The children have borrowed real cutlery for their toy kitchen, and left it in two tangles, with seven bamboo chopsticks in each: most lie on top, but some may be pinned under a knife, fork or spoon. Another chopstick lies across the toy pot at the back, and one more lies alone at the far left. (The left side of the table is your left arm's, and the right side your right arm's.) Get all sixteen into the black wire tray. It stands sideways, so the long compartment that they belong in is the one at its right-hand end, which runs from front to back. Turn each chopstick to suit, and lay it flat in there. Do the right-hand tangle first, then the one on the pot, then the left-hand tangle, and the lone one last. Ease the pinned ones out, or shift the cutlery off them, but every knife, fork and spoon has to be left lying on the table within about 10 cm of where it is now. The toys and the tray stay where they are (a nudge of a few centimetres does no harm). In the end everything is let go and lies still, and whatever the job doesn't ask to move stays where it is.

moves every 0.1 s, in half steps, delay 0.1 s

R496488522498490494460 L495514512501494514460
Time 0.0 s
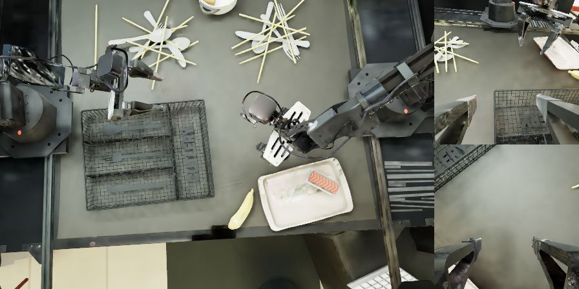C578 R528724303464590525447503415065 L468703324592540494504507600065

R493474542499478490460 L492528524504486528460
R485472567497476488468 L488530527505482538466
R483478577495476490487 L484524523503482538485
R483488577495476490495 L477518518501484538495
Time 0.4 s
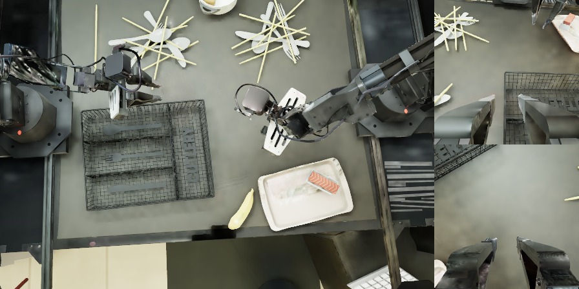C578 R527723312470593520463508407021 L464710328581559503493505600020

R481488577495474490500 L471514514501486540500
R481490577495474490500 L466508506499488540500
R477488577495476490500 L460508499497490540500
R477488577495476490500 L452502493495492540500
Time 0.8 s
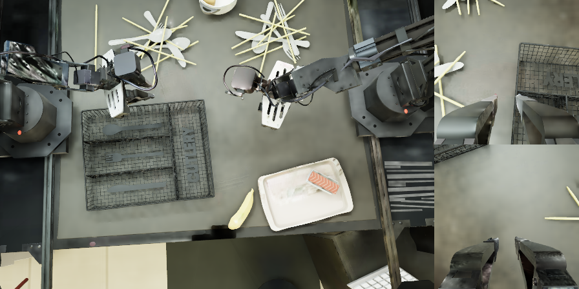C578 R525723325476596513483508402019 L457714329562578509483503598019

R477490577495474490500 L449498486495494542500
R477492577495474488500 L443492480493496542500
R477492579495476488500 L440488476493496542500
R477490579495476490500 L436482472491498541500
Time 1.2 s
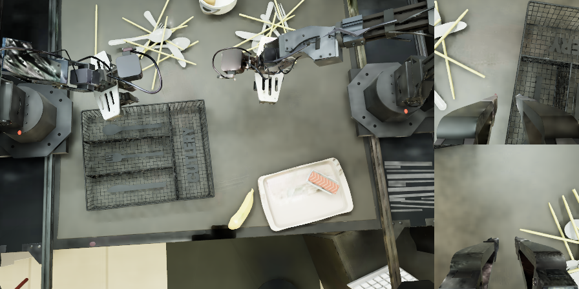C578 R523723338484599506502507400019 L446715326538592507478501598019

R477490579497474490500 L434476467489500539500
R476490581497474490500 L434470465489504539500
R477490579497474490500 L434468465489506537500
R480490555496484494500 L459474477494504524500
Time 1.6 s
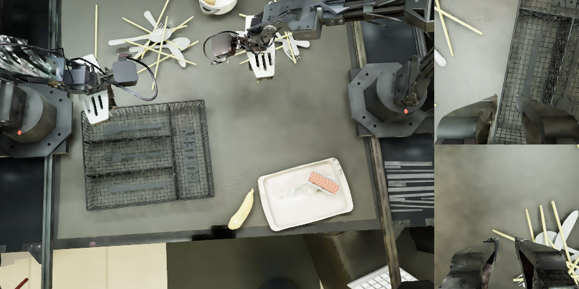C578 R520724351492600502521503402019 L433713321513599501477502597019

R483494547498486496500 L465474480495504518500
R483500543498484496500 L465474480493504518500
R483500545498484496500 L463472479493506518500
R487498537498492498500 L477478486495504512500
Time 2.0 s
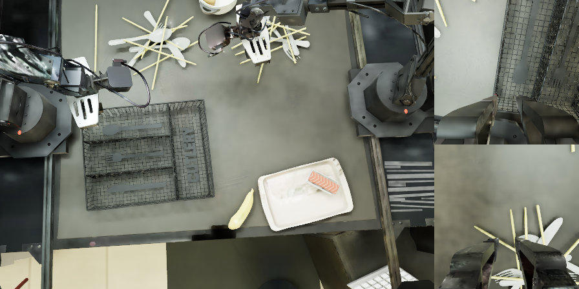C578 R519725357498600500532500405019 L426710317500600497478503598019

R488502525 L492484493498504504500
R487508517500496502500 L502490498
R487508515 L506492498
R487506513 L506492500
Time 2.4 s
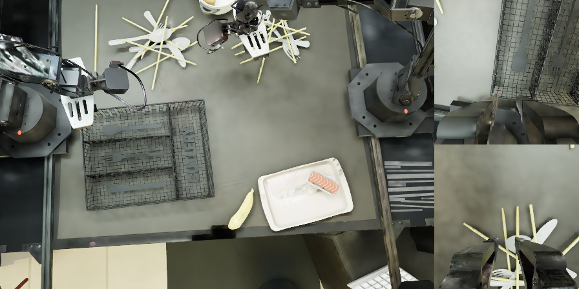C578 R519728360500600499534499406019 L424709316497600496479503598019

R487502515 L506492500
R487502513502498504500 L504492500
R489502515 L504496500
R489502513
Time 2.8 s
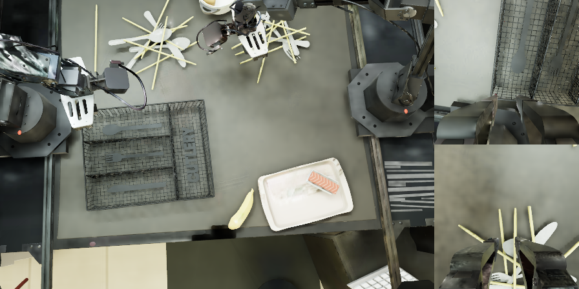C578 R519731361501600499535499406019 L425708316498600496480503598019

R489500513
R489496509
R489492507
R491490507
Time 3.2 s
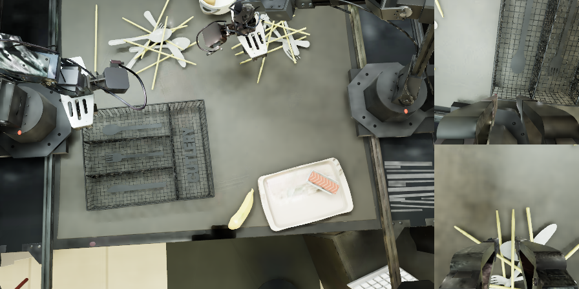C578 R519732362501600499535499406019 L425708316498600496480503598019

R491490507
R491490507
R492490505
R494492504
R494492502
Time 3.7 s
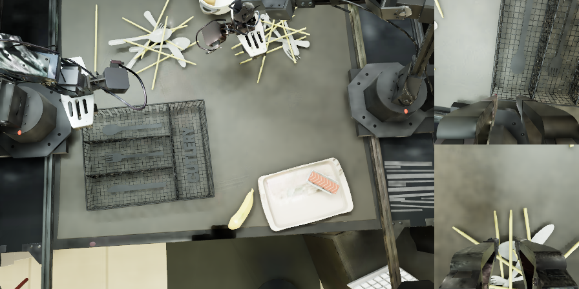C578 R518731362499600499535500406019 L425708316498600496480503598019

R496494500
R500496500
hold
R500496500
hold
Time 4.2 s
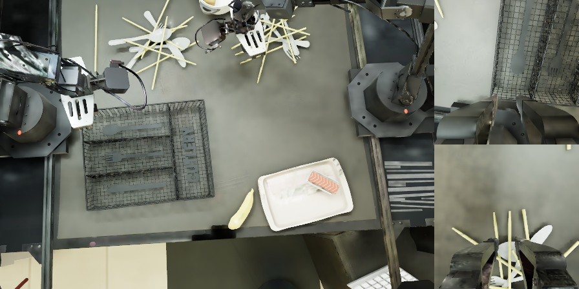C578 R517731363499600499535500406019 L425708316498600496480503598019

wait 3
R500506500
R500510500
R502516500
R502520500498498498500
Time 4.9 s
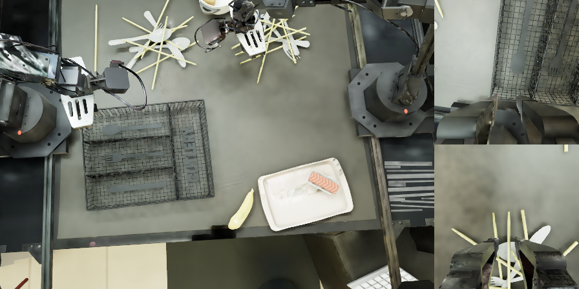C578 R516731363497600500535501406019 L425708316498600496480503598019

R506524498
R508528497
R506530496
R508532497
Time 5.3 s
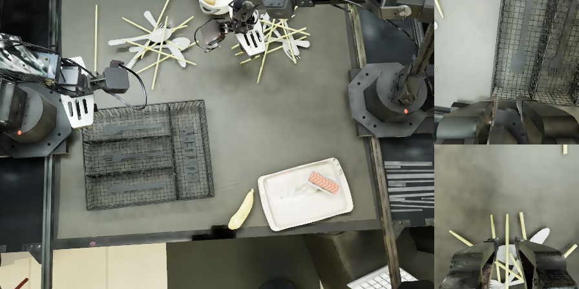C578 R516732363497600500536501407019 L425708316498600496480503598019

R510532497
R510530497
R510530495
R508532495
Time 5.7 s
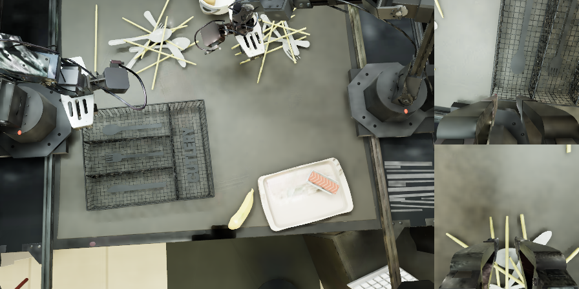C578 R516734363497600500536501407019 L425708316498600496480503598019

R508532497
R508532497
R510530497
R510526495
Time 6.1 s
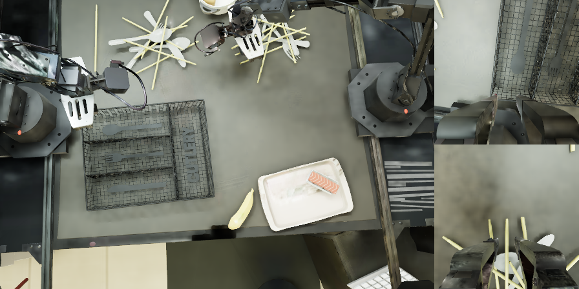C578 R516737363497600500536501407019 L425708316498600496480503598019

R510520495
R510518495
R510518495
R510518495
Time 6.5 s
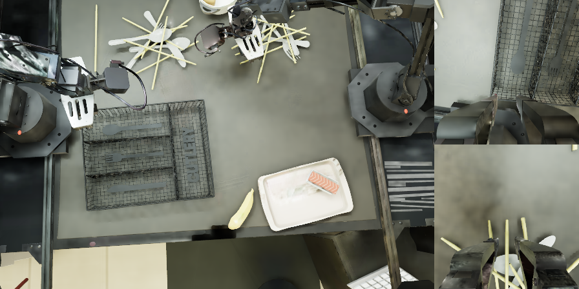C578 R516738363497600499536500407019 L425708316498600496480503598019

R508512497
R504506498
R502504498
hold
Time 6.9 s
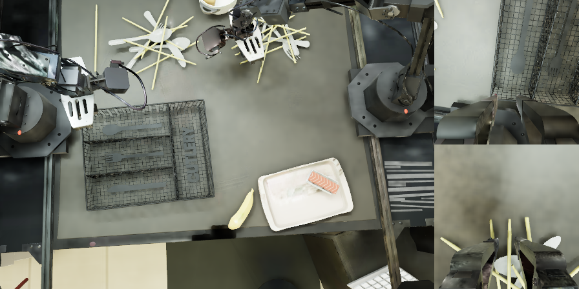C578 R517740363499600499536499407019 L425708316498600496480503598019

hold
R500500500500500500481
R500500500500500500481
R500500500500500500493
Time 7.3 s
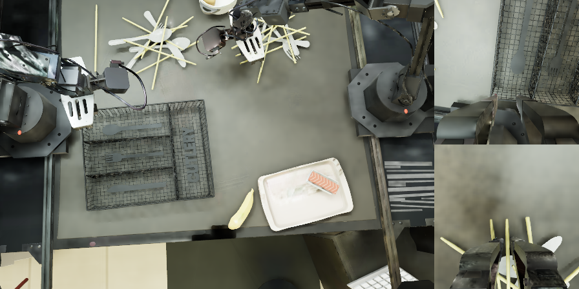C578 R517740363499600499536499407004 L425708316498600496480503598019

hold
hold
hold
R500482500
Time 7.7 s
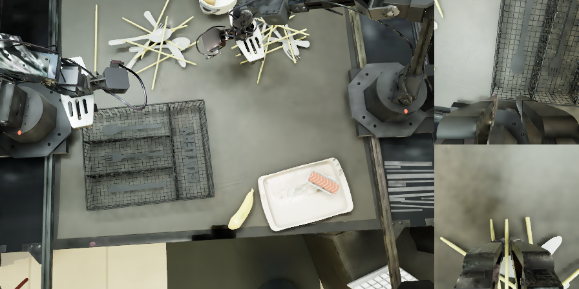C578 R517740363499600499536499407004 L425708316498600496480503598019

R500462500
R494440494
R485418491502500506497
R475416480499500514497
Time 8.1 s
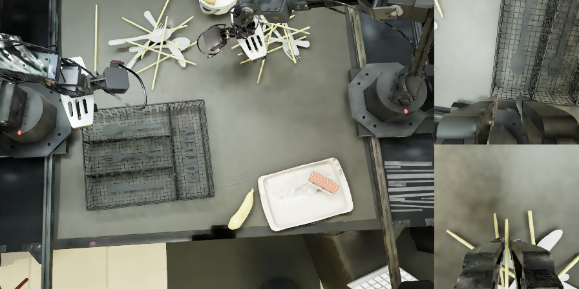C578 R519734362501600498536498407004 L425708316498600496480503598019

R468420468499500520497
R463426457496500522497
R463428453496500522497
R472448466497500516497
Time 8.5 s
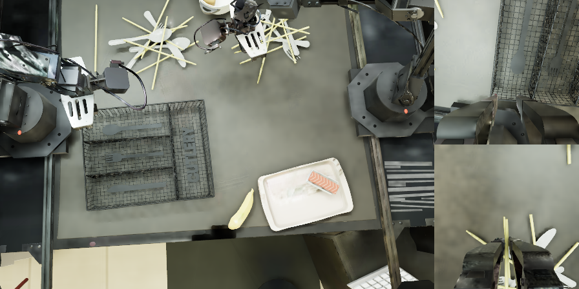C578 R515724356492600495535498406004 L425708316498600496480503598019

R481464485499500510497
R486478495
R488480497
R488480499
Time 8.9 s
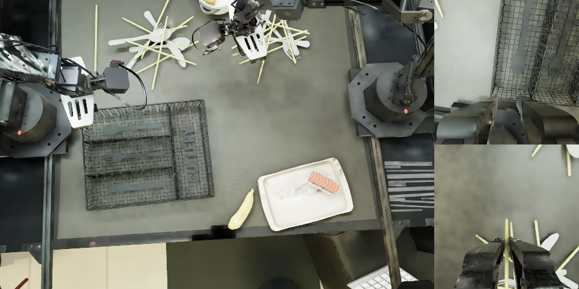C578 R514722354490599494535498406004 L425708316498600496480503598019

R488480499
R492484497
R494492498
R498496498
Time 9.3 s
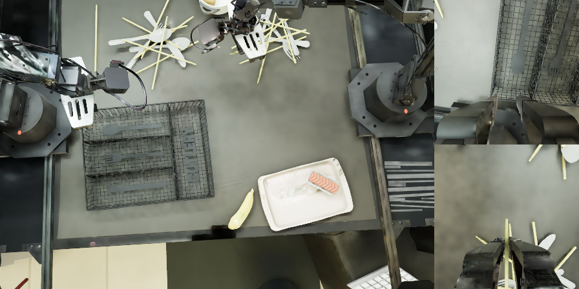C578 R512720354488599495535499406004 L425708316498600496480503598019

hold
hold
hold
hold
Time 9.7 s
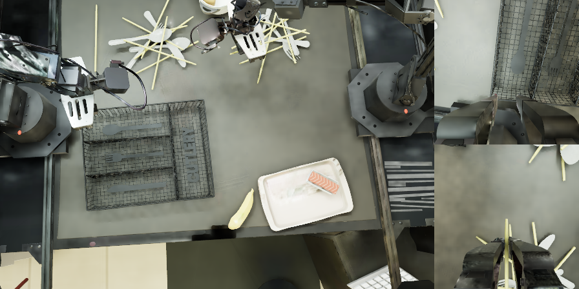C578 R512719354488599495535500406004 L425708316498600496480503598019

R491502489500516500497
R484504477500532500497
R476504468502538500497
R474506466502540498497
R474510468500540498497
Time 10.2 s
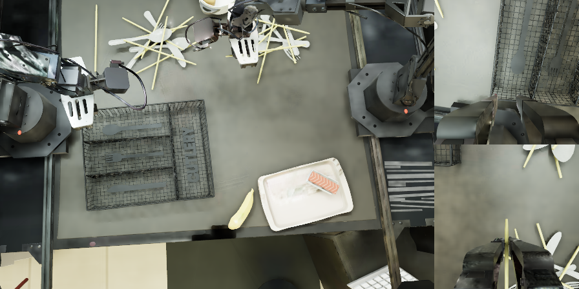C578 R509718350486599499512500401004 L425708316498600496480503598019

R478514470500540496497
R478514470500540498497
R478514470502540498497
R476512470502540498497
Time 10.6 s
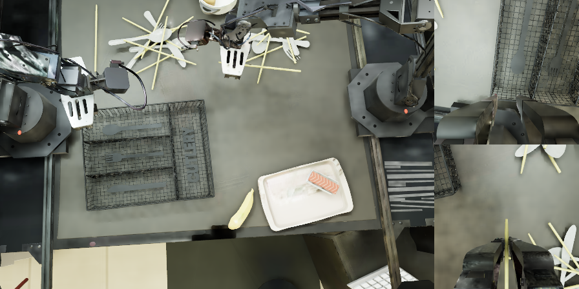C578 R505719345486599502485500401004 L425708316498600496480503598019

R476514470500540496497
R478514472500540496497
R478514472502542496497
R476514470502542498497
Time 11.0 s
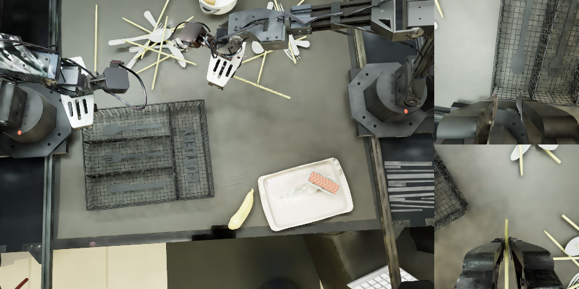C578 R501719340488599506458500409004 L425708316498600496480503598019

R476514470502540496497
R476512472502540496497
R478512472502540496497
R478512470502540498497
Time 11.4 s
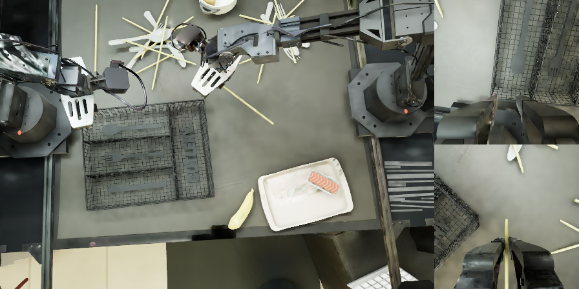C578 R498720334491599509435501424004 L425708316498600496480503598019

R478512472502540498497
R478514474502540496497
R478512474502542496497
R478514472502542496497
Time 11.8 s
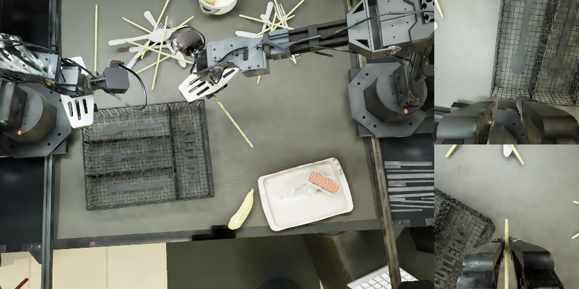C578 R494720328494599511417501445004 L425708316498600496480503598019

R476512472502540498497
R476512472504540498497
R478512472504540496497
R478510470502540496497
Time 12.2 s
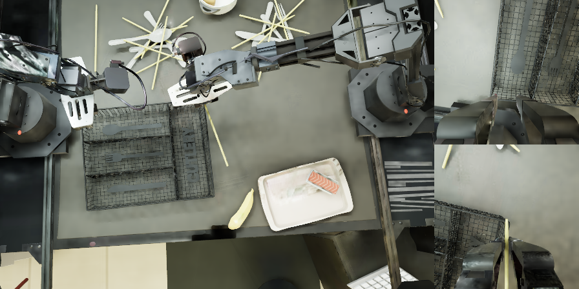C578 R491721322497599513405501470004 L425708316498600496480503598019

R476512472502538498497
R472526466502524498497
R469542458502508496497
R478556470
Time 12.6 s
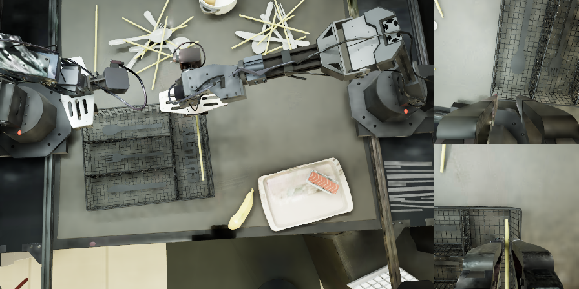C578 R486724316500599513401502486004 L425708316498600496480503598019

R489558485
R494556498
R498540504
R502536506
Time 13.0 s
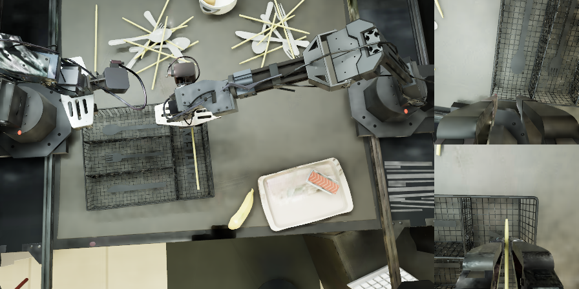C578 R484731313500599513401502486004 L425708316498600496480503598019

R506536504
R508538507
R507534509
R507532509
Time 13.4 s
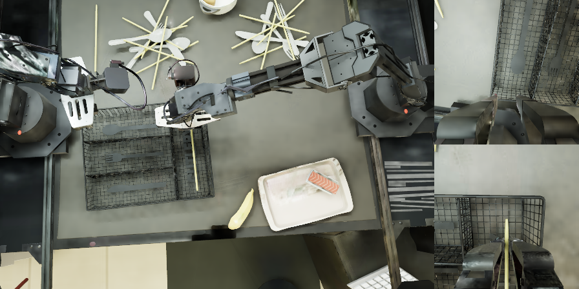C578 R483735313500599513401502486004 L425708316498600496480503598019

R509530509
R509530509
R507530509
R507526509
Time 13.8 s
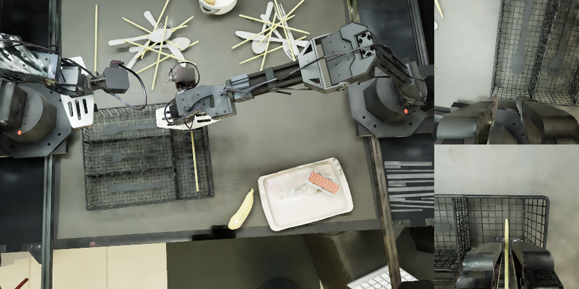C578 R483738312500599513401502486004 L425708316498600496480503598019

R507520509
R509516511
R509516511
R509516509
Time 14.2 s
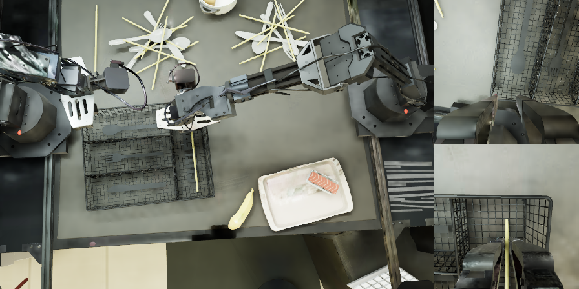C578 R484739313500599513401502486004 L425708316498600496480503598019

R506510506
R504506504
R502502504
hold
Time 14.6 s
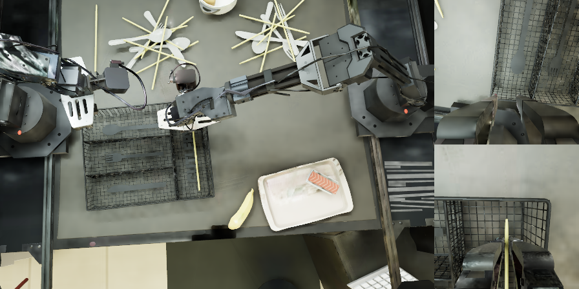C578 R484740313501599514401503486004 L425708316498600496480503598019

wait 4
R502502502500500500515
R502502500500500500515
R500500500500500500512
hold
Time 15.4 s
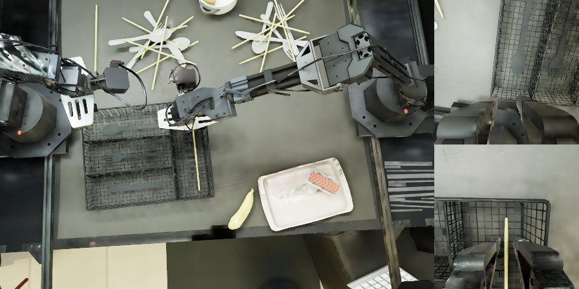C578 R484740313501599515401503486017 L425708316498600496480503598019

hold
hold
hold
R502476498
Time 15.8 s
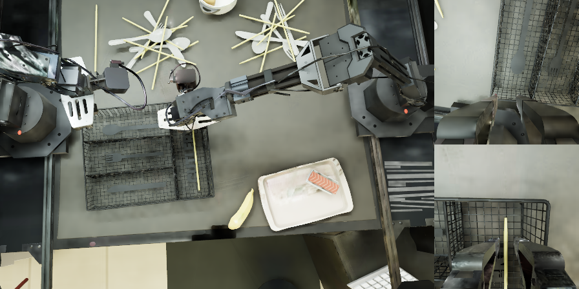C578 R484740313501599515401503486017 L425708316498600496480503598019

R502448498
R504424502500504502500
R498402506498506506500
R509402517495508508500
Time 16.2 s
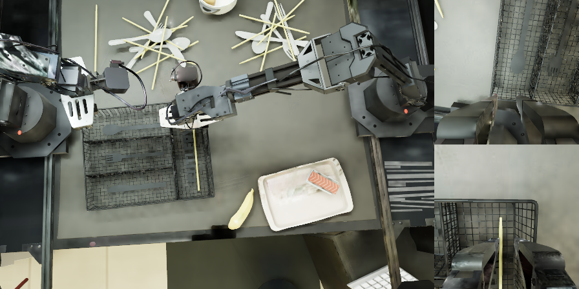C578 R487734314505599515401507487018 L425708316498600496480503598019

R522414528495512508500
R537438545495514508500
R547460551494514506500
R550474554494514506500
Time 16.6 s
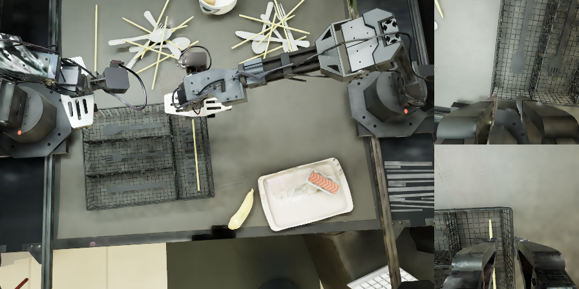C578 R493726320505599513400505493018 L425708316498600496480503598019

R553478552496514506500
R553478552496512506500
R555480550496512506500
R553482552496512506500
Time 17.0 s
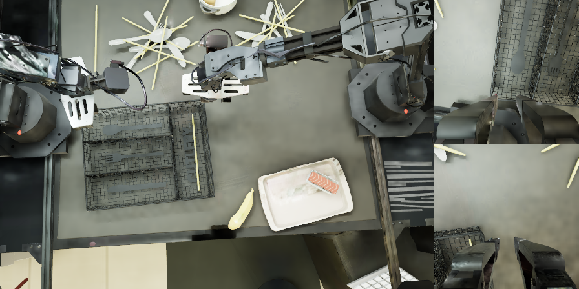C578 R504725329505599510400505501018 L425708316498600496480503598019

R553484552496512506500
R553486552496512504500
R555486552496512504500
R555486550496512504500
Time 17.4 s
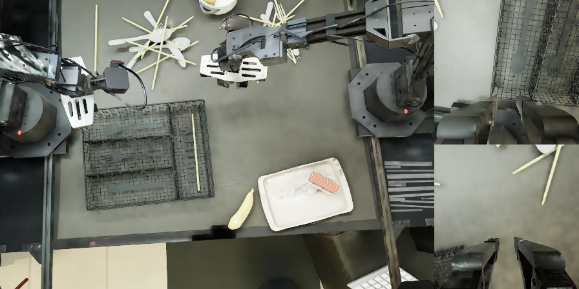C578 R514724338505600507401504509018 L425708316498600496480503598019

R555488550496512504500
R555490552496512504500
R553490552496512504500
R534492532498508504500
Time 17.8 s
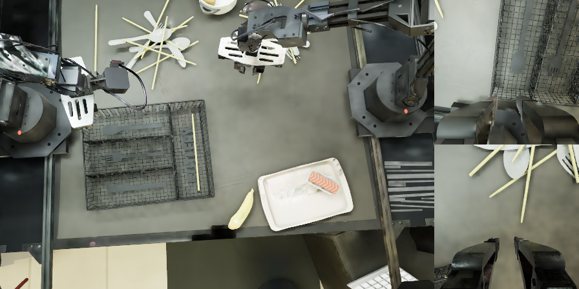C578 R524723346505600504401504516018 L425708316498600496480503598019

R528498528498506504500
R528502526498506504500
R530502528496506504500
R520500523498506502500
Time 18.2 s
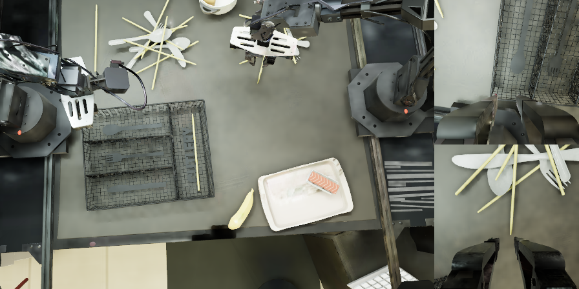C578 R530724351504600503402504521018 L425708316498600496480503598019

R511506515
R505512508
R506516506
R505514508
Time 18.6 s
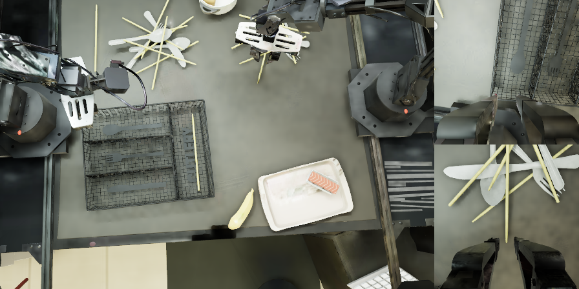C578 R532726353504600502402503522018 L425708316498600496480503598019

R506514506500502500500
R504514506
R504514506
R505516508
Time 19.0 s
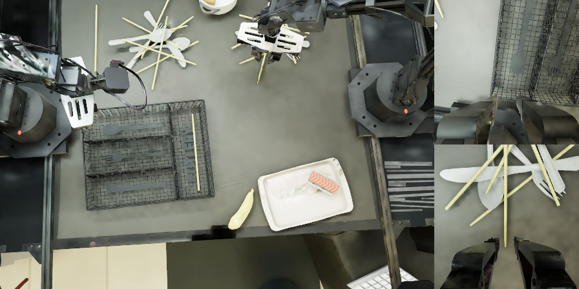C578 R533728354503600502403503523018 L425708316498600496480503598019

R504514506
R502510504
R500506502
R500504502
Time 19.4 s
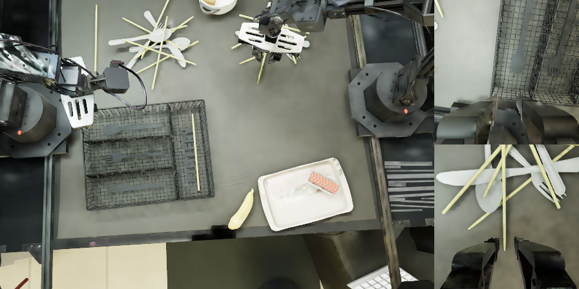C578 R533729354503600502403502523018 L425708316498600496480503598019

hold
hold
hold
hold
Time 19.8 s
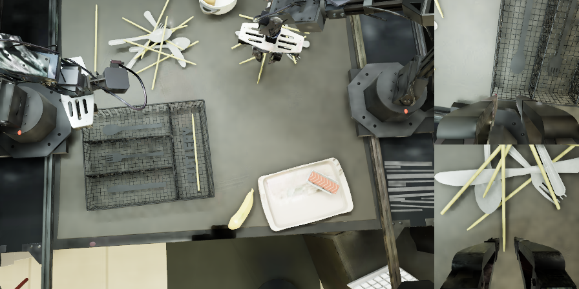C578 R533730354504600502403503523018 L425708316498600496480503598019

R498504500498500502505
R498510500498500502505
R500514500
R500516498
R502516498
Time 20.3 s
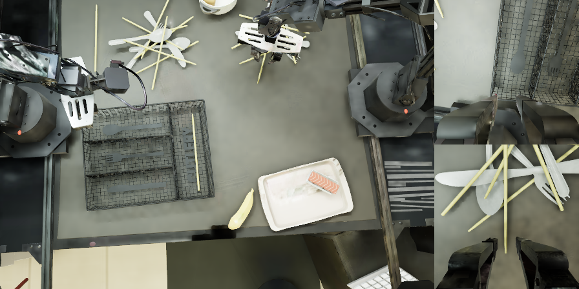C578 R533731355503600502403502523022 L425708316498600496480503598019

R504516498
R504512498
R502512498
R502514498
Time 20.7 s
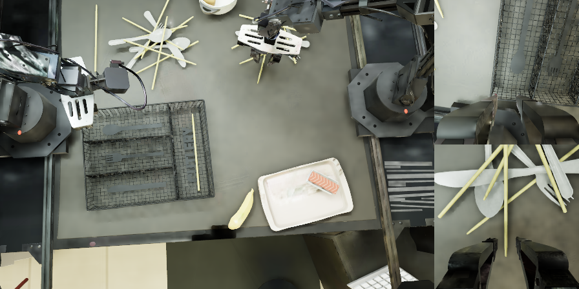C578 R533733355503600502403502523022 L425708316498600496480503598019

R504518498
R504518498
R504516498
R504516498
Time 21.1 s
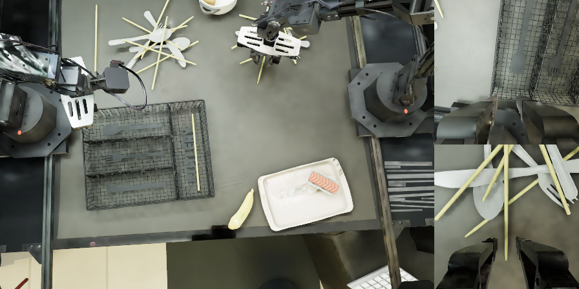C578 R533736355503600502403502523022 L425708316498600496480503598019

R504516498
R504518498
R504518496
R504516496
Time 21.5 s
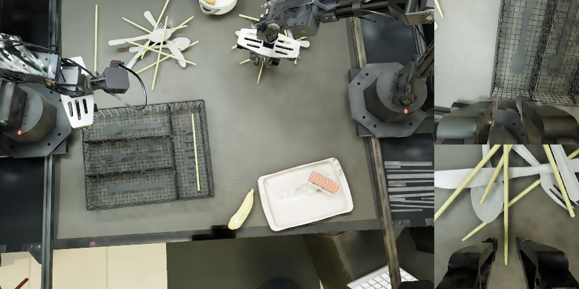C578 R533738355503600502403502523022 L425708316498600496480503598019

R504516498
R504516498
R504512498
R504506498
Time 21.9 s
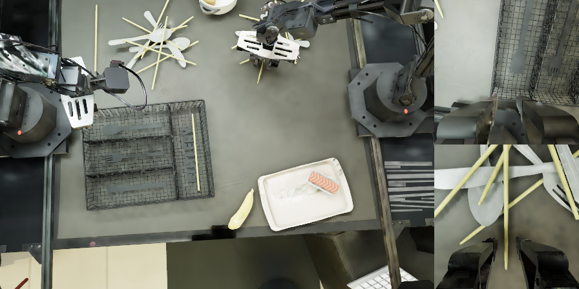C578 R533741355503600502403502523022 L425708316498600496480503598019

R504504498
R504502498
R504502498
hold
hold
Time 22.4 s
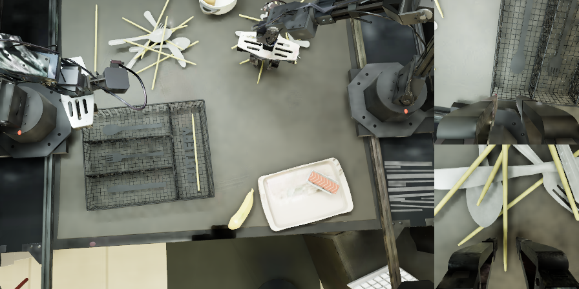C578 R533741355503600501403502523022 L425708316498600496480503598019

R502500498500500500478
R500500500500500500478
R500500500500500500490
hold
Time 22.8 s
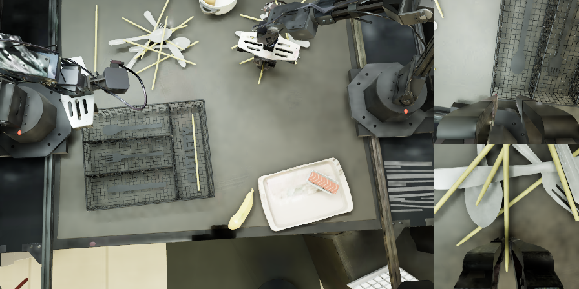C578 R533741355503600501403503523004 L425708316498600496480503598019

hold
hold
R500478500
R500458500
R492434497
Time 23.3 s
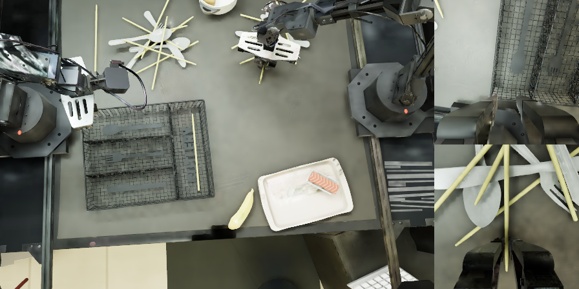C578 R535740354505600501403505523004 L425708316498600496480503598019

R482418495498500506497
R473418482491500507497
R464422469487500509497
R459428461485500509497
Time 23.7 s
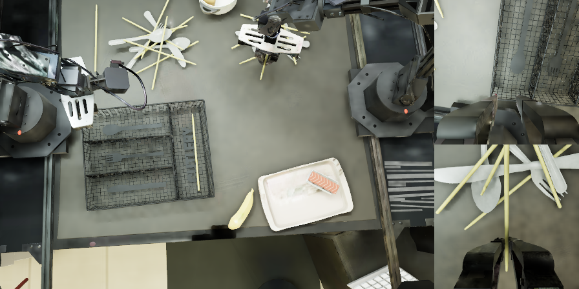C578 R532728352504600496403504524004 L425708316498600496480503598019

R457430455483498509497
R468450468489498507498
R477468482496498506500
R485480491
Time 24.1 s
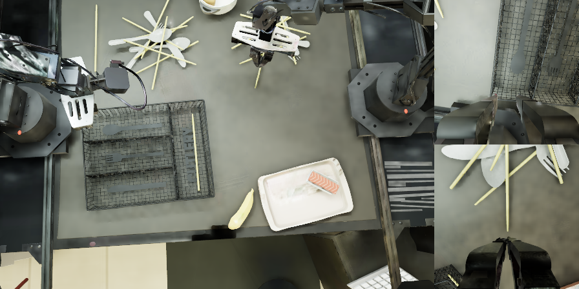C578 R528722347502599489403505524000 L425708316498600496480503598019

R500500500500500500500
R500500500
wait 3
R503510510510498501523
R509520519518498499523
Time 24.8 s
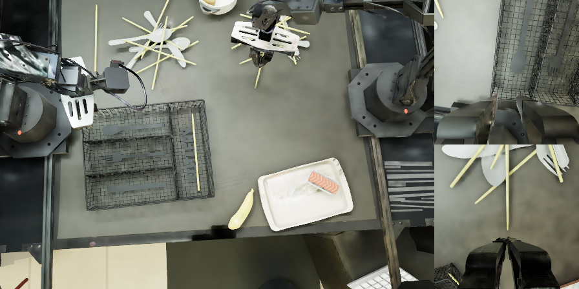C578 R529722348502599490403505524006 L425708316498600496480503598019

R512524523520498499517
R505512510514496499500
R503510508508498501500
R504512506
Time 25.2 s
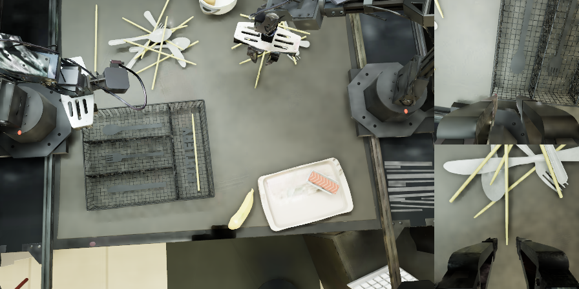C578 R531725351503600499403503523023 L425708316498600496480503598019

R504512506
R505512508504500500500
R505512510
R505514510
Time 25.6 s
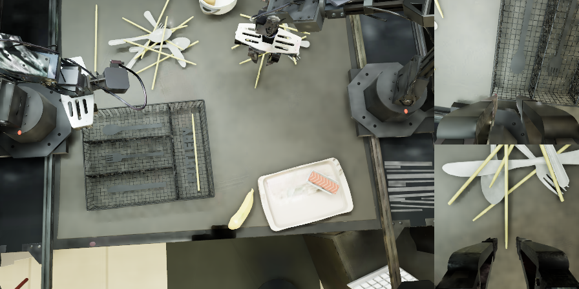C578 R531727352502600501403502522023 L425708316498600496480503598019

R505514510
R503510508
R504508506
R504504504
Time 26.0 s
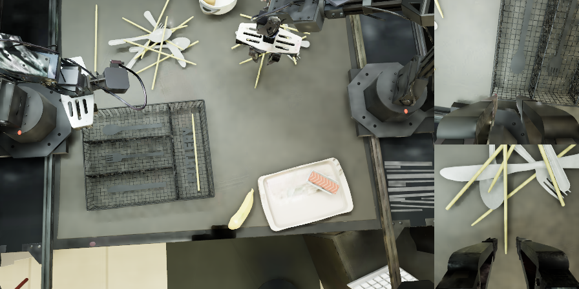C578 R532729353502600501403502523023 L425708316498600496480503598019

R502502504
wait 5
R500506500
R500510502
R502514502
R504516500
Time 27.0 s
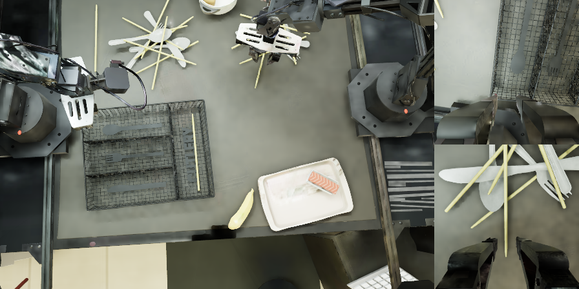C578 R532730354502600501403502523023 L425708316498600496480503598019

R504516500
R504516498
R502516500
R502516500
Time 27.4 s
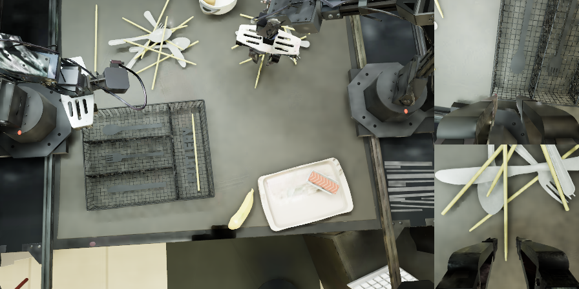C578 R532733354502600501403502523023 L425708316498600496480503598019

R502516500502500498500
R504516498
R502514498
R502514496
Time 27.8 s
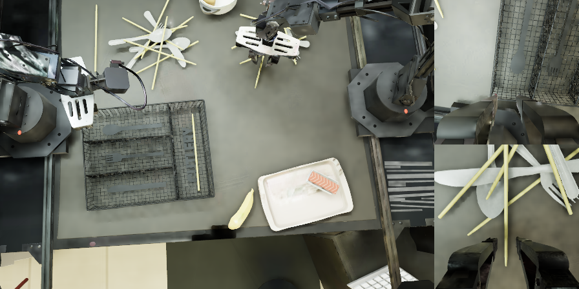C578 R532735355503600502403502522023 L425708316498600496480503598019

R502516496
R502516496
R502514496
R500514496
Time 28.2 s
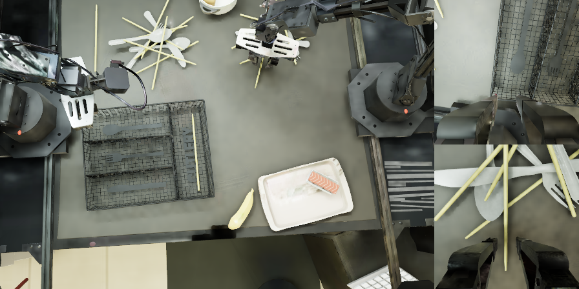C578 R532737355503600502403502522023 L425708316498600496480503598019

R502516496
R502518496
R502516496
R502514496
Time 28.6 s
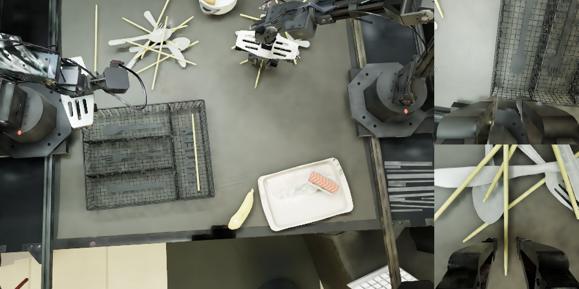C578 R532740355503600502403502522023 L425708316498600496480503598019

R502510496
R502504496
R502502496
R502502496
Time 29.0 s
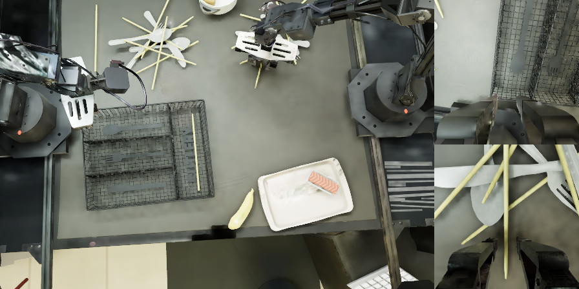C578 R532741355503600502403502522023 L425708316498600496480503598019

hold
hold
hold
hold
hold
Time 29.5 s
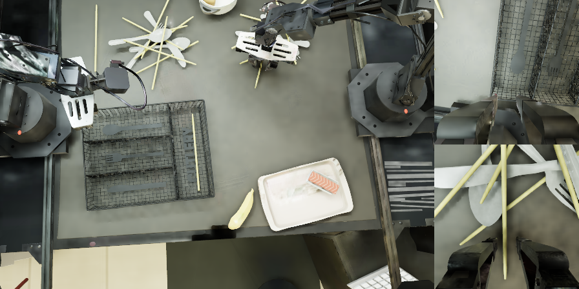C578 R532741355503600502403502523023 L425708316498600496480503598019

hold
R500500498500500500477
R500500500500500500477
R500500498500498500489
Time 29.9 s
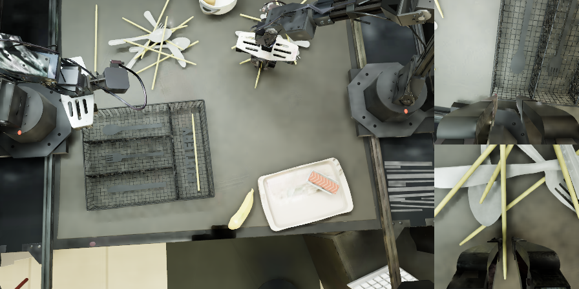C578 R532741354503600502403502523003 L425708316498600496480503598019

hold
hold
hold
R500480500
R500458500
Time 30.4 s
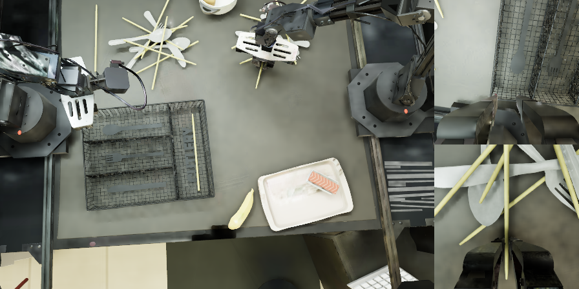C578 R533741354504600502403503523003 L425708316498600496480503598019

R494434498498500502498
R484418495
R473418484492500505498
R466422474487500507498
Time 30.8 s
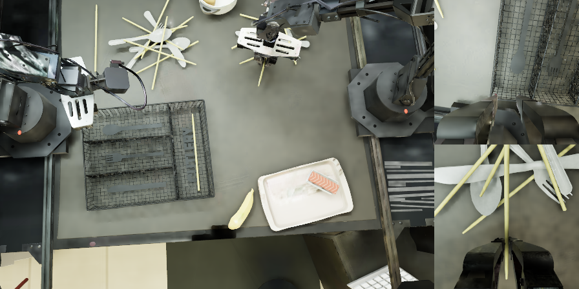C578 R532731352505600499403505523003 L425708316498600496480503598019

R458426467485500509498
R457430461483500509498
R468448476489500509498
R481468491496498506498
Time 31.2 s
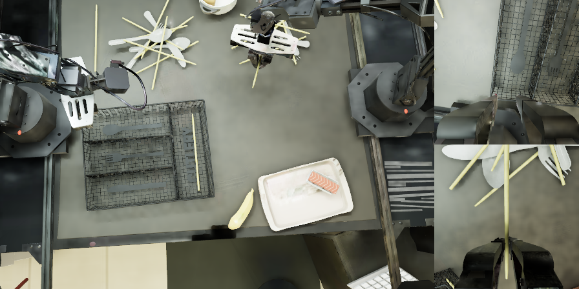C578 R527722346503599490403505523003 L425708316498600496480503598019

R488480501
R490484503
R490486503
R490486503
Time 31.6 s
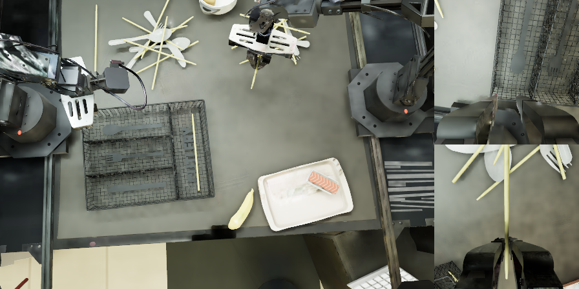C578 R527721346502599490403504523003 L425708316498600496480503598019

R492488503
R494492502
R498496502
hold
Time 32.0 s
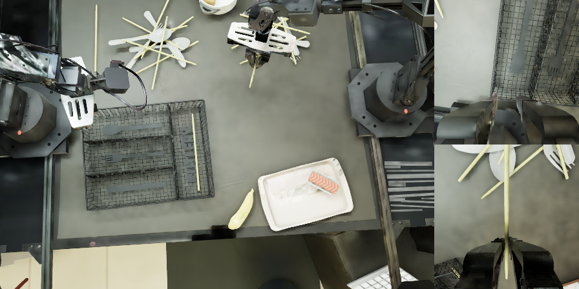C578 R526720346501600490403503522003 L425708316498600496480503598019

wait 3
R484500477500496500498
R467502452500492500498
R457508431500488500498
R453512425500486498498
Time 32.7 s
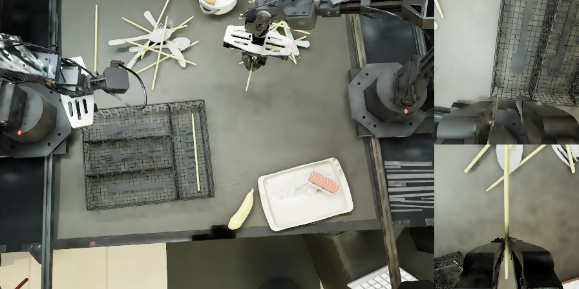C578 R521719340499600491402501518003 L425708316498600496480503598019

R453514427500488498498
R455512429500488498498
R457512429500488498498
R455514431500488496498
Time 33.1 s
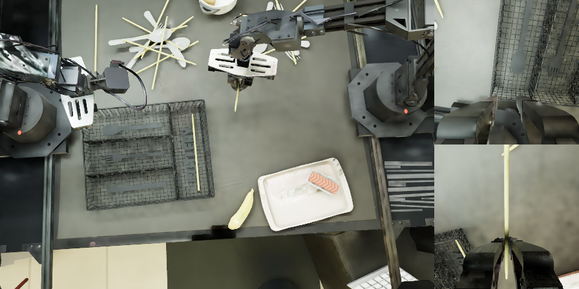C578 R513719328500600491401501510003 L425708316498600496480503598019

R455514429500488496498
R455512429500486496498
R455512429500486498498
R455510429500488498498
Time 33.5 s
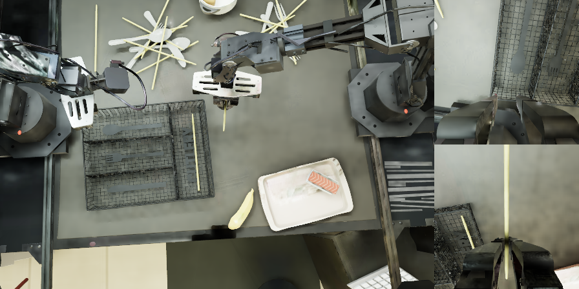C578 R504720316501600490400501502003 L425708316498600496480503598019

R457512429500488498498
R455510429500488498498
R455510427500488498498
R455510427500488498498
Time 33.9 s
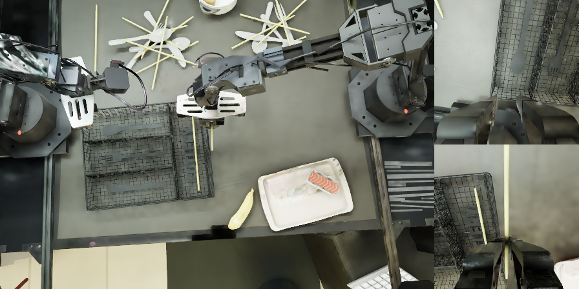C578 R496721304502600491400502494003 L425708316498600496480503598019

R455510427500488498498
R457510427500488498498
R459518429500492500498
R459526433
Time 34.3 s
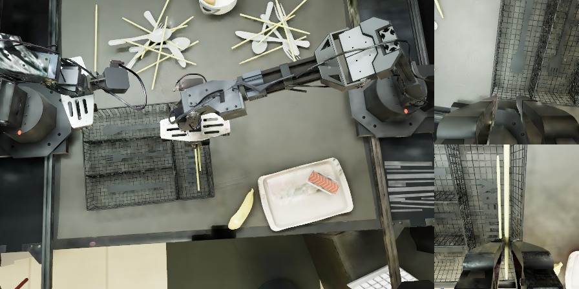C578 R488723292503600491401502487003 L425708316498600496480503598019

R471544452
R484552469
R489552483
R493532491
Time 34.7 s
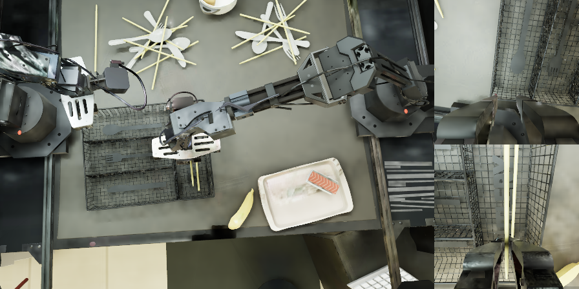C578 R484731286504600491401502486003 L425708316498600496480503598019

R496526494
R498526494
R500530494
R504528496
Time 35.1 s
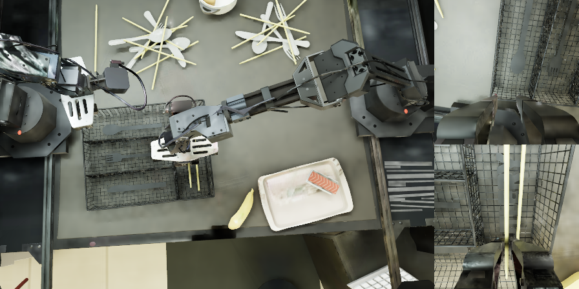C578 R482734286502600490401501486003 L425708316498600496480503598019

R508528497
R508526497
R508526497
R508524497
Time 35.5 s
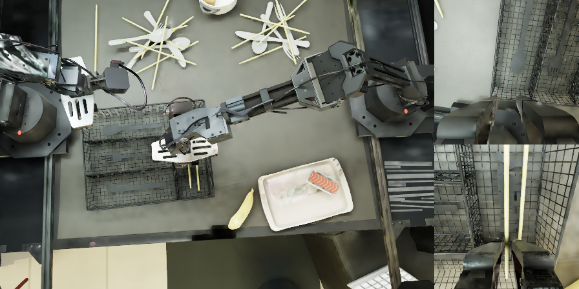C578 R483737286502600490401501487003 L425708316498600496480503598019

R508522497
R508518497
R508514499
R506510496
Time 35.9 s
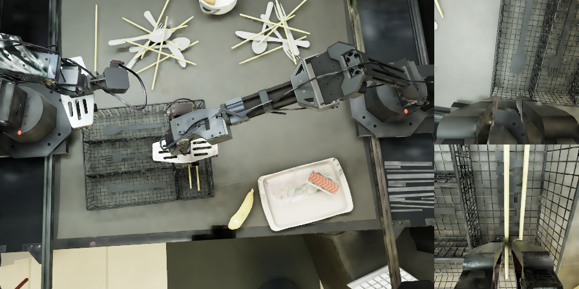C578 R483739286502600490401501487003 L425708316498600496480503598019

R508510499
R506510496
R506508496
R506508496
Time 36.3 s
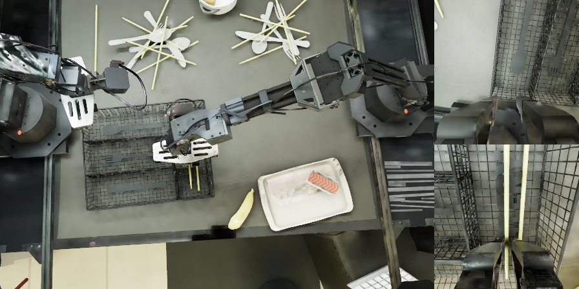C578 R483739286503600491401501487003 L425708316498600496480503598019

R504504498
hold
hold
hold
R500500502500498500516
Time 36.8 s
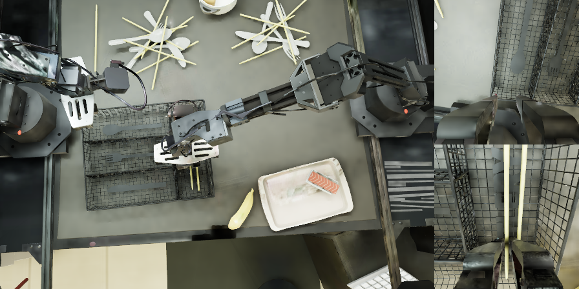C578 R483740285503600491401502486003 L425708316498600496480503598019

R500500500500498500516
R500500502500500500512
hold
hold
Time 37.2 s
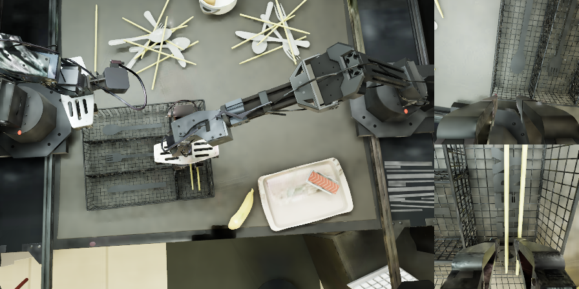C578 R484740285503600491401502486018 L425708316498600496480503598019

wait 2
R500472500
R500444500
R502418504502494502500
R501402510500490506500
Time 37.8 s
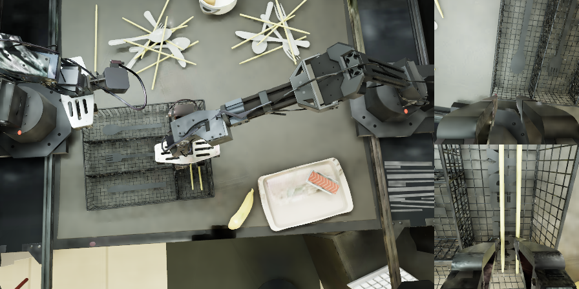C578 R485737286506599492401505485018 L425708316498600496480503598019

R514410529500486506500
R525424544499484508500
R538450561502484506500
R541470573502484506500
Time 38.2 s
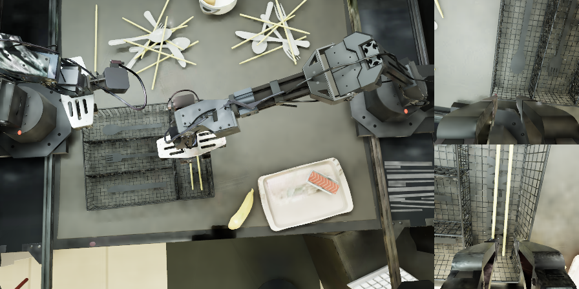C578 R490726291506600492404503474018 L425708316498600496480503598019

R543480575502484506500
R543484573502484504500
R545484573502484504500
R547486571502482504500
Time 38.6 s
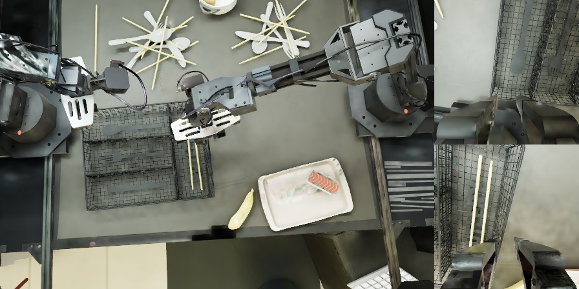C578 R498725302506600494407503462018 L425708316498600496480503598019

R547488571502484506500
R547488571502484504500
R547490569502484504500
R547490571504484504500
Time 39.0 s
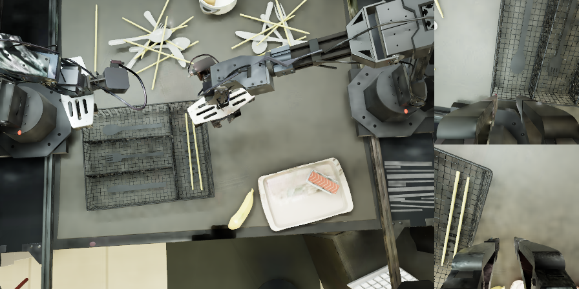C578 R506724313505600495413502451018 L425708316498600496480503598019

R547492571504482504500
R547492569502482504500
R547494569502484504500
R547496569502484502500
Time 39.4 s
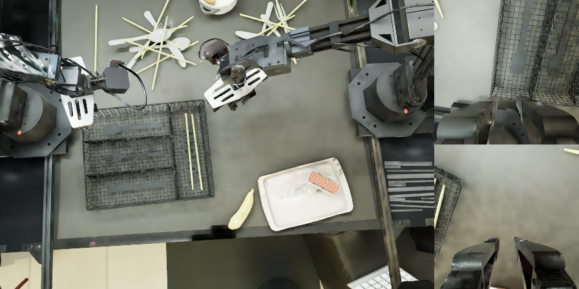C578 R515723325504600496420501441018 L425708316498600496480503598019

R547496569502484502500
R549496570502484502500
R549496570504484504500
R549496570504484504500
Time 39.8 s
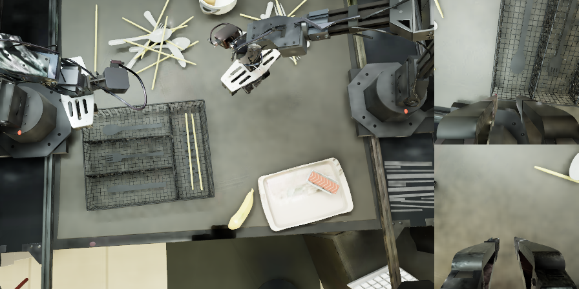C578 R523723336503600497427500431018 L425708316498600496480503598019

R549498570502484502500
R549498570502484502500
R549500570502484502500
R551500568504482502500
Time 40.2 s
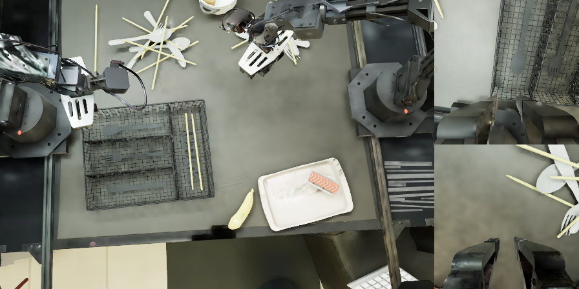C578 R531722347502600498437500423018 L425708316498600496480503598019

R551500568504484502500
R551500568502484502500
R549500568502484502500
R551500570502484500500
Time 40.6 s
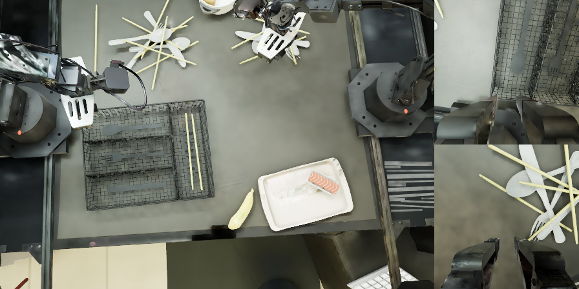C578 R539722358501600499447500415018 L425708316498600496480503598019

R551502568502484500500
R551502568502484502500
R535502545502492502500
R529504538502494500500
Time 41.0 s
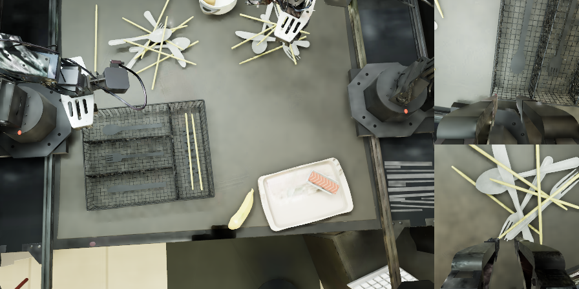C578 R548722369500600501456500410018 L425708316498600496480503598019

R528508536500490500500
R529508540500490500500
R524508532
R515514519
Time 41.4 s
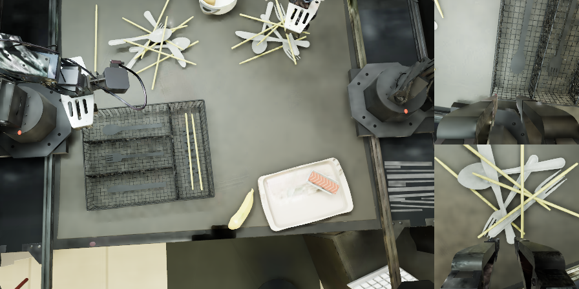C578 R551723374500600501462501408018 L425708316498600496480503598019

R511520513
R509524511500500500500
R511524513
R509524511
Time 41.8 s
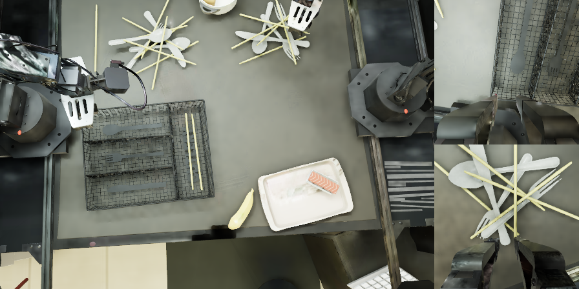C578 R552725376498600502463501407018 L425708316498600496480503598019

R509522509498500498500
R510522507
R509522509
R508520507
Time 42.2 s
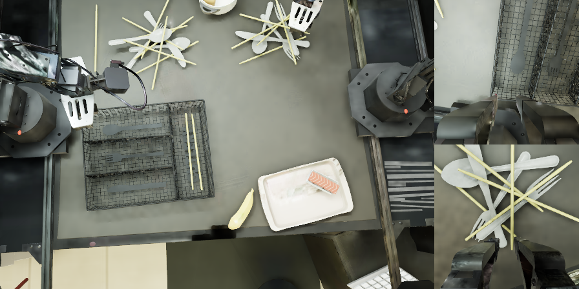C578 R553727377498600502464501407018 L425708316498600496480503598019

R506514504
R506512502
R506510502
R506510502
R504508502
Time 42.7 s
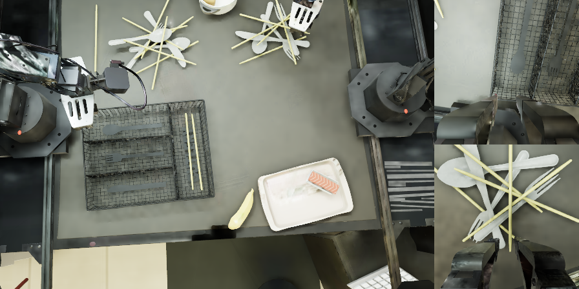C578 R554728377499600502463501407018 L425708316498600496480503598019

R502506502
R502504500
hold
hold
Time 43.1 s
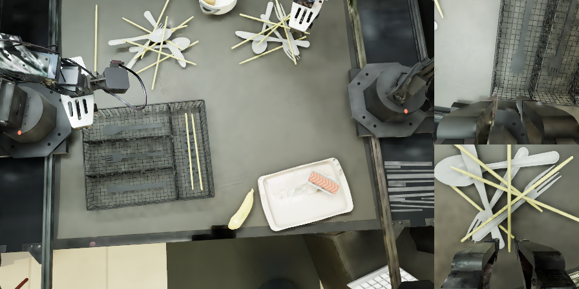C578 R554729377499600501463501407018 L425708316498600496480503598019

hold
R500506500500500500505
R500510500500500500505
R500514500
R500514500
R500514500
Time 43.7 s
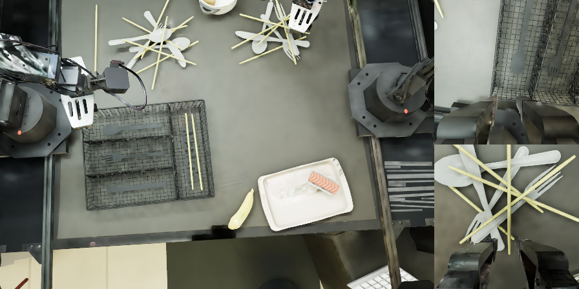C578 R554731377499600501463501407022 L425708316498600496480503598019

R500516500
R500514500
R500514500
R500514500
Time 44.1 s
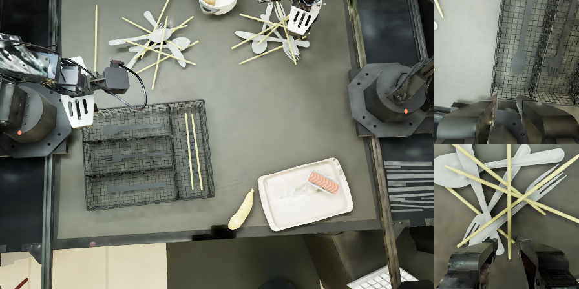C578 R554733377499600501463501407022 L425708316498600496480503598019

R502516500
R502510500
R500506498
R502502498
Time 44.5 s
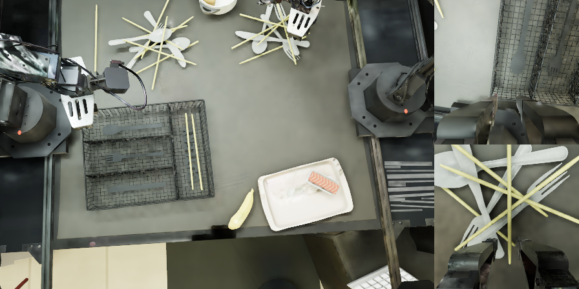C578 R554735377499600501463501407022 L425708316498600496480503598019

hold
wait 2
R500500500500498500478
R498500500500498500478
R498500500500500500490
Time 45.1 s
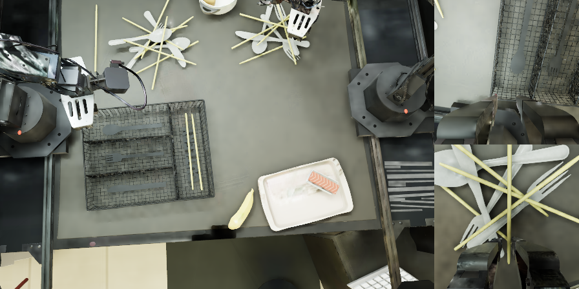C578 R554735377499600501463501407004 L425708316498600496480503598019

hold
hold
hold
R496478498
R494456496
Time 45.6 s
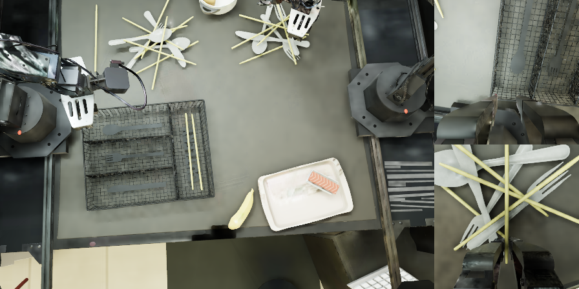C578 R555735377500600501463500407004 L425708316498600496480503598019

R481436487503500510497
R466426476509500519497
R456426465512500529497
R455432459514498533497
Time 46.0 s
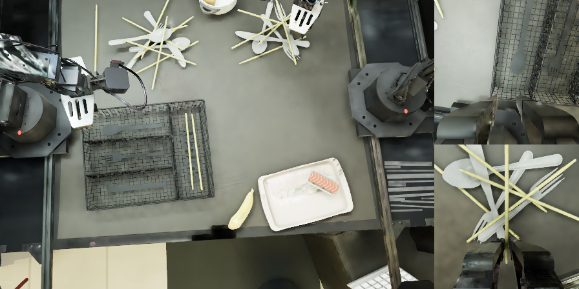C578 R551724374492600504463501407004 L425708316498600496480503598019

R470456470508498523497
R485478483505500510497
R496494494
R496496498
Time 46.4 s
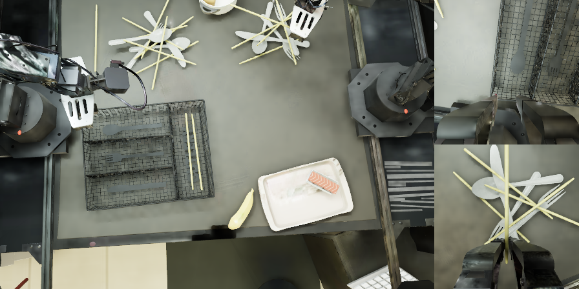C578 R548719371483598508463501407004 L425708316498600496480503598019

R496498496
R498498496
R498498498
hold
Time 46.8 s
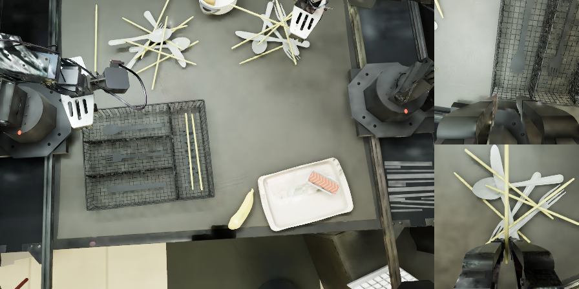C578 R547719370483598508463501407004 L425708316498600496480503598019

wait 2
R482500477498508502497
R465502453498516502497
R454502437500518502497
R450502434500518500497
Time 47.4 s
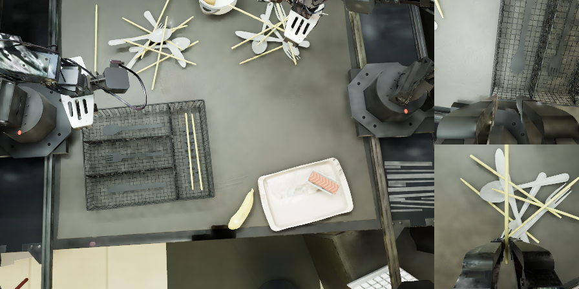C578 R543719364482598509454500411004 L425708316498600496480503598019

R452504437500518500497
R450502438500518500497
R448502440500518500497
R448502440500518500497
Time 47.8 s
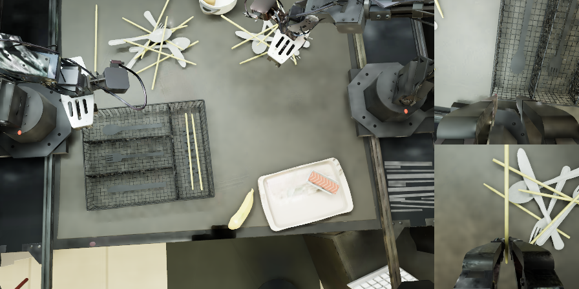C578 R535719352484598511443500418004 L425708316498600496480503598019

R446500440500518502497
R448500440500518502497
R446500440502520500497
R448500438502520500497
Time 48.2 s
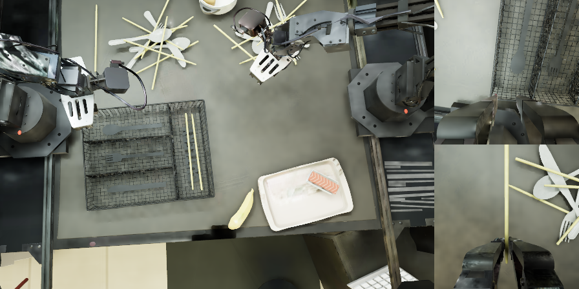C578 R527720341485598513432499427004 L425708316498600496480503598019

R448500438500518500497
R446500438500518502497
R446500440500520502497
R446500438502520502497
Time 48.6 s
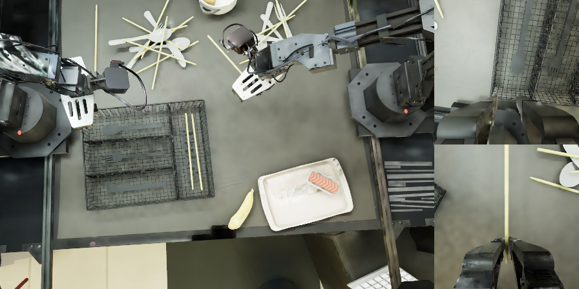C578 R519721330486598514423498437004 L425708316498600496480503598019

R448500438502518500497
R448500438502518500497
R448500438500520502497
R448498438500520502497
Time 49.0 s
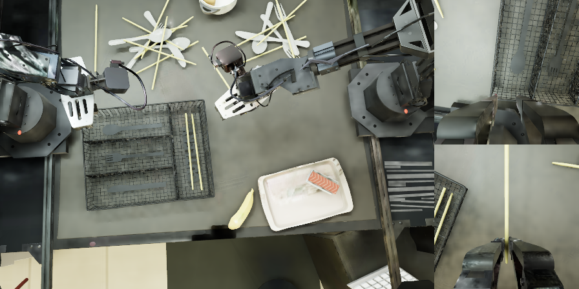C578 R512721319488598516415498448004 L425708316498600496480503598019

R446498438500520502497
R446498440502520502497
R446498438502520502497
R448496438502520502497
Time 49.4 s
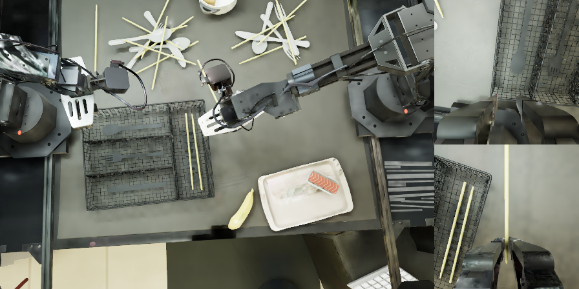C578 R504722307490598518408498460004 L425708316498600496480503598019

R446494438500520502497
R446496438500520502497
R448494438500520502497
R448494436500522502497
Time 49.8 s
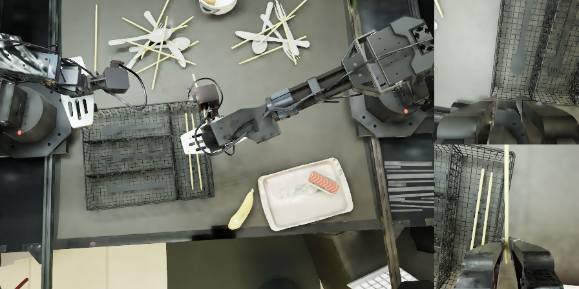C578 R495723296492598519404497472004 L425708316498600496480503598019

R450494434500522502497
R448492436500520504497
R450500438500514502497
R450506440500508502497
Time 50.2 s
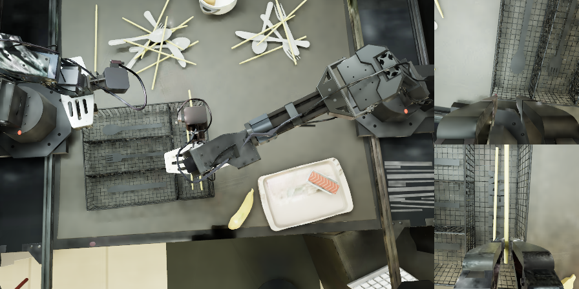C578 R487724284494598520401497484004 L425708316498600496480503598019

R463522457
R476530474
R483530487
R486514495
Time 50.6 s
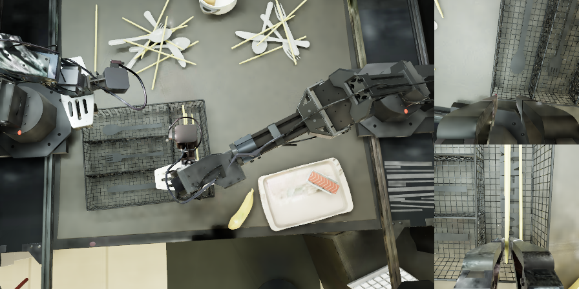C578 R483731278495598521401498486004 L425708316498600496480503598019

R490510497
R492508499
R494510500
R498512502
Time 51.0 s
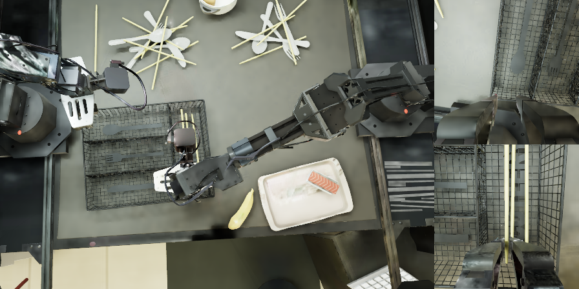C578 R482735277494598520401496486004 L425708316498600496480503598019

R500510504
R498508504
R498508504
R500508504
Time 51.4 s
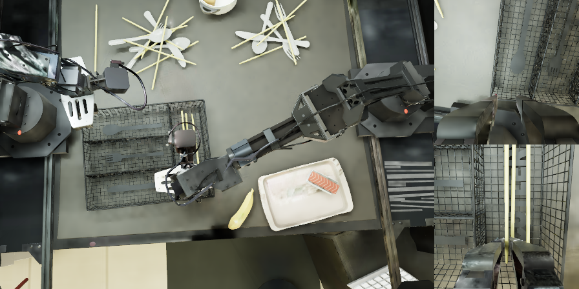C578 R482738277494598520401496486004 L425708316498600496480503598019

R500504504
R500500506
R500496506
R500494504
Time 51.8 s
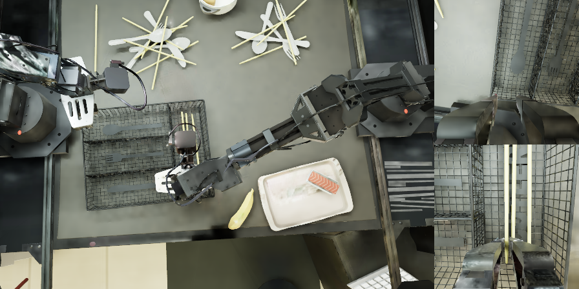C578 R482739277493598520401496486004 L425708316498600496480503598019

R500494506
R500494506
R500492504
R500494504
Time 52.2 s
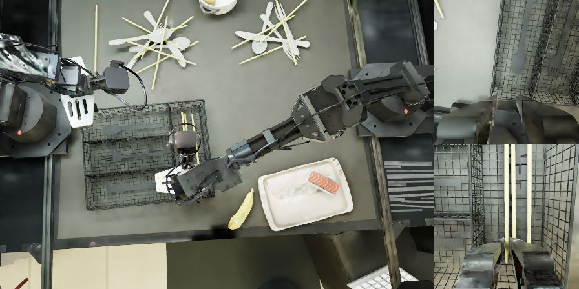C578 R482739277494598520401496486004 L425708316498600496480503598019

R498492504
R498494502
R498494502
R498494502
R498494502
R498494500
R498494500
R498496500
R500496498
R498496500
R498496498
R500496498
R498496502
hold
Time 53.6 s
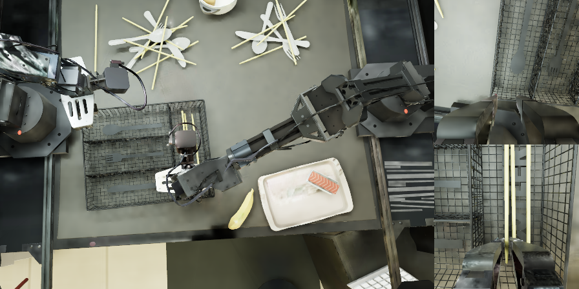C578 R482739278493598521401496486004 L425708316498600496480503598019

hold
hold
R500500500500500500515
R500500500500500500515
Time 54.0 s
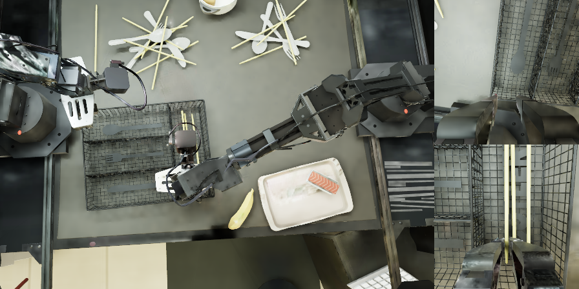C578 R482739278493598521401496486006 L425708316498600496480503598019

R500500500500500500512
hold
hold
hold
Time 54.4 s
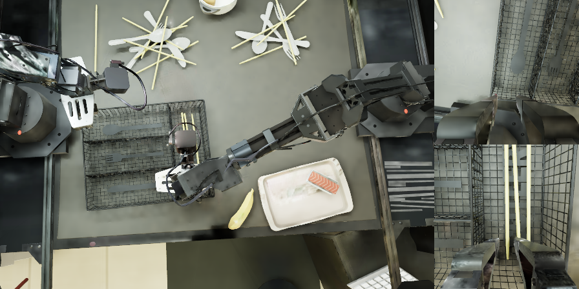C578 R482739278493598521401496486018 L425708316498600496480503598019

hold
R500470502
R500442500
R503422508
R507420519
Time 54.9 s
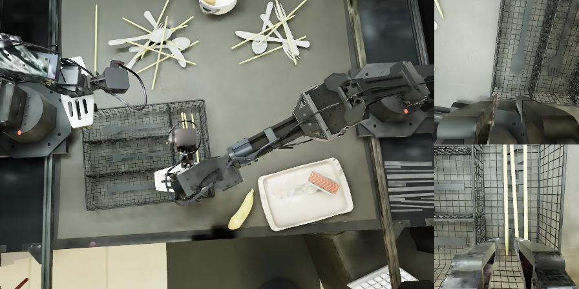C578 R483732278494598521401497486018 L425708316498600496480503598019

R517438539496496500500
R528460558
R533484576
R535498581496500498500
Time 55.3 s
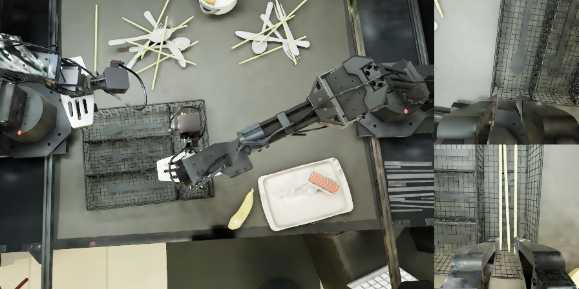C578 R487722286493598519401496484018 L425708316498600496480503598019

R539506577496498496500
R539508577496496496500
R541510575498496496500
R539510577
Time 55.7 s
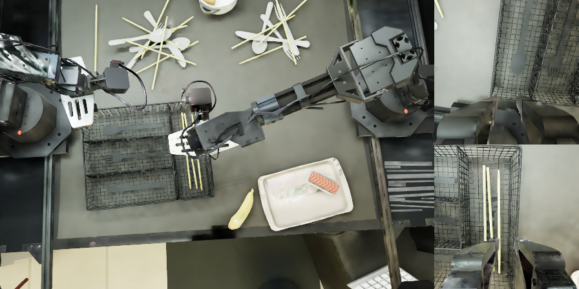C578 R493721299494598517402497483018 L425708316498600496480503598019

R539510575498498496500
R539512575496498496500
R541512575496498496500
R541512577496498496500
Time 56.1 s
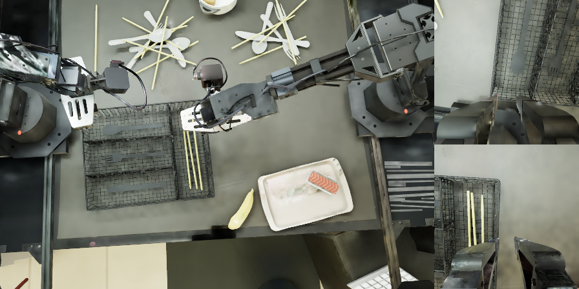C578 R500721312494599515402497481018 L425708316498600496480503598019

R541512575496498494500
R541516575496498494500
R541516573498498494500
R541514573498498496500
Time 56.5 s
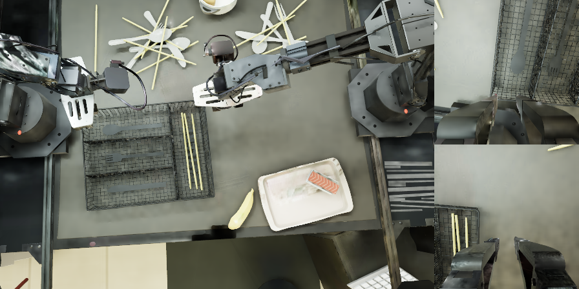C578 R506720325495599513402498480018 L425708316498600496480503598019

R541514573496498494500
R541516575496498494500
R541516575496498494500
R541516575496498496500
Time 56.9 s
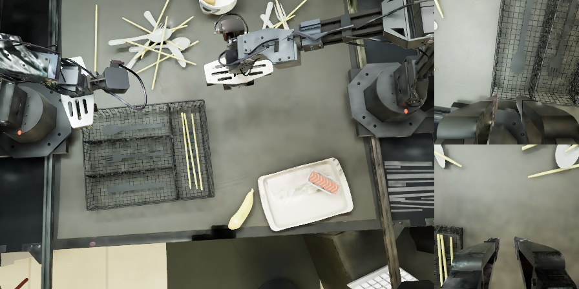C578 R513720337496599511403498478018 L425708316498600496480503598019

R541516573496498496500
R541516573496498494500
R543518571496498494500
R543518571494498494500
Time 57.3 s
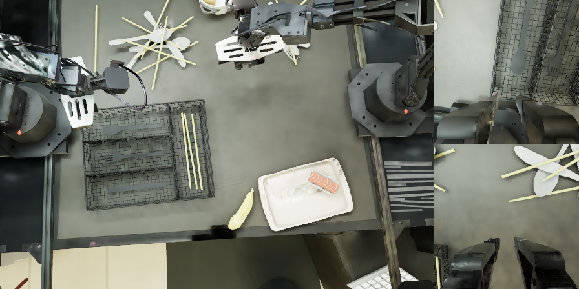C578 R519720350496599510403499476018 L425708316498600496480503598019

R541518573494498494500
R541516573494500494500
R543516571494500494500
R543518571494498494500
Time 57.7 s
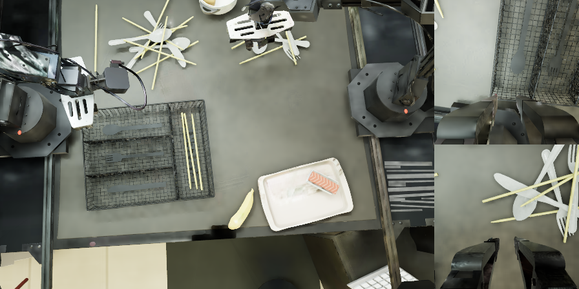C578 R525720363497600508403499474018 L425708316498600496480503598019

R543518571494498494500
R543516571494498494500
R543516569494500494500
R541516571494500494500
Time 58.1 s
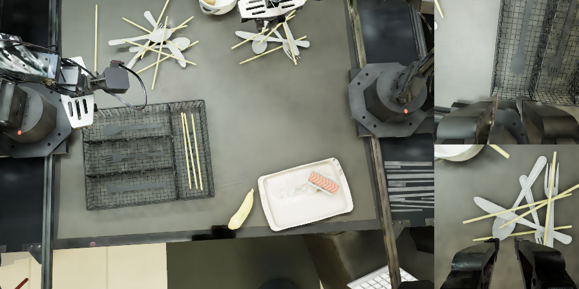C578 R533720376498600506404500472018 L425708316498600496480503598019

R537514573494498496500
R535516575494498496500
R523520548494500496500
R519526541494500496500
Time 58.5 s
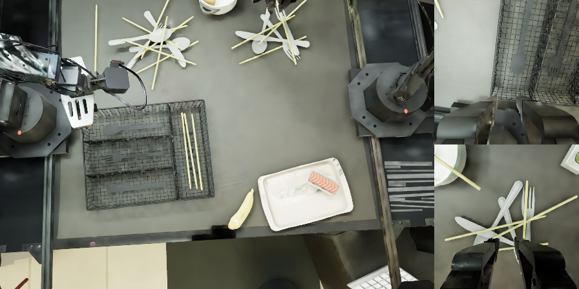C578 R540720388499600505404500472018 L425708316498600496480503598019

R515532537494498496500
R517536539492498495500
R512530531494500496500
R507534521494500496500
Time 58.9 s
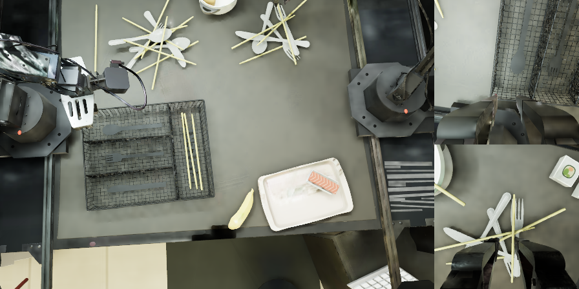C578 R543722394500600504404501471018 L425708316498600496480503598019

R501540512
R501542508
R501540508
R504538506
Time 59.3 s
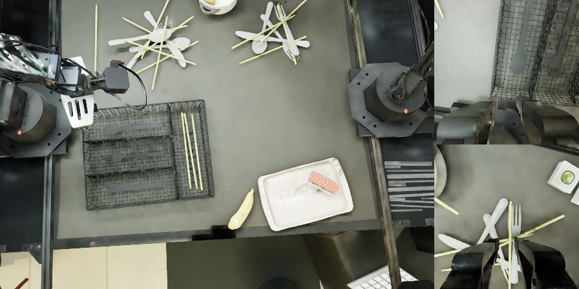C578 R542725395500600504405501470018 L425708316498600496480503598019

R506540504494500496500
R506540502494500496500
R508540503494500496500
R508538499494500496500
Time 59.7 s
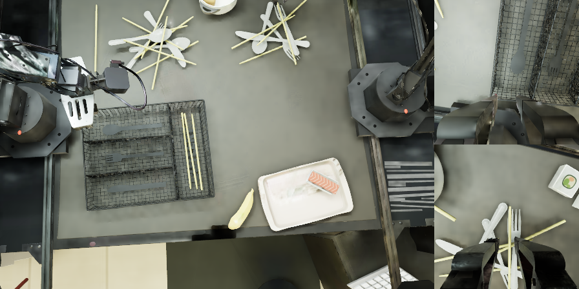C578 R542727397499600504405501470018 L425708316498600496480503598019

R506534496494500496500
R506530496494500496500
R504526496494500496500
R506526496494500496500
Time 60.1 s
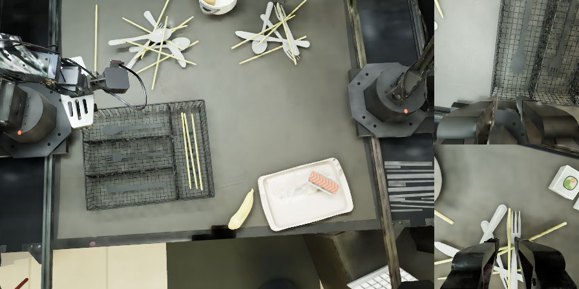C578 R542728397499600504405501470018 L425708316498600496480503598019

R506526496494500496500
R506520496
R502512498
R500506498
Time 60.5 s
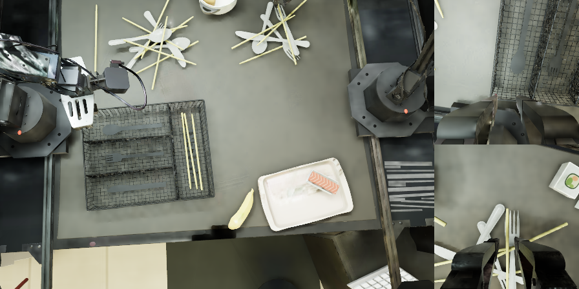C578 R543731396501600502405502470018 L425708316498600496480503598019

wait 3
R500506500
R500510500
R502514500
R502516500
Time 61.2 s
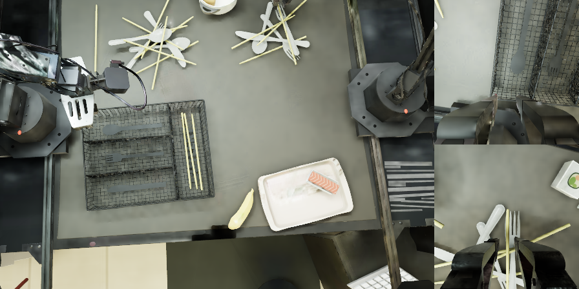C578 R543732396501600502405502470018 L425708316498600496480503598019

R502514500
R500514500
R502514500
R502514500
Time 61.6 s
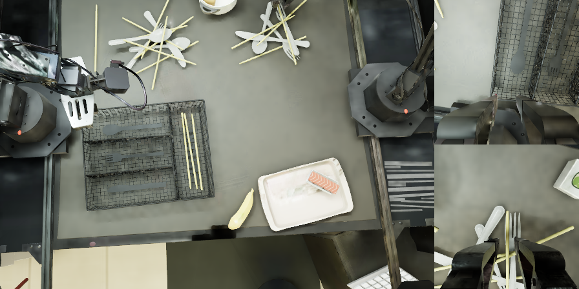C578 R543735396501600502405502470018 L425708316498600496480503598019

R502514500
R500514500
R500510500
R500504498
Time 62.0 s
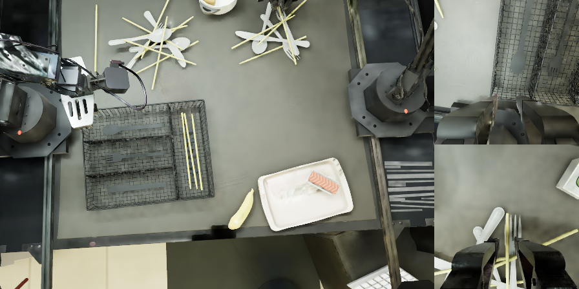C578 R543737396501600502405502470018 L425708316498600496480503598019

hold
hold
R500500498500500500482
R502502498498500500482
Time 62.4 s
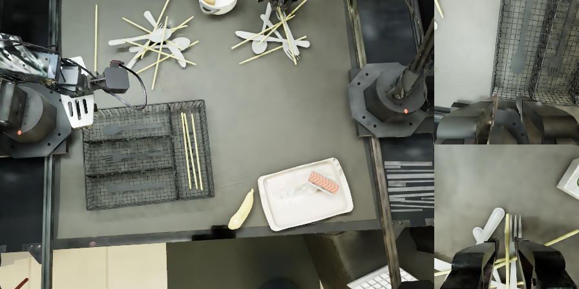C578 R543737396501600502405502470007 L425708316498600496480503598019

R500500500500500500493
hold
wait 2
R500484500
R500466498
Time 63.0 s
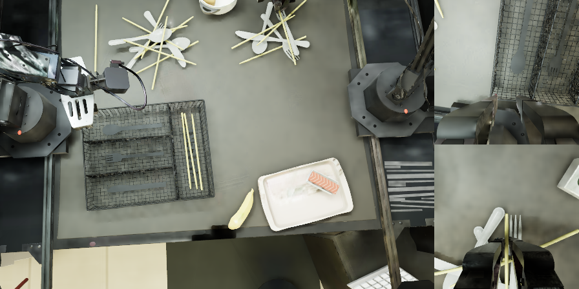C578 R544737396501600501405502470004 L425708316498600496480503598019

R492446493
R485430491500500502497
R475428482496500502497
R468432472492500501497
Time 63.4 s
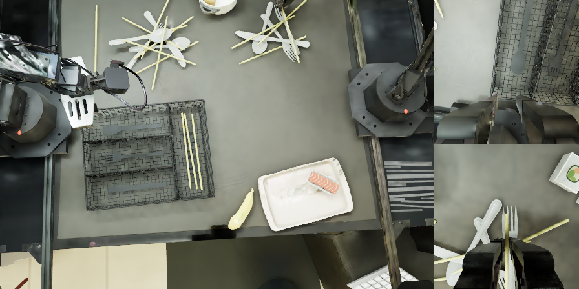C578 R544730394504600498405503470004 L425708316498600496480503598019

R464436463490500501497
R463436461490500501497
R472452474494500502497
R479468489
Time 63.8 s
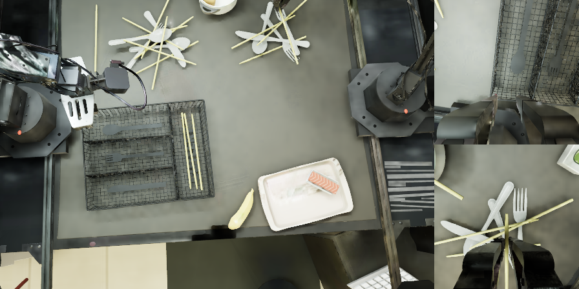C578 R540722387506599491404503471004 L425708316498600496480503598019

R486478499
R488482503
R488482503504500504497
R488484503504500504497
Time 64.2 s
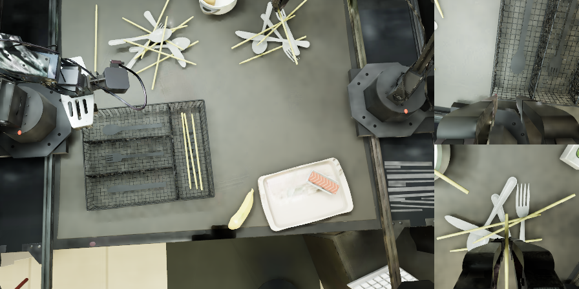C578 R540721387506599491404503471004 L425708316498600496480503598019

R490486499
R494492500
R496496500
hold
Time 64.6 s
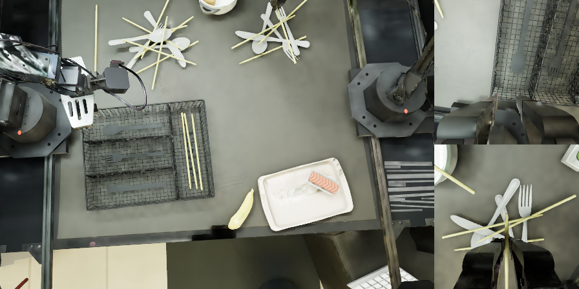C578 R539720388504600492404502471004 L425708316498600496480503598019

hold
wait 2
R484500477
R467502454500502500497
R454504435
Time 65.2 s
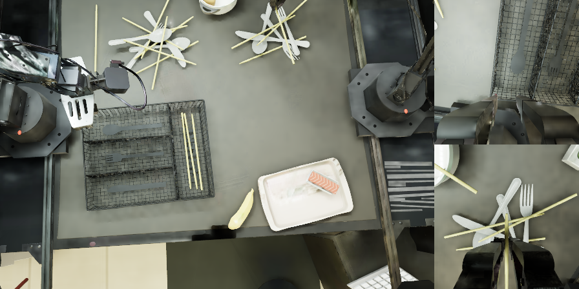C578 R536720385504600492404502472004 L425708316498600496480503598019

R453506431500502500497
R455508431
R459508433498504500497
R457510433
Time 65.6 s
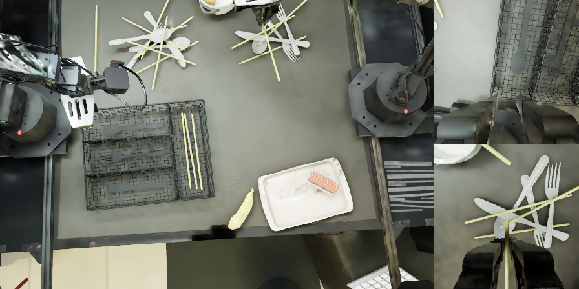C578 R527719373503600493404501474004 L425708316498600496480503598019

R457512433498504498497
R455514433
R454516435498504498497
R454514435
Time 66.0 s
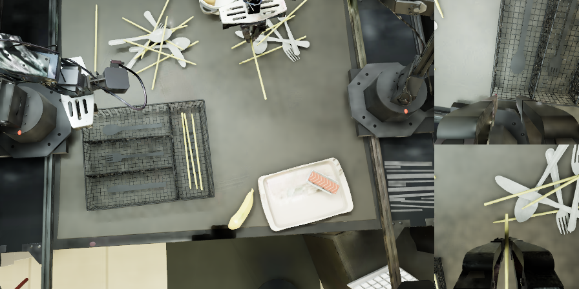C578 R520719361503600492403501476004 L425708316498600496480503598019

R452514435498504498497
R452516435
R455516433500502498497
R455516433500502498497
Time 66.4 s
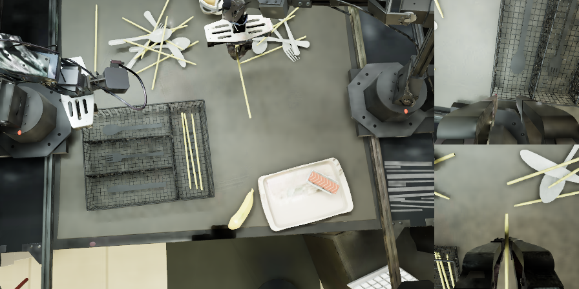C578 R511720349502600492402501479004 L425708316498600496480503598019

R452514435500504498497
R454516437
R454516435498502496497
R454516435
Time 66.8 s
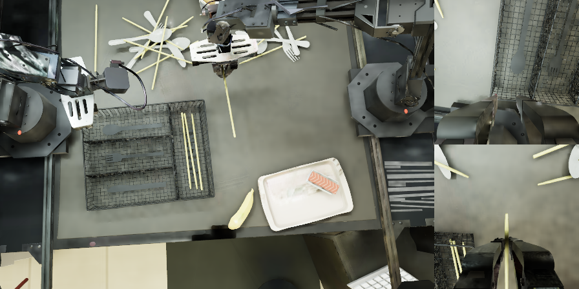C578 R503720338502600492402500481004 L425708316498600496480503598019

R454514435498504496497
R456514435
R454514435500504498497
R454516435
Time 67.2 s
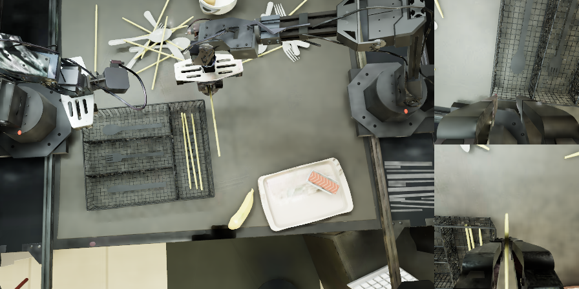C578 R494721326502600492401501484004 L425708316498600496480503598019

R454514435500502498497
R458526437
R460536441
R473554460
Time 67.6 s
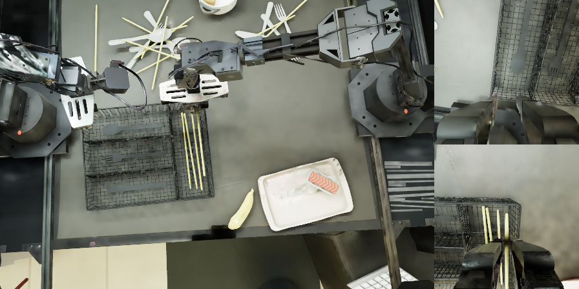C578 R486723315502600492401501485004 L425708316498600496480503598019

R484560477
R491558489
R494540498
R498534500
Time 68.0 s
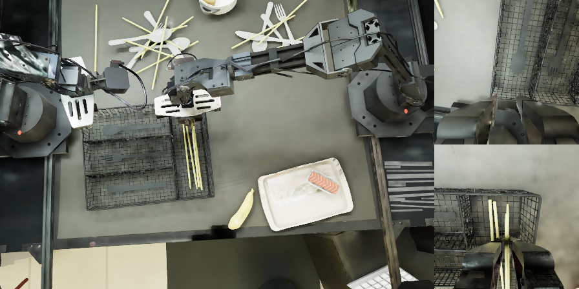C578 R484731311502600492401501485004 L425708316498600496480503598019

R502536500
R504538500
R508538501
R510536501
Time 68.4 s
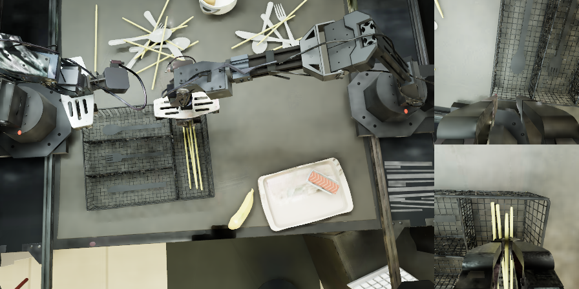C578 R483734311501600492401500485004 L425708316498600496480503598019

R510534501
R510532501
R510532503
R510530503
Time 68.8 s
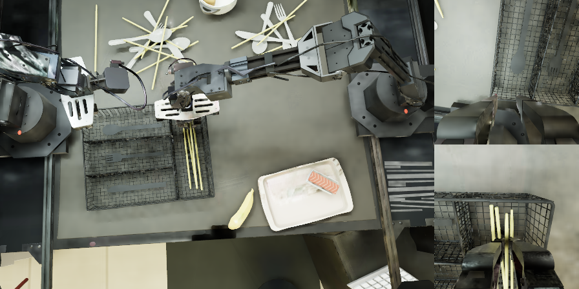C578 R483737311501600492401500485004 L425708316498600496480503598019

R510524503
R510520503
R510518503
R510518503
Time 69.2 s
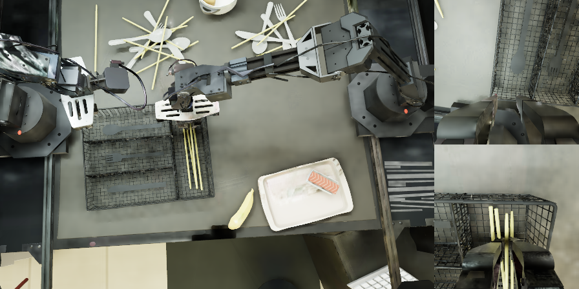C578 R483738311501600492401500485004 L425708316498600496480503598019

R510518503
R506512502
R504508502
R502504502
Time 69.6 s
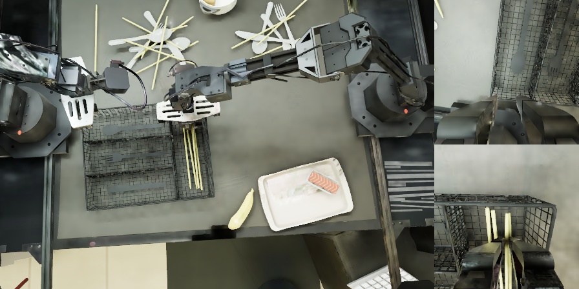C578 R484739311503600492401501485004 L425708316498600496480503598019

R502504502
R502504502
R504504502
R502504502
hold
R502504502
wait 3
R502502500500502498515
R502502500500502498515
R502504500500500498512
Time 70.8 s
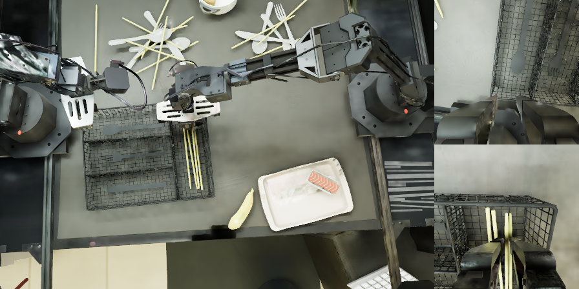C578 R484739311502600492401501485015 L425708316498600496480503598019

hold
hold
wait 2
R502474500
R502448500
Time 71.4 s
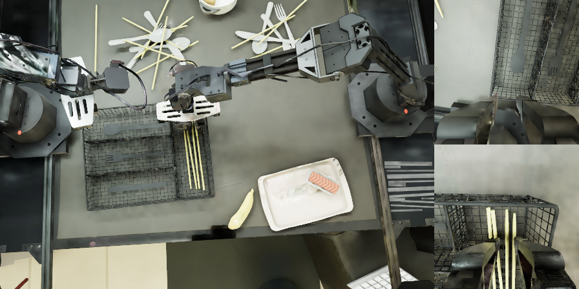C578 R485739311504600492401502485017 L425708316498600496480503598019

R504424506502504500500
R497402512502510506500
R508402529501514510500
R519414543501518510500
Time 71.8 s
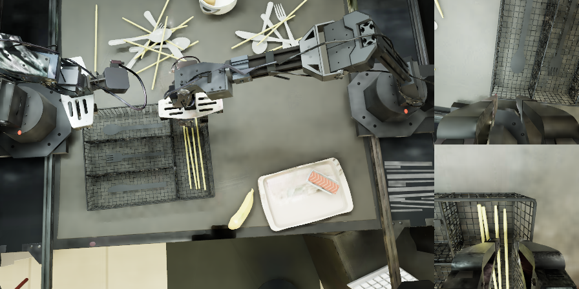C578 R488731312507600493401506487018 L425708316498600496480503598019

R534440558501520508500
R540458565502522506500
R543468567504520506500
R544472565504520506500
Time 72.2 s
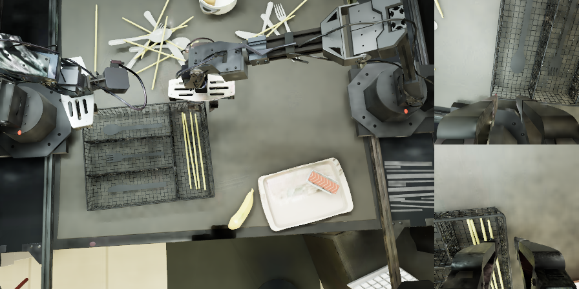C578 R496726322506600494400506498018 L425708316498600496480503598019

R544476565502520506500
R544476565502520506500
R546478565502520504500
R546480563504520504500
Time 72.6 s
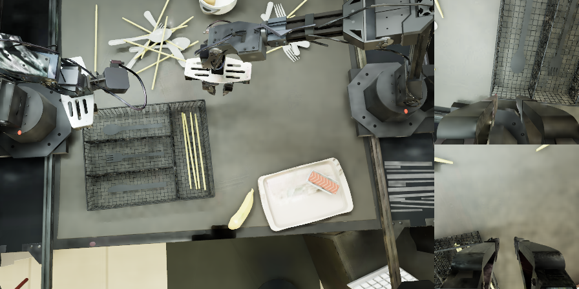C578 R505725333505600494401506509018 L425708316498600496480503598019

R546480565504522504500
R546482563504520504500
R546482565504520504500
R548484565504520504500
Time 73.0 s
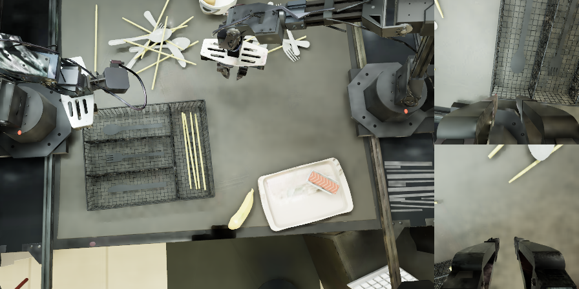C578 R514725343505600495402506520018 L425708316498600496480503598019

R546484565504520504500
R547484567504520504500
R548486565504520504500
R548486565504520504500
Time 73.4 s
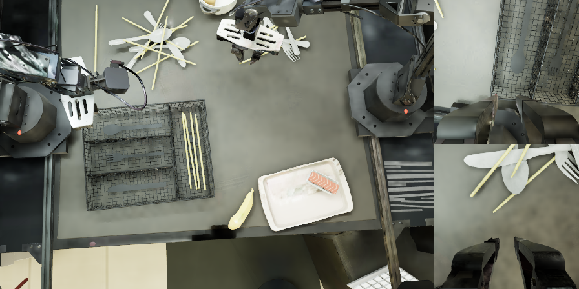C578 R523724354504600496405506531018 L425708316498600496480503598019

R546488565504520504500
R548488565504518502500
R548488565504518502500
R550488566504518502500
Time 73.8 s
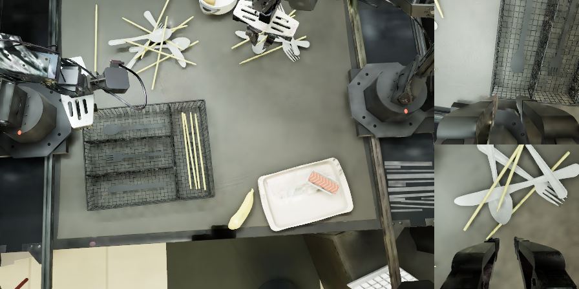C578 R532724364504600497409505541018 L425708316498600496480503598019

R549490568504518502500
R550492566504518502500
R550490566504518502500
R550490566504520502500
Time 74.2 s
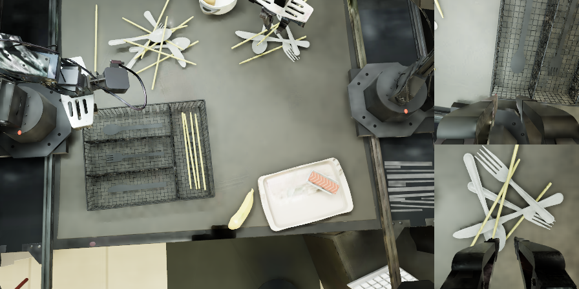C578 R541724375504600497414505551018 L425708316498600496480503598019

R550490566504520502500
R550492566504518502500
R550492566504518502500
R550492566506518502500
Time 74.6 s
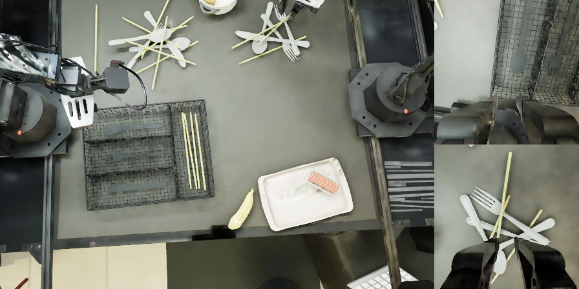C578 R550724386504600497420505560018 L425708316498600496480503598019

R533492544504512502500
R527504538504512500500
R524512534504510500500
R524516536504510500500
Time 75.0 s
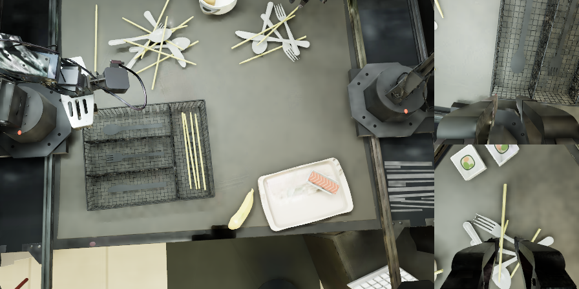C578 R556724392503600499424503565018 L425708316498600496480503598019

R518514525502508500500
R509518515
R503522508500504500500
R503522508
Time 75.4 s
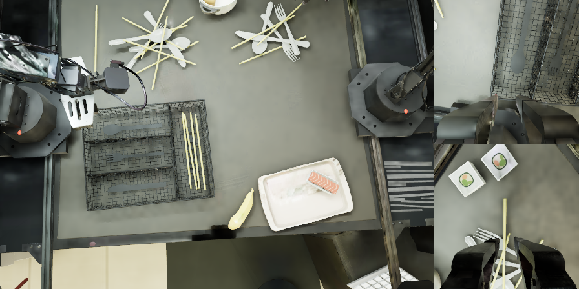C578 R558728395503600499427503568018 L425708316498600496480503598019

R503520508
R503518508
R502516506
R502514506
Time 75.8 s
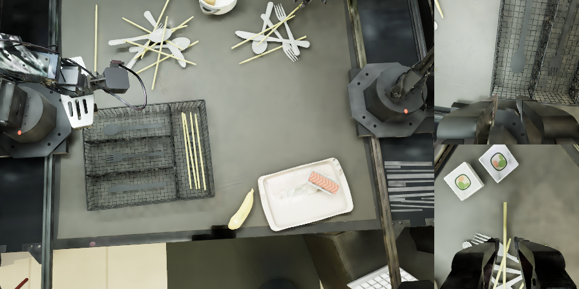C578 R559731396503600499427503569018 L425708316498600496480503598019

R504514506502502500500
R504512506
R502506506
R502502506
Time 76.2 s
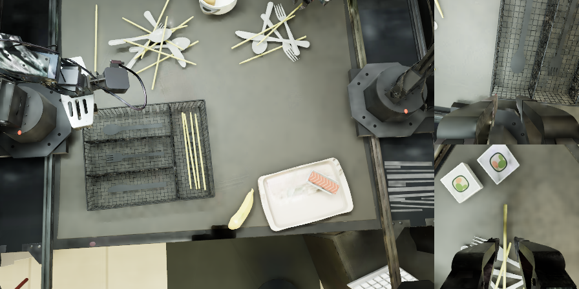C578 R559733396503600500427503569018 L425708316498600496480503598019

R502500506
R502500504
R502500506
R502500506
R500500502
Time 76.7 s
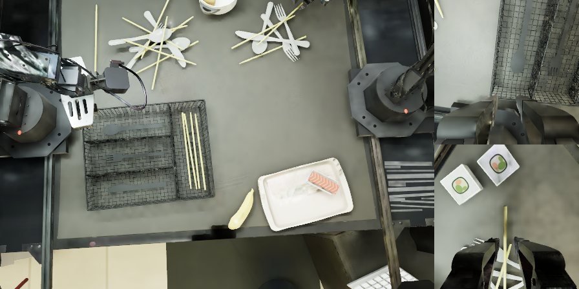C578 R560733396503600500428503569018 L425708316498600496480503598019

R498498502
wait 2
R498504502500502500505
R498510502500502500505
R498514502
R498514500
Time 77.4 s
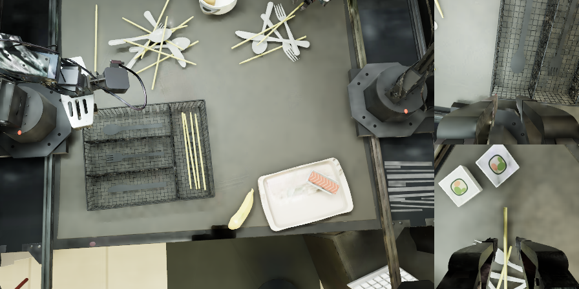C578 R559734397504600500428503570022 L425708316498600496480503598019

R500514500
R500514498
R502516496
R502516496
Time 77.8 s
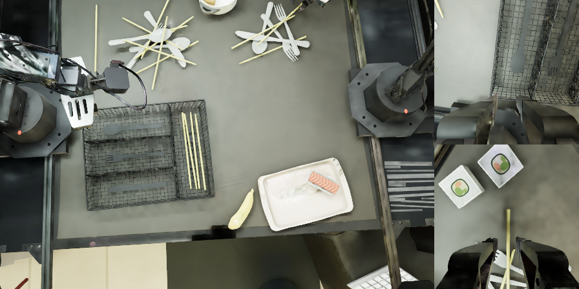C578 R559736397503600500428502570022 L425708316498600496480503598019

R502518494
R502518496
R502518496
R502516494
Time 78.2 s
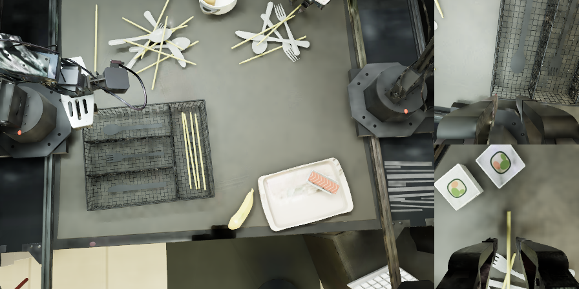C578 R559739397503600500428502570022 L425708316498600496480503598019

R504510494
R502506494
R502504496
R502504496
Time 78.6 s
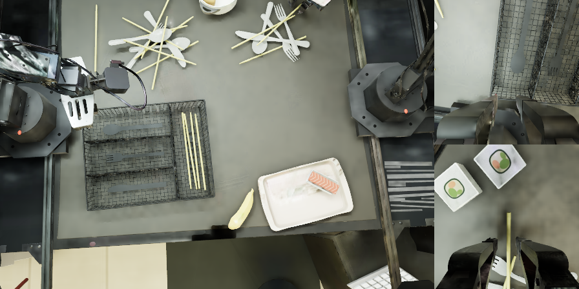C578 R559740397503600500428502570022 L425708316498600496480503598019

R502502496
R502502496
R502502496
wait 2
R500500498500500500478
R500500498500500502478
R500500500500500502490
hold
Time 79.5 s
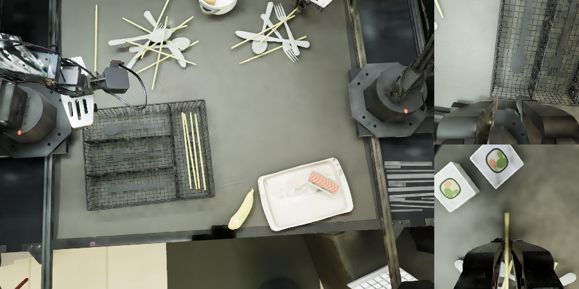C578 R559740396503600500429503570003 L425708316498600496480503598019

hold
hold
R500478502
R500458500
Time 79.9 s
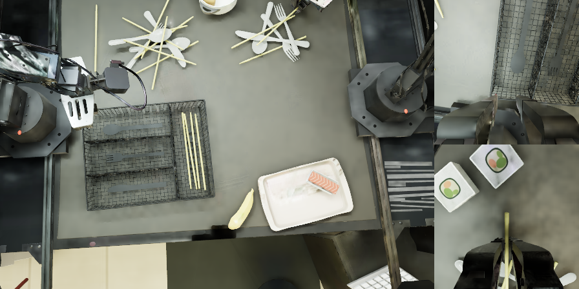C578 R559740396503600500428503570003 L425708316498600496480503598019

R496438496
R488424497
R477422486
R468426476
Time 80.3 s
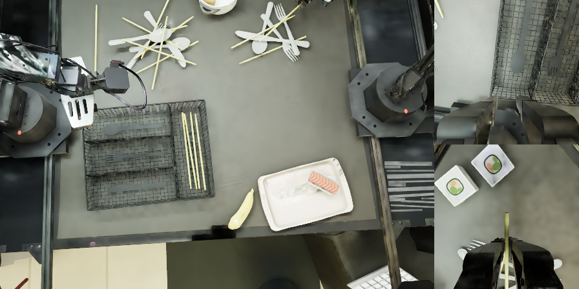C578 R560730395504600499429504570003 L425708316498600496480503598019

R460432465
R459434461
R470454476
R479472491
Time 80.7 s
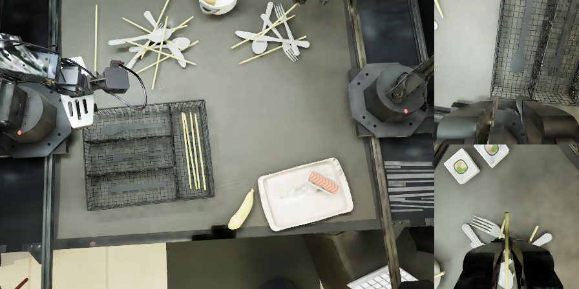C578 R555721389504600499428504570003 L425708316498600496480503598019

R488486501
R488488501
R488488501
R488488501
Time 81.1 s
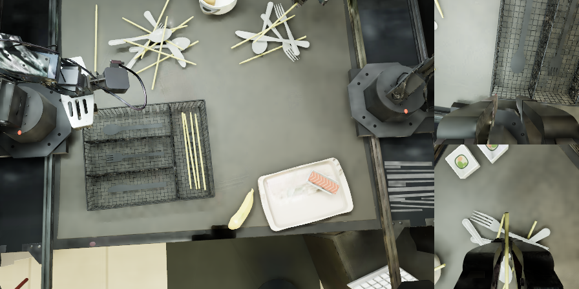C578 R555721389504600499429503570003 L425708316498600496480503598019

R490492501
R496494502
R498496502
hold
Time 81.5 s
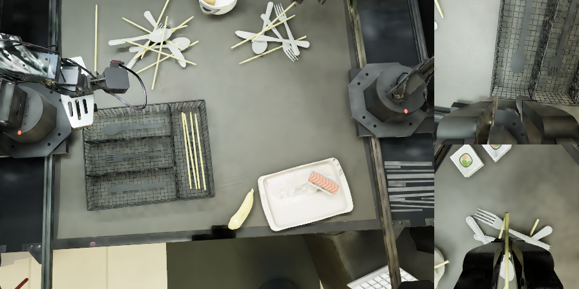C578 R554719389503600500428502570003 L425708316498600496480503598019

hold
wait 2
R482502477498492500498
R461502455498484500498
R446504438498478500498
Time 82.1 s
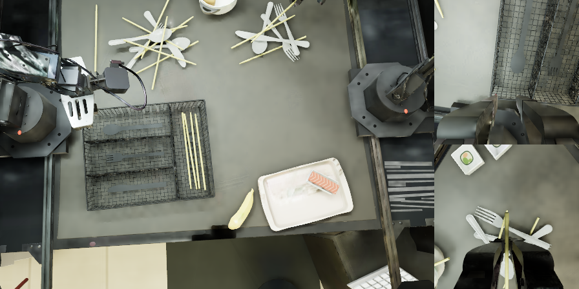C578 R551719386503600500426502567003 L425708316498600496480503598019

R442504434500476500498
R444506434500476500498
R446508436498478500498
R446510438498478498498
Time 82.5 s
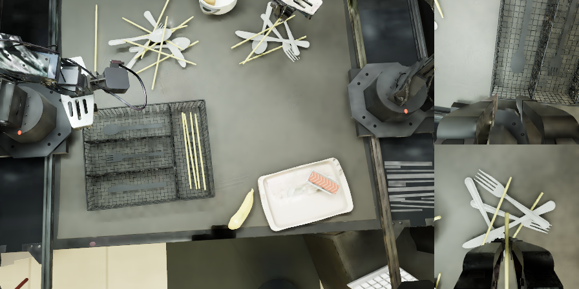C578 R541719375502600500417501556003 L425708316498600496480503598019

R446510438498478498498
R446510436500478498498
R446510436500478498498
R448510436500476498498
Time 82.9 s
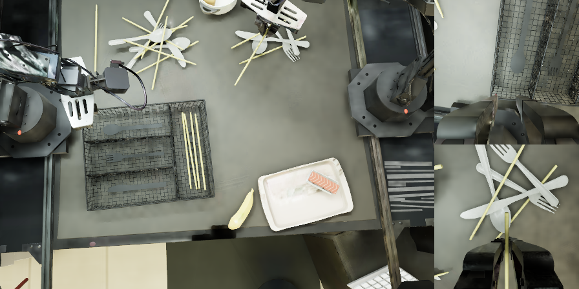C578 R531719364502600501410501544003 L425708316498600496480503598019

R448510438498476498498
R448510438500478498498
R448510436500478496498
R446510436500476498498
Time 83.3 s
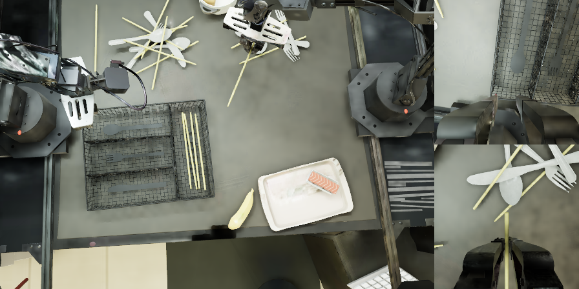C578 R521720353502600501405501531003 L425708316498600496480503598019

R446510436500476498498
R446510438500476498498
R446510438500476498498
R448510438500476498498
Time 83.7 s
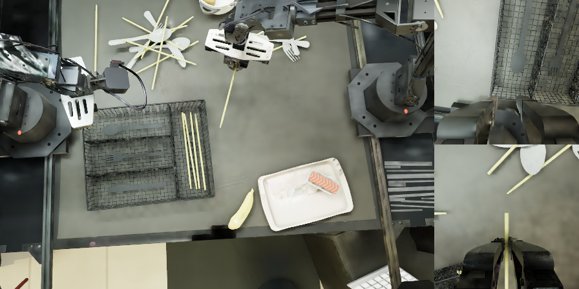C578 R511721342502600501402502518003 L425708316498600496480503598019

R448508436500476498498
R446508436500476498498
R446508436500476498498
R446508436500476498498
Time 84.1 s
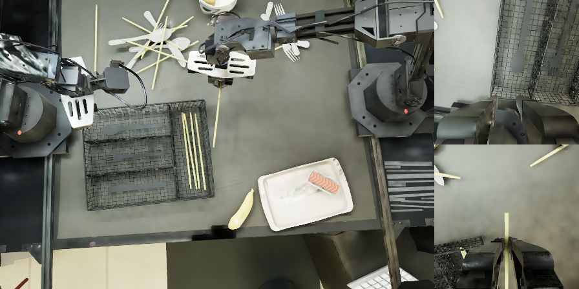C578 R501721331502600502400502505003 L425708316498600496480503598019

R446508436500476498498
R446506436500476500498
R446506436500476500498
R448514438500482500498
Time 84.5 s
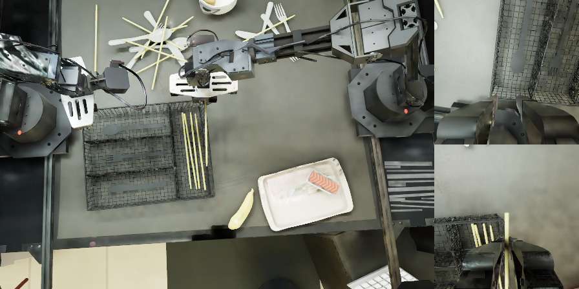C578 R491722321502600502400502491003 L425708316498600496480503598019

R450524440500490500498
R465542457
R478550474
R485548487
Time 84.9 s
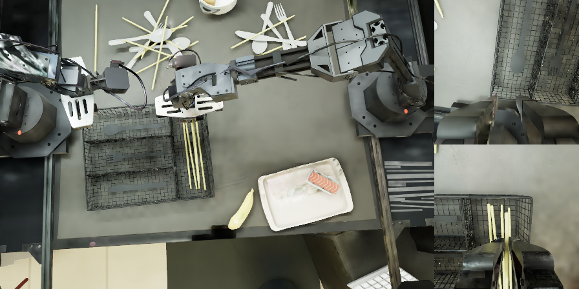C578 R485728312503600502401503486003 L425708316498600496480503598019

R492530493
R496526496
R498526498
R500528500
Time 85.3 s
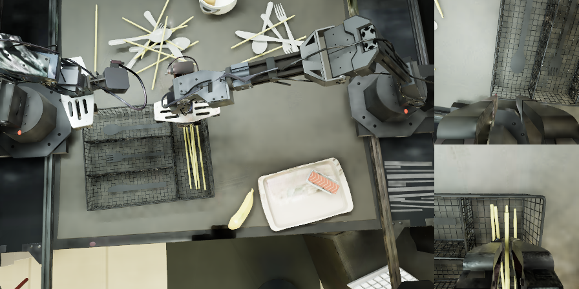C578 R483733312501600502401502486003 L425708316498600496480503598019

R506528500
R506526500
R506524500
R506522500
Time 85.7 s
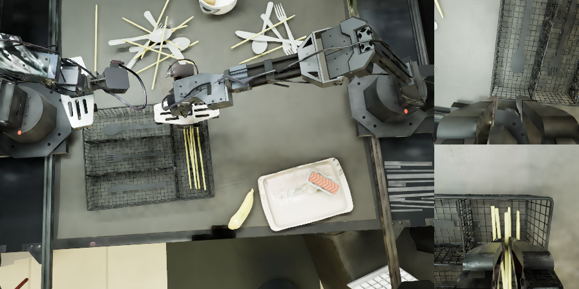C578 R483736312501600502401501486003 L425708316498600496480503598019

R508524501
R508522501
R508516501
R506510500
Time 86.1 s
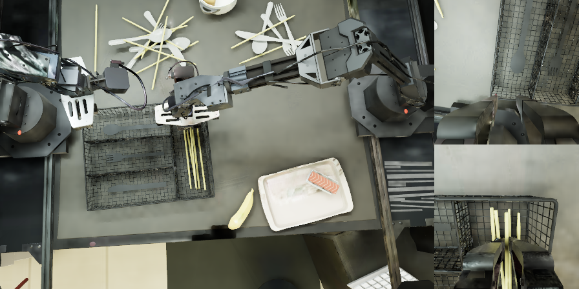C578 R483739312501600502401501486003 L425708316498600496480503598019

R506510500
R506508500
R506506500
R504504500
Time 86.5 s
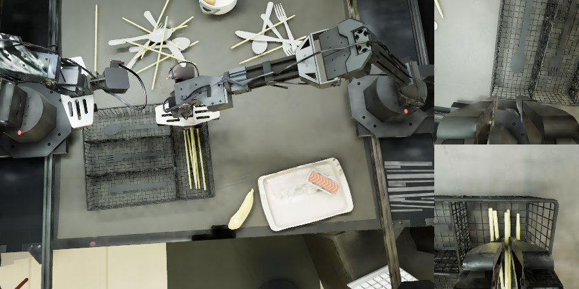C578 R483739312501600502401502486003 L425708316498600496480503598019

hold
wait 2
R502500500500498498514
R502500500500498498514
R504502500500500498510
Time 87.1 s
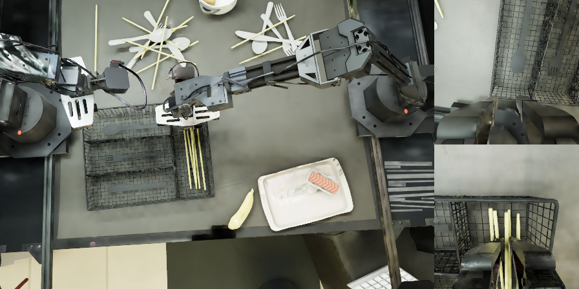C578 R483739312502600502401502486014 L425708316498600496480503598019

R502502500
hold
hold
hold
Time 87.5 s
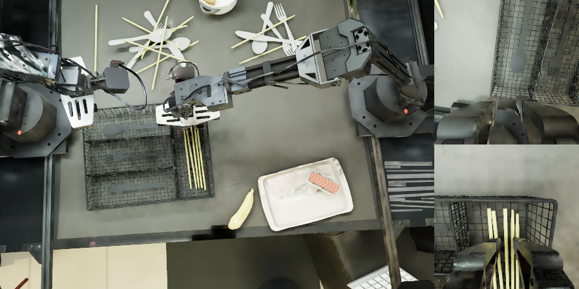C578 R484739312502600502401502486015 L425708316498600496480503598019

R500474500
R500446500
R501422508500508502500
R497402514500518506500
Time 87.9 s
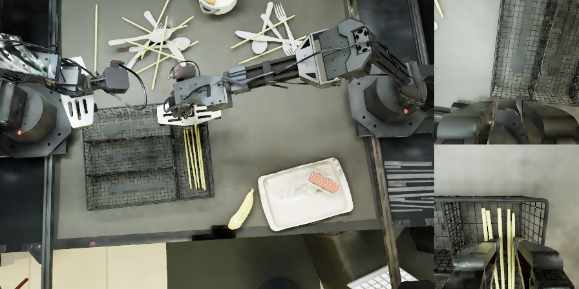C578 R486737312507600503401507487015 L425708316498600496480503598019

R502406534499528510500
R510420555499536510500
R521446574499540508500
R526462584500540506500
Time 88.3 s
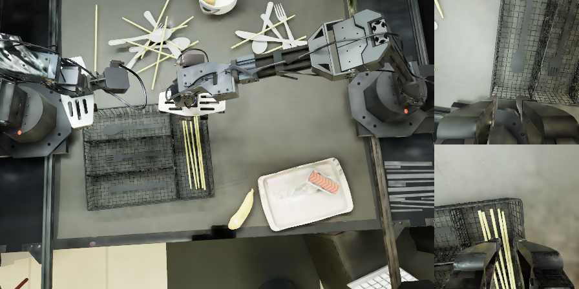C578 R490726317506600502400506505015 L425708316498600496480503598019

R528474584500540506500
R530478582500540506500
R531478580500540506500
R533478580502540506500
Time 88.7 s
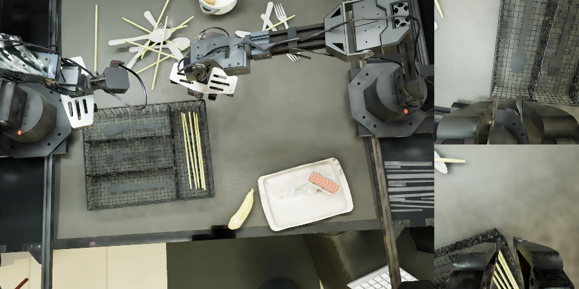C578 R496725330506600501404506528015 L425708316498600496480503598019

R533480580502540506500
R533480580502540506500
R532482582502540506500
R532484582502540504500
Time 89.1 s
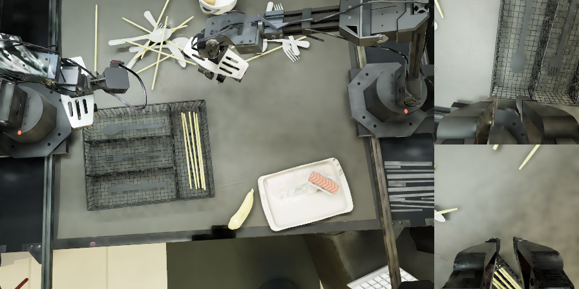C578 R503725342506600500413505550015 L425708316498600496480503598019

R534484583502540504500
R534484583502540504500
R535486581502540506500
R535486581502540504500
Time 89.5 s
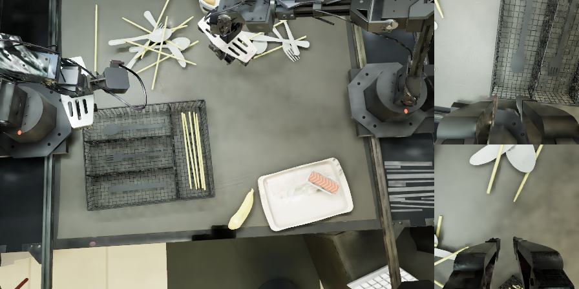C578 R510725354506600499427505568015 L425708316498600496480503598019

R522486558502526504500
R517496547502524504500
R515506543504524504500
R517510545504524504500
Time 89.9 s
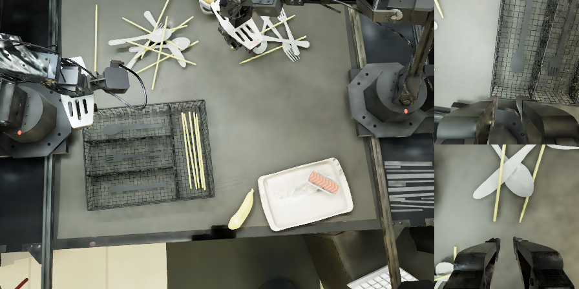C578 R514726362506600499439504579015 L425708316498600496480503598019

R511502537502518504500
R506506526502512504500
R503512516502508504500
R501514514502506504500
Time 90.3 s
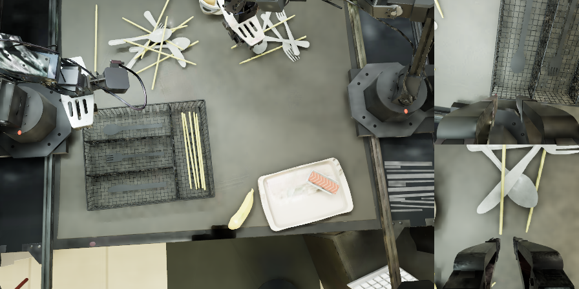C578 R516728365505600499445503583015 L425708316498600496480503598019

R501514512502506502500
R503516512500506500500
R503518512500506500500
R503516514500506500500
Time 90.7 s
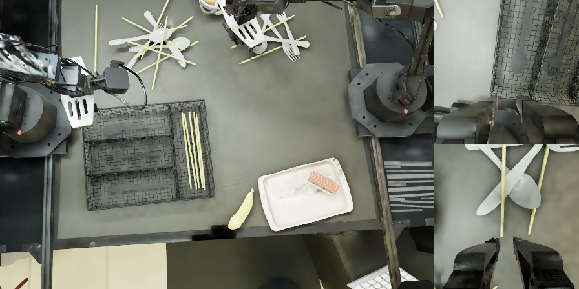C578 R516731366504600500446503584015 L425708316498600496480503598019

R503514514500506500500
R501512512500506500500
R503508510
R501504510
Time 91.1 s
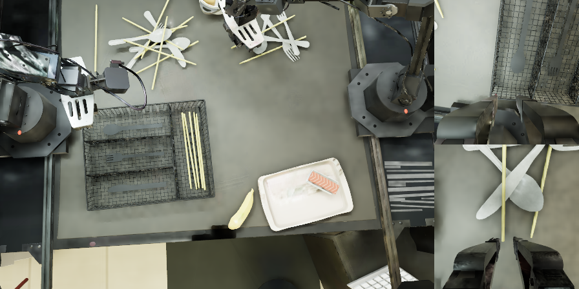C578 R516733366505600499447503585015 L425708316498600496480503598019

R501502508
R501502510
R501502510
R501500508
R500500504
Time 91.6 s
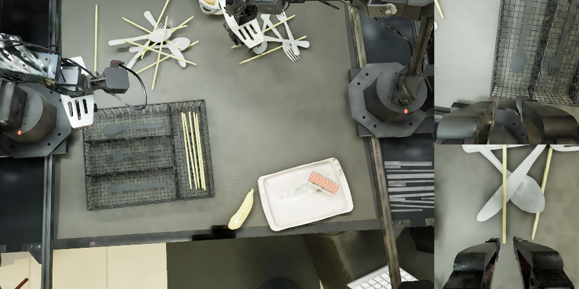C578 R516733367504600499448503585015 L425708316498600496480503598019

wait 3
R500504500
R500510500
R500514500
R502516500
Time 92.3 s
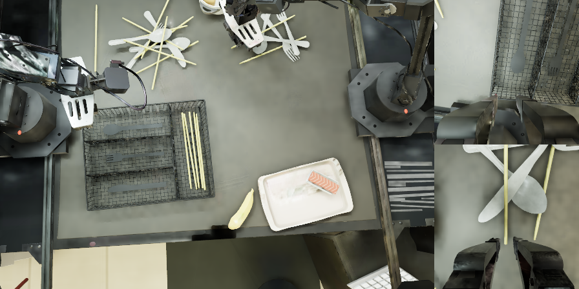C578 R516734367504600500448502586015 L425708316498600496480503598019

R502516500
R502516500
R502516500
R504518500
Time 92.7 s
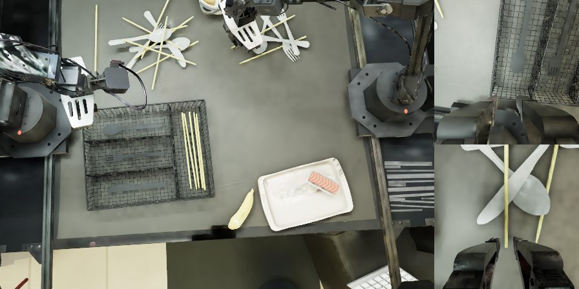C578 R516736367504600500448502586015 L425708316498600496480503598019

R504518500
R504518500
R504518498
R502516498
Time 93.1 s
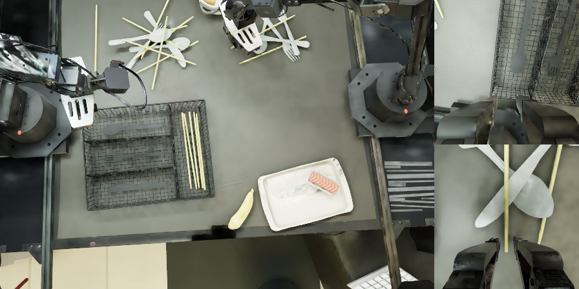C578 R516739367504600500448502586015 L425708316498600496480503598019

R502514500
R504514500
R504514498
R504514500
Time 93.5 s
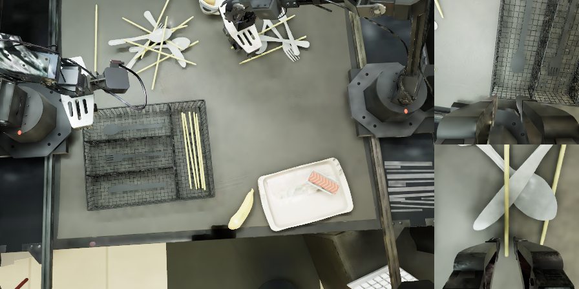C578 R516741367504600500449502586015 L425708316498600496480503598019

R500500500
R500500500
hold
hold
R500504500500500500485
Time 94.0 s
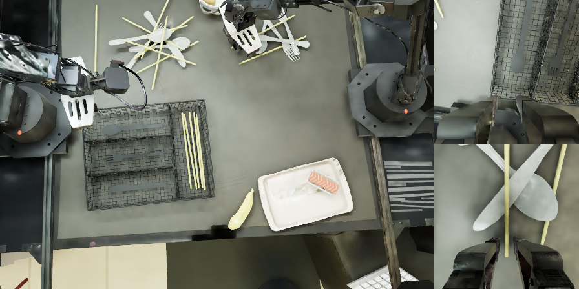C578 R516741367504600500448503586015 L425708316498600496480503598019

R500506500500500500485
R500506500500500500495
R500506498
R500484498
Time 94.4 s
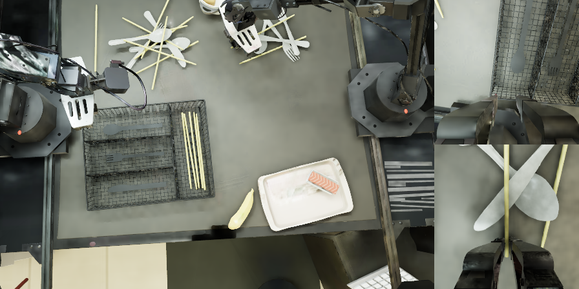C578 R515741368504600500449502586003 L425708316498600496480503598019

R500464498
R498440494
R491416491
R481412479504500506498
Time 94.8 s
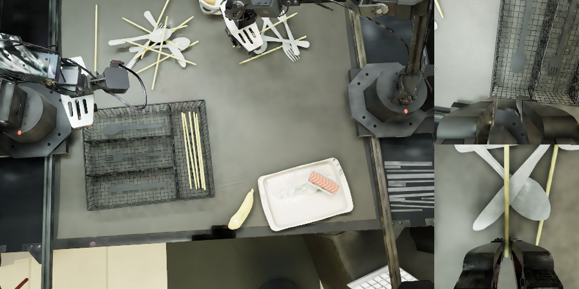C578 R517735367507600499449504586003 L425708316498600496480503598019

R476416464
R471420450
R472424446
R479446462
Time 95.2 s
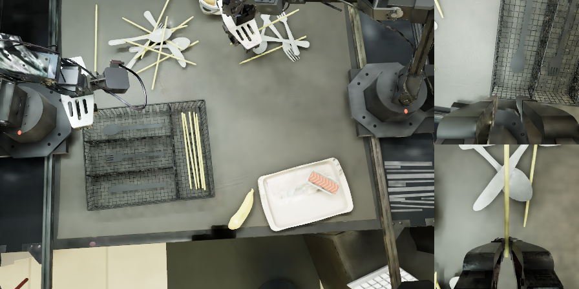C578 R514724361506600500450503587003 L425708316498600496480503598019

R485466479
R490478493
R492480495
R492480495
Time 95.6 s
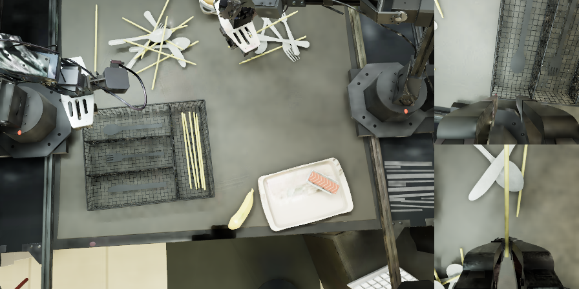C578 R513722359506600500449503586003 L425708316498600496480503598019

R492482495
R492486495
R494492496
R498496498
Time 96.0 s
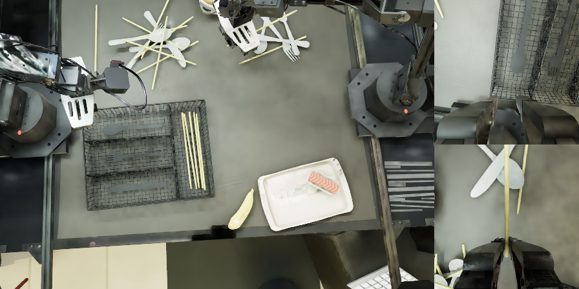C578 R512720358504600500449502586003 L425708316498600496480503598019

hold
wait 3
R492500475500490498498
R482502447500478500498
R477506426500470500498
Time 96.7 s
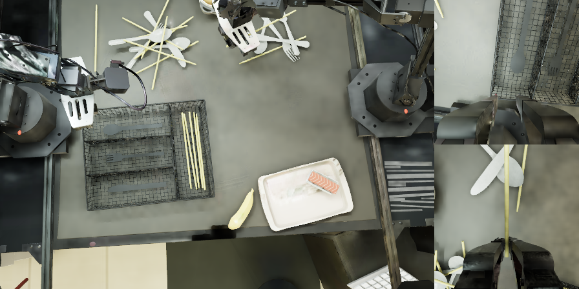C578 R511719355504600501445501584003 L425708316498600496480503598019

R477510420500466498498
R477510422500466498498
R477514424500468498498
R479516424500468498498
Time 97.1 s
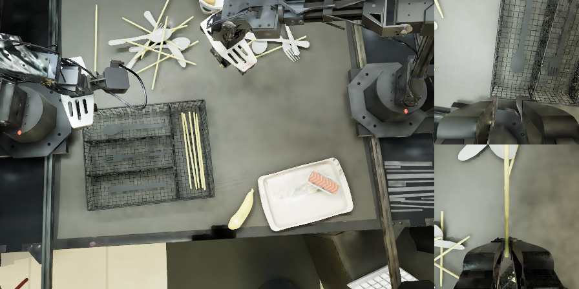C578 R506719342502600502430500571003 L425708316498600496480503598019

R479518424500468496498
R477518424500468496498
R477518424500466498498
R479516424500466498498
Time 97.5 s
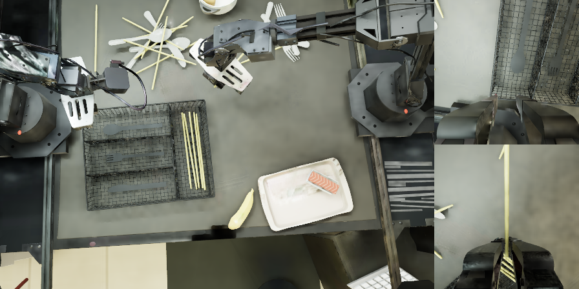C578 R502719329501600502417500556003 L425708316498600496480503598019

R479516424502468498498
R479516424502468496498
R479516424502466496498
R477516426500466498498
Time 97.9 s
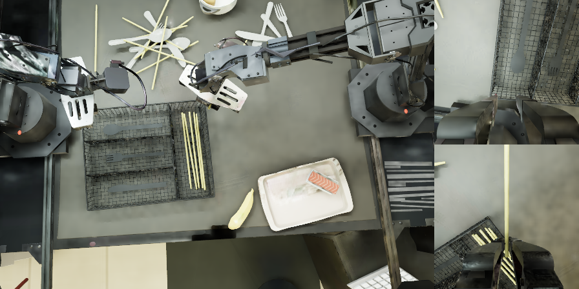C578 R497720316500600503408499539003 L425708316498600496480503598019

R479518426500468498498
R477516424500468498498
R477516424500468498498
R479516422500468498498
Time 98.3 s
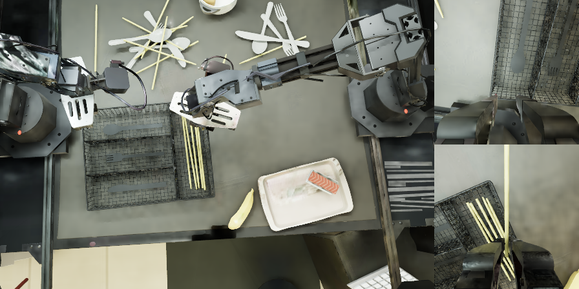C578 R493721304499600503402499520003 L425708316498600496480503598019

R479516422500468498498
R479514422502468498498
R477512422502468498498
R479514424502468498498
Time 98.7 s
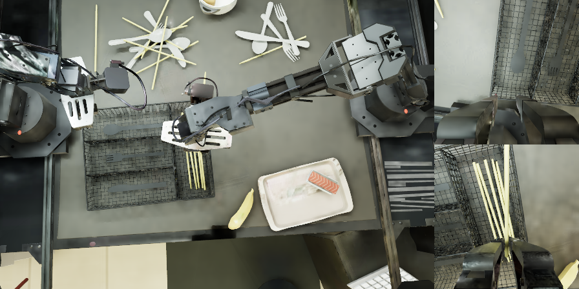C578 R488721291498600503400498502003 L425708316498600496480503598019

R477514426502468498498
R479524428500478498498
R479532430500488498498
R485548449
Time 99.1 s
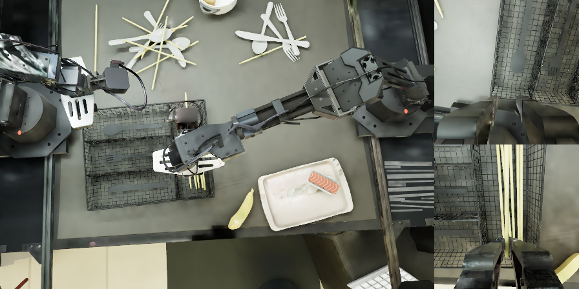C578 R484724278498600503401498487003 L425708316498600496480503598019

R492556469
R495554484
R494536494
R498532498
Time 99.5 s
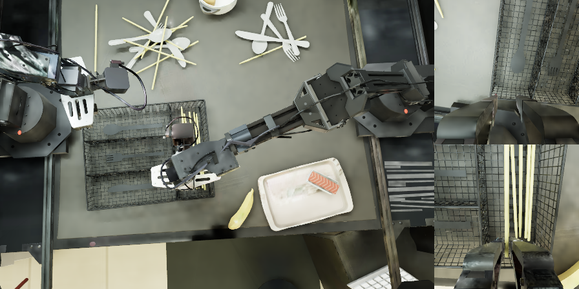C578 R483731274498600503401499486003 L425708316498600496480503598019

R500532498
R502536500
R506538500
R506534502
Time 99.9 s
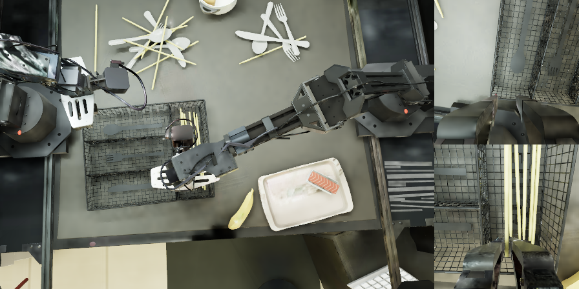C578 R482734274497600503401498486003 L425708316498600496480503598019

R506532502
R506532502
R506532502
R506528502
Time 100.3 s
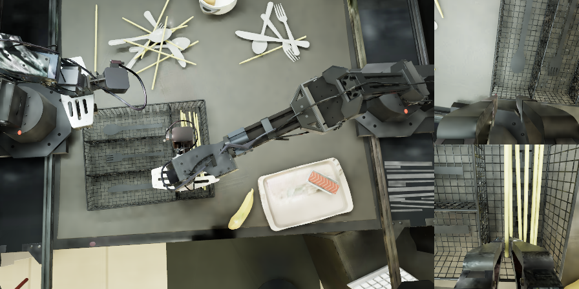C578 R482736274497600503401498486003 L425708316498600496480503598019

R506522502
R508520503
R508518503
R508518503
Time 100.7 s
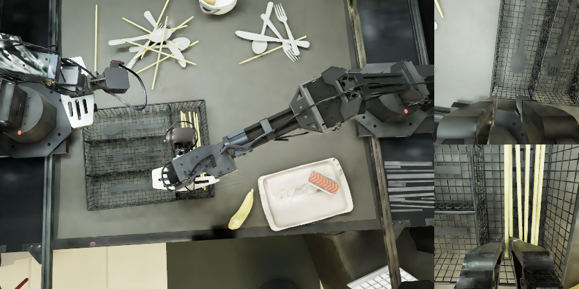C578 R482738274498600503401498486003 L425708316498600496480503598019

R504512502
R502506502
R502504502
hold
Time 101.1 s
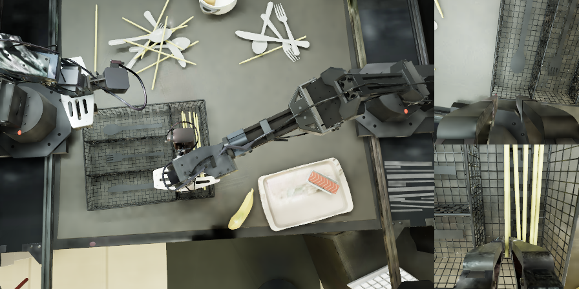C578 R483739274498600503401499486003 L425708316498600496480503598019

hold
R500500500500500500516
R500500500500500500516
R500500500500500500512
hold
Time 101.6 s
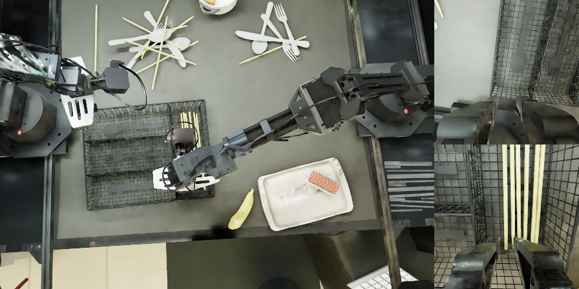C578 R482739274498600503401498486017 L425708316498600496480503598019

hold
hold
hold
R502474502
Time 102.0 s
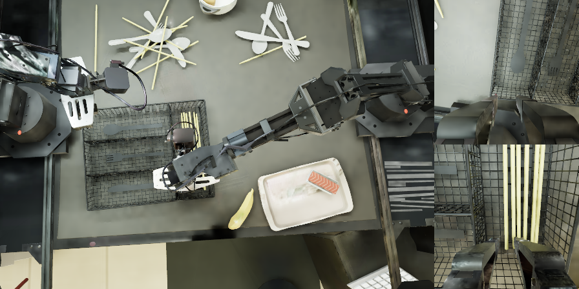C578 R482739274498600503401498486018 L425708316498600496480503598019

R502446502
R501422508500506500500
R499402516498514506500
R504406534497522508500
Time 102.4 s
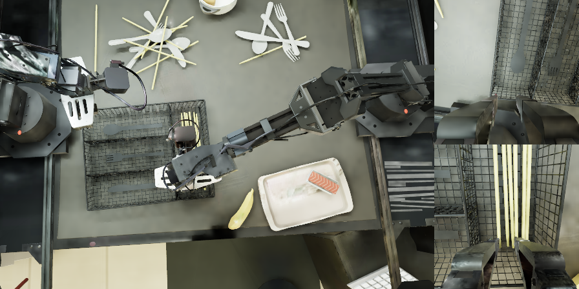C578 R485733275503600505401503490018 L425708316498600496480503598019

R510420555497528508500
R519448573498530506500
R520466584498530506500
R520472582497530508500
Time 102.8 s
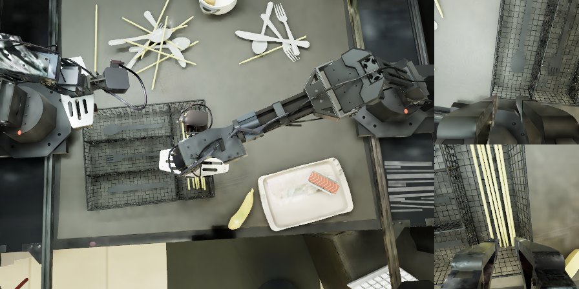C578 R490726284503600505400503506018 L425708316498600496480503598019

R523478580498532506500
R525478578498530506500
R525480580498530506500
R525480580498530506500
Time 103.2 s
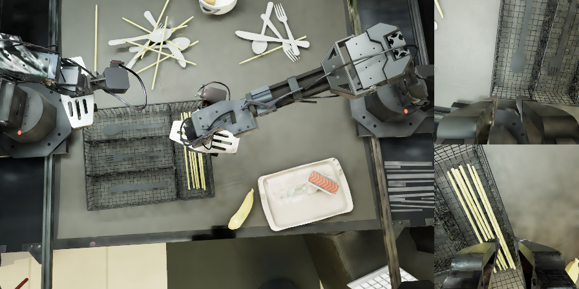C578 R496725297503600504403502524018 L425708316498600496480503598019

R525482580500532504500
R525482580500532504500
R527484578500530504500
R526486582500530504500
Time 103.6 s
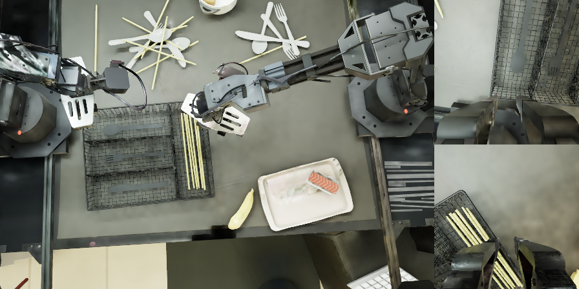C578 R502725309504600503409502541018 L425708316498600496480503598019

R526486582500530504500
R526486582500530504500
R526488582500530504500
R527488580500530504500
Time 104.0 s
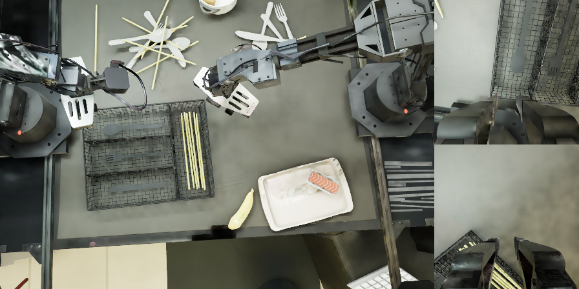C578 R508724322504600502417502556018 L425708316498600496480503598019

R529490580500532504500
R529492580500532504500
R529492580500530502500
R529492580500530502500
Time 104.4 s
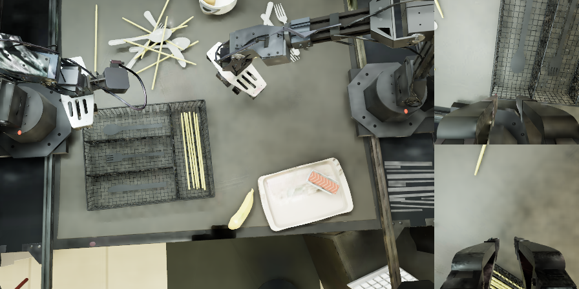C578 R514723335505600502429502570018 L425708316498600496480503598019

R531494578500530502500
R531494580500532502500
R531494578500532504500
R518494553500522502500
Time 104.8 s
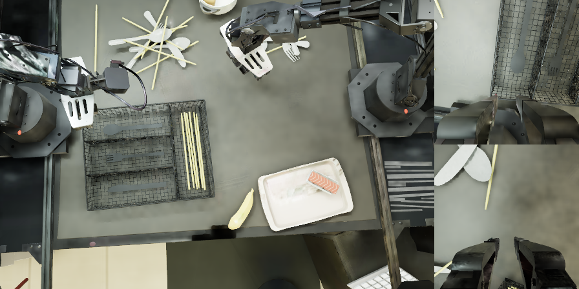C578 R520723347505600501443503582018 L425708316498600496480503598019

R515504547500518502500
R513512541500518502500
R515516543500520502500
R510510535500514502500
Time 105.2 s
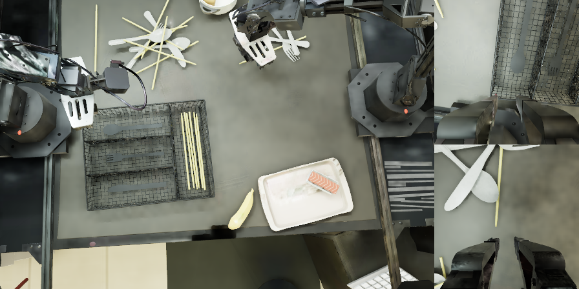C578 R523725354505600500452503588018 L425708316498600496480503598019

R505516520500508502500
R501520512
R503524510500504500500
R503524512
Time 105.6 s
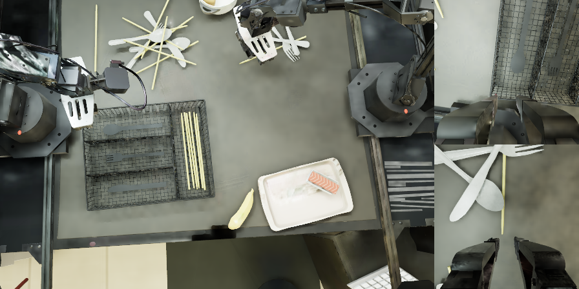C578 R523727356504600500454502589018 L425708316498600496480503598019

R503522512
R501522512500506500500
R501520510
R501520510
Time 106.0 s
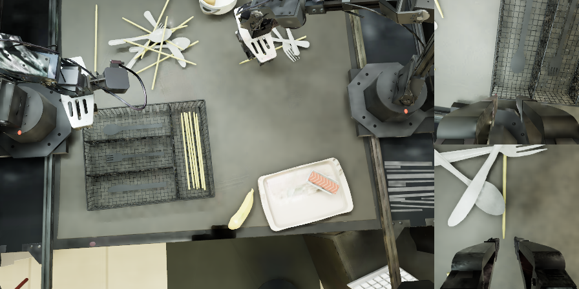C578 R524730356504600500456502590018 L425708316498600496480503598019

R503518508
R503514508
R501510508
R501506508
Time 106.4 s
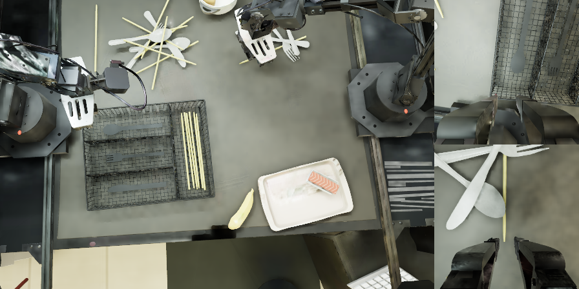C578 R524731357504600500456502590018 L425708316498600496480503598019

R501506508
R502506506
R500506506
R500504506
R500502504
hold
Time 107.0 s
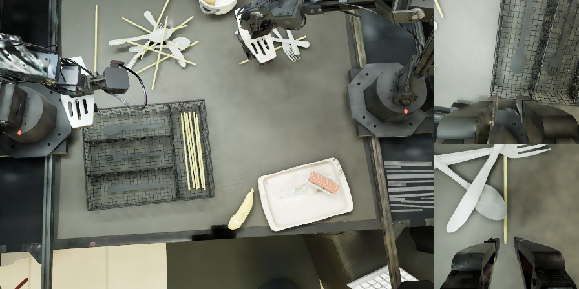C578 R524732357504600499457502590018 L425708316498600496480503598019

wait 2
R498506500
R498510500
R498514500
R500514500
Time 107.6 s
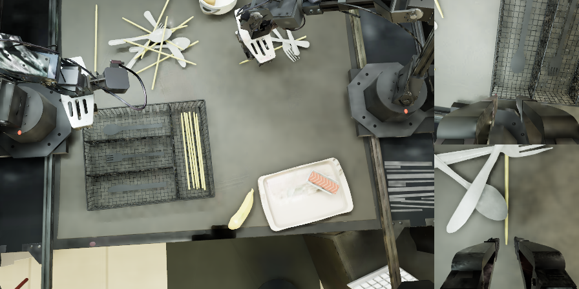C578 R524733358504600500457502590018 L425708316498600496480503598019

R502514498
R504516498
R504518498
R504518498
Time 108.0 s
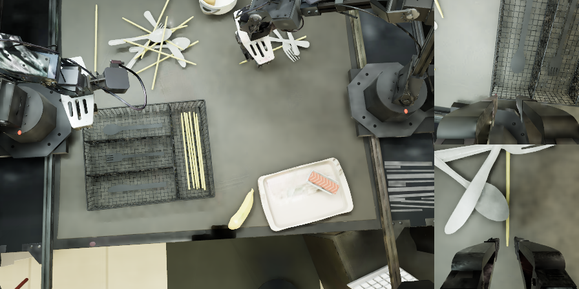C578 R523736358503600500457502590018 L425708316498600496480503598019

R504516498
R506516498
R506518498
R504516498
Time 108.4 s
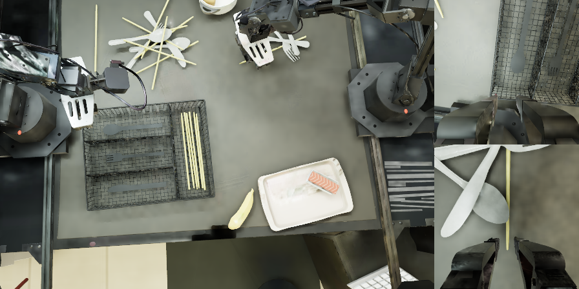C578 R523738358503600500457502590018 L425708316498600496480503598019

R504516498
R504518498
R506516498
R506512498
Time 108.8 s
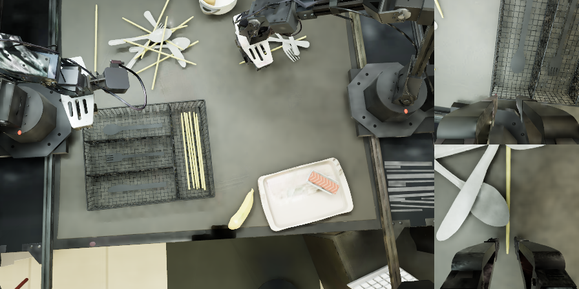C578 R523741358503600500457502590018 L425708316498600496480503598019

R504506500
R506504500
R506502498
R506502498
R504502498
R504502498
R504502498
R504502498500500498482
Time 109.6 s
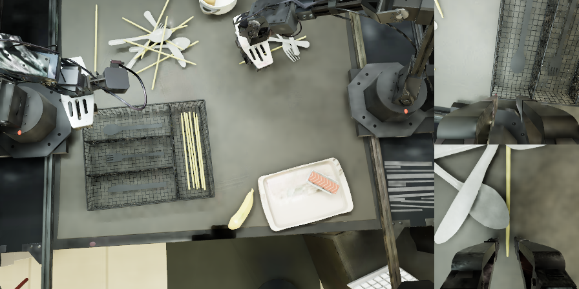C578 R523741358504600500457502590018 L425708316498600496480503598019

R504502498500500498482
R504502498500500498493
hold
hold
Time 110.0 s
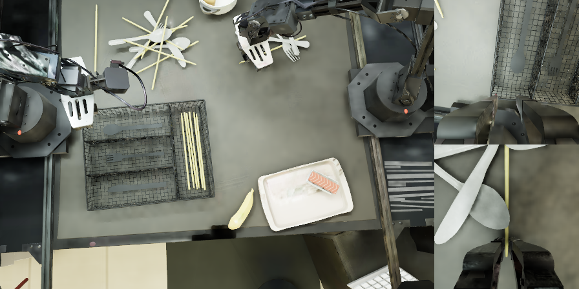C578 R524741358504600500458502591004 L425708316498600496480503598019

hold
R500496496500500500497
R496490496498500502497
R490478493495500510497
R481468491493500518497
R467464488493500520497
R463468487495500518497
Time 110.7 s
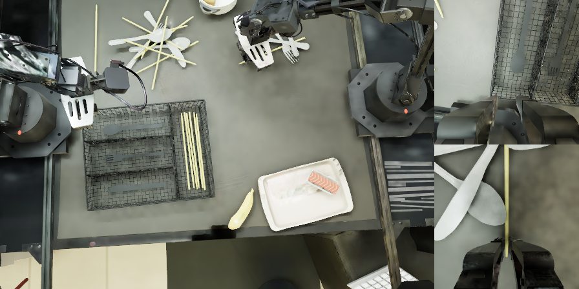C578 R522739356499600496457503590004 L425708316498600496480503598019

R461472487497500516497
R464474494499500514497
R466474494499500512497
R466474492499498512497
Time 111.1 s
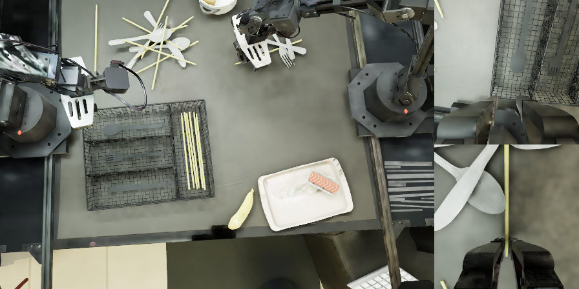C578 R519738355495600494459503591004 L425708316498600496480503598019

R467474490499498512497
R467474490499496510497
R469476490499496510497
R471478490499496510497
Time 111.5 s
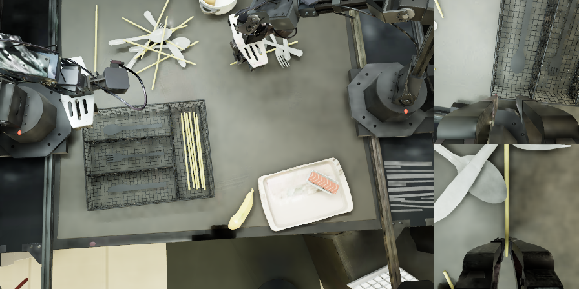C578 R516737354492599493459503591004 L425708316498600496480503598019

R473480490499496508497
R476482492499498508497
R482484493502498506497
R484486495502498506497
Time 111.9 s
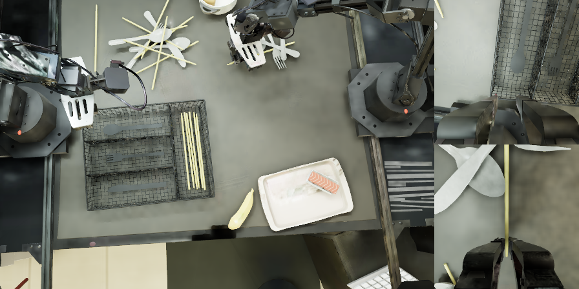C578 R515736354491599493459503591004 L425708316498600496480503598019

R484486495502496506497
R486486495
R486488495
R488488495
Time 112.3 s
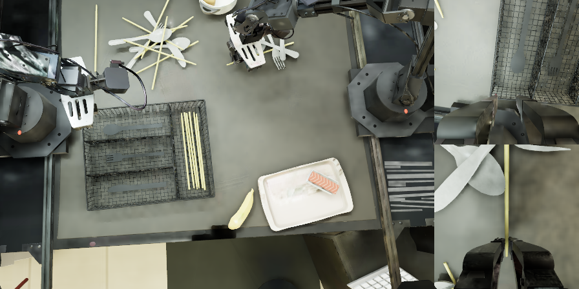C578 R514736353490599493458502591004 L425708316498600496480503598019

R490490497
R494490500
R496492502
R498496502
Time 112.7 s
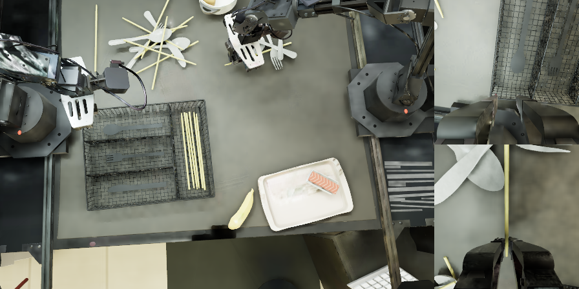C578 R513734353488599493457501591004 L425708316498600496480503598019

hold
hold
hold
hold
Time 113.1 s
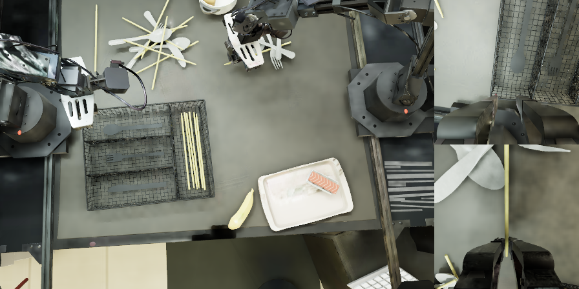C578 R513734353488599493457501590004 L425708316498600496480503598019

hold
hold
hold
R479494491498500502497
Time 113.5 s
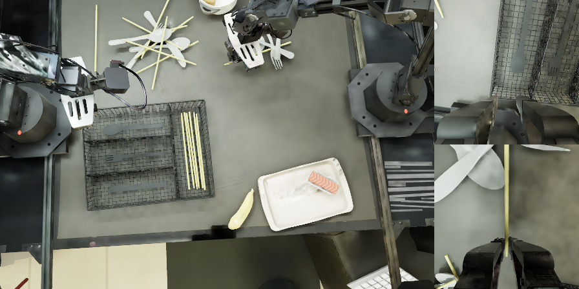C578 R513734353488599493457501590004 L425708316498600496480503598019

R453490477496500506497
R436496468
R432508463
R432512463
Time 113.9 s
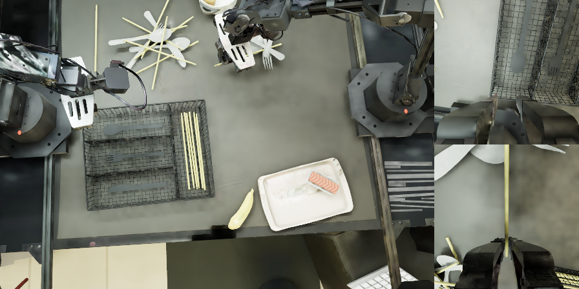C578 R503731349484598492457501590004 L425708316498600496480503598019

R432512465
R430512465
R430512467
R440506470498500502497
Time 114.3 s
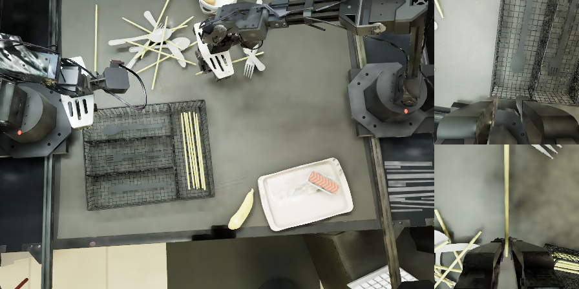C578 R490732343484598491457501590004 L425708316498600496480503598019

R451500477498502506497
R473478488503502492497
R490462495510502475497
R500450496512500465497
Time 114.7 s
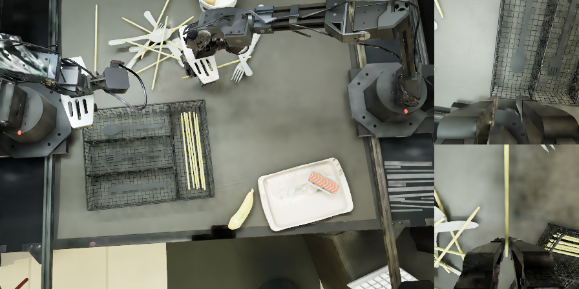C578 R484727341488599493458501591004 L425708316498600496480503598019

R504448498515500461497
R504468498510500475497
R506490500505500486497
R502504500
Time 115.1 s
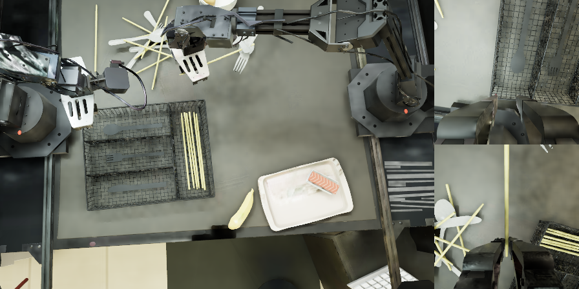C578 R484719340503600499457502590004 L425708316498600496480503598019

R502508502
R500508502
R502508502
R502508502
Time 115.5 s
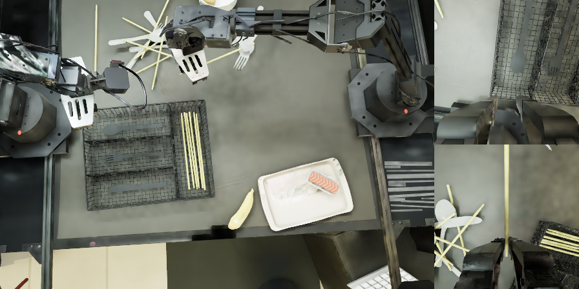C578 R485720341504600499457502590004 L425708316498600496480503598019

R500504500
hold
hold
hold
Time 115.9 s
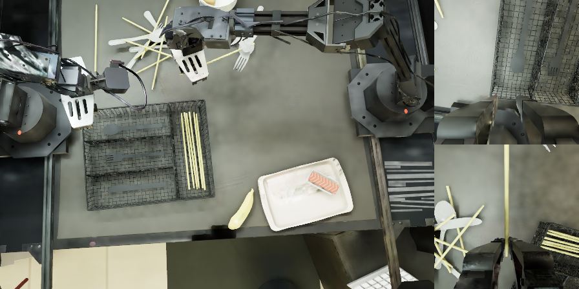C578 R485720341504600499457502590004 L425708316498600496480503598019

hold
hold
R500502472500484500497
R502502448502468500497
R501504426500456500497
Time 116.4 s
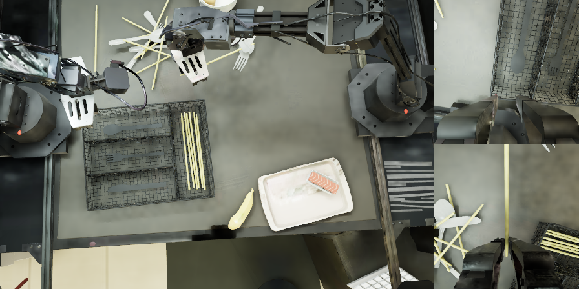C578 R484720338504600500451502587004 L425708316498600496480503598019

R504504418500454500497
R503502420500454500497
R505500424500456500497
R505500424500454500497
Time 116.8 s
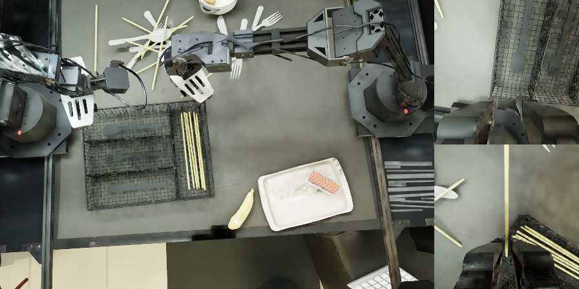C578 R484721325504600501429502570004 L425708316498600496480503598019

R505502426500454500497
R505504426500456500497
R503504424500456500497
R501506424500454500497
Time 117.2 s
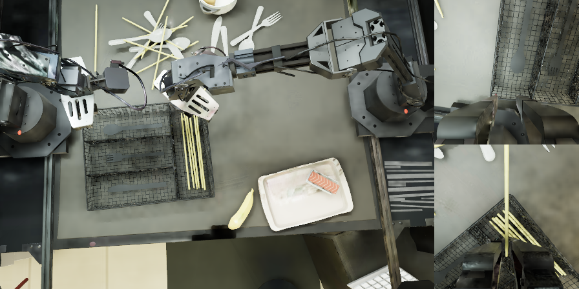C578 R485721313504600502412502548004 L425708316498600496480503598019

R499504424500454500497
R499504424498456500497
R501504426498456500497
R501504426498454500497
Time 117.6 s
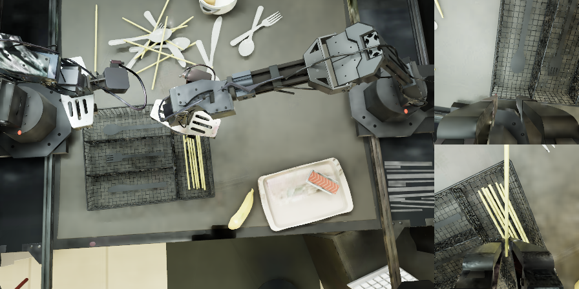C578 R484722300504600502403503522004 L425708316498600496480503598019

R501502424500454500497
R499502424500454500497
R499502422500456502497
R499510426500470502497
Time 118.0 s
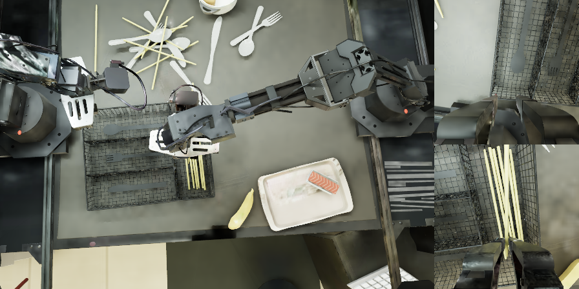C578 R484723287503600503400503494004 L425708316498600496480503598019

R499520428500482502497
R500536448500492500497
R500544468
R497542484
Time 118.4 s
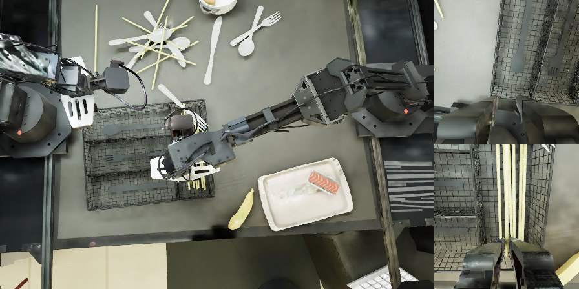C578 R484729277503600503401504486004 L425708316498600496480503598019

R496526494
R500526498
R502526500
R504528500
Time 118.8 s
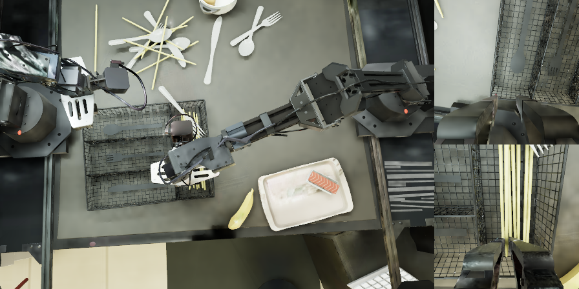C578 R483733276502600503401503487004 L425708316498600496480503598019

R504526500
R504522500
R504520500
R504520500
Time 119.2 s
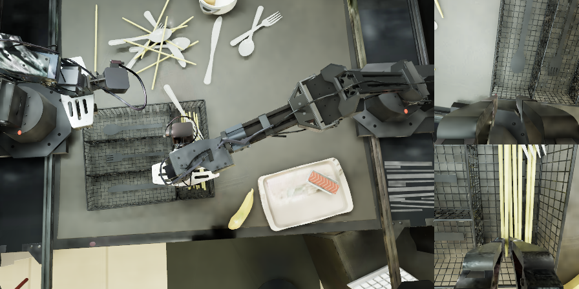C578 R483736276502600503401503487004 L425708316498600496480503598019

R504520500
R504516500
R504510500
R504508500
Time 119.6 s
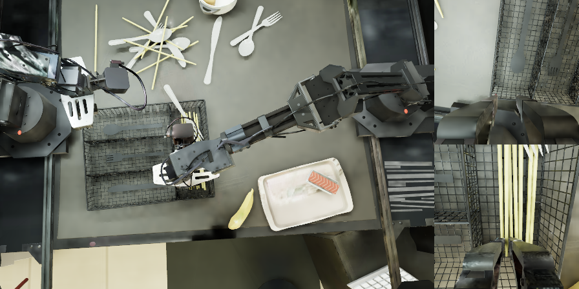C578 R483738276502600503401503487004 L425708316498600496480503598019

R502506500
R502506500
R504504500
hold
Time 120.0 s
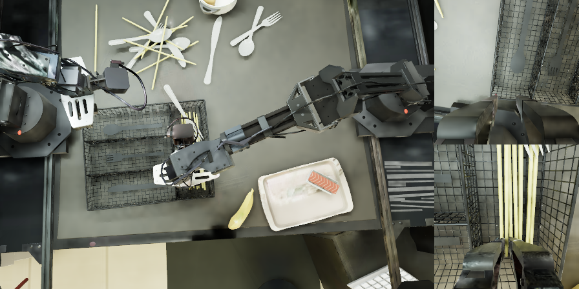C578 R484739276503600503401503487004 L425708316498600496480503598019

hold
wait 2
R502500500500500500515
R500500500500500500515
R500500500500500500512
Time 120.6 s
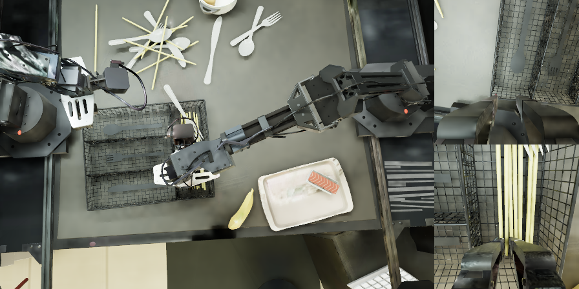C578 R484739276502600503401503487015 L425708316498600496480503598019

hold
hold
hold
hold
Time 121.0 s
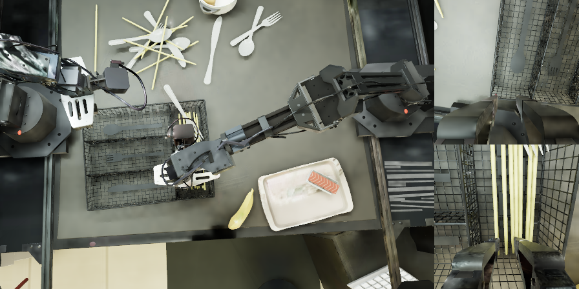C578 R484739276502600503401503487017 L425708316498600496480503598019

R500472500
R500444500
R498418502500496502500
R492398501498490506500
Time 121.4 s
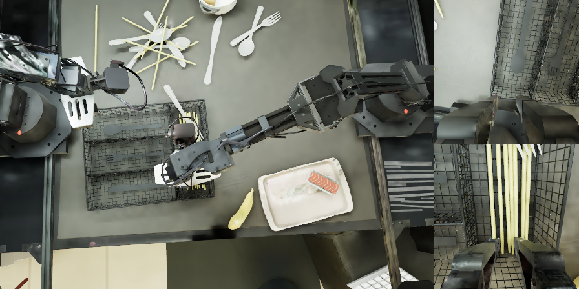C578 R485735277506600504401506487018 L425708316498600496480503598019

R493398520495484508500
R495406538498482506500
R498432562498482506500
R502456582498484504500
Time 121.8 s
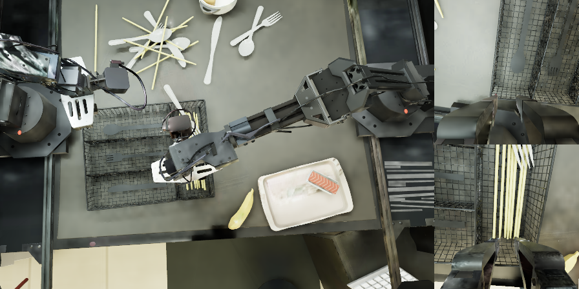C578 R486723280504600504403505475018 L425708316498600496480503598019

R502470592498484504500
R504478592498484504500
R506482589500484504500
R506484587500484504500
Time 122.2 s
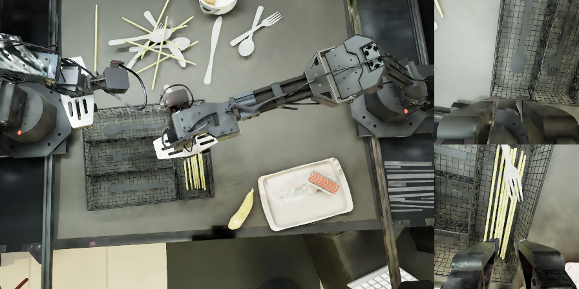C578 R487721295504600503407505464018 L425708316498600496480503598019

R506484587500484504500
R506484587498482504500
R506484589498482504500
R506486589500484504500
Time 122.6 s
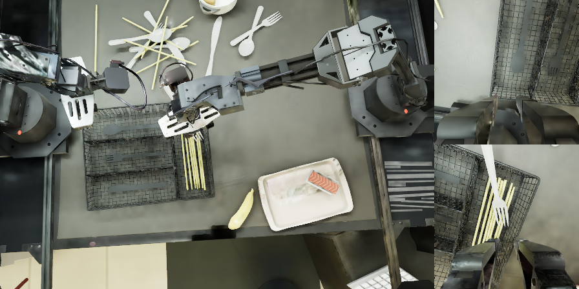C578 R489721309504600503412505453018 L425708316498600496480503598019

R506486587500484504500
R506486587500482504500
R506486589500482504500
R508486589500484504500
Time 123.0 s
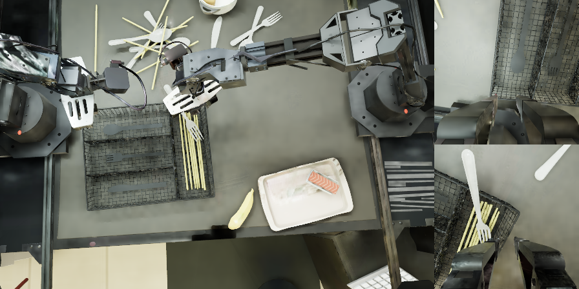C578 R491721323503600503418504443018 L425708316498600496480503598019

R508486589500484504500
R506486589500484504500
R506488589500484504500
R508488589500484504500
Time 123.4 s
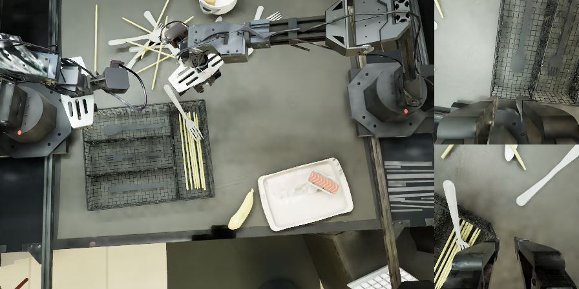C578 R492721337503600502425504434018 L425708316498600496480503598019

R508488589500482504500
R508486589500482504500
R510486589500484504500
R508486589500484504500
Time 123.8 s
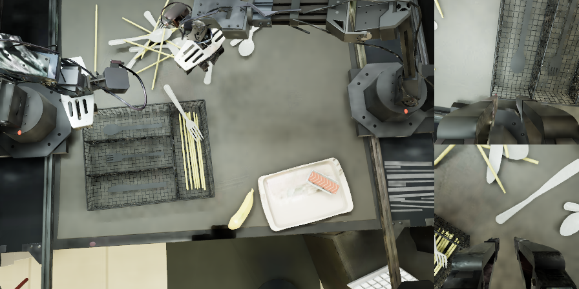C578 R494721351503600502433503426018 L425708316498600496480503598019

R508486589500484504500
R504486590502482506500
R504488590502482506500
R504492588500484504500
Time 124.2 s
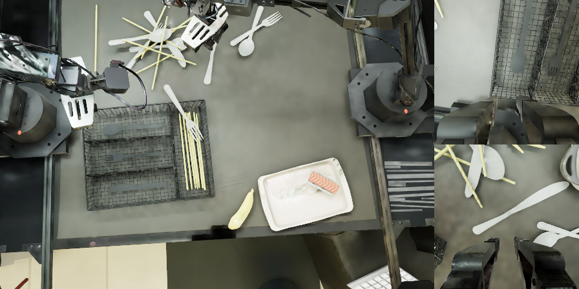C578 R496719364501600501442502418018 L425708316498600496480503598019

R506496589500484502500
R506498591500484502500
R506498589500482502500
R508500591500484502500
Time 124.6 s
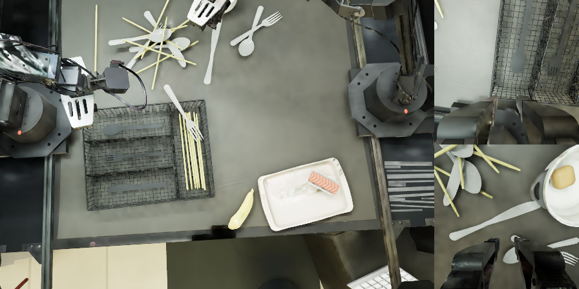C578 R498719378501600501452501412018 L425708316498600496480503598019

R508498591500484502500
R506498589500484502500
R504498562500490502500
R502498554500490502500
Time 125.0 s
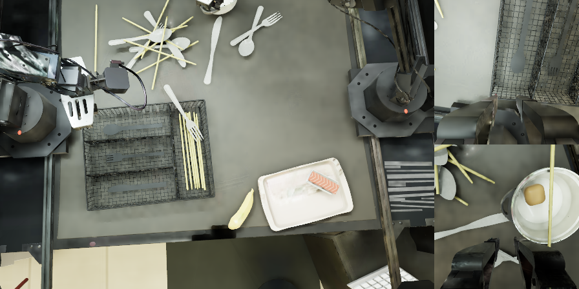C578 R500720392501600501460501408018 L425708316498600496480503598019

R502498552500488502500
R502498552500488502500
R503498544500494502500
R501504538
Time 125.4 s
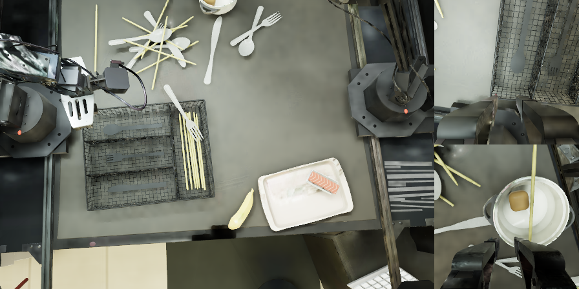C578 R500720398501600500467501406018 L425708316498600496480503598019

R500506532
R498508528
R498506526502498504500
R500506526
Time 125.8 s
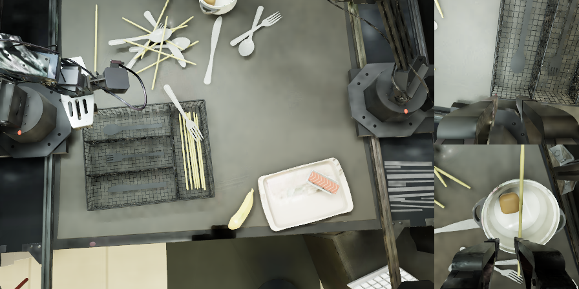C578 R501721401501600500468500405018 L425708316498600496480503598019

R498504526
R498508524
R498506526
R497502520
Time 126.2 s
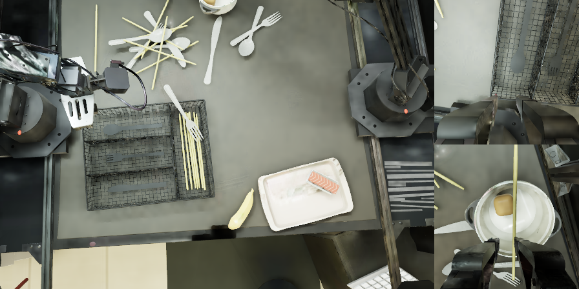C578 R501723403501600500468500405018 L425708316498600496480503598019

R497498516
R497496514
R495496512
R495498512
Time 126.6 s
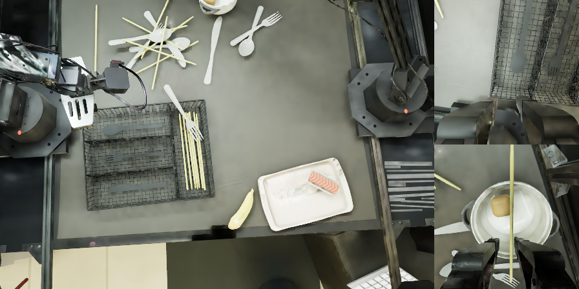C578 R501723404500600501468501405018 L425708316498600496480503598019

R499498510
R500498506
hold
hold
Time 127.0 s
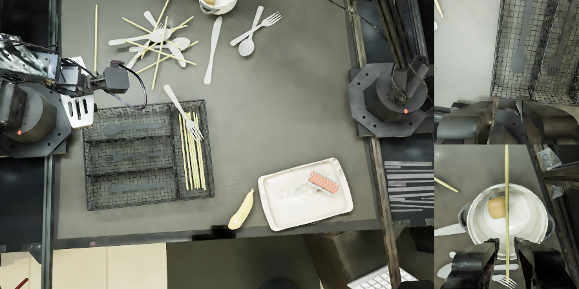C578 R501723405500600501468501405018 L425708316498600496480503598019

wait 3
R498506498
R498512498
R500514498
R502516496500498500500
R504516496
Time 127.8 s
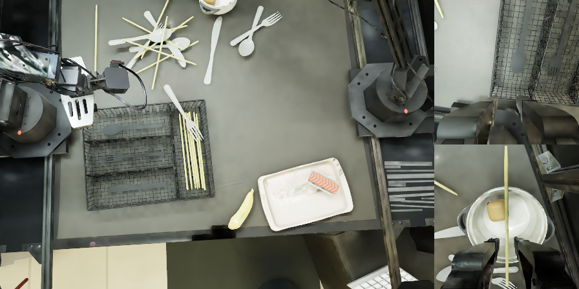C578 R500724406498600501468501405018 L425708316498600496480503598019

R504516496
R504516496
R504520494
R504520494
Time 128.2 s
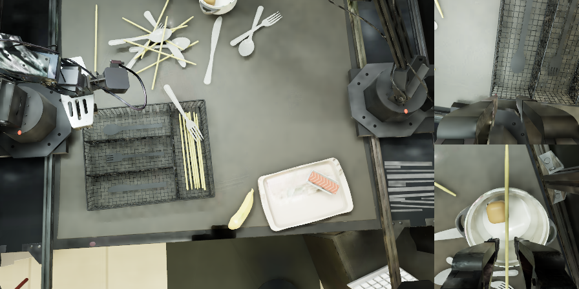C578 R500726406498600502469501405018 L425708316498600496480503598019

R504518494
R506514496
R506510496
R506508496
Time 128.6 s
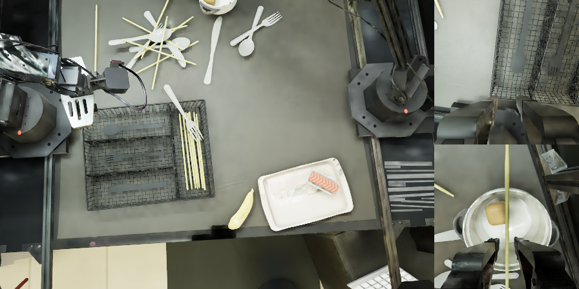C578 R500728406498600502469501405018 L425708316498600496480503598019

R504506496
R504506496
R504504496
R504504496
R504504498
hold
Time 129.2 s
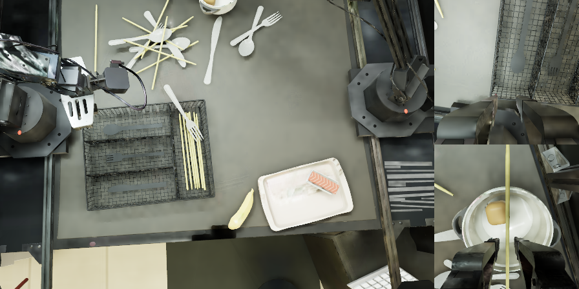C578 R500728405499600501469501405018 L425708316498600496480503598019

hold
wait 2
R500500500500500500482
R500500500500500500482
R500500500500500500493
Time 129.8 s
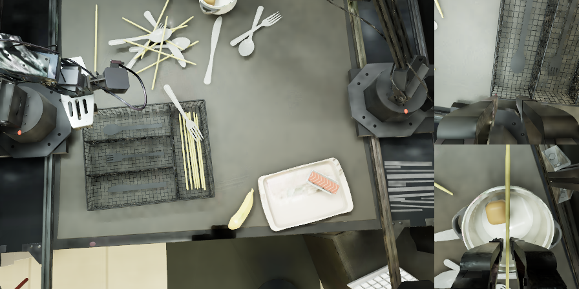C578 R501728405499600501469500405004 L425708316498600496480503598019

hold
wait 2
R500482498
R500462496
R495446480
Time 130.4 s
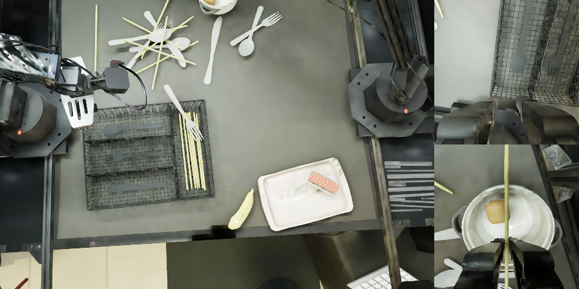C578 R502728405501600500469500405004 L425708316498600496480503598019

R486436465
R479428450
R476430440
R483448457
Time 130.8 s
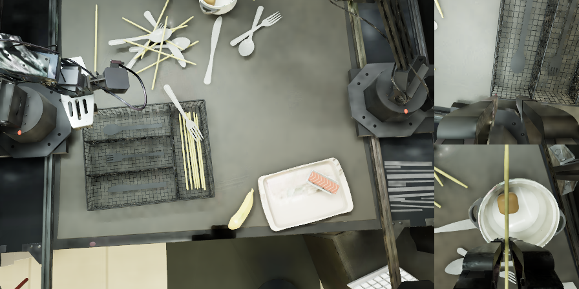C578 R500720399501600500468500405004 L425708316498600496480503598019

R490466477
R496478494
R496480498
R496480498
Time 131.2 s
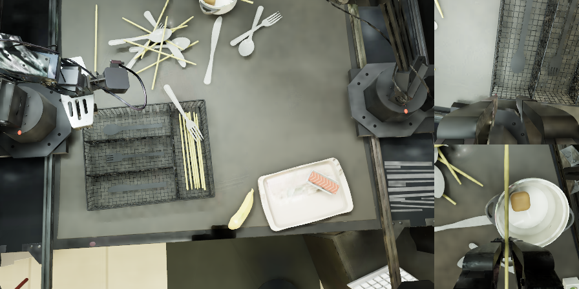C578 R499719396501600500469500405004 L425708316498600496480503598019

R496480498
R496484498
R498492498
R498496498
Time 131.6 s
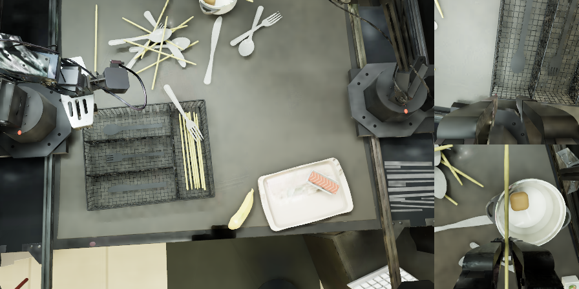C578 R499716396499600501469501405004 L425708316498600496480503598019

hold
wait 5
R494500474500510500497
R488502447500518500497
R483506425500522498497
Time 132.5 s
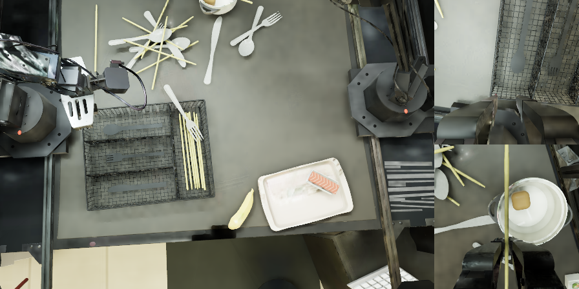C578 R499716393499600501463501407004 L425708316498600496480503598019

R484510417500522498497
R484510419500522500497
R487510423500522500497
R489510425500522498497
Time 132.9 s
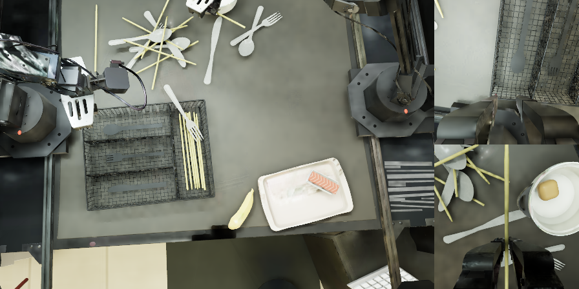C578 R495716378499600502449501414004 L425708316498600496480503598019

R487512423500522498497
R487512423500524498497
R487512423500524498497
R487512423500522498497
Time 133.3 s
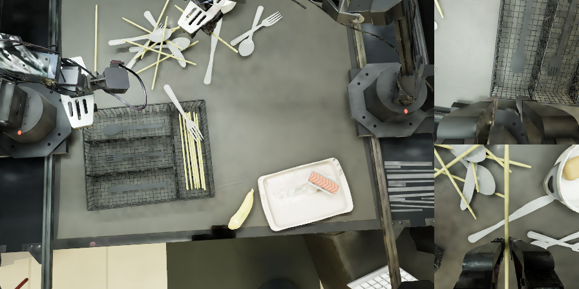C578 R493717365500600502436501423004 L425708316498600496480503598019

R487512423500522498497
R487512423500522500497
R487512423500524500497
R487512425500522498497
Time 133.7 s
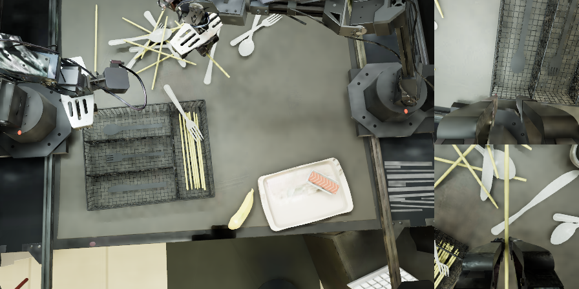C578 R490718351500600502425501434004 L425708316498600496480503598019

R489512425500522498497
R489516425500524498497
R489518425500524496497
R487518423500522496497
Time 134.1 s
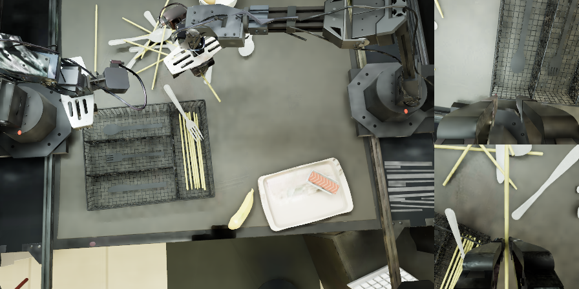C578 R489718338500600502415501447004 L425708316498600496480503598019

R485522425500522496497
R483524425502522496497
R485526425502522496497
R485526425502522496497
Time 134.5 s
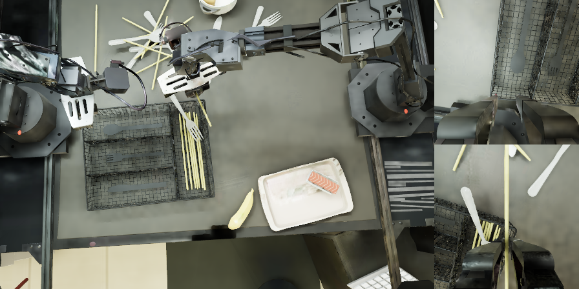C578 R486718324500600502408501460004 L425708316498600496480503598019

R485526425500522496497
R485526427500524496497
R485526427502524496497
R485526427502524494497
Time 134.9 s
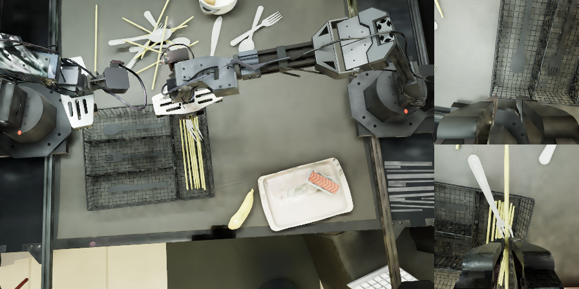C578 R484719311500600502403501476004 L425708316498600496480503598019

R485526425502522494497
R485534429502514496497
R487544433502506496497
R491558453
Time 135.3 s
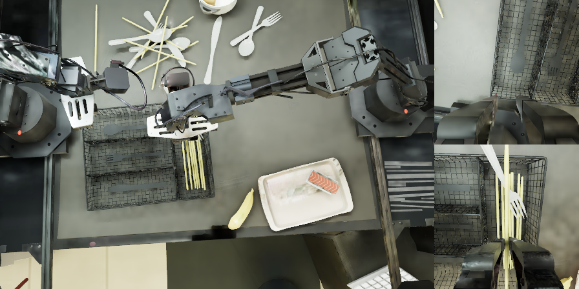C578 R481722297501600502401501486004 L425708316498600496480503598019

R494566472
R495566486
R496550498
R502546500
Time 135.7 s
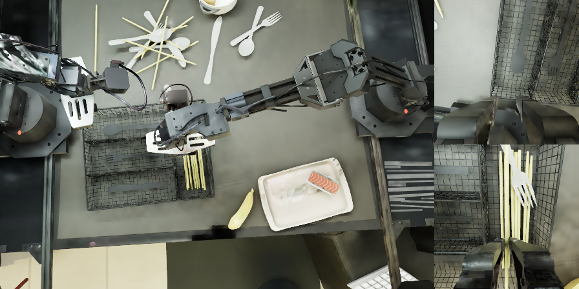C578 R480728293501600502401501486004 L425708316498600496480503598019

R504546502
R506550504
R508548505502500494497
R508544505502500494497
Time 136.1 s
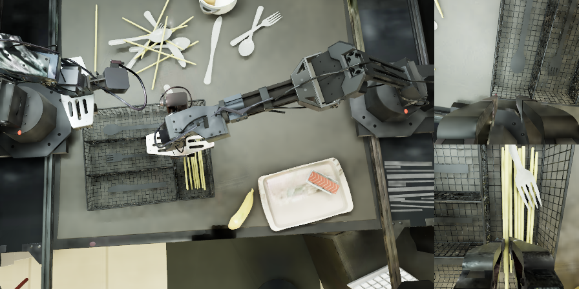C578 R480731292500600502401500486004 L425708316498600496480503598019

R508544505502500494497
R508544507502500494497
R510546507502500494497
R509546509505500492497
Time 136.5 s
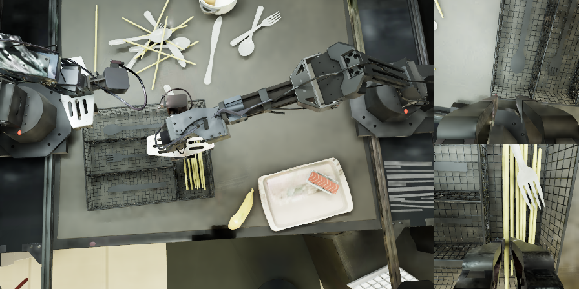C578 R479733292499600502401499486004 L425708316498600496480503598019

R511540509505500492497
R511538511505502492497
R509534511503502492497
R509534511503502492497
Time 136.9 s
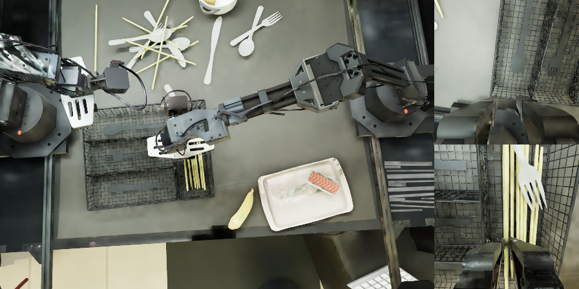C578 R480735292500600502401500486004 L425708316498600496480503598019

R509530511502500494497
R505518508
R504512506
R500506506
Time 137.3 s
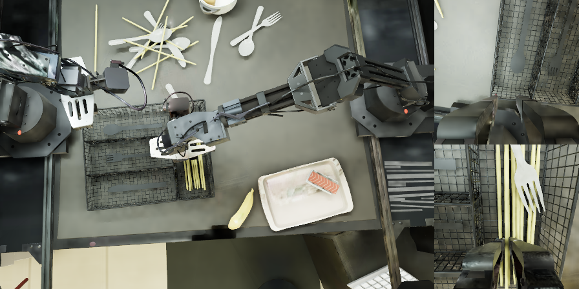C578 R481738292502600503401503486004 L425708316498600496480503598019

R500504504
hold
hold
hold
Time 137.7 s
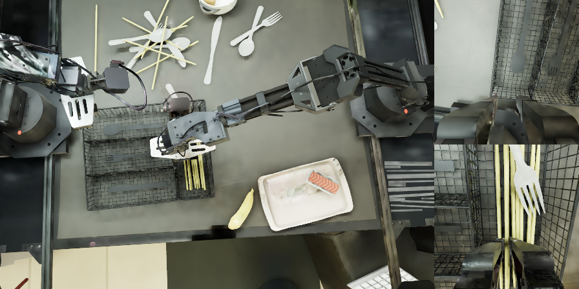C578 R481739292502600503401503486004 L425708316498600496480503598019

hold
hold
R500498500500500500515
R500498500500500500515
R500498500500500500512
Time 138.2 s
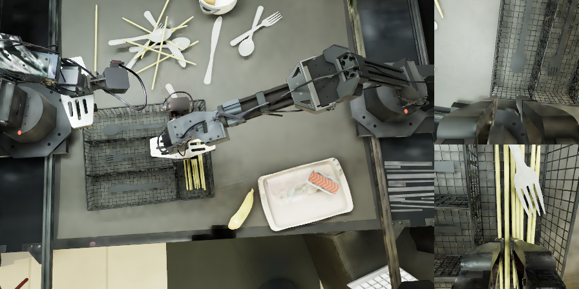C578 R481739292502600503401503486016 L425708316498600496480503598019

hold
hold
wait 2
R498472500
R498446500
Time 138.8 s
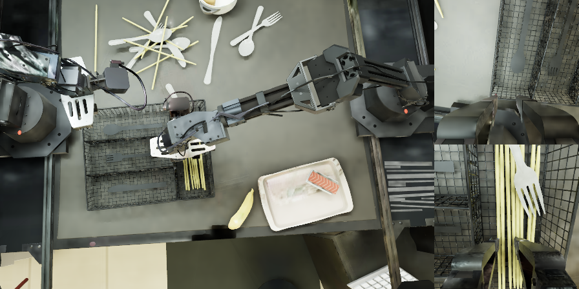C578 R482738293503600503401504486018 L425708316498600496480503598019

R496426506506492502500
R493410514510484507500
R492416532517474511500
R491428549519470513500
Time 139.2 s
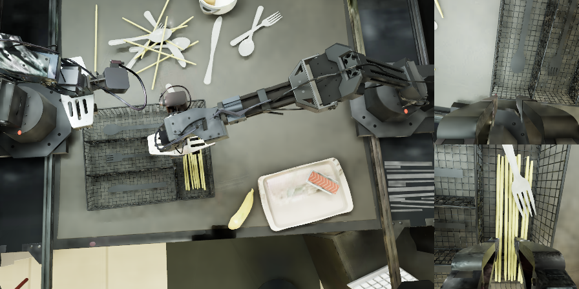C578 R481729296503600509403505478018 L425708316498600496480503598019

R492450562521468513500
R493468570523468512500
R494480552515480509500
R495484548513482509500
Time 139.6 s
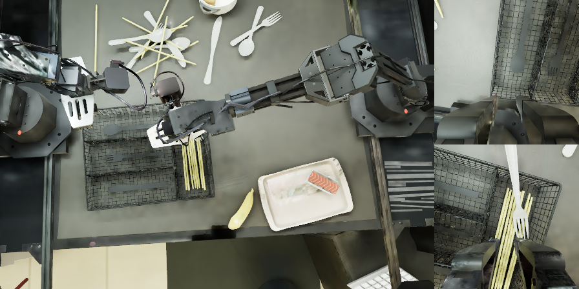C578 R480724306495598521409503460018 L425708316498600496480503598019

R495486544513480509500
R495486544513480509500
R496484534510488507500
R496490526506494506500
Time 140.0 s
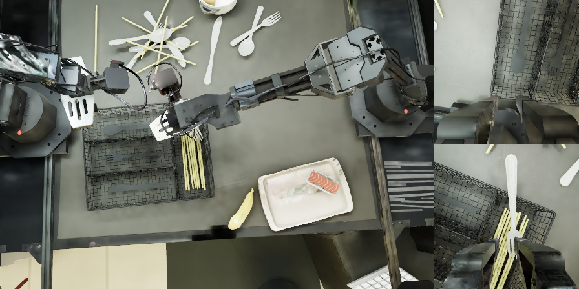C578 R479724313489596527413504450018 L425708316498600496480503598019

R498496522504496504500
R497498518504496504500
R497494518
R497492516502496504500
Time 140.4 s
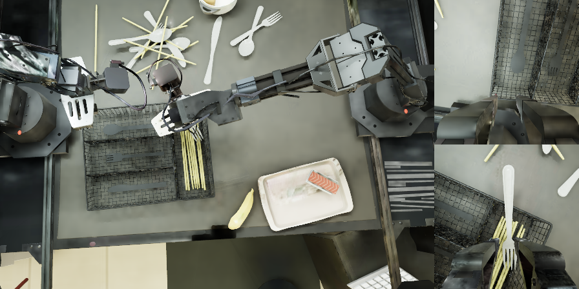C578 R479726316488595528414505448018 L425708316498600496480503598019

R497494514
R497494516
R497494514502498504500
R497490508
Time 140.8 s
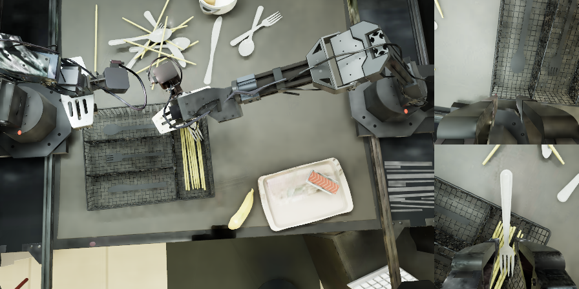C578 R479727319487595529415505447018 L425708316498600496480503598019

R498486504
R496484502
R496486500
R498490500
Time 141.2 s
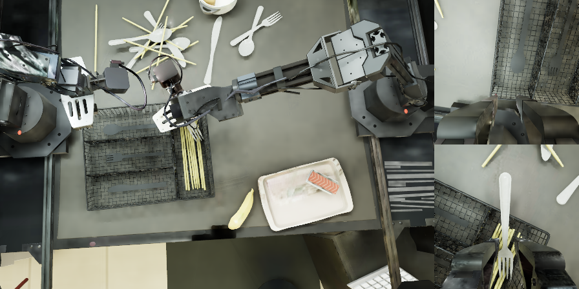C578 R478727319487595529416504447018 L425708316498600496480503598019

R498494500
R498496500
hold
hold
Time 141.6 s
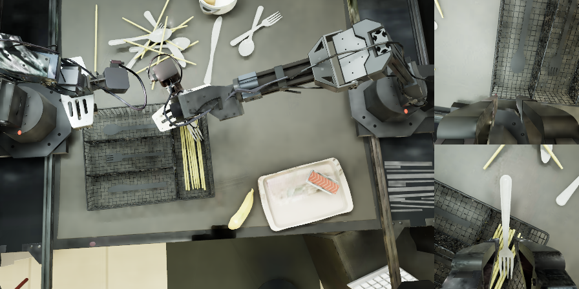C578 R478726319486595529416504447018 L425708316498600496480503598019

R500506500
R500510500
R500514500
R500516500
R502520500
R502522500
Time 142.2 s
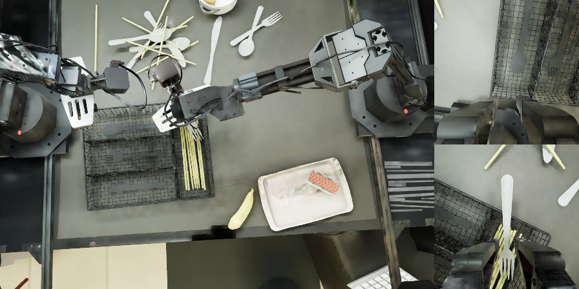C578 R478727319485595529416503446018 L425708316498600496480503598019

R504526500
R504528500
R502530500
R502532500
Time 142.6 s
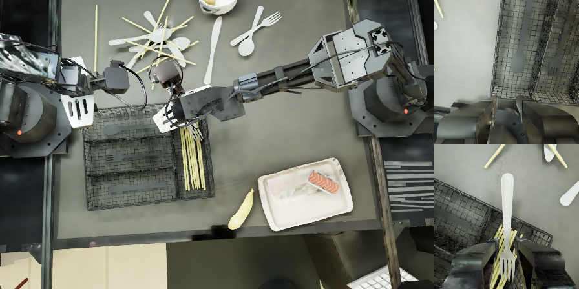C578 R478728319484594529416502446018 L425708316498600496480503598019

R504534500
R504538500
R506532500
R506530500
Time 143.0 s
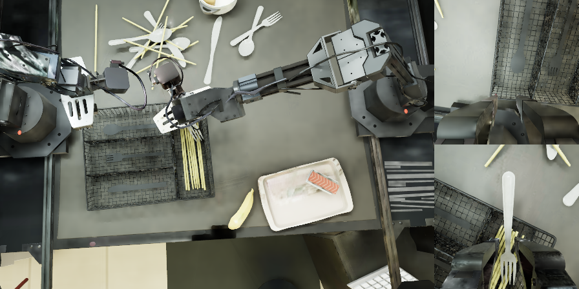C578 R478730319484594529416502446018 L425708316498600496480503598019

R506524500
R504524500
R504524500
R504524500
R504516500
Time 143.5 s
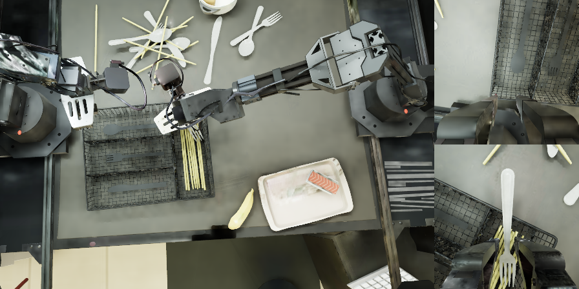C578 R478732319485595529416503446018 L425708316498600496480503598019

R502510500
R500504500
R500504500
hold
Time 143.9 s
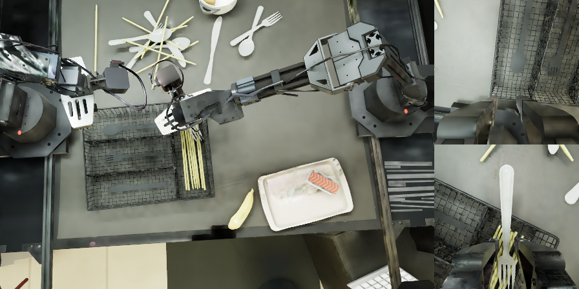C578 R478733319486595529416504446018 L425708316498600496480503598019

hold
R500500500500500500482
R500500500500500500482
R500500500500500500491
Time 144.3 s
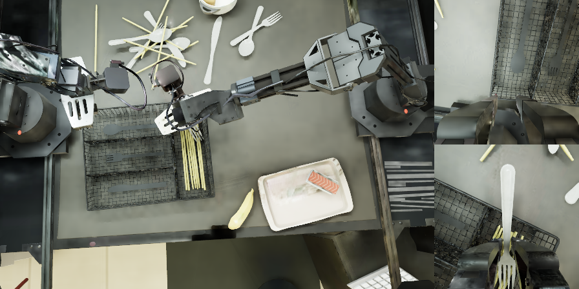C578 R478733319486595529416504446010 L425708316498600496480503598019

R500500500500500500491
R500500500500500500491
R500482500
R500464500
R498444500494500500491
R496430498490498497491
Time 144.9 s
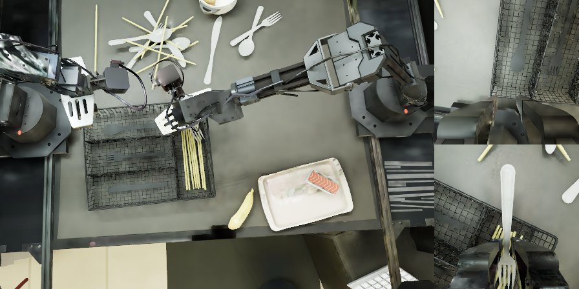C578 R479732319488595529416506447010 L425708316498600496480503598019

R496420500478500493491
R498420502469502488491
R509430511463502485491
R521444519461502483491
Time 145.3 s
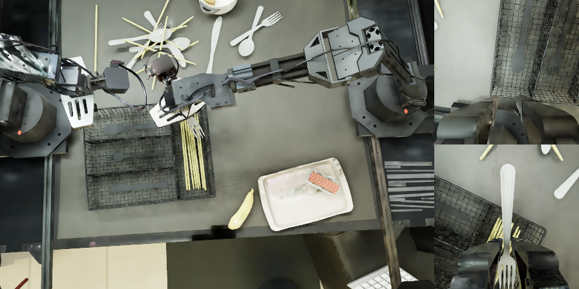C578 R480722319497599514416505446010 L425708316498600496480503598019

R515462515473500490491
R504472504486500499491
R496478496496498504491
R495478490498496504491
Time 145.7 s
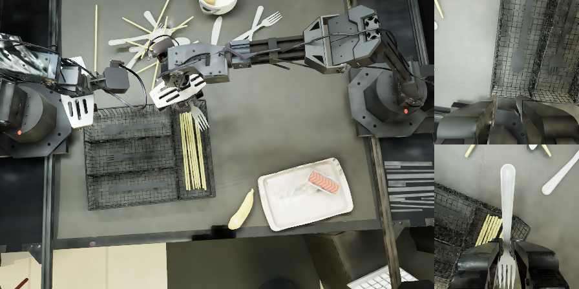C578 R483721323504600503415505448010 L425708316498600496480503598019

R495478490498496504491
R495480490498496506491
R497486492
R498488494
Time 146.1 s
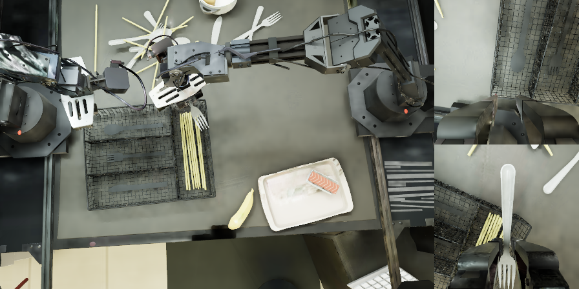C578 R482719322502600502415503447010 L425708316498600496480503598019

R500492496
R502496498
hold
hold
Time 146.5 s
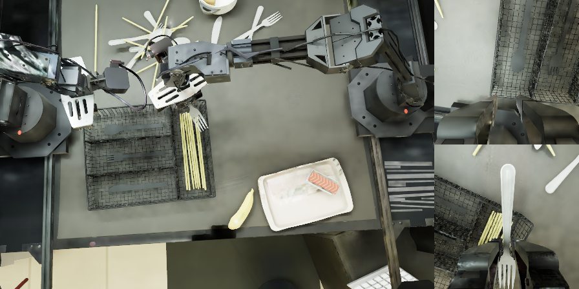C578 R482718321501600502416502446010 L425708316498600496480503598019

hold
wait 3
R523502516500504500491
R548506531500506498491
R559504548500508500491
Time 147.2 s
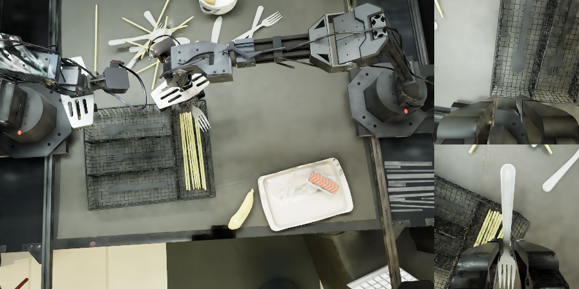C578 R486718322502600502416503446010 L425708316498600496480503598019

R564504557502510500491
R564508561502512500491
R566510559500512500491
R566512555500510500491
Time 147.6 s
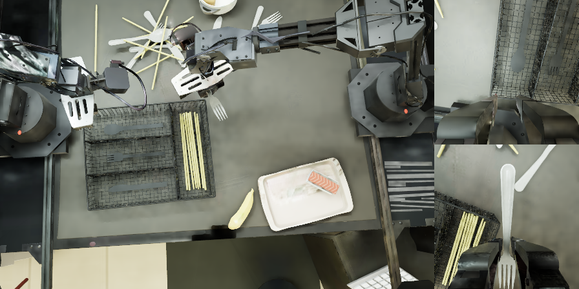C578 R497718330502600502413502451010 L425708316498600496480503598019

R568512557500510500491
R568514555500510498491
R568514555500510498491
R568516555500510498491
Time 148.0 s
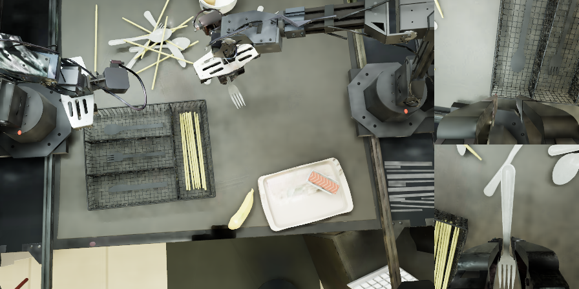C578 R509718339501600502411502455010 L425708316498600496480503598019

R568516555500510498491
R568516555500510498491
R568516555500512498491
R570518555500512496491
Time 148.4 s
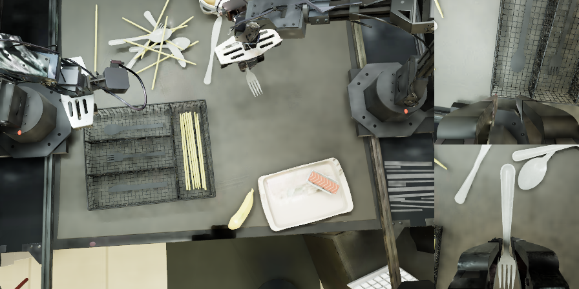C578 R521719347500600502408501460010 L425708316498600496480503598019

R571518553500510496491
R571520553500510496491
R571520553500510496491
R573520553500510496491
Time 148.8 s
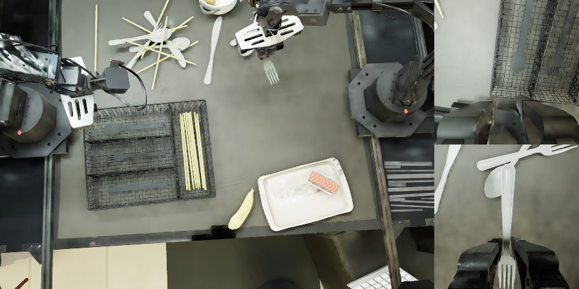C578 R533719355500600502407501464010 L425708316498600496480503598019

R573520553500510496491
R573520553498512496491
R573520551498512496491
R571526549498512496491
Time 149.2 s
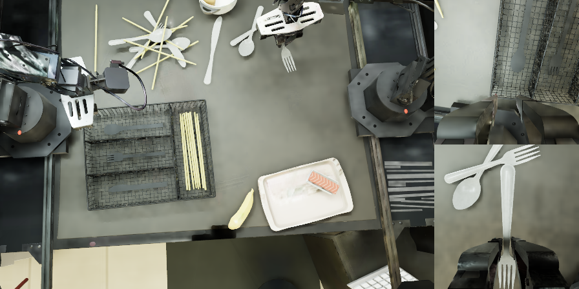C578 R545720364500600503405501469010 L425708316498600496480503598019

R569530547498510496491
R546528531498508496491
R533540522498506496491
R523552514
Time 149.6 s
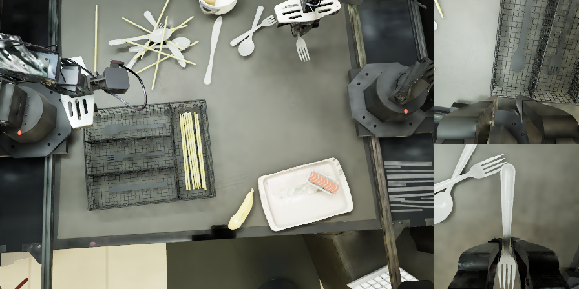C578 R553723370499600503404500473010 L425708316498600496480503598019

R523558514496502496491
R521550509494502494491
R516544505494502494491
R510544501494502494491
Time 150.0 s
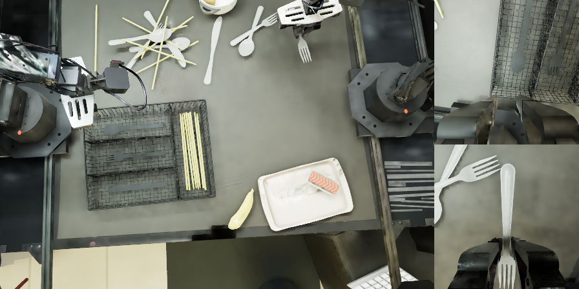C578 R555728372499600504404500473010 L425708316498600496480503598019

R508544501494502494491
R510542501496502494491
R510538501496502494491
R510536499496502494491
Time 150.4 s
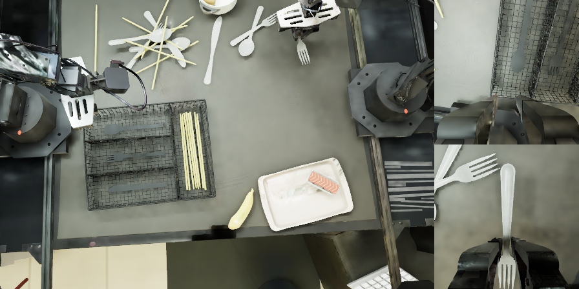C578 R555731372499600504404500473010 L425708316498600496480503598019

R510536499494504494491
R510536499494504494491
R510532499494502494491
R510528499496502494491
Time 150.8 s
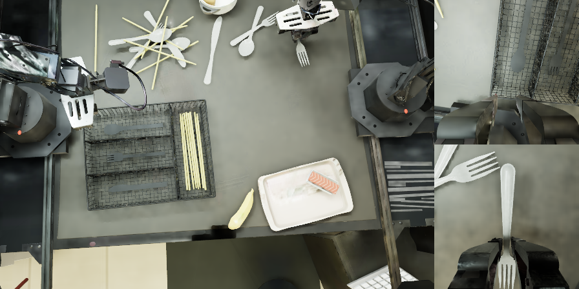C578 R555734372499600504404500472010 L425708316498600496480503598019

R510524499494504494491
R510522499494504494491
R510520499494504494491
R510520501496502494491
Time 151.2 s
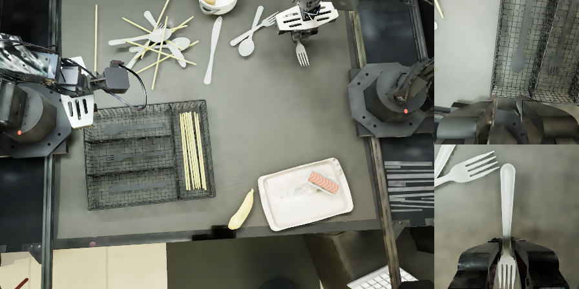C578 R555735372500600503404501473010 L425708316498600496480503598019

R506514500
R504510500
R502504500
hold
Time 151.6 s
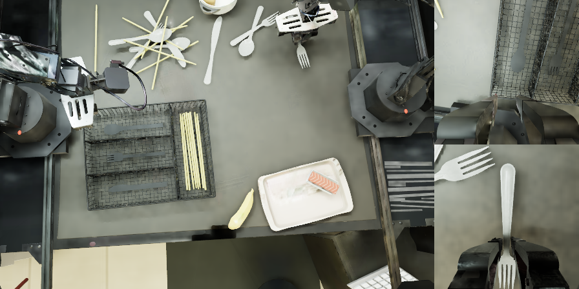C578 R556737372502600502404502473010 L425708316498600496480503598019

hold
R500506500
R500510500
R502514498
R502516498
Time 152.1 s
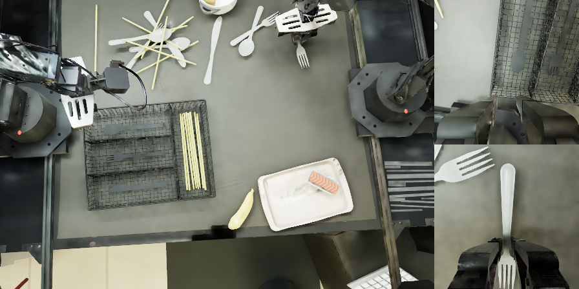C578 R556738372501600502404502473010 L425708316498600496480503598019

R502516498
R502514498
R502510498
R504504498
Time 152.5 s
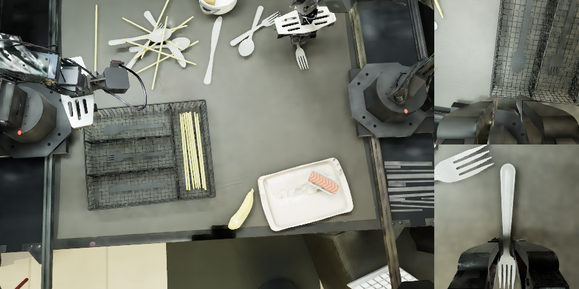C578 R556740372501600502404502473010 L425708316498600496480503598019

R504502498
hold
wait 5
R500500500500500500514
R500500500500500500509
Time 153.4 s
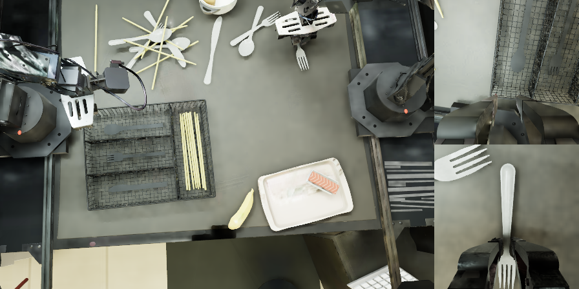C578 R556740372502600502404502473011 L425708316498600496480503598019

R500500500500500500506
hold
hold
hold
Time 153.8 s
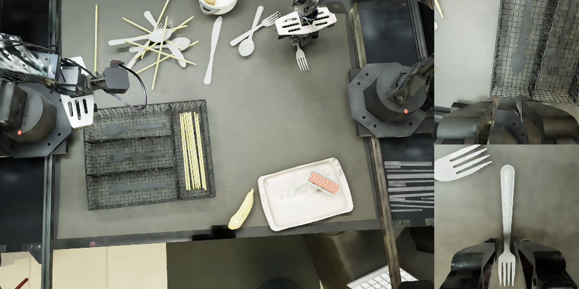C578 R556740372502600502404502473018 L425708316498600496480503598019

R498478500500504500500
R498454502500506500500
R490446505500520502500
R479450511502534504500
R471464516502542504500
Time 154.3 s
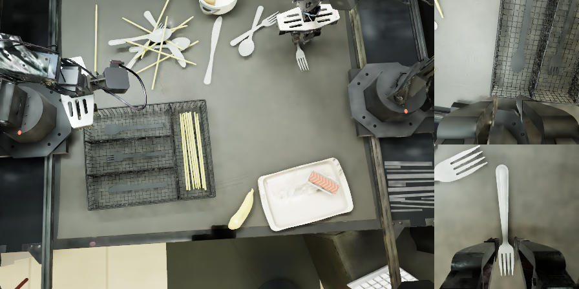C578 R557734372503600501401503484018 L425708316498600496480503598019

R465474520502542502500
R458484521502542502500
R458492521500542502500
R457496517500540502500
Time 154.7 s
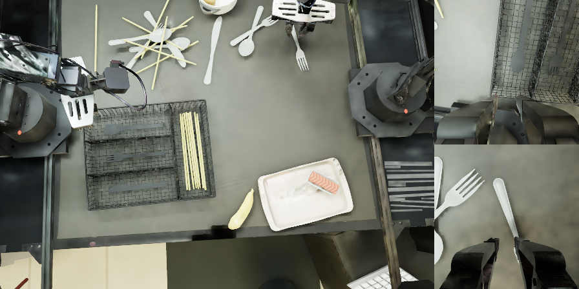C578 R552732375503600501401503512018 L425708316498600496480503598019

R457496517500540500500
R455496517500540500500
R455496517500540500500
R457496517502540502500
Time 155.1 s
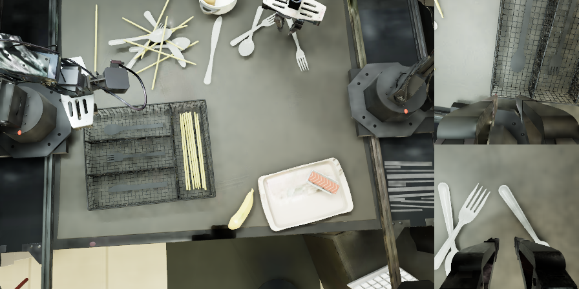C578 R547732378504600500408503538018 L425708316498600496480503598019

R457494517502540502500
R457494517502540502500
R457494517500540500500
R459496515500538500500
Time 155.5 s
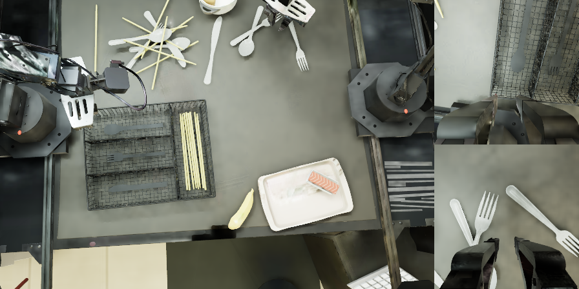C578 R542732380504600500421503562018 L425708316498600496480503598019

R461494513500532500500
R465494510502526502500
R472494506502518502500
R476496504502514502500
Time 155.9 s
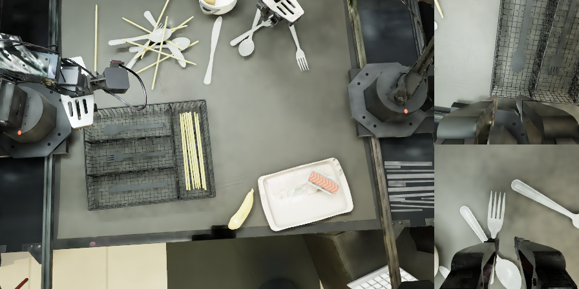C578 R537732382504600500434503575018 L425708316498600496480503598019

R478498506500512500500
R478498506500512500500
R478498506502512502500
R478496504502510502500
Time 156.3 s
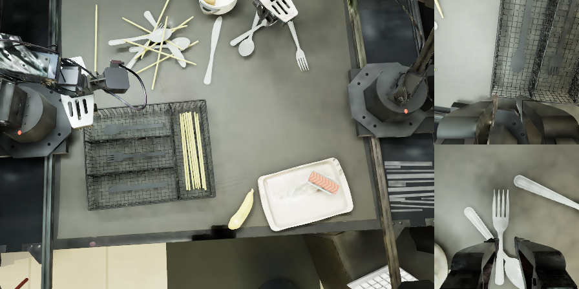C578 R535733383505600499441504581018 L425708316498600496480503598019

R482494501
R484494499
R488494497
R488492499
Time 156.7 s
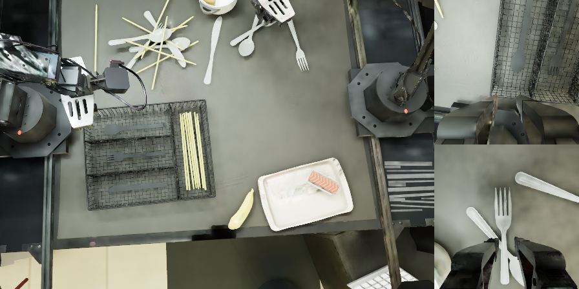C578 R534733383505600499443503582018 L425708316498600496480503598019

R488492499
R490494497
R492494497
R496496500
hold
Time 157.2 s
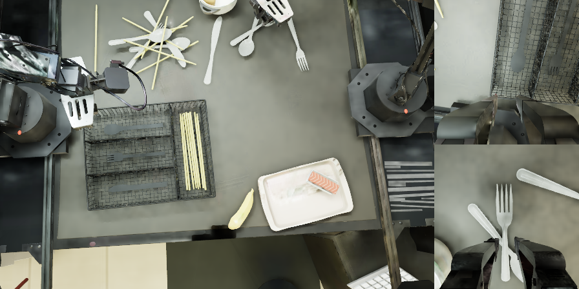C578 R533733383504600500443503582018 L425708316498600496480503598019

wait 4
R500506500
R500510500
R500514500
R502516500
R504518498
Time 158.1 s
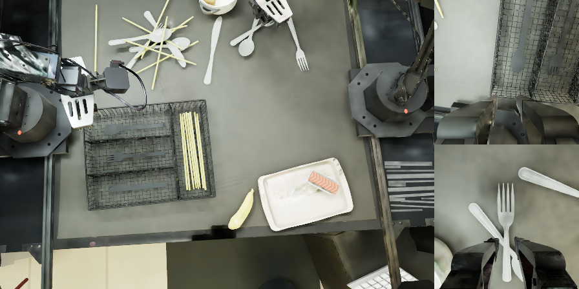C578 R532734384503600500443502582018 L425708316498600496480503598019

R504520496
R506520496
R506522494
R506520494
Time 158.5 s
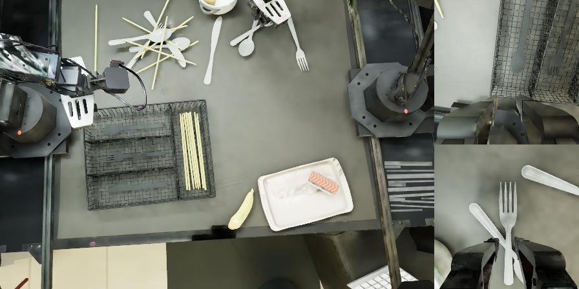C578 R532736384503600500443501582018 L425708316498600496480503598019

R508520497
R508520497
R508520497
R508516497
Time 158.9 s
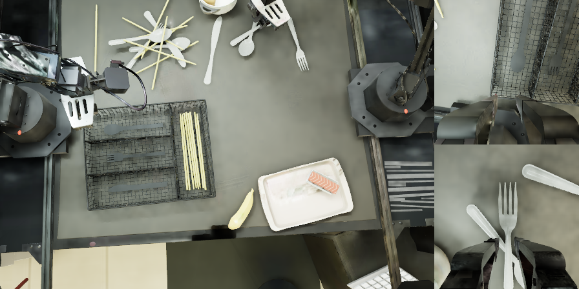C578 R532739384503600500443501582018 L425708316498600496480503598019

R508510495
R508508495
R508508497
R508506497
R508506495
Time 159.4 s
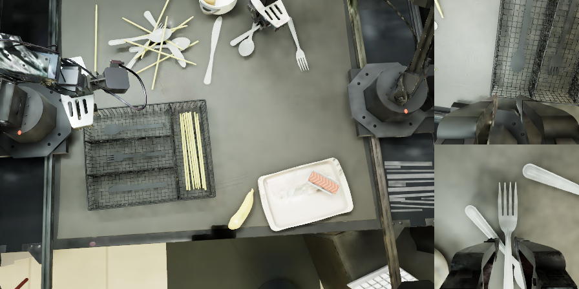C578 R532739383503600500443502582018 L425708316498600496480503598019

R506504496
R504502498
hold
hold
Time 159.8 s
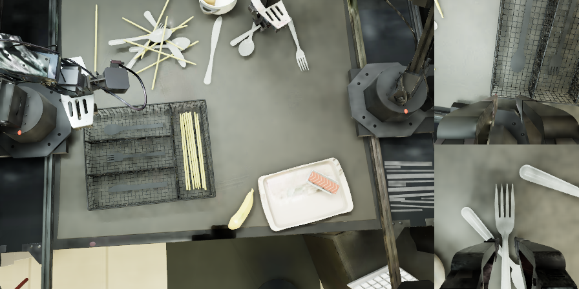C578 R533740383504600500443502582018 L425708316498600496480503598019

R500500502500500500482
R500500502500500500482
R500500502500500500490
R500500502500500500491
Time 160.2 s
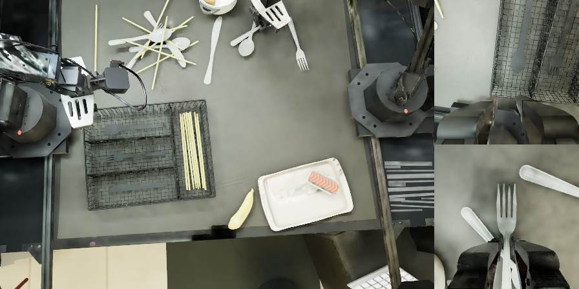C578 R533740383504600500443502582010 L425708316498600496480503598019

R500500502500500500491
R500486500
R500472500
R506460502
R508448505
R504458506
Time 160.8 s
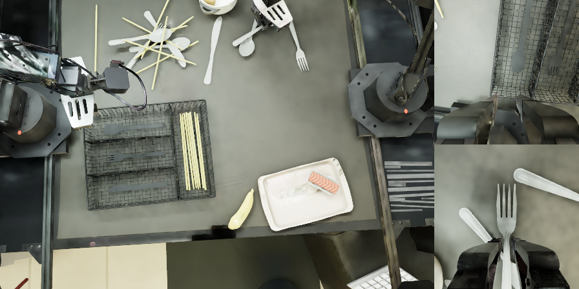C578 R535736382506600499443504582010 L425708316498600496480503598019

R500474506
R498486506
R498488506
R498488506
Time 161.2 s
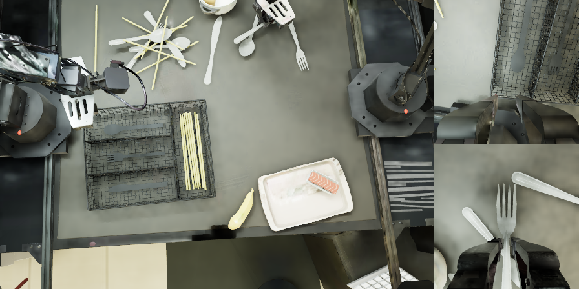C578 R535735382505600499443504582010 L425708316498600496480503598019

R498488506
R496490504
R496492502
R496494502
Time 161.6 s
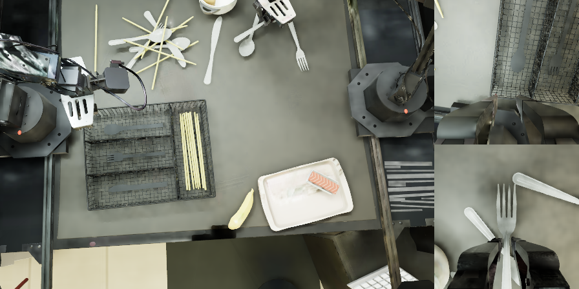C578 R535733383505600500443503582010 L425708316498600496480503598019

R498496502
hold
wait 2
R504500500500484500491
R510502499500468500491
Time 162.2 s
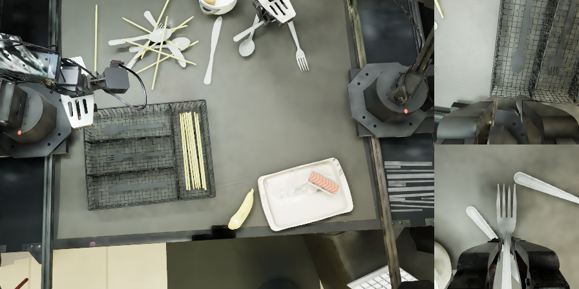C578 R535733383504600500440503580010 L425708316498600496480503598019

R512500499500460500491
R514504497500460500491
R516506497498460498491
R518506495498460498491
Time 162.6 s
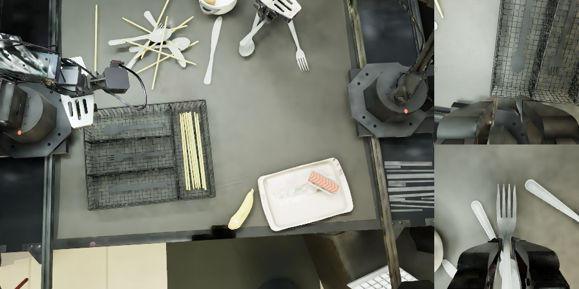C578 R536732384503600501421502561010 L425708316498600496480503598019

R518506495498460498491
R520506495500460498491
R518508495500460498491
R518508495500458498491
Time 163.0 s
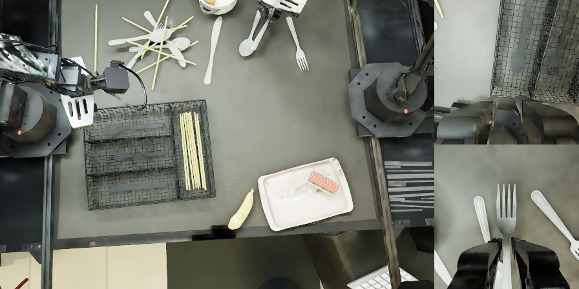C578 R538732385503600501408502539010 L425708316498600496480503598019

R518508497498458498491
R518508497498460500491
R518508495498460500491
R516506495500460500491
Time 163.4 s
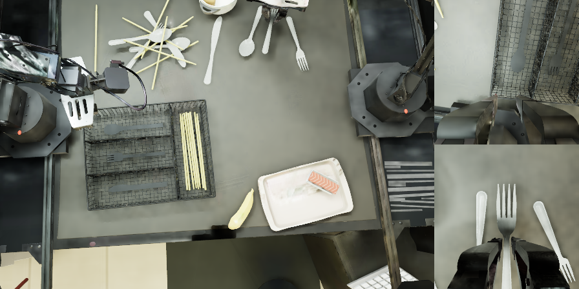C578 R539733385502600501401502513010 L425708316498600496480503598019

R514508495500460498491
R516510495500460498491
R516514497500472498491
R516516497500484498491
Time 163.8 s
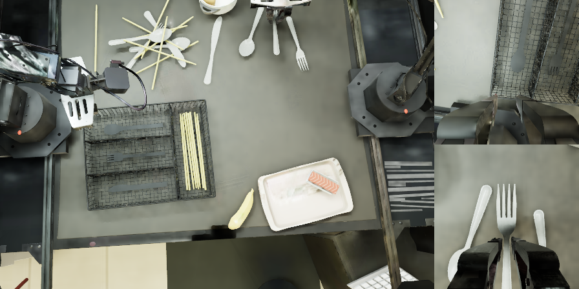C578 R540733385501600502401502489010 L425708316498600496480503598019

R514516497498490498491
R514518495498492498491
R514520495498492498491
R512518495
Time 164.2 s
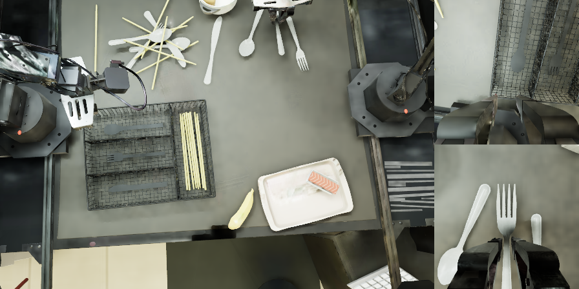C578 R542735386501600502401502483010 L425708316498600496480503598019

R511514493
R508512495
R507512492
R506510494
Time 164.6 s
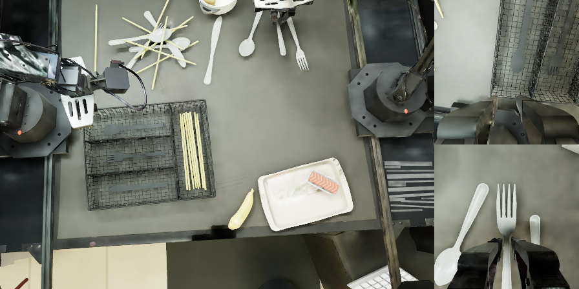C578 R542735386501600502402502482010 L425708316498600496480503598019

R506510494
R504508494
R504508496
R502506498
R502504498
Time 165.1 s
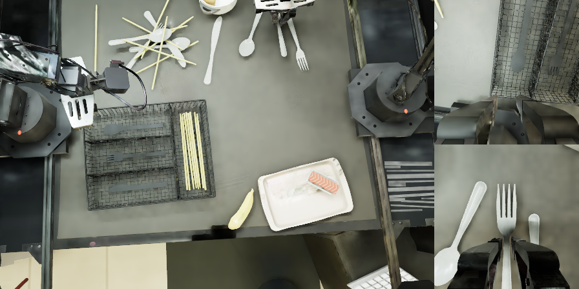C578 R543736385502600502402502482010 L425708316498600496480503598019

hold
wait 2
R500506498
R500510500
R500514500
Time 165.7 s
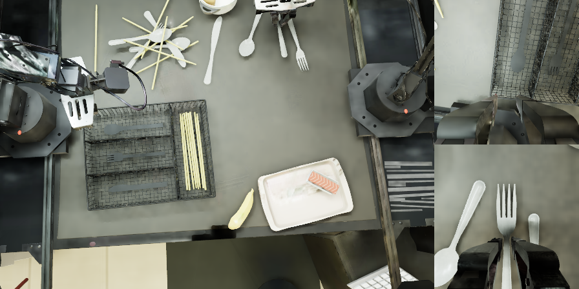C578 R543737385502600501402502482010 L425708316498600496480503598019

R498514500
R498514500
R500512500
R500508500
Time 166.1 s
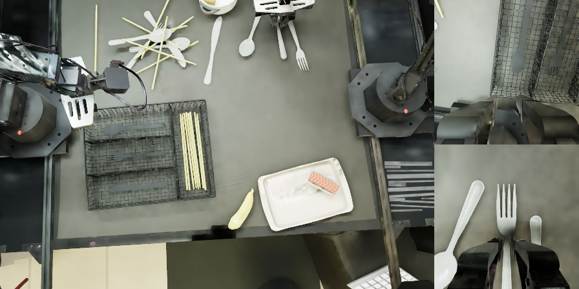C578 R543740385502600501402502482010 L425708316498600496480503598019

hold
hold
hold
R500500500500500500514
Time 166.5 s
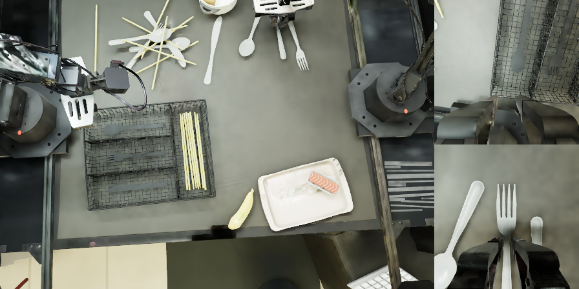C578 R543740385502600501402502482010 L425708316498600496480503598019

R500500500500500500511
R500500500500500500508
hold
hold
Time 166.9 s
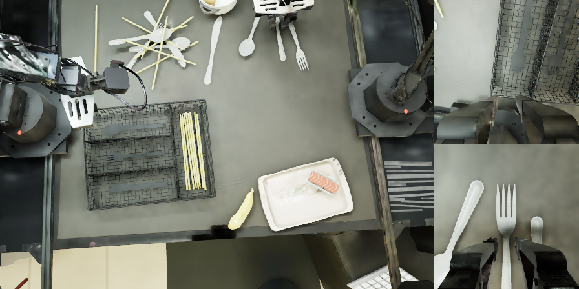C578 R543740385502600501402502482020 L425708316498600496480503598019

hold
R498476500
R498452500
R474444492502506502500
R451444487504512504500
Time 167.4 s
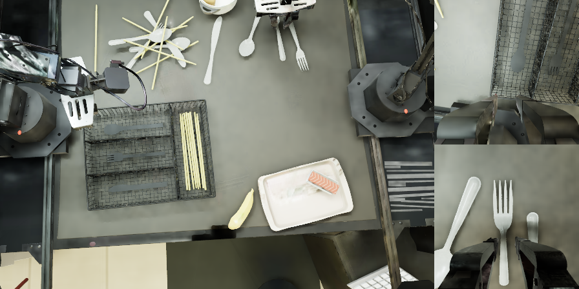C578 R544736384504600500401504484020 L425708316498600496480503598019

R432462475504512504500
R422474469504510504500
R420486466502510504500
R420492466502512502500
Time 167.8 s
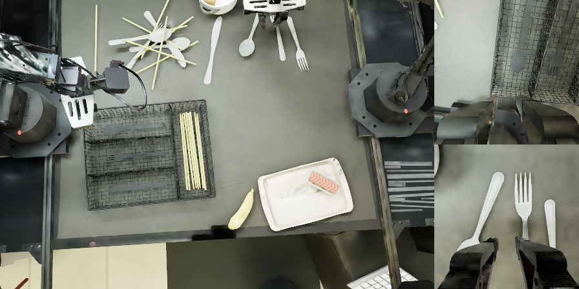C578 R533732380503600501400503492020 L425708316498600496480503598019

R420494466502512502500
R420492466502512502500
R422492465502512502500
R424492465502512502500
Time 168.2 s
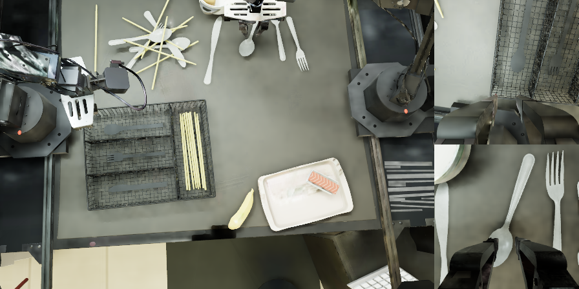C578 R522733374504600501400504501020 L425708316498600496480503598019

R422492465502510504500
R422492465500510502500
R446490476500506502500
R451490477500506502500
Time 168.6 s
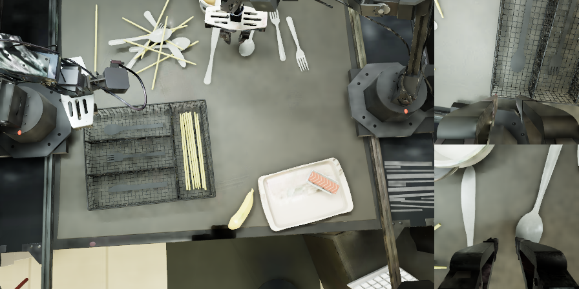C578 R511733368504600501400504507020 L425708316498600496480503598019

R451490481502508504500
R448490476502508504500
R461490479
R467490484502504502500
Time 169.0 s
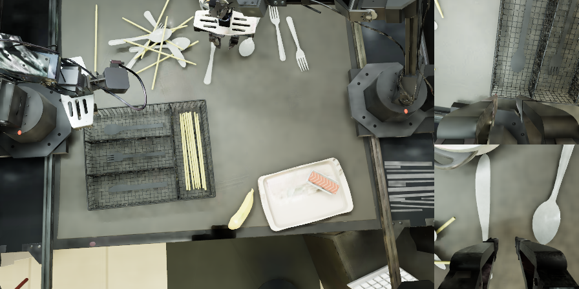C578 R505733365504600501401504511020 L425708316498600496480503598019

R469490488
R469492486
R473492486502502504500
R473490486
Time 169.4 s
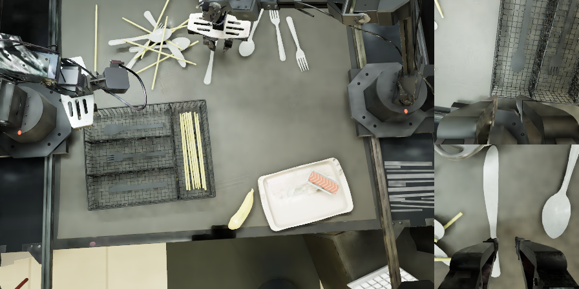C578 R502734364504600501401504514020 L425708316498600496480503598019

R475490488
R475490490500502502500
R475490488
R481490491
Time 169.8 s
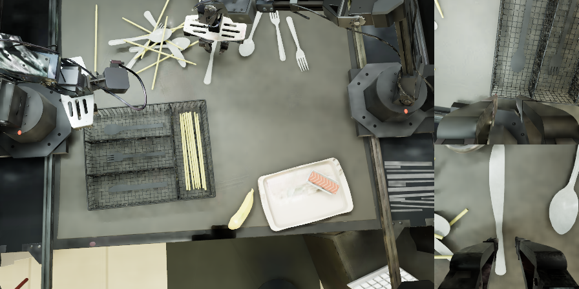C578 R500734363504600501401504515020 L425708316498600496480503598019

R485488491
R488488493
R486486495
R488488493
R488488493
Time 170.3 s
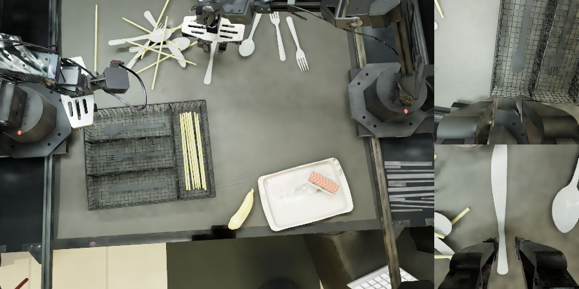C578 R499734363504600501401504515020 L425708316498600496480503598019

R490490495
R494492498
R498494500
R498496500
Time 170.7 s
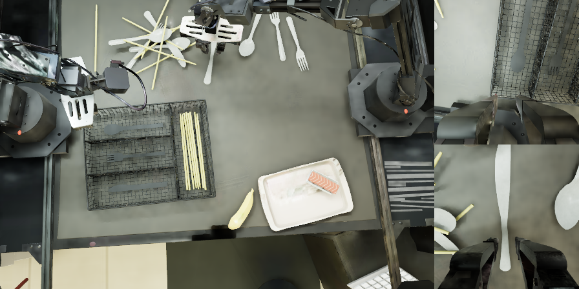C578 R498734362504600501401503515020 L425708316498600496480503598019

R498496500
R498496500
R500496500
R498496500
R498496500
R500496500
hold
R500502502
R500508502
R502512502
R502516502
R504518500
R508524501
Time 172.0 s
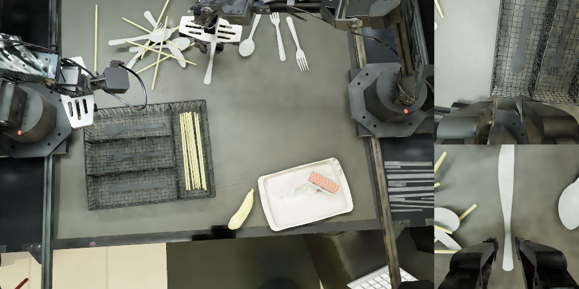C578 R497734362501600502401501515020 L425708316498600496480503598019

R508528501
R510532499
R512536499
R512536499
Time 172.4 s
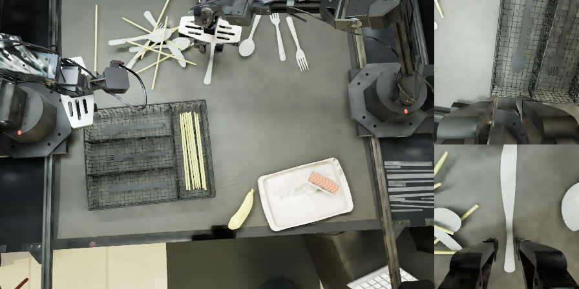C578 R496735362501600502401500515020 L425708316498600496480503598019

R512534499
R512536499
R512538499
R512538499
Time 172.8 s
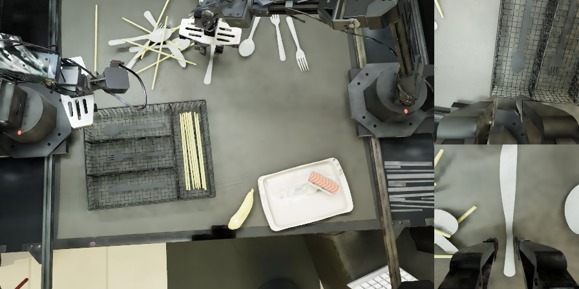C578 R496737362501600502401500515020 L425708316498600496480503598019

R512536499
R512530501
R512526499
R514524499
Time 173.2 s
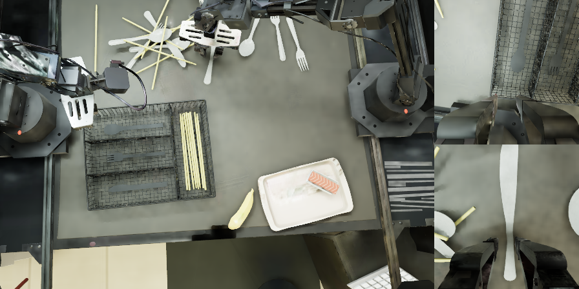C578 R496739362501600502401500515020 L425708316498600496480503598019

R514524499
R512522499
R512522499
R510516501
R506510502
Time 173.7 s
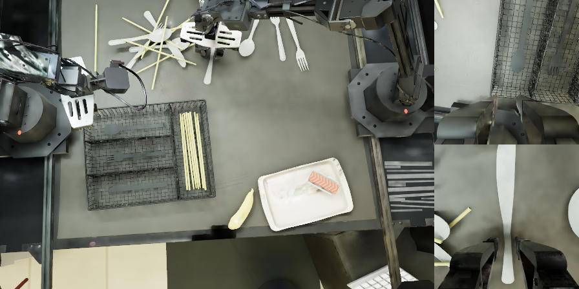C578 R497741362503600501401502515020 L425708316498600496480503598019

R504506500
R502504502
R502504502500502500480
R502504502500502500480
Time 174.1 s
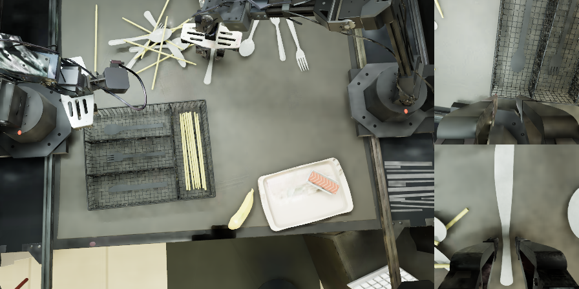C578 R497741362502600502401502515010 L425708316498600496480503598019

R504504500500500498491
R504504500500500498491
R504504500500500500491
R501494490
R499484480
R500472470
R501460458
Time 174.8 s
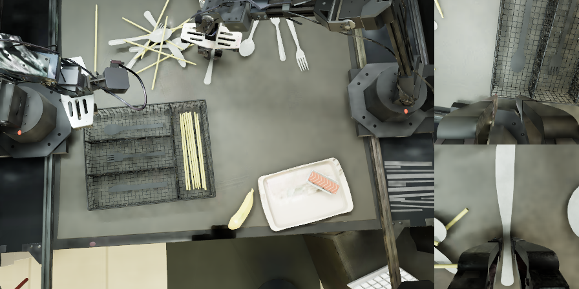C578 R498741361504600501401504516010 L425708316498600496480503598019

R507446458
R510434469
R505444484
R500464494
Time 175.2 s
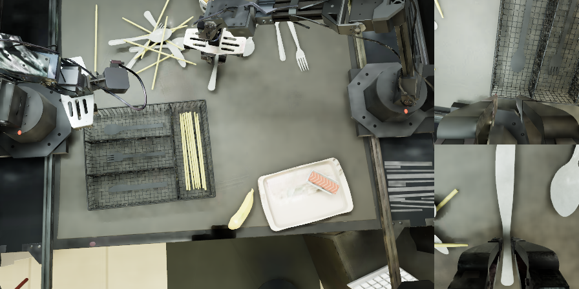C578 R501735356505600501401505515010 L425708316498600496480503598019

R494474496
R492478495
R490476495
R490476495
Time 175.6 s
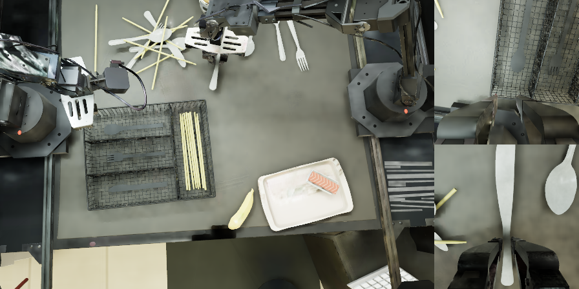C578 R501735356505600501401504515010 L425708316498600496480503598019

R490480495
R494490496
R496494498
R496496500
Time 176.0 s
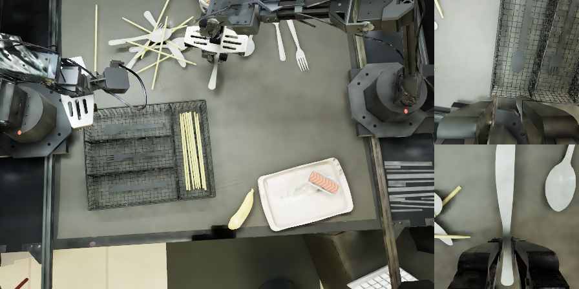C578 R501733355503600502401503515010 L425708316498600496480503598019

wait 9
R522500504500490498491
R542500507500480500491
R555502510500468498491
R559508512500462498491
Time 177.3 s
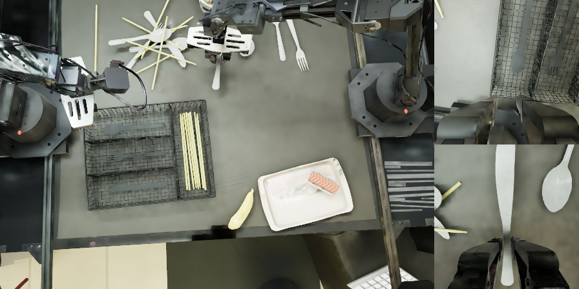C578 R504731355501600502400501503010 L425708316498600496480503598019

R559510516500458496491
R559510514500458496491
R561510512500456496491
R561510514500458498491
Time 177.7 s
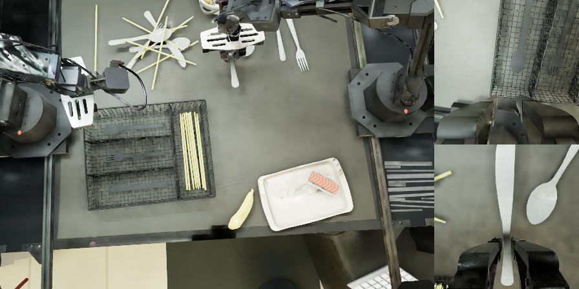C578 R512731356501600502403501476010 L425708316498600496480503598019

R561510514498458498491
R561512514498458496491
R561512514498458496491
R559514514498458496491
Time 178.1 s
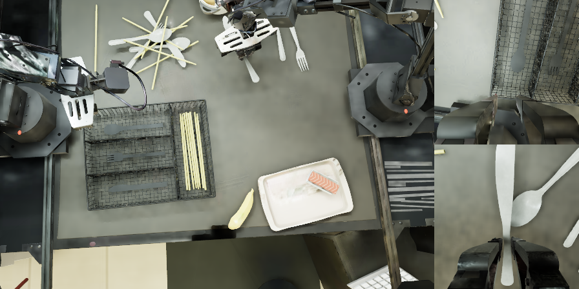C578 R520730359499600502414501449010 L425708316498600496480503598019

R559512518500458496491
R559512520500458496491
R556514524498458496491
R556514526498458496491
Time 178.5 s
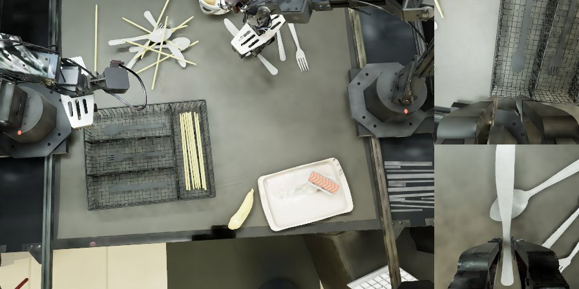C578 R527730362498600503432501427010 L425708316498600496480503598019

R556514528498458496491
R554514526498458496491
R554516524498460496491
R549518521498464496491
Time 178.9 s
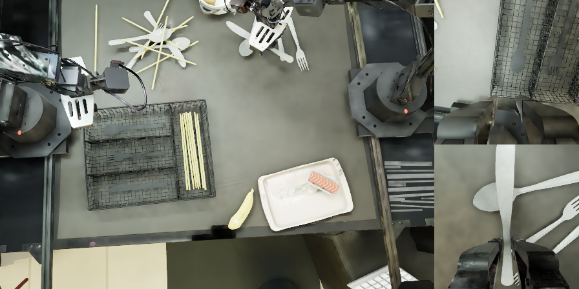C578 R534730366498600502454501411010 L425708316498600496480503598019

R541518515496474496491
R533524510496484496491
R526528508496492496491
R524530506496496496491
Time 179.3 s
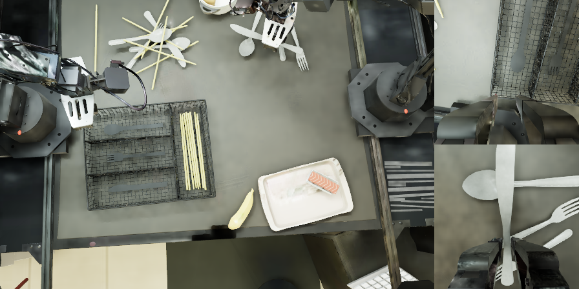C578 R537731369497600502467501406010 L425708316498600496480503598019

R522528504496498494491
R522530502496498494491
R524532500496498494491
R524532502496496494491
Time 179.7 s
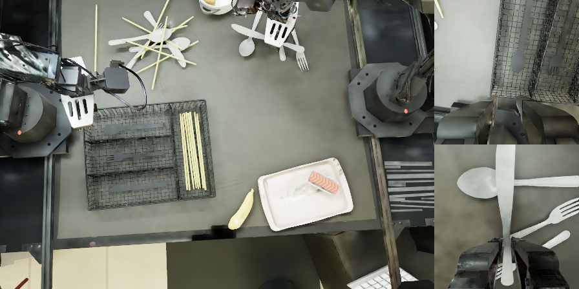C578 R538732369496600502469501405010 L425708316498600496480503598019

R522530502496498494491
R520526499494500494491
R518526497494500494491
R518524495495500492491
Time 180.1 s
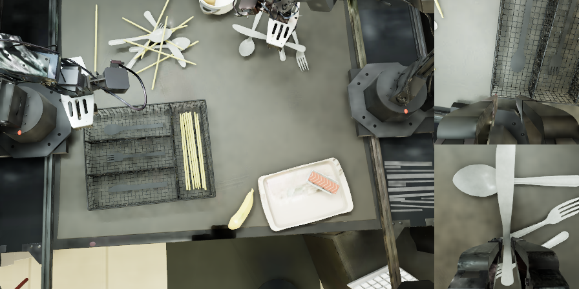C578 R539733370496600503470501405010 L425708316498600496480503598019

R517524493495502492491
R517524493495502492491
R512518497496500496491
R508512497
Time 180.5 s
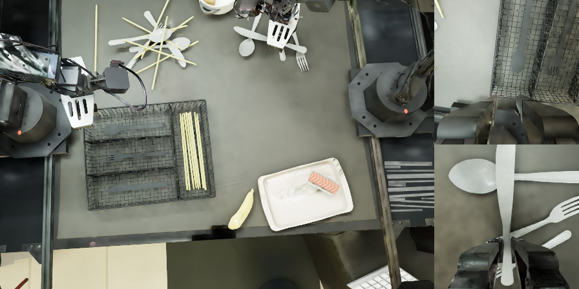C578 R541735370499600501470501405010 L425708316498600496480503598019

R504504498
hold
hold
R500506500
R500512500
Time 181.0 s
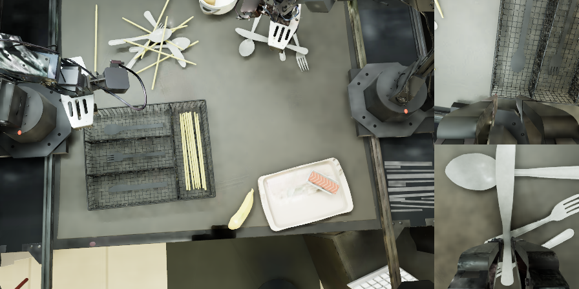C578 R541736370499600501470500405010 L425708316498600496480503598019

R500510500
R498510502
R500514500
R500512500
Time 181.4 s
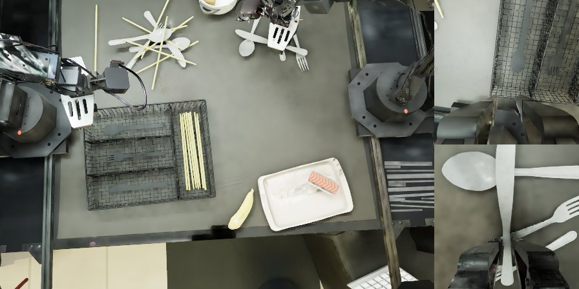C578 R541738369499600500470500405010 L425708316498600496480503598019

R502506500
hold
hold
hold
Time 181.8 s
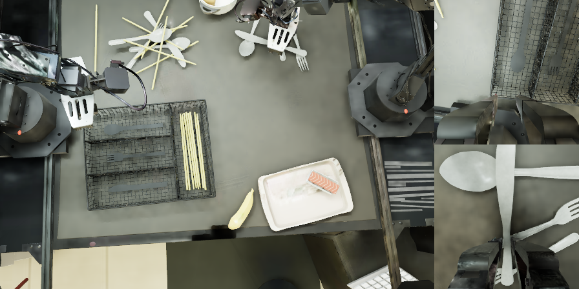C578 R541739369499600501470500405010 L425708316498600496480503598019

hold
hold
R500500500
R500500500
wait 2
R500500500500500500514 L503502510504484500505
R500500500500500500509 L506504522508468501505
R500476500500500500506 L508506533512458501500
R498448500 L511506539514456501500
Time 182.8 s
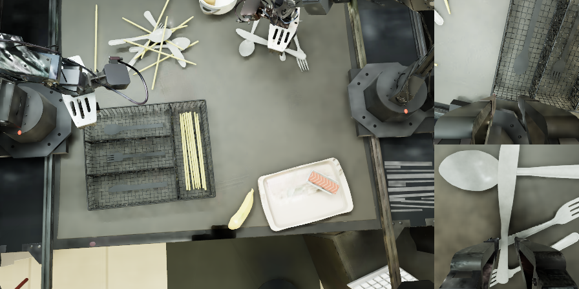C578 R542739369500600500470500405019 L425708319498600500466500594023

R494422500500504502500 L513506541514454499500
R488410501502506504500 L513504541514454499500
R487412485504522504500 L513504541514454499500
R486418471504534504500 L513504539514456499500
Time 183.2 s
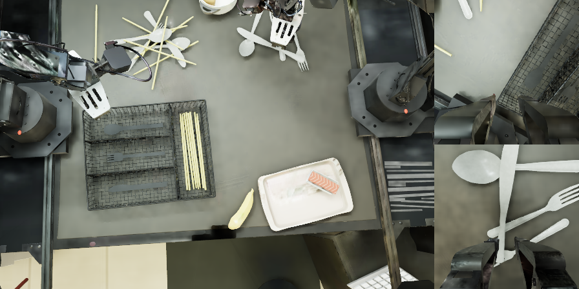C578 R543728369501600499464500407018 L426709324497600507442492581023

R483436451504540504500 L515504539514456497500
R482452435504540504500 L515504539514456497500
R483466425502540504500 L513502541514454497500
R489476421502538504500 L513502541514454499500
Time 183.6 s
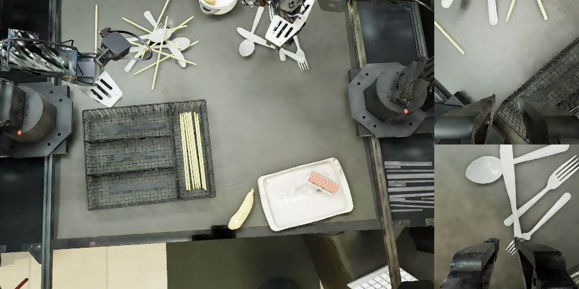C578 R542719360501600501439501421018 L427711329494599514422487561023

R493480421502540502500 L513502541514456499500
R492482419502540502500 L511502541514456499500
R494482419500540502500 L511502541514454499500
R494484419500540502500 L511502541514454499500
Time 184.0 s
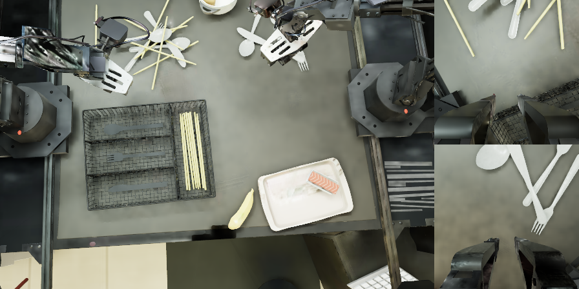C578 R542717346501600502420502441018 L429712334490598519408483537023

R494484419500538502500 L511502541514454499500
R494484419502538500500 L509502543514456499500
R494484419502540500500 L509502541514456499500
R496484420502540500500 L509502541514456499500
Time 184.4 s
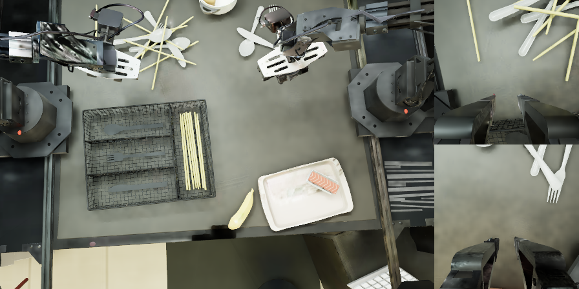C578 R542716333503600502406503465018 L430713340485596523402482509023

R493482423500538502500 L509502541514454499500
R491480425500536504500 L509502543514454501500
R489482451502522504500 L507502541514454501500
R490486475502508504500 L507500541514454499500
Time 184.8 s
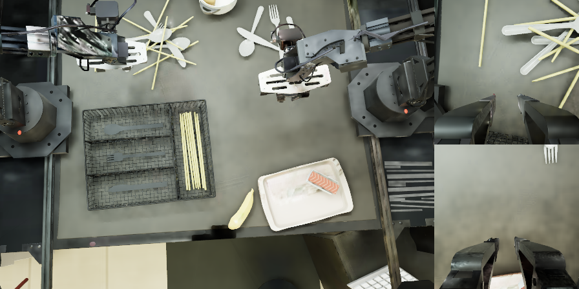C578 R543714321504600502401504487018 L432715345478594525404482481023

R490488493 L507500541516454499500
R490490495 L509500541516454499500
R490490497 L507500541514456501500
R490490497 L507500541514456501500
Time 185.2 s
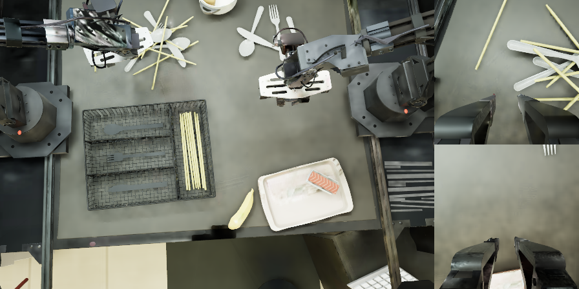C578 R543714320504600502401504488018 L434716349471592526413485454023

R494492498 L507500541514454499500
R496494496 L507500541514454499500
R498496498 L505500540514454499500
L505500540514454501500
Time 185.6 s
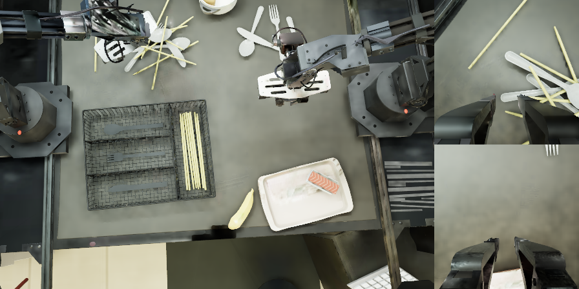C578 R542713320503600503401503488018 L436718355464590524429490431023

L505502538514454501500
L505502538514454499500
L506508534514454499500
L506510532514456499500
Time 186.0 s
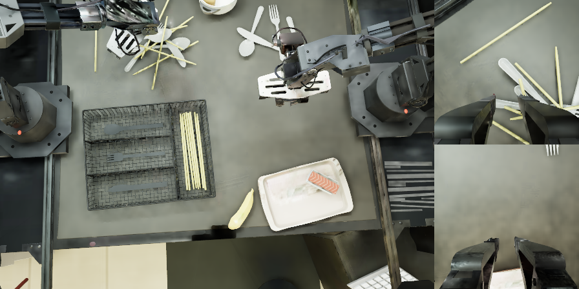C578 R542713320502600503401503488018 L438720360458588520450496413023

L503506520510470501500
L501506514506484498500
L499508512502490498500
L499510512502492498500
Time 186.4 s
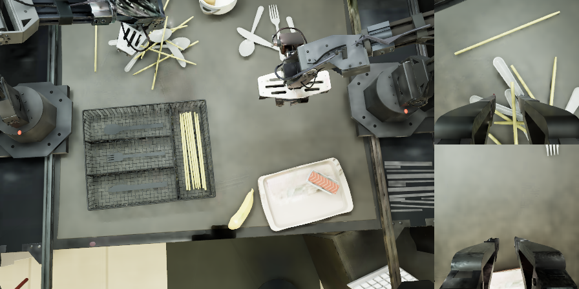C578 R542713320502600503401503488018 L439723362455588518461499408023

L499506512502494500500
L501504510504494498500
L499504510504494498500
L499506510504494498500
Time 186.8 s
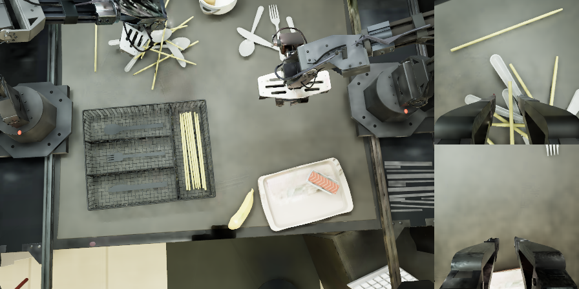C578 R542713320502600503401503488018 L440726363455588517464500407023

L497504512502494498500
L497498510
L497494508
L500492506
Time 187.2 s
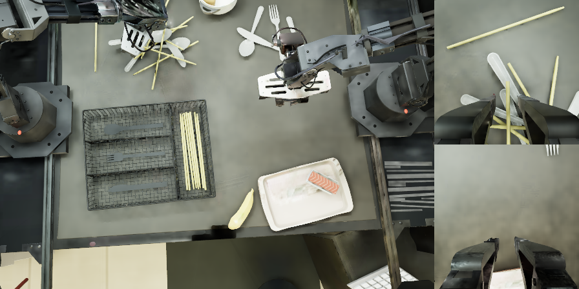C578 R542713320502600503401503488018 L440727363455588517465500406023

L500492506
L498492504
L498492504
L500492502
L500492502
L502494502
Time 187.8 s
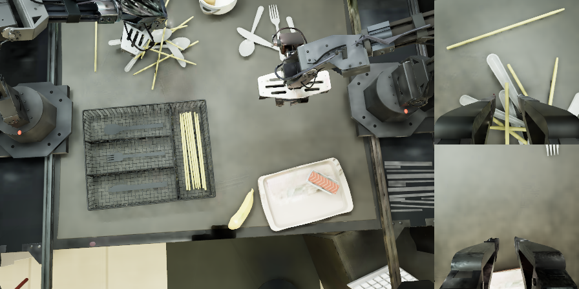C578 R542713320502600503401503488018 L439727364455588517466500406023

L502496502
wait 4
L500506500
L500512500
L500516500
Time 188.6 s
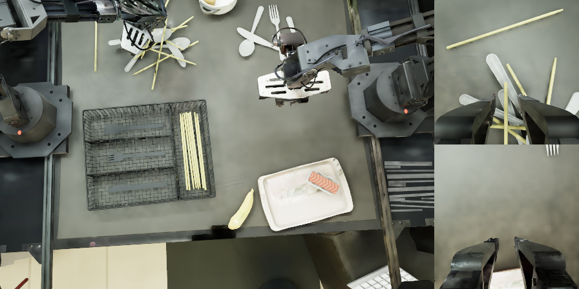C578 R542713320502600503401503488018 L440727364456588517466501406023

L498522500
L494526498
L492528497
L492528497
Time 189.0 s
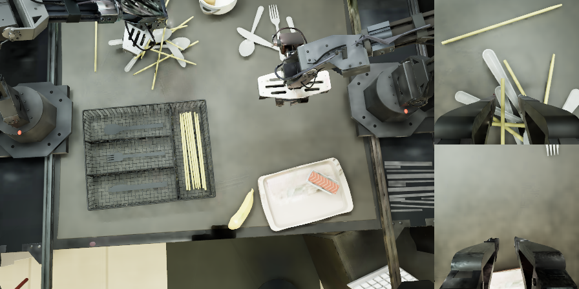C578 R542713320502600503401503488018 L441728365457589518466503406023

L488530495498502506500
L488524495498500506500
L488518495
L488516495
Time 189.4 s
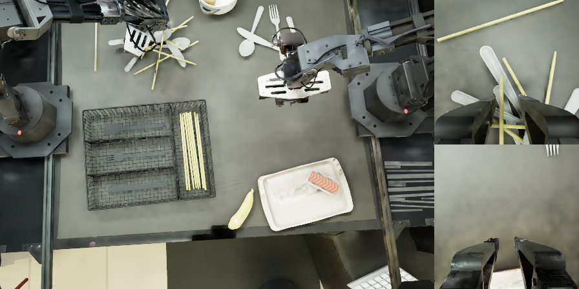C578 R542713320502600503401503488018 L441730365457588518466503406023

L488514495
L488512495
L492510495
L496506498
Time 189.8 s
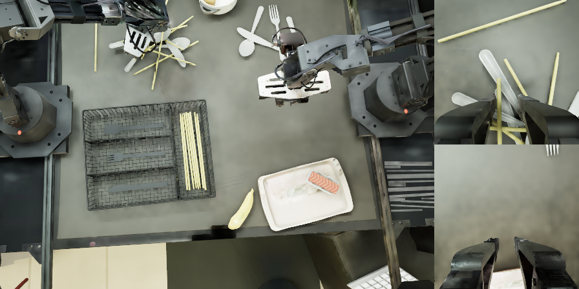C578 R542713320502600503401503488018 L440732364455588517466501406023

L496504500
hold
hold
L500500500500502500477
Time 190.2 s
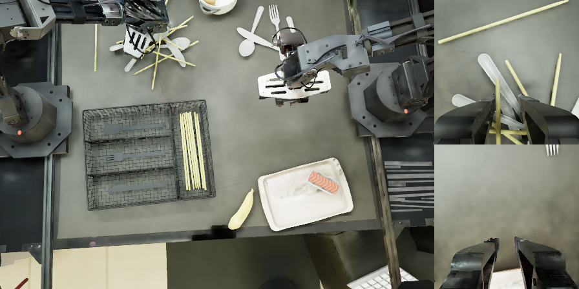C578 R542713320502600503401503488018 L440732364455588517466501406023

L500500500500502500477
L502500498500500500489
hold
hold
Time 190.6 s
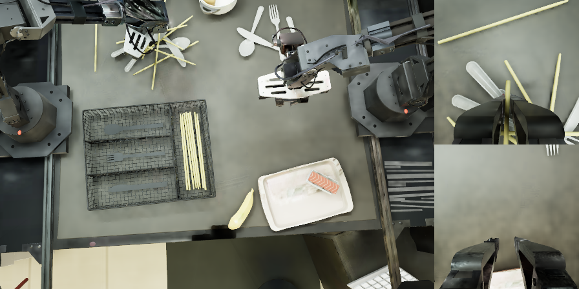C578 R542713320502600503401503488018 L440732364455588517466501406002

hold
L502478494
L505458492
L515438481500500494500
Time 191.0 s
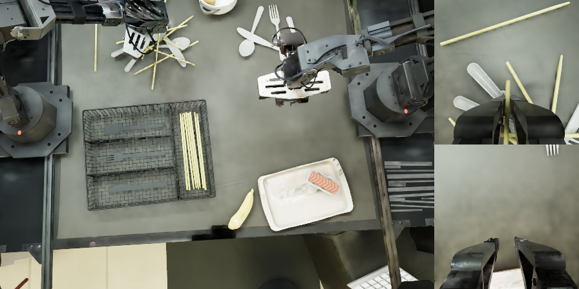C578 R542713320502600503401503488018 L438731364453587516467500405002

L528426470499502486500
L539426459497504480500
L539430455498504478500
L530452468497504484500
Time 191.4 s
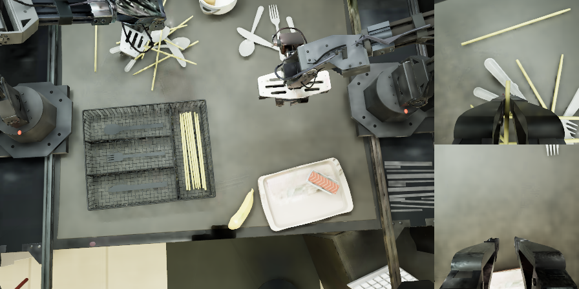C578 R542713320502600503401503488018 L442720357459590515467501406002

L521472485499502490500
L514484497500502494500
L512486501
L510488503
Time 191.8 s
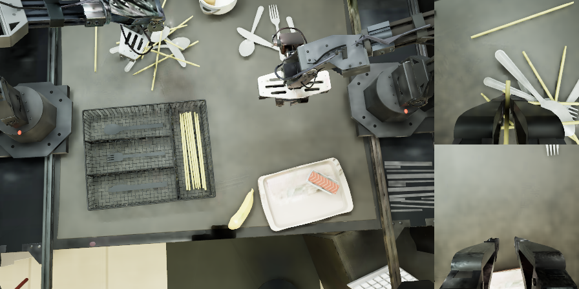C578 R542713320502600503401503488018 L443718355461591514467500406002

L510488503
L508490503
L506494500
L504498500
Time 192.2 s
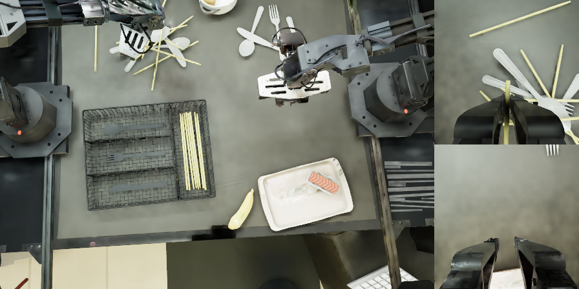C578 R542713320502600503401503488018 L444717356463592515466502406002

hold
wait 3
L513502481500516500500
L527502462500532500500
L536504448500542500500
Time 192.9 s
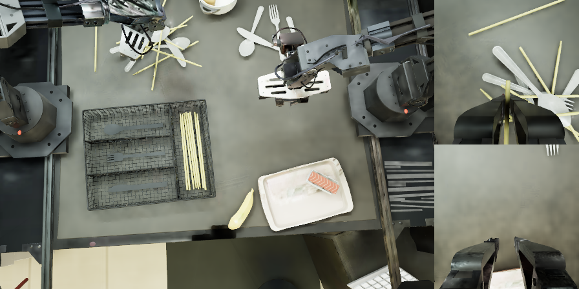C578 R542713320502600503401503488018 L447716353465592518459502409002

L536506444500544500500
L532508446500544502500
L530508448502544502500
L530510448502544502500
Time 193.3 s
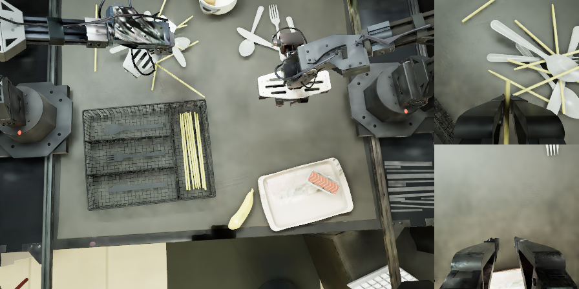C578 R542713320502600503401503488018 L454716344472592526435502424002

L530510448502544502500
L530512448500544504500
L530514448500544504500
L532514448502544504500
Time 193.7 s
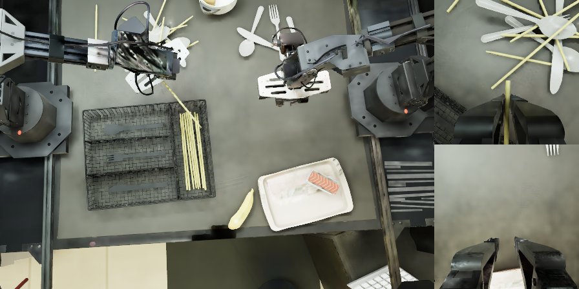C578 R542713320502600503401503488018 L459717335481592533417502445002

L535512450502544502500
L536512448502544502500
L537512450502544502500
L539512451502544502500
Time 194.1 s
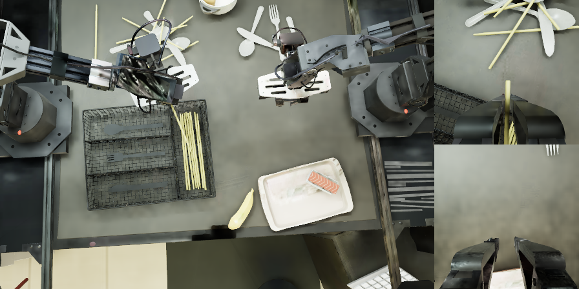C578 R542713320502600503401503488018 L465718326490592537405502469002

L539510451502544502500
L540518449500530500500
L542526447500520500500
L533542460502510500500
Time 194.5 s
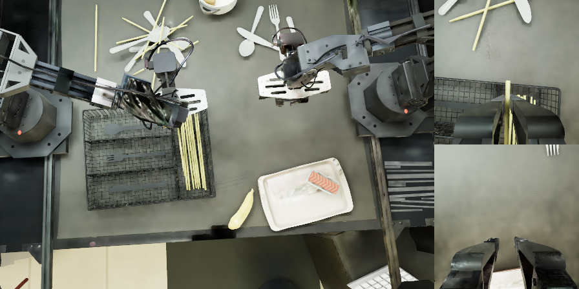C578 R542713320502600503401503488018 L472720317498592538401502489002

L520552473
L513550487
L506532494
L504528500
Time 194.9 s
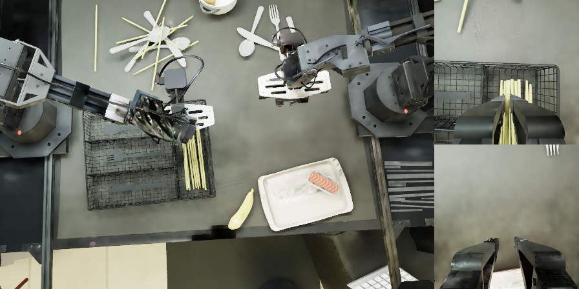C578 R542713320502600503401503488018 L474727313498592539400501492002

L502530502
L500530502
L498528504
L494528504
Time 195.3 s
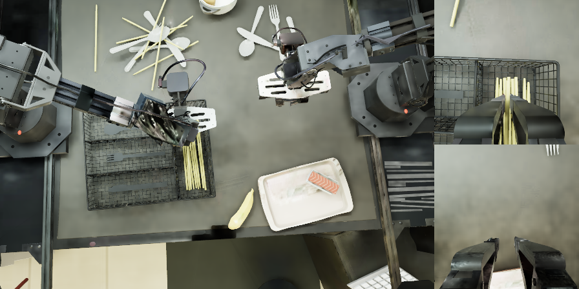C578 R542713320502600503401503488018 L476730313499592539400503492002

L492530505
L492528505
L490528505
L490522505
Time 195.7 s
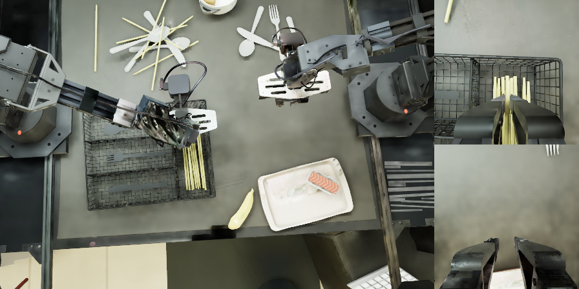C578 R542713320502600503401503488018 L476733313500592539400503492002

L490516505
L490512505
L490512505
L492508505
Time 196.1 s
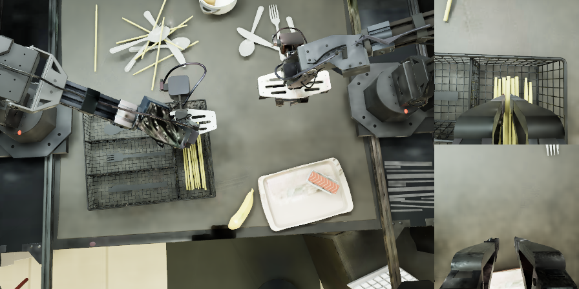C578 R542713320502600503401503488018 L475734313499592539400502492002

L496504504
L498502502
hold
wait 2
L500500500498498500518
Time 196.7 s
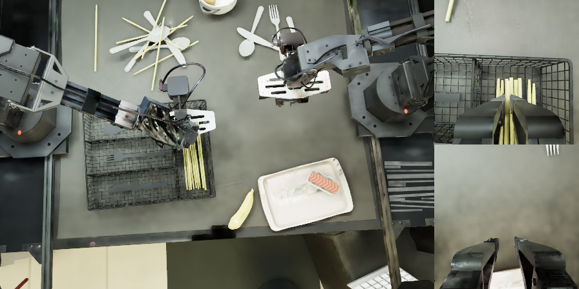C578 R542713320502600503401503488018 L475735313498592539400502492002

L500500500498500500518
L500502500500500500513
hold
hold
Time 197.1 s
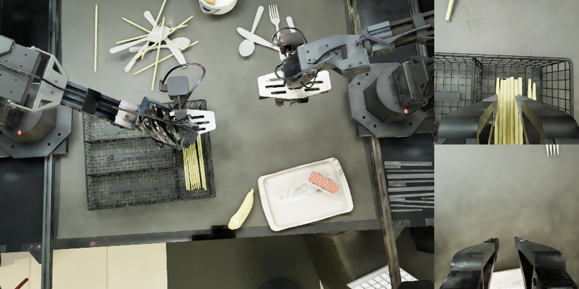C578 R542713320502600503401503488018 L475735313498592539400502492018

hold
hold
L500474500
L500448500
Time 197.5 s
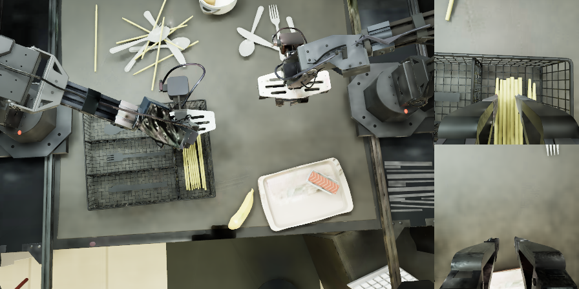C578 R542713320502600503401503488018 L474735313497592539400501491018

L495428508500504500500
L497416512500508498500
L486430527502510496500
L477444545504512496500
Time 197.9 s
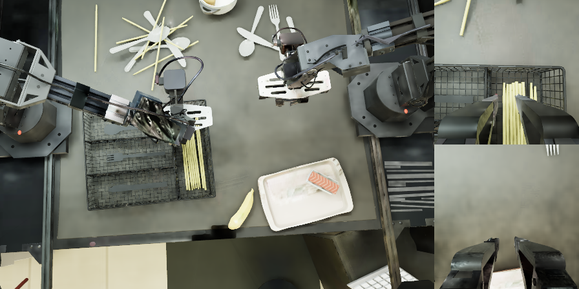C578 R542713320502600503401503488018 L472724315498591540400500495018

L464466558504514496500
L458482563504516498500
L458490563506516498500
L458492563506516498500
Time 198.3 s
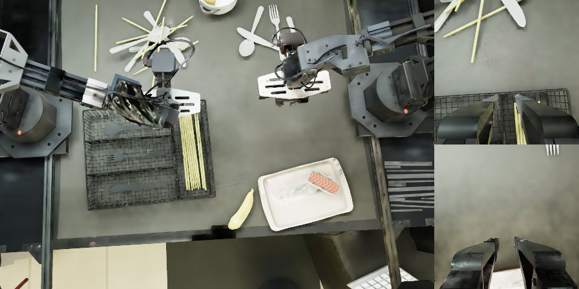C578 R542713320502600503401503488018 L466720325503590543400501504018

L456494563506516498500
L456494563506516498500
L471496542504510498500
L475504536504510500500
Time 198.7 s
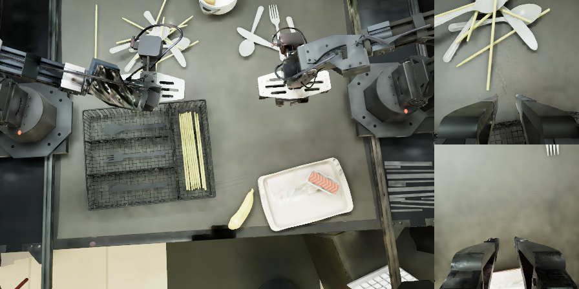C578 R542713320502600503401503488018 L459720335507589545401501513018

L476510534504512500500
L475512536504512500500
L482508527502506500500
L491512517
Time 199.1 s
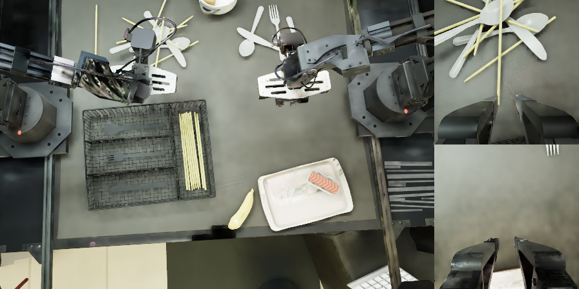C578 R542713320502600503401503488018 L455721340509588546402501518018

L493518512502504500500
L495520510
L493522508
L493522508
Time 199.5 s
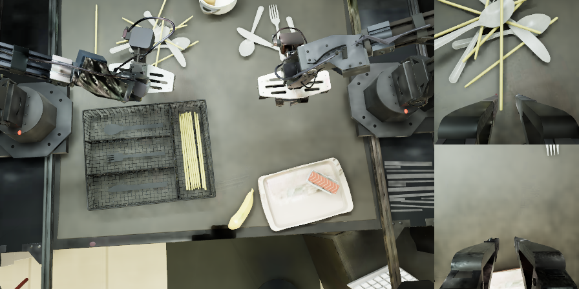C578 R542713320502600503401503488018 L454724341511588547402502521018

L493522510
L491522509
L493516510
L494512506
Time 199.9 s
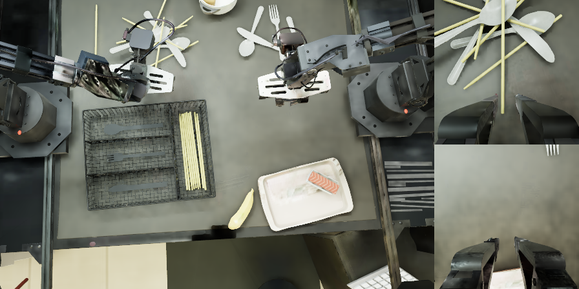C578 R542713320502600503401503488018 L454726342511588547402502521018

L496506506
L496506504
L496506504
L496506504
L498504504
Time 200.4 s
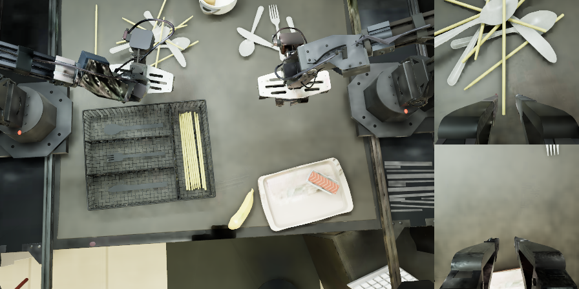C578 R542713320502600503401503488018 L453727343511588547402501520018

hold
hold
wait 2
L500506500500502500505
L500512500500502500505
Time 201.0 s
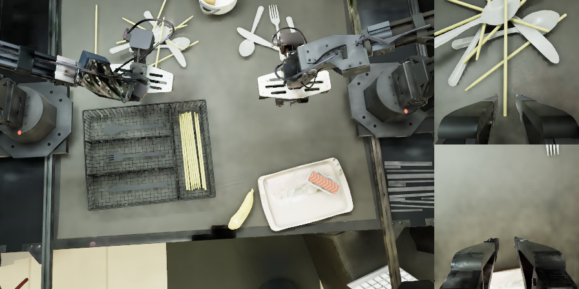C578 R542713320502600503401503488018 L453728343510588547402501520020

L500516500
L498518500
L498514500
L498514500
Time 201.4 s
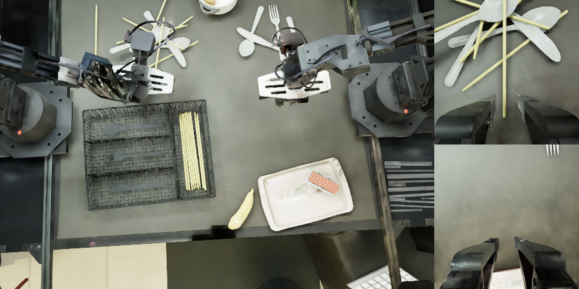C578 R542713320502600503401503488018 L453730343511588547402501521023

L498516500
L498518500
L498518498
L500514500
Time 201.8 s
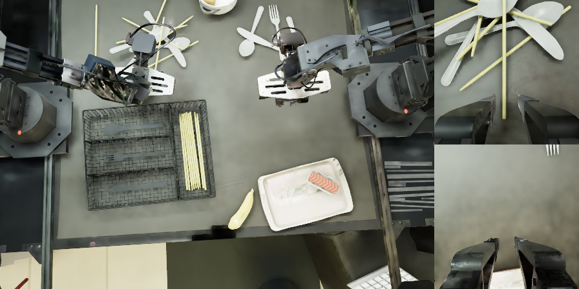C578 R542713320502600503401503488018 L453733343511588547402501521023

L498514500
L498516500
L498516500
L498518500
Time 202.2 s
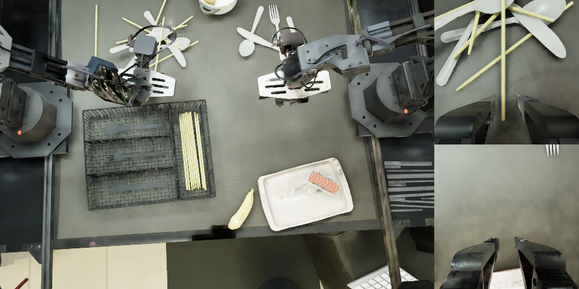C578 R542713320502600503401503488018 L454735343511588547402501521023

L498514498
L498512500
L498512500
L498512500
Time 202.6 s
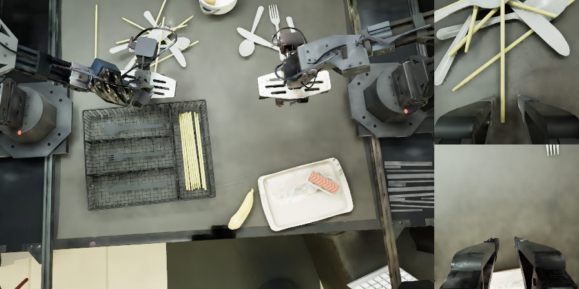C578 R542713320502600503401503488018 L454738343511588547402501521023

L498512500
L496512498
L496512500
L500500500
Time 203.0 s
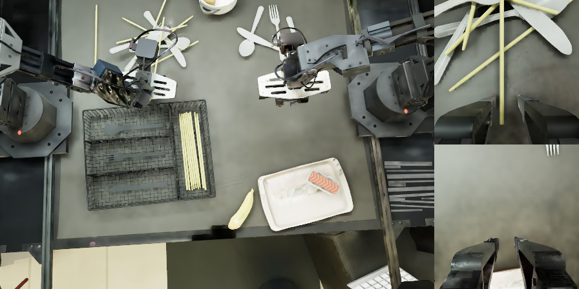C578 R542713320502600503401503488018 L454739343512587547402502521023

L500500500500500500500
L498500500
hold
L498504498500500500478
L498506498500500500478
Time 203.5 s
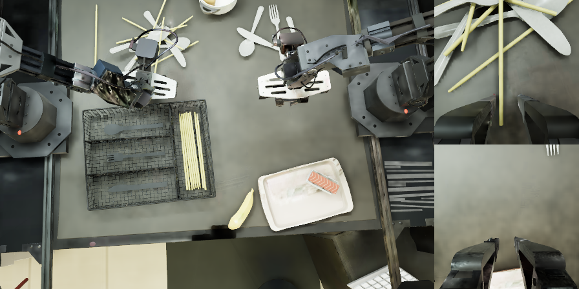C578 R542713320502600503401503488018 L454739343512587547402502521012

L498506498500500500489
L496506498
L496484498
L496462498
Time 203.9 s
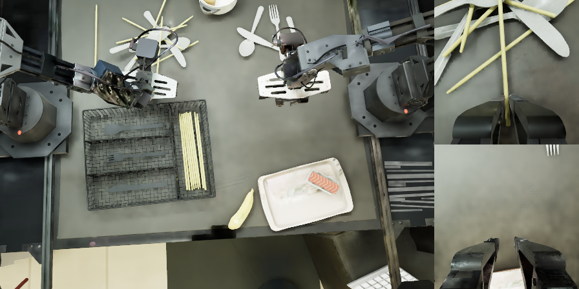C578 R542713320502600503401503488018 L454739343512587548402502521003

L498436494496500502499
L507420490494500500499
L520418477488498499499
L526424466482498499499
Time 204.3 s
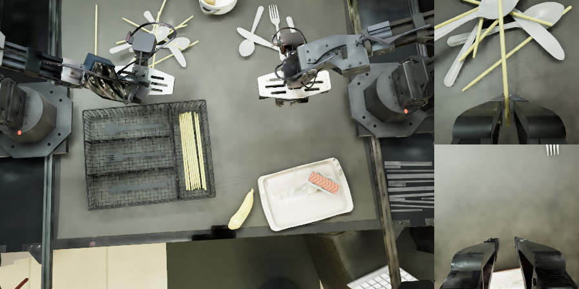C578 R542713320502600503401503488018 L453728342509589545402499521003

L531428452476500500499
L536430444476500500499
L527450460484500499499
L518470475492502495499
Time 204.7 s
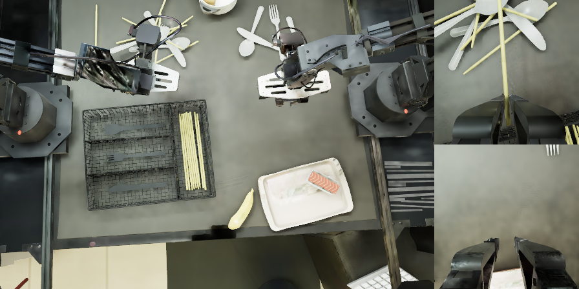C578 R542713320502600503401503488018 L457719336505594534402499519003

L513484487496502496499
L513486491498504496499
L513486493
L513488493498504494499
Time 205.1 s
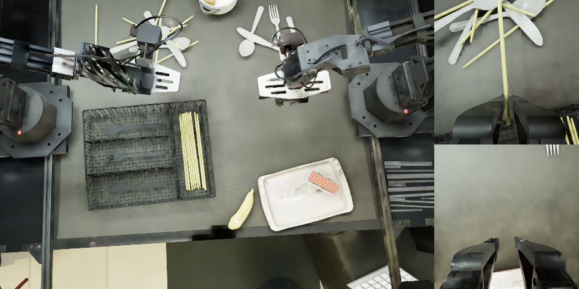C578 R542713320502600503401503488018 L457718335506594533402499519003

L509490493
L506494496
L504498498
hold
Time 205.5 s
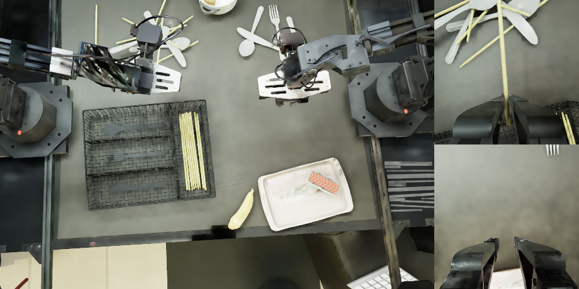C578 R542713320502600503401503488018 L458717334508594533402501520003

hold
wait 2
L510500475500496502499
L520502449
L527506428500494502499
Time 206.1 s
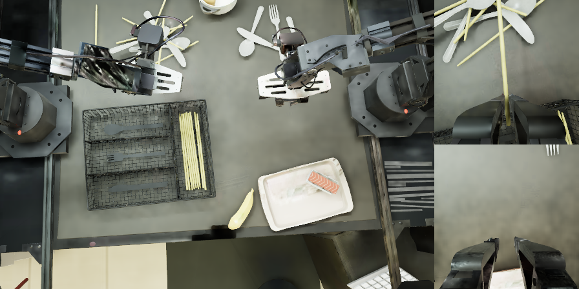C578 R542713320502600503401503488018 L460716331508594533402502519003

L527508426500492502499
L525510428500492502499
L527510430500492502499
L527510430502492502499
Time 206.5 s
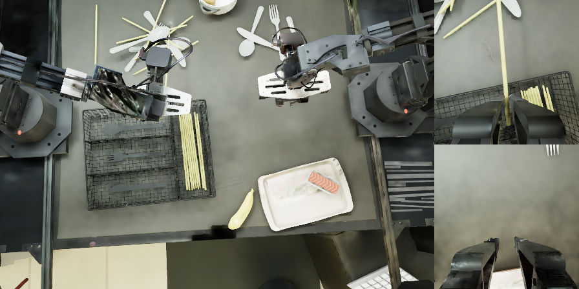C578 R542713320502600503401503488018 L466717318507594533401502516003

L527510430502492502499
L527508428500492502499
L527508430500490502499
L525508430502490502499
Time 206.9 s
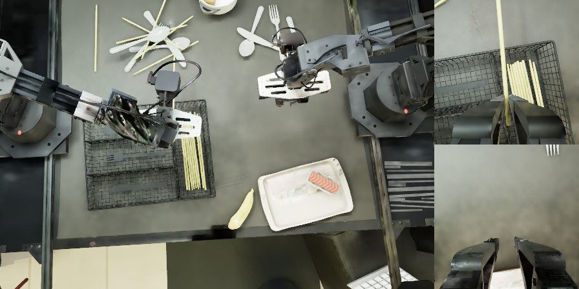C578 R542713320502600503401503488018 L471718305506594533401502512003

L527506430502490502499
L527508428500492502499
L525508430500492502499
L527508430500490502499
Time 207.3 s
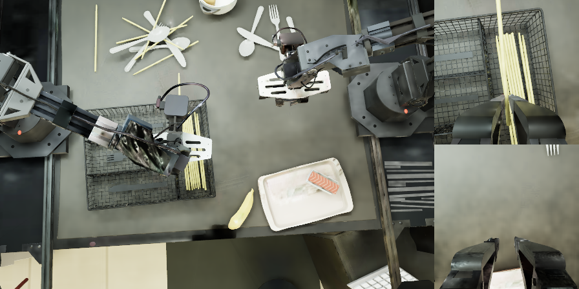C578 R542713320502600503401503488018 L476718292504594533400502507003

L525506430500490502499
L527514432500494500499
L525522434
L517538451
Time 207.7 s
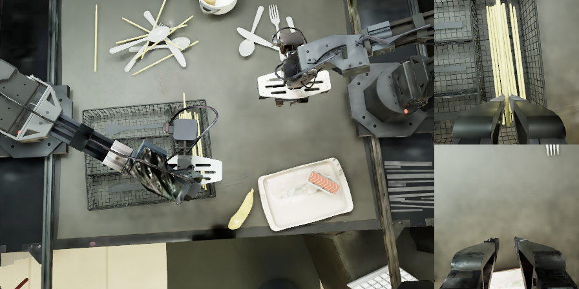C578 R542713320502600503401503488018 L481721279503594533400502504003

L510546469
L505546484
L502530494
L502524498
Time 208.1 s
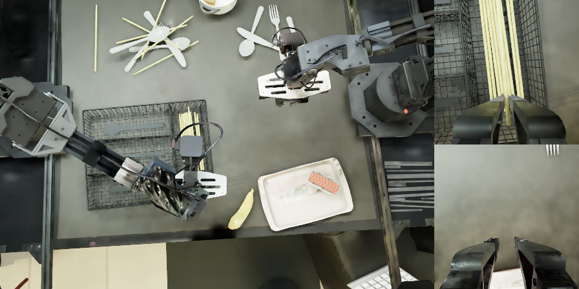C578 R542713320502600503401503488018 L482727275503594534400502505003

L500524500
L498526500
L494524502
L492524503
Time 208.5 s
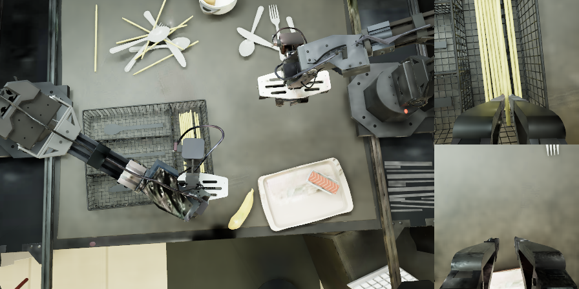C578 R542713320502600503401503488018 L484731274504594533400503504003

L492524505
L492524505
L490524505
L490518505
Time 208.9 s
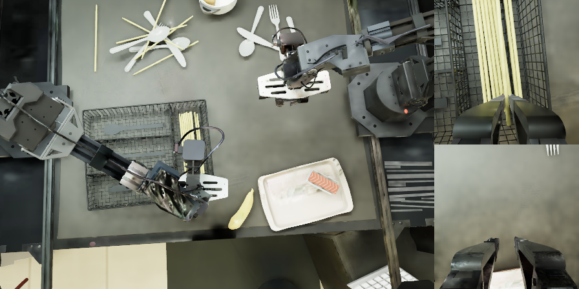C578 R542713320502600503401503488018 L483734274504594533400503504003

L492510505
L492508505
L492506505
L492506505
L492506505
L494504506
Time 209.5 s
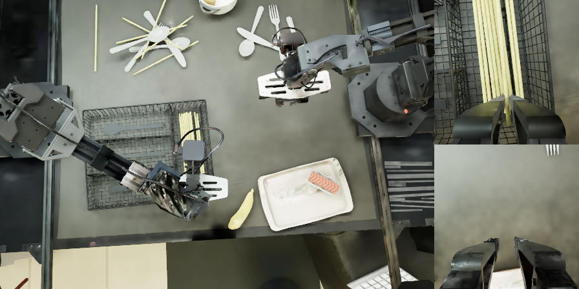C578 R542713320502600503401503488018 L483734274503594533400502504003

L496504504
L498502502
hold
hold
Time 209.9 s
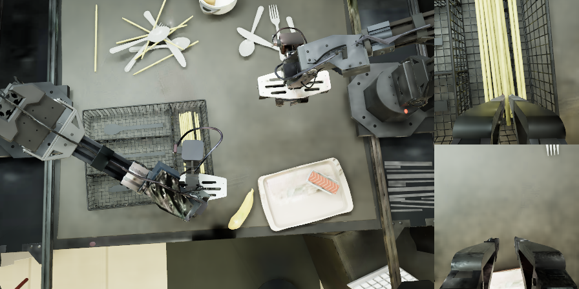C578 R542713320502600503401503488018 L482735275503594534400502504003

hold
L500500500500498500517
L500500500500500500517
L500500500500500500512
hold
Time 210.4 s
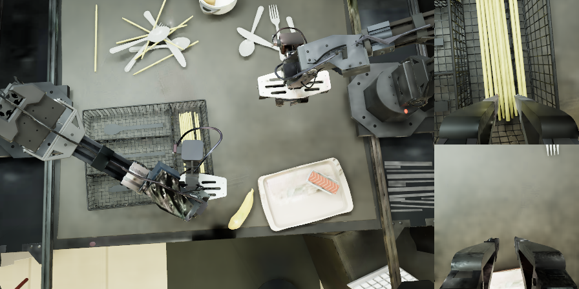C578 R542713320502600503401503488018 L482735275503594534400502503018

hold
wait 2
L500470500
L500442502
L499418510498506500500
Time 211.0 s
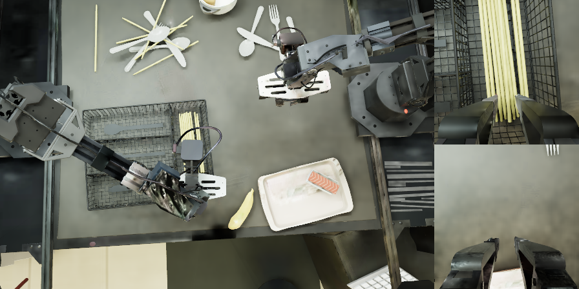C578 R542713320502600503401503488018 L481733276500594535400499503018

L501406518492514497500
L491426541490520497500
L482450565490522501500
L476472581490522501500
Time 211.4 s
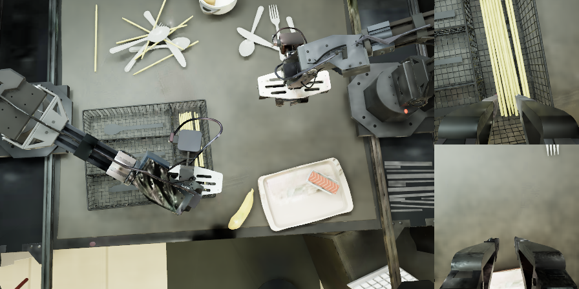C578 R542713320502600503401503488018 L479722281503595532401498516018

L474482582490522501500
L472488582490522501500
L470492580490524503500
L472494580490524503500
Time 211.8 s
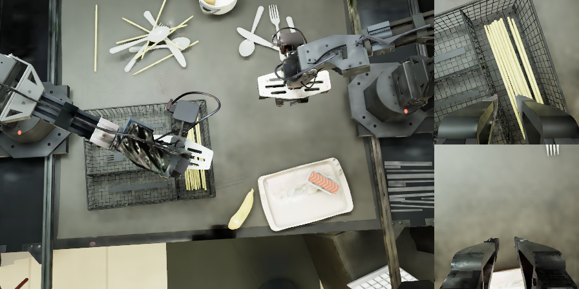C578 R542713320502600503401503488018 L474720295505596526405496531018

L472494580490522501500
L472494580492522501500
L470494580492522501500
L470496580490522501500
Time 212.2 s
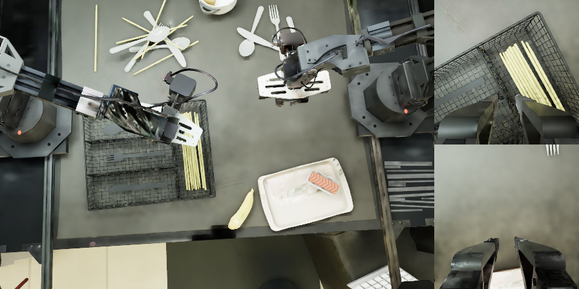C578 R542713320502600503401503488018 L469720309505598521412495546018

L470498580490522503500
L470498580492522503500
L470498580492522501500
L471498578492524501500
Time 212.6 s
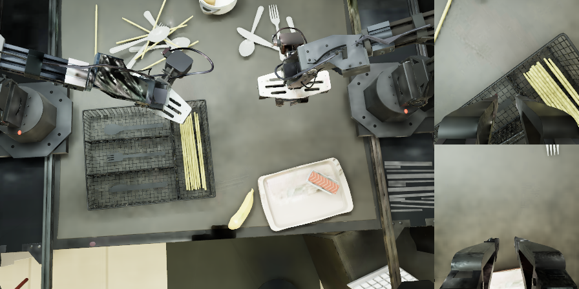C578 R542713320502600503401503488018 L463720324505599515420495560018

L470498580490522503500
L471498578490522503500
L470498580490522501500
L471498578492522501500
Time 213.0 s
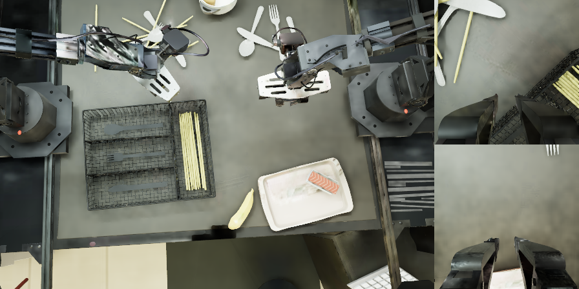C578 R542713320502600503401503488018 L458719338503600508432496573018

L470500580492520501500
L471500578492520501500
L471498578492522503500
L471498578492522503500
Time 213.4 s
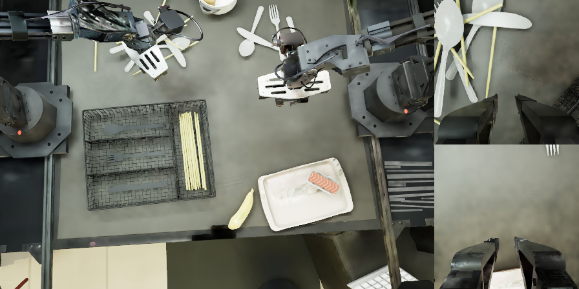C578 R542713320502600503401503488018 L452720351501600503445498583018

L474496580492522501500
L488498555494510500500
L490502551494508500500
L493508548494512500500
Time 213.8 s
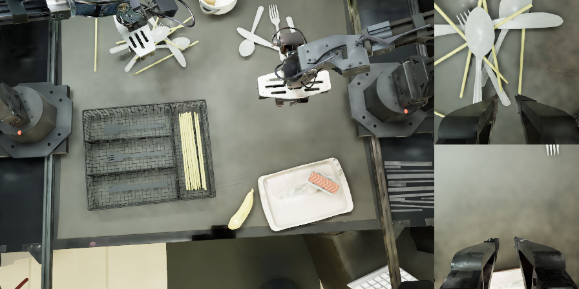C578 R542713320502600503401503488018 L448720361499600499455500589018

L492508552496514500500
L495504540498506498500
L500512526498502498500
L505518520
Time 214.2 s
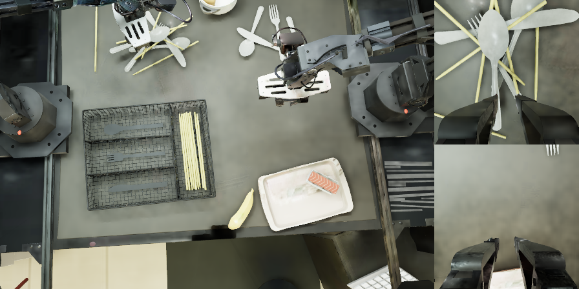C578 R542713320502600503401503488018 L445722367497600497461502592018

L507520519498502498500
L505518516
L505516516
L503516516
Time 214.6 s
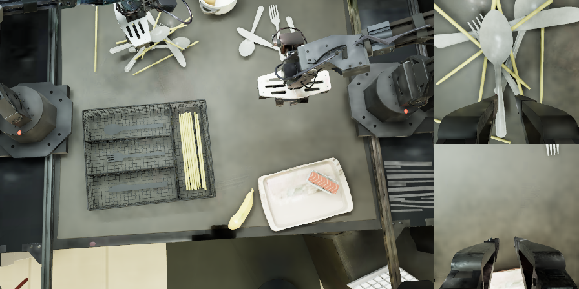C578 R542713320502600503401503488018 L445725369497600496462502593018

L501516516498500498500
L501516514
L503512510
L503506508
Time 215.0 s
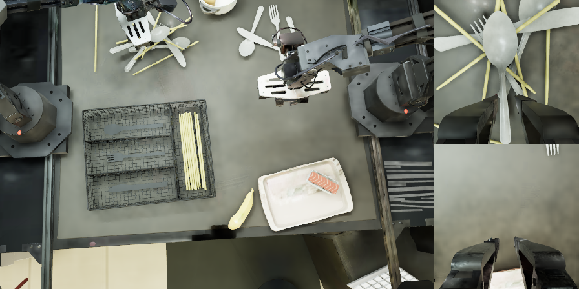C578 R542713320502600503401503488018 L445727370497600496463502593018

L504502506
L504502506
L504502506
L504502506
L504502506
L502502504
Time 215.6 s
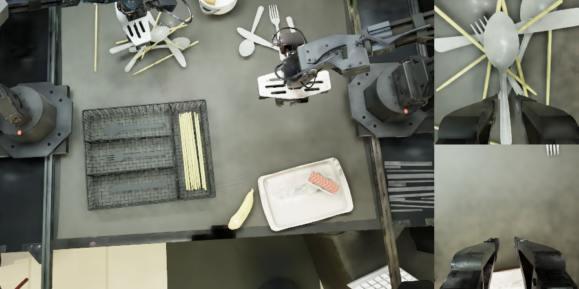C578 R542713320502600503401503488018 L445728371497600495463503593018

L504500504
L504498502
L504498502
hold
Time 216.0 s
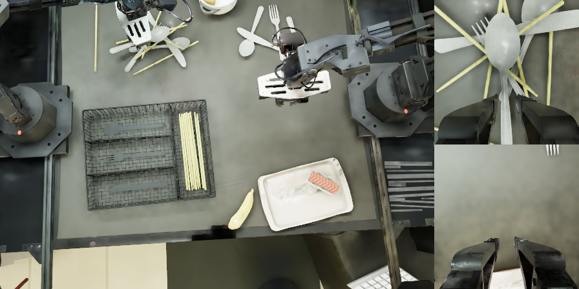C578 R542713320502600503401503488018 L446728371497600496462503593018

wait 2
L500506500
L500510500
L500516500
L498518498
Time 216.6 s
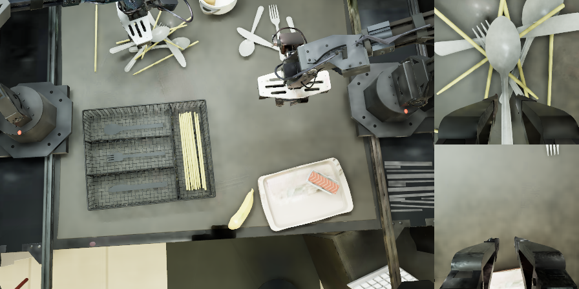C578 R542713320502600503401503488018 L446729372498600496463503593018

L494520498
L492522495
L492522493
L492522493
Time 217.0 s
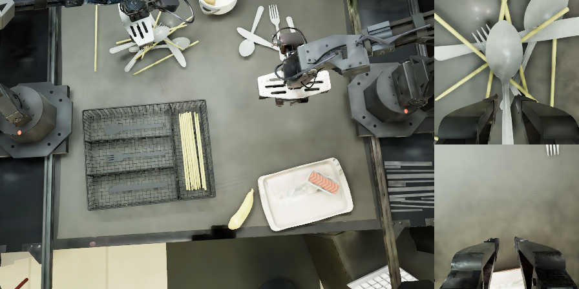C578 R542713320502600503401503488018 L447731372499600497463503593018

L491516491
L491512491
L491508491
L491508491
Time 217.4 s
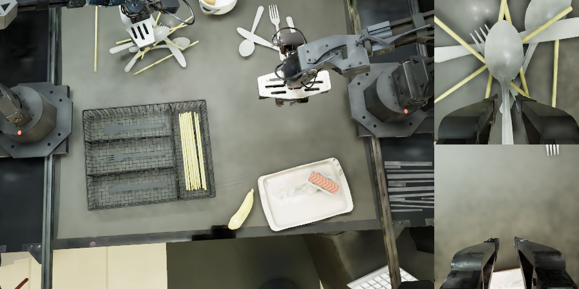C578 R542713320502600503401503488018 L447732372499600497463503593018

L491506491
L491506491
L494504494
L498502496
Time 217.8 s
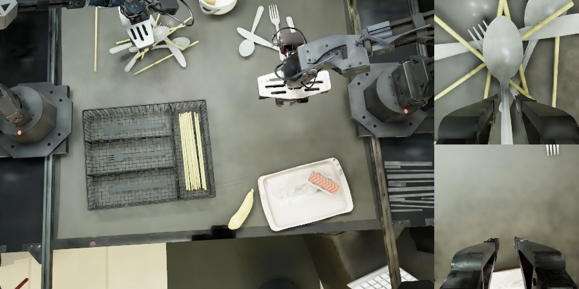C578 R542713320502600503401503488018 L446733371498600496463503593018

hold
hold
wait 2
L500500500500500498482
L500500500500502498482
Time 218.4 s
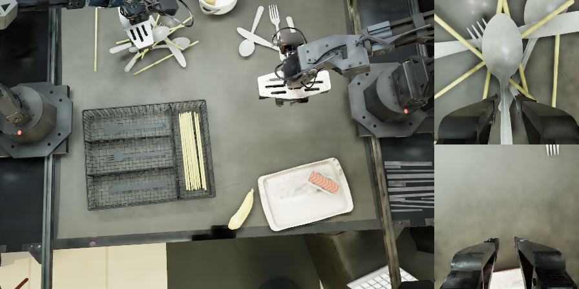C578 R542713320502600503401503488018 L446733371498600496462503593008

L500500500502502498493
L502498502502502500494
L500498502500500500494
L500498502500500500494
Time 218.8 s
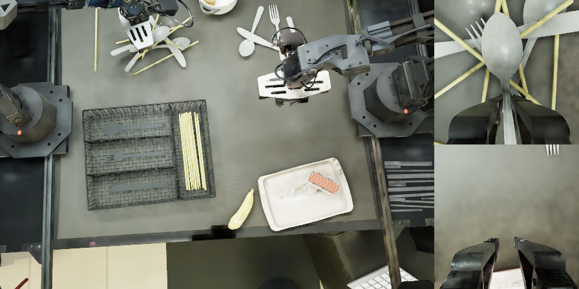C578 R542713320502600503401503488018 L446733371498600496463503593007

L500480500
L500464500
L496462498
L496472498
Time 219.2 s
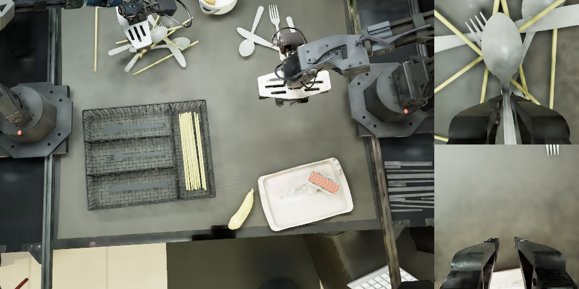C578 R542713320502600503401503488018 L444731370497600495463504593007

L494480496
L491488491
L489490489
L489490489
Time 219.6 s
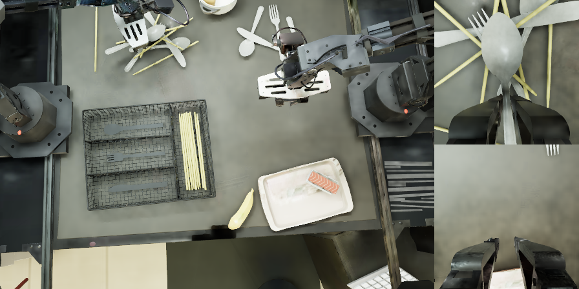C578 R542713320502600503401503488018 L443728369498600495463504593007

L493492491
L496494494
L500496496
hold
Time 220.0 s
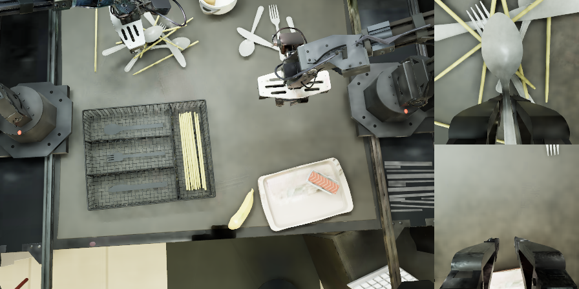C578 R542713320502600503401503488018 L442728368498600495463504593007

L502496500
L502496500
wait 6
L487502487504488494494
L474506474509474489494
L464508465511468485494
L462508465511466483494
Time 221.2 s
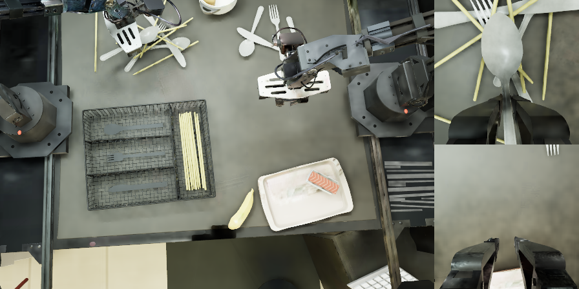C578 R542713320502600503401503488018 L438727364504600500452502587007

L474508476507480488494
L477512480505482492494
L477516480505480492494
L477516480505480492494
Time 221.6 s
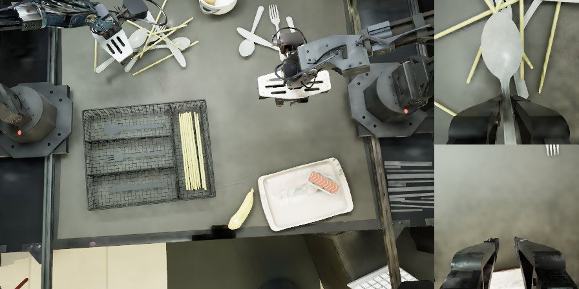C578 R542713320502600503401503488018 L433728360511599505439502580007

L483512485504488494494
L489516491502494498494
L492520495
L494524496
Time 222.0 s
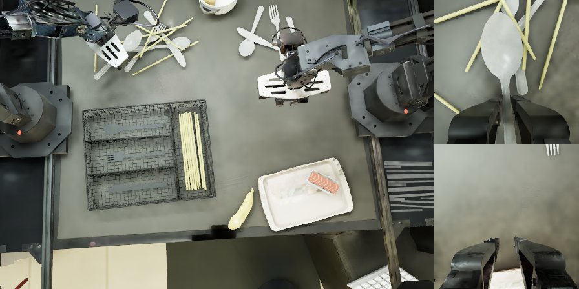C578 R542713320502600503401503488018 L431730358514599509436502576007

L494526496
L494528496
L492526495498498502494
L494520496
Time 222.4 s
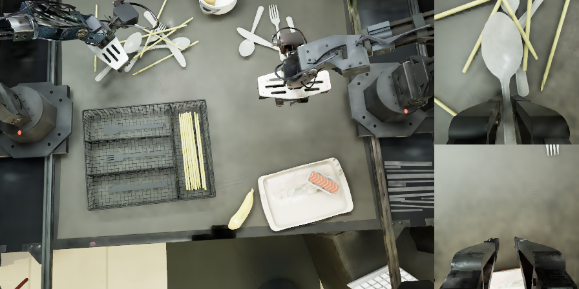C578 R542713320502600503401503488018 L431732358514599509436502576007

L494514498
L496512498
L494512498
L494512498
L494512498
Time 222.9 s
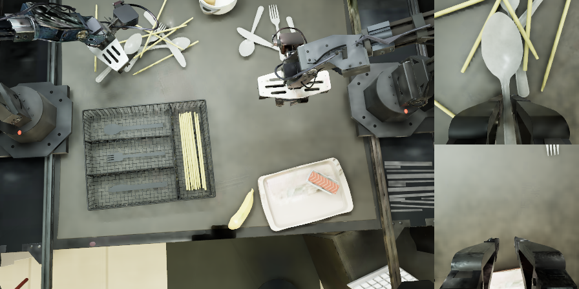C578 R542713320502600503401503488018 L431733358514599509435503576007

L496508498
L498504498
hold
L498508500
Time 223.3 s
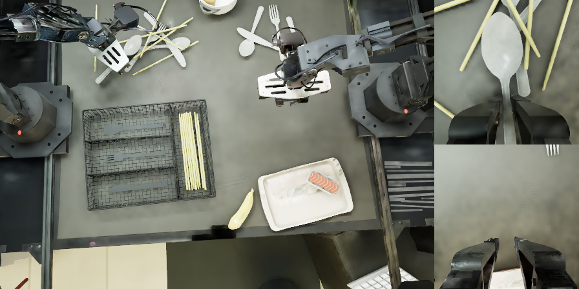C578 R542713320502600503401503488018 L430734358514599508435503576007

L500512500
L500514500
L500514502
L498516502
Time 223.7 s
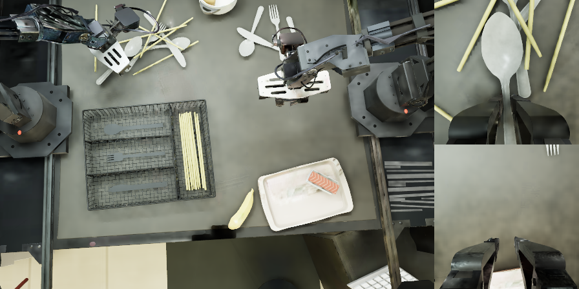C578 R542713320502600503401503488018 L431736357513599508435503576007

L498516502
L498510502
L498504502
hold
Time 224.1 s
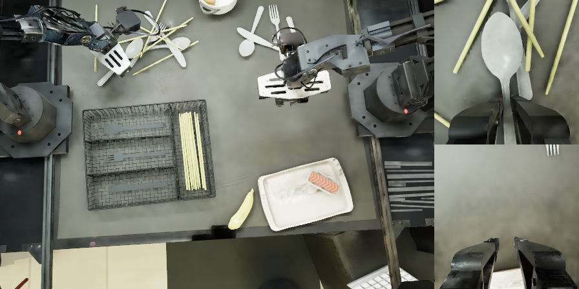C578 R542713320502600503401503488018 L431738357514599508435503576007

hold
hold
L500500502500498500514
L500500502500498500512
L500500502500500500509
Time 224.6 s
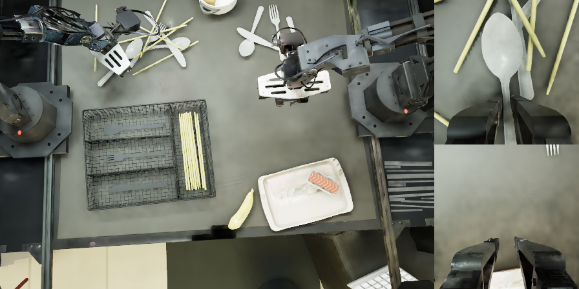C578 R542713320502600503401503488018 L430738357513599508435503576017

hold
hold
hold
L500470500
L500442500
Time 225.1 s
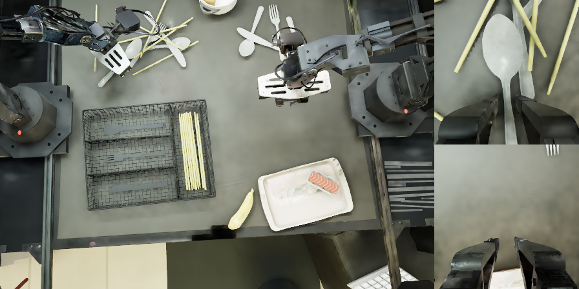C578 R542713320502600503401503488018 L430738357513599508435502576017

L508418507504494496500
L513412513508490495500
L526422530511486493500
L539434545513484491500
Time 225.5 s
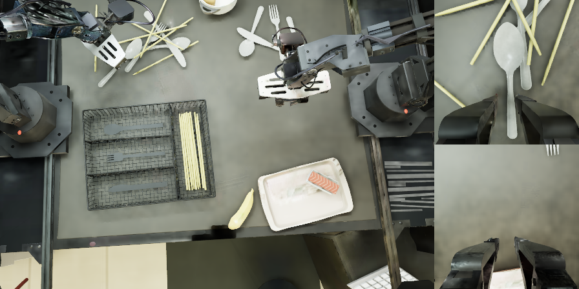C578 R542713320502600503401503488018 L430725359513599511430501571017

L548456561515482491500
L551474570515482491500
L553486574515484491500
L553490578515482491500
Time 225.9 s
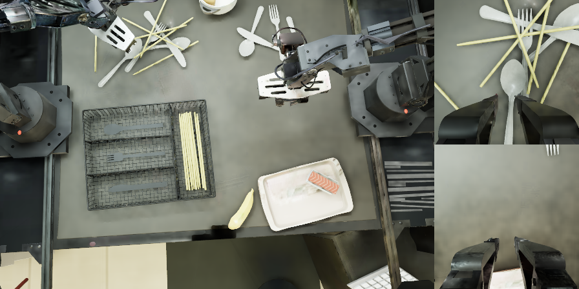C578 R542713320502600503401503488018 L437721369516597520423500563017

L555490580515480491500
L555490578515482491500
L555488578515482491500
L553488580515482491500
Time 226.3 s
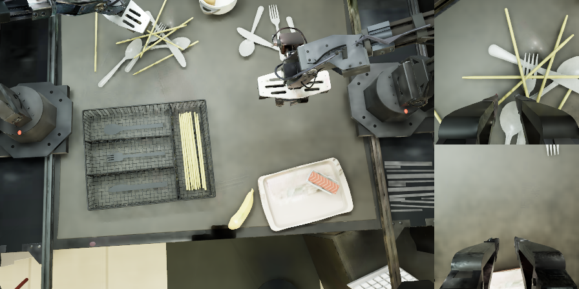C578 R542713320502600503401503488018 L445721381517594529415499553017

L553488580515482491500
L555486578515482489500
L538486555513488493500
L533496546513490493500
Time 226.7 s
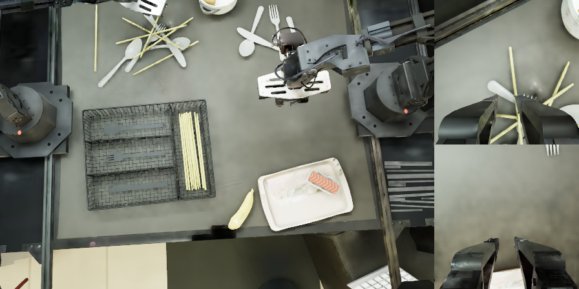C578 R542713320502600503401503488018 L452721392517592536410499543017

L531504544511490493500
L533506544511490493500
L526498532508494495500
L517500521506496496500
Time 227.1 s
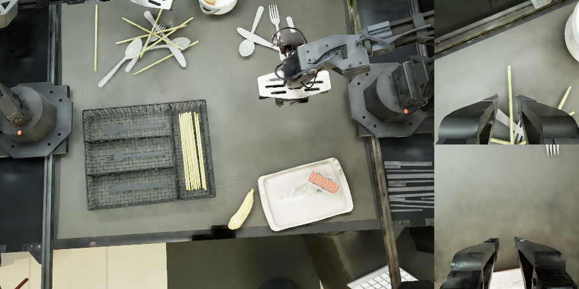C578 R542713320502600503401503488018 L456725397516590541407500538017

L513506517506498496500
L513508515506498496500
L511504513504498496500
L509504509
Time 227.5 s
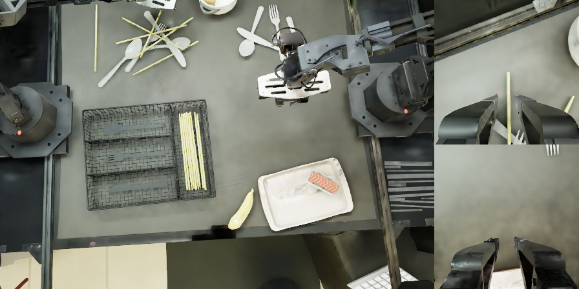C578 R542713320502600503401503488018 L456728399516589542407500536017

L509502509504498496500
L511502509504498496500
L509502509
L506500506
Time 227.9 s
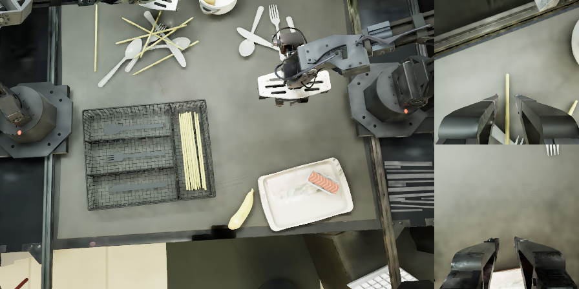C578 R542713320502600503401503488018 L457731399516589543406500535017

L506492506
L506488504
L506490504
L506490504
L506490504
L506488504
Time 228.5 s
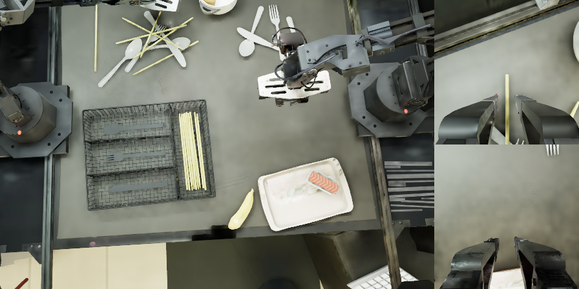C578 R542713320502600503401503488018 L457731400516589543406500535017

L506490504
L506490502
L504492502
L504492500
L502494500
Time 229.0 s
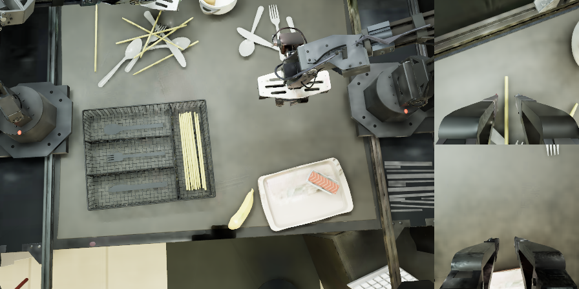C578 R542713320502600503401503488018 L458731400517588544406500535017

L502494500
L502496500
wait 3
L500506500502500500506
L500512498500500500506
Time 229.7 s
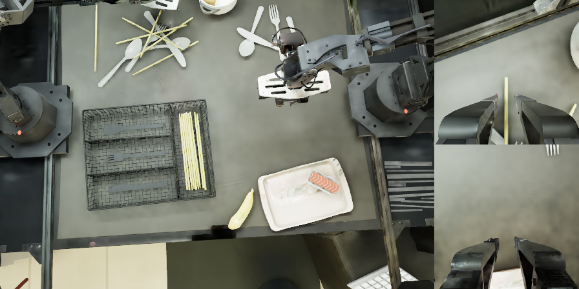C578 R542713320502600503401503488018 L458730401517588545406500535020

L500518498
L498526496
L496526496
L494530494
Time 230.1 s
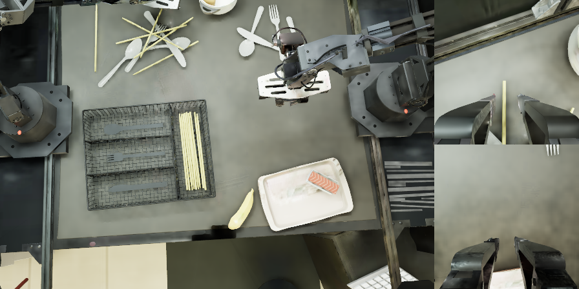C578 R542713320502600503401503488018 L459730401518587546406502535023

L492532493
L493536491
L491540491
L491536491
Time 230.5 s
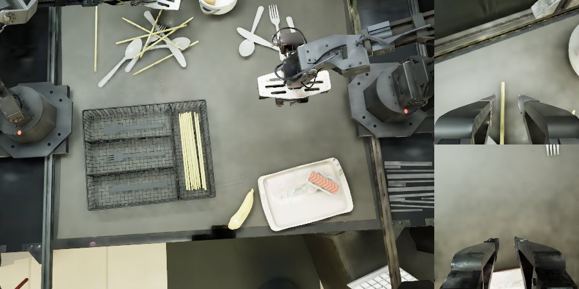C578 R542713320502600503401503488018 L459732402519587546406502535023

L489536491
L489538491
L489540489498502506500
L489540489
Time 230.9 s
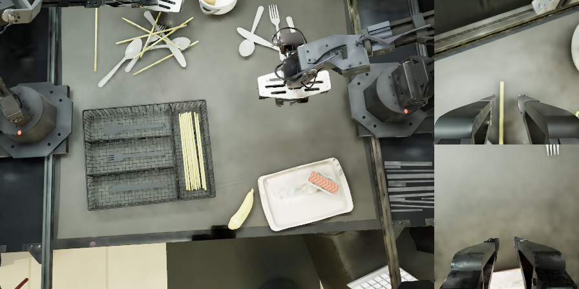C578 R542713320502600503401503488018 L459735402519587546406502535023

L489536489496502506500
L489530489496500506500
L489524489
L489522489
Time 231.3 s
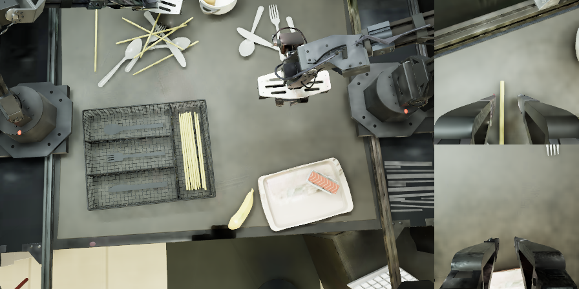C578 R542713320502600503401503488018 L459736402519587546406502535023

L489524489496500504500
L489524489496500504500
L491518491
L494510496
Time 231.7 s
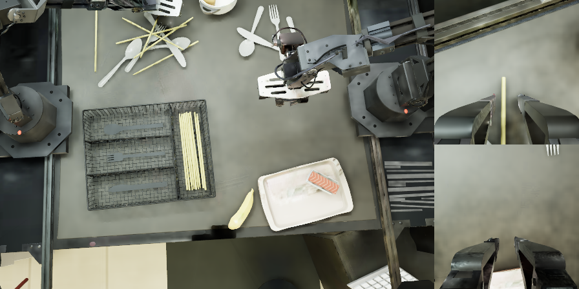C578 R542713320502600503401503488018 L458739401518587545406501535023

L496506498
L498504498
L498504498
hold
L498504500
hold
L500502498500500502477
L500502498500500502477
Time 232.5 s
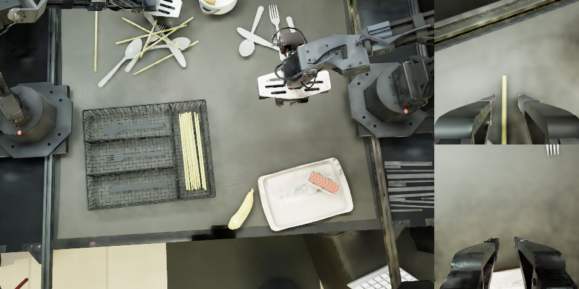C578 R542713320502600503401503488018 L459739400518587545407501536012

L498502500500500502489
L494504502
L494504502
L494504502
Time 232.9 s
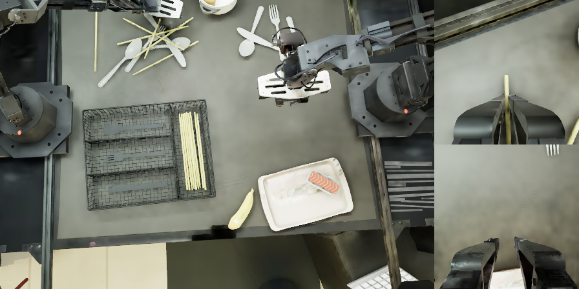C578 R542713320502600503401503488018 L459739400518587545407501536002

L494482502
L494460502
L496434500
L504412498504498494500
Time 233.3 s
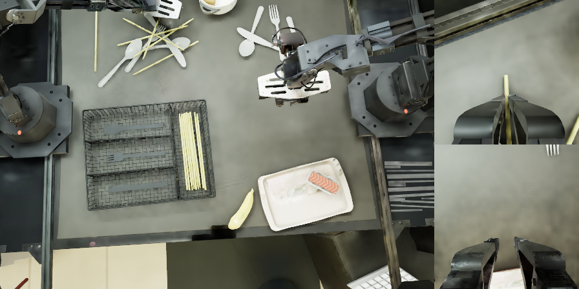C578 R542713320502600503401503488018 L457737399515589543407498536002

L517400489513500491500
L522402475519500489500
L525410458521502489500
L522420449521504491500
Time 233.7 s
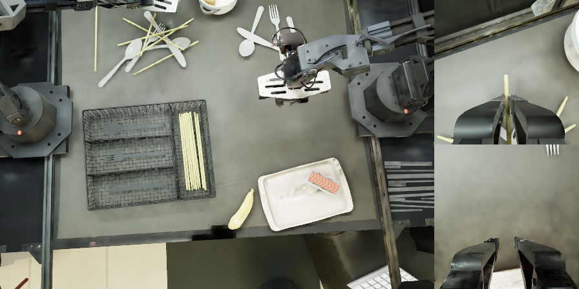C578 R542713320502600503401503488018 L458723395517585550406500534002

L514444467514504495500
L509464487508504497500
L504478502
L502480504
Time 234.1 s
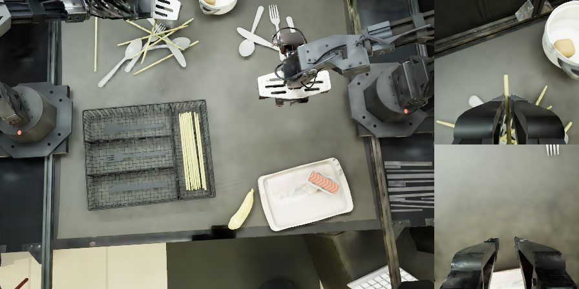C578 R542713320502600503401503488018 L460718390519582553407499536002

L502482504
L502482504
L502486504
L502492504
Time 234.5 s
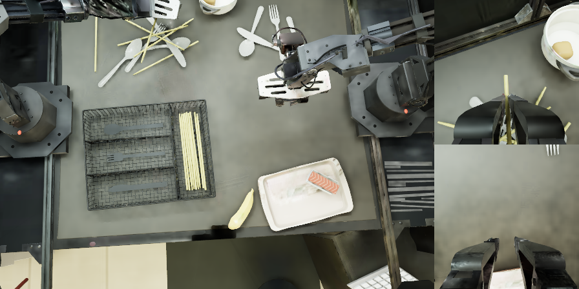C578 R542713320502600503401503488018 L460717390520582554407500536002

L500496502
L500496502
L500498502
hold
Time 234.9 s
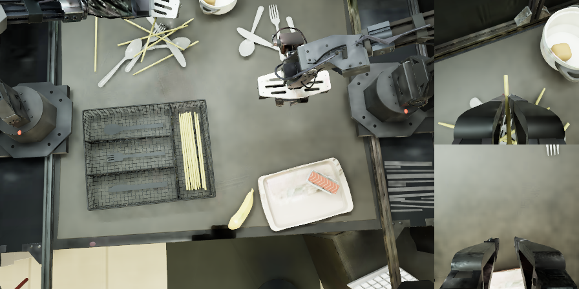C578 R542713320502600503401503488018 L460716390521581554407500536002

hold
L506502474500494500500
L514502447500490500500
L521504421500492502500
L524504411500494502500
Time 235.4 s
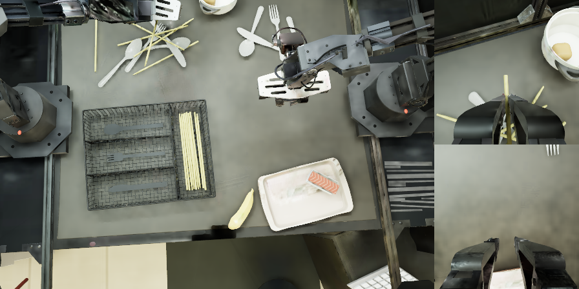C578 R542713320502600503401503488018 L462716384518581555405501530002

L520506413500492502500
L518506415500492502500
L518508415500492504500
L516508417502490504500
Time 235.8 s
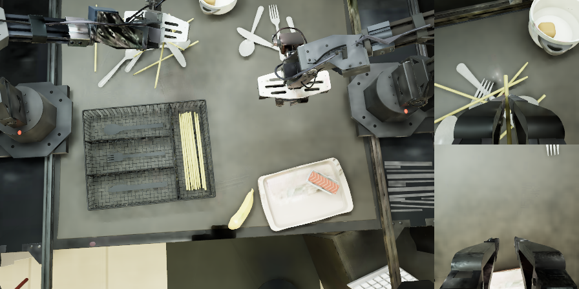C578 R542713320502600503401503488018 L465716370515581556403502524002

L518510417500490504500
L524508417500490502500
L524508417500490502500
L524508415500490502500
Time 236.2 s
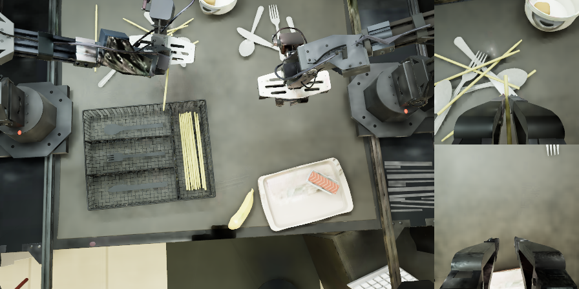C578 R542713320502600503401503488018 L468717356511581558401501517002

L522508415500490502500
L522508415500490502500
L522508415500490502500
L522508415500490502500
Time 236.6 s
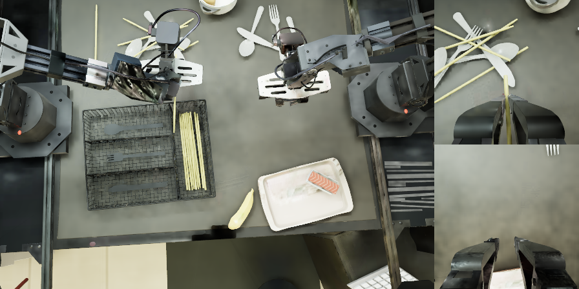C578 R542713320502600503401503488018 L471718342507581558400501510002

L522508415500488502500
L520508415500488504500
L518508413500490504500
L518508413502490502500
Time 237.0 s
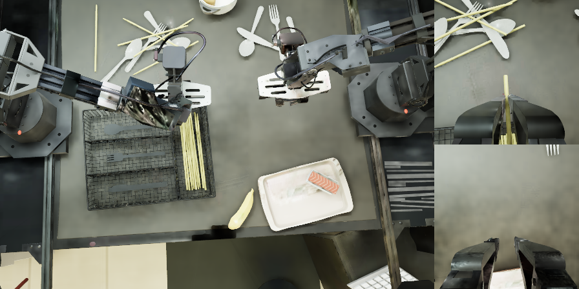C578 R542713320502600503401503488018 L475718328502581558400501502002

L518516415502492502500
L518526417
L512542439
L507548458
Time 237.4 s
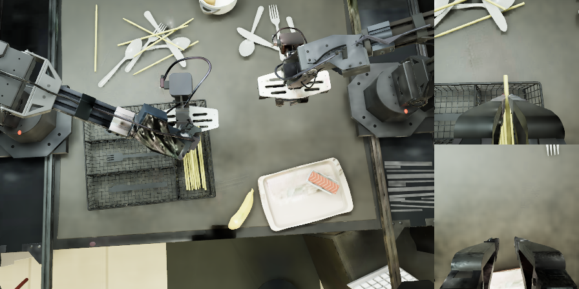C578 R542713320502600503401503488018 L477722315500581559400501499002

L506548474
L505532484
L503528488
L501526490
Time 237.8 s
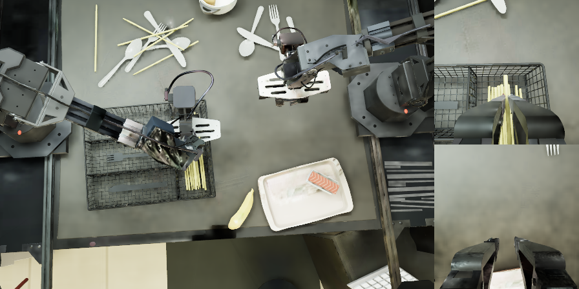C578 R542713320502600503401503488018 L478728313499581559400500498002

L501528490
L499526492
L496524494
L494524494
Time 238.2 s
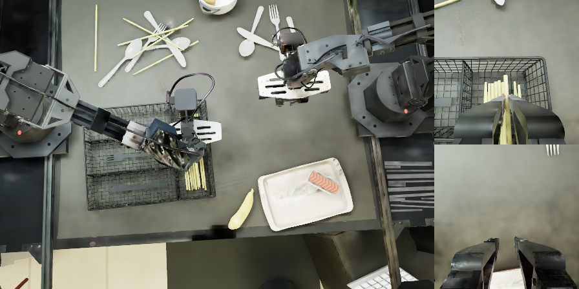C578 R542713320502600503401503488018 L479732313500581558400501498002

L492524495
L492524495
L492518495
L492512495
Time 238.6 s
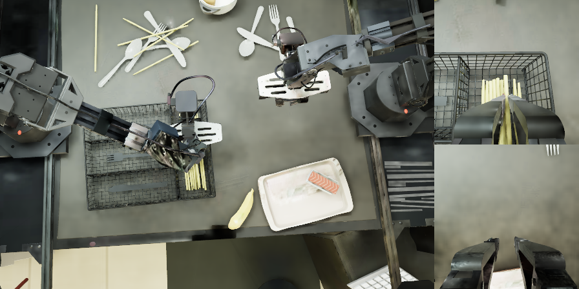C578 R542713320502600503401503488018 L479734313500581558400502498002

L492508495
L492508495
L494504496
L496502498
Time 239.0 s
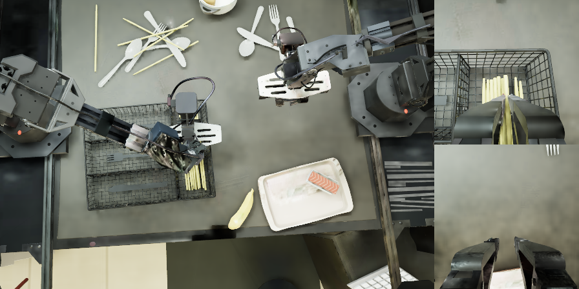C578 R542713320502600503401503488018 L479735312500581559400501499002

hold
hold
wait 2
L500500500500500500518
L500500500500500500518
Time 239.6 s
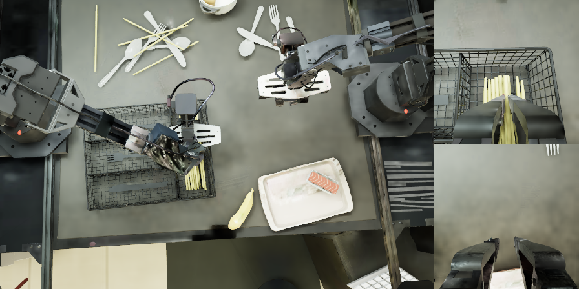C578 R542713320502600503401503488018 L478735312499581559400500499005

L500500500500500500513
hold
hold
hold
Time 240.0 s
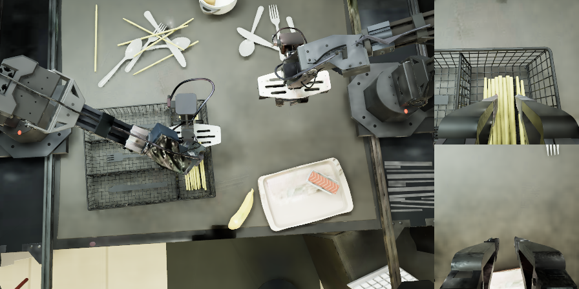C578 R542713320502600503401503488018 L478735312499581559400500499018

hold
L500472500
L500444500
L501420510498512498500
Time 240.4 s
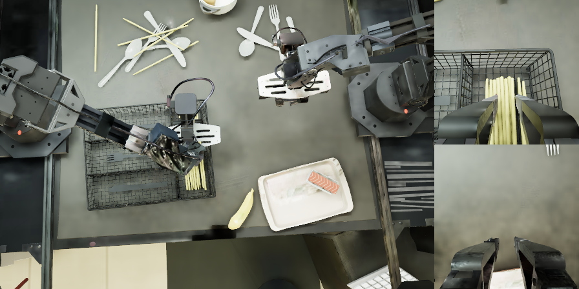C578 R542713320502600503401503488018 L477733313497580560400498498018

L507408519494524498500
L503426544494534498500
L497450568494540498500
L496472586496540498500
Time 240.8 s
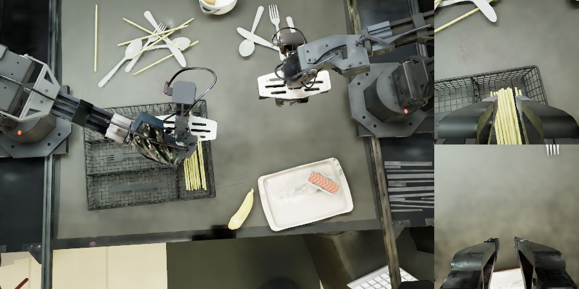C578 R542713320502600503401503488018 L477721318509582557402498518018

L496482592496540500500
L496490592496542500500
L496490590496544500500
L494492590496542498500
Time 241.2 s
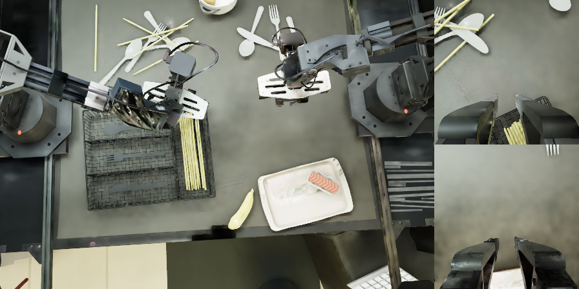C578 R542713320502600503401503488018 L476720334521584550410497544018

L494492588496542498500
L494492586496542498500
L494492588496542498500
L494494588494540500500
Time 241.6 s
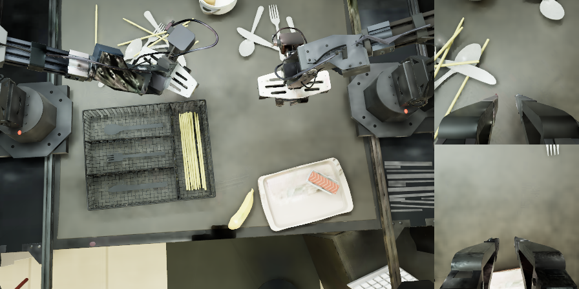C578 R542713320502600503401503488018 L475720349533585541426496567018

L494494586494540498500
L494494586494540498500
L494492586492538495500
L494492588492536495500
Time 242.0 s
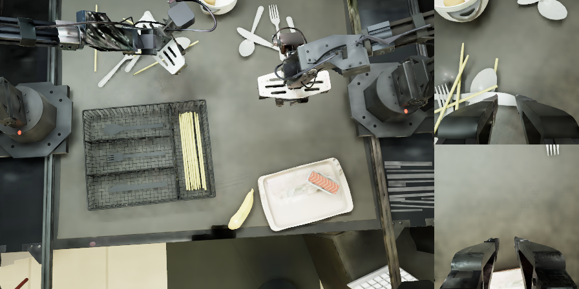C578 R542713320502600503401503488018 L473721363538588527450495586018

L500486590493532491500
L508486563495516490500
L508496555495514492500
L511506549496520494500
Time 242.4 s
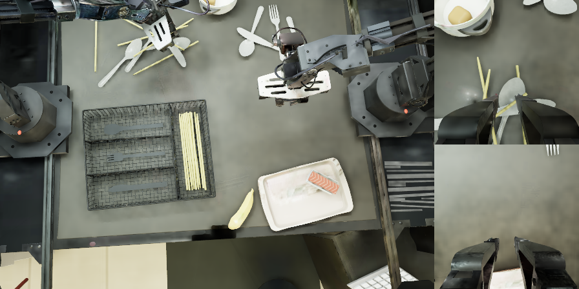C578 R542713320502600503401503488018 L472721374543589516468498595018

L508510555496520496500
L505502544496508494500
L508506531498502494500
L510510523500502494500
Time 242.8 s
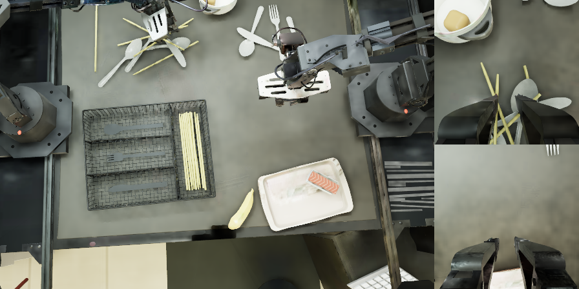C578 R542713320502600503401503488018 L472725379544589509478501598018

L510512523
L508508527502500494500
L506506524
L506506522502498496500
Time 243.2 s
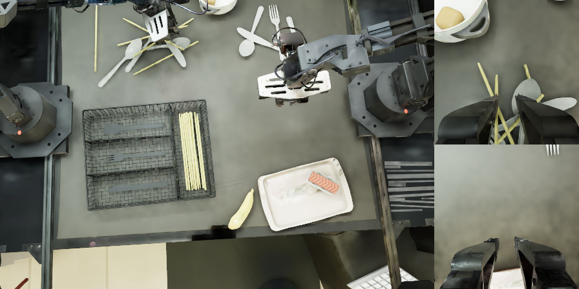C578 R542713320502600503401503488018 L472728380545589507481501598018

L506508522500498496500
L506506522502500496500
L506498522
L508492523502496494500
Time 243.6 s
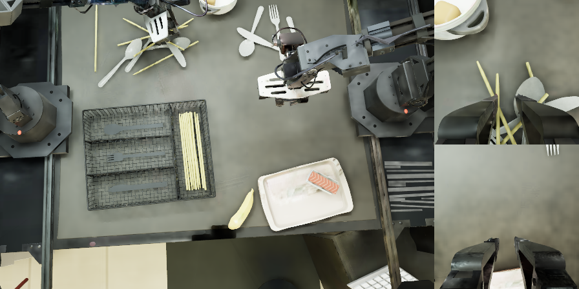C578 R542713320502600503401503488018 L472731380545589506483502599018

L509490521502496494500
L507490521502496494500
L507490519502498496500
L507490519
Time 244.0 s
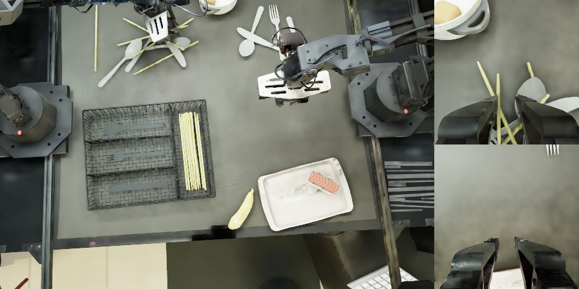C578 R542713320502600503401503488018 L472731381545589506483502598018

L505492514
L503494508
L502498504
hold
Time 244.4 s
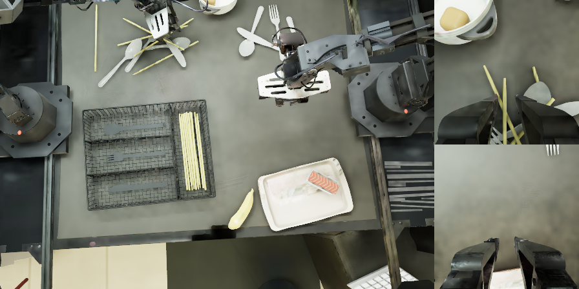C578 R542713320502600503401503488018 L473730383546588507482502598018

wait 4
L500506498
L500512498
L500516498
L498520496
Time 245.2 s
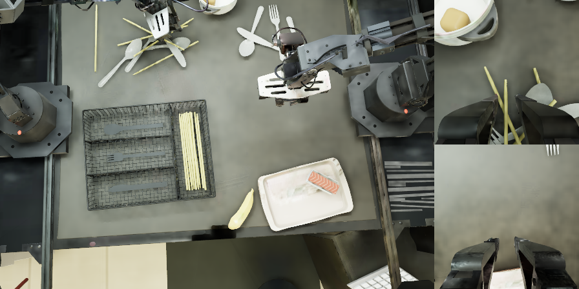C578 R542713320502600503401503488018 L473731383547588508482501598018

L498520496
L496522496
L494524494
L494524494
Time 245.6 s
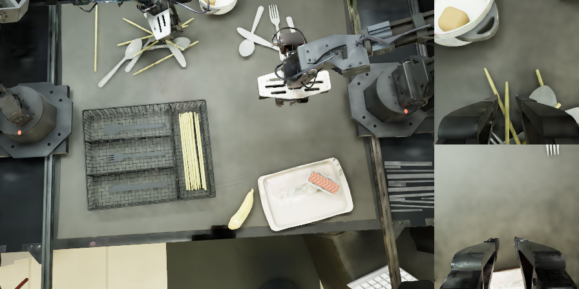C578 R542713320502600503401503488018 L474733384547588508482501598018

L492518493
L493512491
L491510491
L493510491
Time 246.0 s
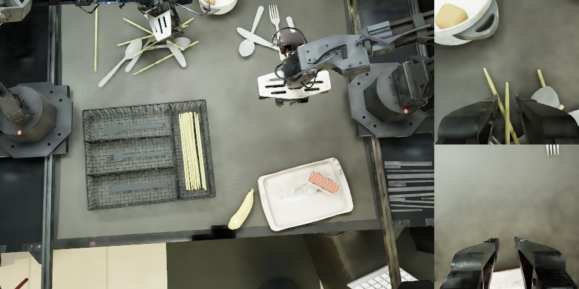C578 R542713320502600503401503488018 L474734384547588508482501598018

L493510491
L491510491
L494506494
L498502496
L498502498
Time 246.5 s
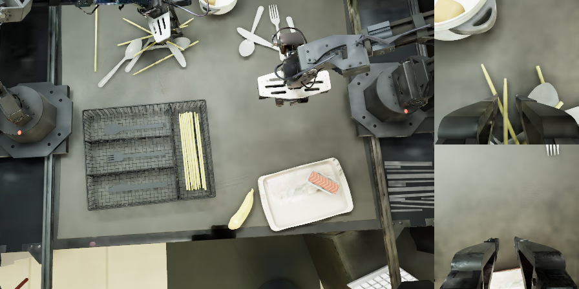C578 R542713320502600503401503488018 L473735383547588507482501598018

hold
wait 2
L500500500500500500482
L500500500500500500482
L500498500500500498493
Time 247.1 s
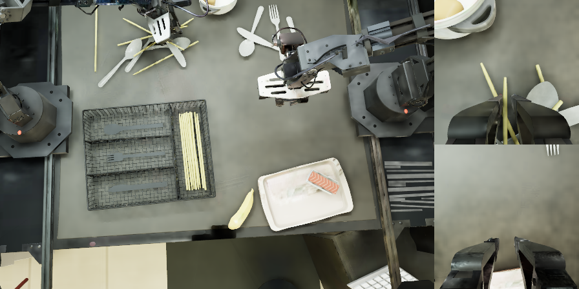C578 R542713320502600503401503488018 L473736383546588507482502598004

hold
hold
hold
L497486508
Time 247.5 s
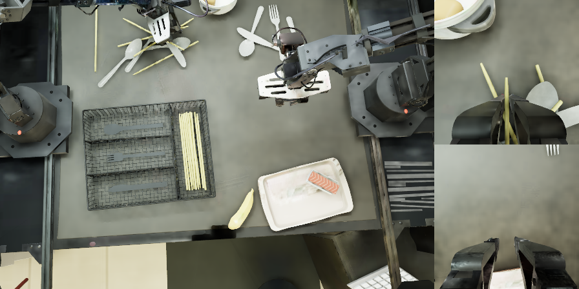C578 R542713320502600503401503488018 L473736383547588507482502598004

L497472514
L497454514
L503436512
L510432499
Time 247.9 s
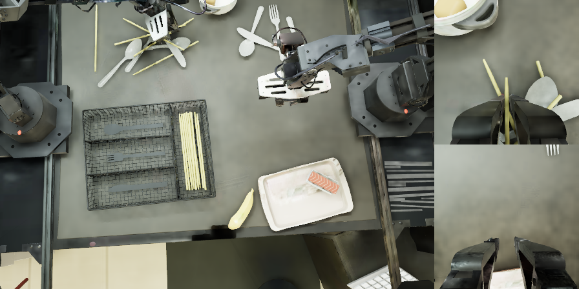C578 R542713320502600503401503488018 L471732383545589506482503598004

L511434487
L516440473504500500498
L517444463502502504498
L517446459501504512498
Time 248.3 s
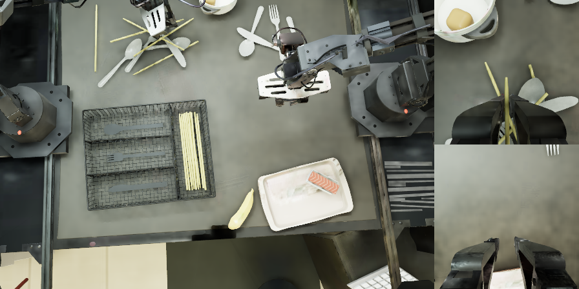C578 R542713320502600503401503488018 L471724379544590506480503598004

L515446463501504516498
L514458477501504510498
L513472491
L512480501
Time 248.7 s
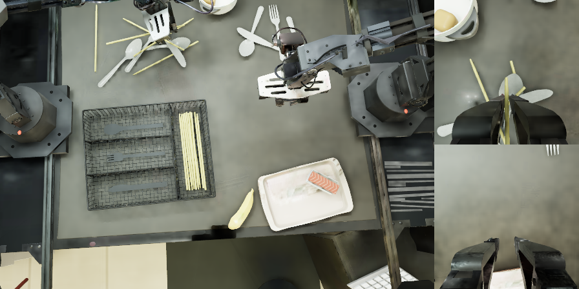C578 R542713320502600503401503488018 L472719374536593505481503598004

L512482505
L512482505
L508488503
L506492500
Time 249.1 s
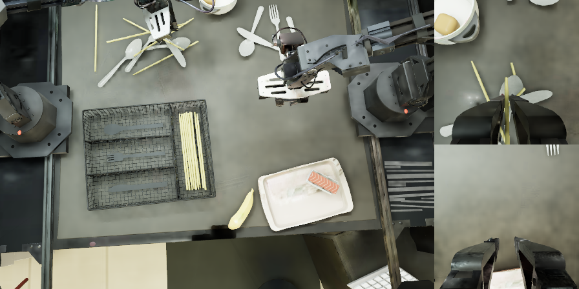C578 R542713320502600503401503488018 L473717375537593506481502598004

L504496500
hold
hold
hold
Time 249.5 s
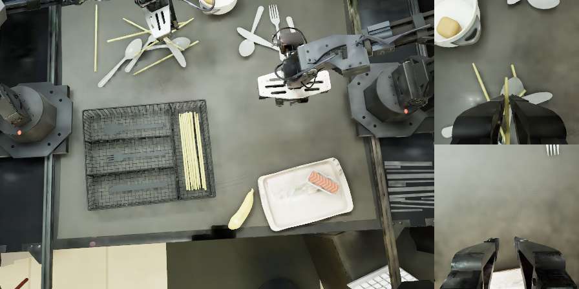C578 R542713320502600503401503488018 L473717375538592506481502598004

hold
L501500480500484500498
L503502460500468500498
L502506442500462500498
L498512436502462502498
L494512439502462504498
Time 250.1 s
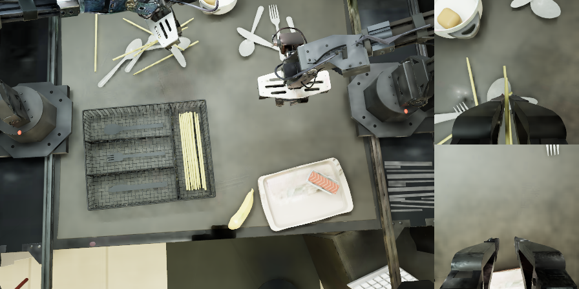C578 R542713320502600503401503488018 L474716367537592514457503590004

L494512443502462504498
L492514445502462504498
L492514445502462506498
L490514445502462506498
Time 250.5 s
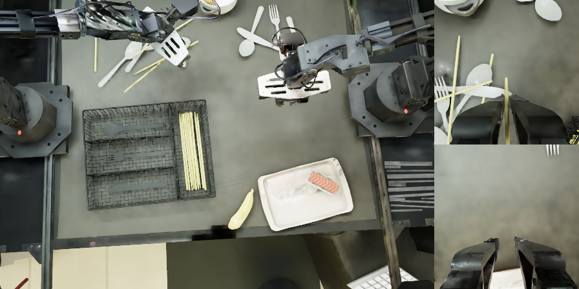C578 R542713320502600503401503488018 L474716356532592523434504575004

L490516445504462506498
L492518445503460508498
L492518447503460508498
L496514448502460506498
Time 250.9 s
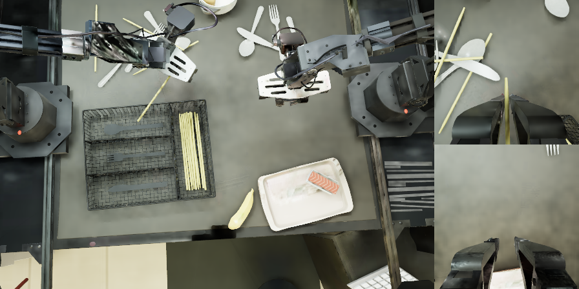C578 R542713320502600503401503488018 L473717345524592531416504555004

L498514448502460506498
L498514448502460506498
L498514448504460506498
L497512450504458506498
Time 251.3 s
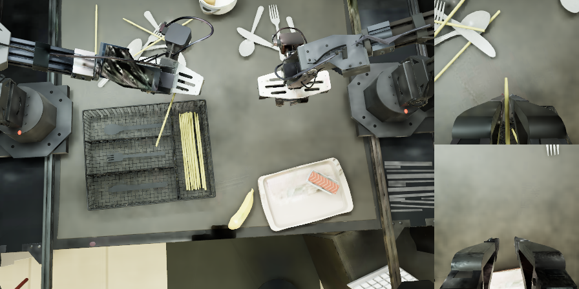C578 R542713320502600503401503488018 L474717334515592535405504531004

L497512450504458506498
L495512450502458506498
L496514448502458506498
L498520444502470506498
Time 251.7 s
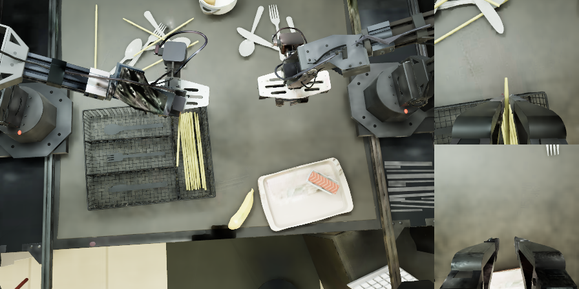C578 R542713320502600503401503488018 L474718323505592538400504504004

L498530440502482506498
L497544454502494506498
L494554472502498506498
L495554486
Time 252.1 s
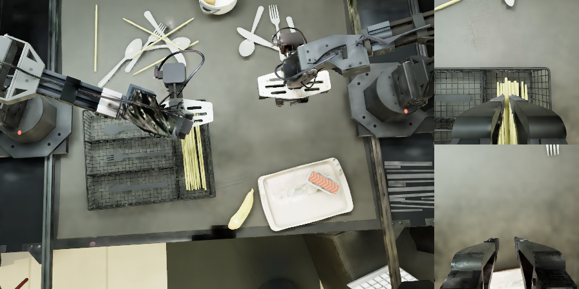C578 R542713320502600503401503488018 L475723313502593538400503497003

L492540495
L490536501504500504498
L488538505504500506498
L485538507504500506498
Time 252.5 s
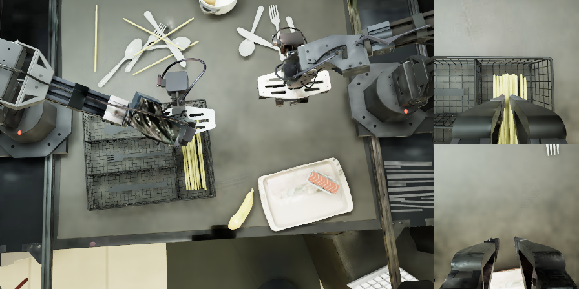C578 R542713320502600503401503488018 L476728312503593538400504496003

L483536509504500506498
L483532509504500506498
L483532509503502508498
L483532509503502508498
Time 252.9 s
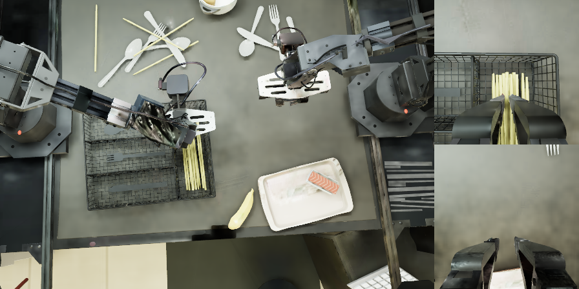C578 R542713320502600503401503488018 L476731312503593537400505496003

L483530511504500506498
L483524511504500506498
L483520511504500506498
L483516511503500508498
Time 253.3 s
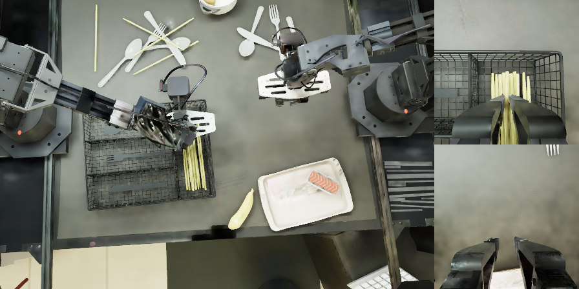C578 R542713320502600503401503488018 L476733312503593537400505496003

L485514511504500506498
L485514511504500506498
L485514511504500506498
L487510507504500506498
L492506505
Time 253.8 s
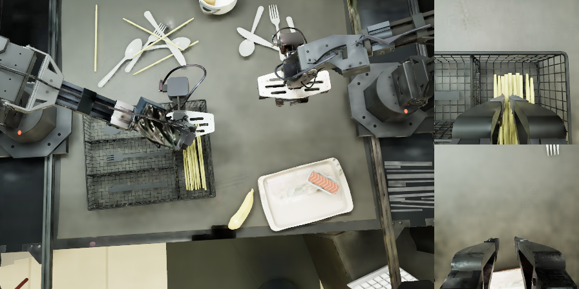C578 R542713320502600503401503488018 L475734312501592538400503497003

L494504502
L498502502
hold
hold
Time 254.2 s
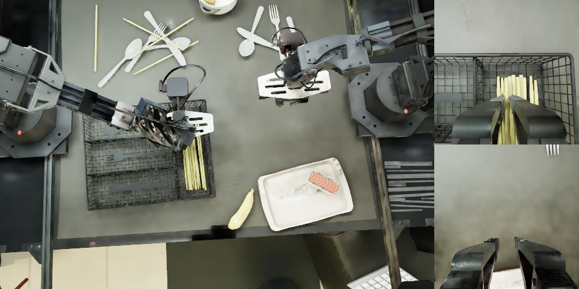C578 R542713320502600503401503488018 L474735313500592539400501497003

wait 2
L500500500500500500516
L500500500500500500516
L500500500500500500512
hold
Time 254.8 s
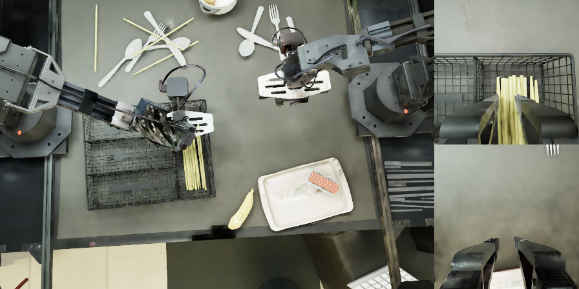C578 R542713320502600503401503488018 L474735313500592539400501497018

hold
hold
hold
L500472502
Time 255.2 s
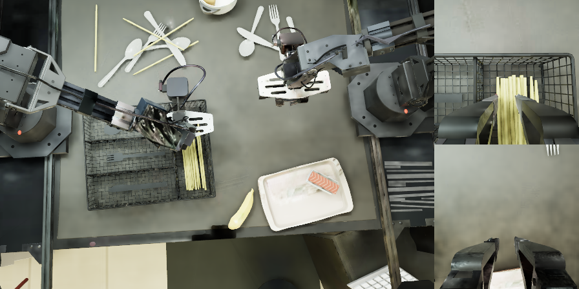C578 R542713320502600503401503488018 L474735313500592539400501497018

L500446502
L503424508496506500500
L509414519492514497500
L509430543488520499500
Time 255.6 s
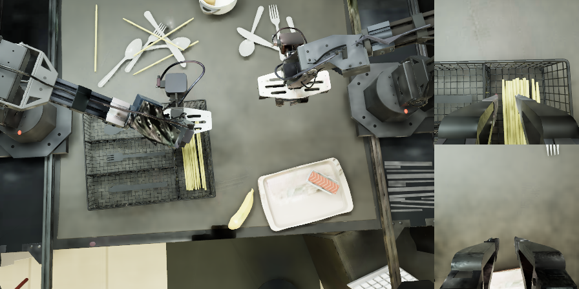C578 R542713320502600503401503488018 L473726314499592539400498501018

L510446563486524499500
L507468577486524499500
L502482580488524499500
L500490580488524501500
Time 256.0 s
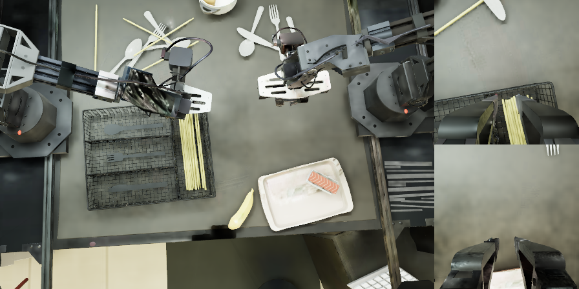C578 R542713320502600503401503488018 L473720327502595532402496517018

L501492578486526501500
L501492578486526501500
L500492580486526501500
L501492578488526501500
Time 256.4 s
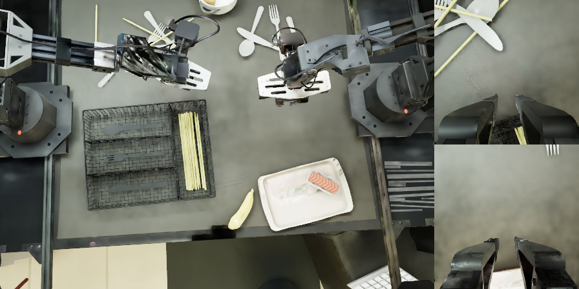C578 R542713320502600503401503488018 L473721341502597523406494535018

L504488580488526499500
L508486581488526499500
L510488581488524497500
L510492581486524499500
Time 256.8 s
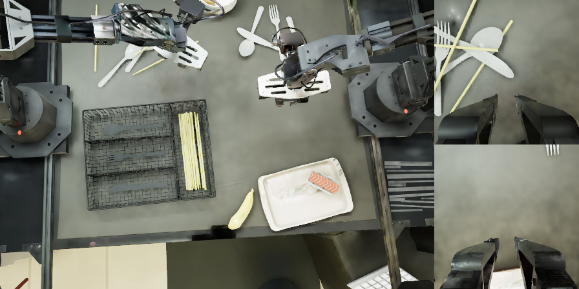C578 R542713320502600503401503488018 L472720355503599515414495551018

L508494581486524501500
L508492583488524501500
L508492583488526499500
L508492583488526499500
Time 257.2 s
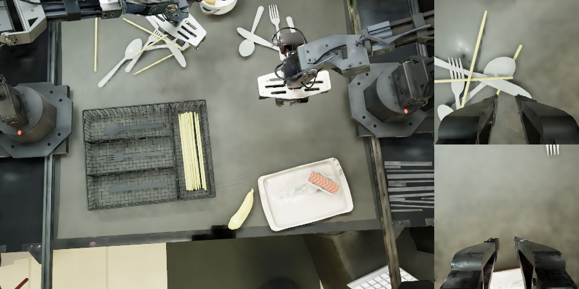C578 R542713320502600503401503488018 L472721369501600506425497566018

L508492581488526499500
L510492555492514497500
L511502547494514498500
L511510543494516498500
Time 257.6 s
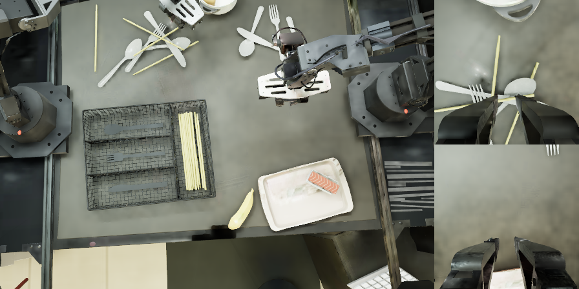C578 R542713320502600503401503488018 L472722380499600500433500574018

L511514541494518498500
L508504535496508496500
L510504523498504496500
L513508513500504494500
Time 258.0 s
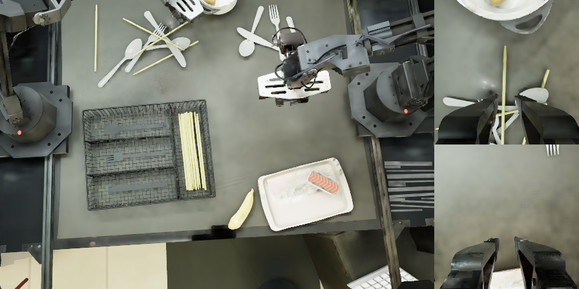C578 R542713320502600503401503488018 L472726385497600496439501579018

L513510511500504494500
L511508511500502494500
L507510511
L507508513500502496500
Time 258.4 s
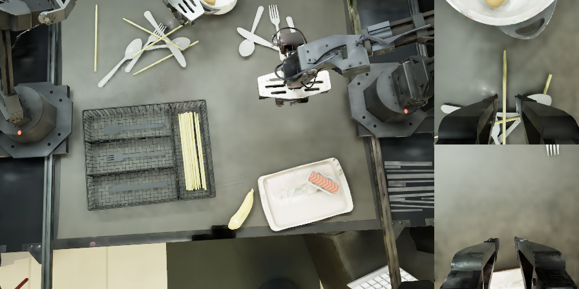C578 R542713320502600503401503488018 L472729385498600496440502580018

L505510510
L507508509
L509500509
L507496509
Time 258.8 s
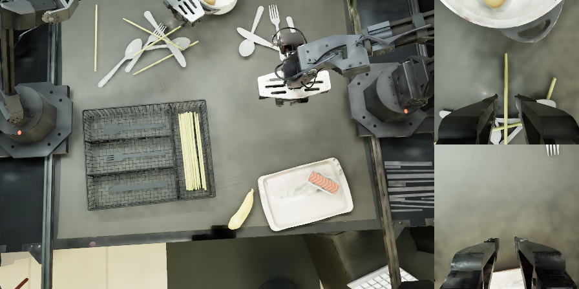C578 R542713320502600503401503488018 L472732386497600495441502581018

L507494509
L507492509
L508492507
L508490507
L508492507
L506492504
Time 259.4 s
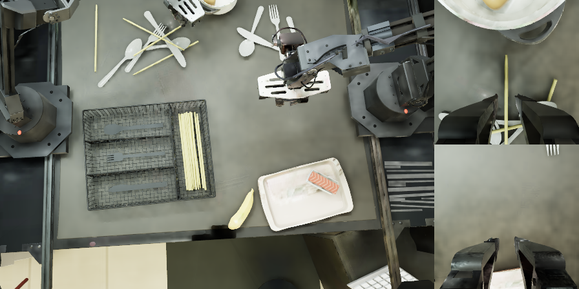C578 R542713320502600503401503488018 L473732386498600495441503581018

L506492504
L504494502
L502494502
L500496502
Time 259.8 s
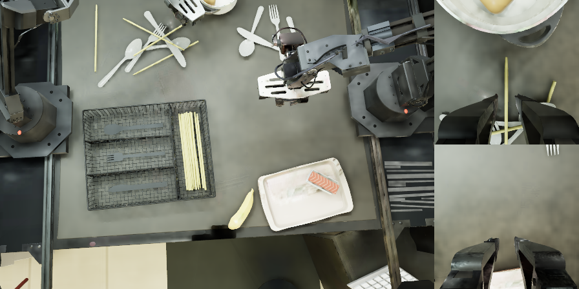C578 R542713320502600503401503488018 L473731387499600496441503581018

L500496502
L502496500
L502496500
L502496500
hold
L500504498500502500506
L500510498500502500506
L500514498
L498520498
L496526496
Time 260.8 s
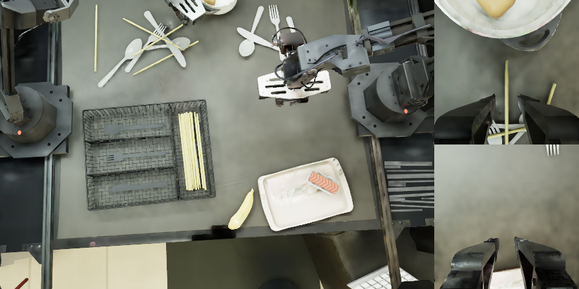C578 R542713320502600503401503488018 L474731388500600497441503581023

L492530493
L491534491
L491540491
L491542491496500506500
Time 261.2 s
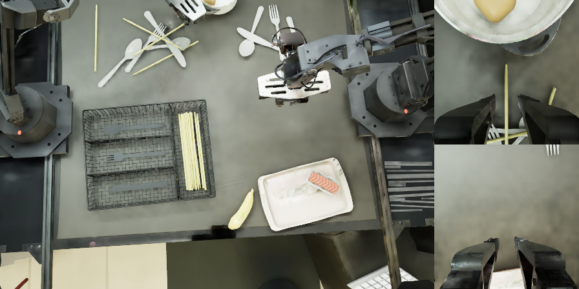C578 R542713320502600503401503488018 L475733388502600498442503581023

L489542489496500506500
L489542489496500506500
L489540491496500506500
L489534491496500506500
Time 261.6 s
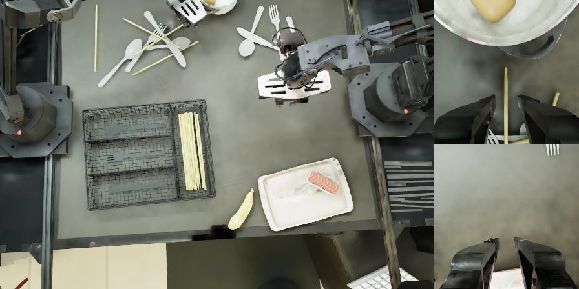C578 R542713320502600503401503488018 L475736388502600498442503581023

L489528491
L489526491
L487526491496500506500
L487526489496500506500
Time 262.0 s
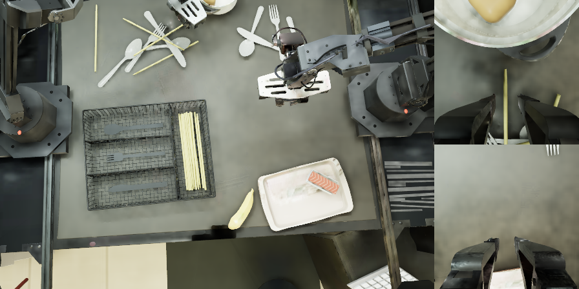C578 R542713320502600503401503488018 L474737388501600497442503581023

L490516493
L496510498
L498506498
L498502500
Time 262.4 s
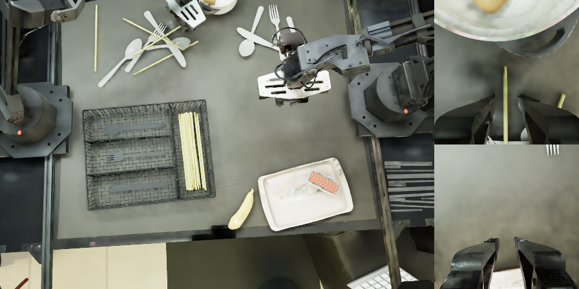C578 R542713320502600503401503488018 L474739387500600496441503581023

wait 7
L500502498500500500477
L498502500500500500477
L498502502500500500489
hold
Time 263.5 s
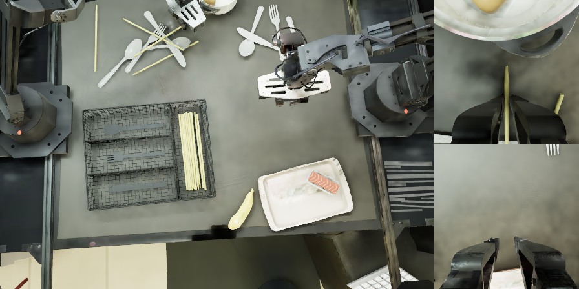C578 R542713320502600503401503488018 L474739387500600495441504581003

hold
hold
L498478502
L498458502
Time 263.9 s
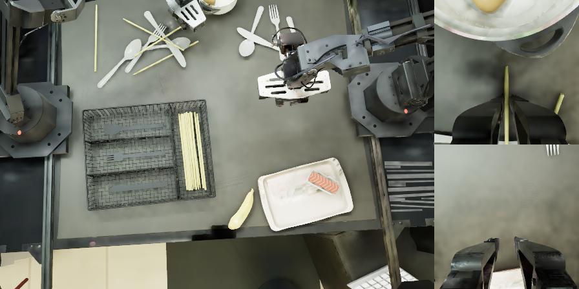C578 R542713320502600503401503488018 L473739386500600495441504581003

L498434498
L508408497504500494498
L517396487511500487498
L522398471513500483498
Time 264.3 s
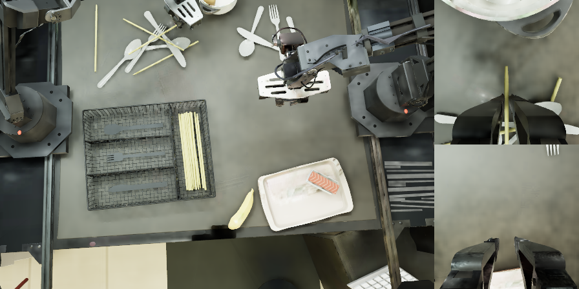C578 R542713320502600503401503488018 L471731385498600495441503580003

L521408453513502483498
L520418441513502483498
L517440459509502487498
L513460479507502490498
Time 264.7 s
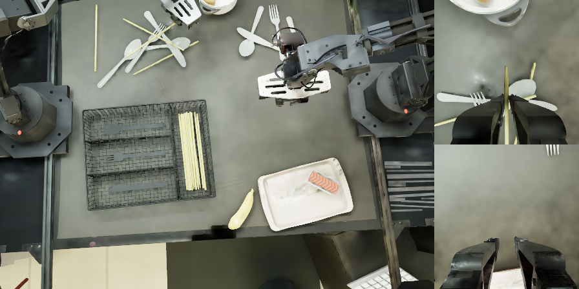C578 R542713320502600503401503488018 L473720378505600500441502581003

L508476495504500494498
L508480499504500494498
L510478497502500494498
L508478497
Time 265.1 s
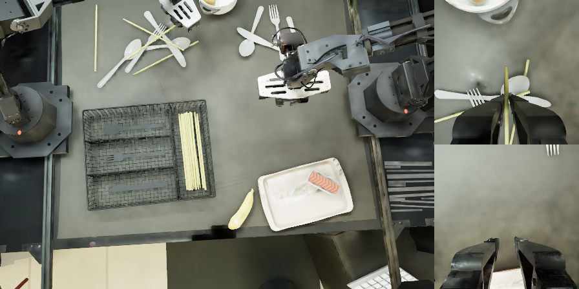C578 R542713320502600503401503488018 L473719377505600501441502581003

L508482497
L506488498
L506494498
L504498498
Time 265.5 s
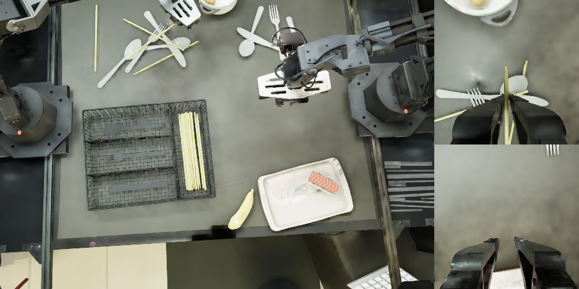C578 R542713320502600503401503488018 L474717377507600502441503581003

L504498498
hold
hold
L502498502
L502498502
L502498502
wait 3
L504500472500486500498
L504502446500472500498
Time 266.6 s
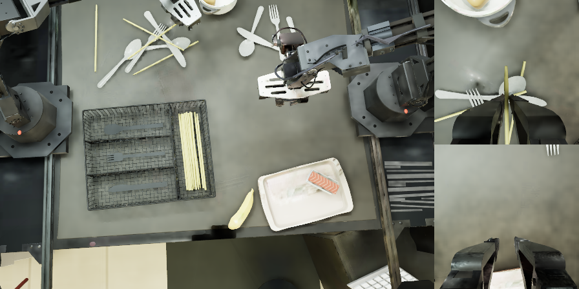C578 R542713320502600503401503488018 L474717377508600502438503579003

L503506422500468502498
L500512416500468504498
L498514418500466504498
L495514421500464504498
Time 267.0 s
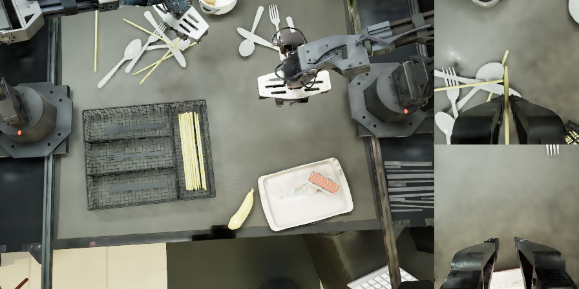C578 R542713320502600503401503488018 L476716362508600504422504562003

L495514421500464504498
L493516421500466504498
L495514421500466504498
L495516421500466506498
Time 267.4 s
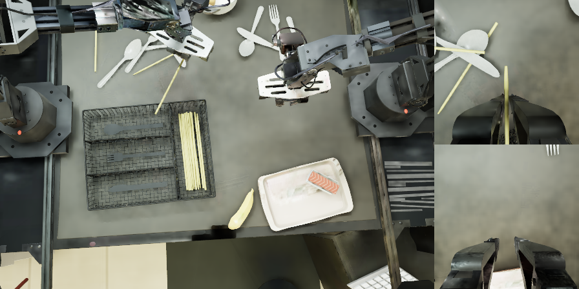C578 R542713320502600503401503488018 L477717348508600506409505542003

L493516421500466506498
L493516423500466506498
L491516423502464506498
L491516423502464506498
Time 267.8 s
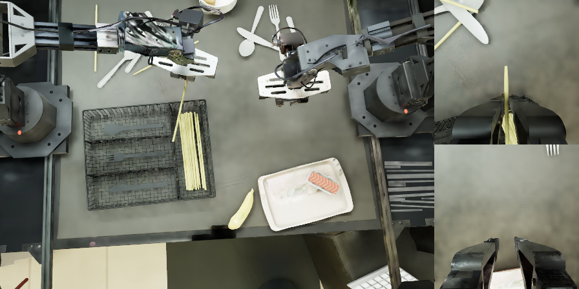C578 R542713320502600503401503488018 L478717333507600507402506518003

L491518423500466506498
L493518425500466506498
L491528429501476508498
L495538429501486508498
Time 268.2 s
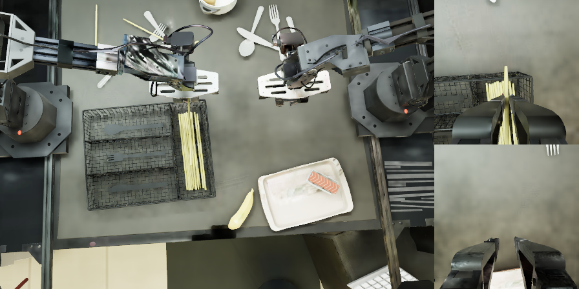C578 R542713320502600503401503488018 L479717319506600508400506497003

L496554448501496508498
L494562468502500506498
L493564485502500506498
L486550495501500508498
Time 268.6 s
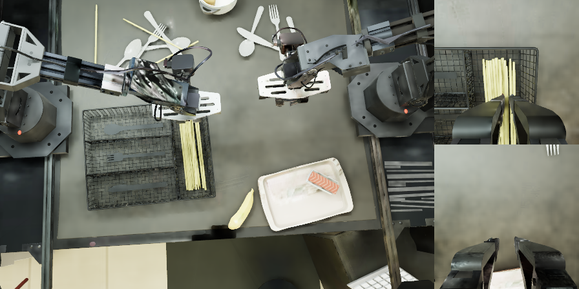C578 R542713320502600503401503488018 L480723310506600507400507495003

L484548501501500510498
L482546503501500510498
L482548503501500510498
L482546503501500508498
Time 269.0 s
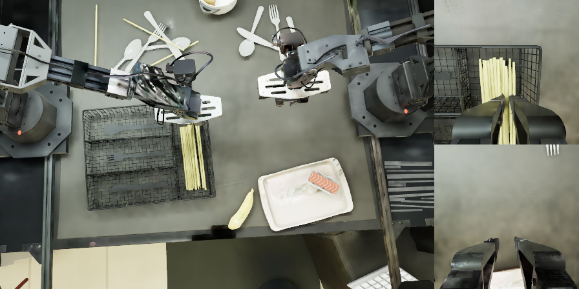C578 R542713320502600503401503488018 L481727310506600507400506495003

L480544503501500508498
L482542505501500508498
L482540505503500508498
L480540505503500510498
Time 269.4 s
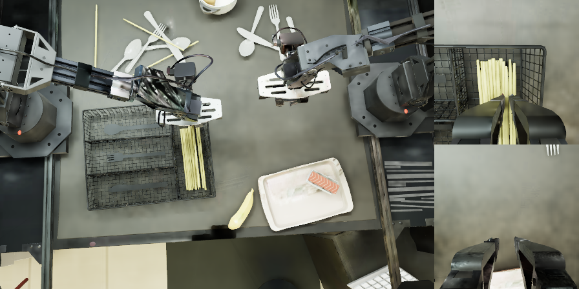C578 R542713320502600503401503488018 L481731310506600507400507494003

L480534505501502510498
L480528503501502510498
L482526503501502508498
L480524505501502508498
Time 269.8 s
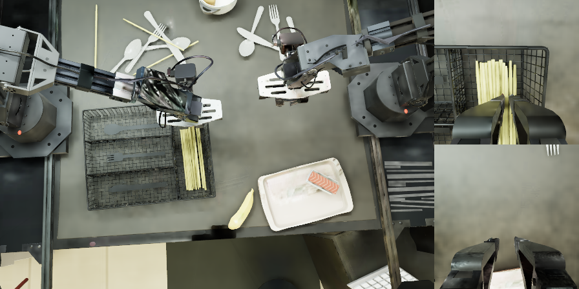C578 R542713320502600503401503488018 L481732310506600507400507494003

L480524503501502508498
L480524505501502510498
L486518503501500508498
L490510503
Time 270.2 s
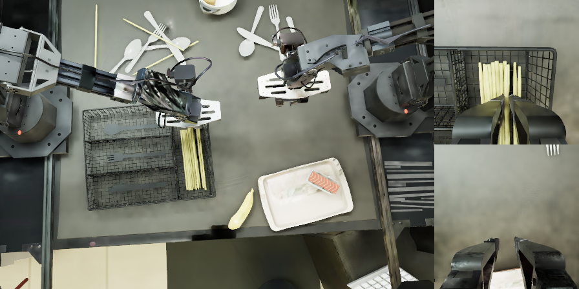C578 R542713320502600503401503488018 L479734310503600508400504494003

L496506502
hold
hold
hold
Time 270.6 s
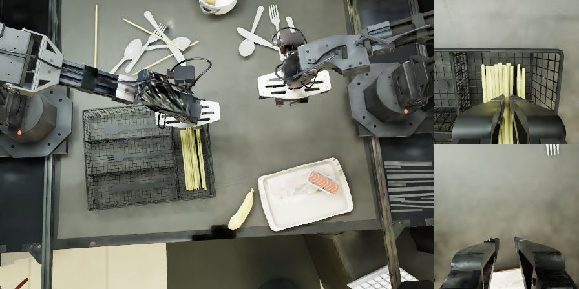C578 R542713320502600503401503488018 L478735310502600508400503494003

hold
L500500502500500500516
L500500502500500500516
L500500500500500500512
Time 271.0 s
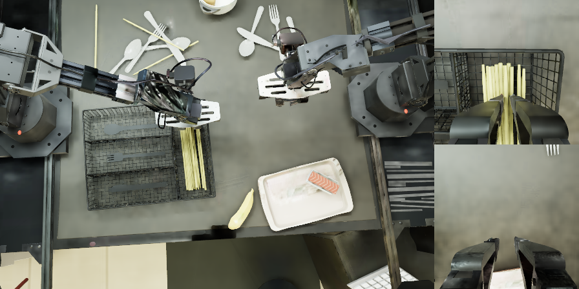C578 R542713320502600503401503488018 L478735310502600508400503494016

hold
hold
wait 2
L500472500
L500444500
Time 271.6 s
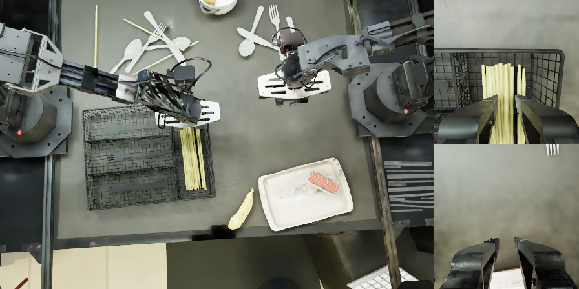C578 R542713320502600503401503488018 L478735310501600508400501494018

L499422510500494496500
L501412520499490492500
L491428539497482492500
L484446559496476494500
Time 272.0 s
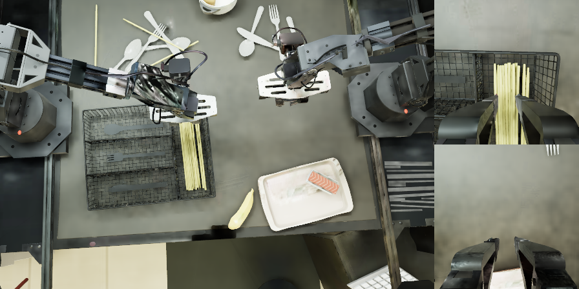C578 R542713320502600503401503488018 L476724313501600508400501491018

L475466572496472494500
L467482574496470496500
L465490574496470496500
L465492572498472496500
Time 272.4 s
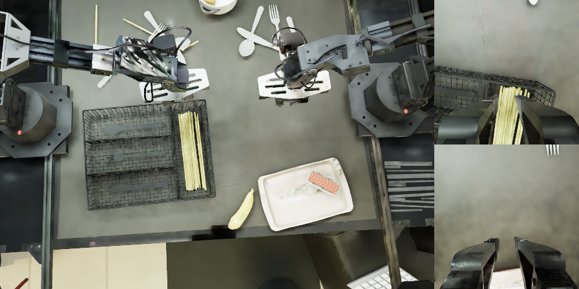C578 R542713320502600503401503488018 L470721325501600507403502475018

L465492572498472496500
L465494572498472496500
L465494572496472496500
L465494574496472496500
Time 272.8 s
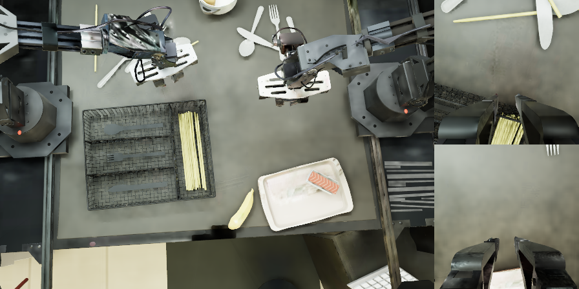C578 R542713320502600503401503488018 L464720336501600506408503460018

L465492574496472496500
L465494572498472496500
L465494572498474496500
L465496572498474496500
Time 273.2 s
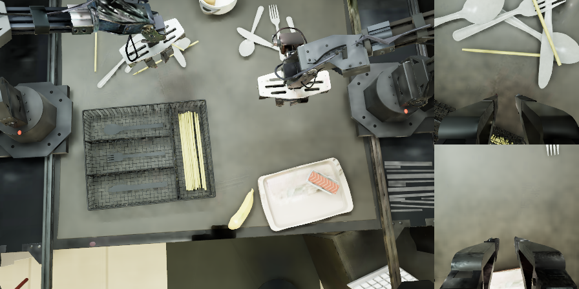C578 R542713320502600503401503488018 L458720348501600505417503445018

L465496574498474496500
L463496574498474496500
L463494572496474496500
L465494574496474496500
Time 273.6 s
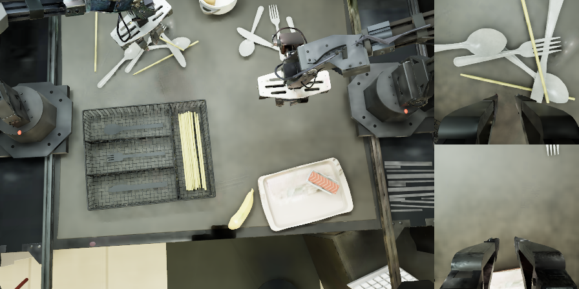C578 R542713320502600503401503488018 L452721360501600503426503433018

L467494576498474496500
L469494574498474496500
L482496551500482496500
L487510543500484496500
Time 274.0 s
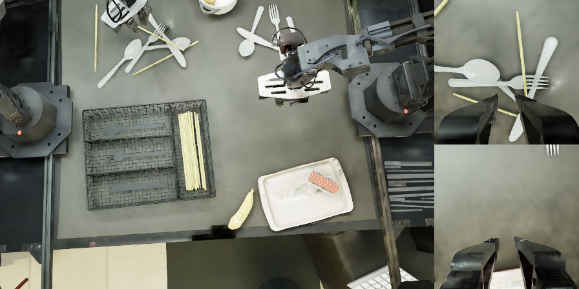C578 R542713320502600503401503488018 L445720371502600502437503422018

L489518541500486496500
L489522543498484498500
L492512532500488498500
L499514520500492498500
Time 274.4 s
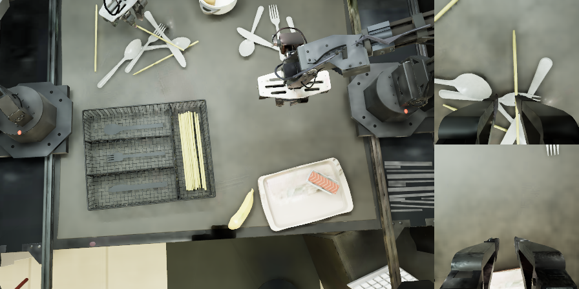C578 R542713320502600503401503488018 L443724376502600501443502418018

L505516514500494496500
L503520512
L501518512
L497518508
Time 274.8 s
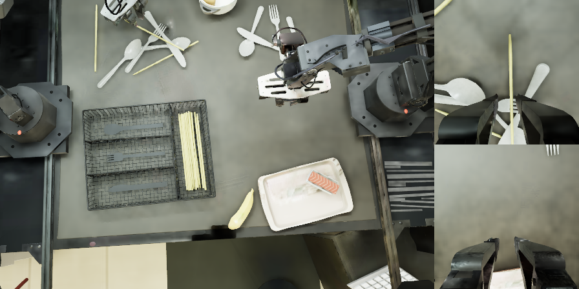C578 R542713320502600503401503488018 L444727378503600502444503417018

L496520506500496500500
L496520506
L498518506
L496512504
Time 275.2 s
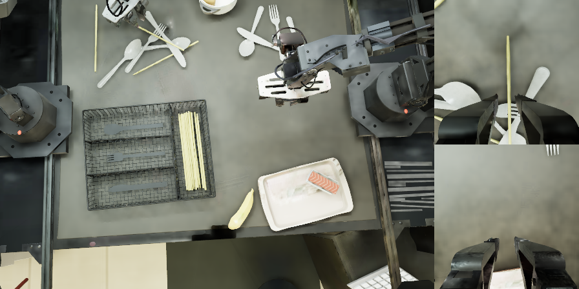C578 R542713320502600503401503488018 L444729378503600502444503417018

L496506504
L496504504
L496502504
L496502504
L496502502
L496502502
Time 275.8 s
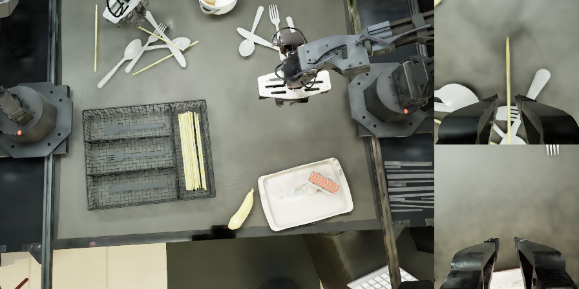C578 R542713320502600503401503488018 L444730378503600502445503417018

hold
hold
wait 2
L502506500
L502512500
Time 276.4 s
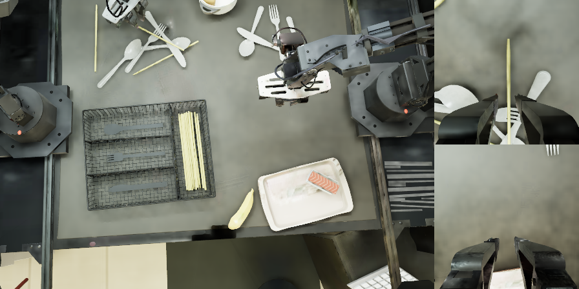C578 R542713320502600503401503488018 L443731379503600502445503416018

L502516500
L500516500
L500512500
L500512500
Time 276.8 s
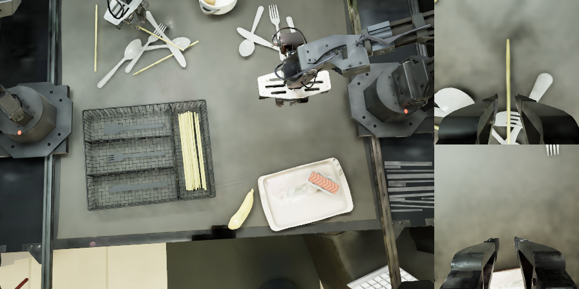C578 R542713320502600503401503488018 L443733379503600502445503416018

L500514500
L500516500
L502516500
L502510500
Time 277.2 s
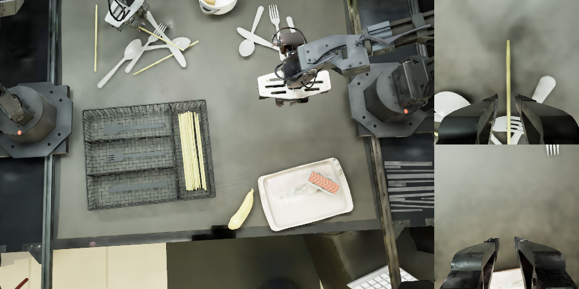C578 R542713320502600503401503488018 L443736379503600502445503416018

L500512500
L500514500
L500516500
L500516500
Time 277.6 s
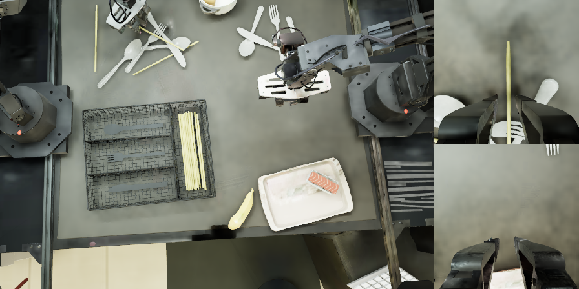C578 R542713320502600503401503488018 L443738379503600502445503416018

L500510500
L500504500
hold
hold
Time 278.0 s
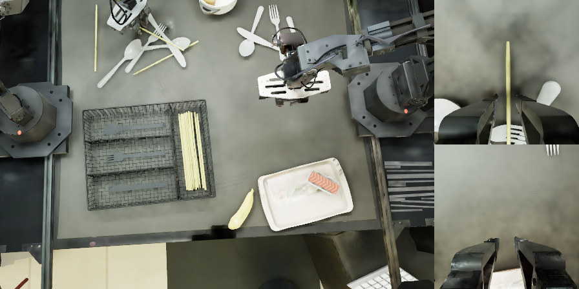C578 R542713320502600503401503488018 L444739379503600502445503416018

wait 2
L500502500500498500483
L500502500500498500483
L500502498498500500493
hold
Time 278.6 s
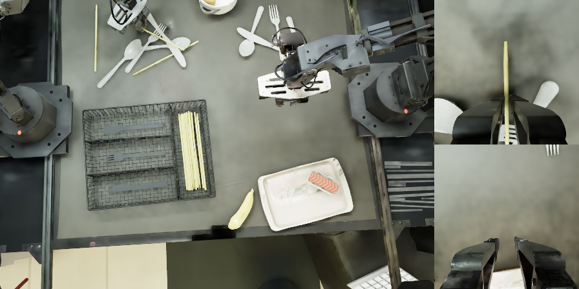C578 R542713320502600503401503488018 L444739379504600502446504416003

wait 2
L498480498
L498458498
L502434496
L510414499504500498498
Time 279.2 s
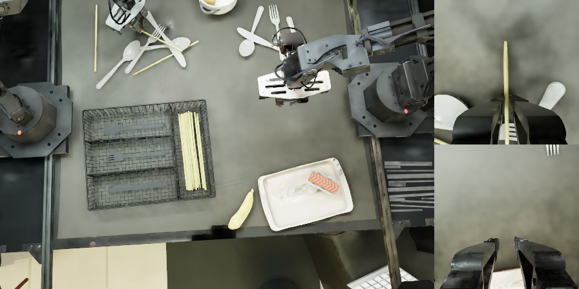C578 R542713320502600503401503488018 L442736377501600499446500416003

L519410489508500501498
L526414474510502503498
L533420460510504503498
L535424454508506505498
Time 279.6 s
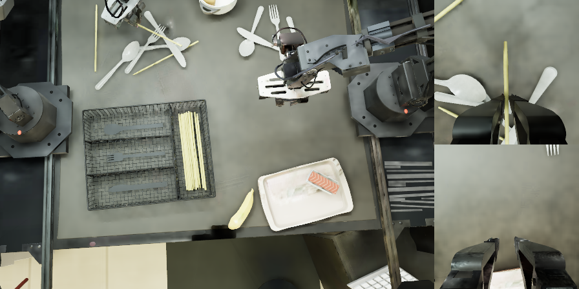C578 R542713320502600503401503488018 L444724373498600502448501415003

L526446472506504502498
L517466489506504498498
L510480501504502496498
L508482505
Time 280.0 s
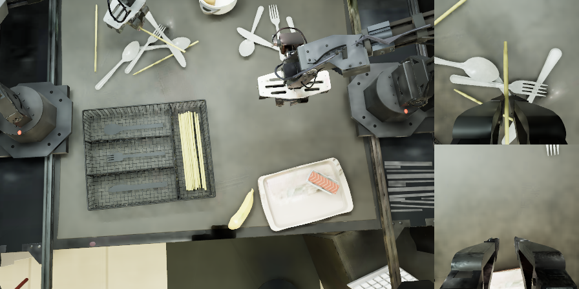C578 R542713320502600503401503488018 L446719369496600503446501416003

L508484505
L510484505
L508486505
L506490502
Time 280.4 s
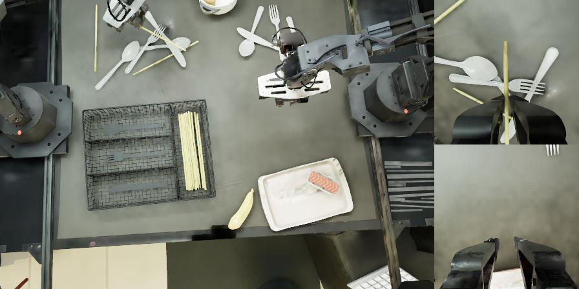C578 R542713320502600503401503488018 L447717369497600504446502416003

L504496502
hold
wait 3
L514502475500510500498
L526504450500522500498
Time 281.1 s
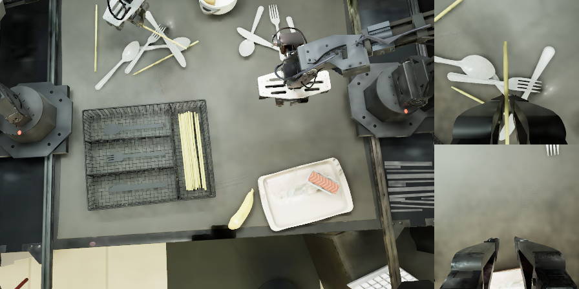C578 R542713320502600503401503488018 L448717369498600505445503416003

L535504430500530500498
L531508424500532502498
L527508426500532502498
L527508428500532502498
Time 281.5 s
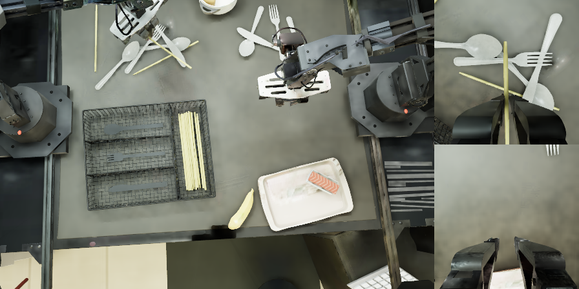C578 R542713320502600503401503488018 L454717358499600506431504427003

L527508428500532502498
L527510426498530502498
L527510426498530502498
L527512428498532502499
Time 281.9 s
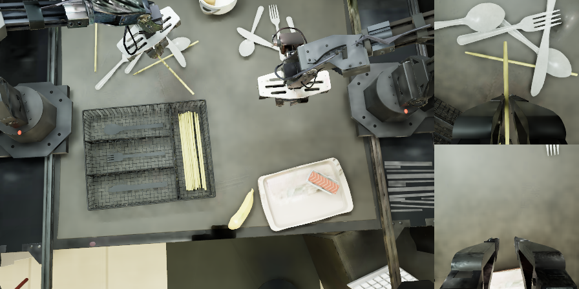C578 R542713320502600503401503488018 L460716346501600506419504441003

L527514426500532504498
L529516426500532504498
L531514428500532504498
L535510432500532502498
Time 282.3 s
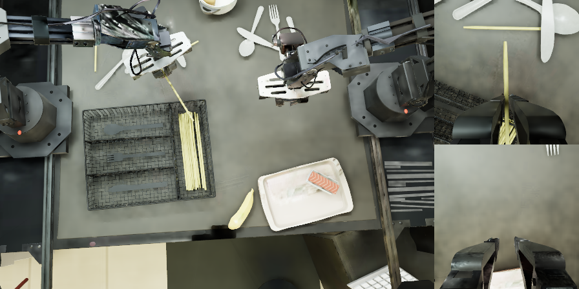C578 R542713320502600503401503488018 L465717334501600506410504458003

L533510432500530502498
L533510430500530502498
L533510430500532502499
L533510430500532502499
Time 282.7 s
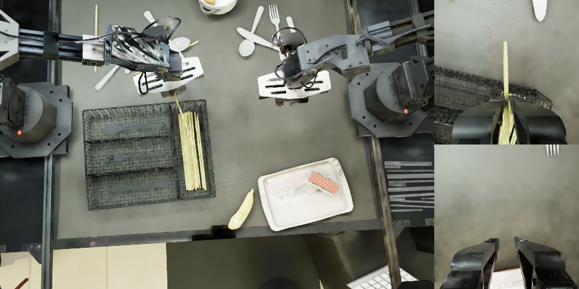C578 R542713320502600503401503488018 L471718322502600506403504475003

L533510430500532502498
L535510430500530502498
L533518430500522502499
L533524432500514502499
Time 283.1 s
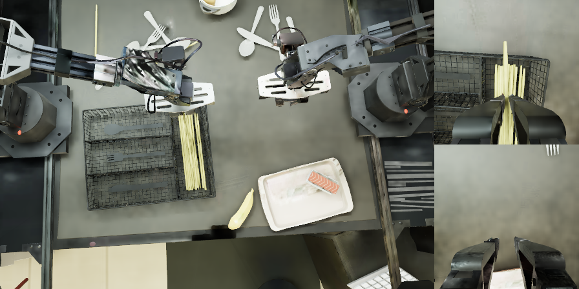C578 R542713320502600503401503488018 L477719311503600505400504492003

L524540449498508502499
L516548467
L509548481
L505534490
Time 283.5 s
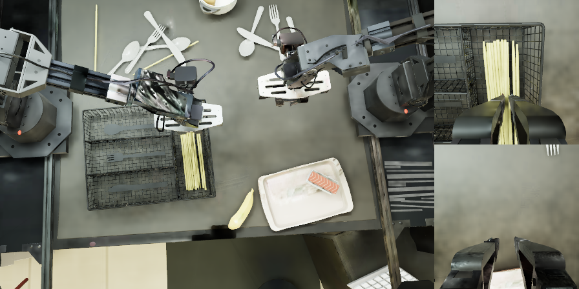C578 R542713320502600503401503488018 L481725304503600505400503496003

L500530494
L496530496
L494532498
L490532497
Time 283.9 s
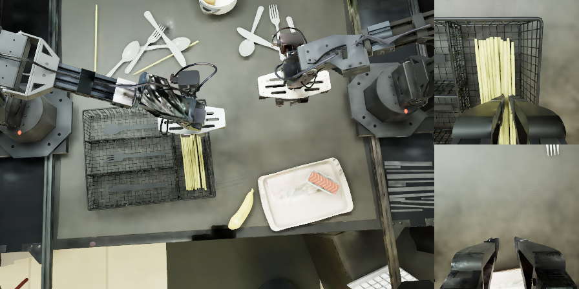C578 R542713320502600503401503488018 L482729303504600504400504496003

L490532497
L490530499
L488530499
L488528499
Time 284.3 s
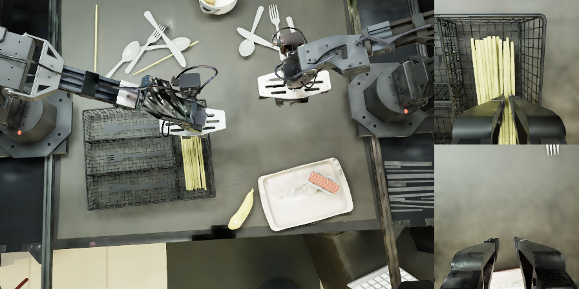C578 R542713320502600503401503488018 L482732303504600504400504496003

L488522499
L488516499
L488514499
L490512499
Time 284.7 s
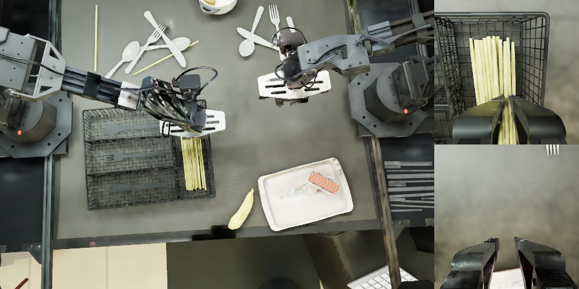C578 R542713320502600503401503488018 L482733303504600504400505496003

L490512499
L492510499
L494506500
L496504500
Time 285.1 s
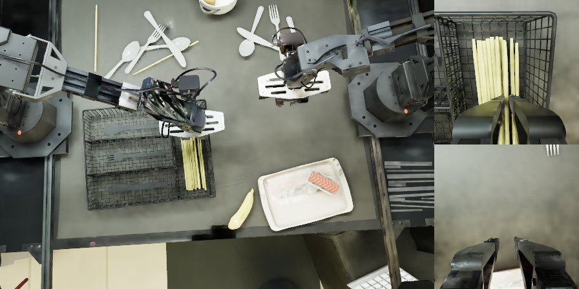C578 R542713320502600503401503488018 L481734303503600504400503495003

hold
hold
hold
L500498500502500500517
L500498500502500500517
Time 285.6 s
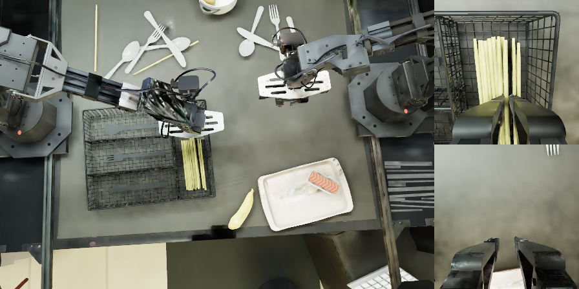C578 R542713320502600503401503488018 L481735303503600504400503495006

L500498500500500500512
hold
hold
L502498502
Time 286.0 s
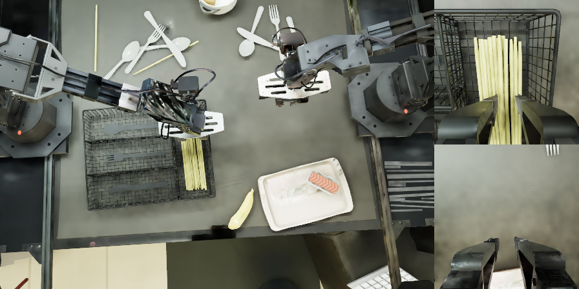C578 R542713320502600503401503488018 L481735303502600505400503495018

L502498500
L502472502
L502444500
L501424512504510494500
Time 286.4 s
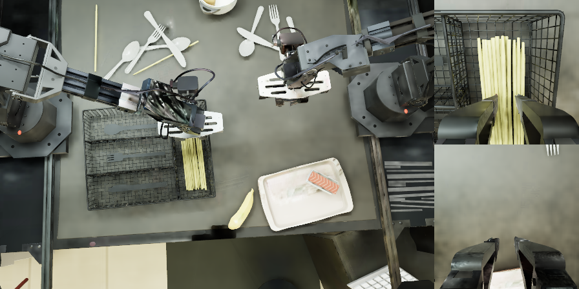C578 R542713320502600503401503488018 L479733303500600505400500495018

L498414524507520490500
L489432545511530489500
L478452561515536489500
L471476574517538489500
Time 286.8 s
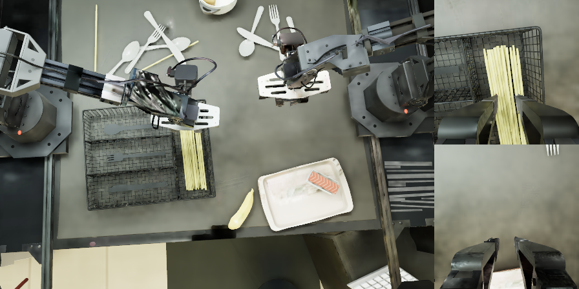C578 R542713320502600503401503488018 L477722309506599510401505512018

L468486582517538489500
L466492582515538491500
L466496582515538491500
L468496580517538489500
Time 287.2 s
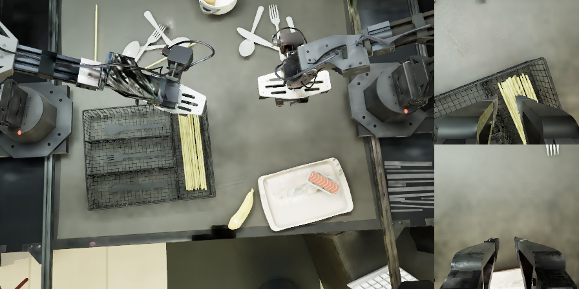C578 R542713320502600503401503488018 L472720322514598516407508537018

L467496578517540489500
L467496578517540491500
L466498580517538491500
L464500580517538491500
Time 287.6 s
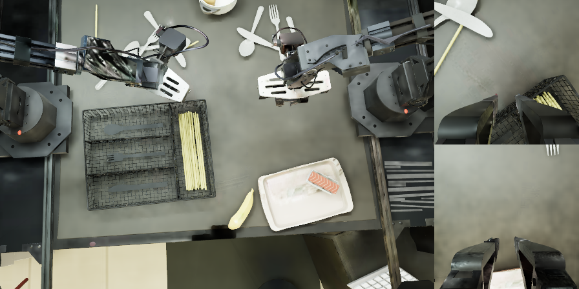C578 R542713320502600503401503488018 L466720336524595520420507559018

L465498578515538489500
L467500576515538489500
L467502576515538491500
L478502551511522493500
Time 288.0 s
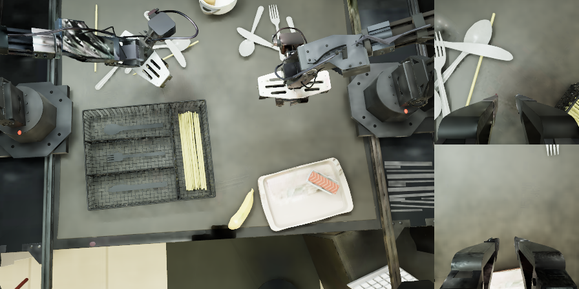C578 R542713320502600503401503488018 L461720350534592521439504579018

L481512541509518493500
L486522533508522495500
L483526537508522495500
L488518529504512496500
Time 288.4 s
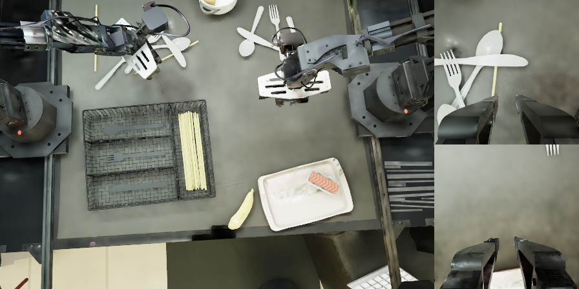C578 R542713320502600503401503488018 L459722356540589521450502587018

L493522516502506496500
L495526508
L495530508500504500500
L495528508
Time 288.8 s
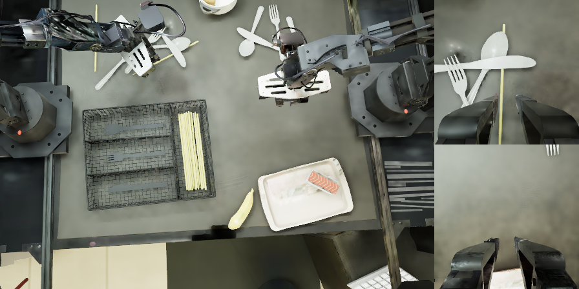C578 R542713320502600503401503488018 L458725358542588521454501589018

L495526508500502500500
L496526506
L496524506502502500500
L496522506
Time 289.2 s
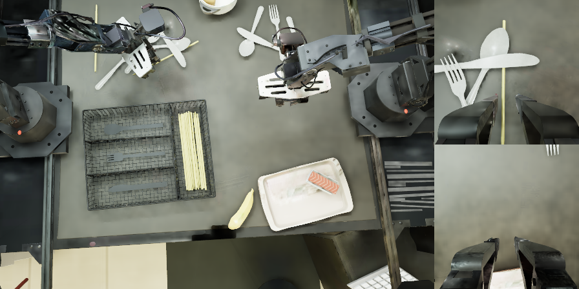C578 R542713320502600503401503488018 L458728359543588520455501589018

L496518506
L496512504
L496508504
L496508504
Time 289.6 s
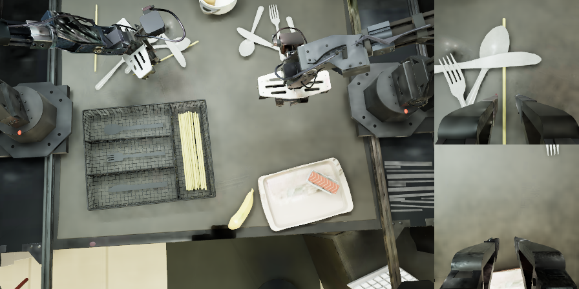C578 R542713320502600503401503488018 L458729359543588521456500590018

L498506504
L498506504
L498506504
L498504502
hold
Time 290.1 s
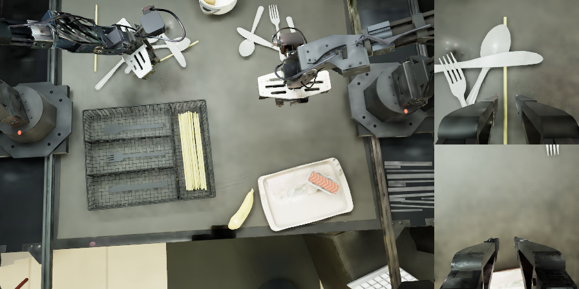C578 R542713320502600503401503488018 L457730359543588521456500590018

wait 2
L500506500
L498514500
L500516500
L498516500
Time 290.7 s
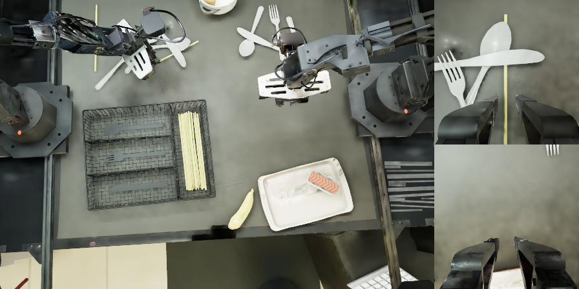C578 R542713320502600503401503488018 L457732359543588521455501590018

L500510500
L500512500
L502512502
L500516500
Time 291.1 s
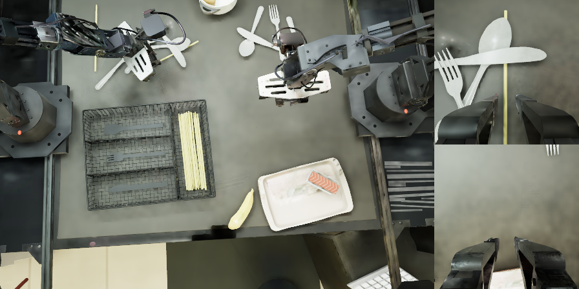C578 R542713320502600503401503488018 L457734359543588521456501590018

L498516500
L500512500
L500512500
L500514500
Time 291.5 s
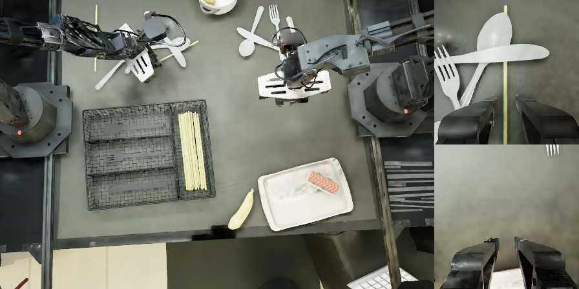C578 R542713320502600503401503488018 L457736359543588521455501589018

L500516500
L500516502
L500510502
L498504500
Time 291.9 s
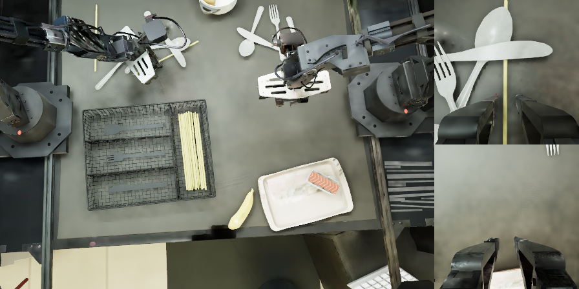C578 R542713320502600503401503488018 L458739360543588521455501589018

L496502500
L498502500
hold
hold
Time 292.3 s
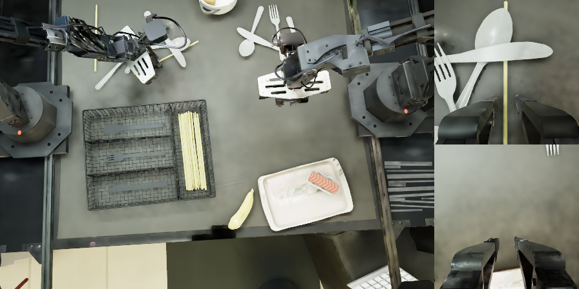C578 R542713320502600503401503488018 L458739360543588521455501590018

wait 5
L498502500500500500482
L498502500500500500482
L500500500500500500493
L496500498
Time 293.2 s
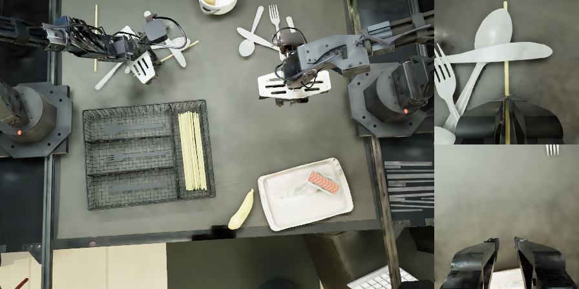C578 R542713320502600503401503488018 L458739360543588521456501590000

hold
hold
L500494496
L502490494
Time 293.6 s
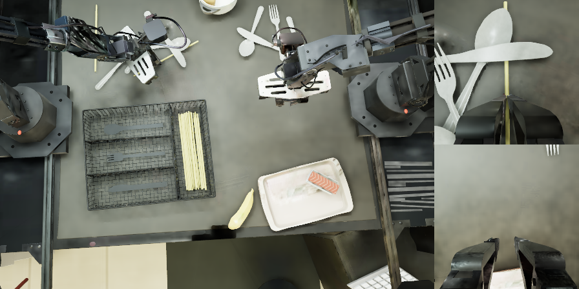C578 R542713320502600503401503488018 L458739360543588521455501589000

L514492477
L525490462
L532492450502506498500
L531492452504510498500
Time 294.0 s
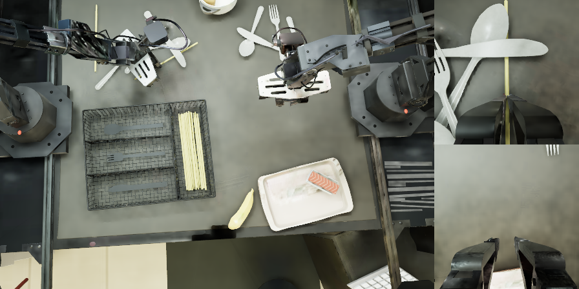C578 R542713320502600503401503488018 L459739355542588521452502588000

L529492460504508500500
L522492475502506498500
L522492477
L521492481
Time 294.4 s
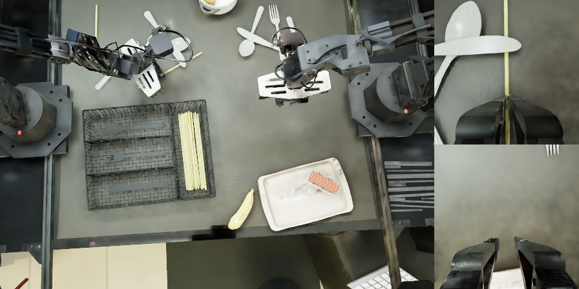C578 R542713320502600503401503488018 L461739350541589521454501589000

L524492478
L524492478
L524492478
L524492478
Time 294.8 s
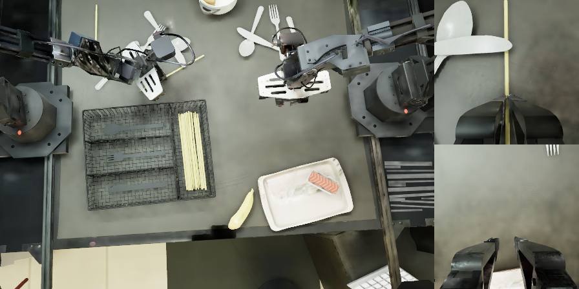C578 R542713320502600503401503488018 L462739348542589521454501589000

L523490480
L519490485
L517490491
L515492493
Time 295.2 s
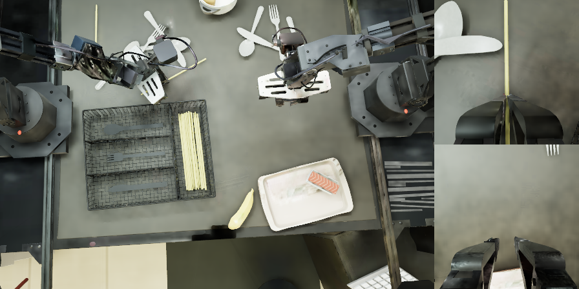C578 R542713320502600503401503488018 L463739346541589521454501589000

L515492493
L515492493
L514490495
L512492495
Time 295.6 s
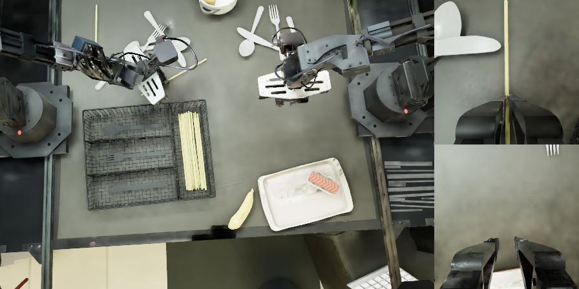C578 R542713320502600503401503488018 L464739345542588520455501589000

L508494499
L506494498
L502496502
hold
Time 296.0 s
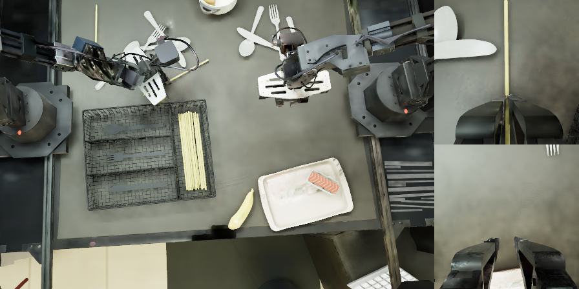C578 R542713320502600503401503488018 L465738345543588520455501589000

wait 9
L500480500
L500460498
L500442498
L500436498
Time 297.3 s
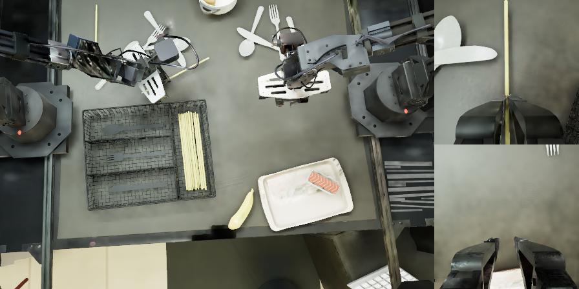C578 R542713320502600503401503488018 L465732346543588521457500590000

L503434488
L505436480
L510438469
L513444461
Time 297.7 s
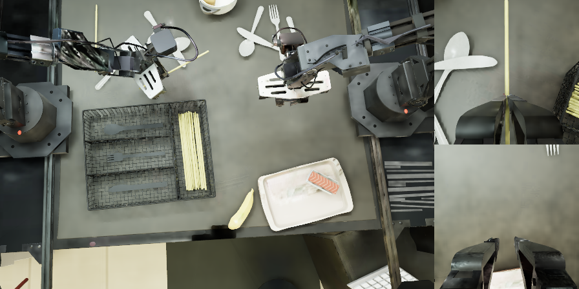C578 R542713320502600503401503488018 L466720343543588521455501589000

L512464471
L505484486
hold
hold
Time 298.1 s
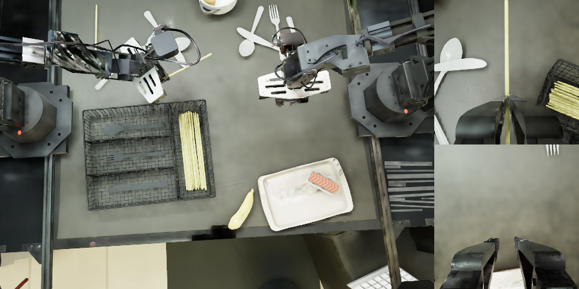C578 R542713320502600503401503488018 L467716339543588520456501590000

hold
hold
hold
hold
hold
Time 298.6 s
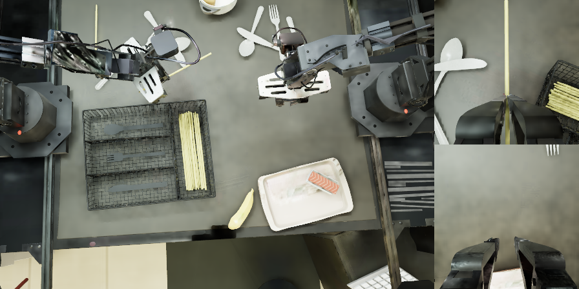C578 R542713320502600503401503488018 L467716339543588520456501590000

L505504480502484500500
L513506461502468500500
L520506439504466502500
L520506437504466502500
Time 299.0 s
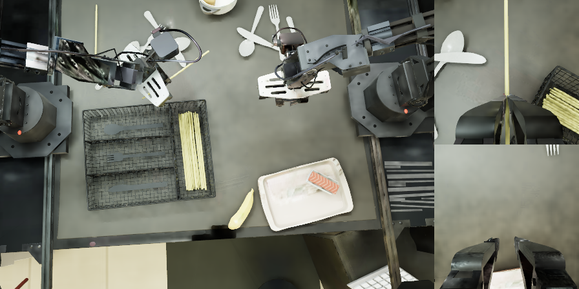C578 R542713320502600503401503488018 L469716334540588527440503580000

L518506443504462502500
L518506445504460504500
L516506445504460504500
L516506445504462502500
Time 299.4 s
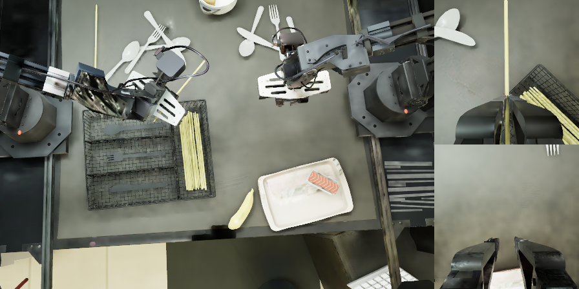C578 R542713320502600503401503488018 L472717323531588537421502561000

L516506445504460502500
L516506445504460504500
L514506443502458504500
L514504441502458502500
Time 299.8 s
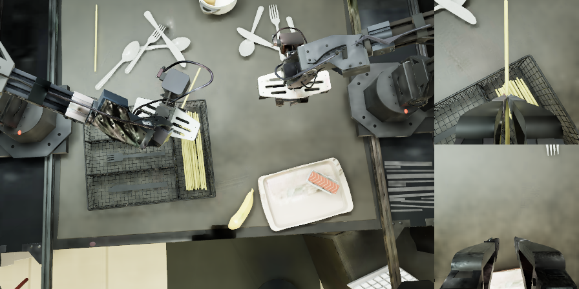C578 R542713320502600503401503488018 L475718312520588544408502538000

L512506441502458502500
L514504441502458502500
L512504441502458502500
L512502441502458502500
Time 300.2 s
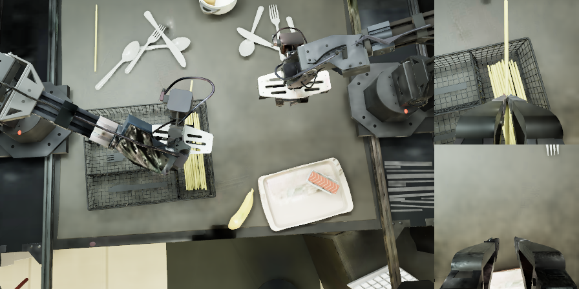C578 R542713320502600503401503488018 L478719301507588548401502511000

L512510439502470504500
L514514437500480502500
L512530449500490502500
L509538463
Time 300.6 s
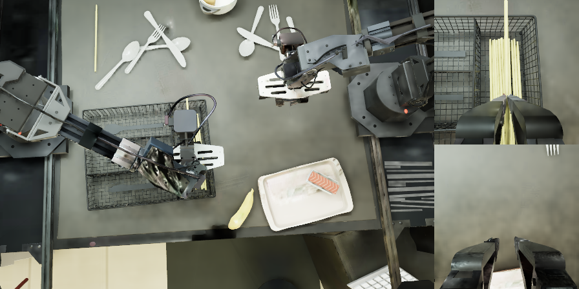C578 R542713320502600503401503488018 L481722291499588548400502496000

L504540476
L501522488
L498520494
L498520496
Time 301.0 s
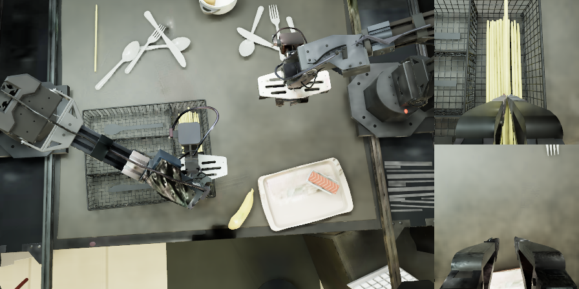C578 R542713320502600503401503488018 L482728288498588548400501495000

L496520498
L494518500
L492516499
L490518501
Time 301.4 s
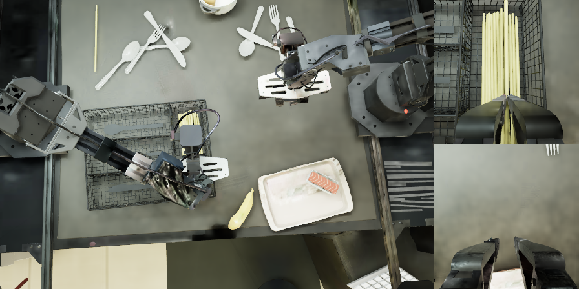C578 R542713320502600503401503488018 L483731287499588548400502495000

L488520503
L490518501
L490510503
L490504503
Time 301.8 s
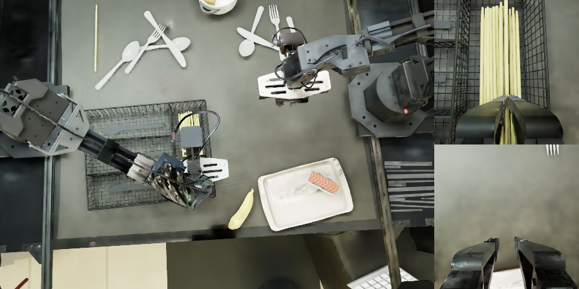C578 R542713320502600503401503488018 L483734287499588547400502495000

L490500503
L490500503
L490500503
L492500501
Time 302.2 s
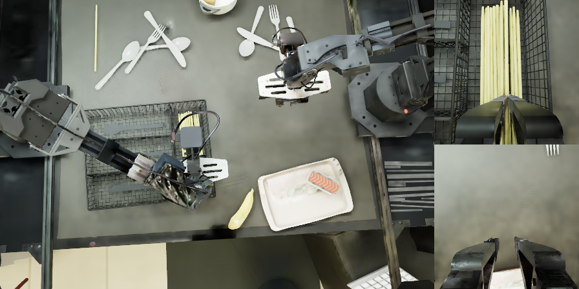C578 R542713320502600503401503488018 L482734288499588548400501495000

L496498502
hold
hold
hold
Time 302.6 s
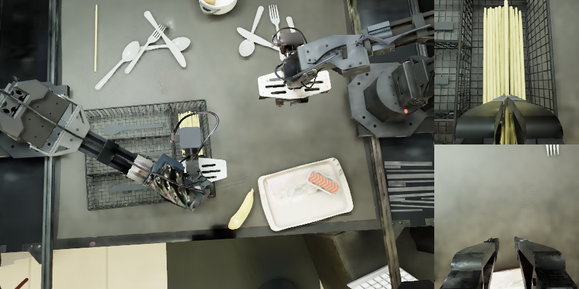C578 R542713320502600503401503488018 L481735288498587549400501495000

hold
hold
hold
L500498500500500500518
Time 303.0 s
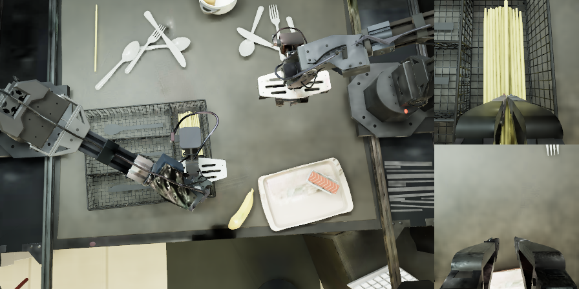C578 R542713320502600503401503488018 L481735288498587549400501495000

L500498498500500498518
L500498500500500500514
hold
hold
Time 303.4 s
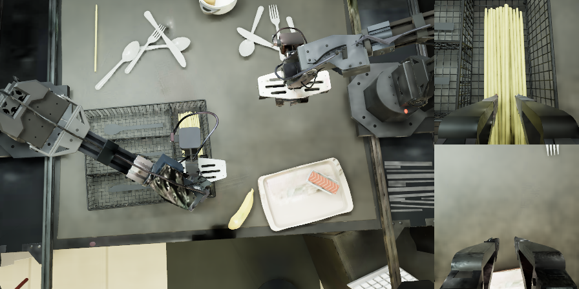C578 R542713320502600503401503488018 L481735288498587549400500495018

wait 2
L502470500
L502444500
L495426508496506500500
L489426517492510499500
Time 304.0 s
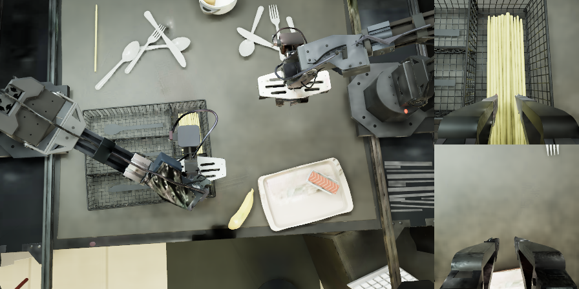C578 R542713320502600503401503488018 L481727288498587549400500496018

L473444536490514501500
L460468553490516505500
L455488565488516505500
L453500569488516505500
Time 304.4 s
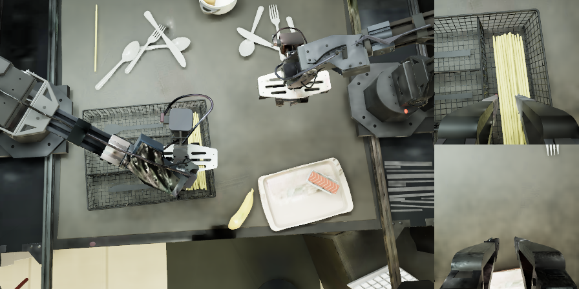C578 R542713320502600503401503488018 L475719295502590542400499507018

L451506569488518505500
L449510567487518507500
L449510567488518505500
L449510567488516505500
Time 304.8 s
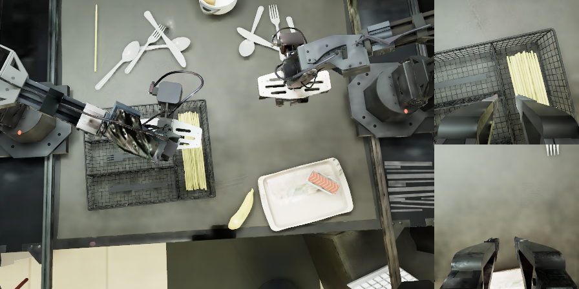C578 R542713320502600503401503488018 L467718306505594535402498519018

L449510567487516507500
L449512565487518507500
L447512565487518507500
L447512565487516507500
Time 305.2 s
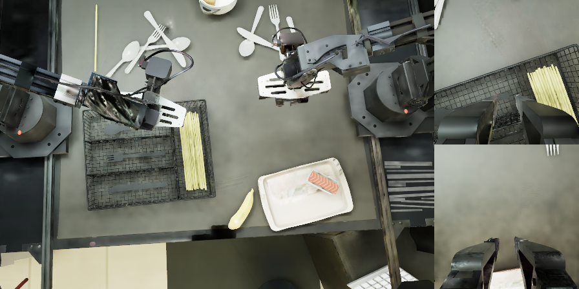C578 R542713320502600503401503488018 L459718318506596527405498531018

L447514565487516507500
L447514565487516507500
L448514563485516507500
L448514563485516507500
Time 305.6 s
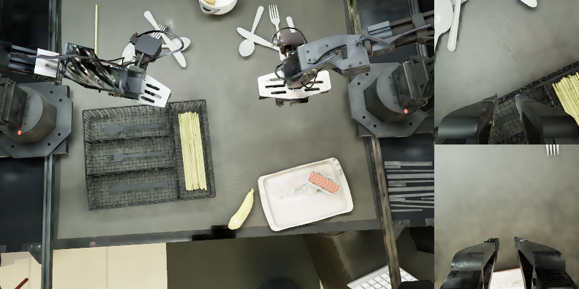C578 R542713320502600503401503488018 L450717329506598519410498543018

L448514563485516507500
L448514563485514507500
L448514563485514507500
L450514561485516507500
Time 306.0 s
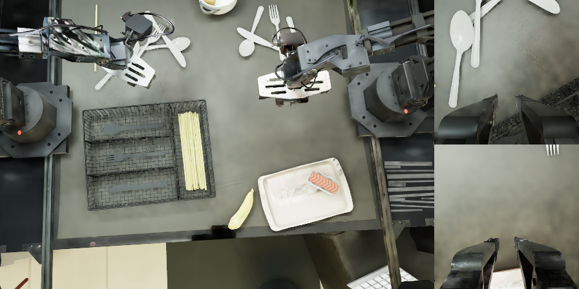C578 R542713320502600503401503488018 L442717341506599510416499553018

L448516561485516507500
L448516559485514507500
L465516538489506507500
L470528530489506507500
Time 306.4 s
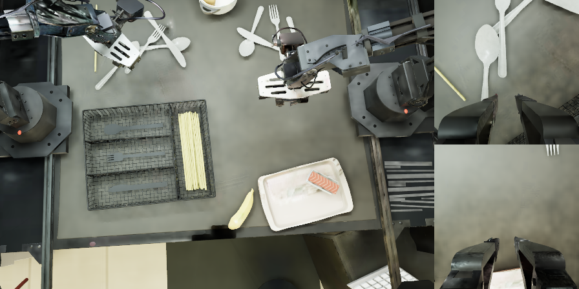C578 R542713320502600503401503488018 L434718352504600504421501561018

L476536524490512505500
L472540528488510505500
L481532519490504505500
L487536509492500505500
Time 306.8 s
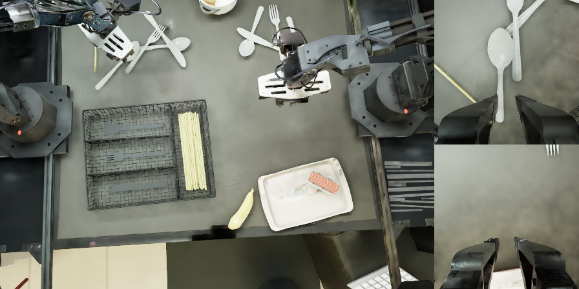C578 R542713320502600503401503488018 L431721356503600499425503566018

L494538504494500506500
L492540501496500506500
L492538501496500504500
L492536501496500504500
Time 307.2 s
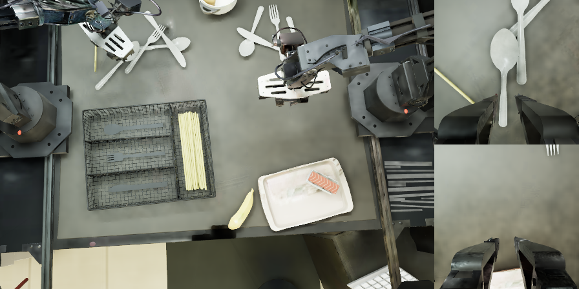C578 R542713320502600503401503488018 L431724357502600498426503567018

L492536503496500504500
L492534501494500504500
L492532499494500504500
L492526499496500504500
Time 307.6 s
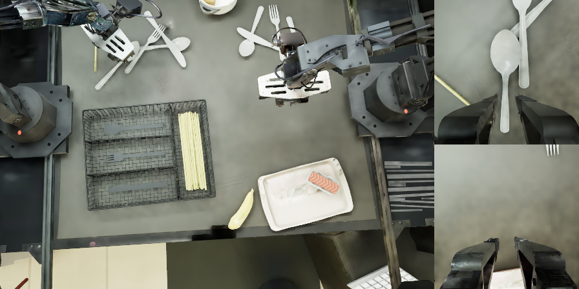C578 R542713320502600503401503488018 L430727357502600498426503568018

L492522497496500504500
L492520497496500506500
L492518497496498506500
L494516498496498504500
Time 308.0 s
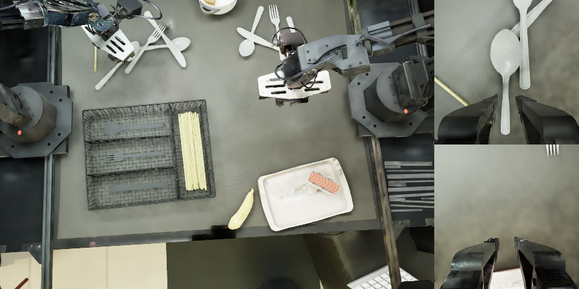C578 R542713320502600503401503488018 L430728357502600498427503568018

L494516500
L496512500
L496508500
L498504498
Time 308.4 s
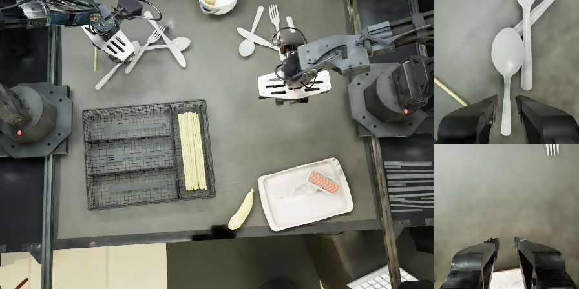C578 R542713320502600503401503488018 L430730357501600496426503567018

hold
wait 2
L500506500
L500512500
L500516500
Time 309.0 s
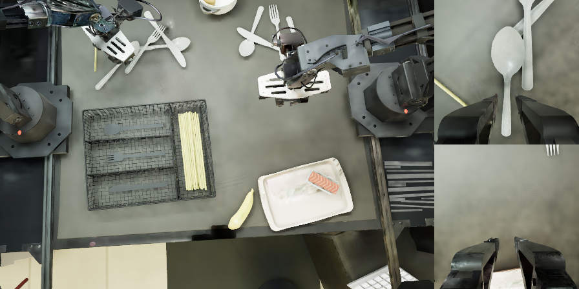C578 R542713320502600503401503488018 L429731357501600496426503567018

L500516500
L500516500
L500516500
L500518500
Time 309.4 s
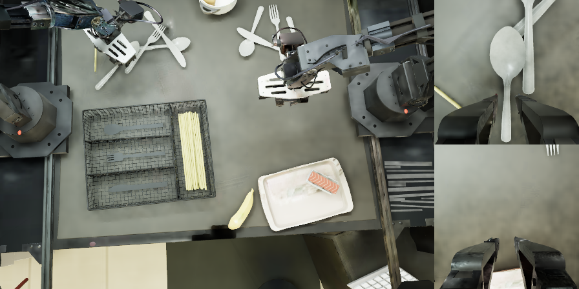C578 R542713320502600503401503488018 L429734357501600496426503568018

L498516500
L500516500
L498516500
L498518500
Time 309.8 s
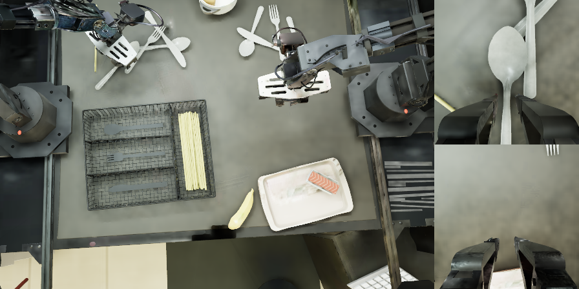C578 R542713320502600503401503488018 L429737357501600496426503568018

L500516500
L500510502
L500504500
hold
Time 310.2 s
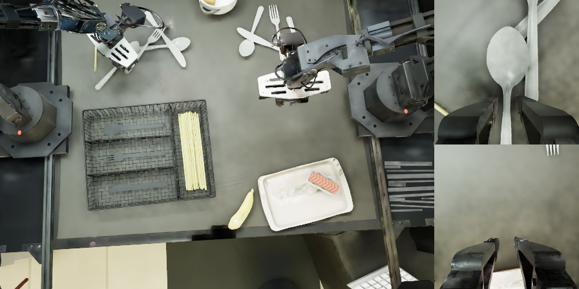C578 R542713320502600503401503488018 L429739357501600496426503568018

hold
L498500500500500500482
L498500500500500500482
L498500500500500500493
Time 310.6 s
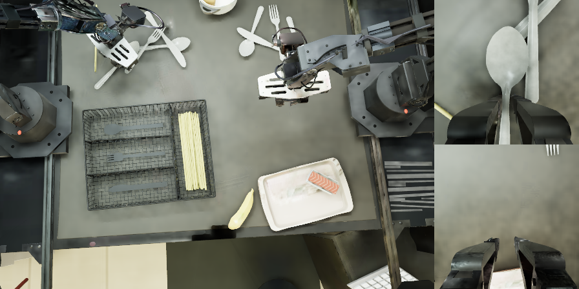C578 R542713320502600503401503488018 L429739357501600496426503568008

L500500500500500500494
L500500500500500500494
L498490506
L493482514
L496468522
L506456528
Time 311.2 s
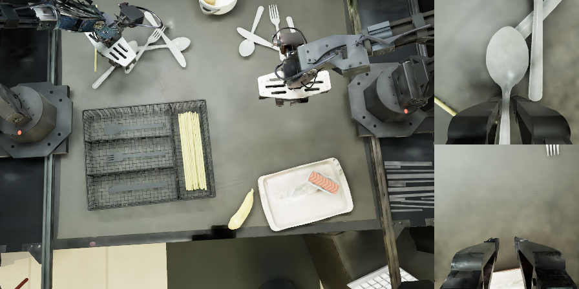C578 R542713320502600503401503488018 L427737358499600495426503568008

L512464523
L513478515
L511486511
L511488509
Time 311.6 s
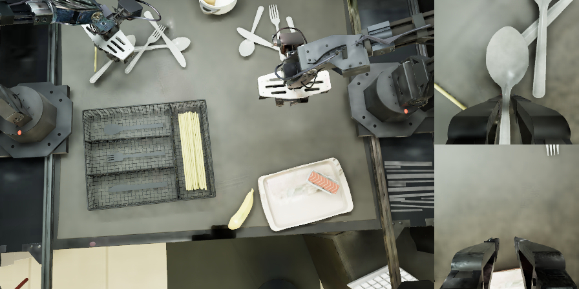C578 R542713320502600503401503488018 L428734360499600494426503567008

L511488509
L511488509
L508492507
L506496504
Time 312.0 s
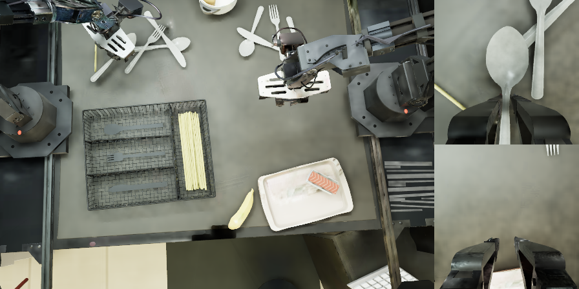C578 R542713320502600503401503488018 L429733361500600495426503567008

L504498502
hold
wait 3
L505500516500494500494
L510502533500490500494
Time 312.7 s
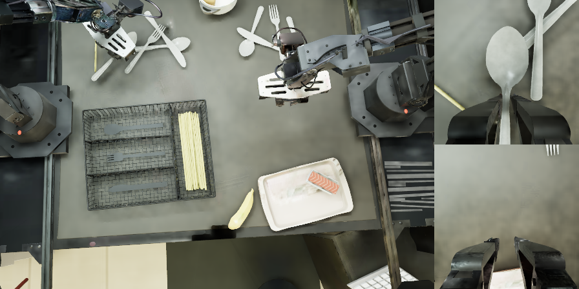C578 R542713320502600503401503488018 L430733362501600496426503567008

L509508545498486502494
L507510543498484502494
L504510528498488502494
L505514520498490502494
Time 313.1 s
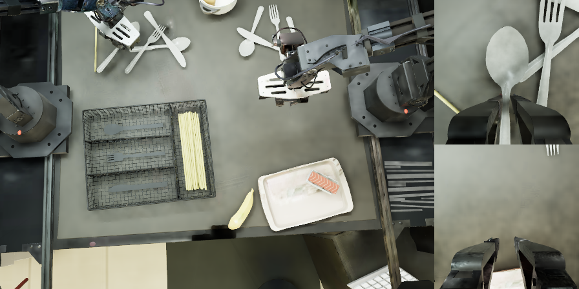C578 R542713320502600503401503488018 L431733369502600497422503562008

L505518516498492502494
L503520518498492502494
L501518514498494502494
L499518508
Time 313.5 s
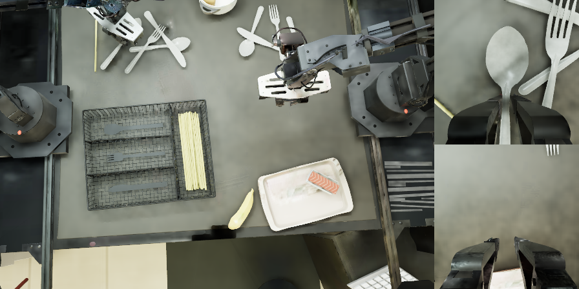C578 R542713320502600503401503488018 L432735372501600496420503560008

L500520504
L498522500
L496520498
L496516498
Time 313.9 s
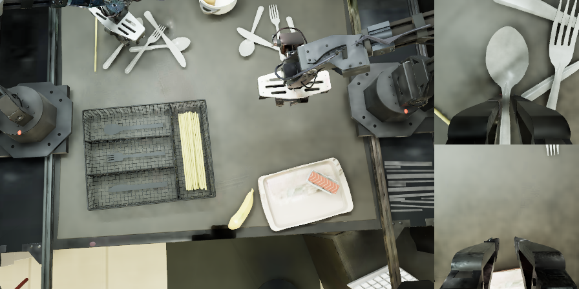C578 R542713320502600503401503488018 L433737373502600496420503560008

L494512498
L492510495
L492508495
L492508495
L492508495
L494508496
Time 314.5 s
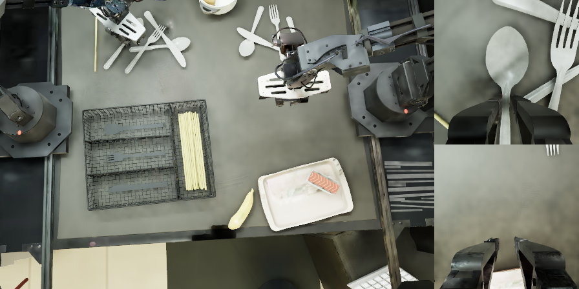C578 R542713320502600503401503488018 L433738373501600496420503559008

L496506494
L496504496
L496502496
hold
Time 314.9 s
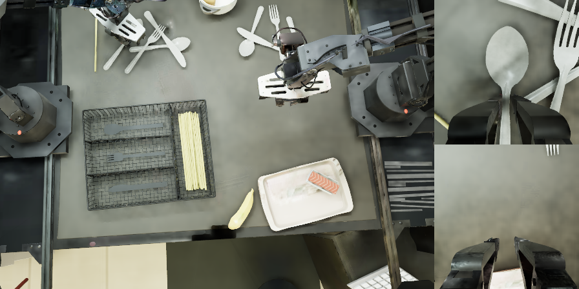C578 R542713320502600503401503488018 L432739373501600496419503559008

hold
L500500498500500500514
L500500498500500500512
L500500498500500500508
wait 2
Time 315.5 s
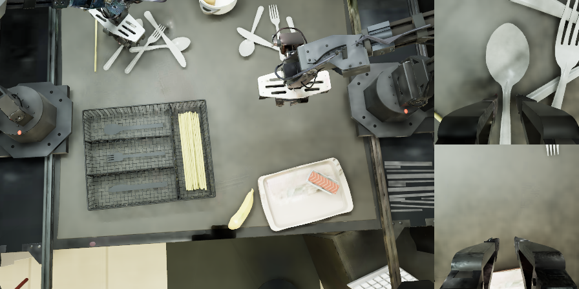C578 R542713320502600503401503488018 L432739372501600495419503559018

hold
L496474502
L488448503
L481442507508492497500
L477450514516482495500
L473468514524474494500
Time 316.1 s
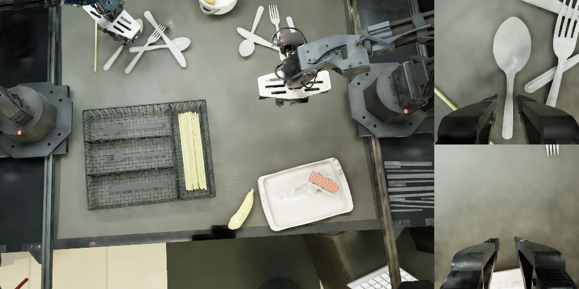C578 R542713320502600503401503488018 L429732372502600498416502555018

L469480512526472494500
L471486512529470492500
L473490512529470492500
L473494510529472492500
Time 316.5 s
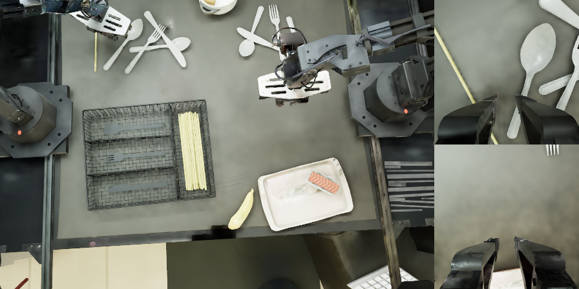C578 R542713320502600503401503488018 L423729373504599515406499535018

L473496508528474494500
L473496508530474494500
L473496508530474494500
L473498508528476496500
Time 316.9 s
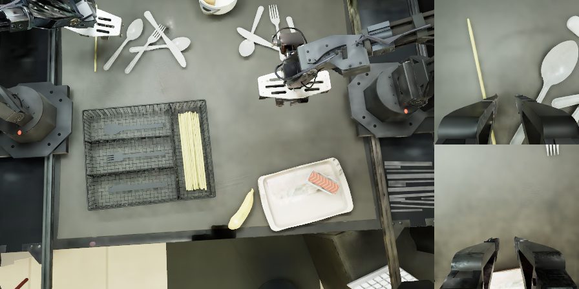C578 R542713320502600503401503488018 L418729373504594533401499514018

L473498510528476496500
L483498509518486499500
L486500505512498501500
L484504505506500502500
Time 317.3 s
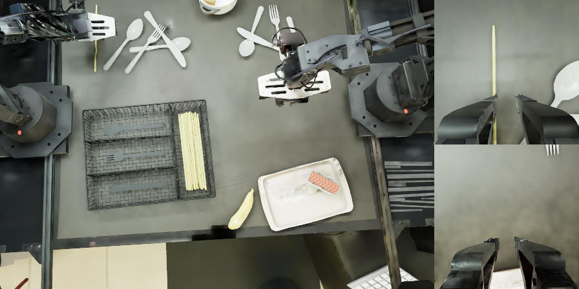C578 R542713320502600503401503488018 L414729374502590545400501502018

L484504505504498502500
L481504507504498502500
L479504507504496500500
L479504507
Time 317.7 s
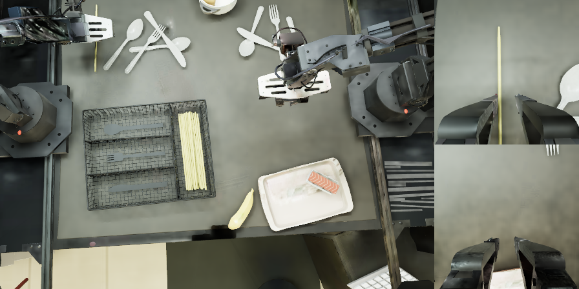C578 R542713320502600503401503488018 L412729374502589546400501501018

L483504507504498502500
L490502505
L494500504
L496500504
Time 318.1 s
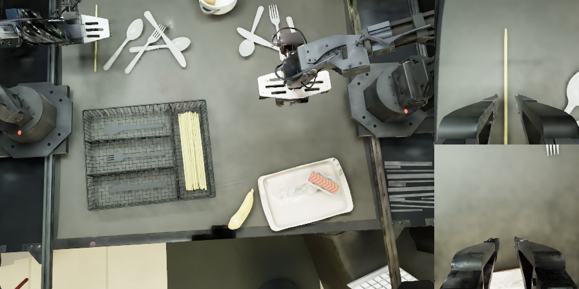C578 R542713320502600503401503488018 L410730375501588548400501500018

L496502502
L496502502
L496502502
hold
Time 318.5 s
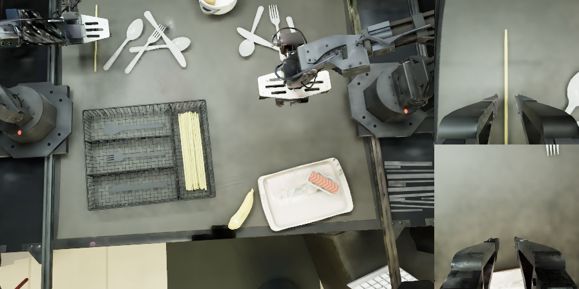C578 R542713320502600503401503488018 L410729375501588548400501501018

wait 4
L500506500
L500512502
L500516500
L500516500
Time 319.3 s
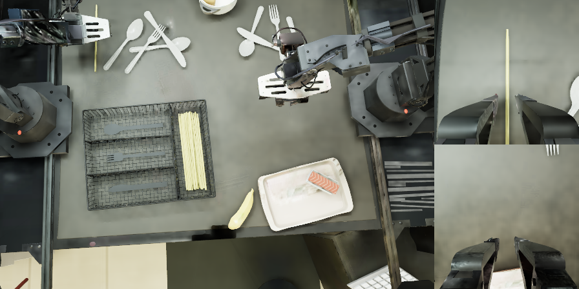C578 R542713320502600503401503488018 L410731375500588548400500500018

L500518498
L498512498
L498512498
L498516498
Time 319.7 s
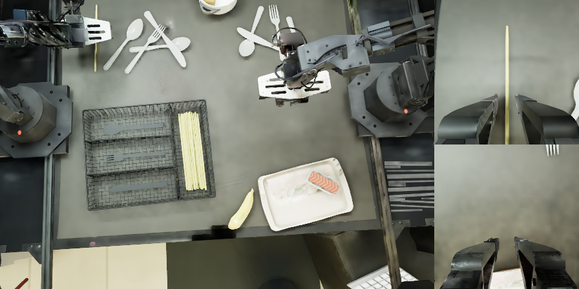C578 R542713320502600503401503488018 L410733375500588548400500500018

L500518498
L500518498
L500518498
L500512498
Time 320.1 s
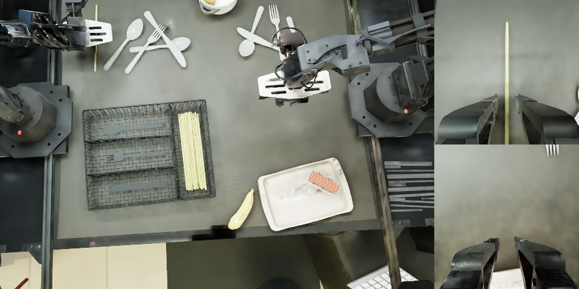C578 R542713320502600503401503488018 L410736375501588548400501500018

L498510498
L498510498
L498512498
L498514498
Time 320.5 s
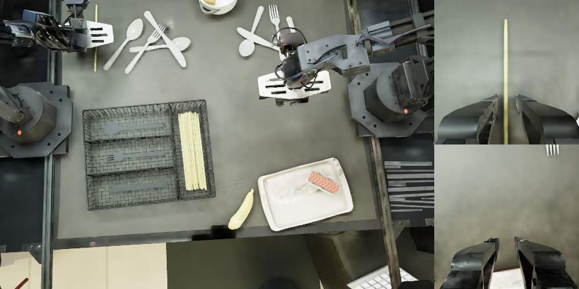C578 R542713320502600503401503488018 L410738376501588548400501500018

L498514496
L498512496
L500500500500500500500
L500500500
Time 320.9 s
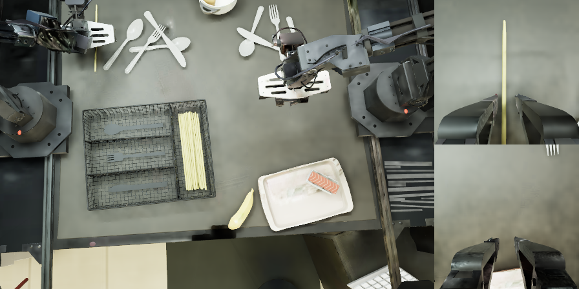C578 R542713320502600503401503488018 L411739376501587550400502500018

L500500500
L500498498
L500496500
hold
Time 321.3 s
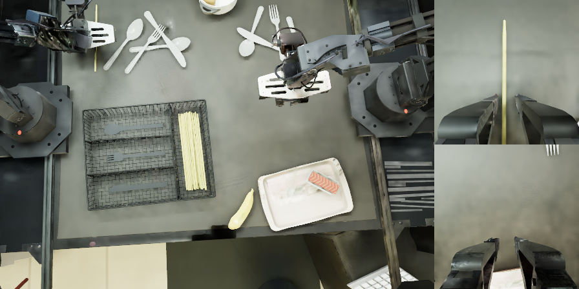C578 R542713320502600503401503488018 L411739376501587549400501500018

L500500500500500500482
L500504500502500500482
L500504500502500500494
hold
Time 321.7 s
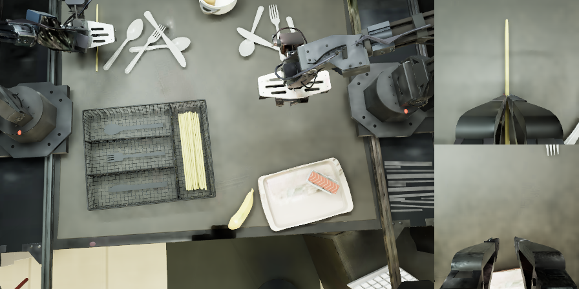C578 R542713320502600503401503488018 L411739377501587550400501500000

L500480496
L500460496
L504436494
L512422495
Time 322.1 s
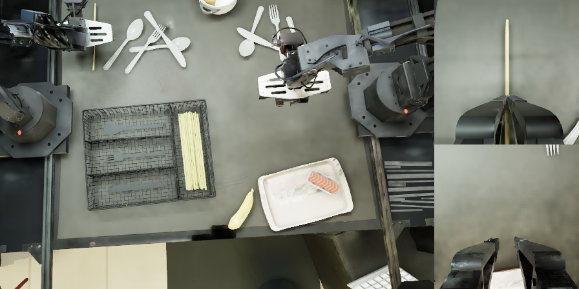C578 R542713320502600503401503488018 L409734376499587549400499500000

L527422482
L536426472
L545432463
L547434461
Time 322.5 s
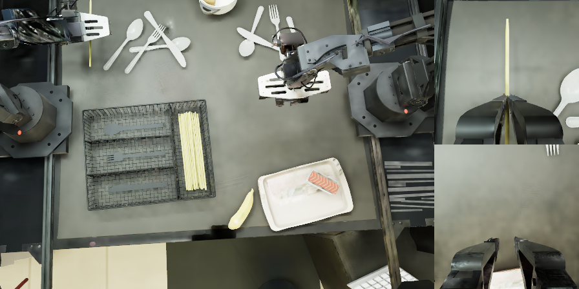C578 R542713320502600503401503488018 L413722372499587549400500498000

L534456474
L521474489
L512488499
L512490501
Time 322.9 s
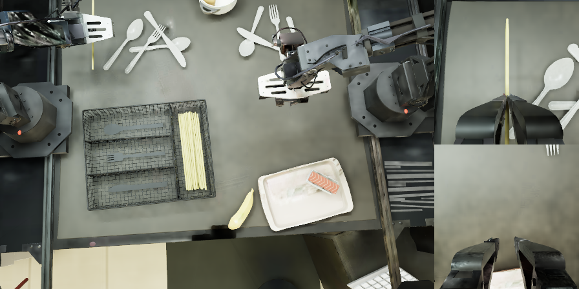C578 R542713320502600503401503488018 L415717368499587549400500498000

L512490501
L512492501
L510492503
L508496501
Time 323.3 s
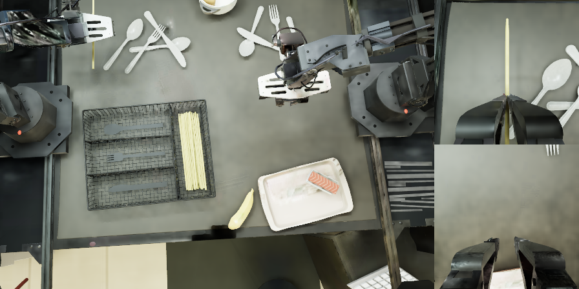C578 R542713320502600503401503488018 L416716368500587549400501499000

hold
hold
hold
hold
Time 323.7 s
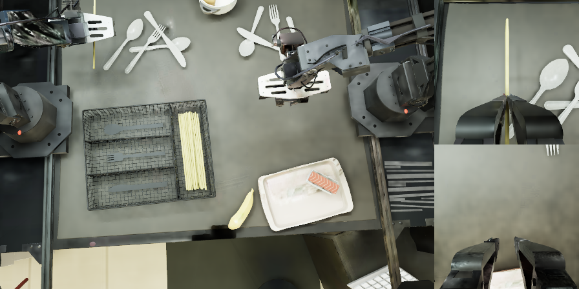C578 R542713320502600503401503488018 L417716368500587549400501500000

L517500479
L535502456
L550502439
L552504437
L550504439498498502500
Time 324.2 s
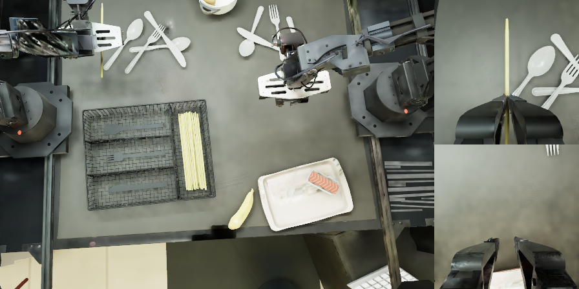C578 R542713320502600503401503488018 L425716360501587550400502500000

L550504439
L550506437
L548506437
L548504437
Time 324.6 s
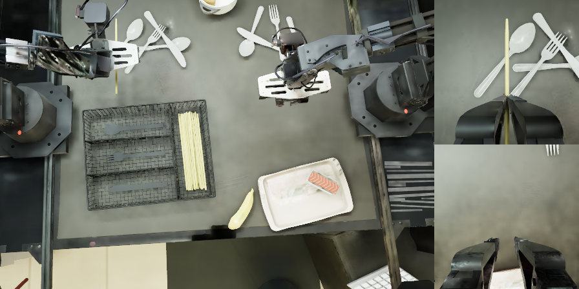C578 R542713320502600503401503488018 L434717349501587549400502500000

L548504437500496502500
L548504439
L548504437
L548504437
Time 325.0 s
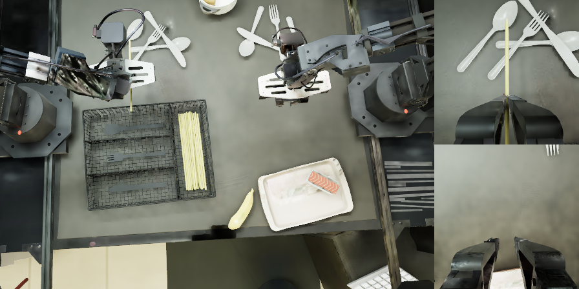C578 R542713320502600503401503488018 L444717338500587549400501499000

L550504437
L548504439
L548504439500496500500
L548502437
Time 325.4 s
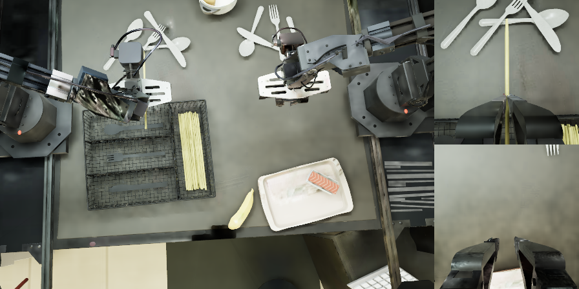C578 R542713320502600503401503488018 L453718327500587549400501498000

L548502437
L548502437
L548502437500496502500
L548502437
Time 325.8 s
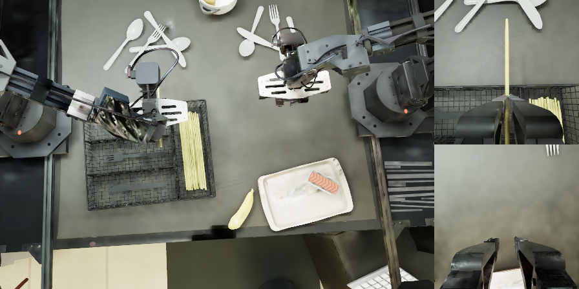C578 R542713320502600503401503488018 L462719316499587549400501498000

L550500439
L550498437498496498500
L550500437
L548502439
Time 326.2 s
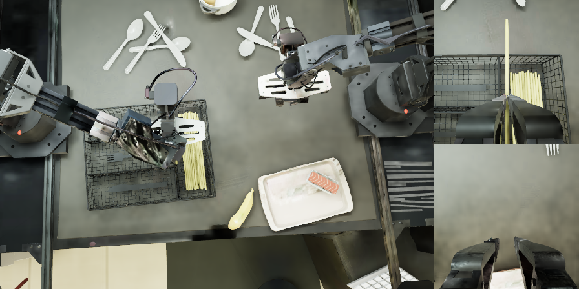C578 R542713320502600503401503488018 L472719305499587549400501496000

L548504439
L531502460
L520516471
L518526477
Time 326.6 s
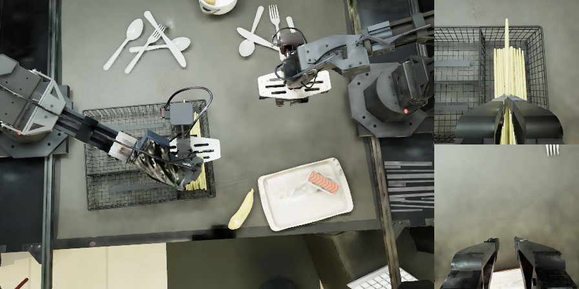C578 R542713320502600503401503488018 L478722297499587549400500496000

L515532479
L509516485
L505514492
L502516496
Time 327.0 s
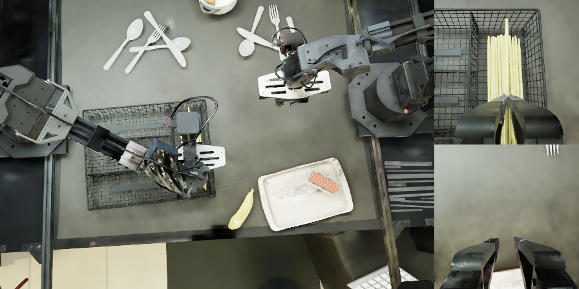C578 R542713320502600503401503488018 L480727294498587549400500496000

L500518498
L498516500
L496514500
L494514502
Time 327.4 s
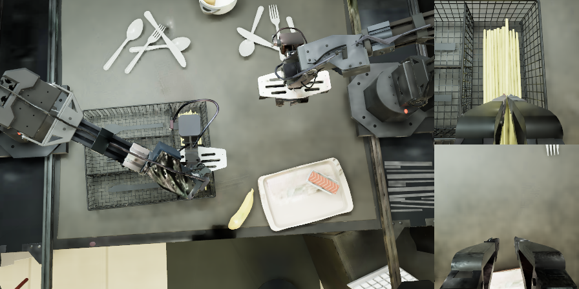C578 R542713320502600503401503488018 L482730293499587549400501496000

L492514503
L492514503
L492508503
L494502504
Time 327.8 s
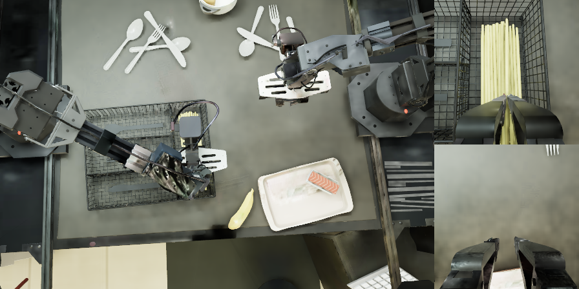C578 R542713320502600503401503488018 L482733293499588548400501496000

L492498503
L492498503
L492496503
L492496503
L496496504
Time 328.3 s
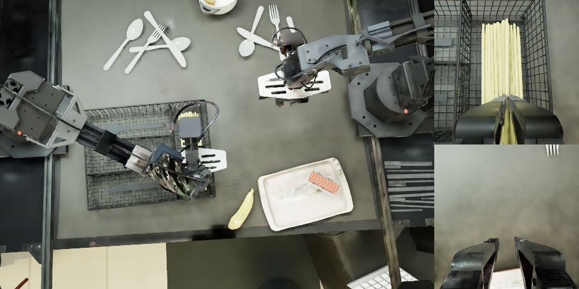C578 R542713320502600503401503488018 L481734293499587549400501496000

L498494502
L500494502
L500494500
L500494500
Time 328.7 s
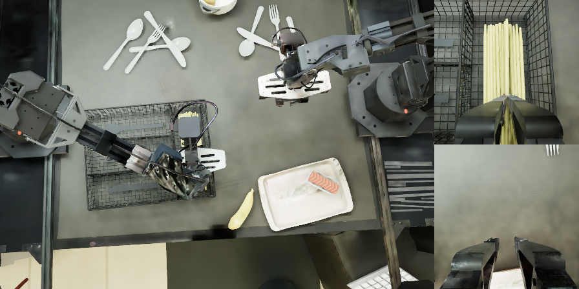C578 R542713320502600503401503488018 L480734294498587549400500495000

L502494500
L502496498
hold
hold
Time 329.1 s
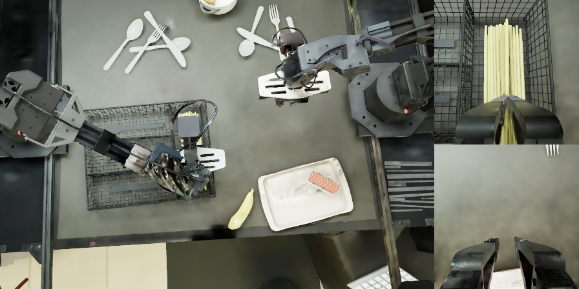C578 R542713320502600503401503488018 L480733294498587549400501495000

hold
L500500500500498500518
L500500500500498500518
L502500500500500500514
hold
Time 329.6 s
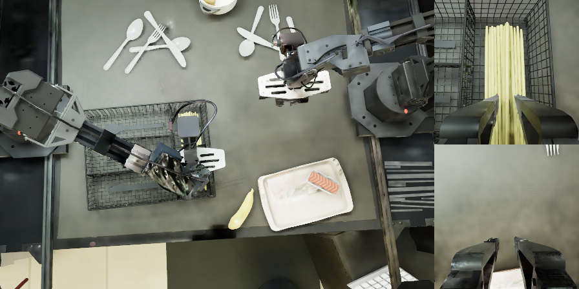C578 R542713320502600503401503488018 L480733294498587549400501495018

hold
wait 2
L502474500
L500450500
L494432500
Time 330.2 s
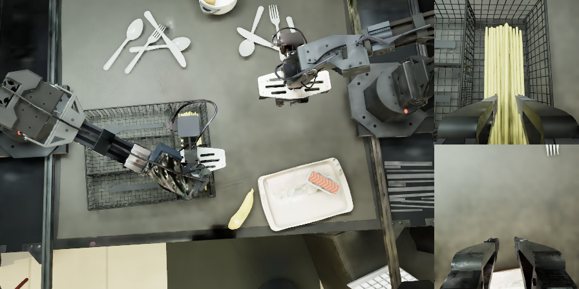C578 R542713320502600503401503488018 L481730294498587549400501495018

L490426497
L474432496
L460438495
L442454494
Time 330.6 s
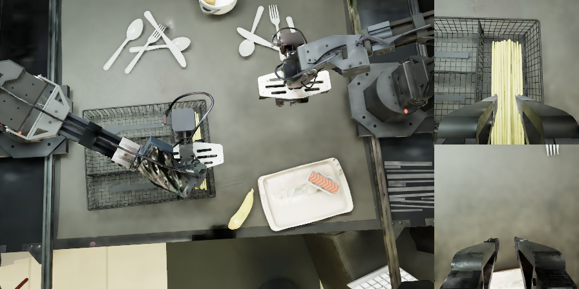C578 R542713320502600503401503488018 L478717294499587549400502494018

L430470493
L424478495
L422482497
L426488497
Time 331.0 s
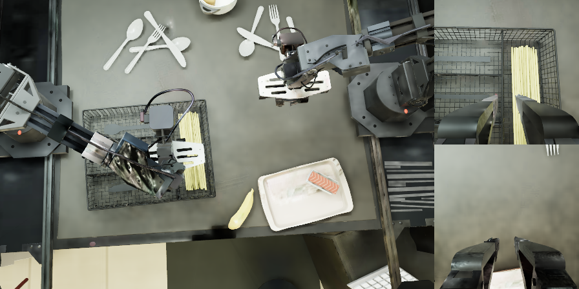C578 R542713320502600503401503488018 L467711292500588548400502495018

L434492499
L446494500
L464500502
L468502502
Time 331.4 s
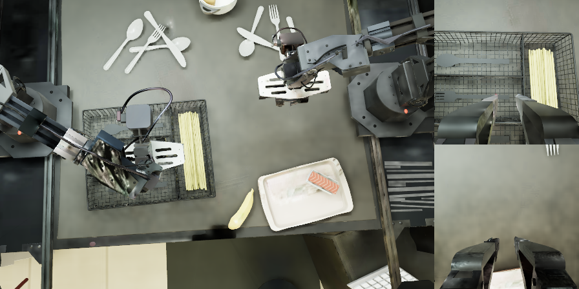C578 R542713320502600503401503488018 L459708292500588548400503495018

L468504502
L470504502
L472506500
L472506500
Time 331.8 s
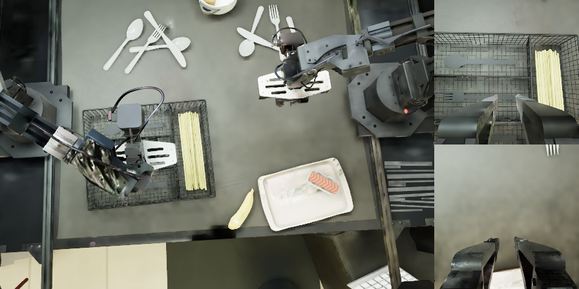C578 R542713320502600503401503488018 L455707292500588548400503495018

L474506500
L474504502
L478506502
L482508503
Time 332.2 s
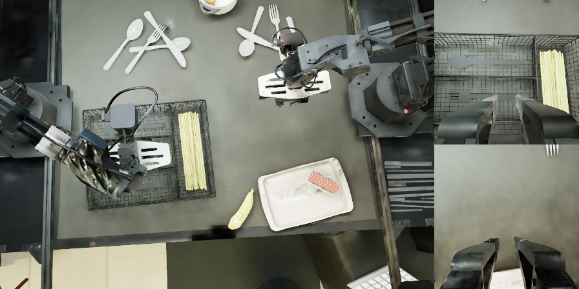C578 R542713320502600503401503488018 L452706291500588548400503495018

L488510503
L490510503
L490512503
L490512503
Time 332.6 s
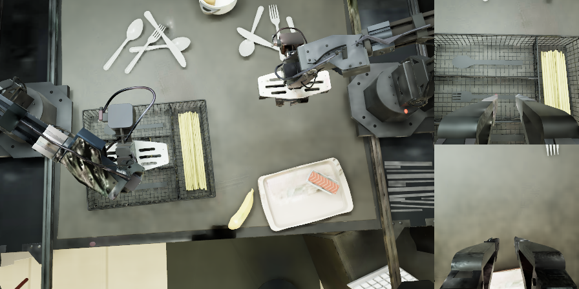C578 R542713320502600503401503488018 L452706291500588548400503495018

L494510502
L496508502
L498506502
L498504500
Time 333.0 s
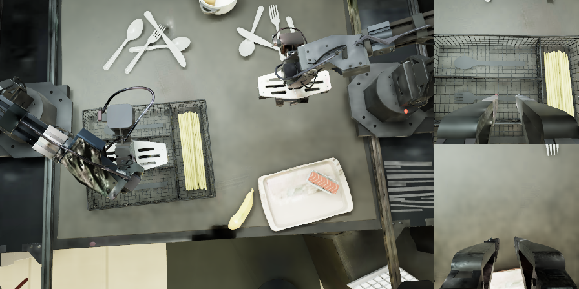C578 R542713320502600503401503488018 L451707292499587549400502495018

hold
hold
hold
hold
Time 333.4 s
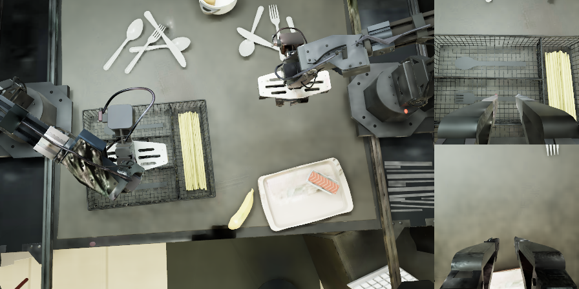C578 R542713320502600503401503488018 L451707292499587549400501495018

hold
hold
hold
hold
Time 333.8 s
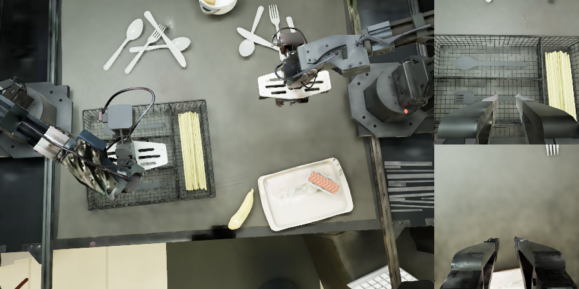C578 R542713320502600503401503488018 L451707292499587549400501495018

hold
hold
hold
hold
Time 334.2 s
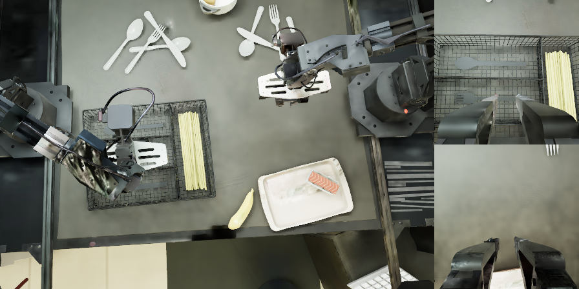C578 R542713320502600503401503488018 L451707292499587549400501495018

hold
hold
hold
hold
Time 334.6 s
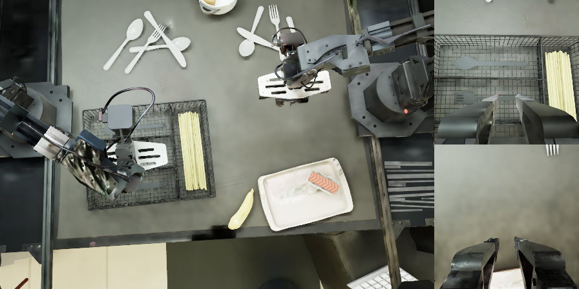C578 R542713320502600503401503488018 L451707292499587549400501495018

done
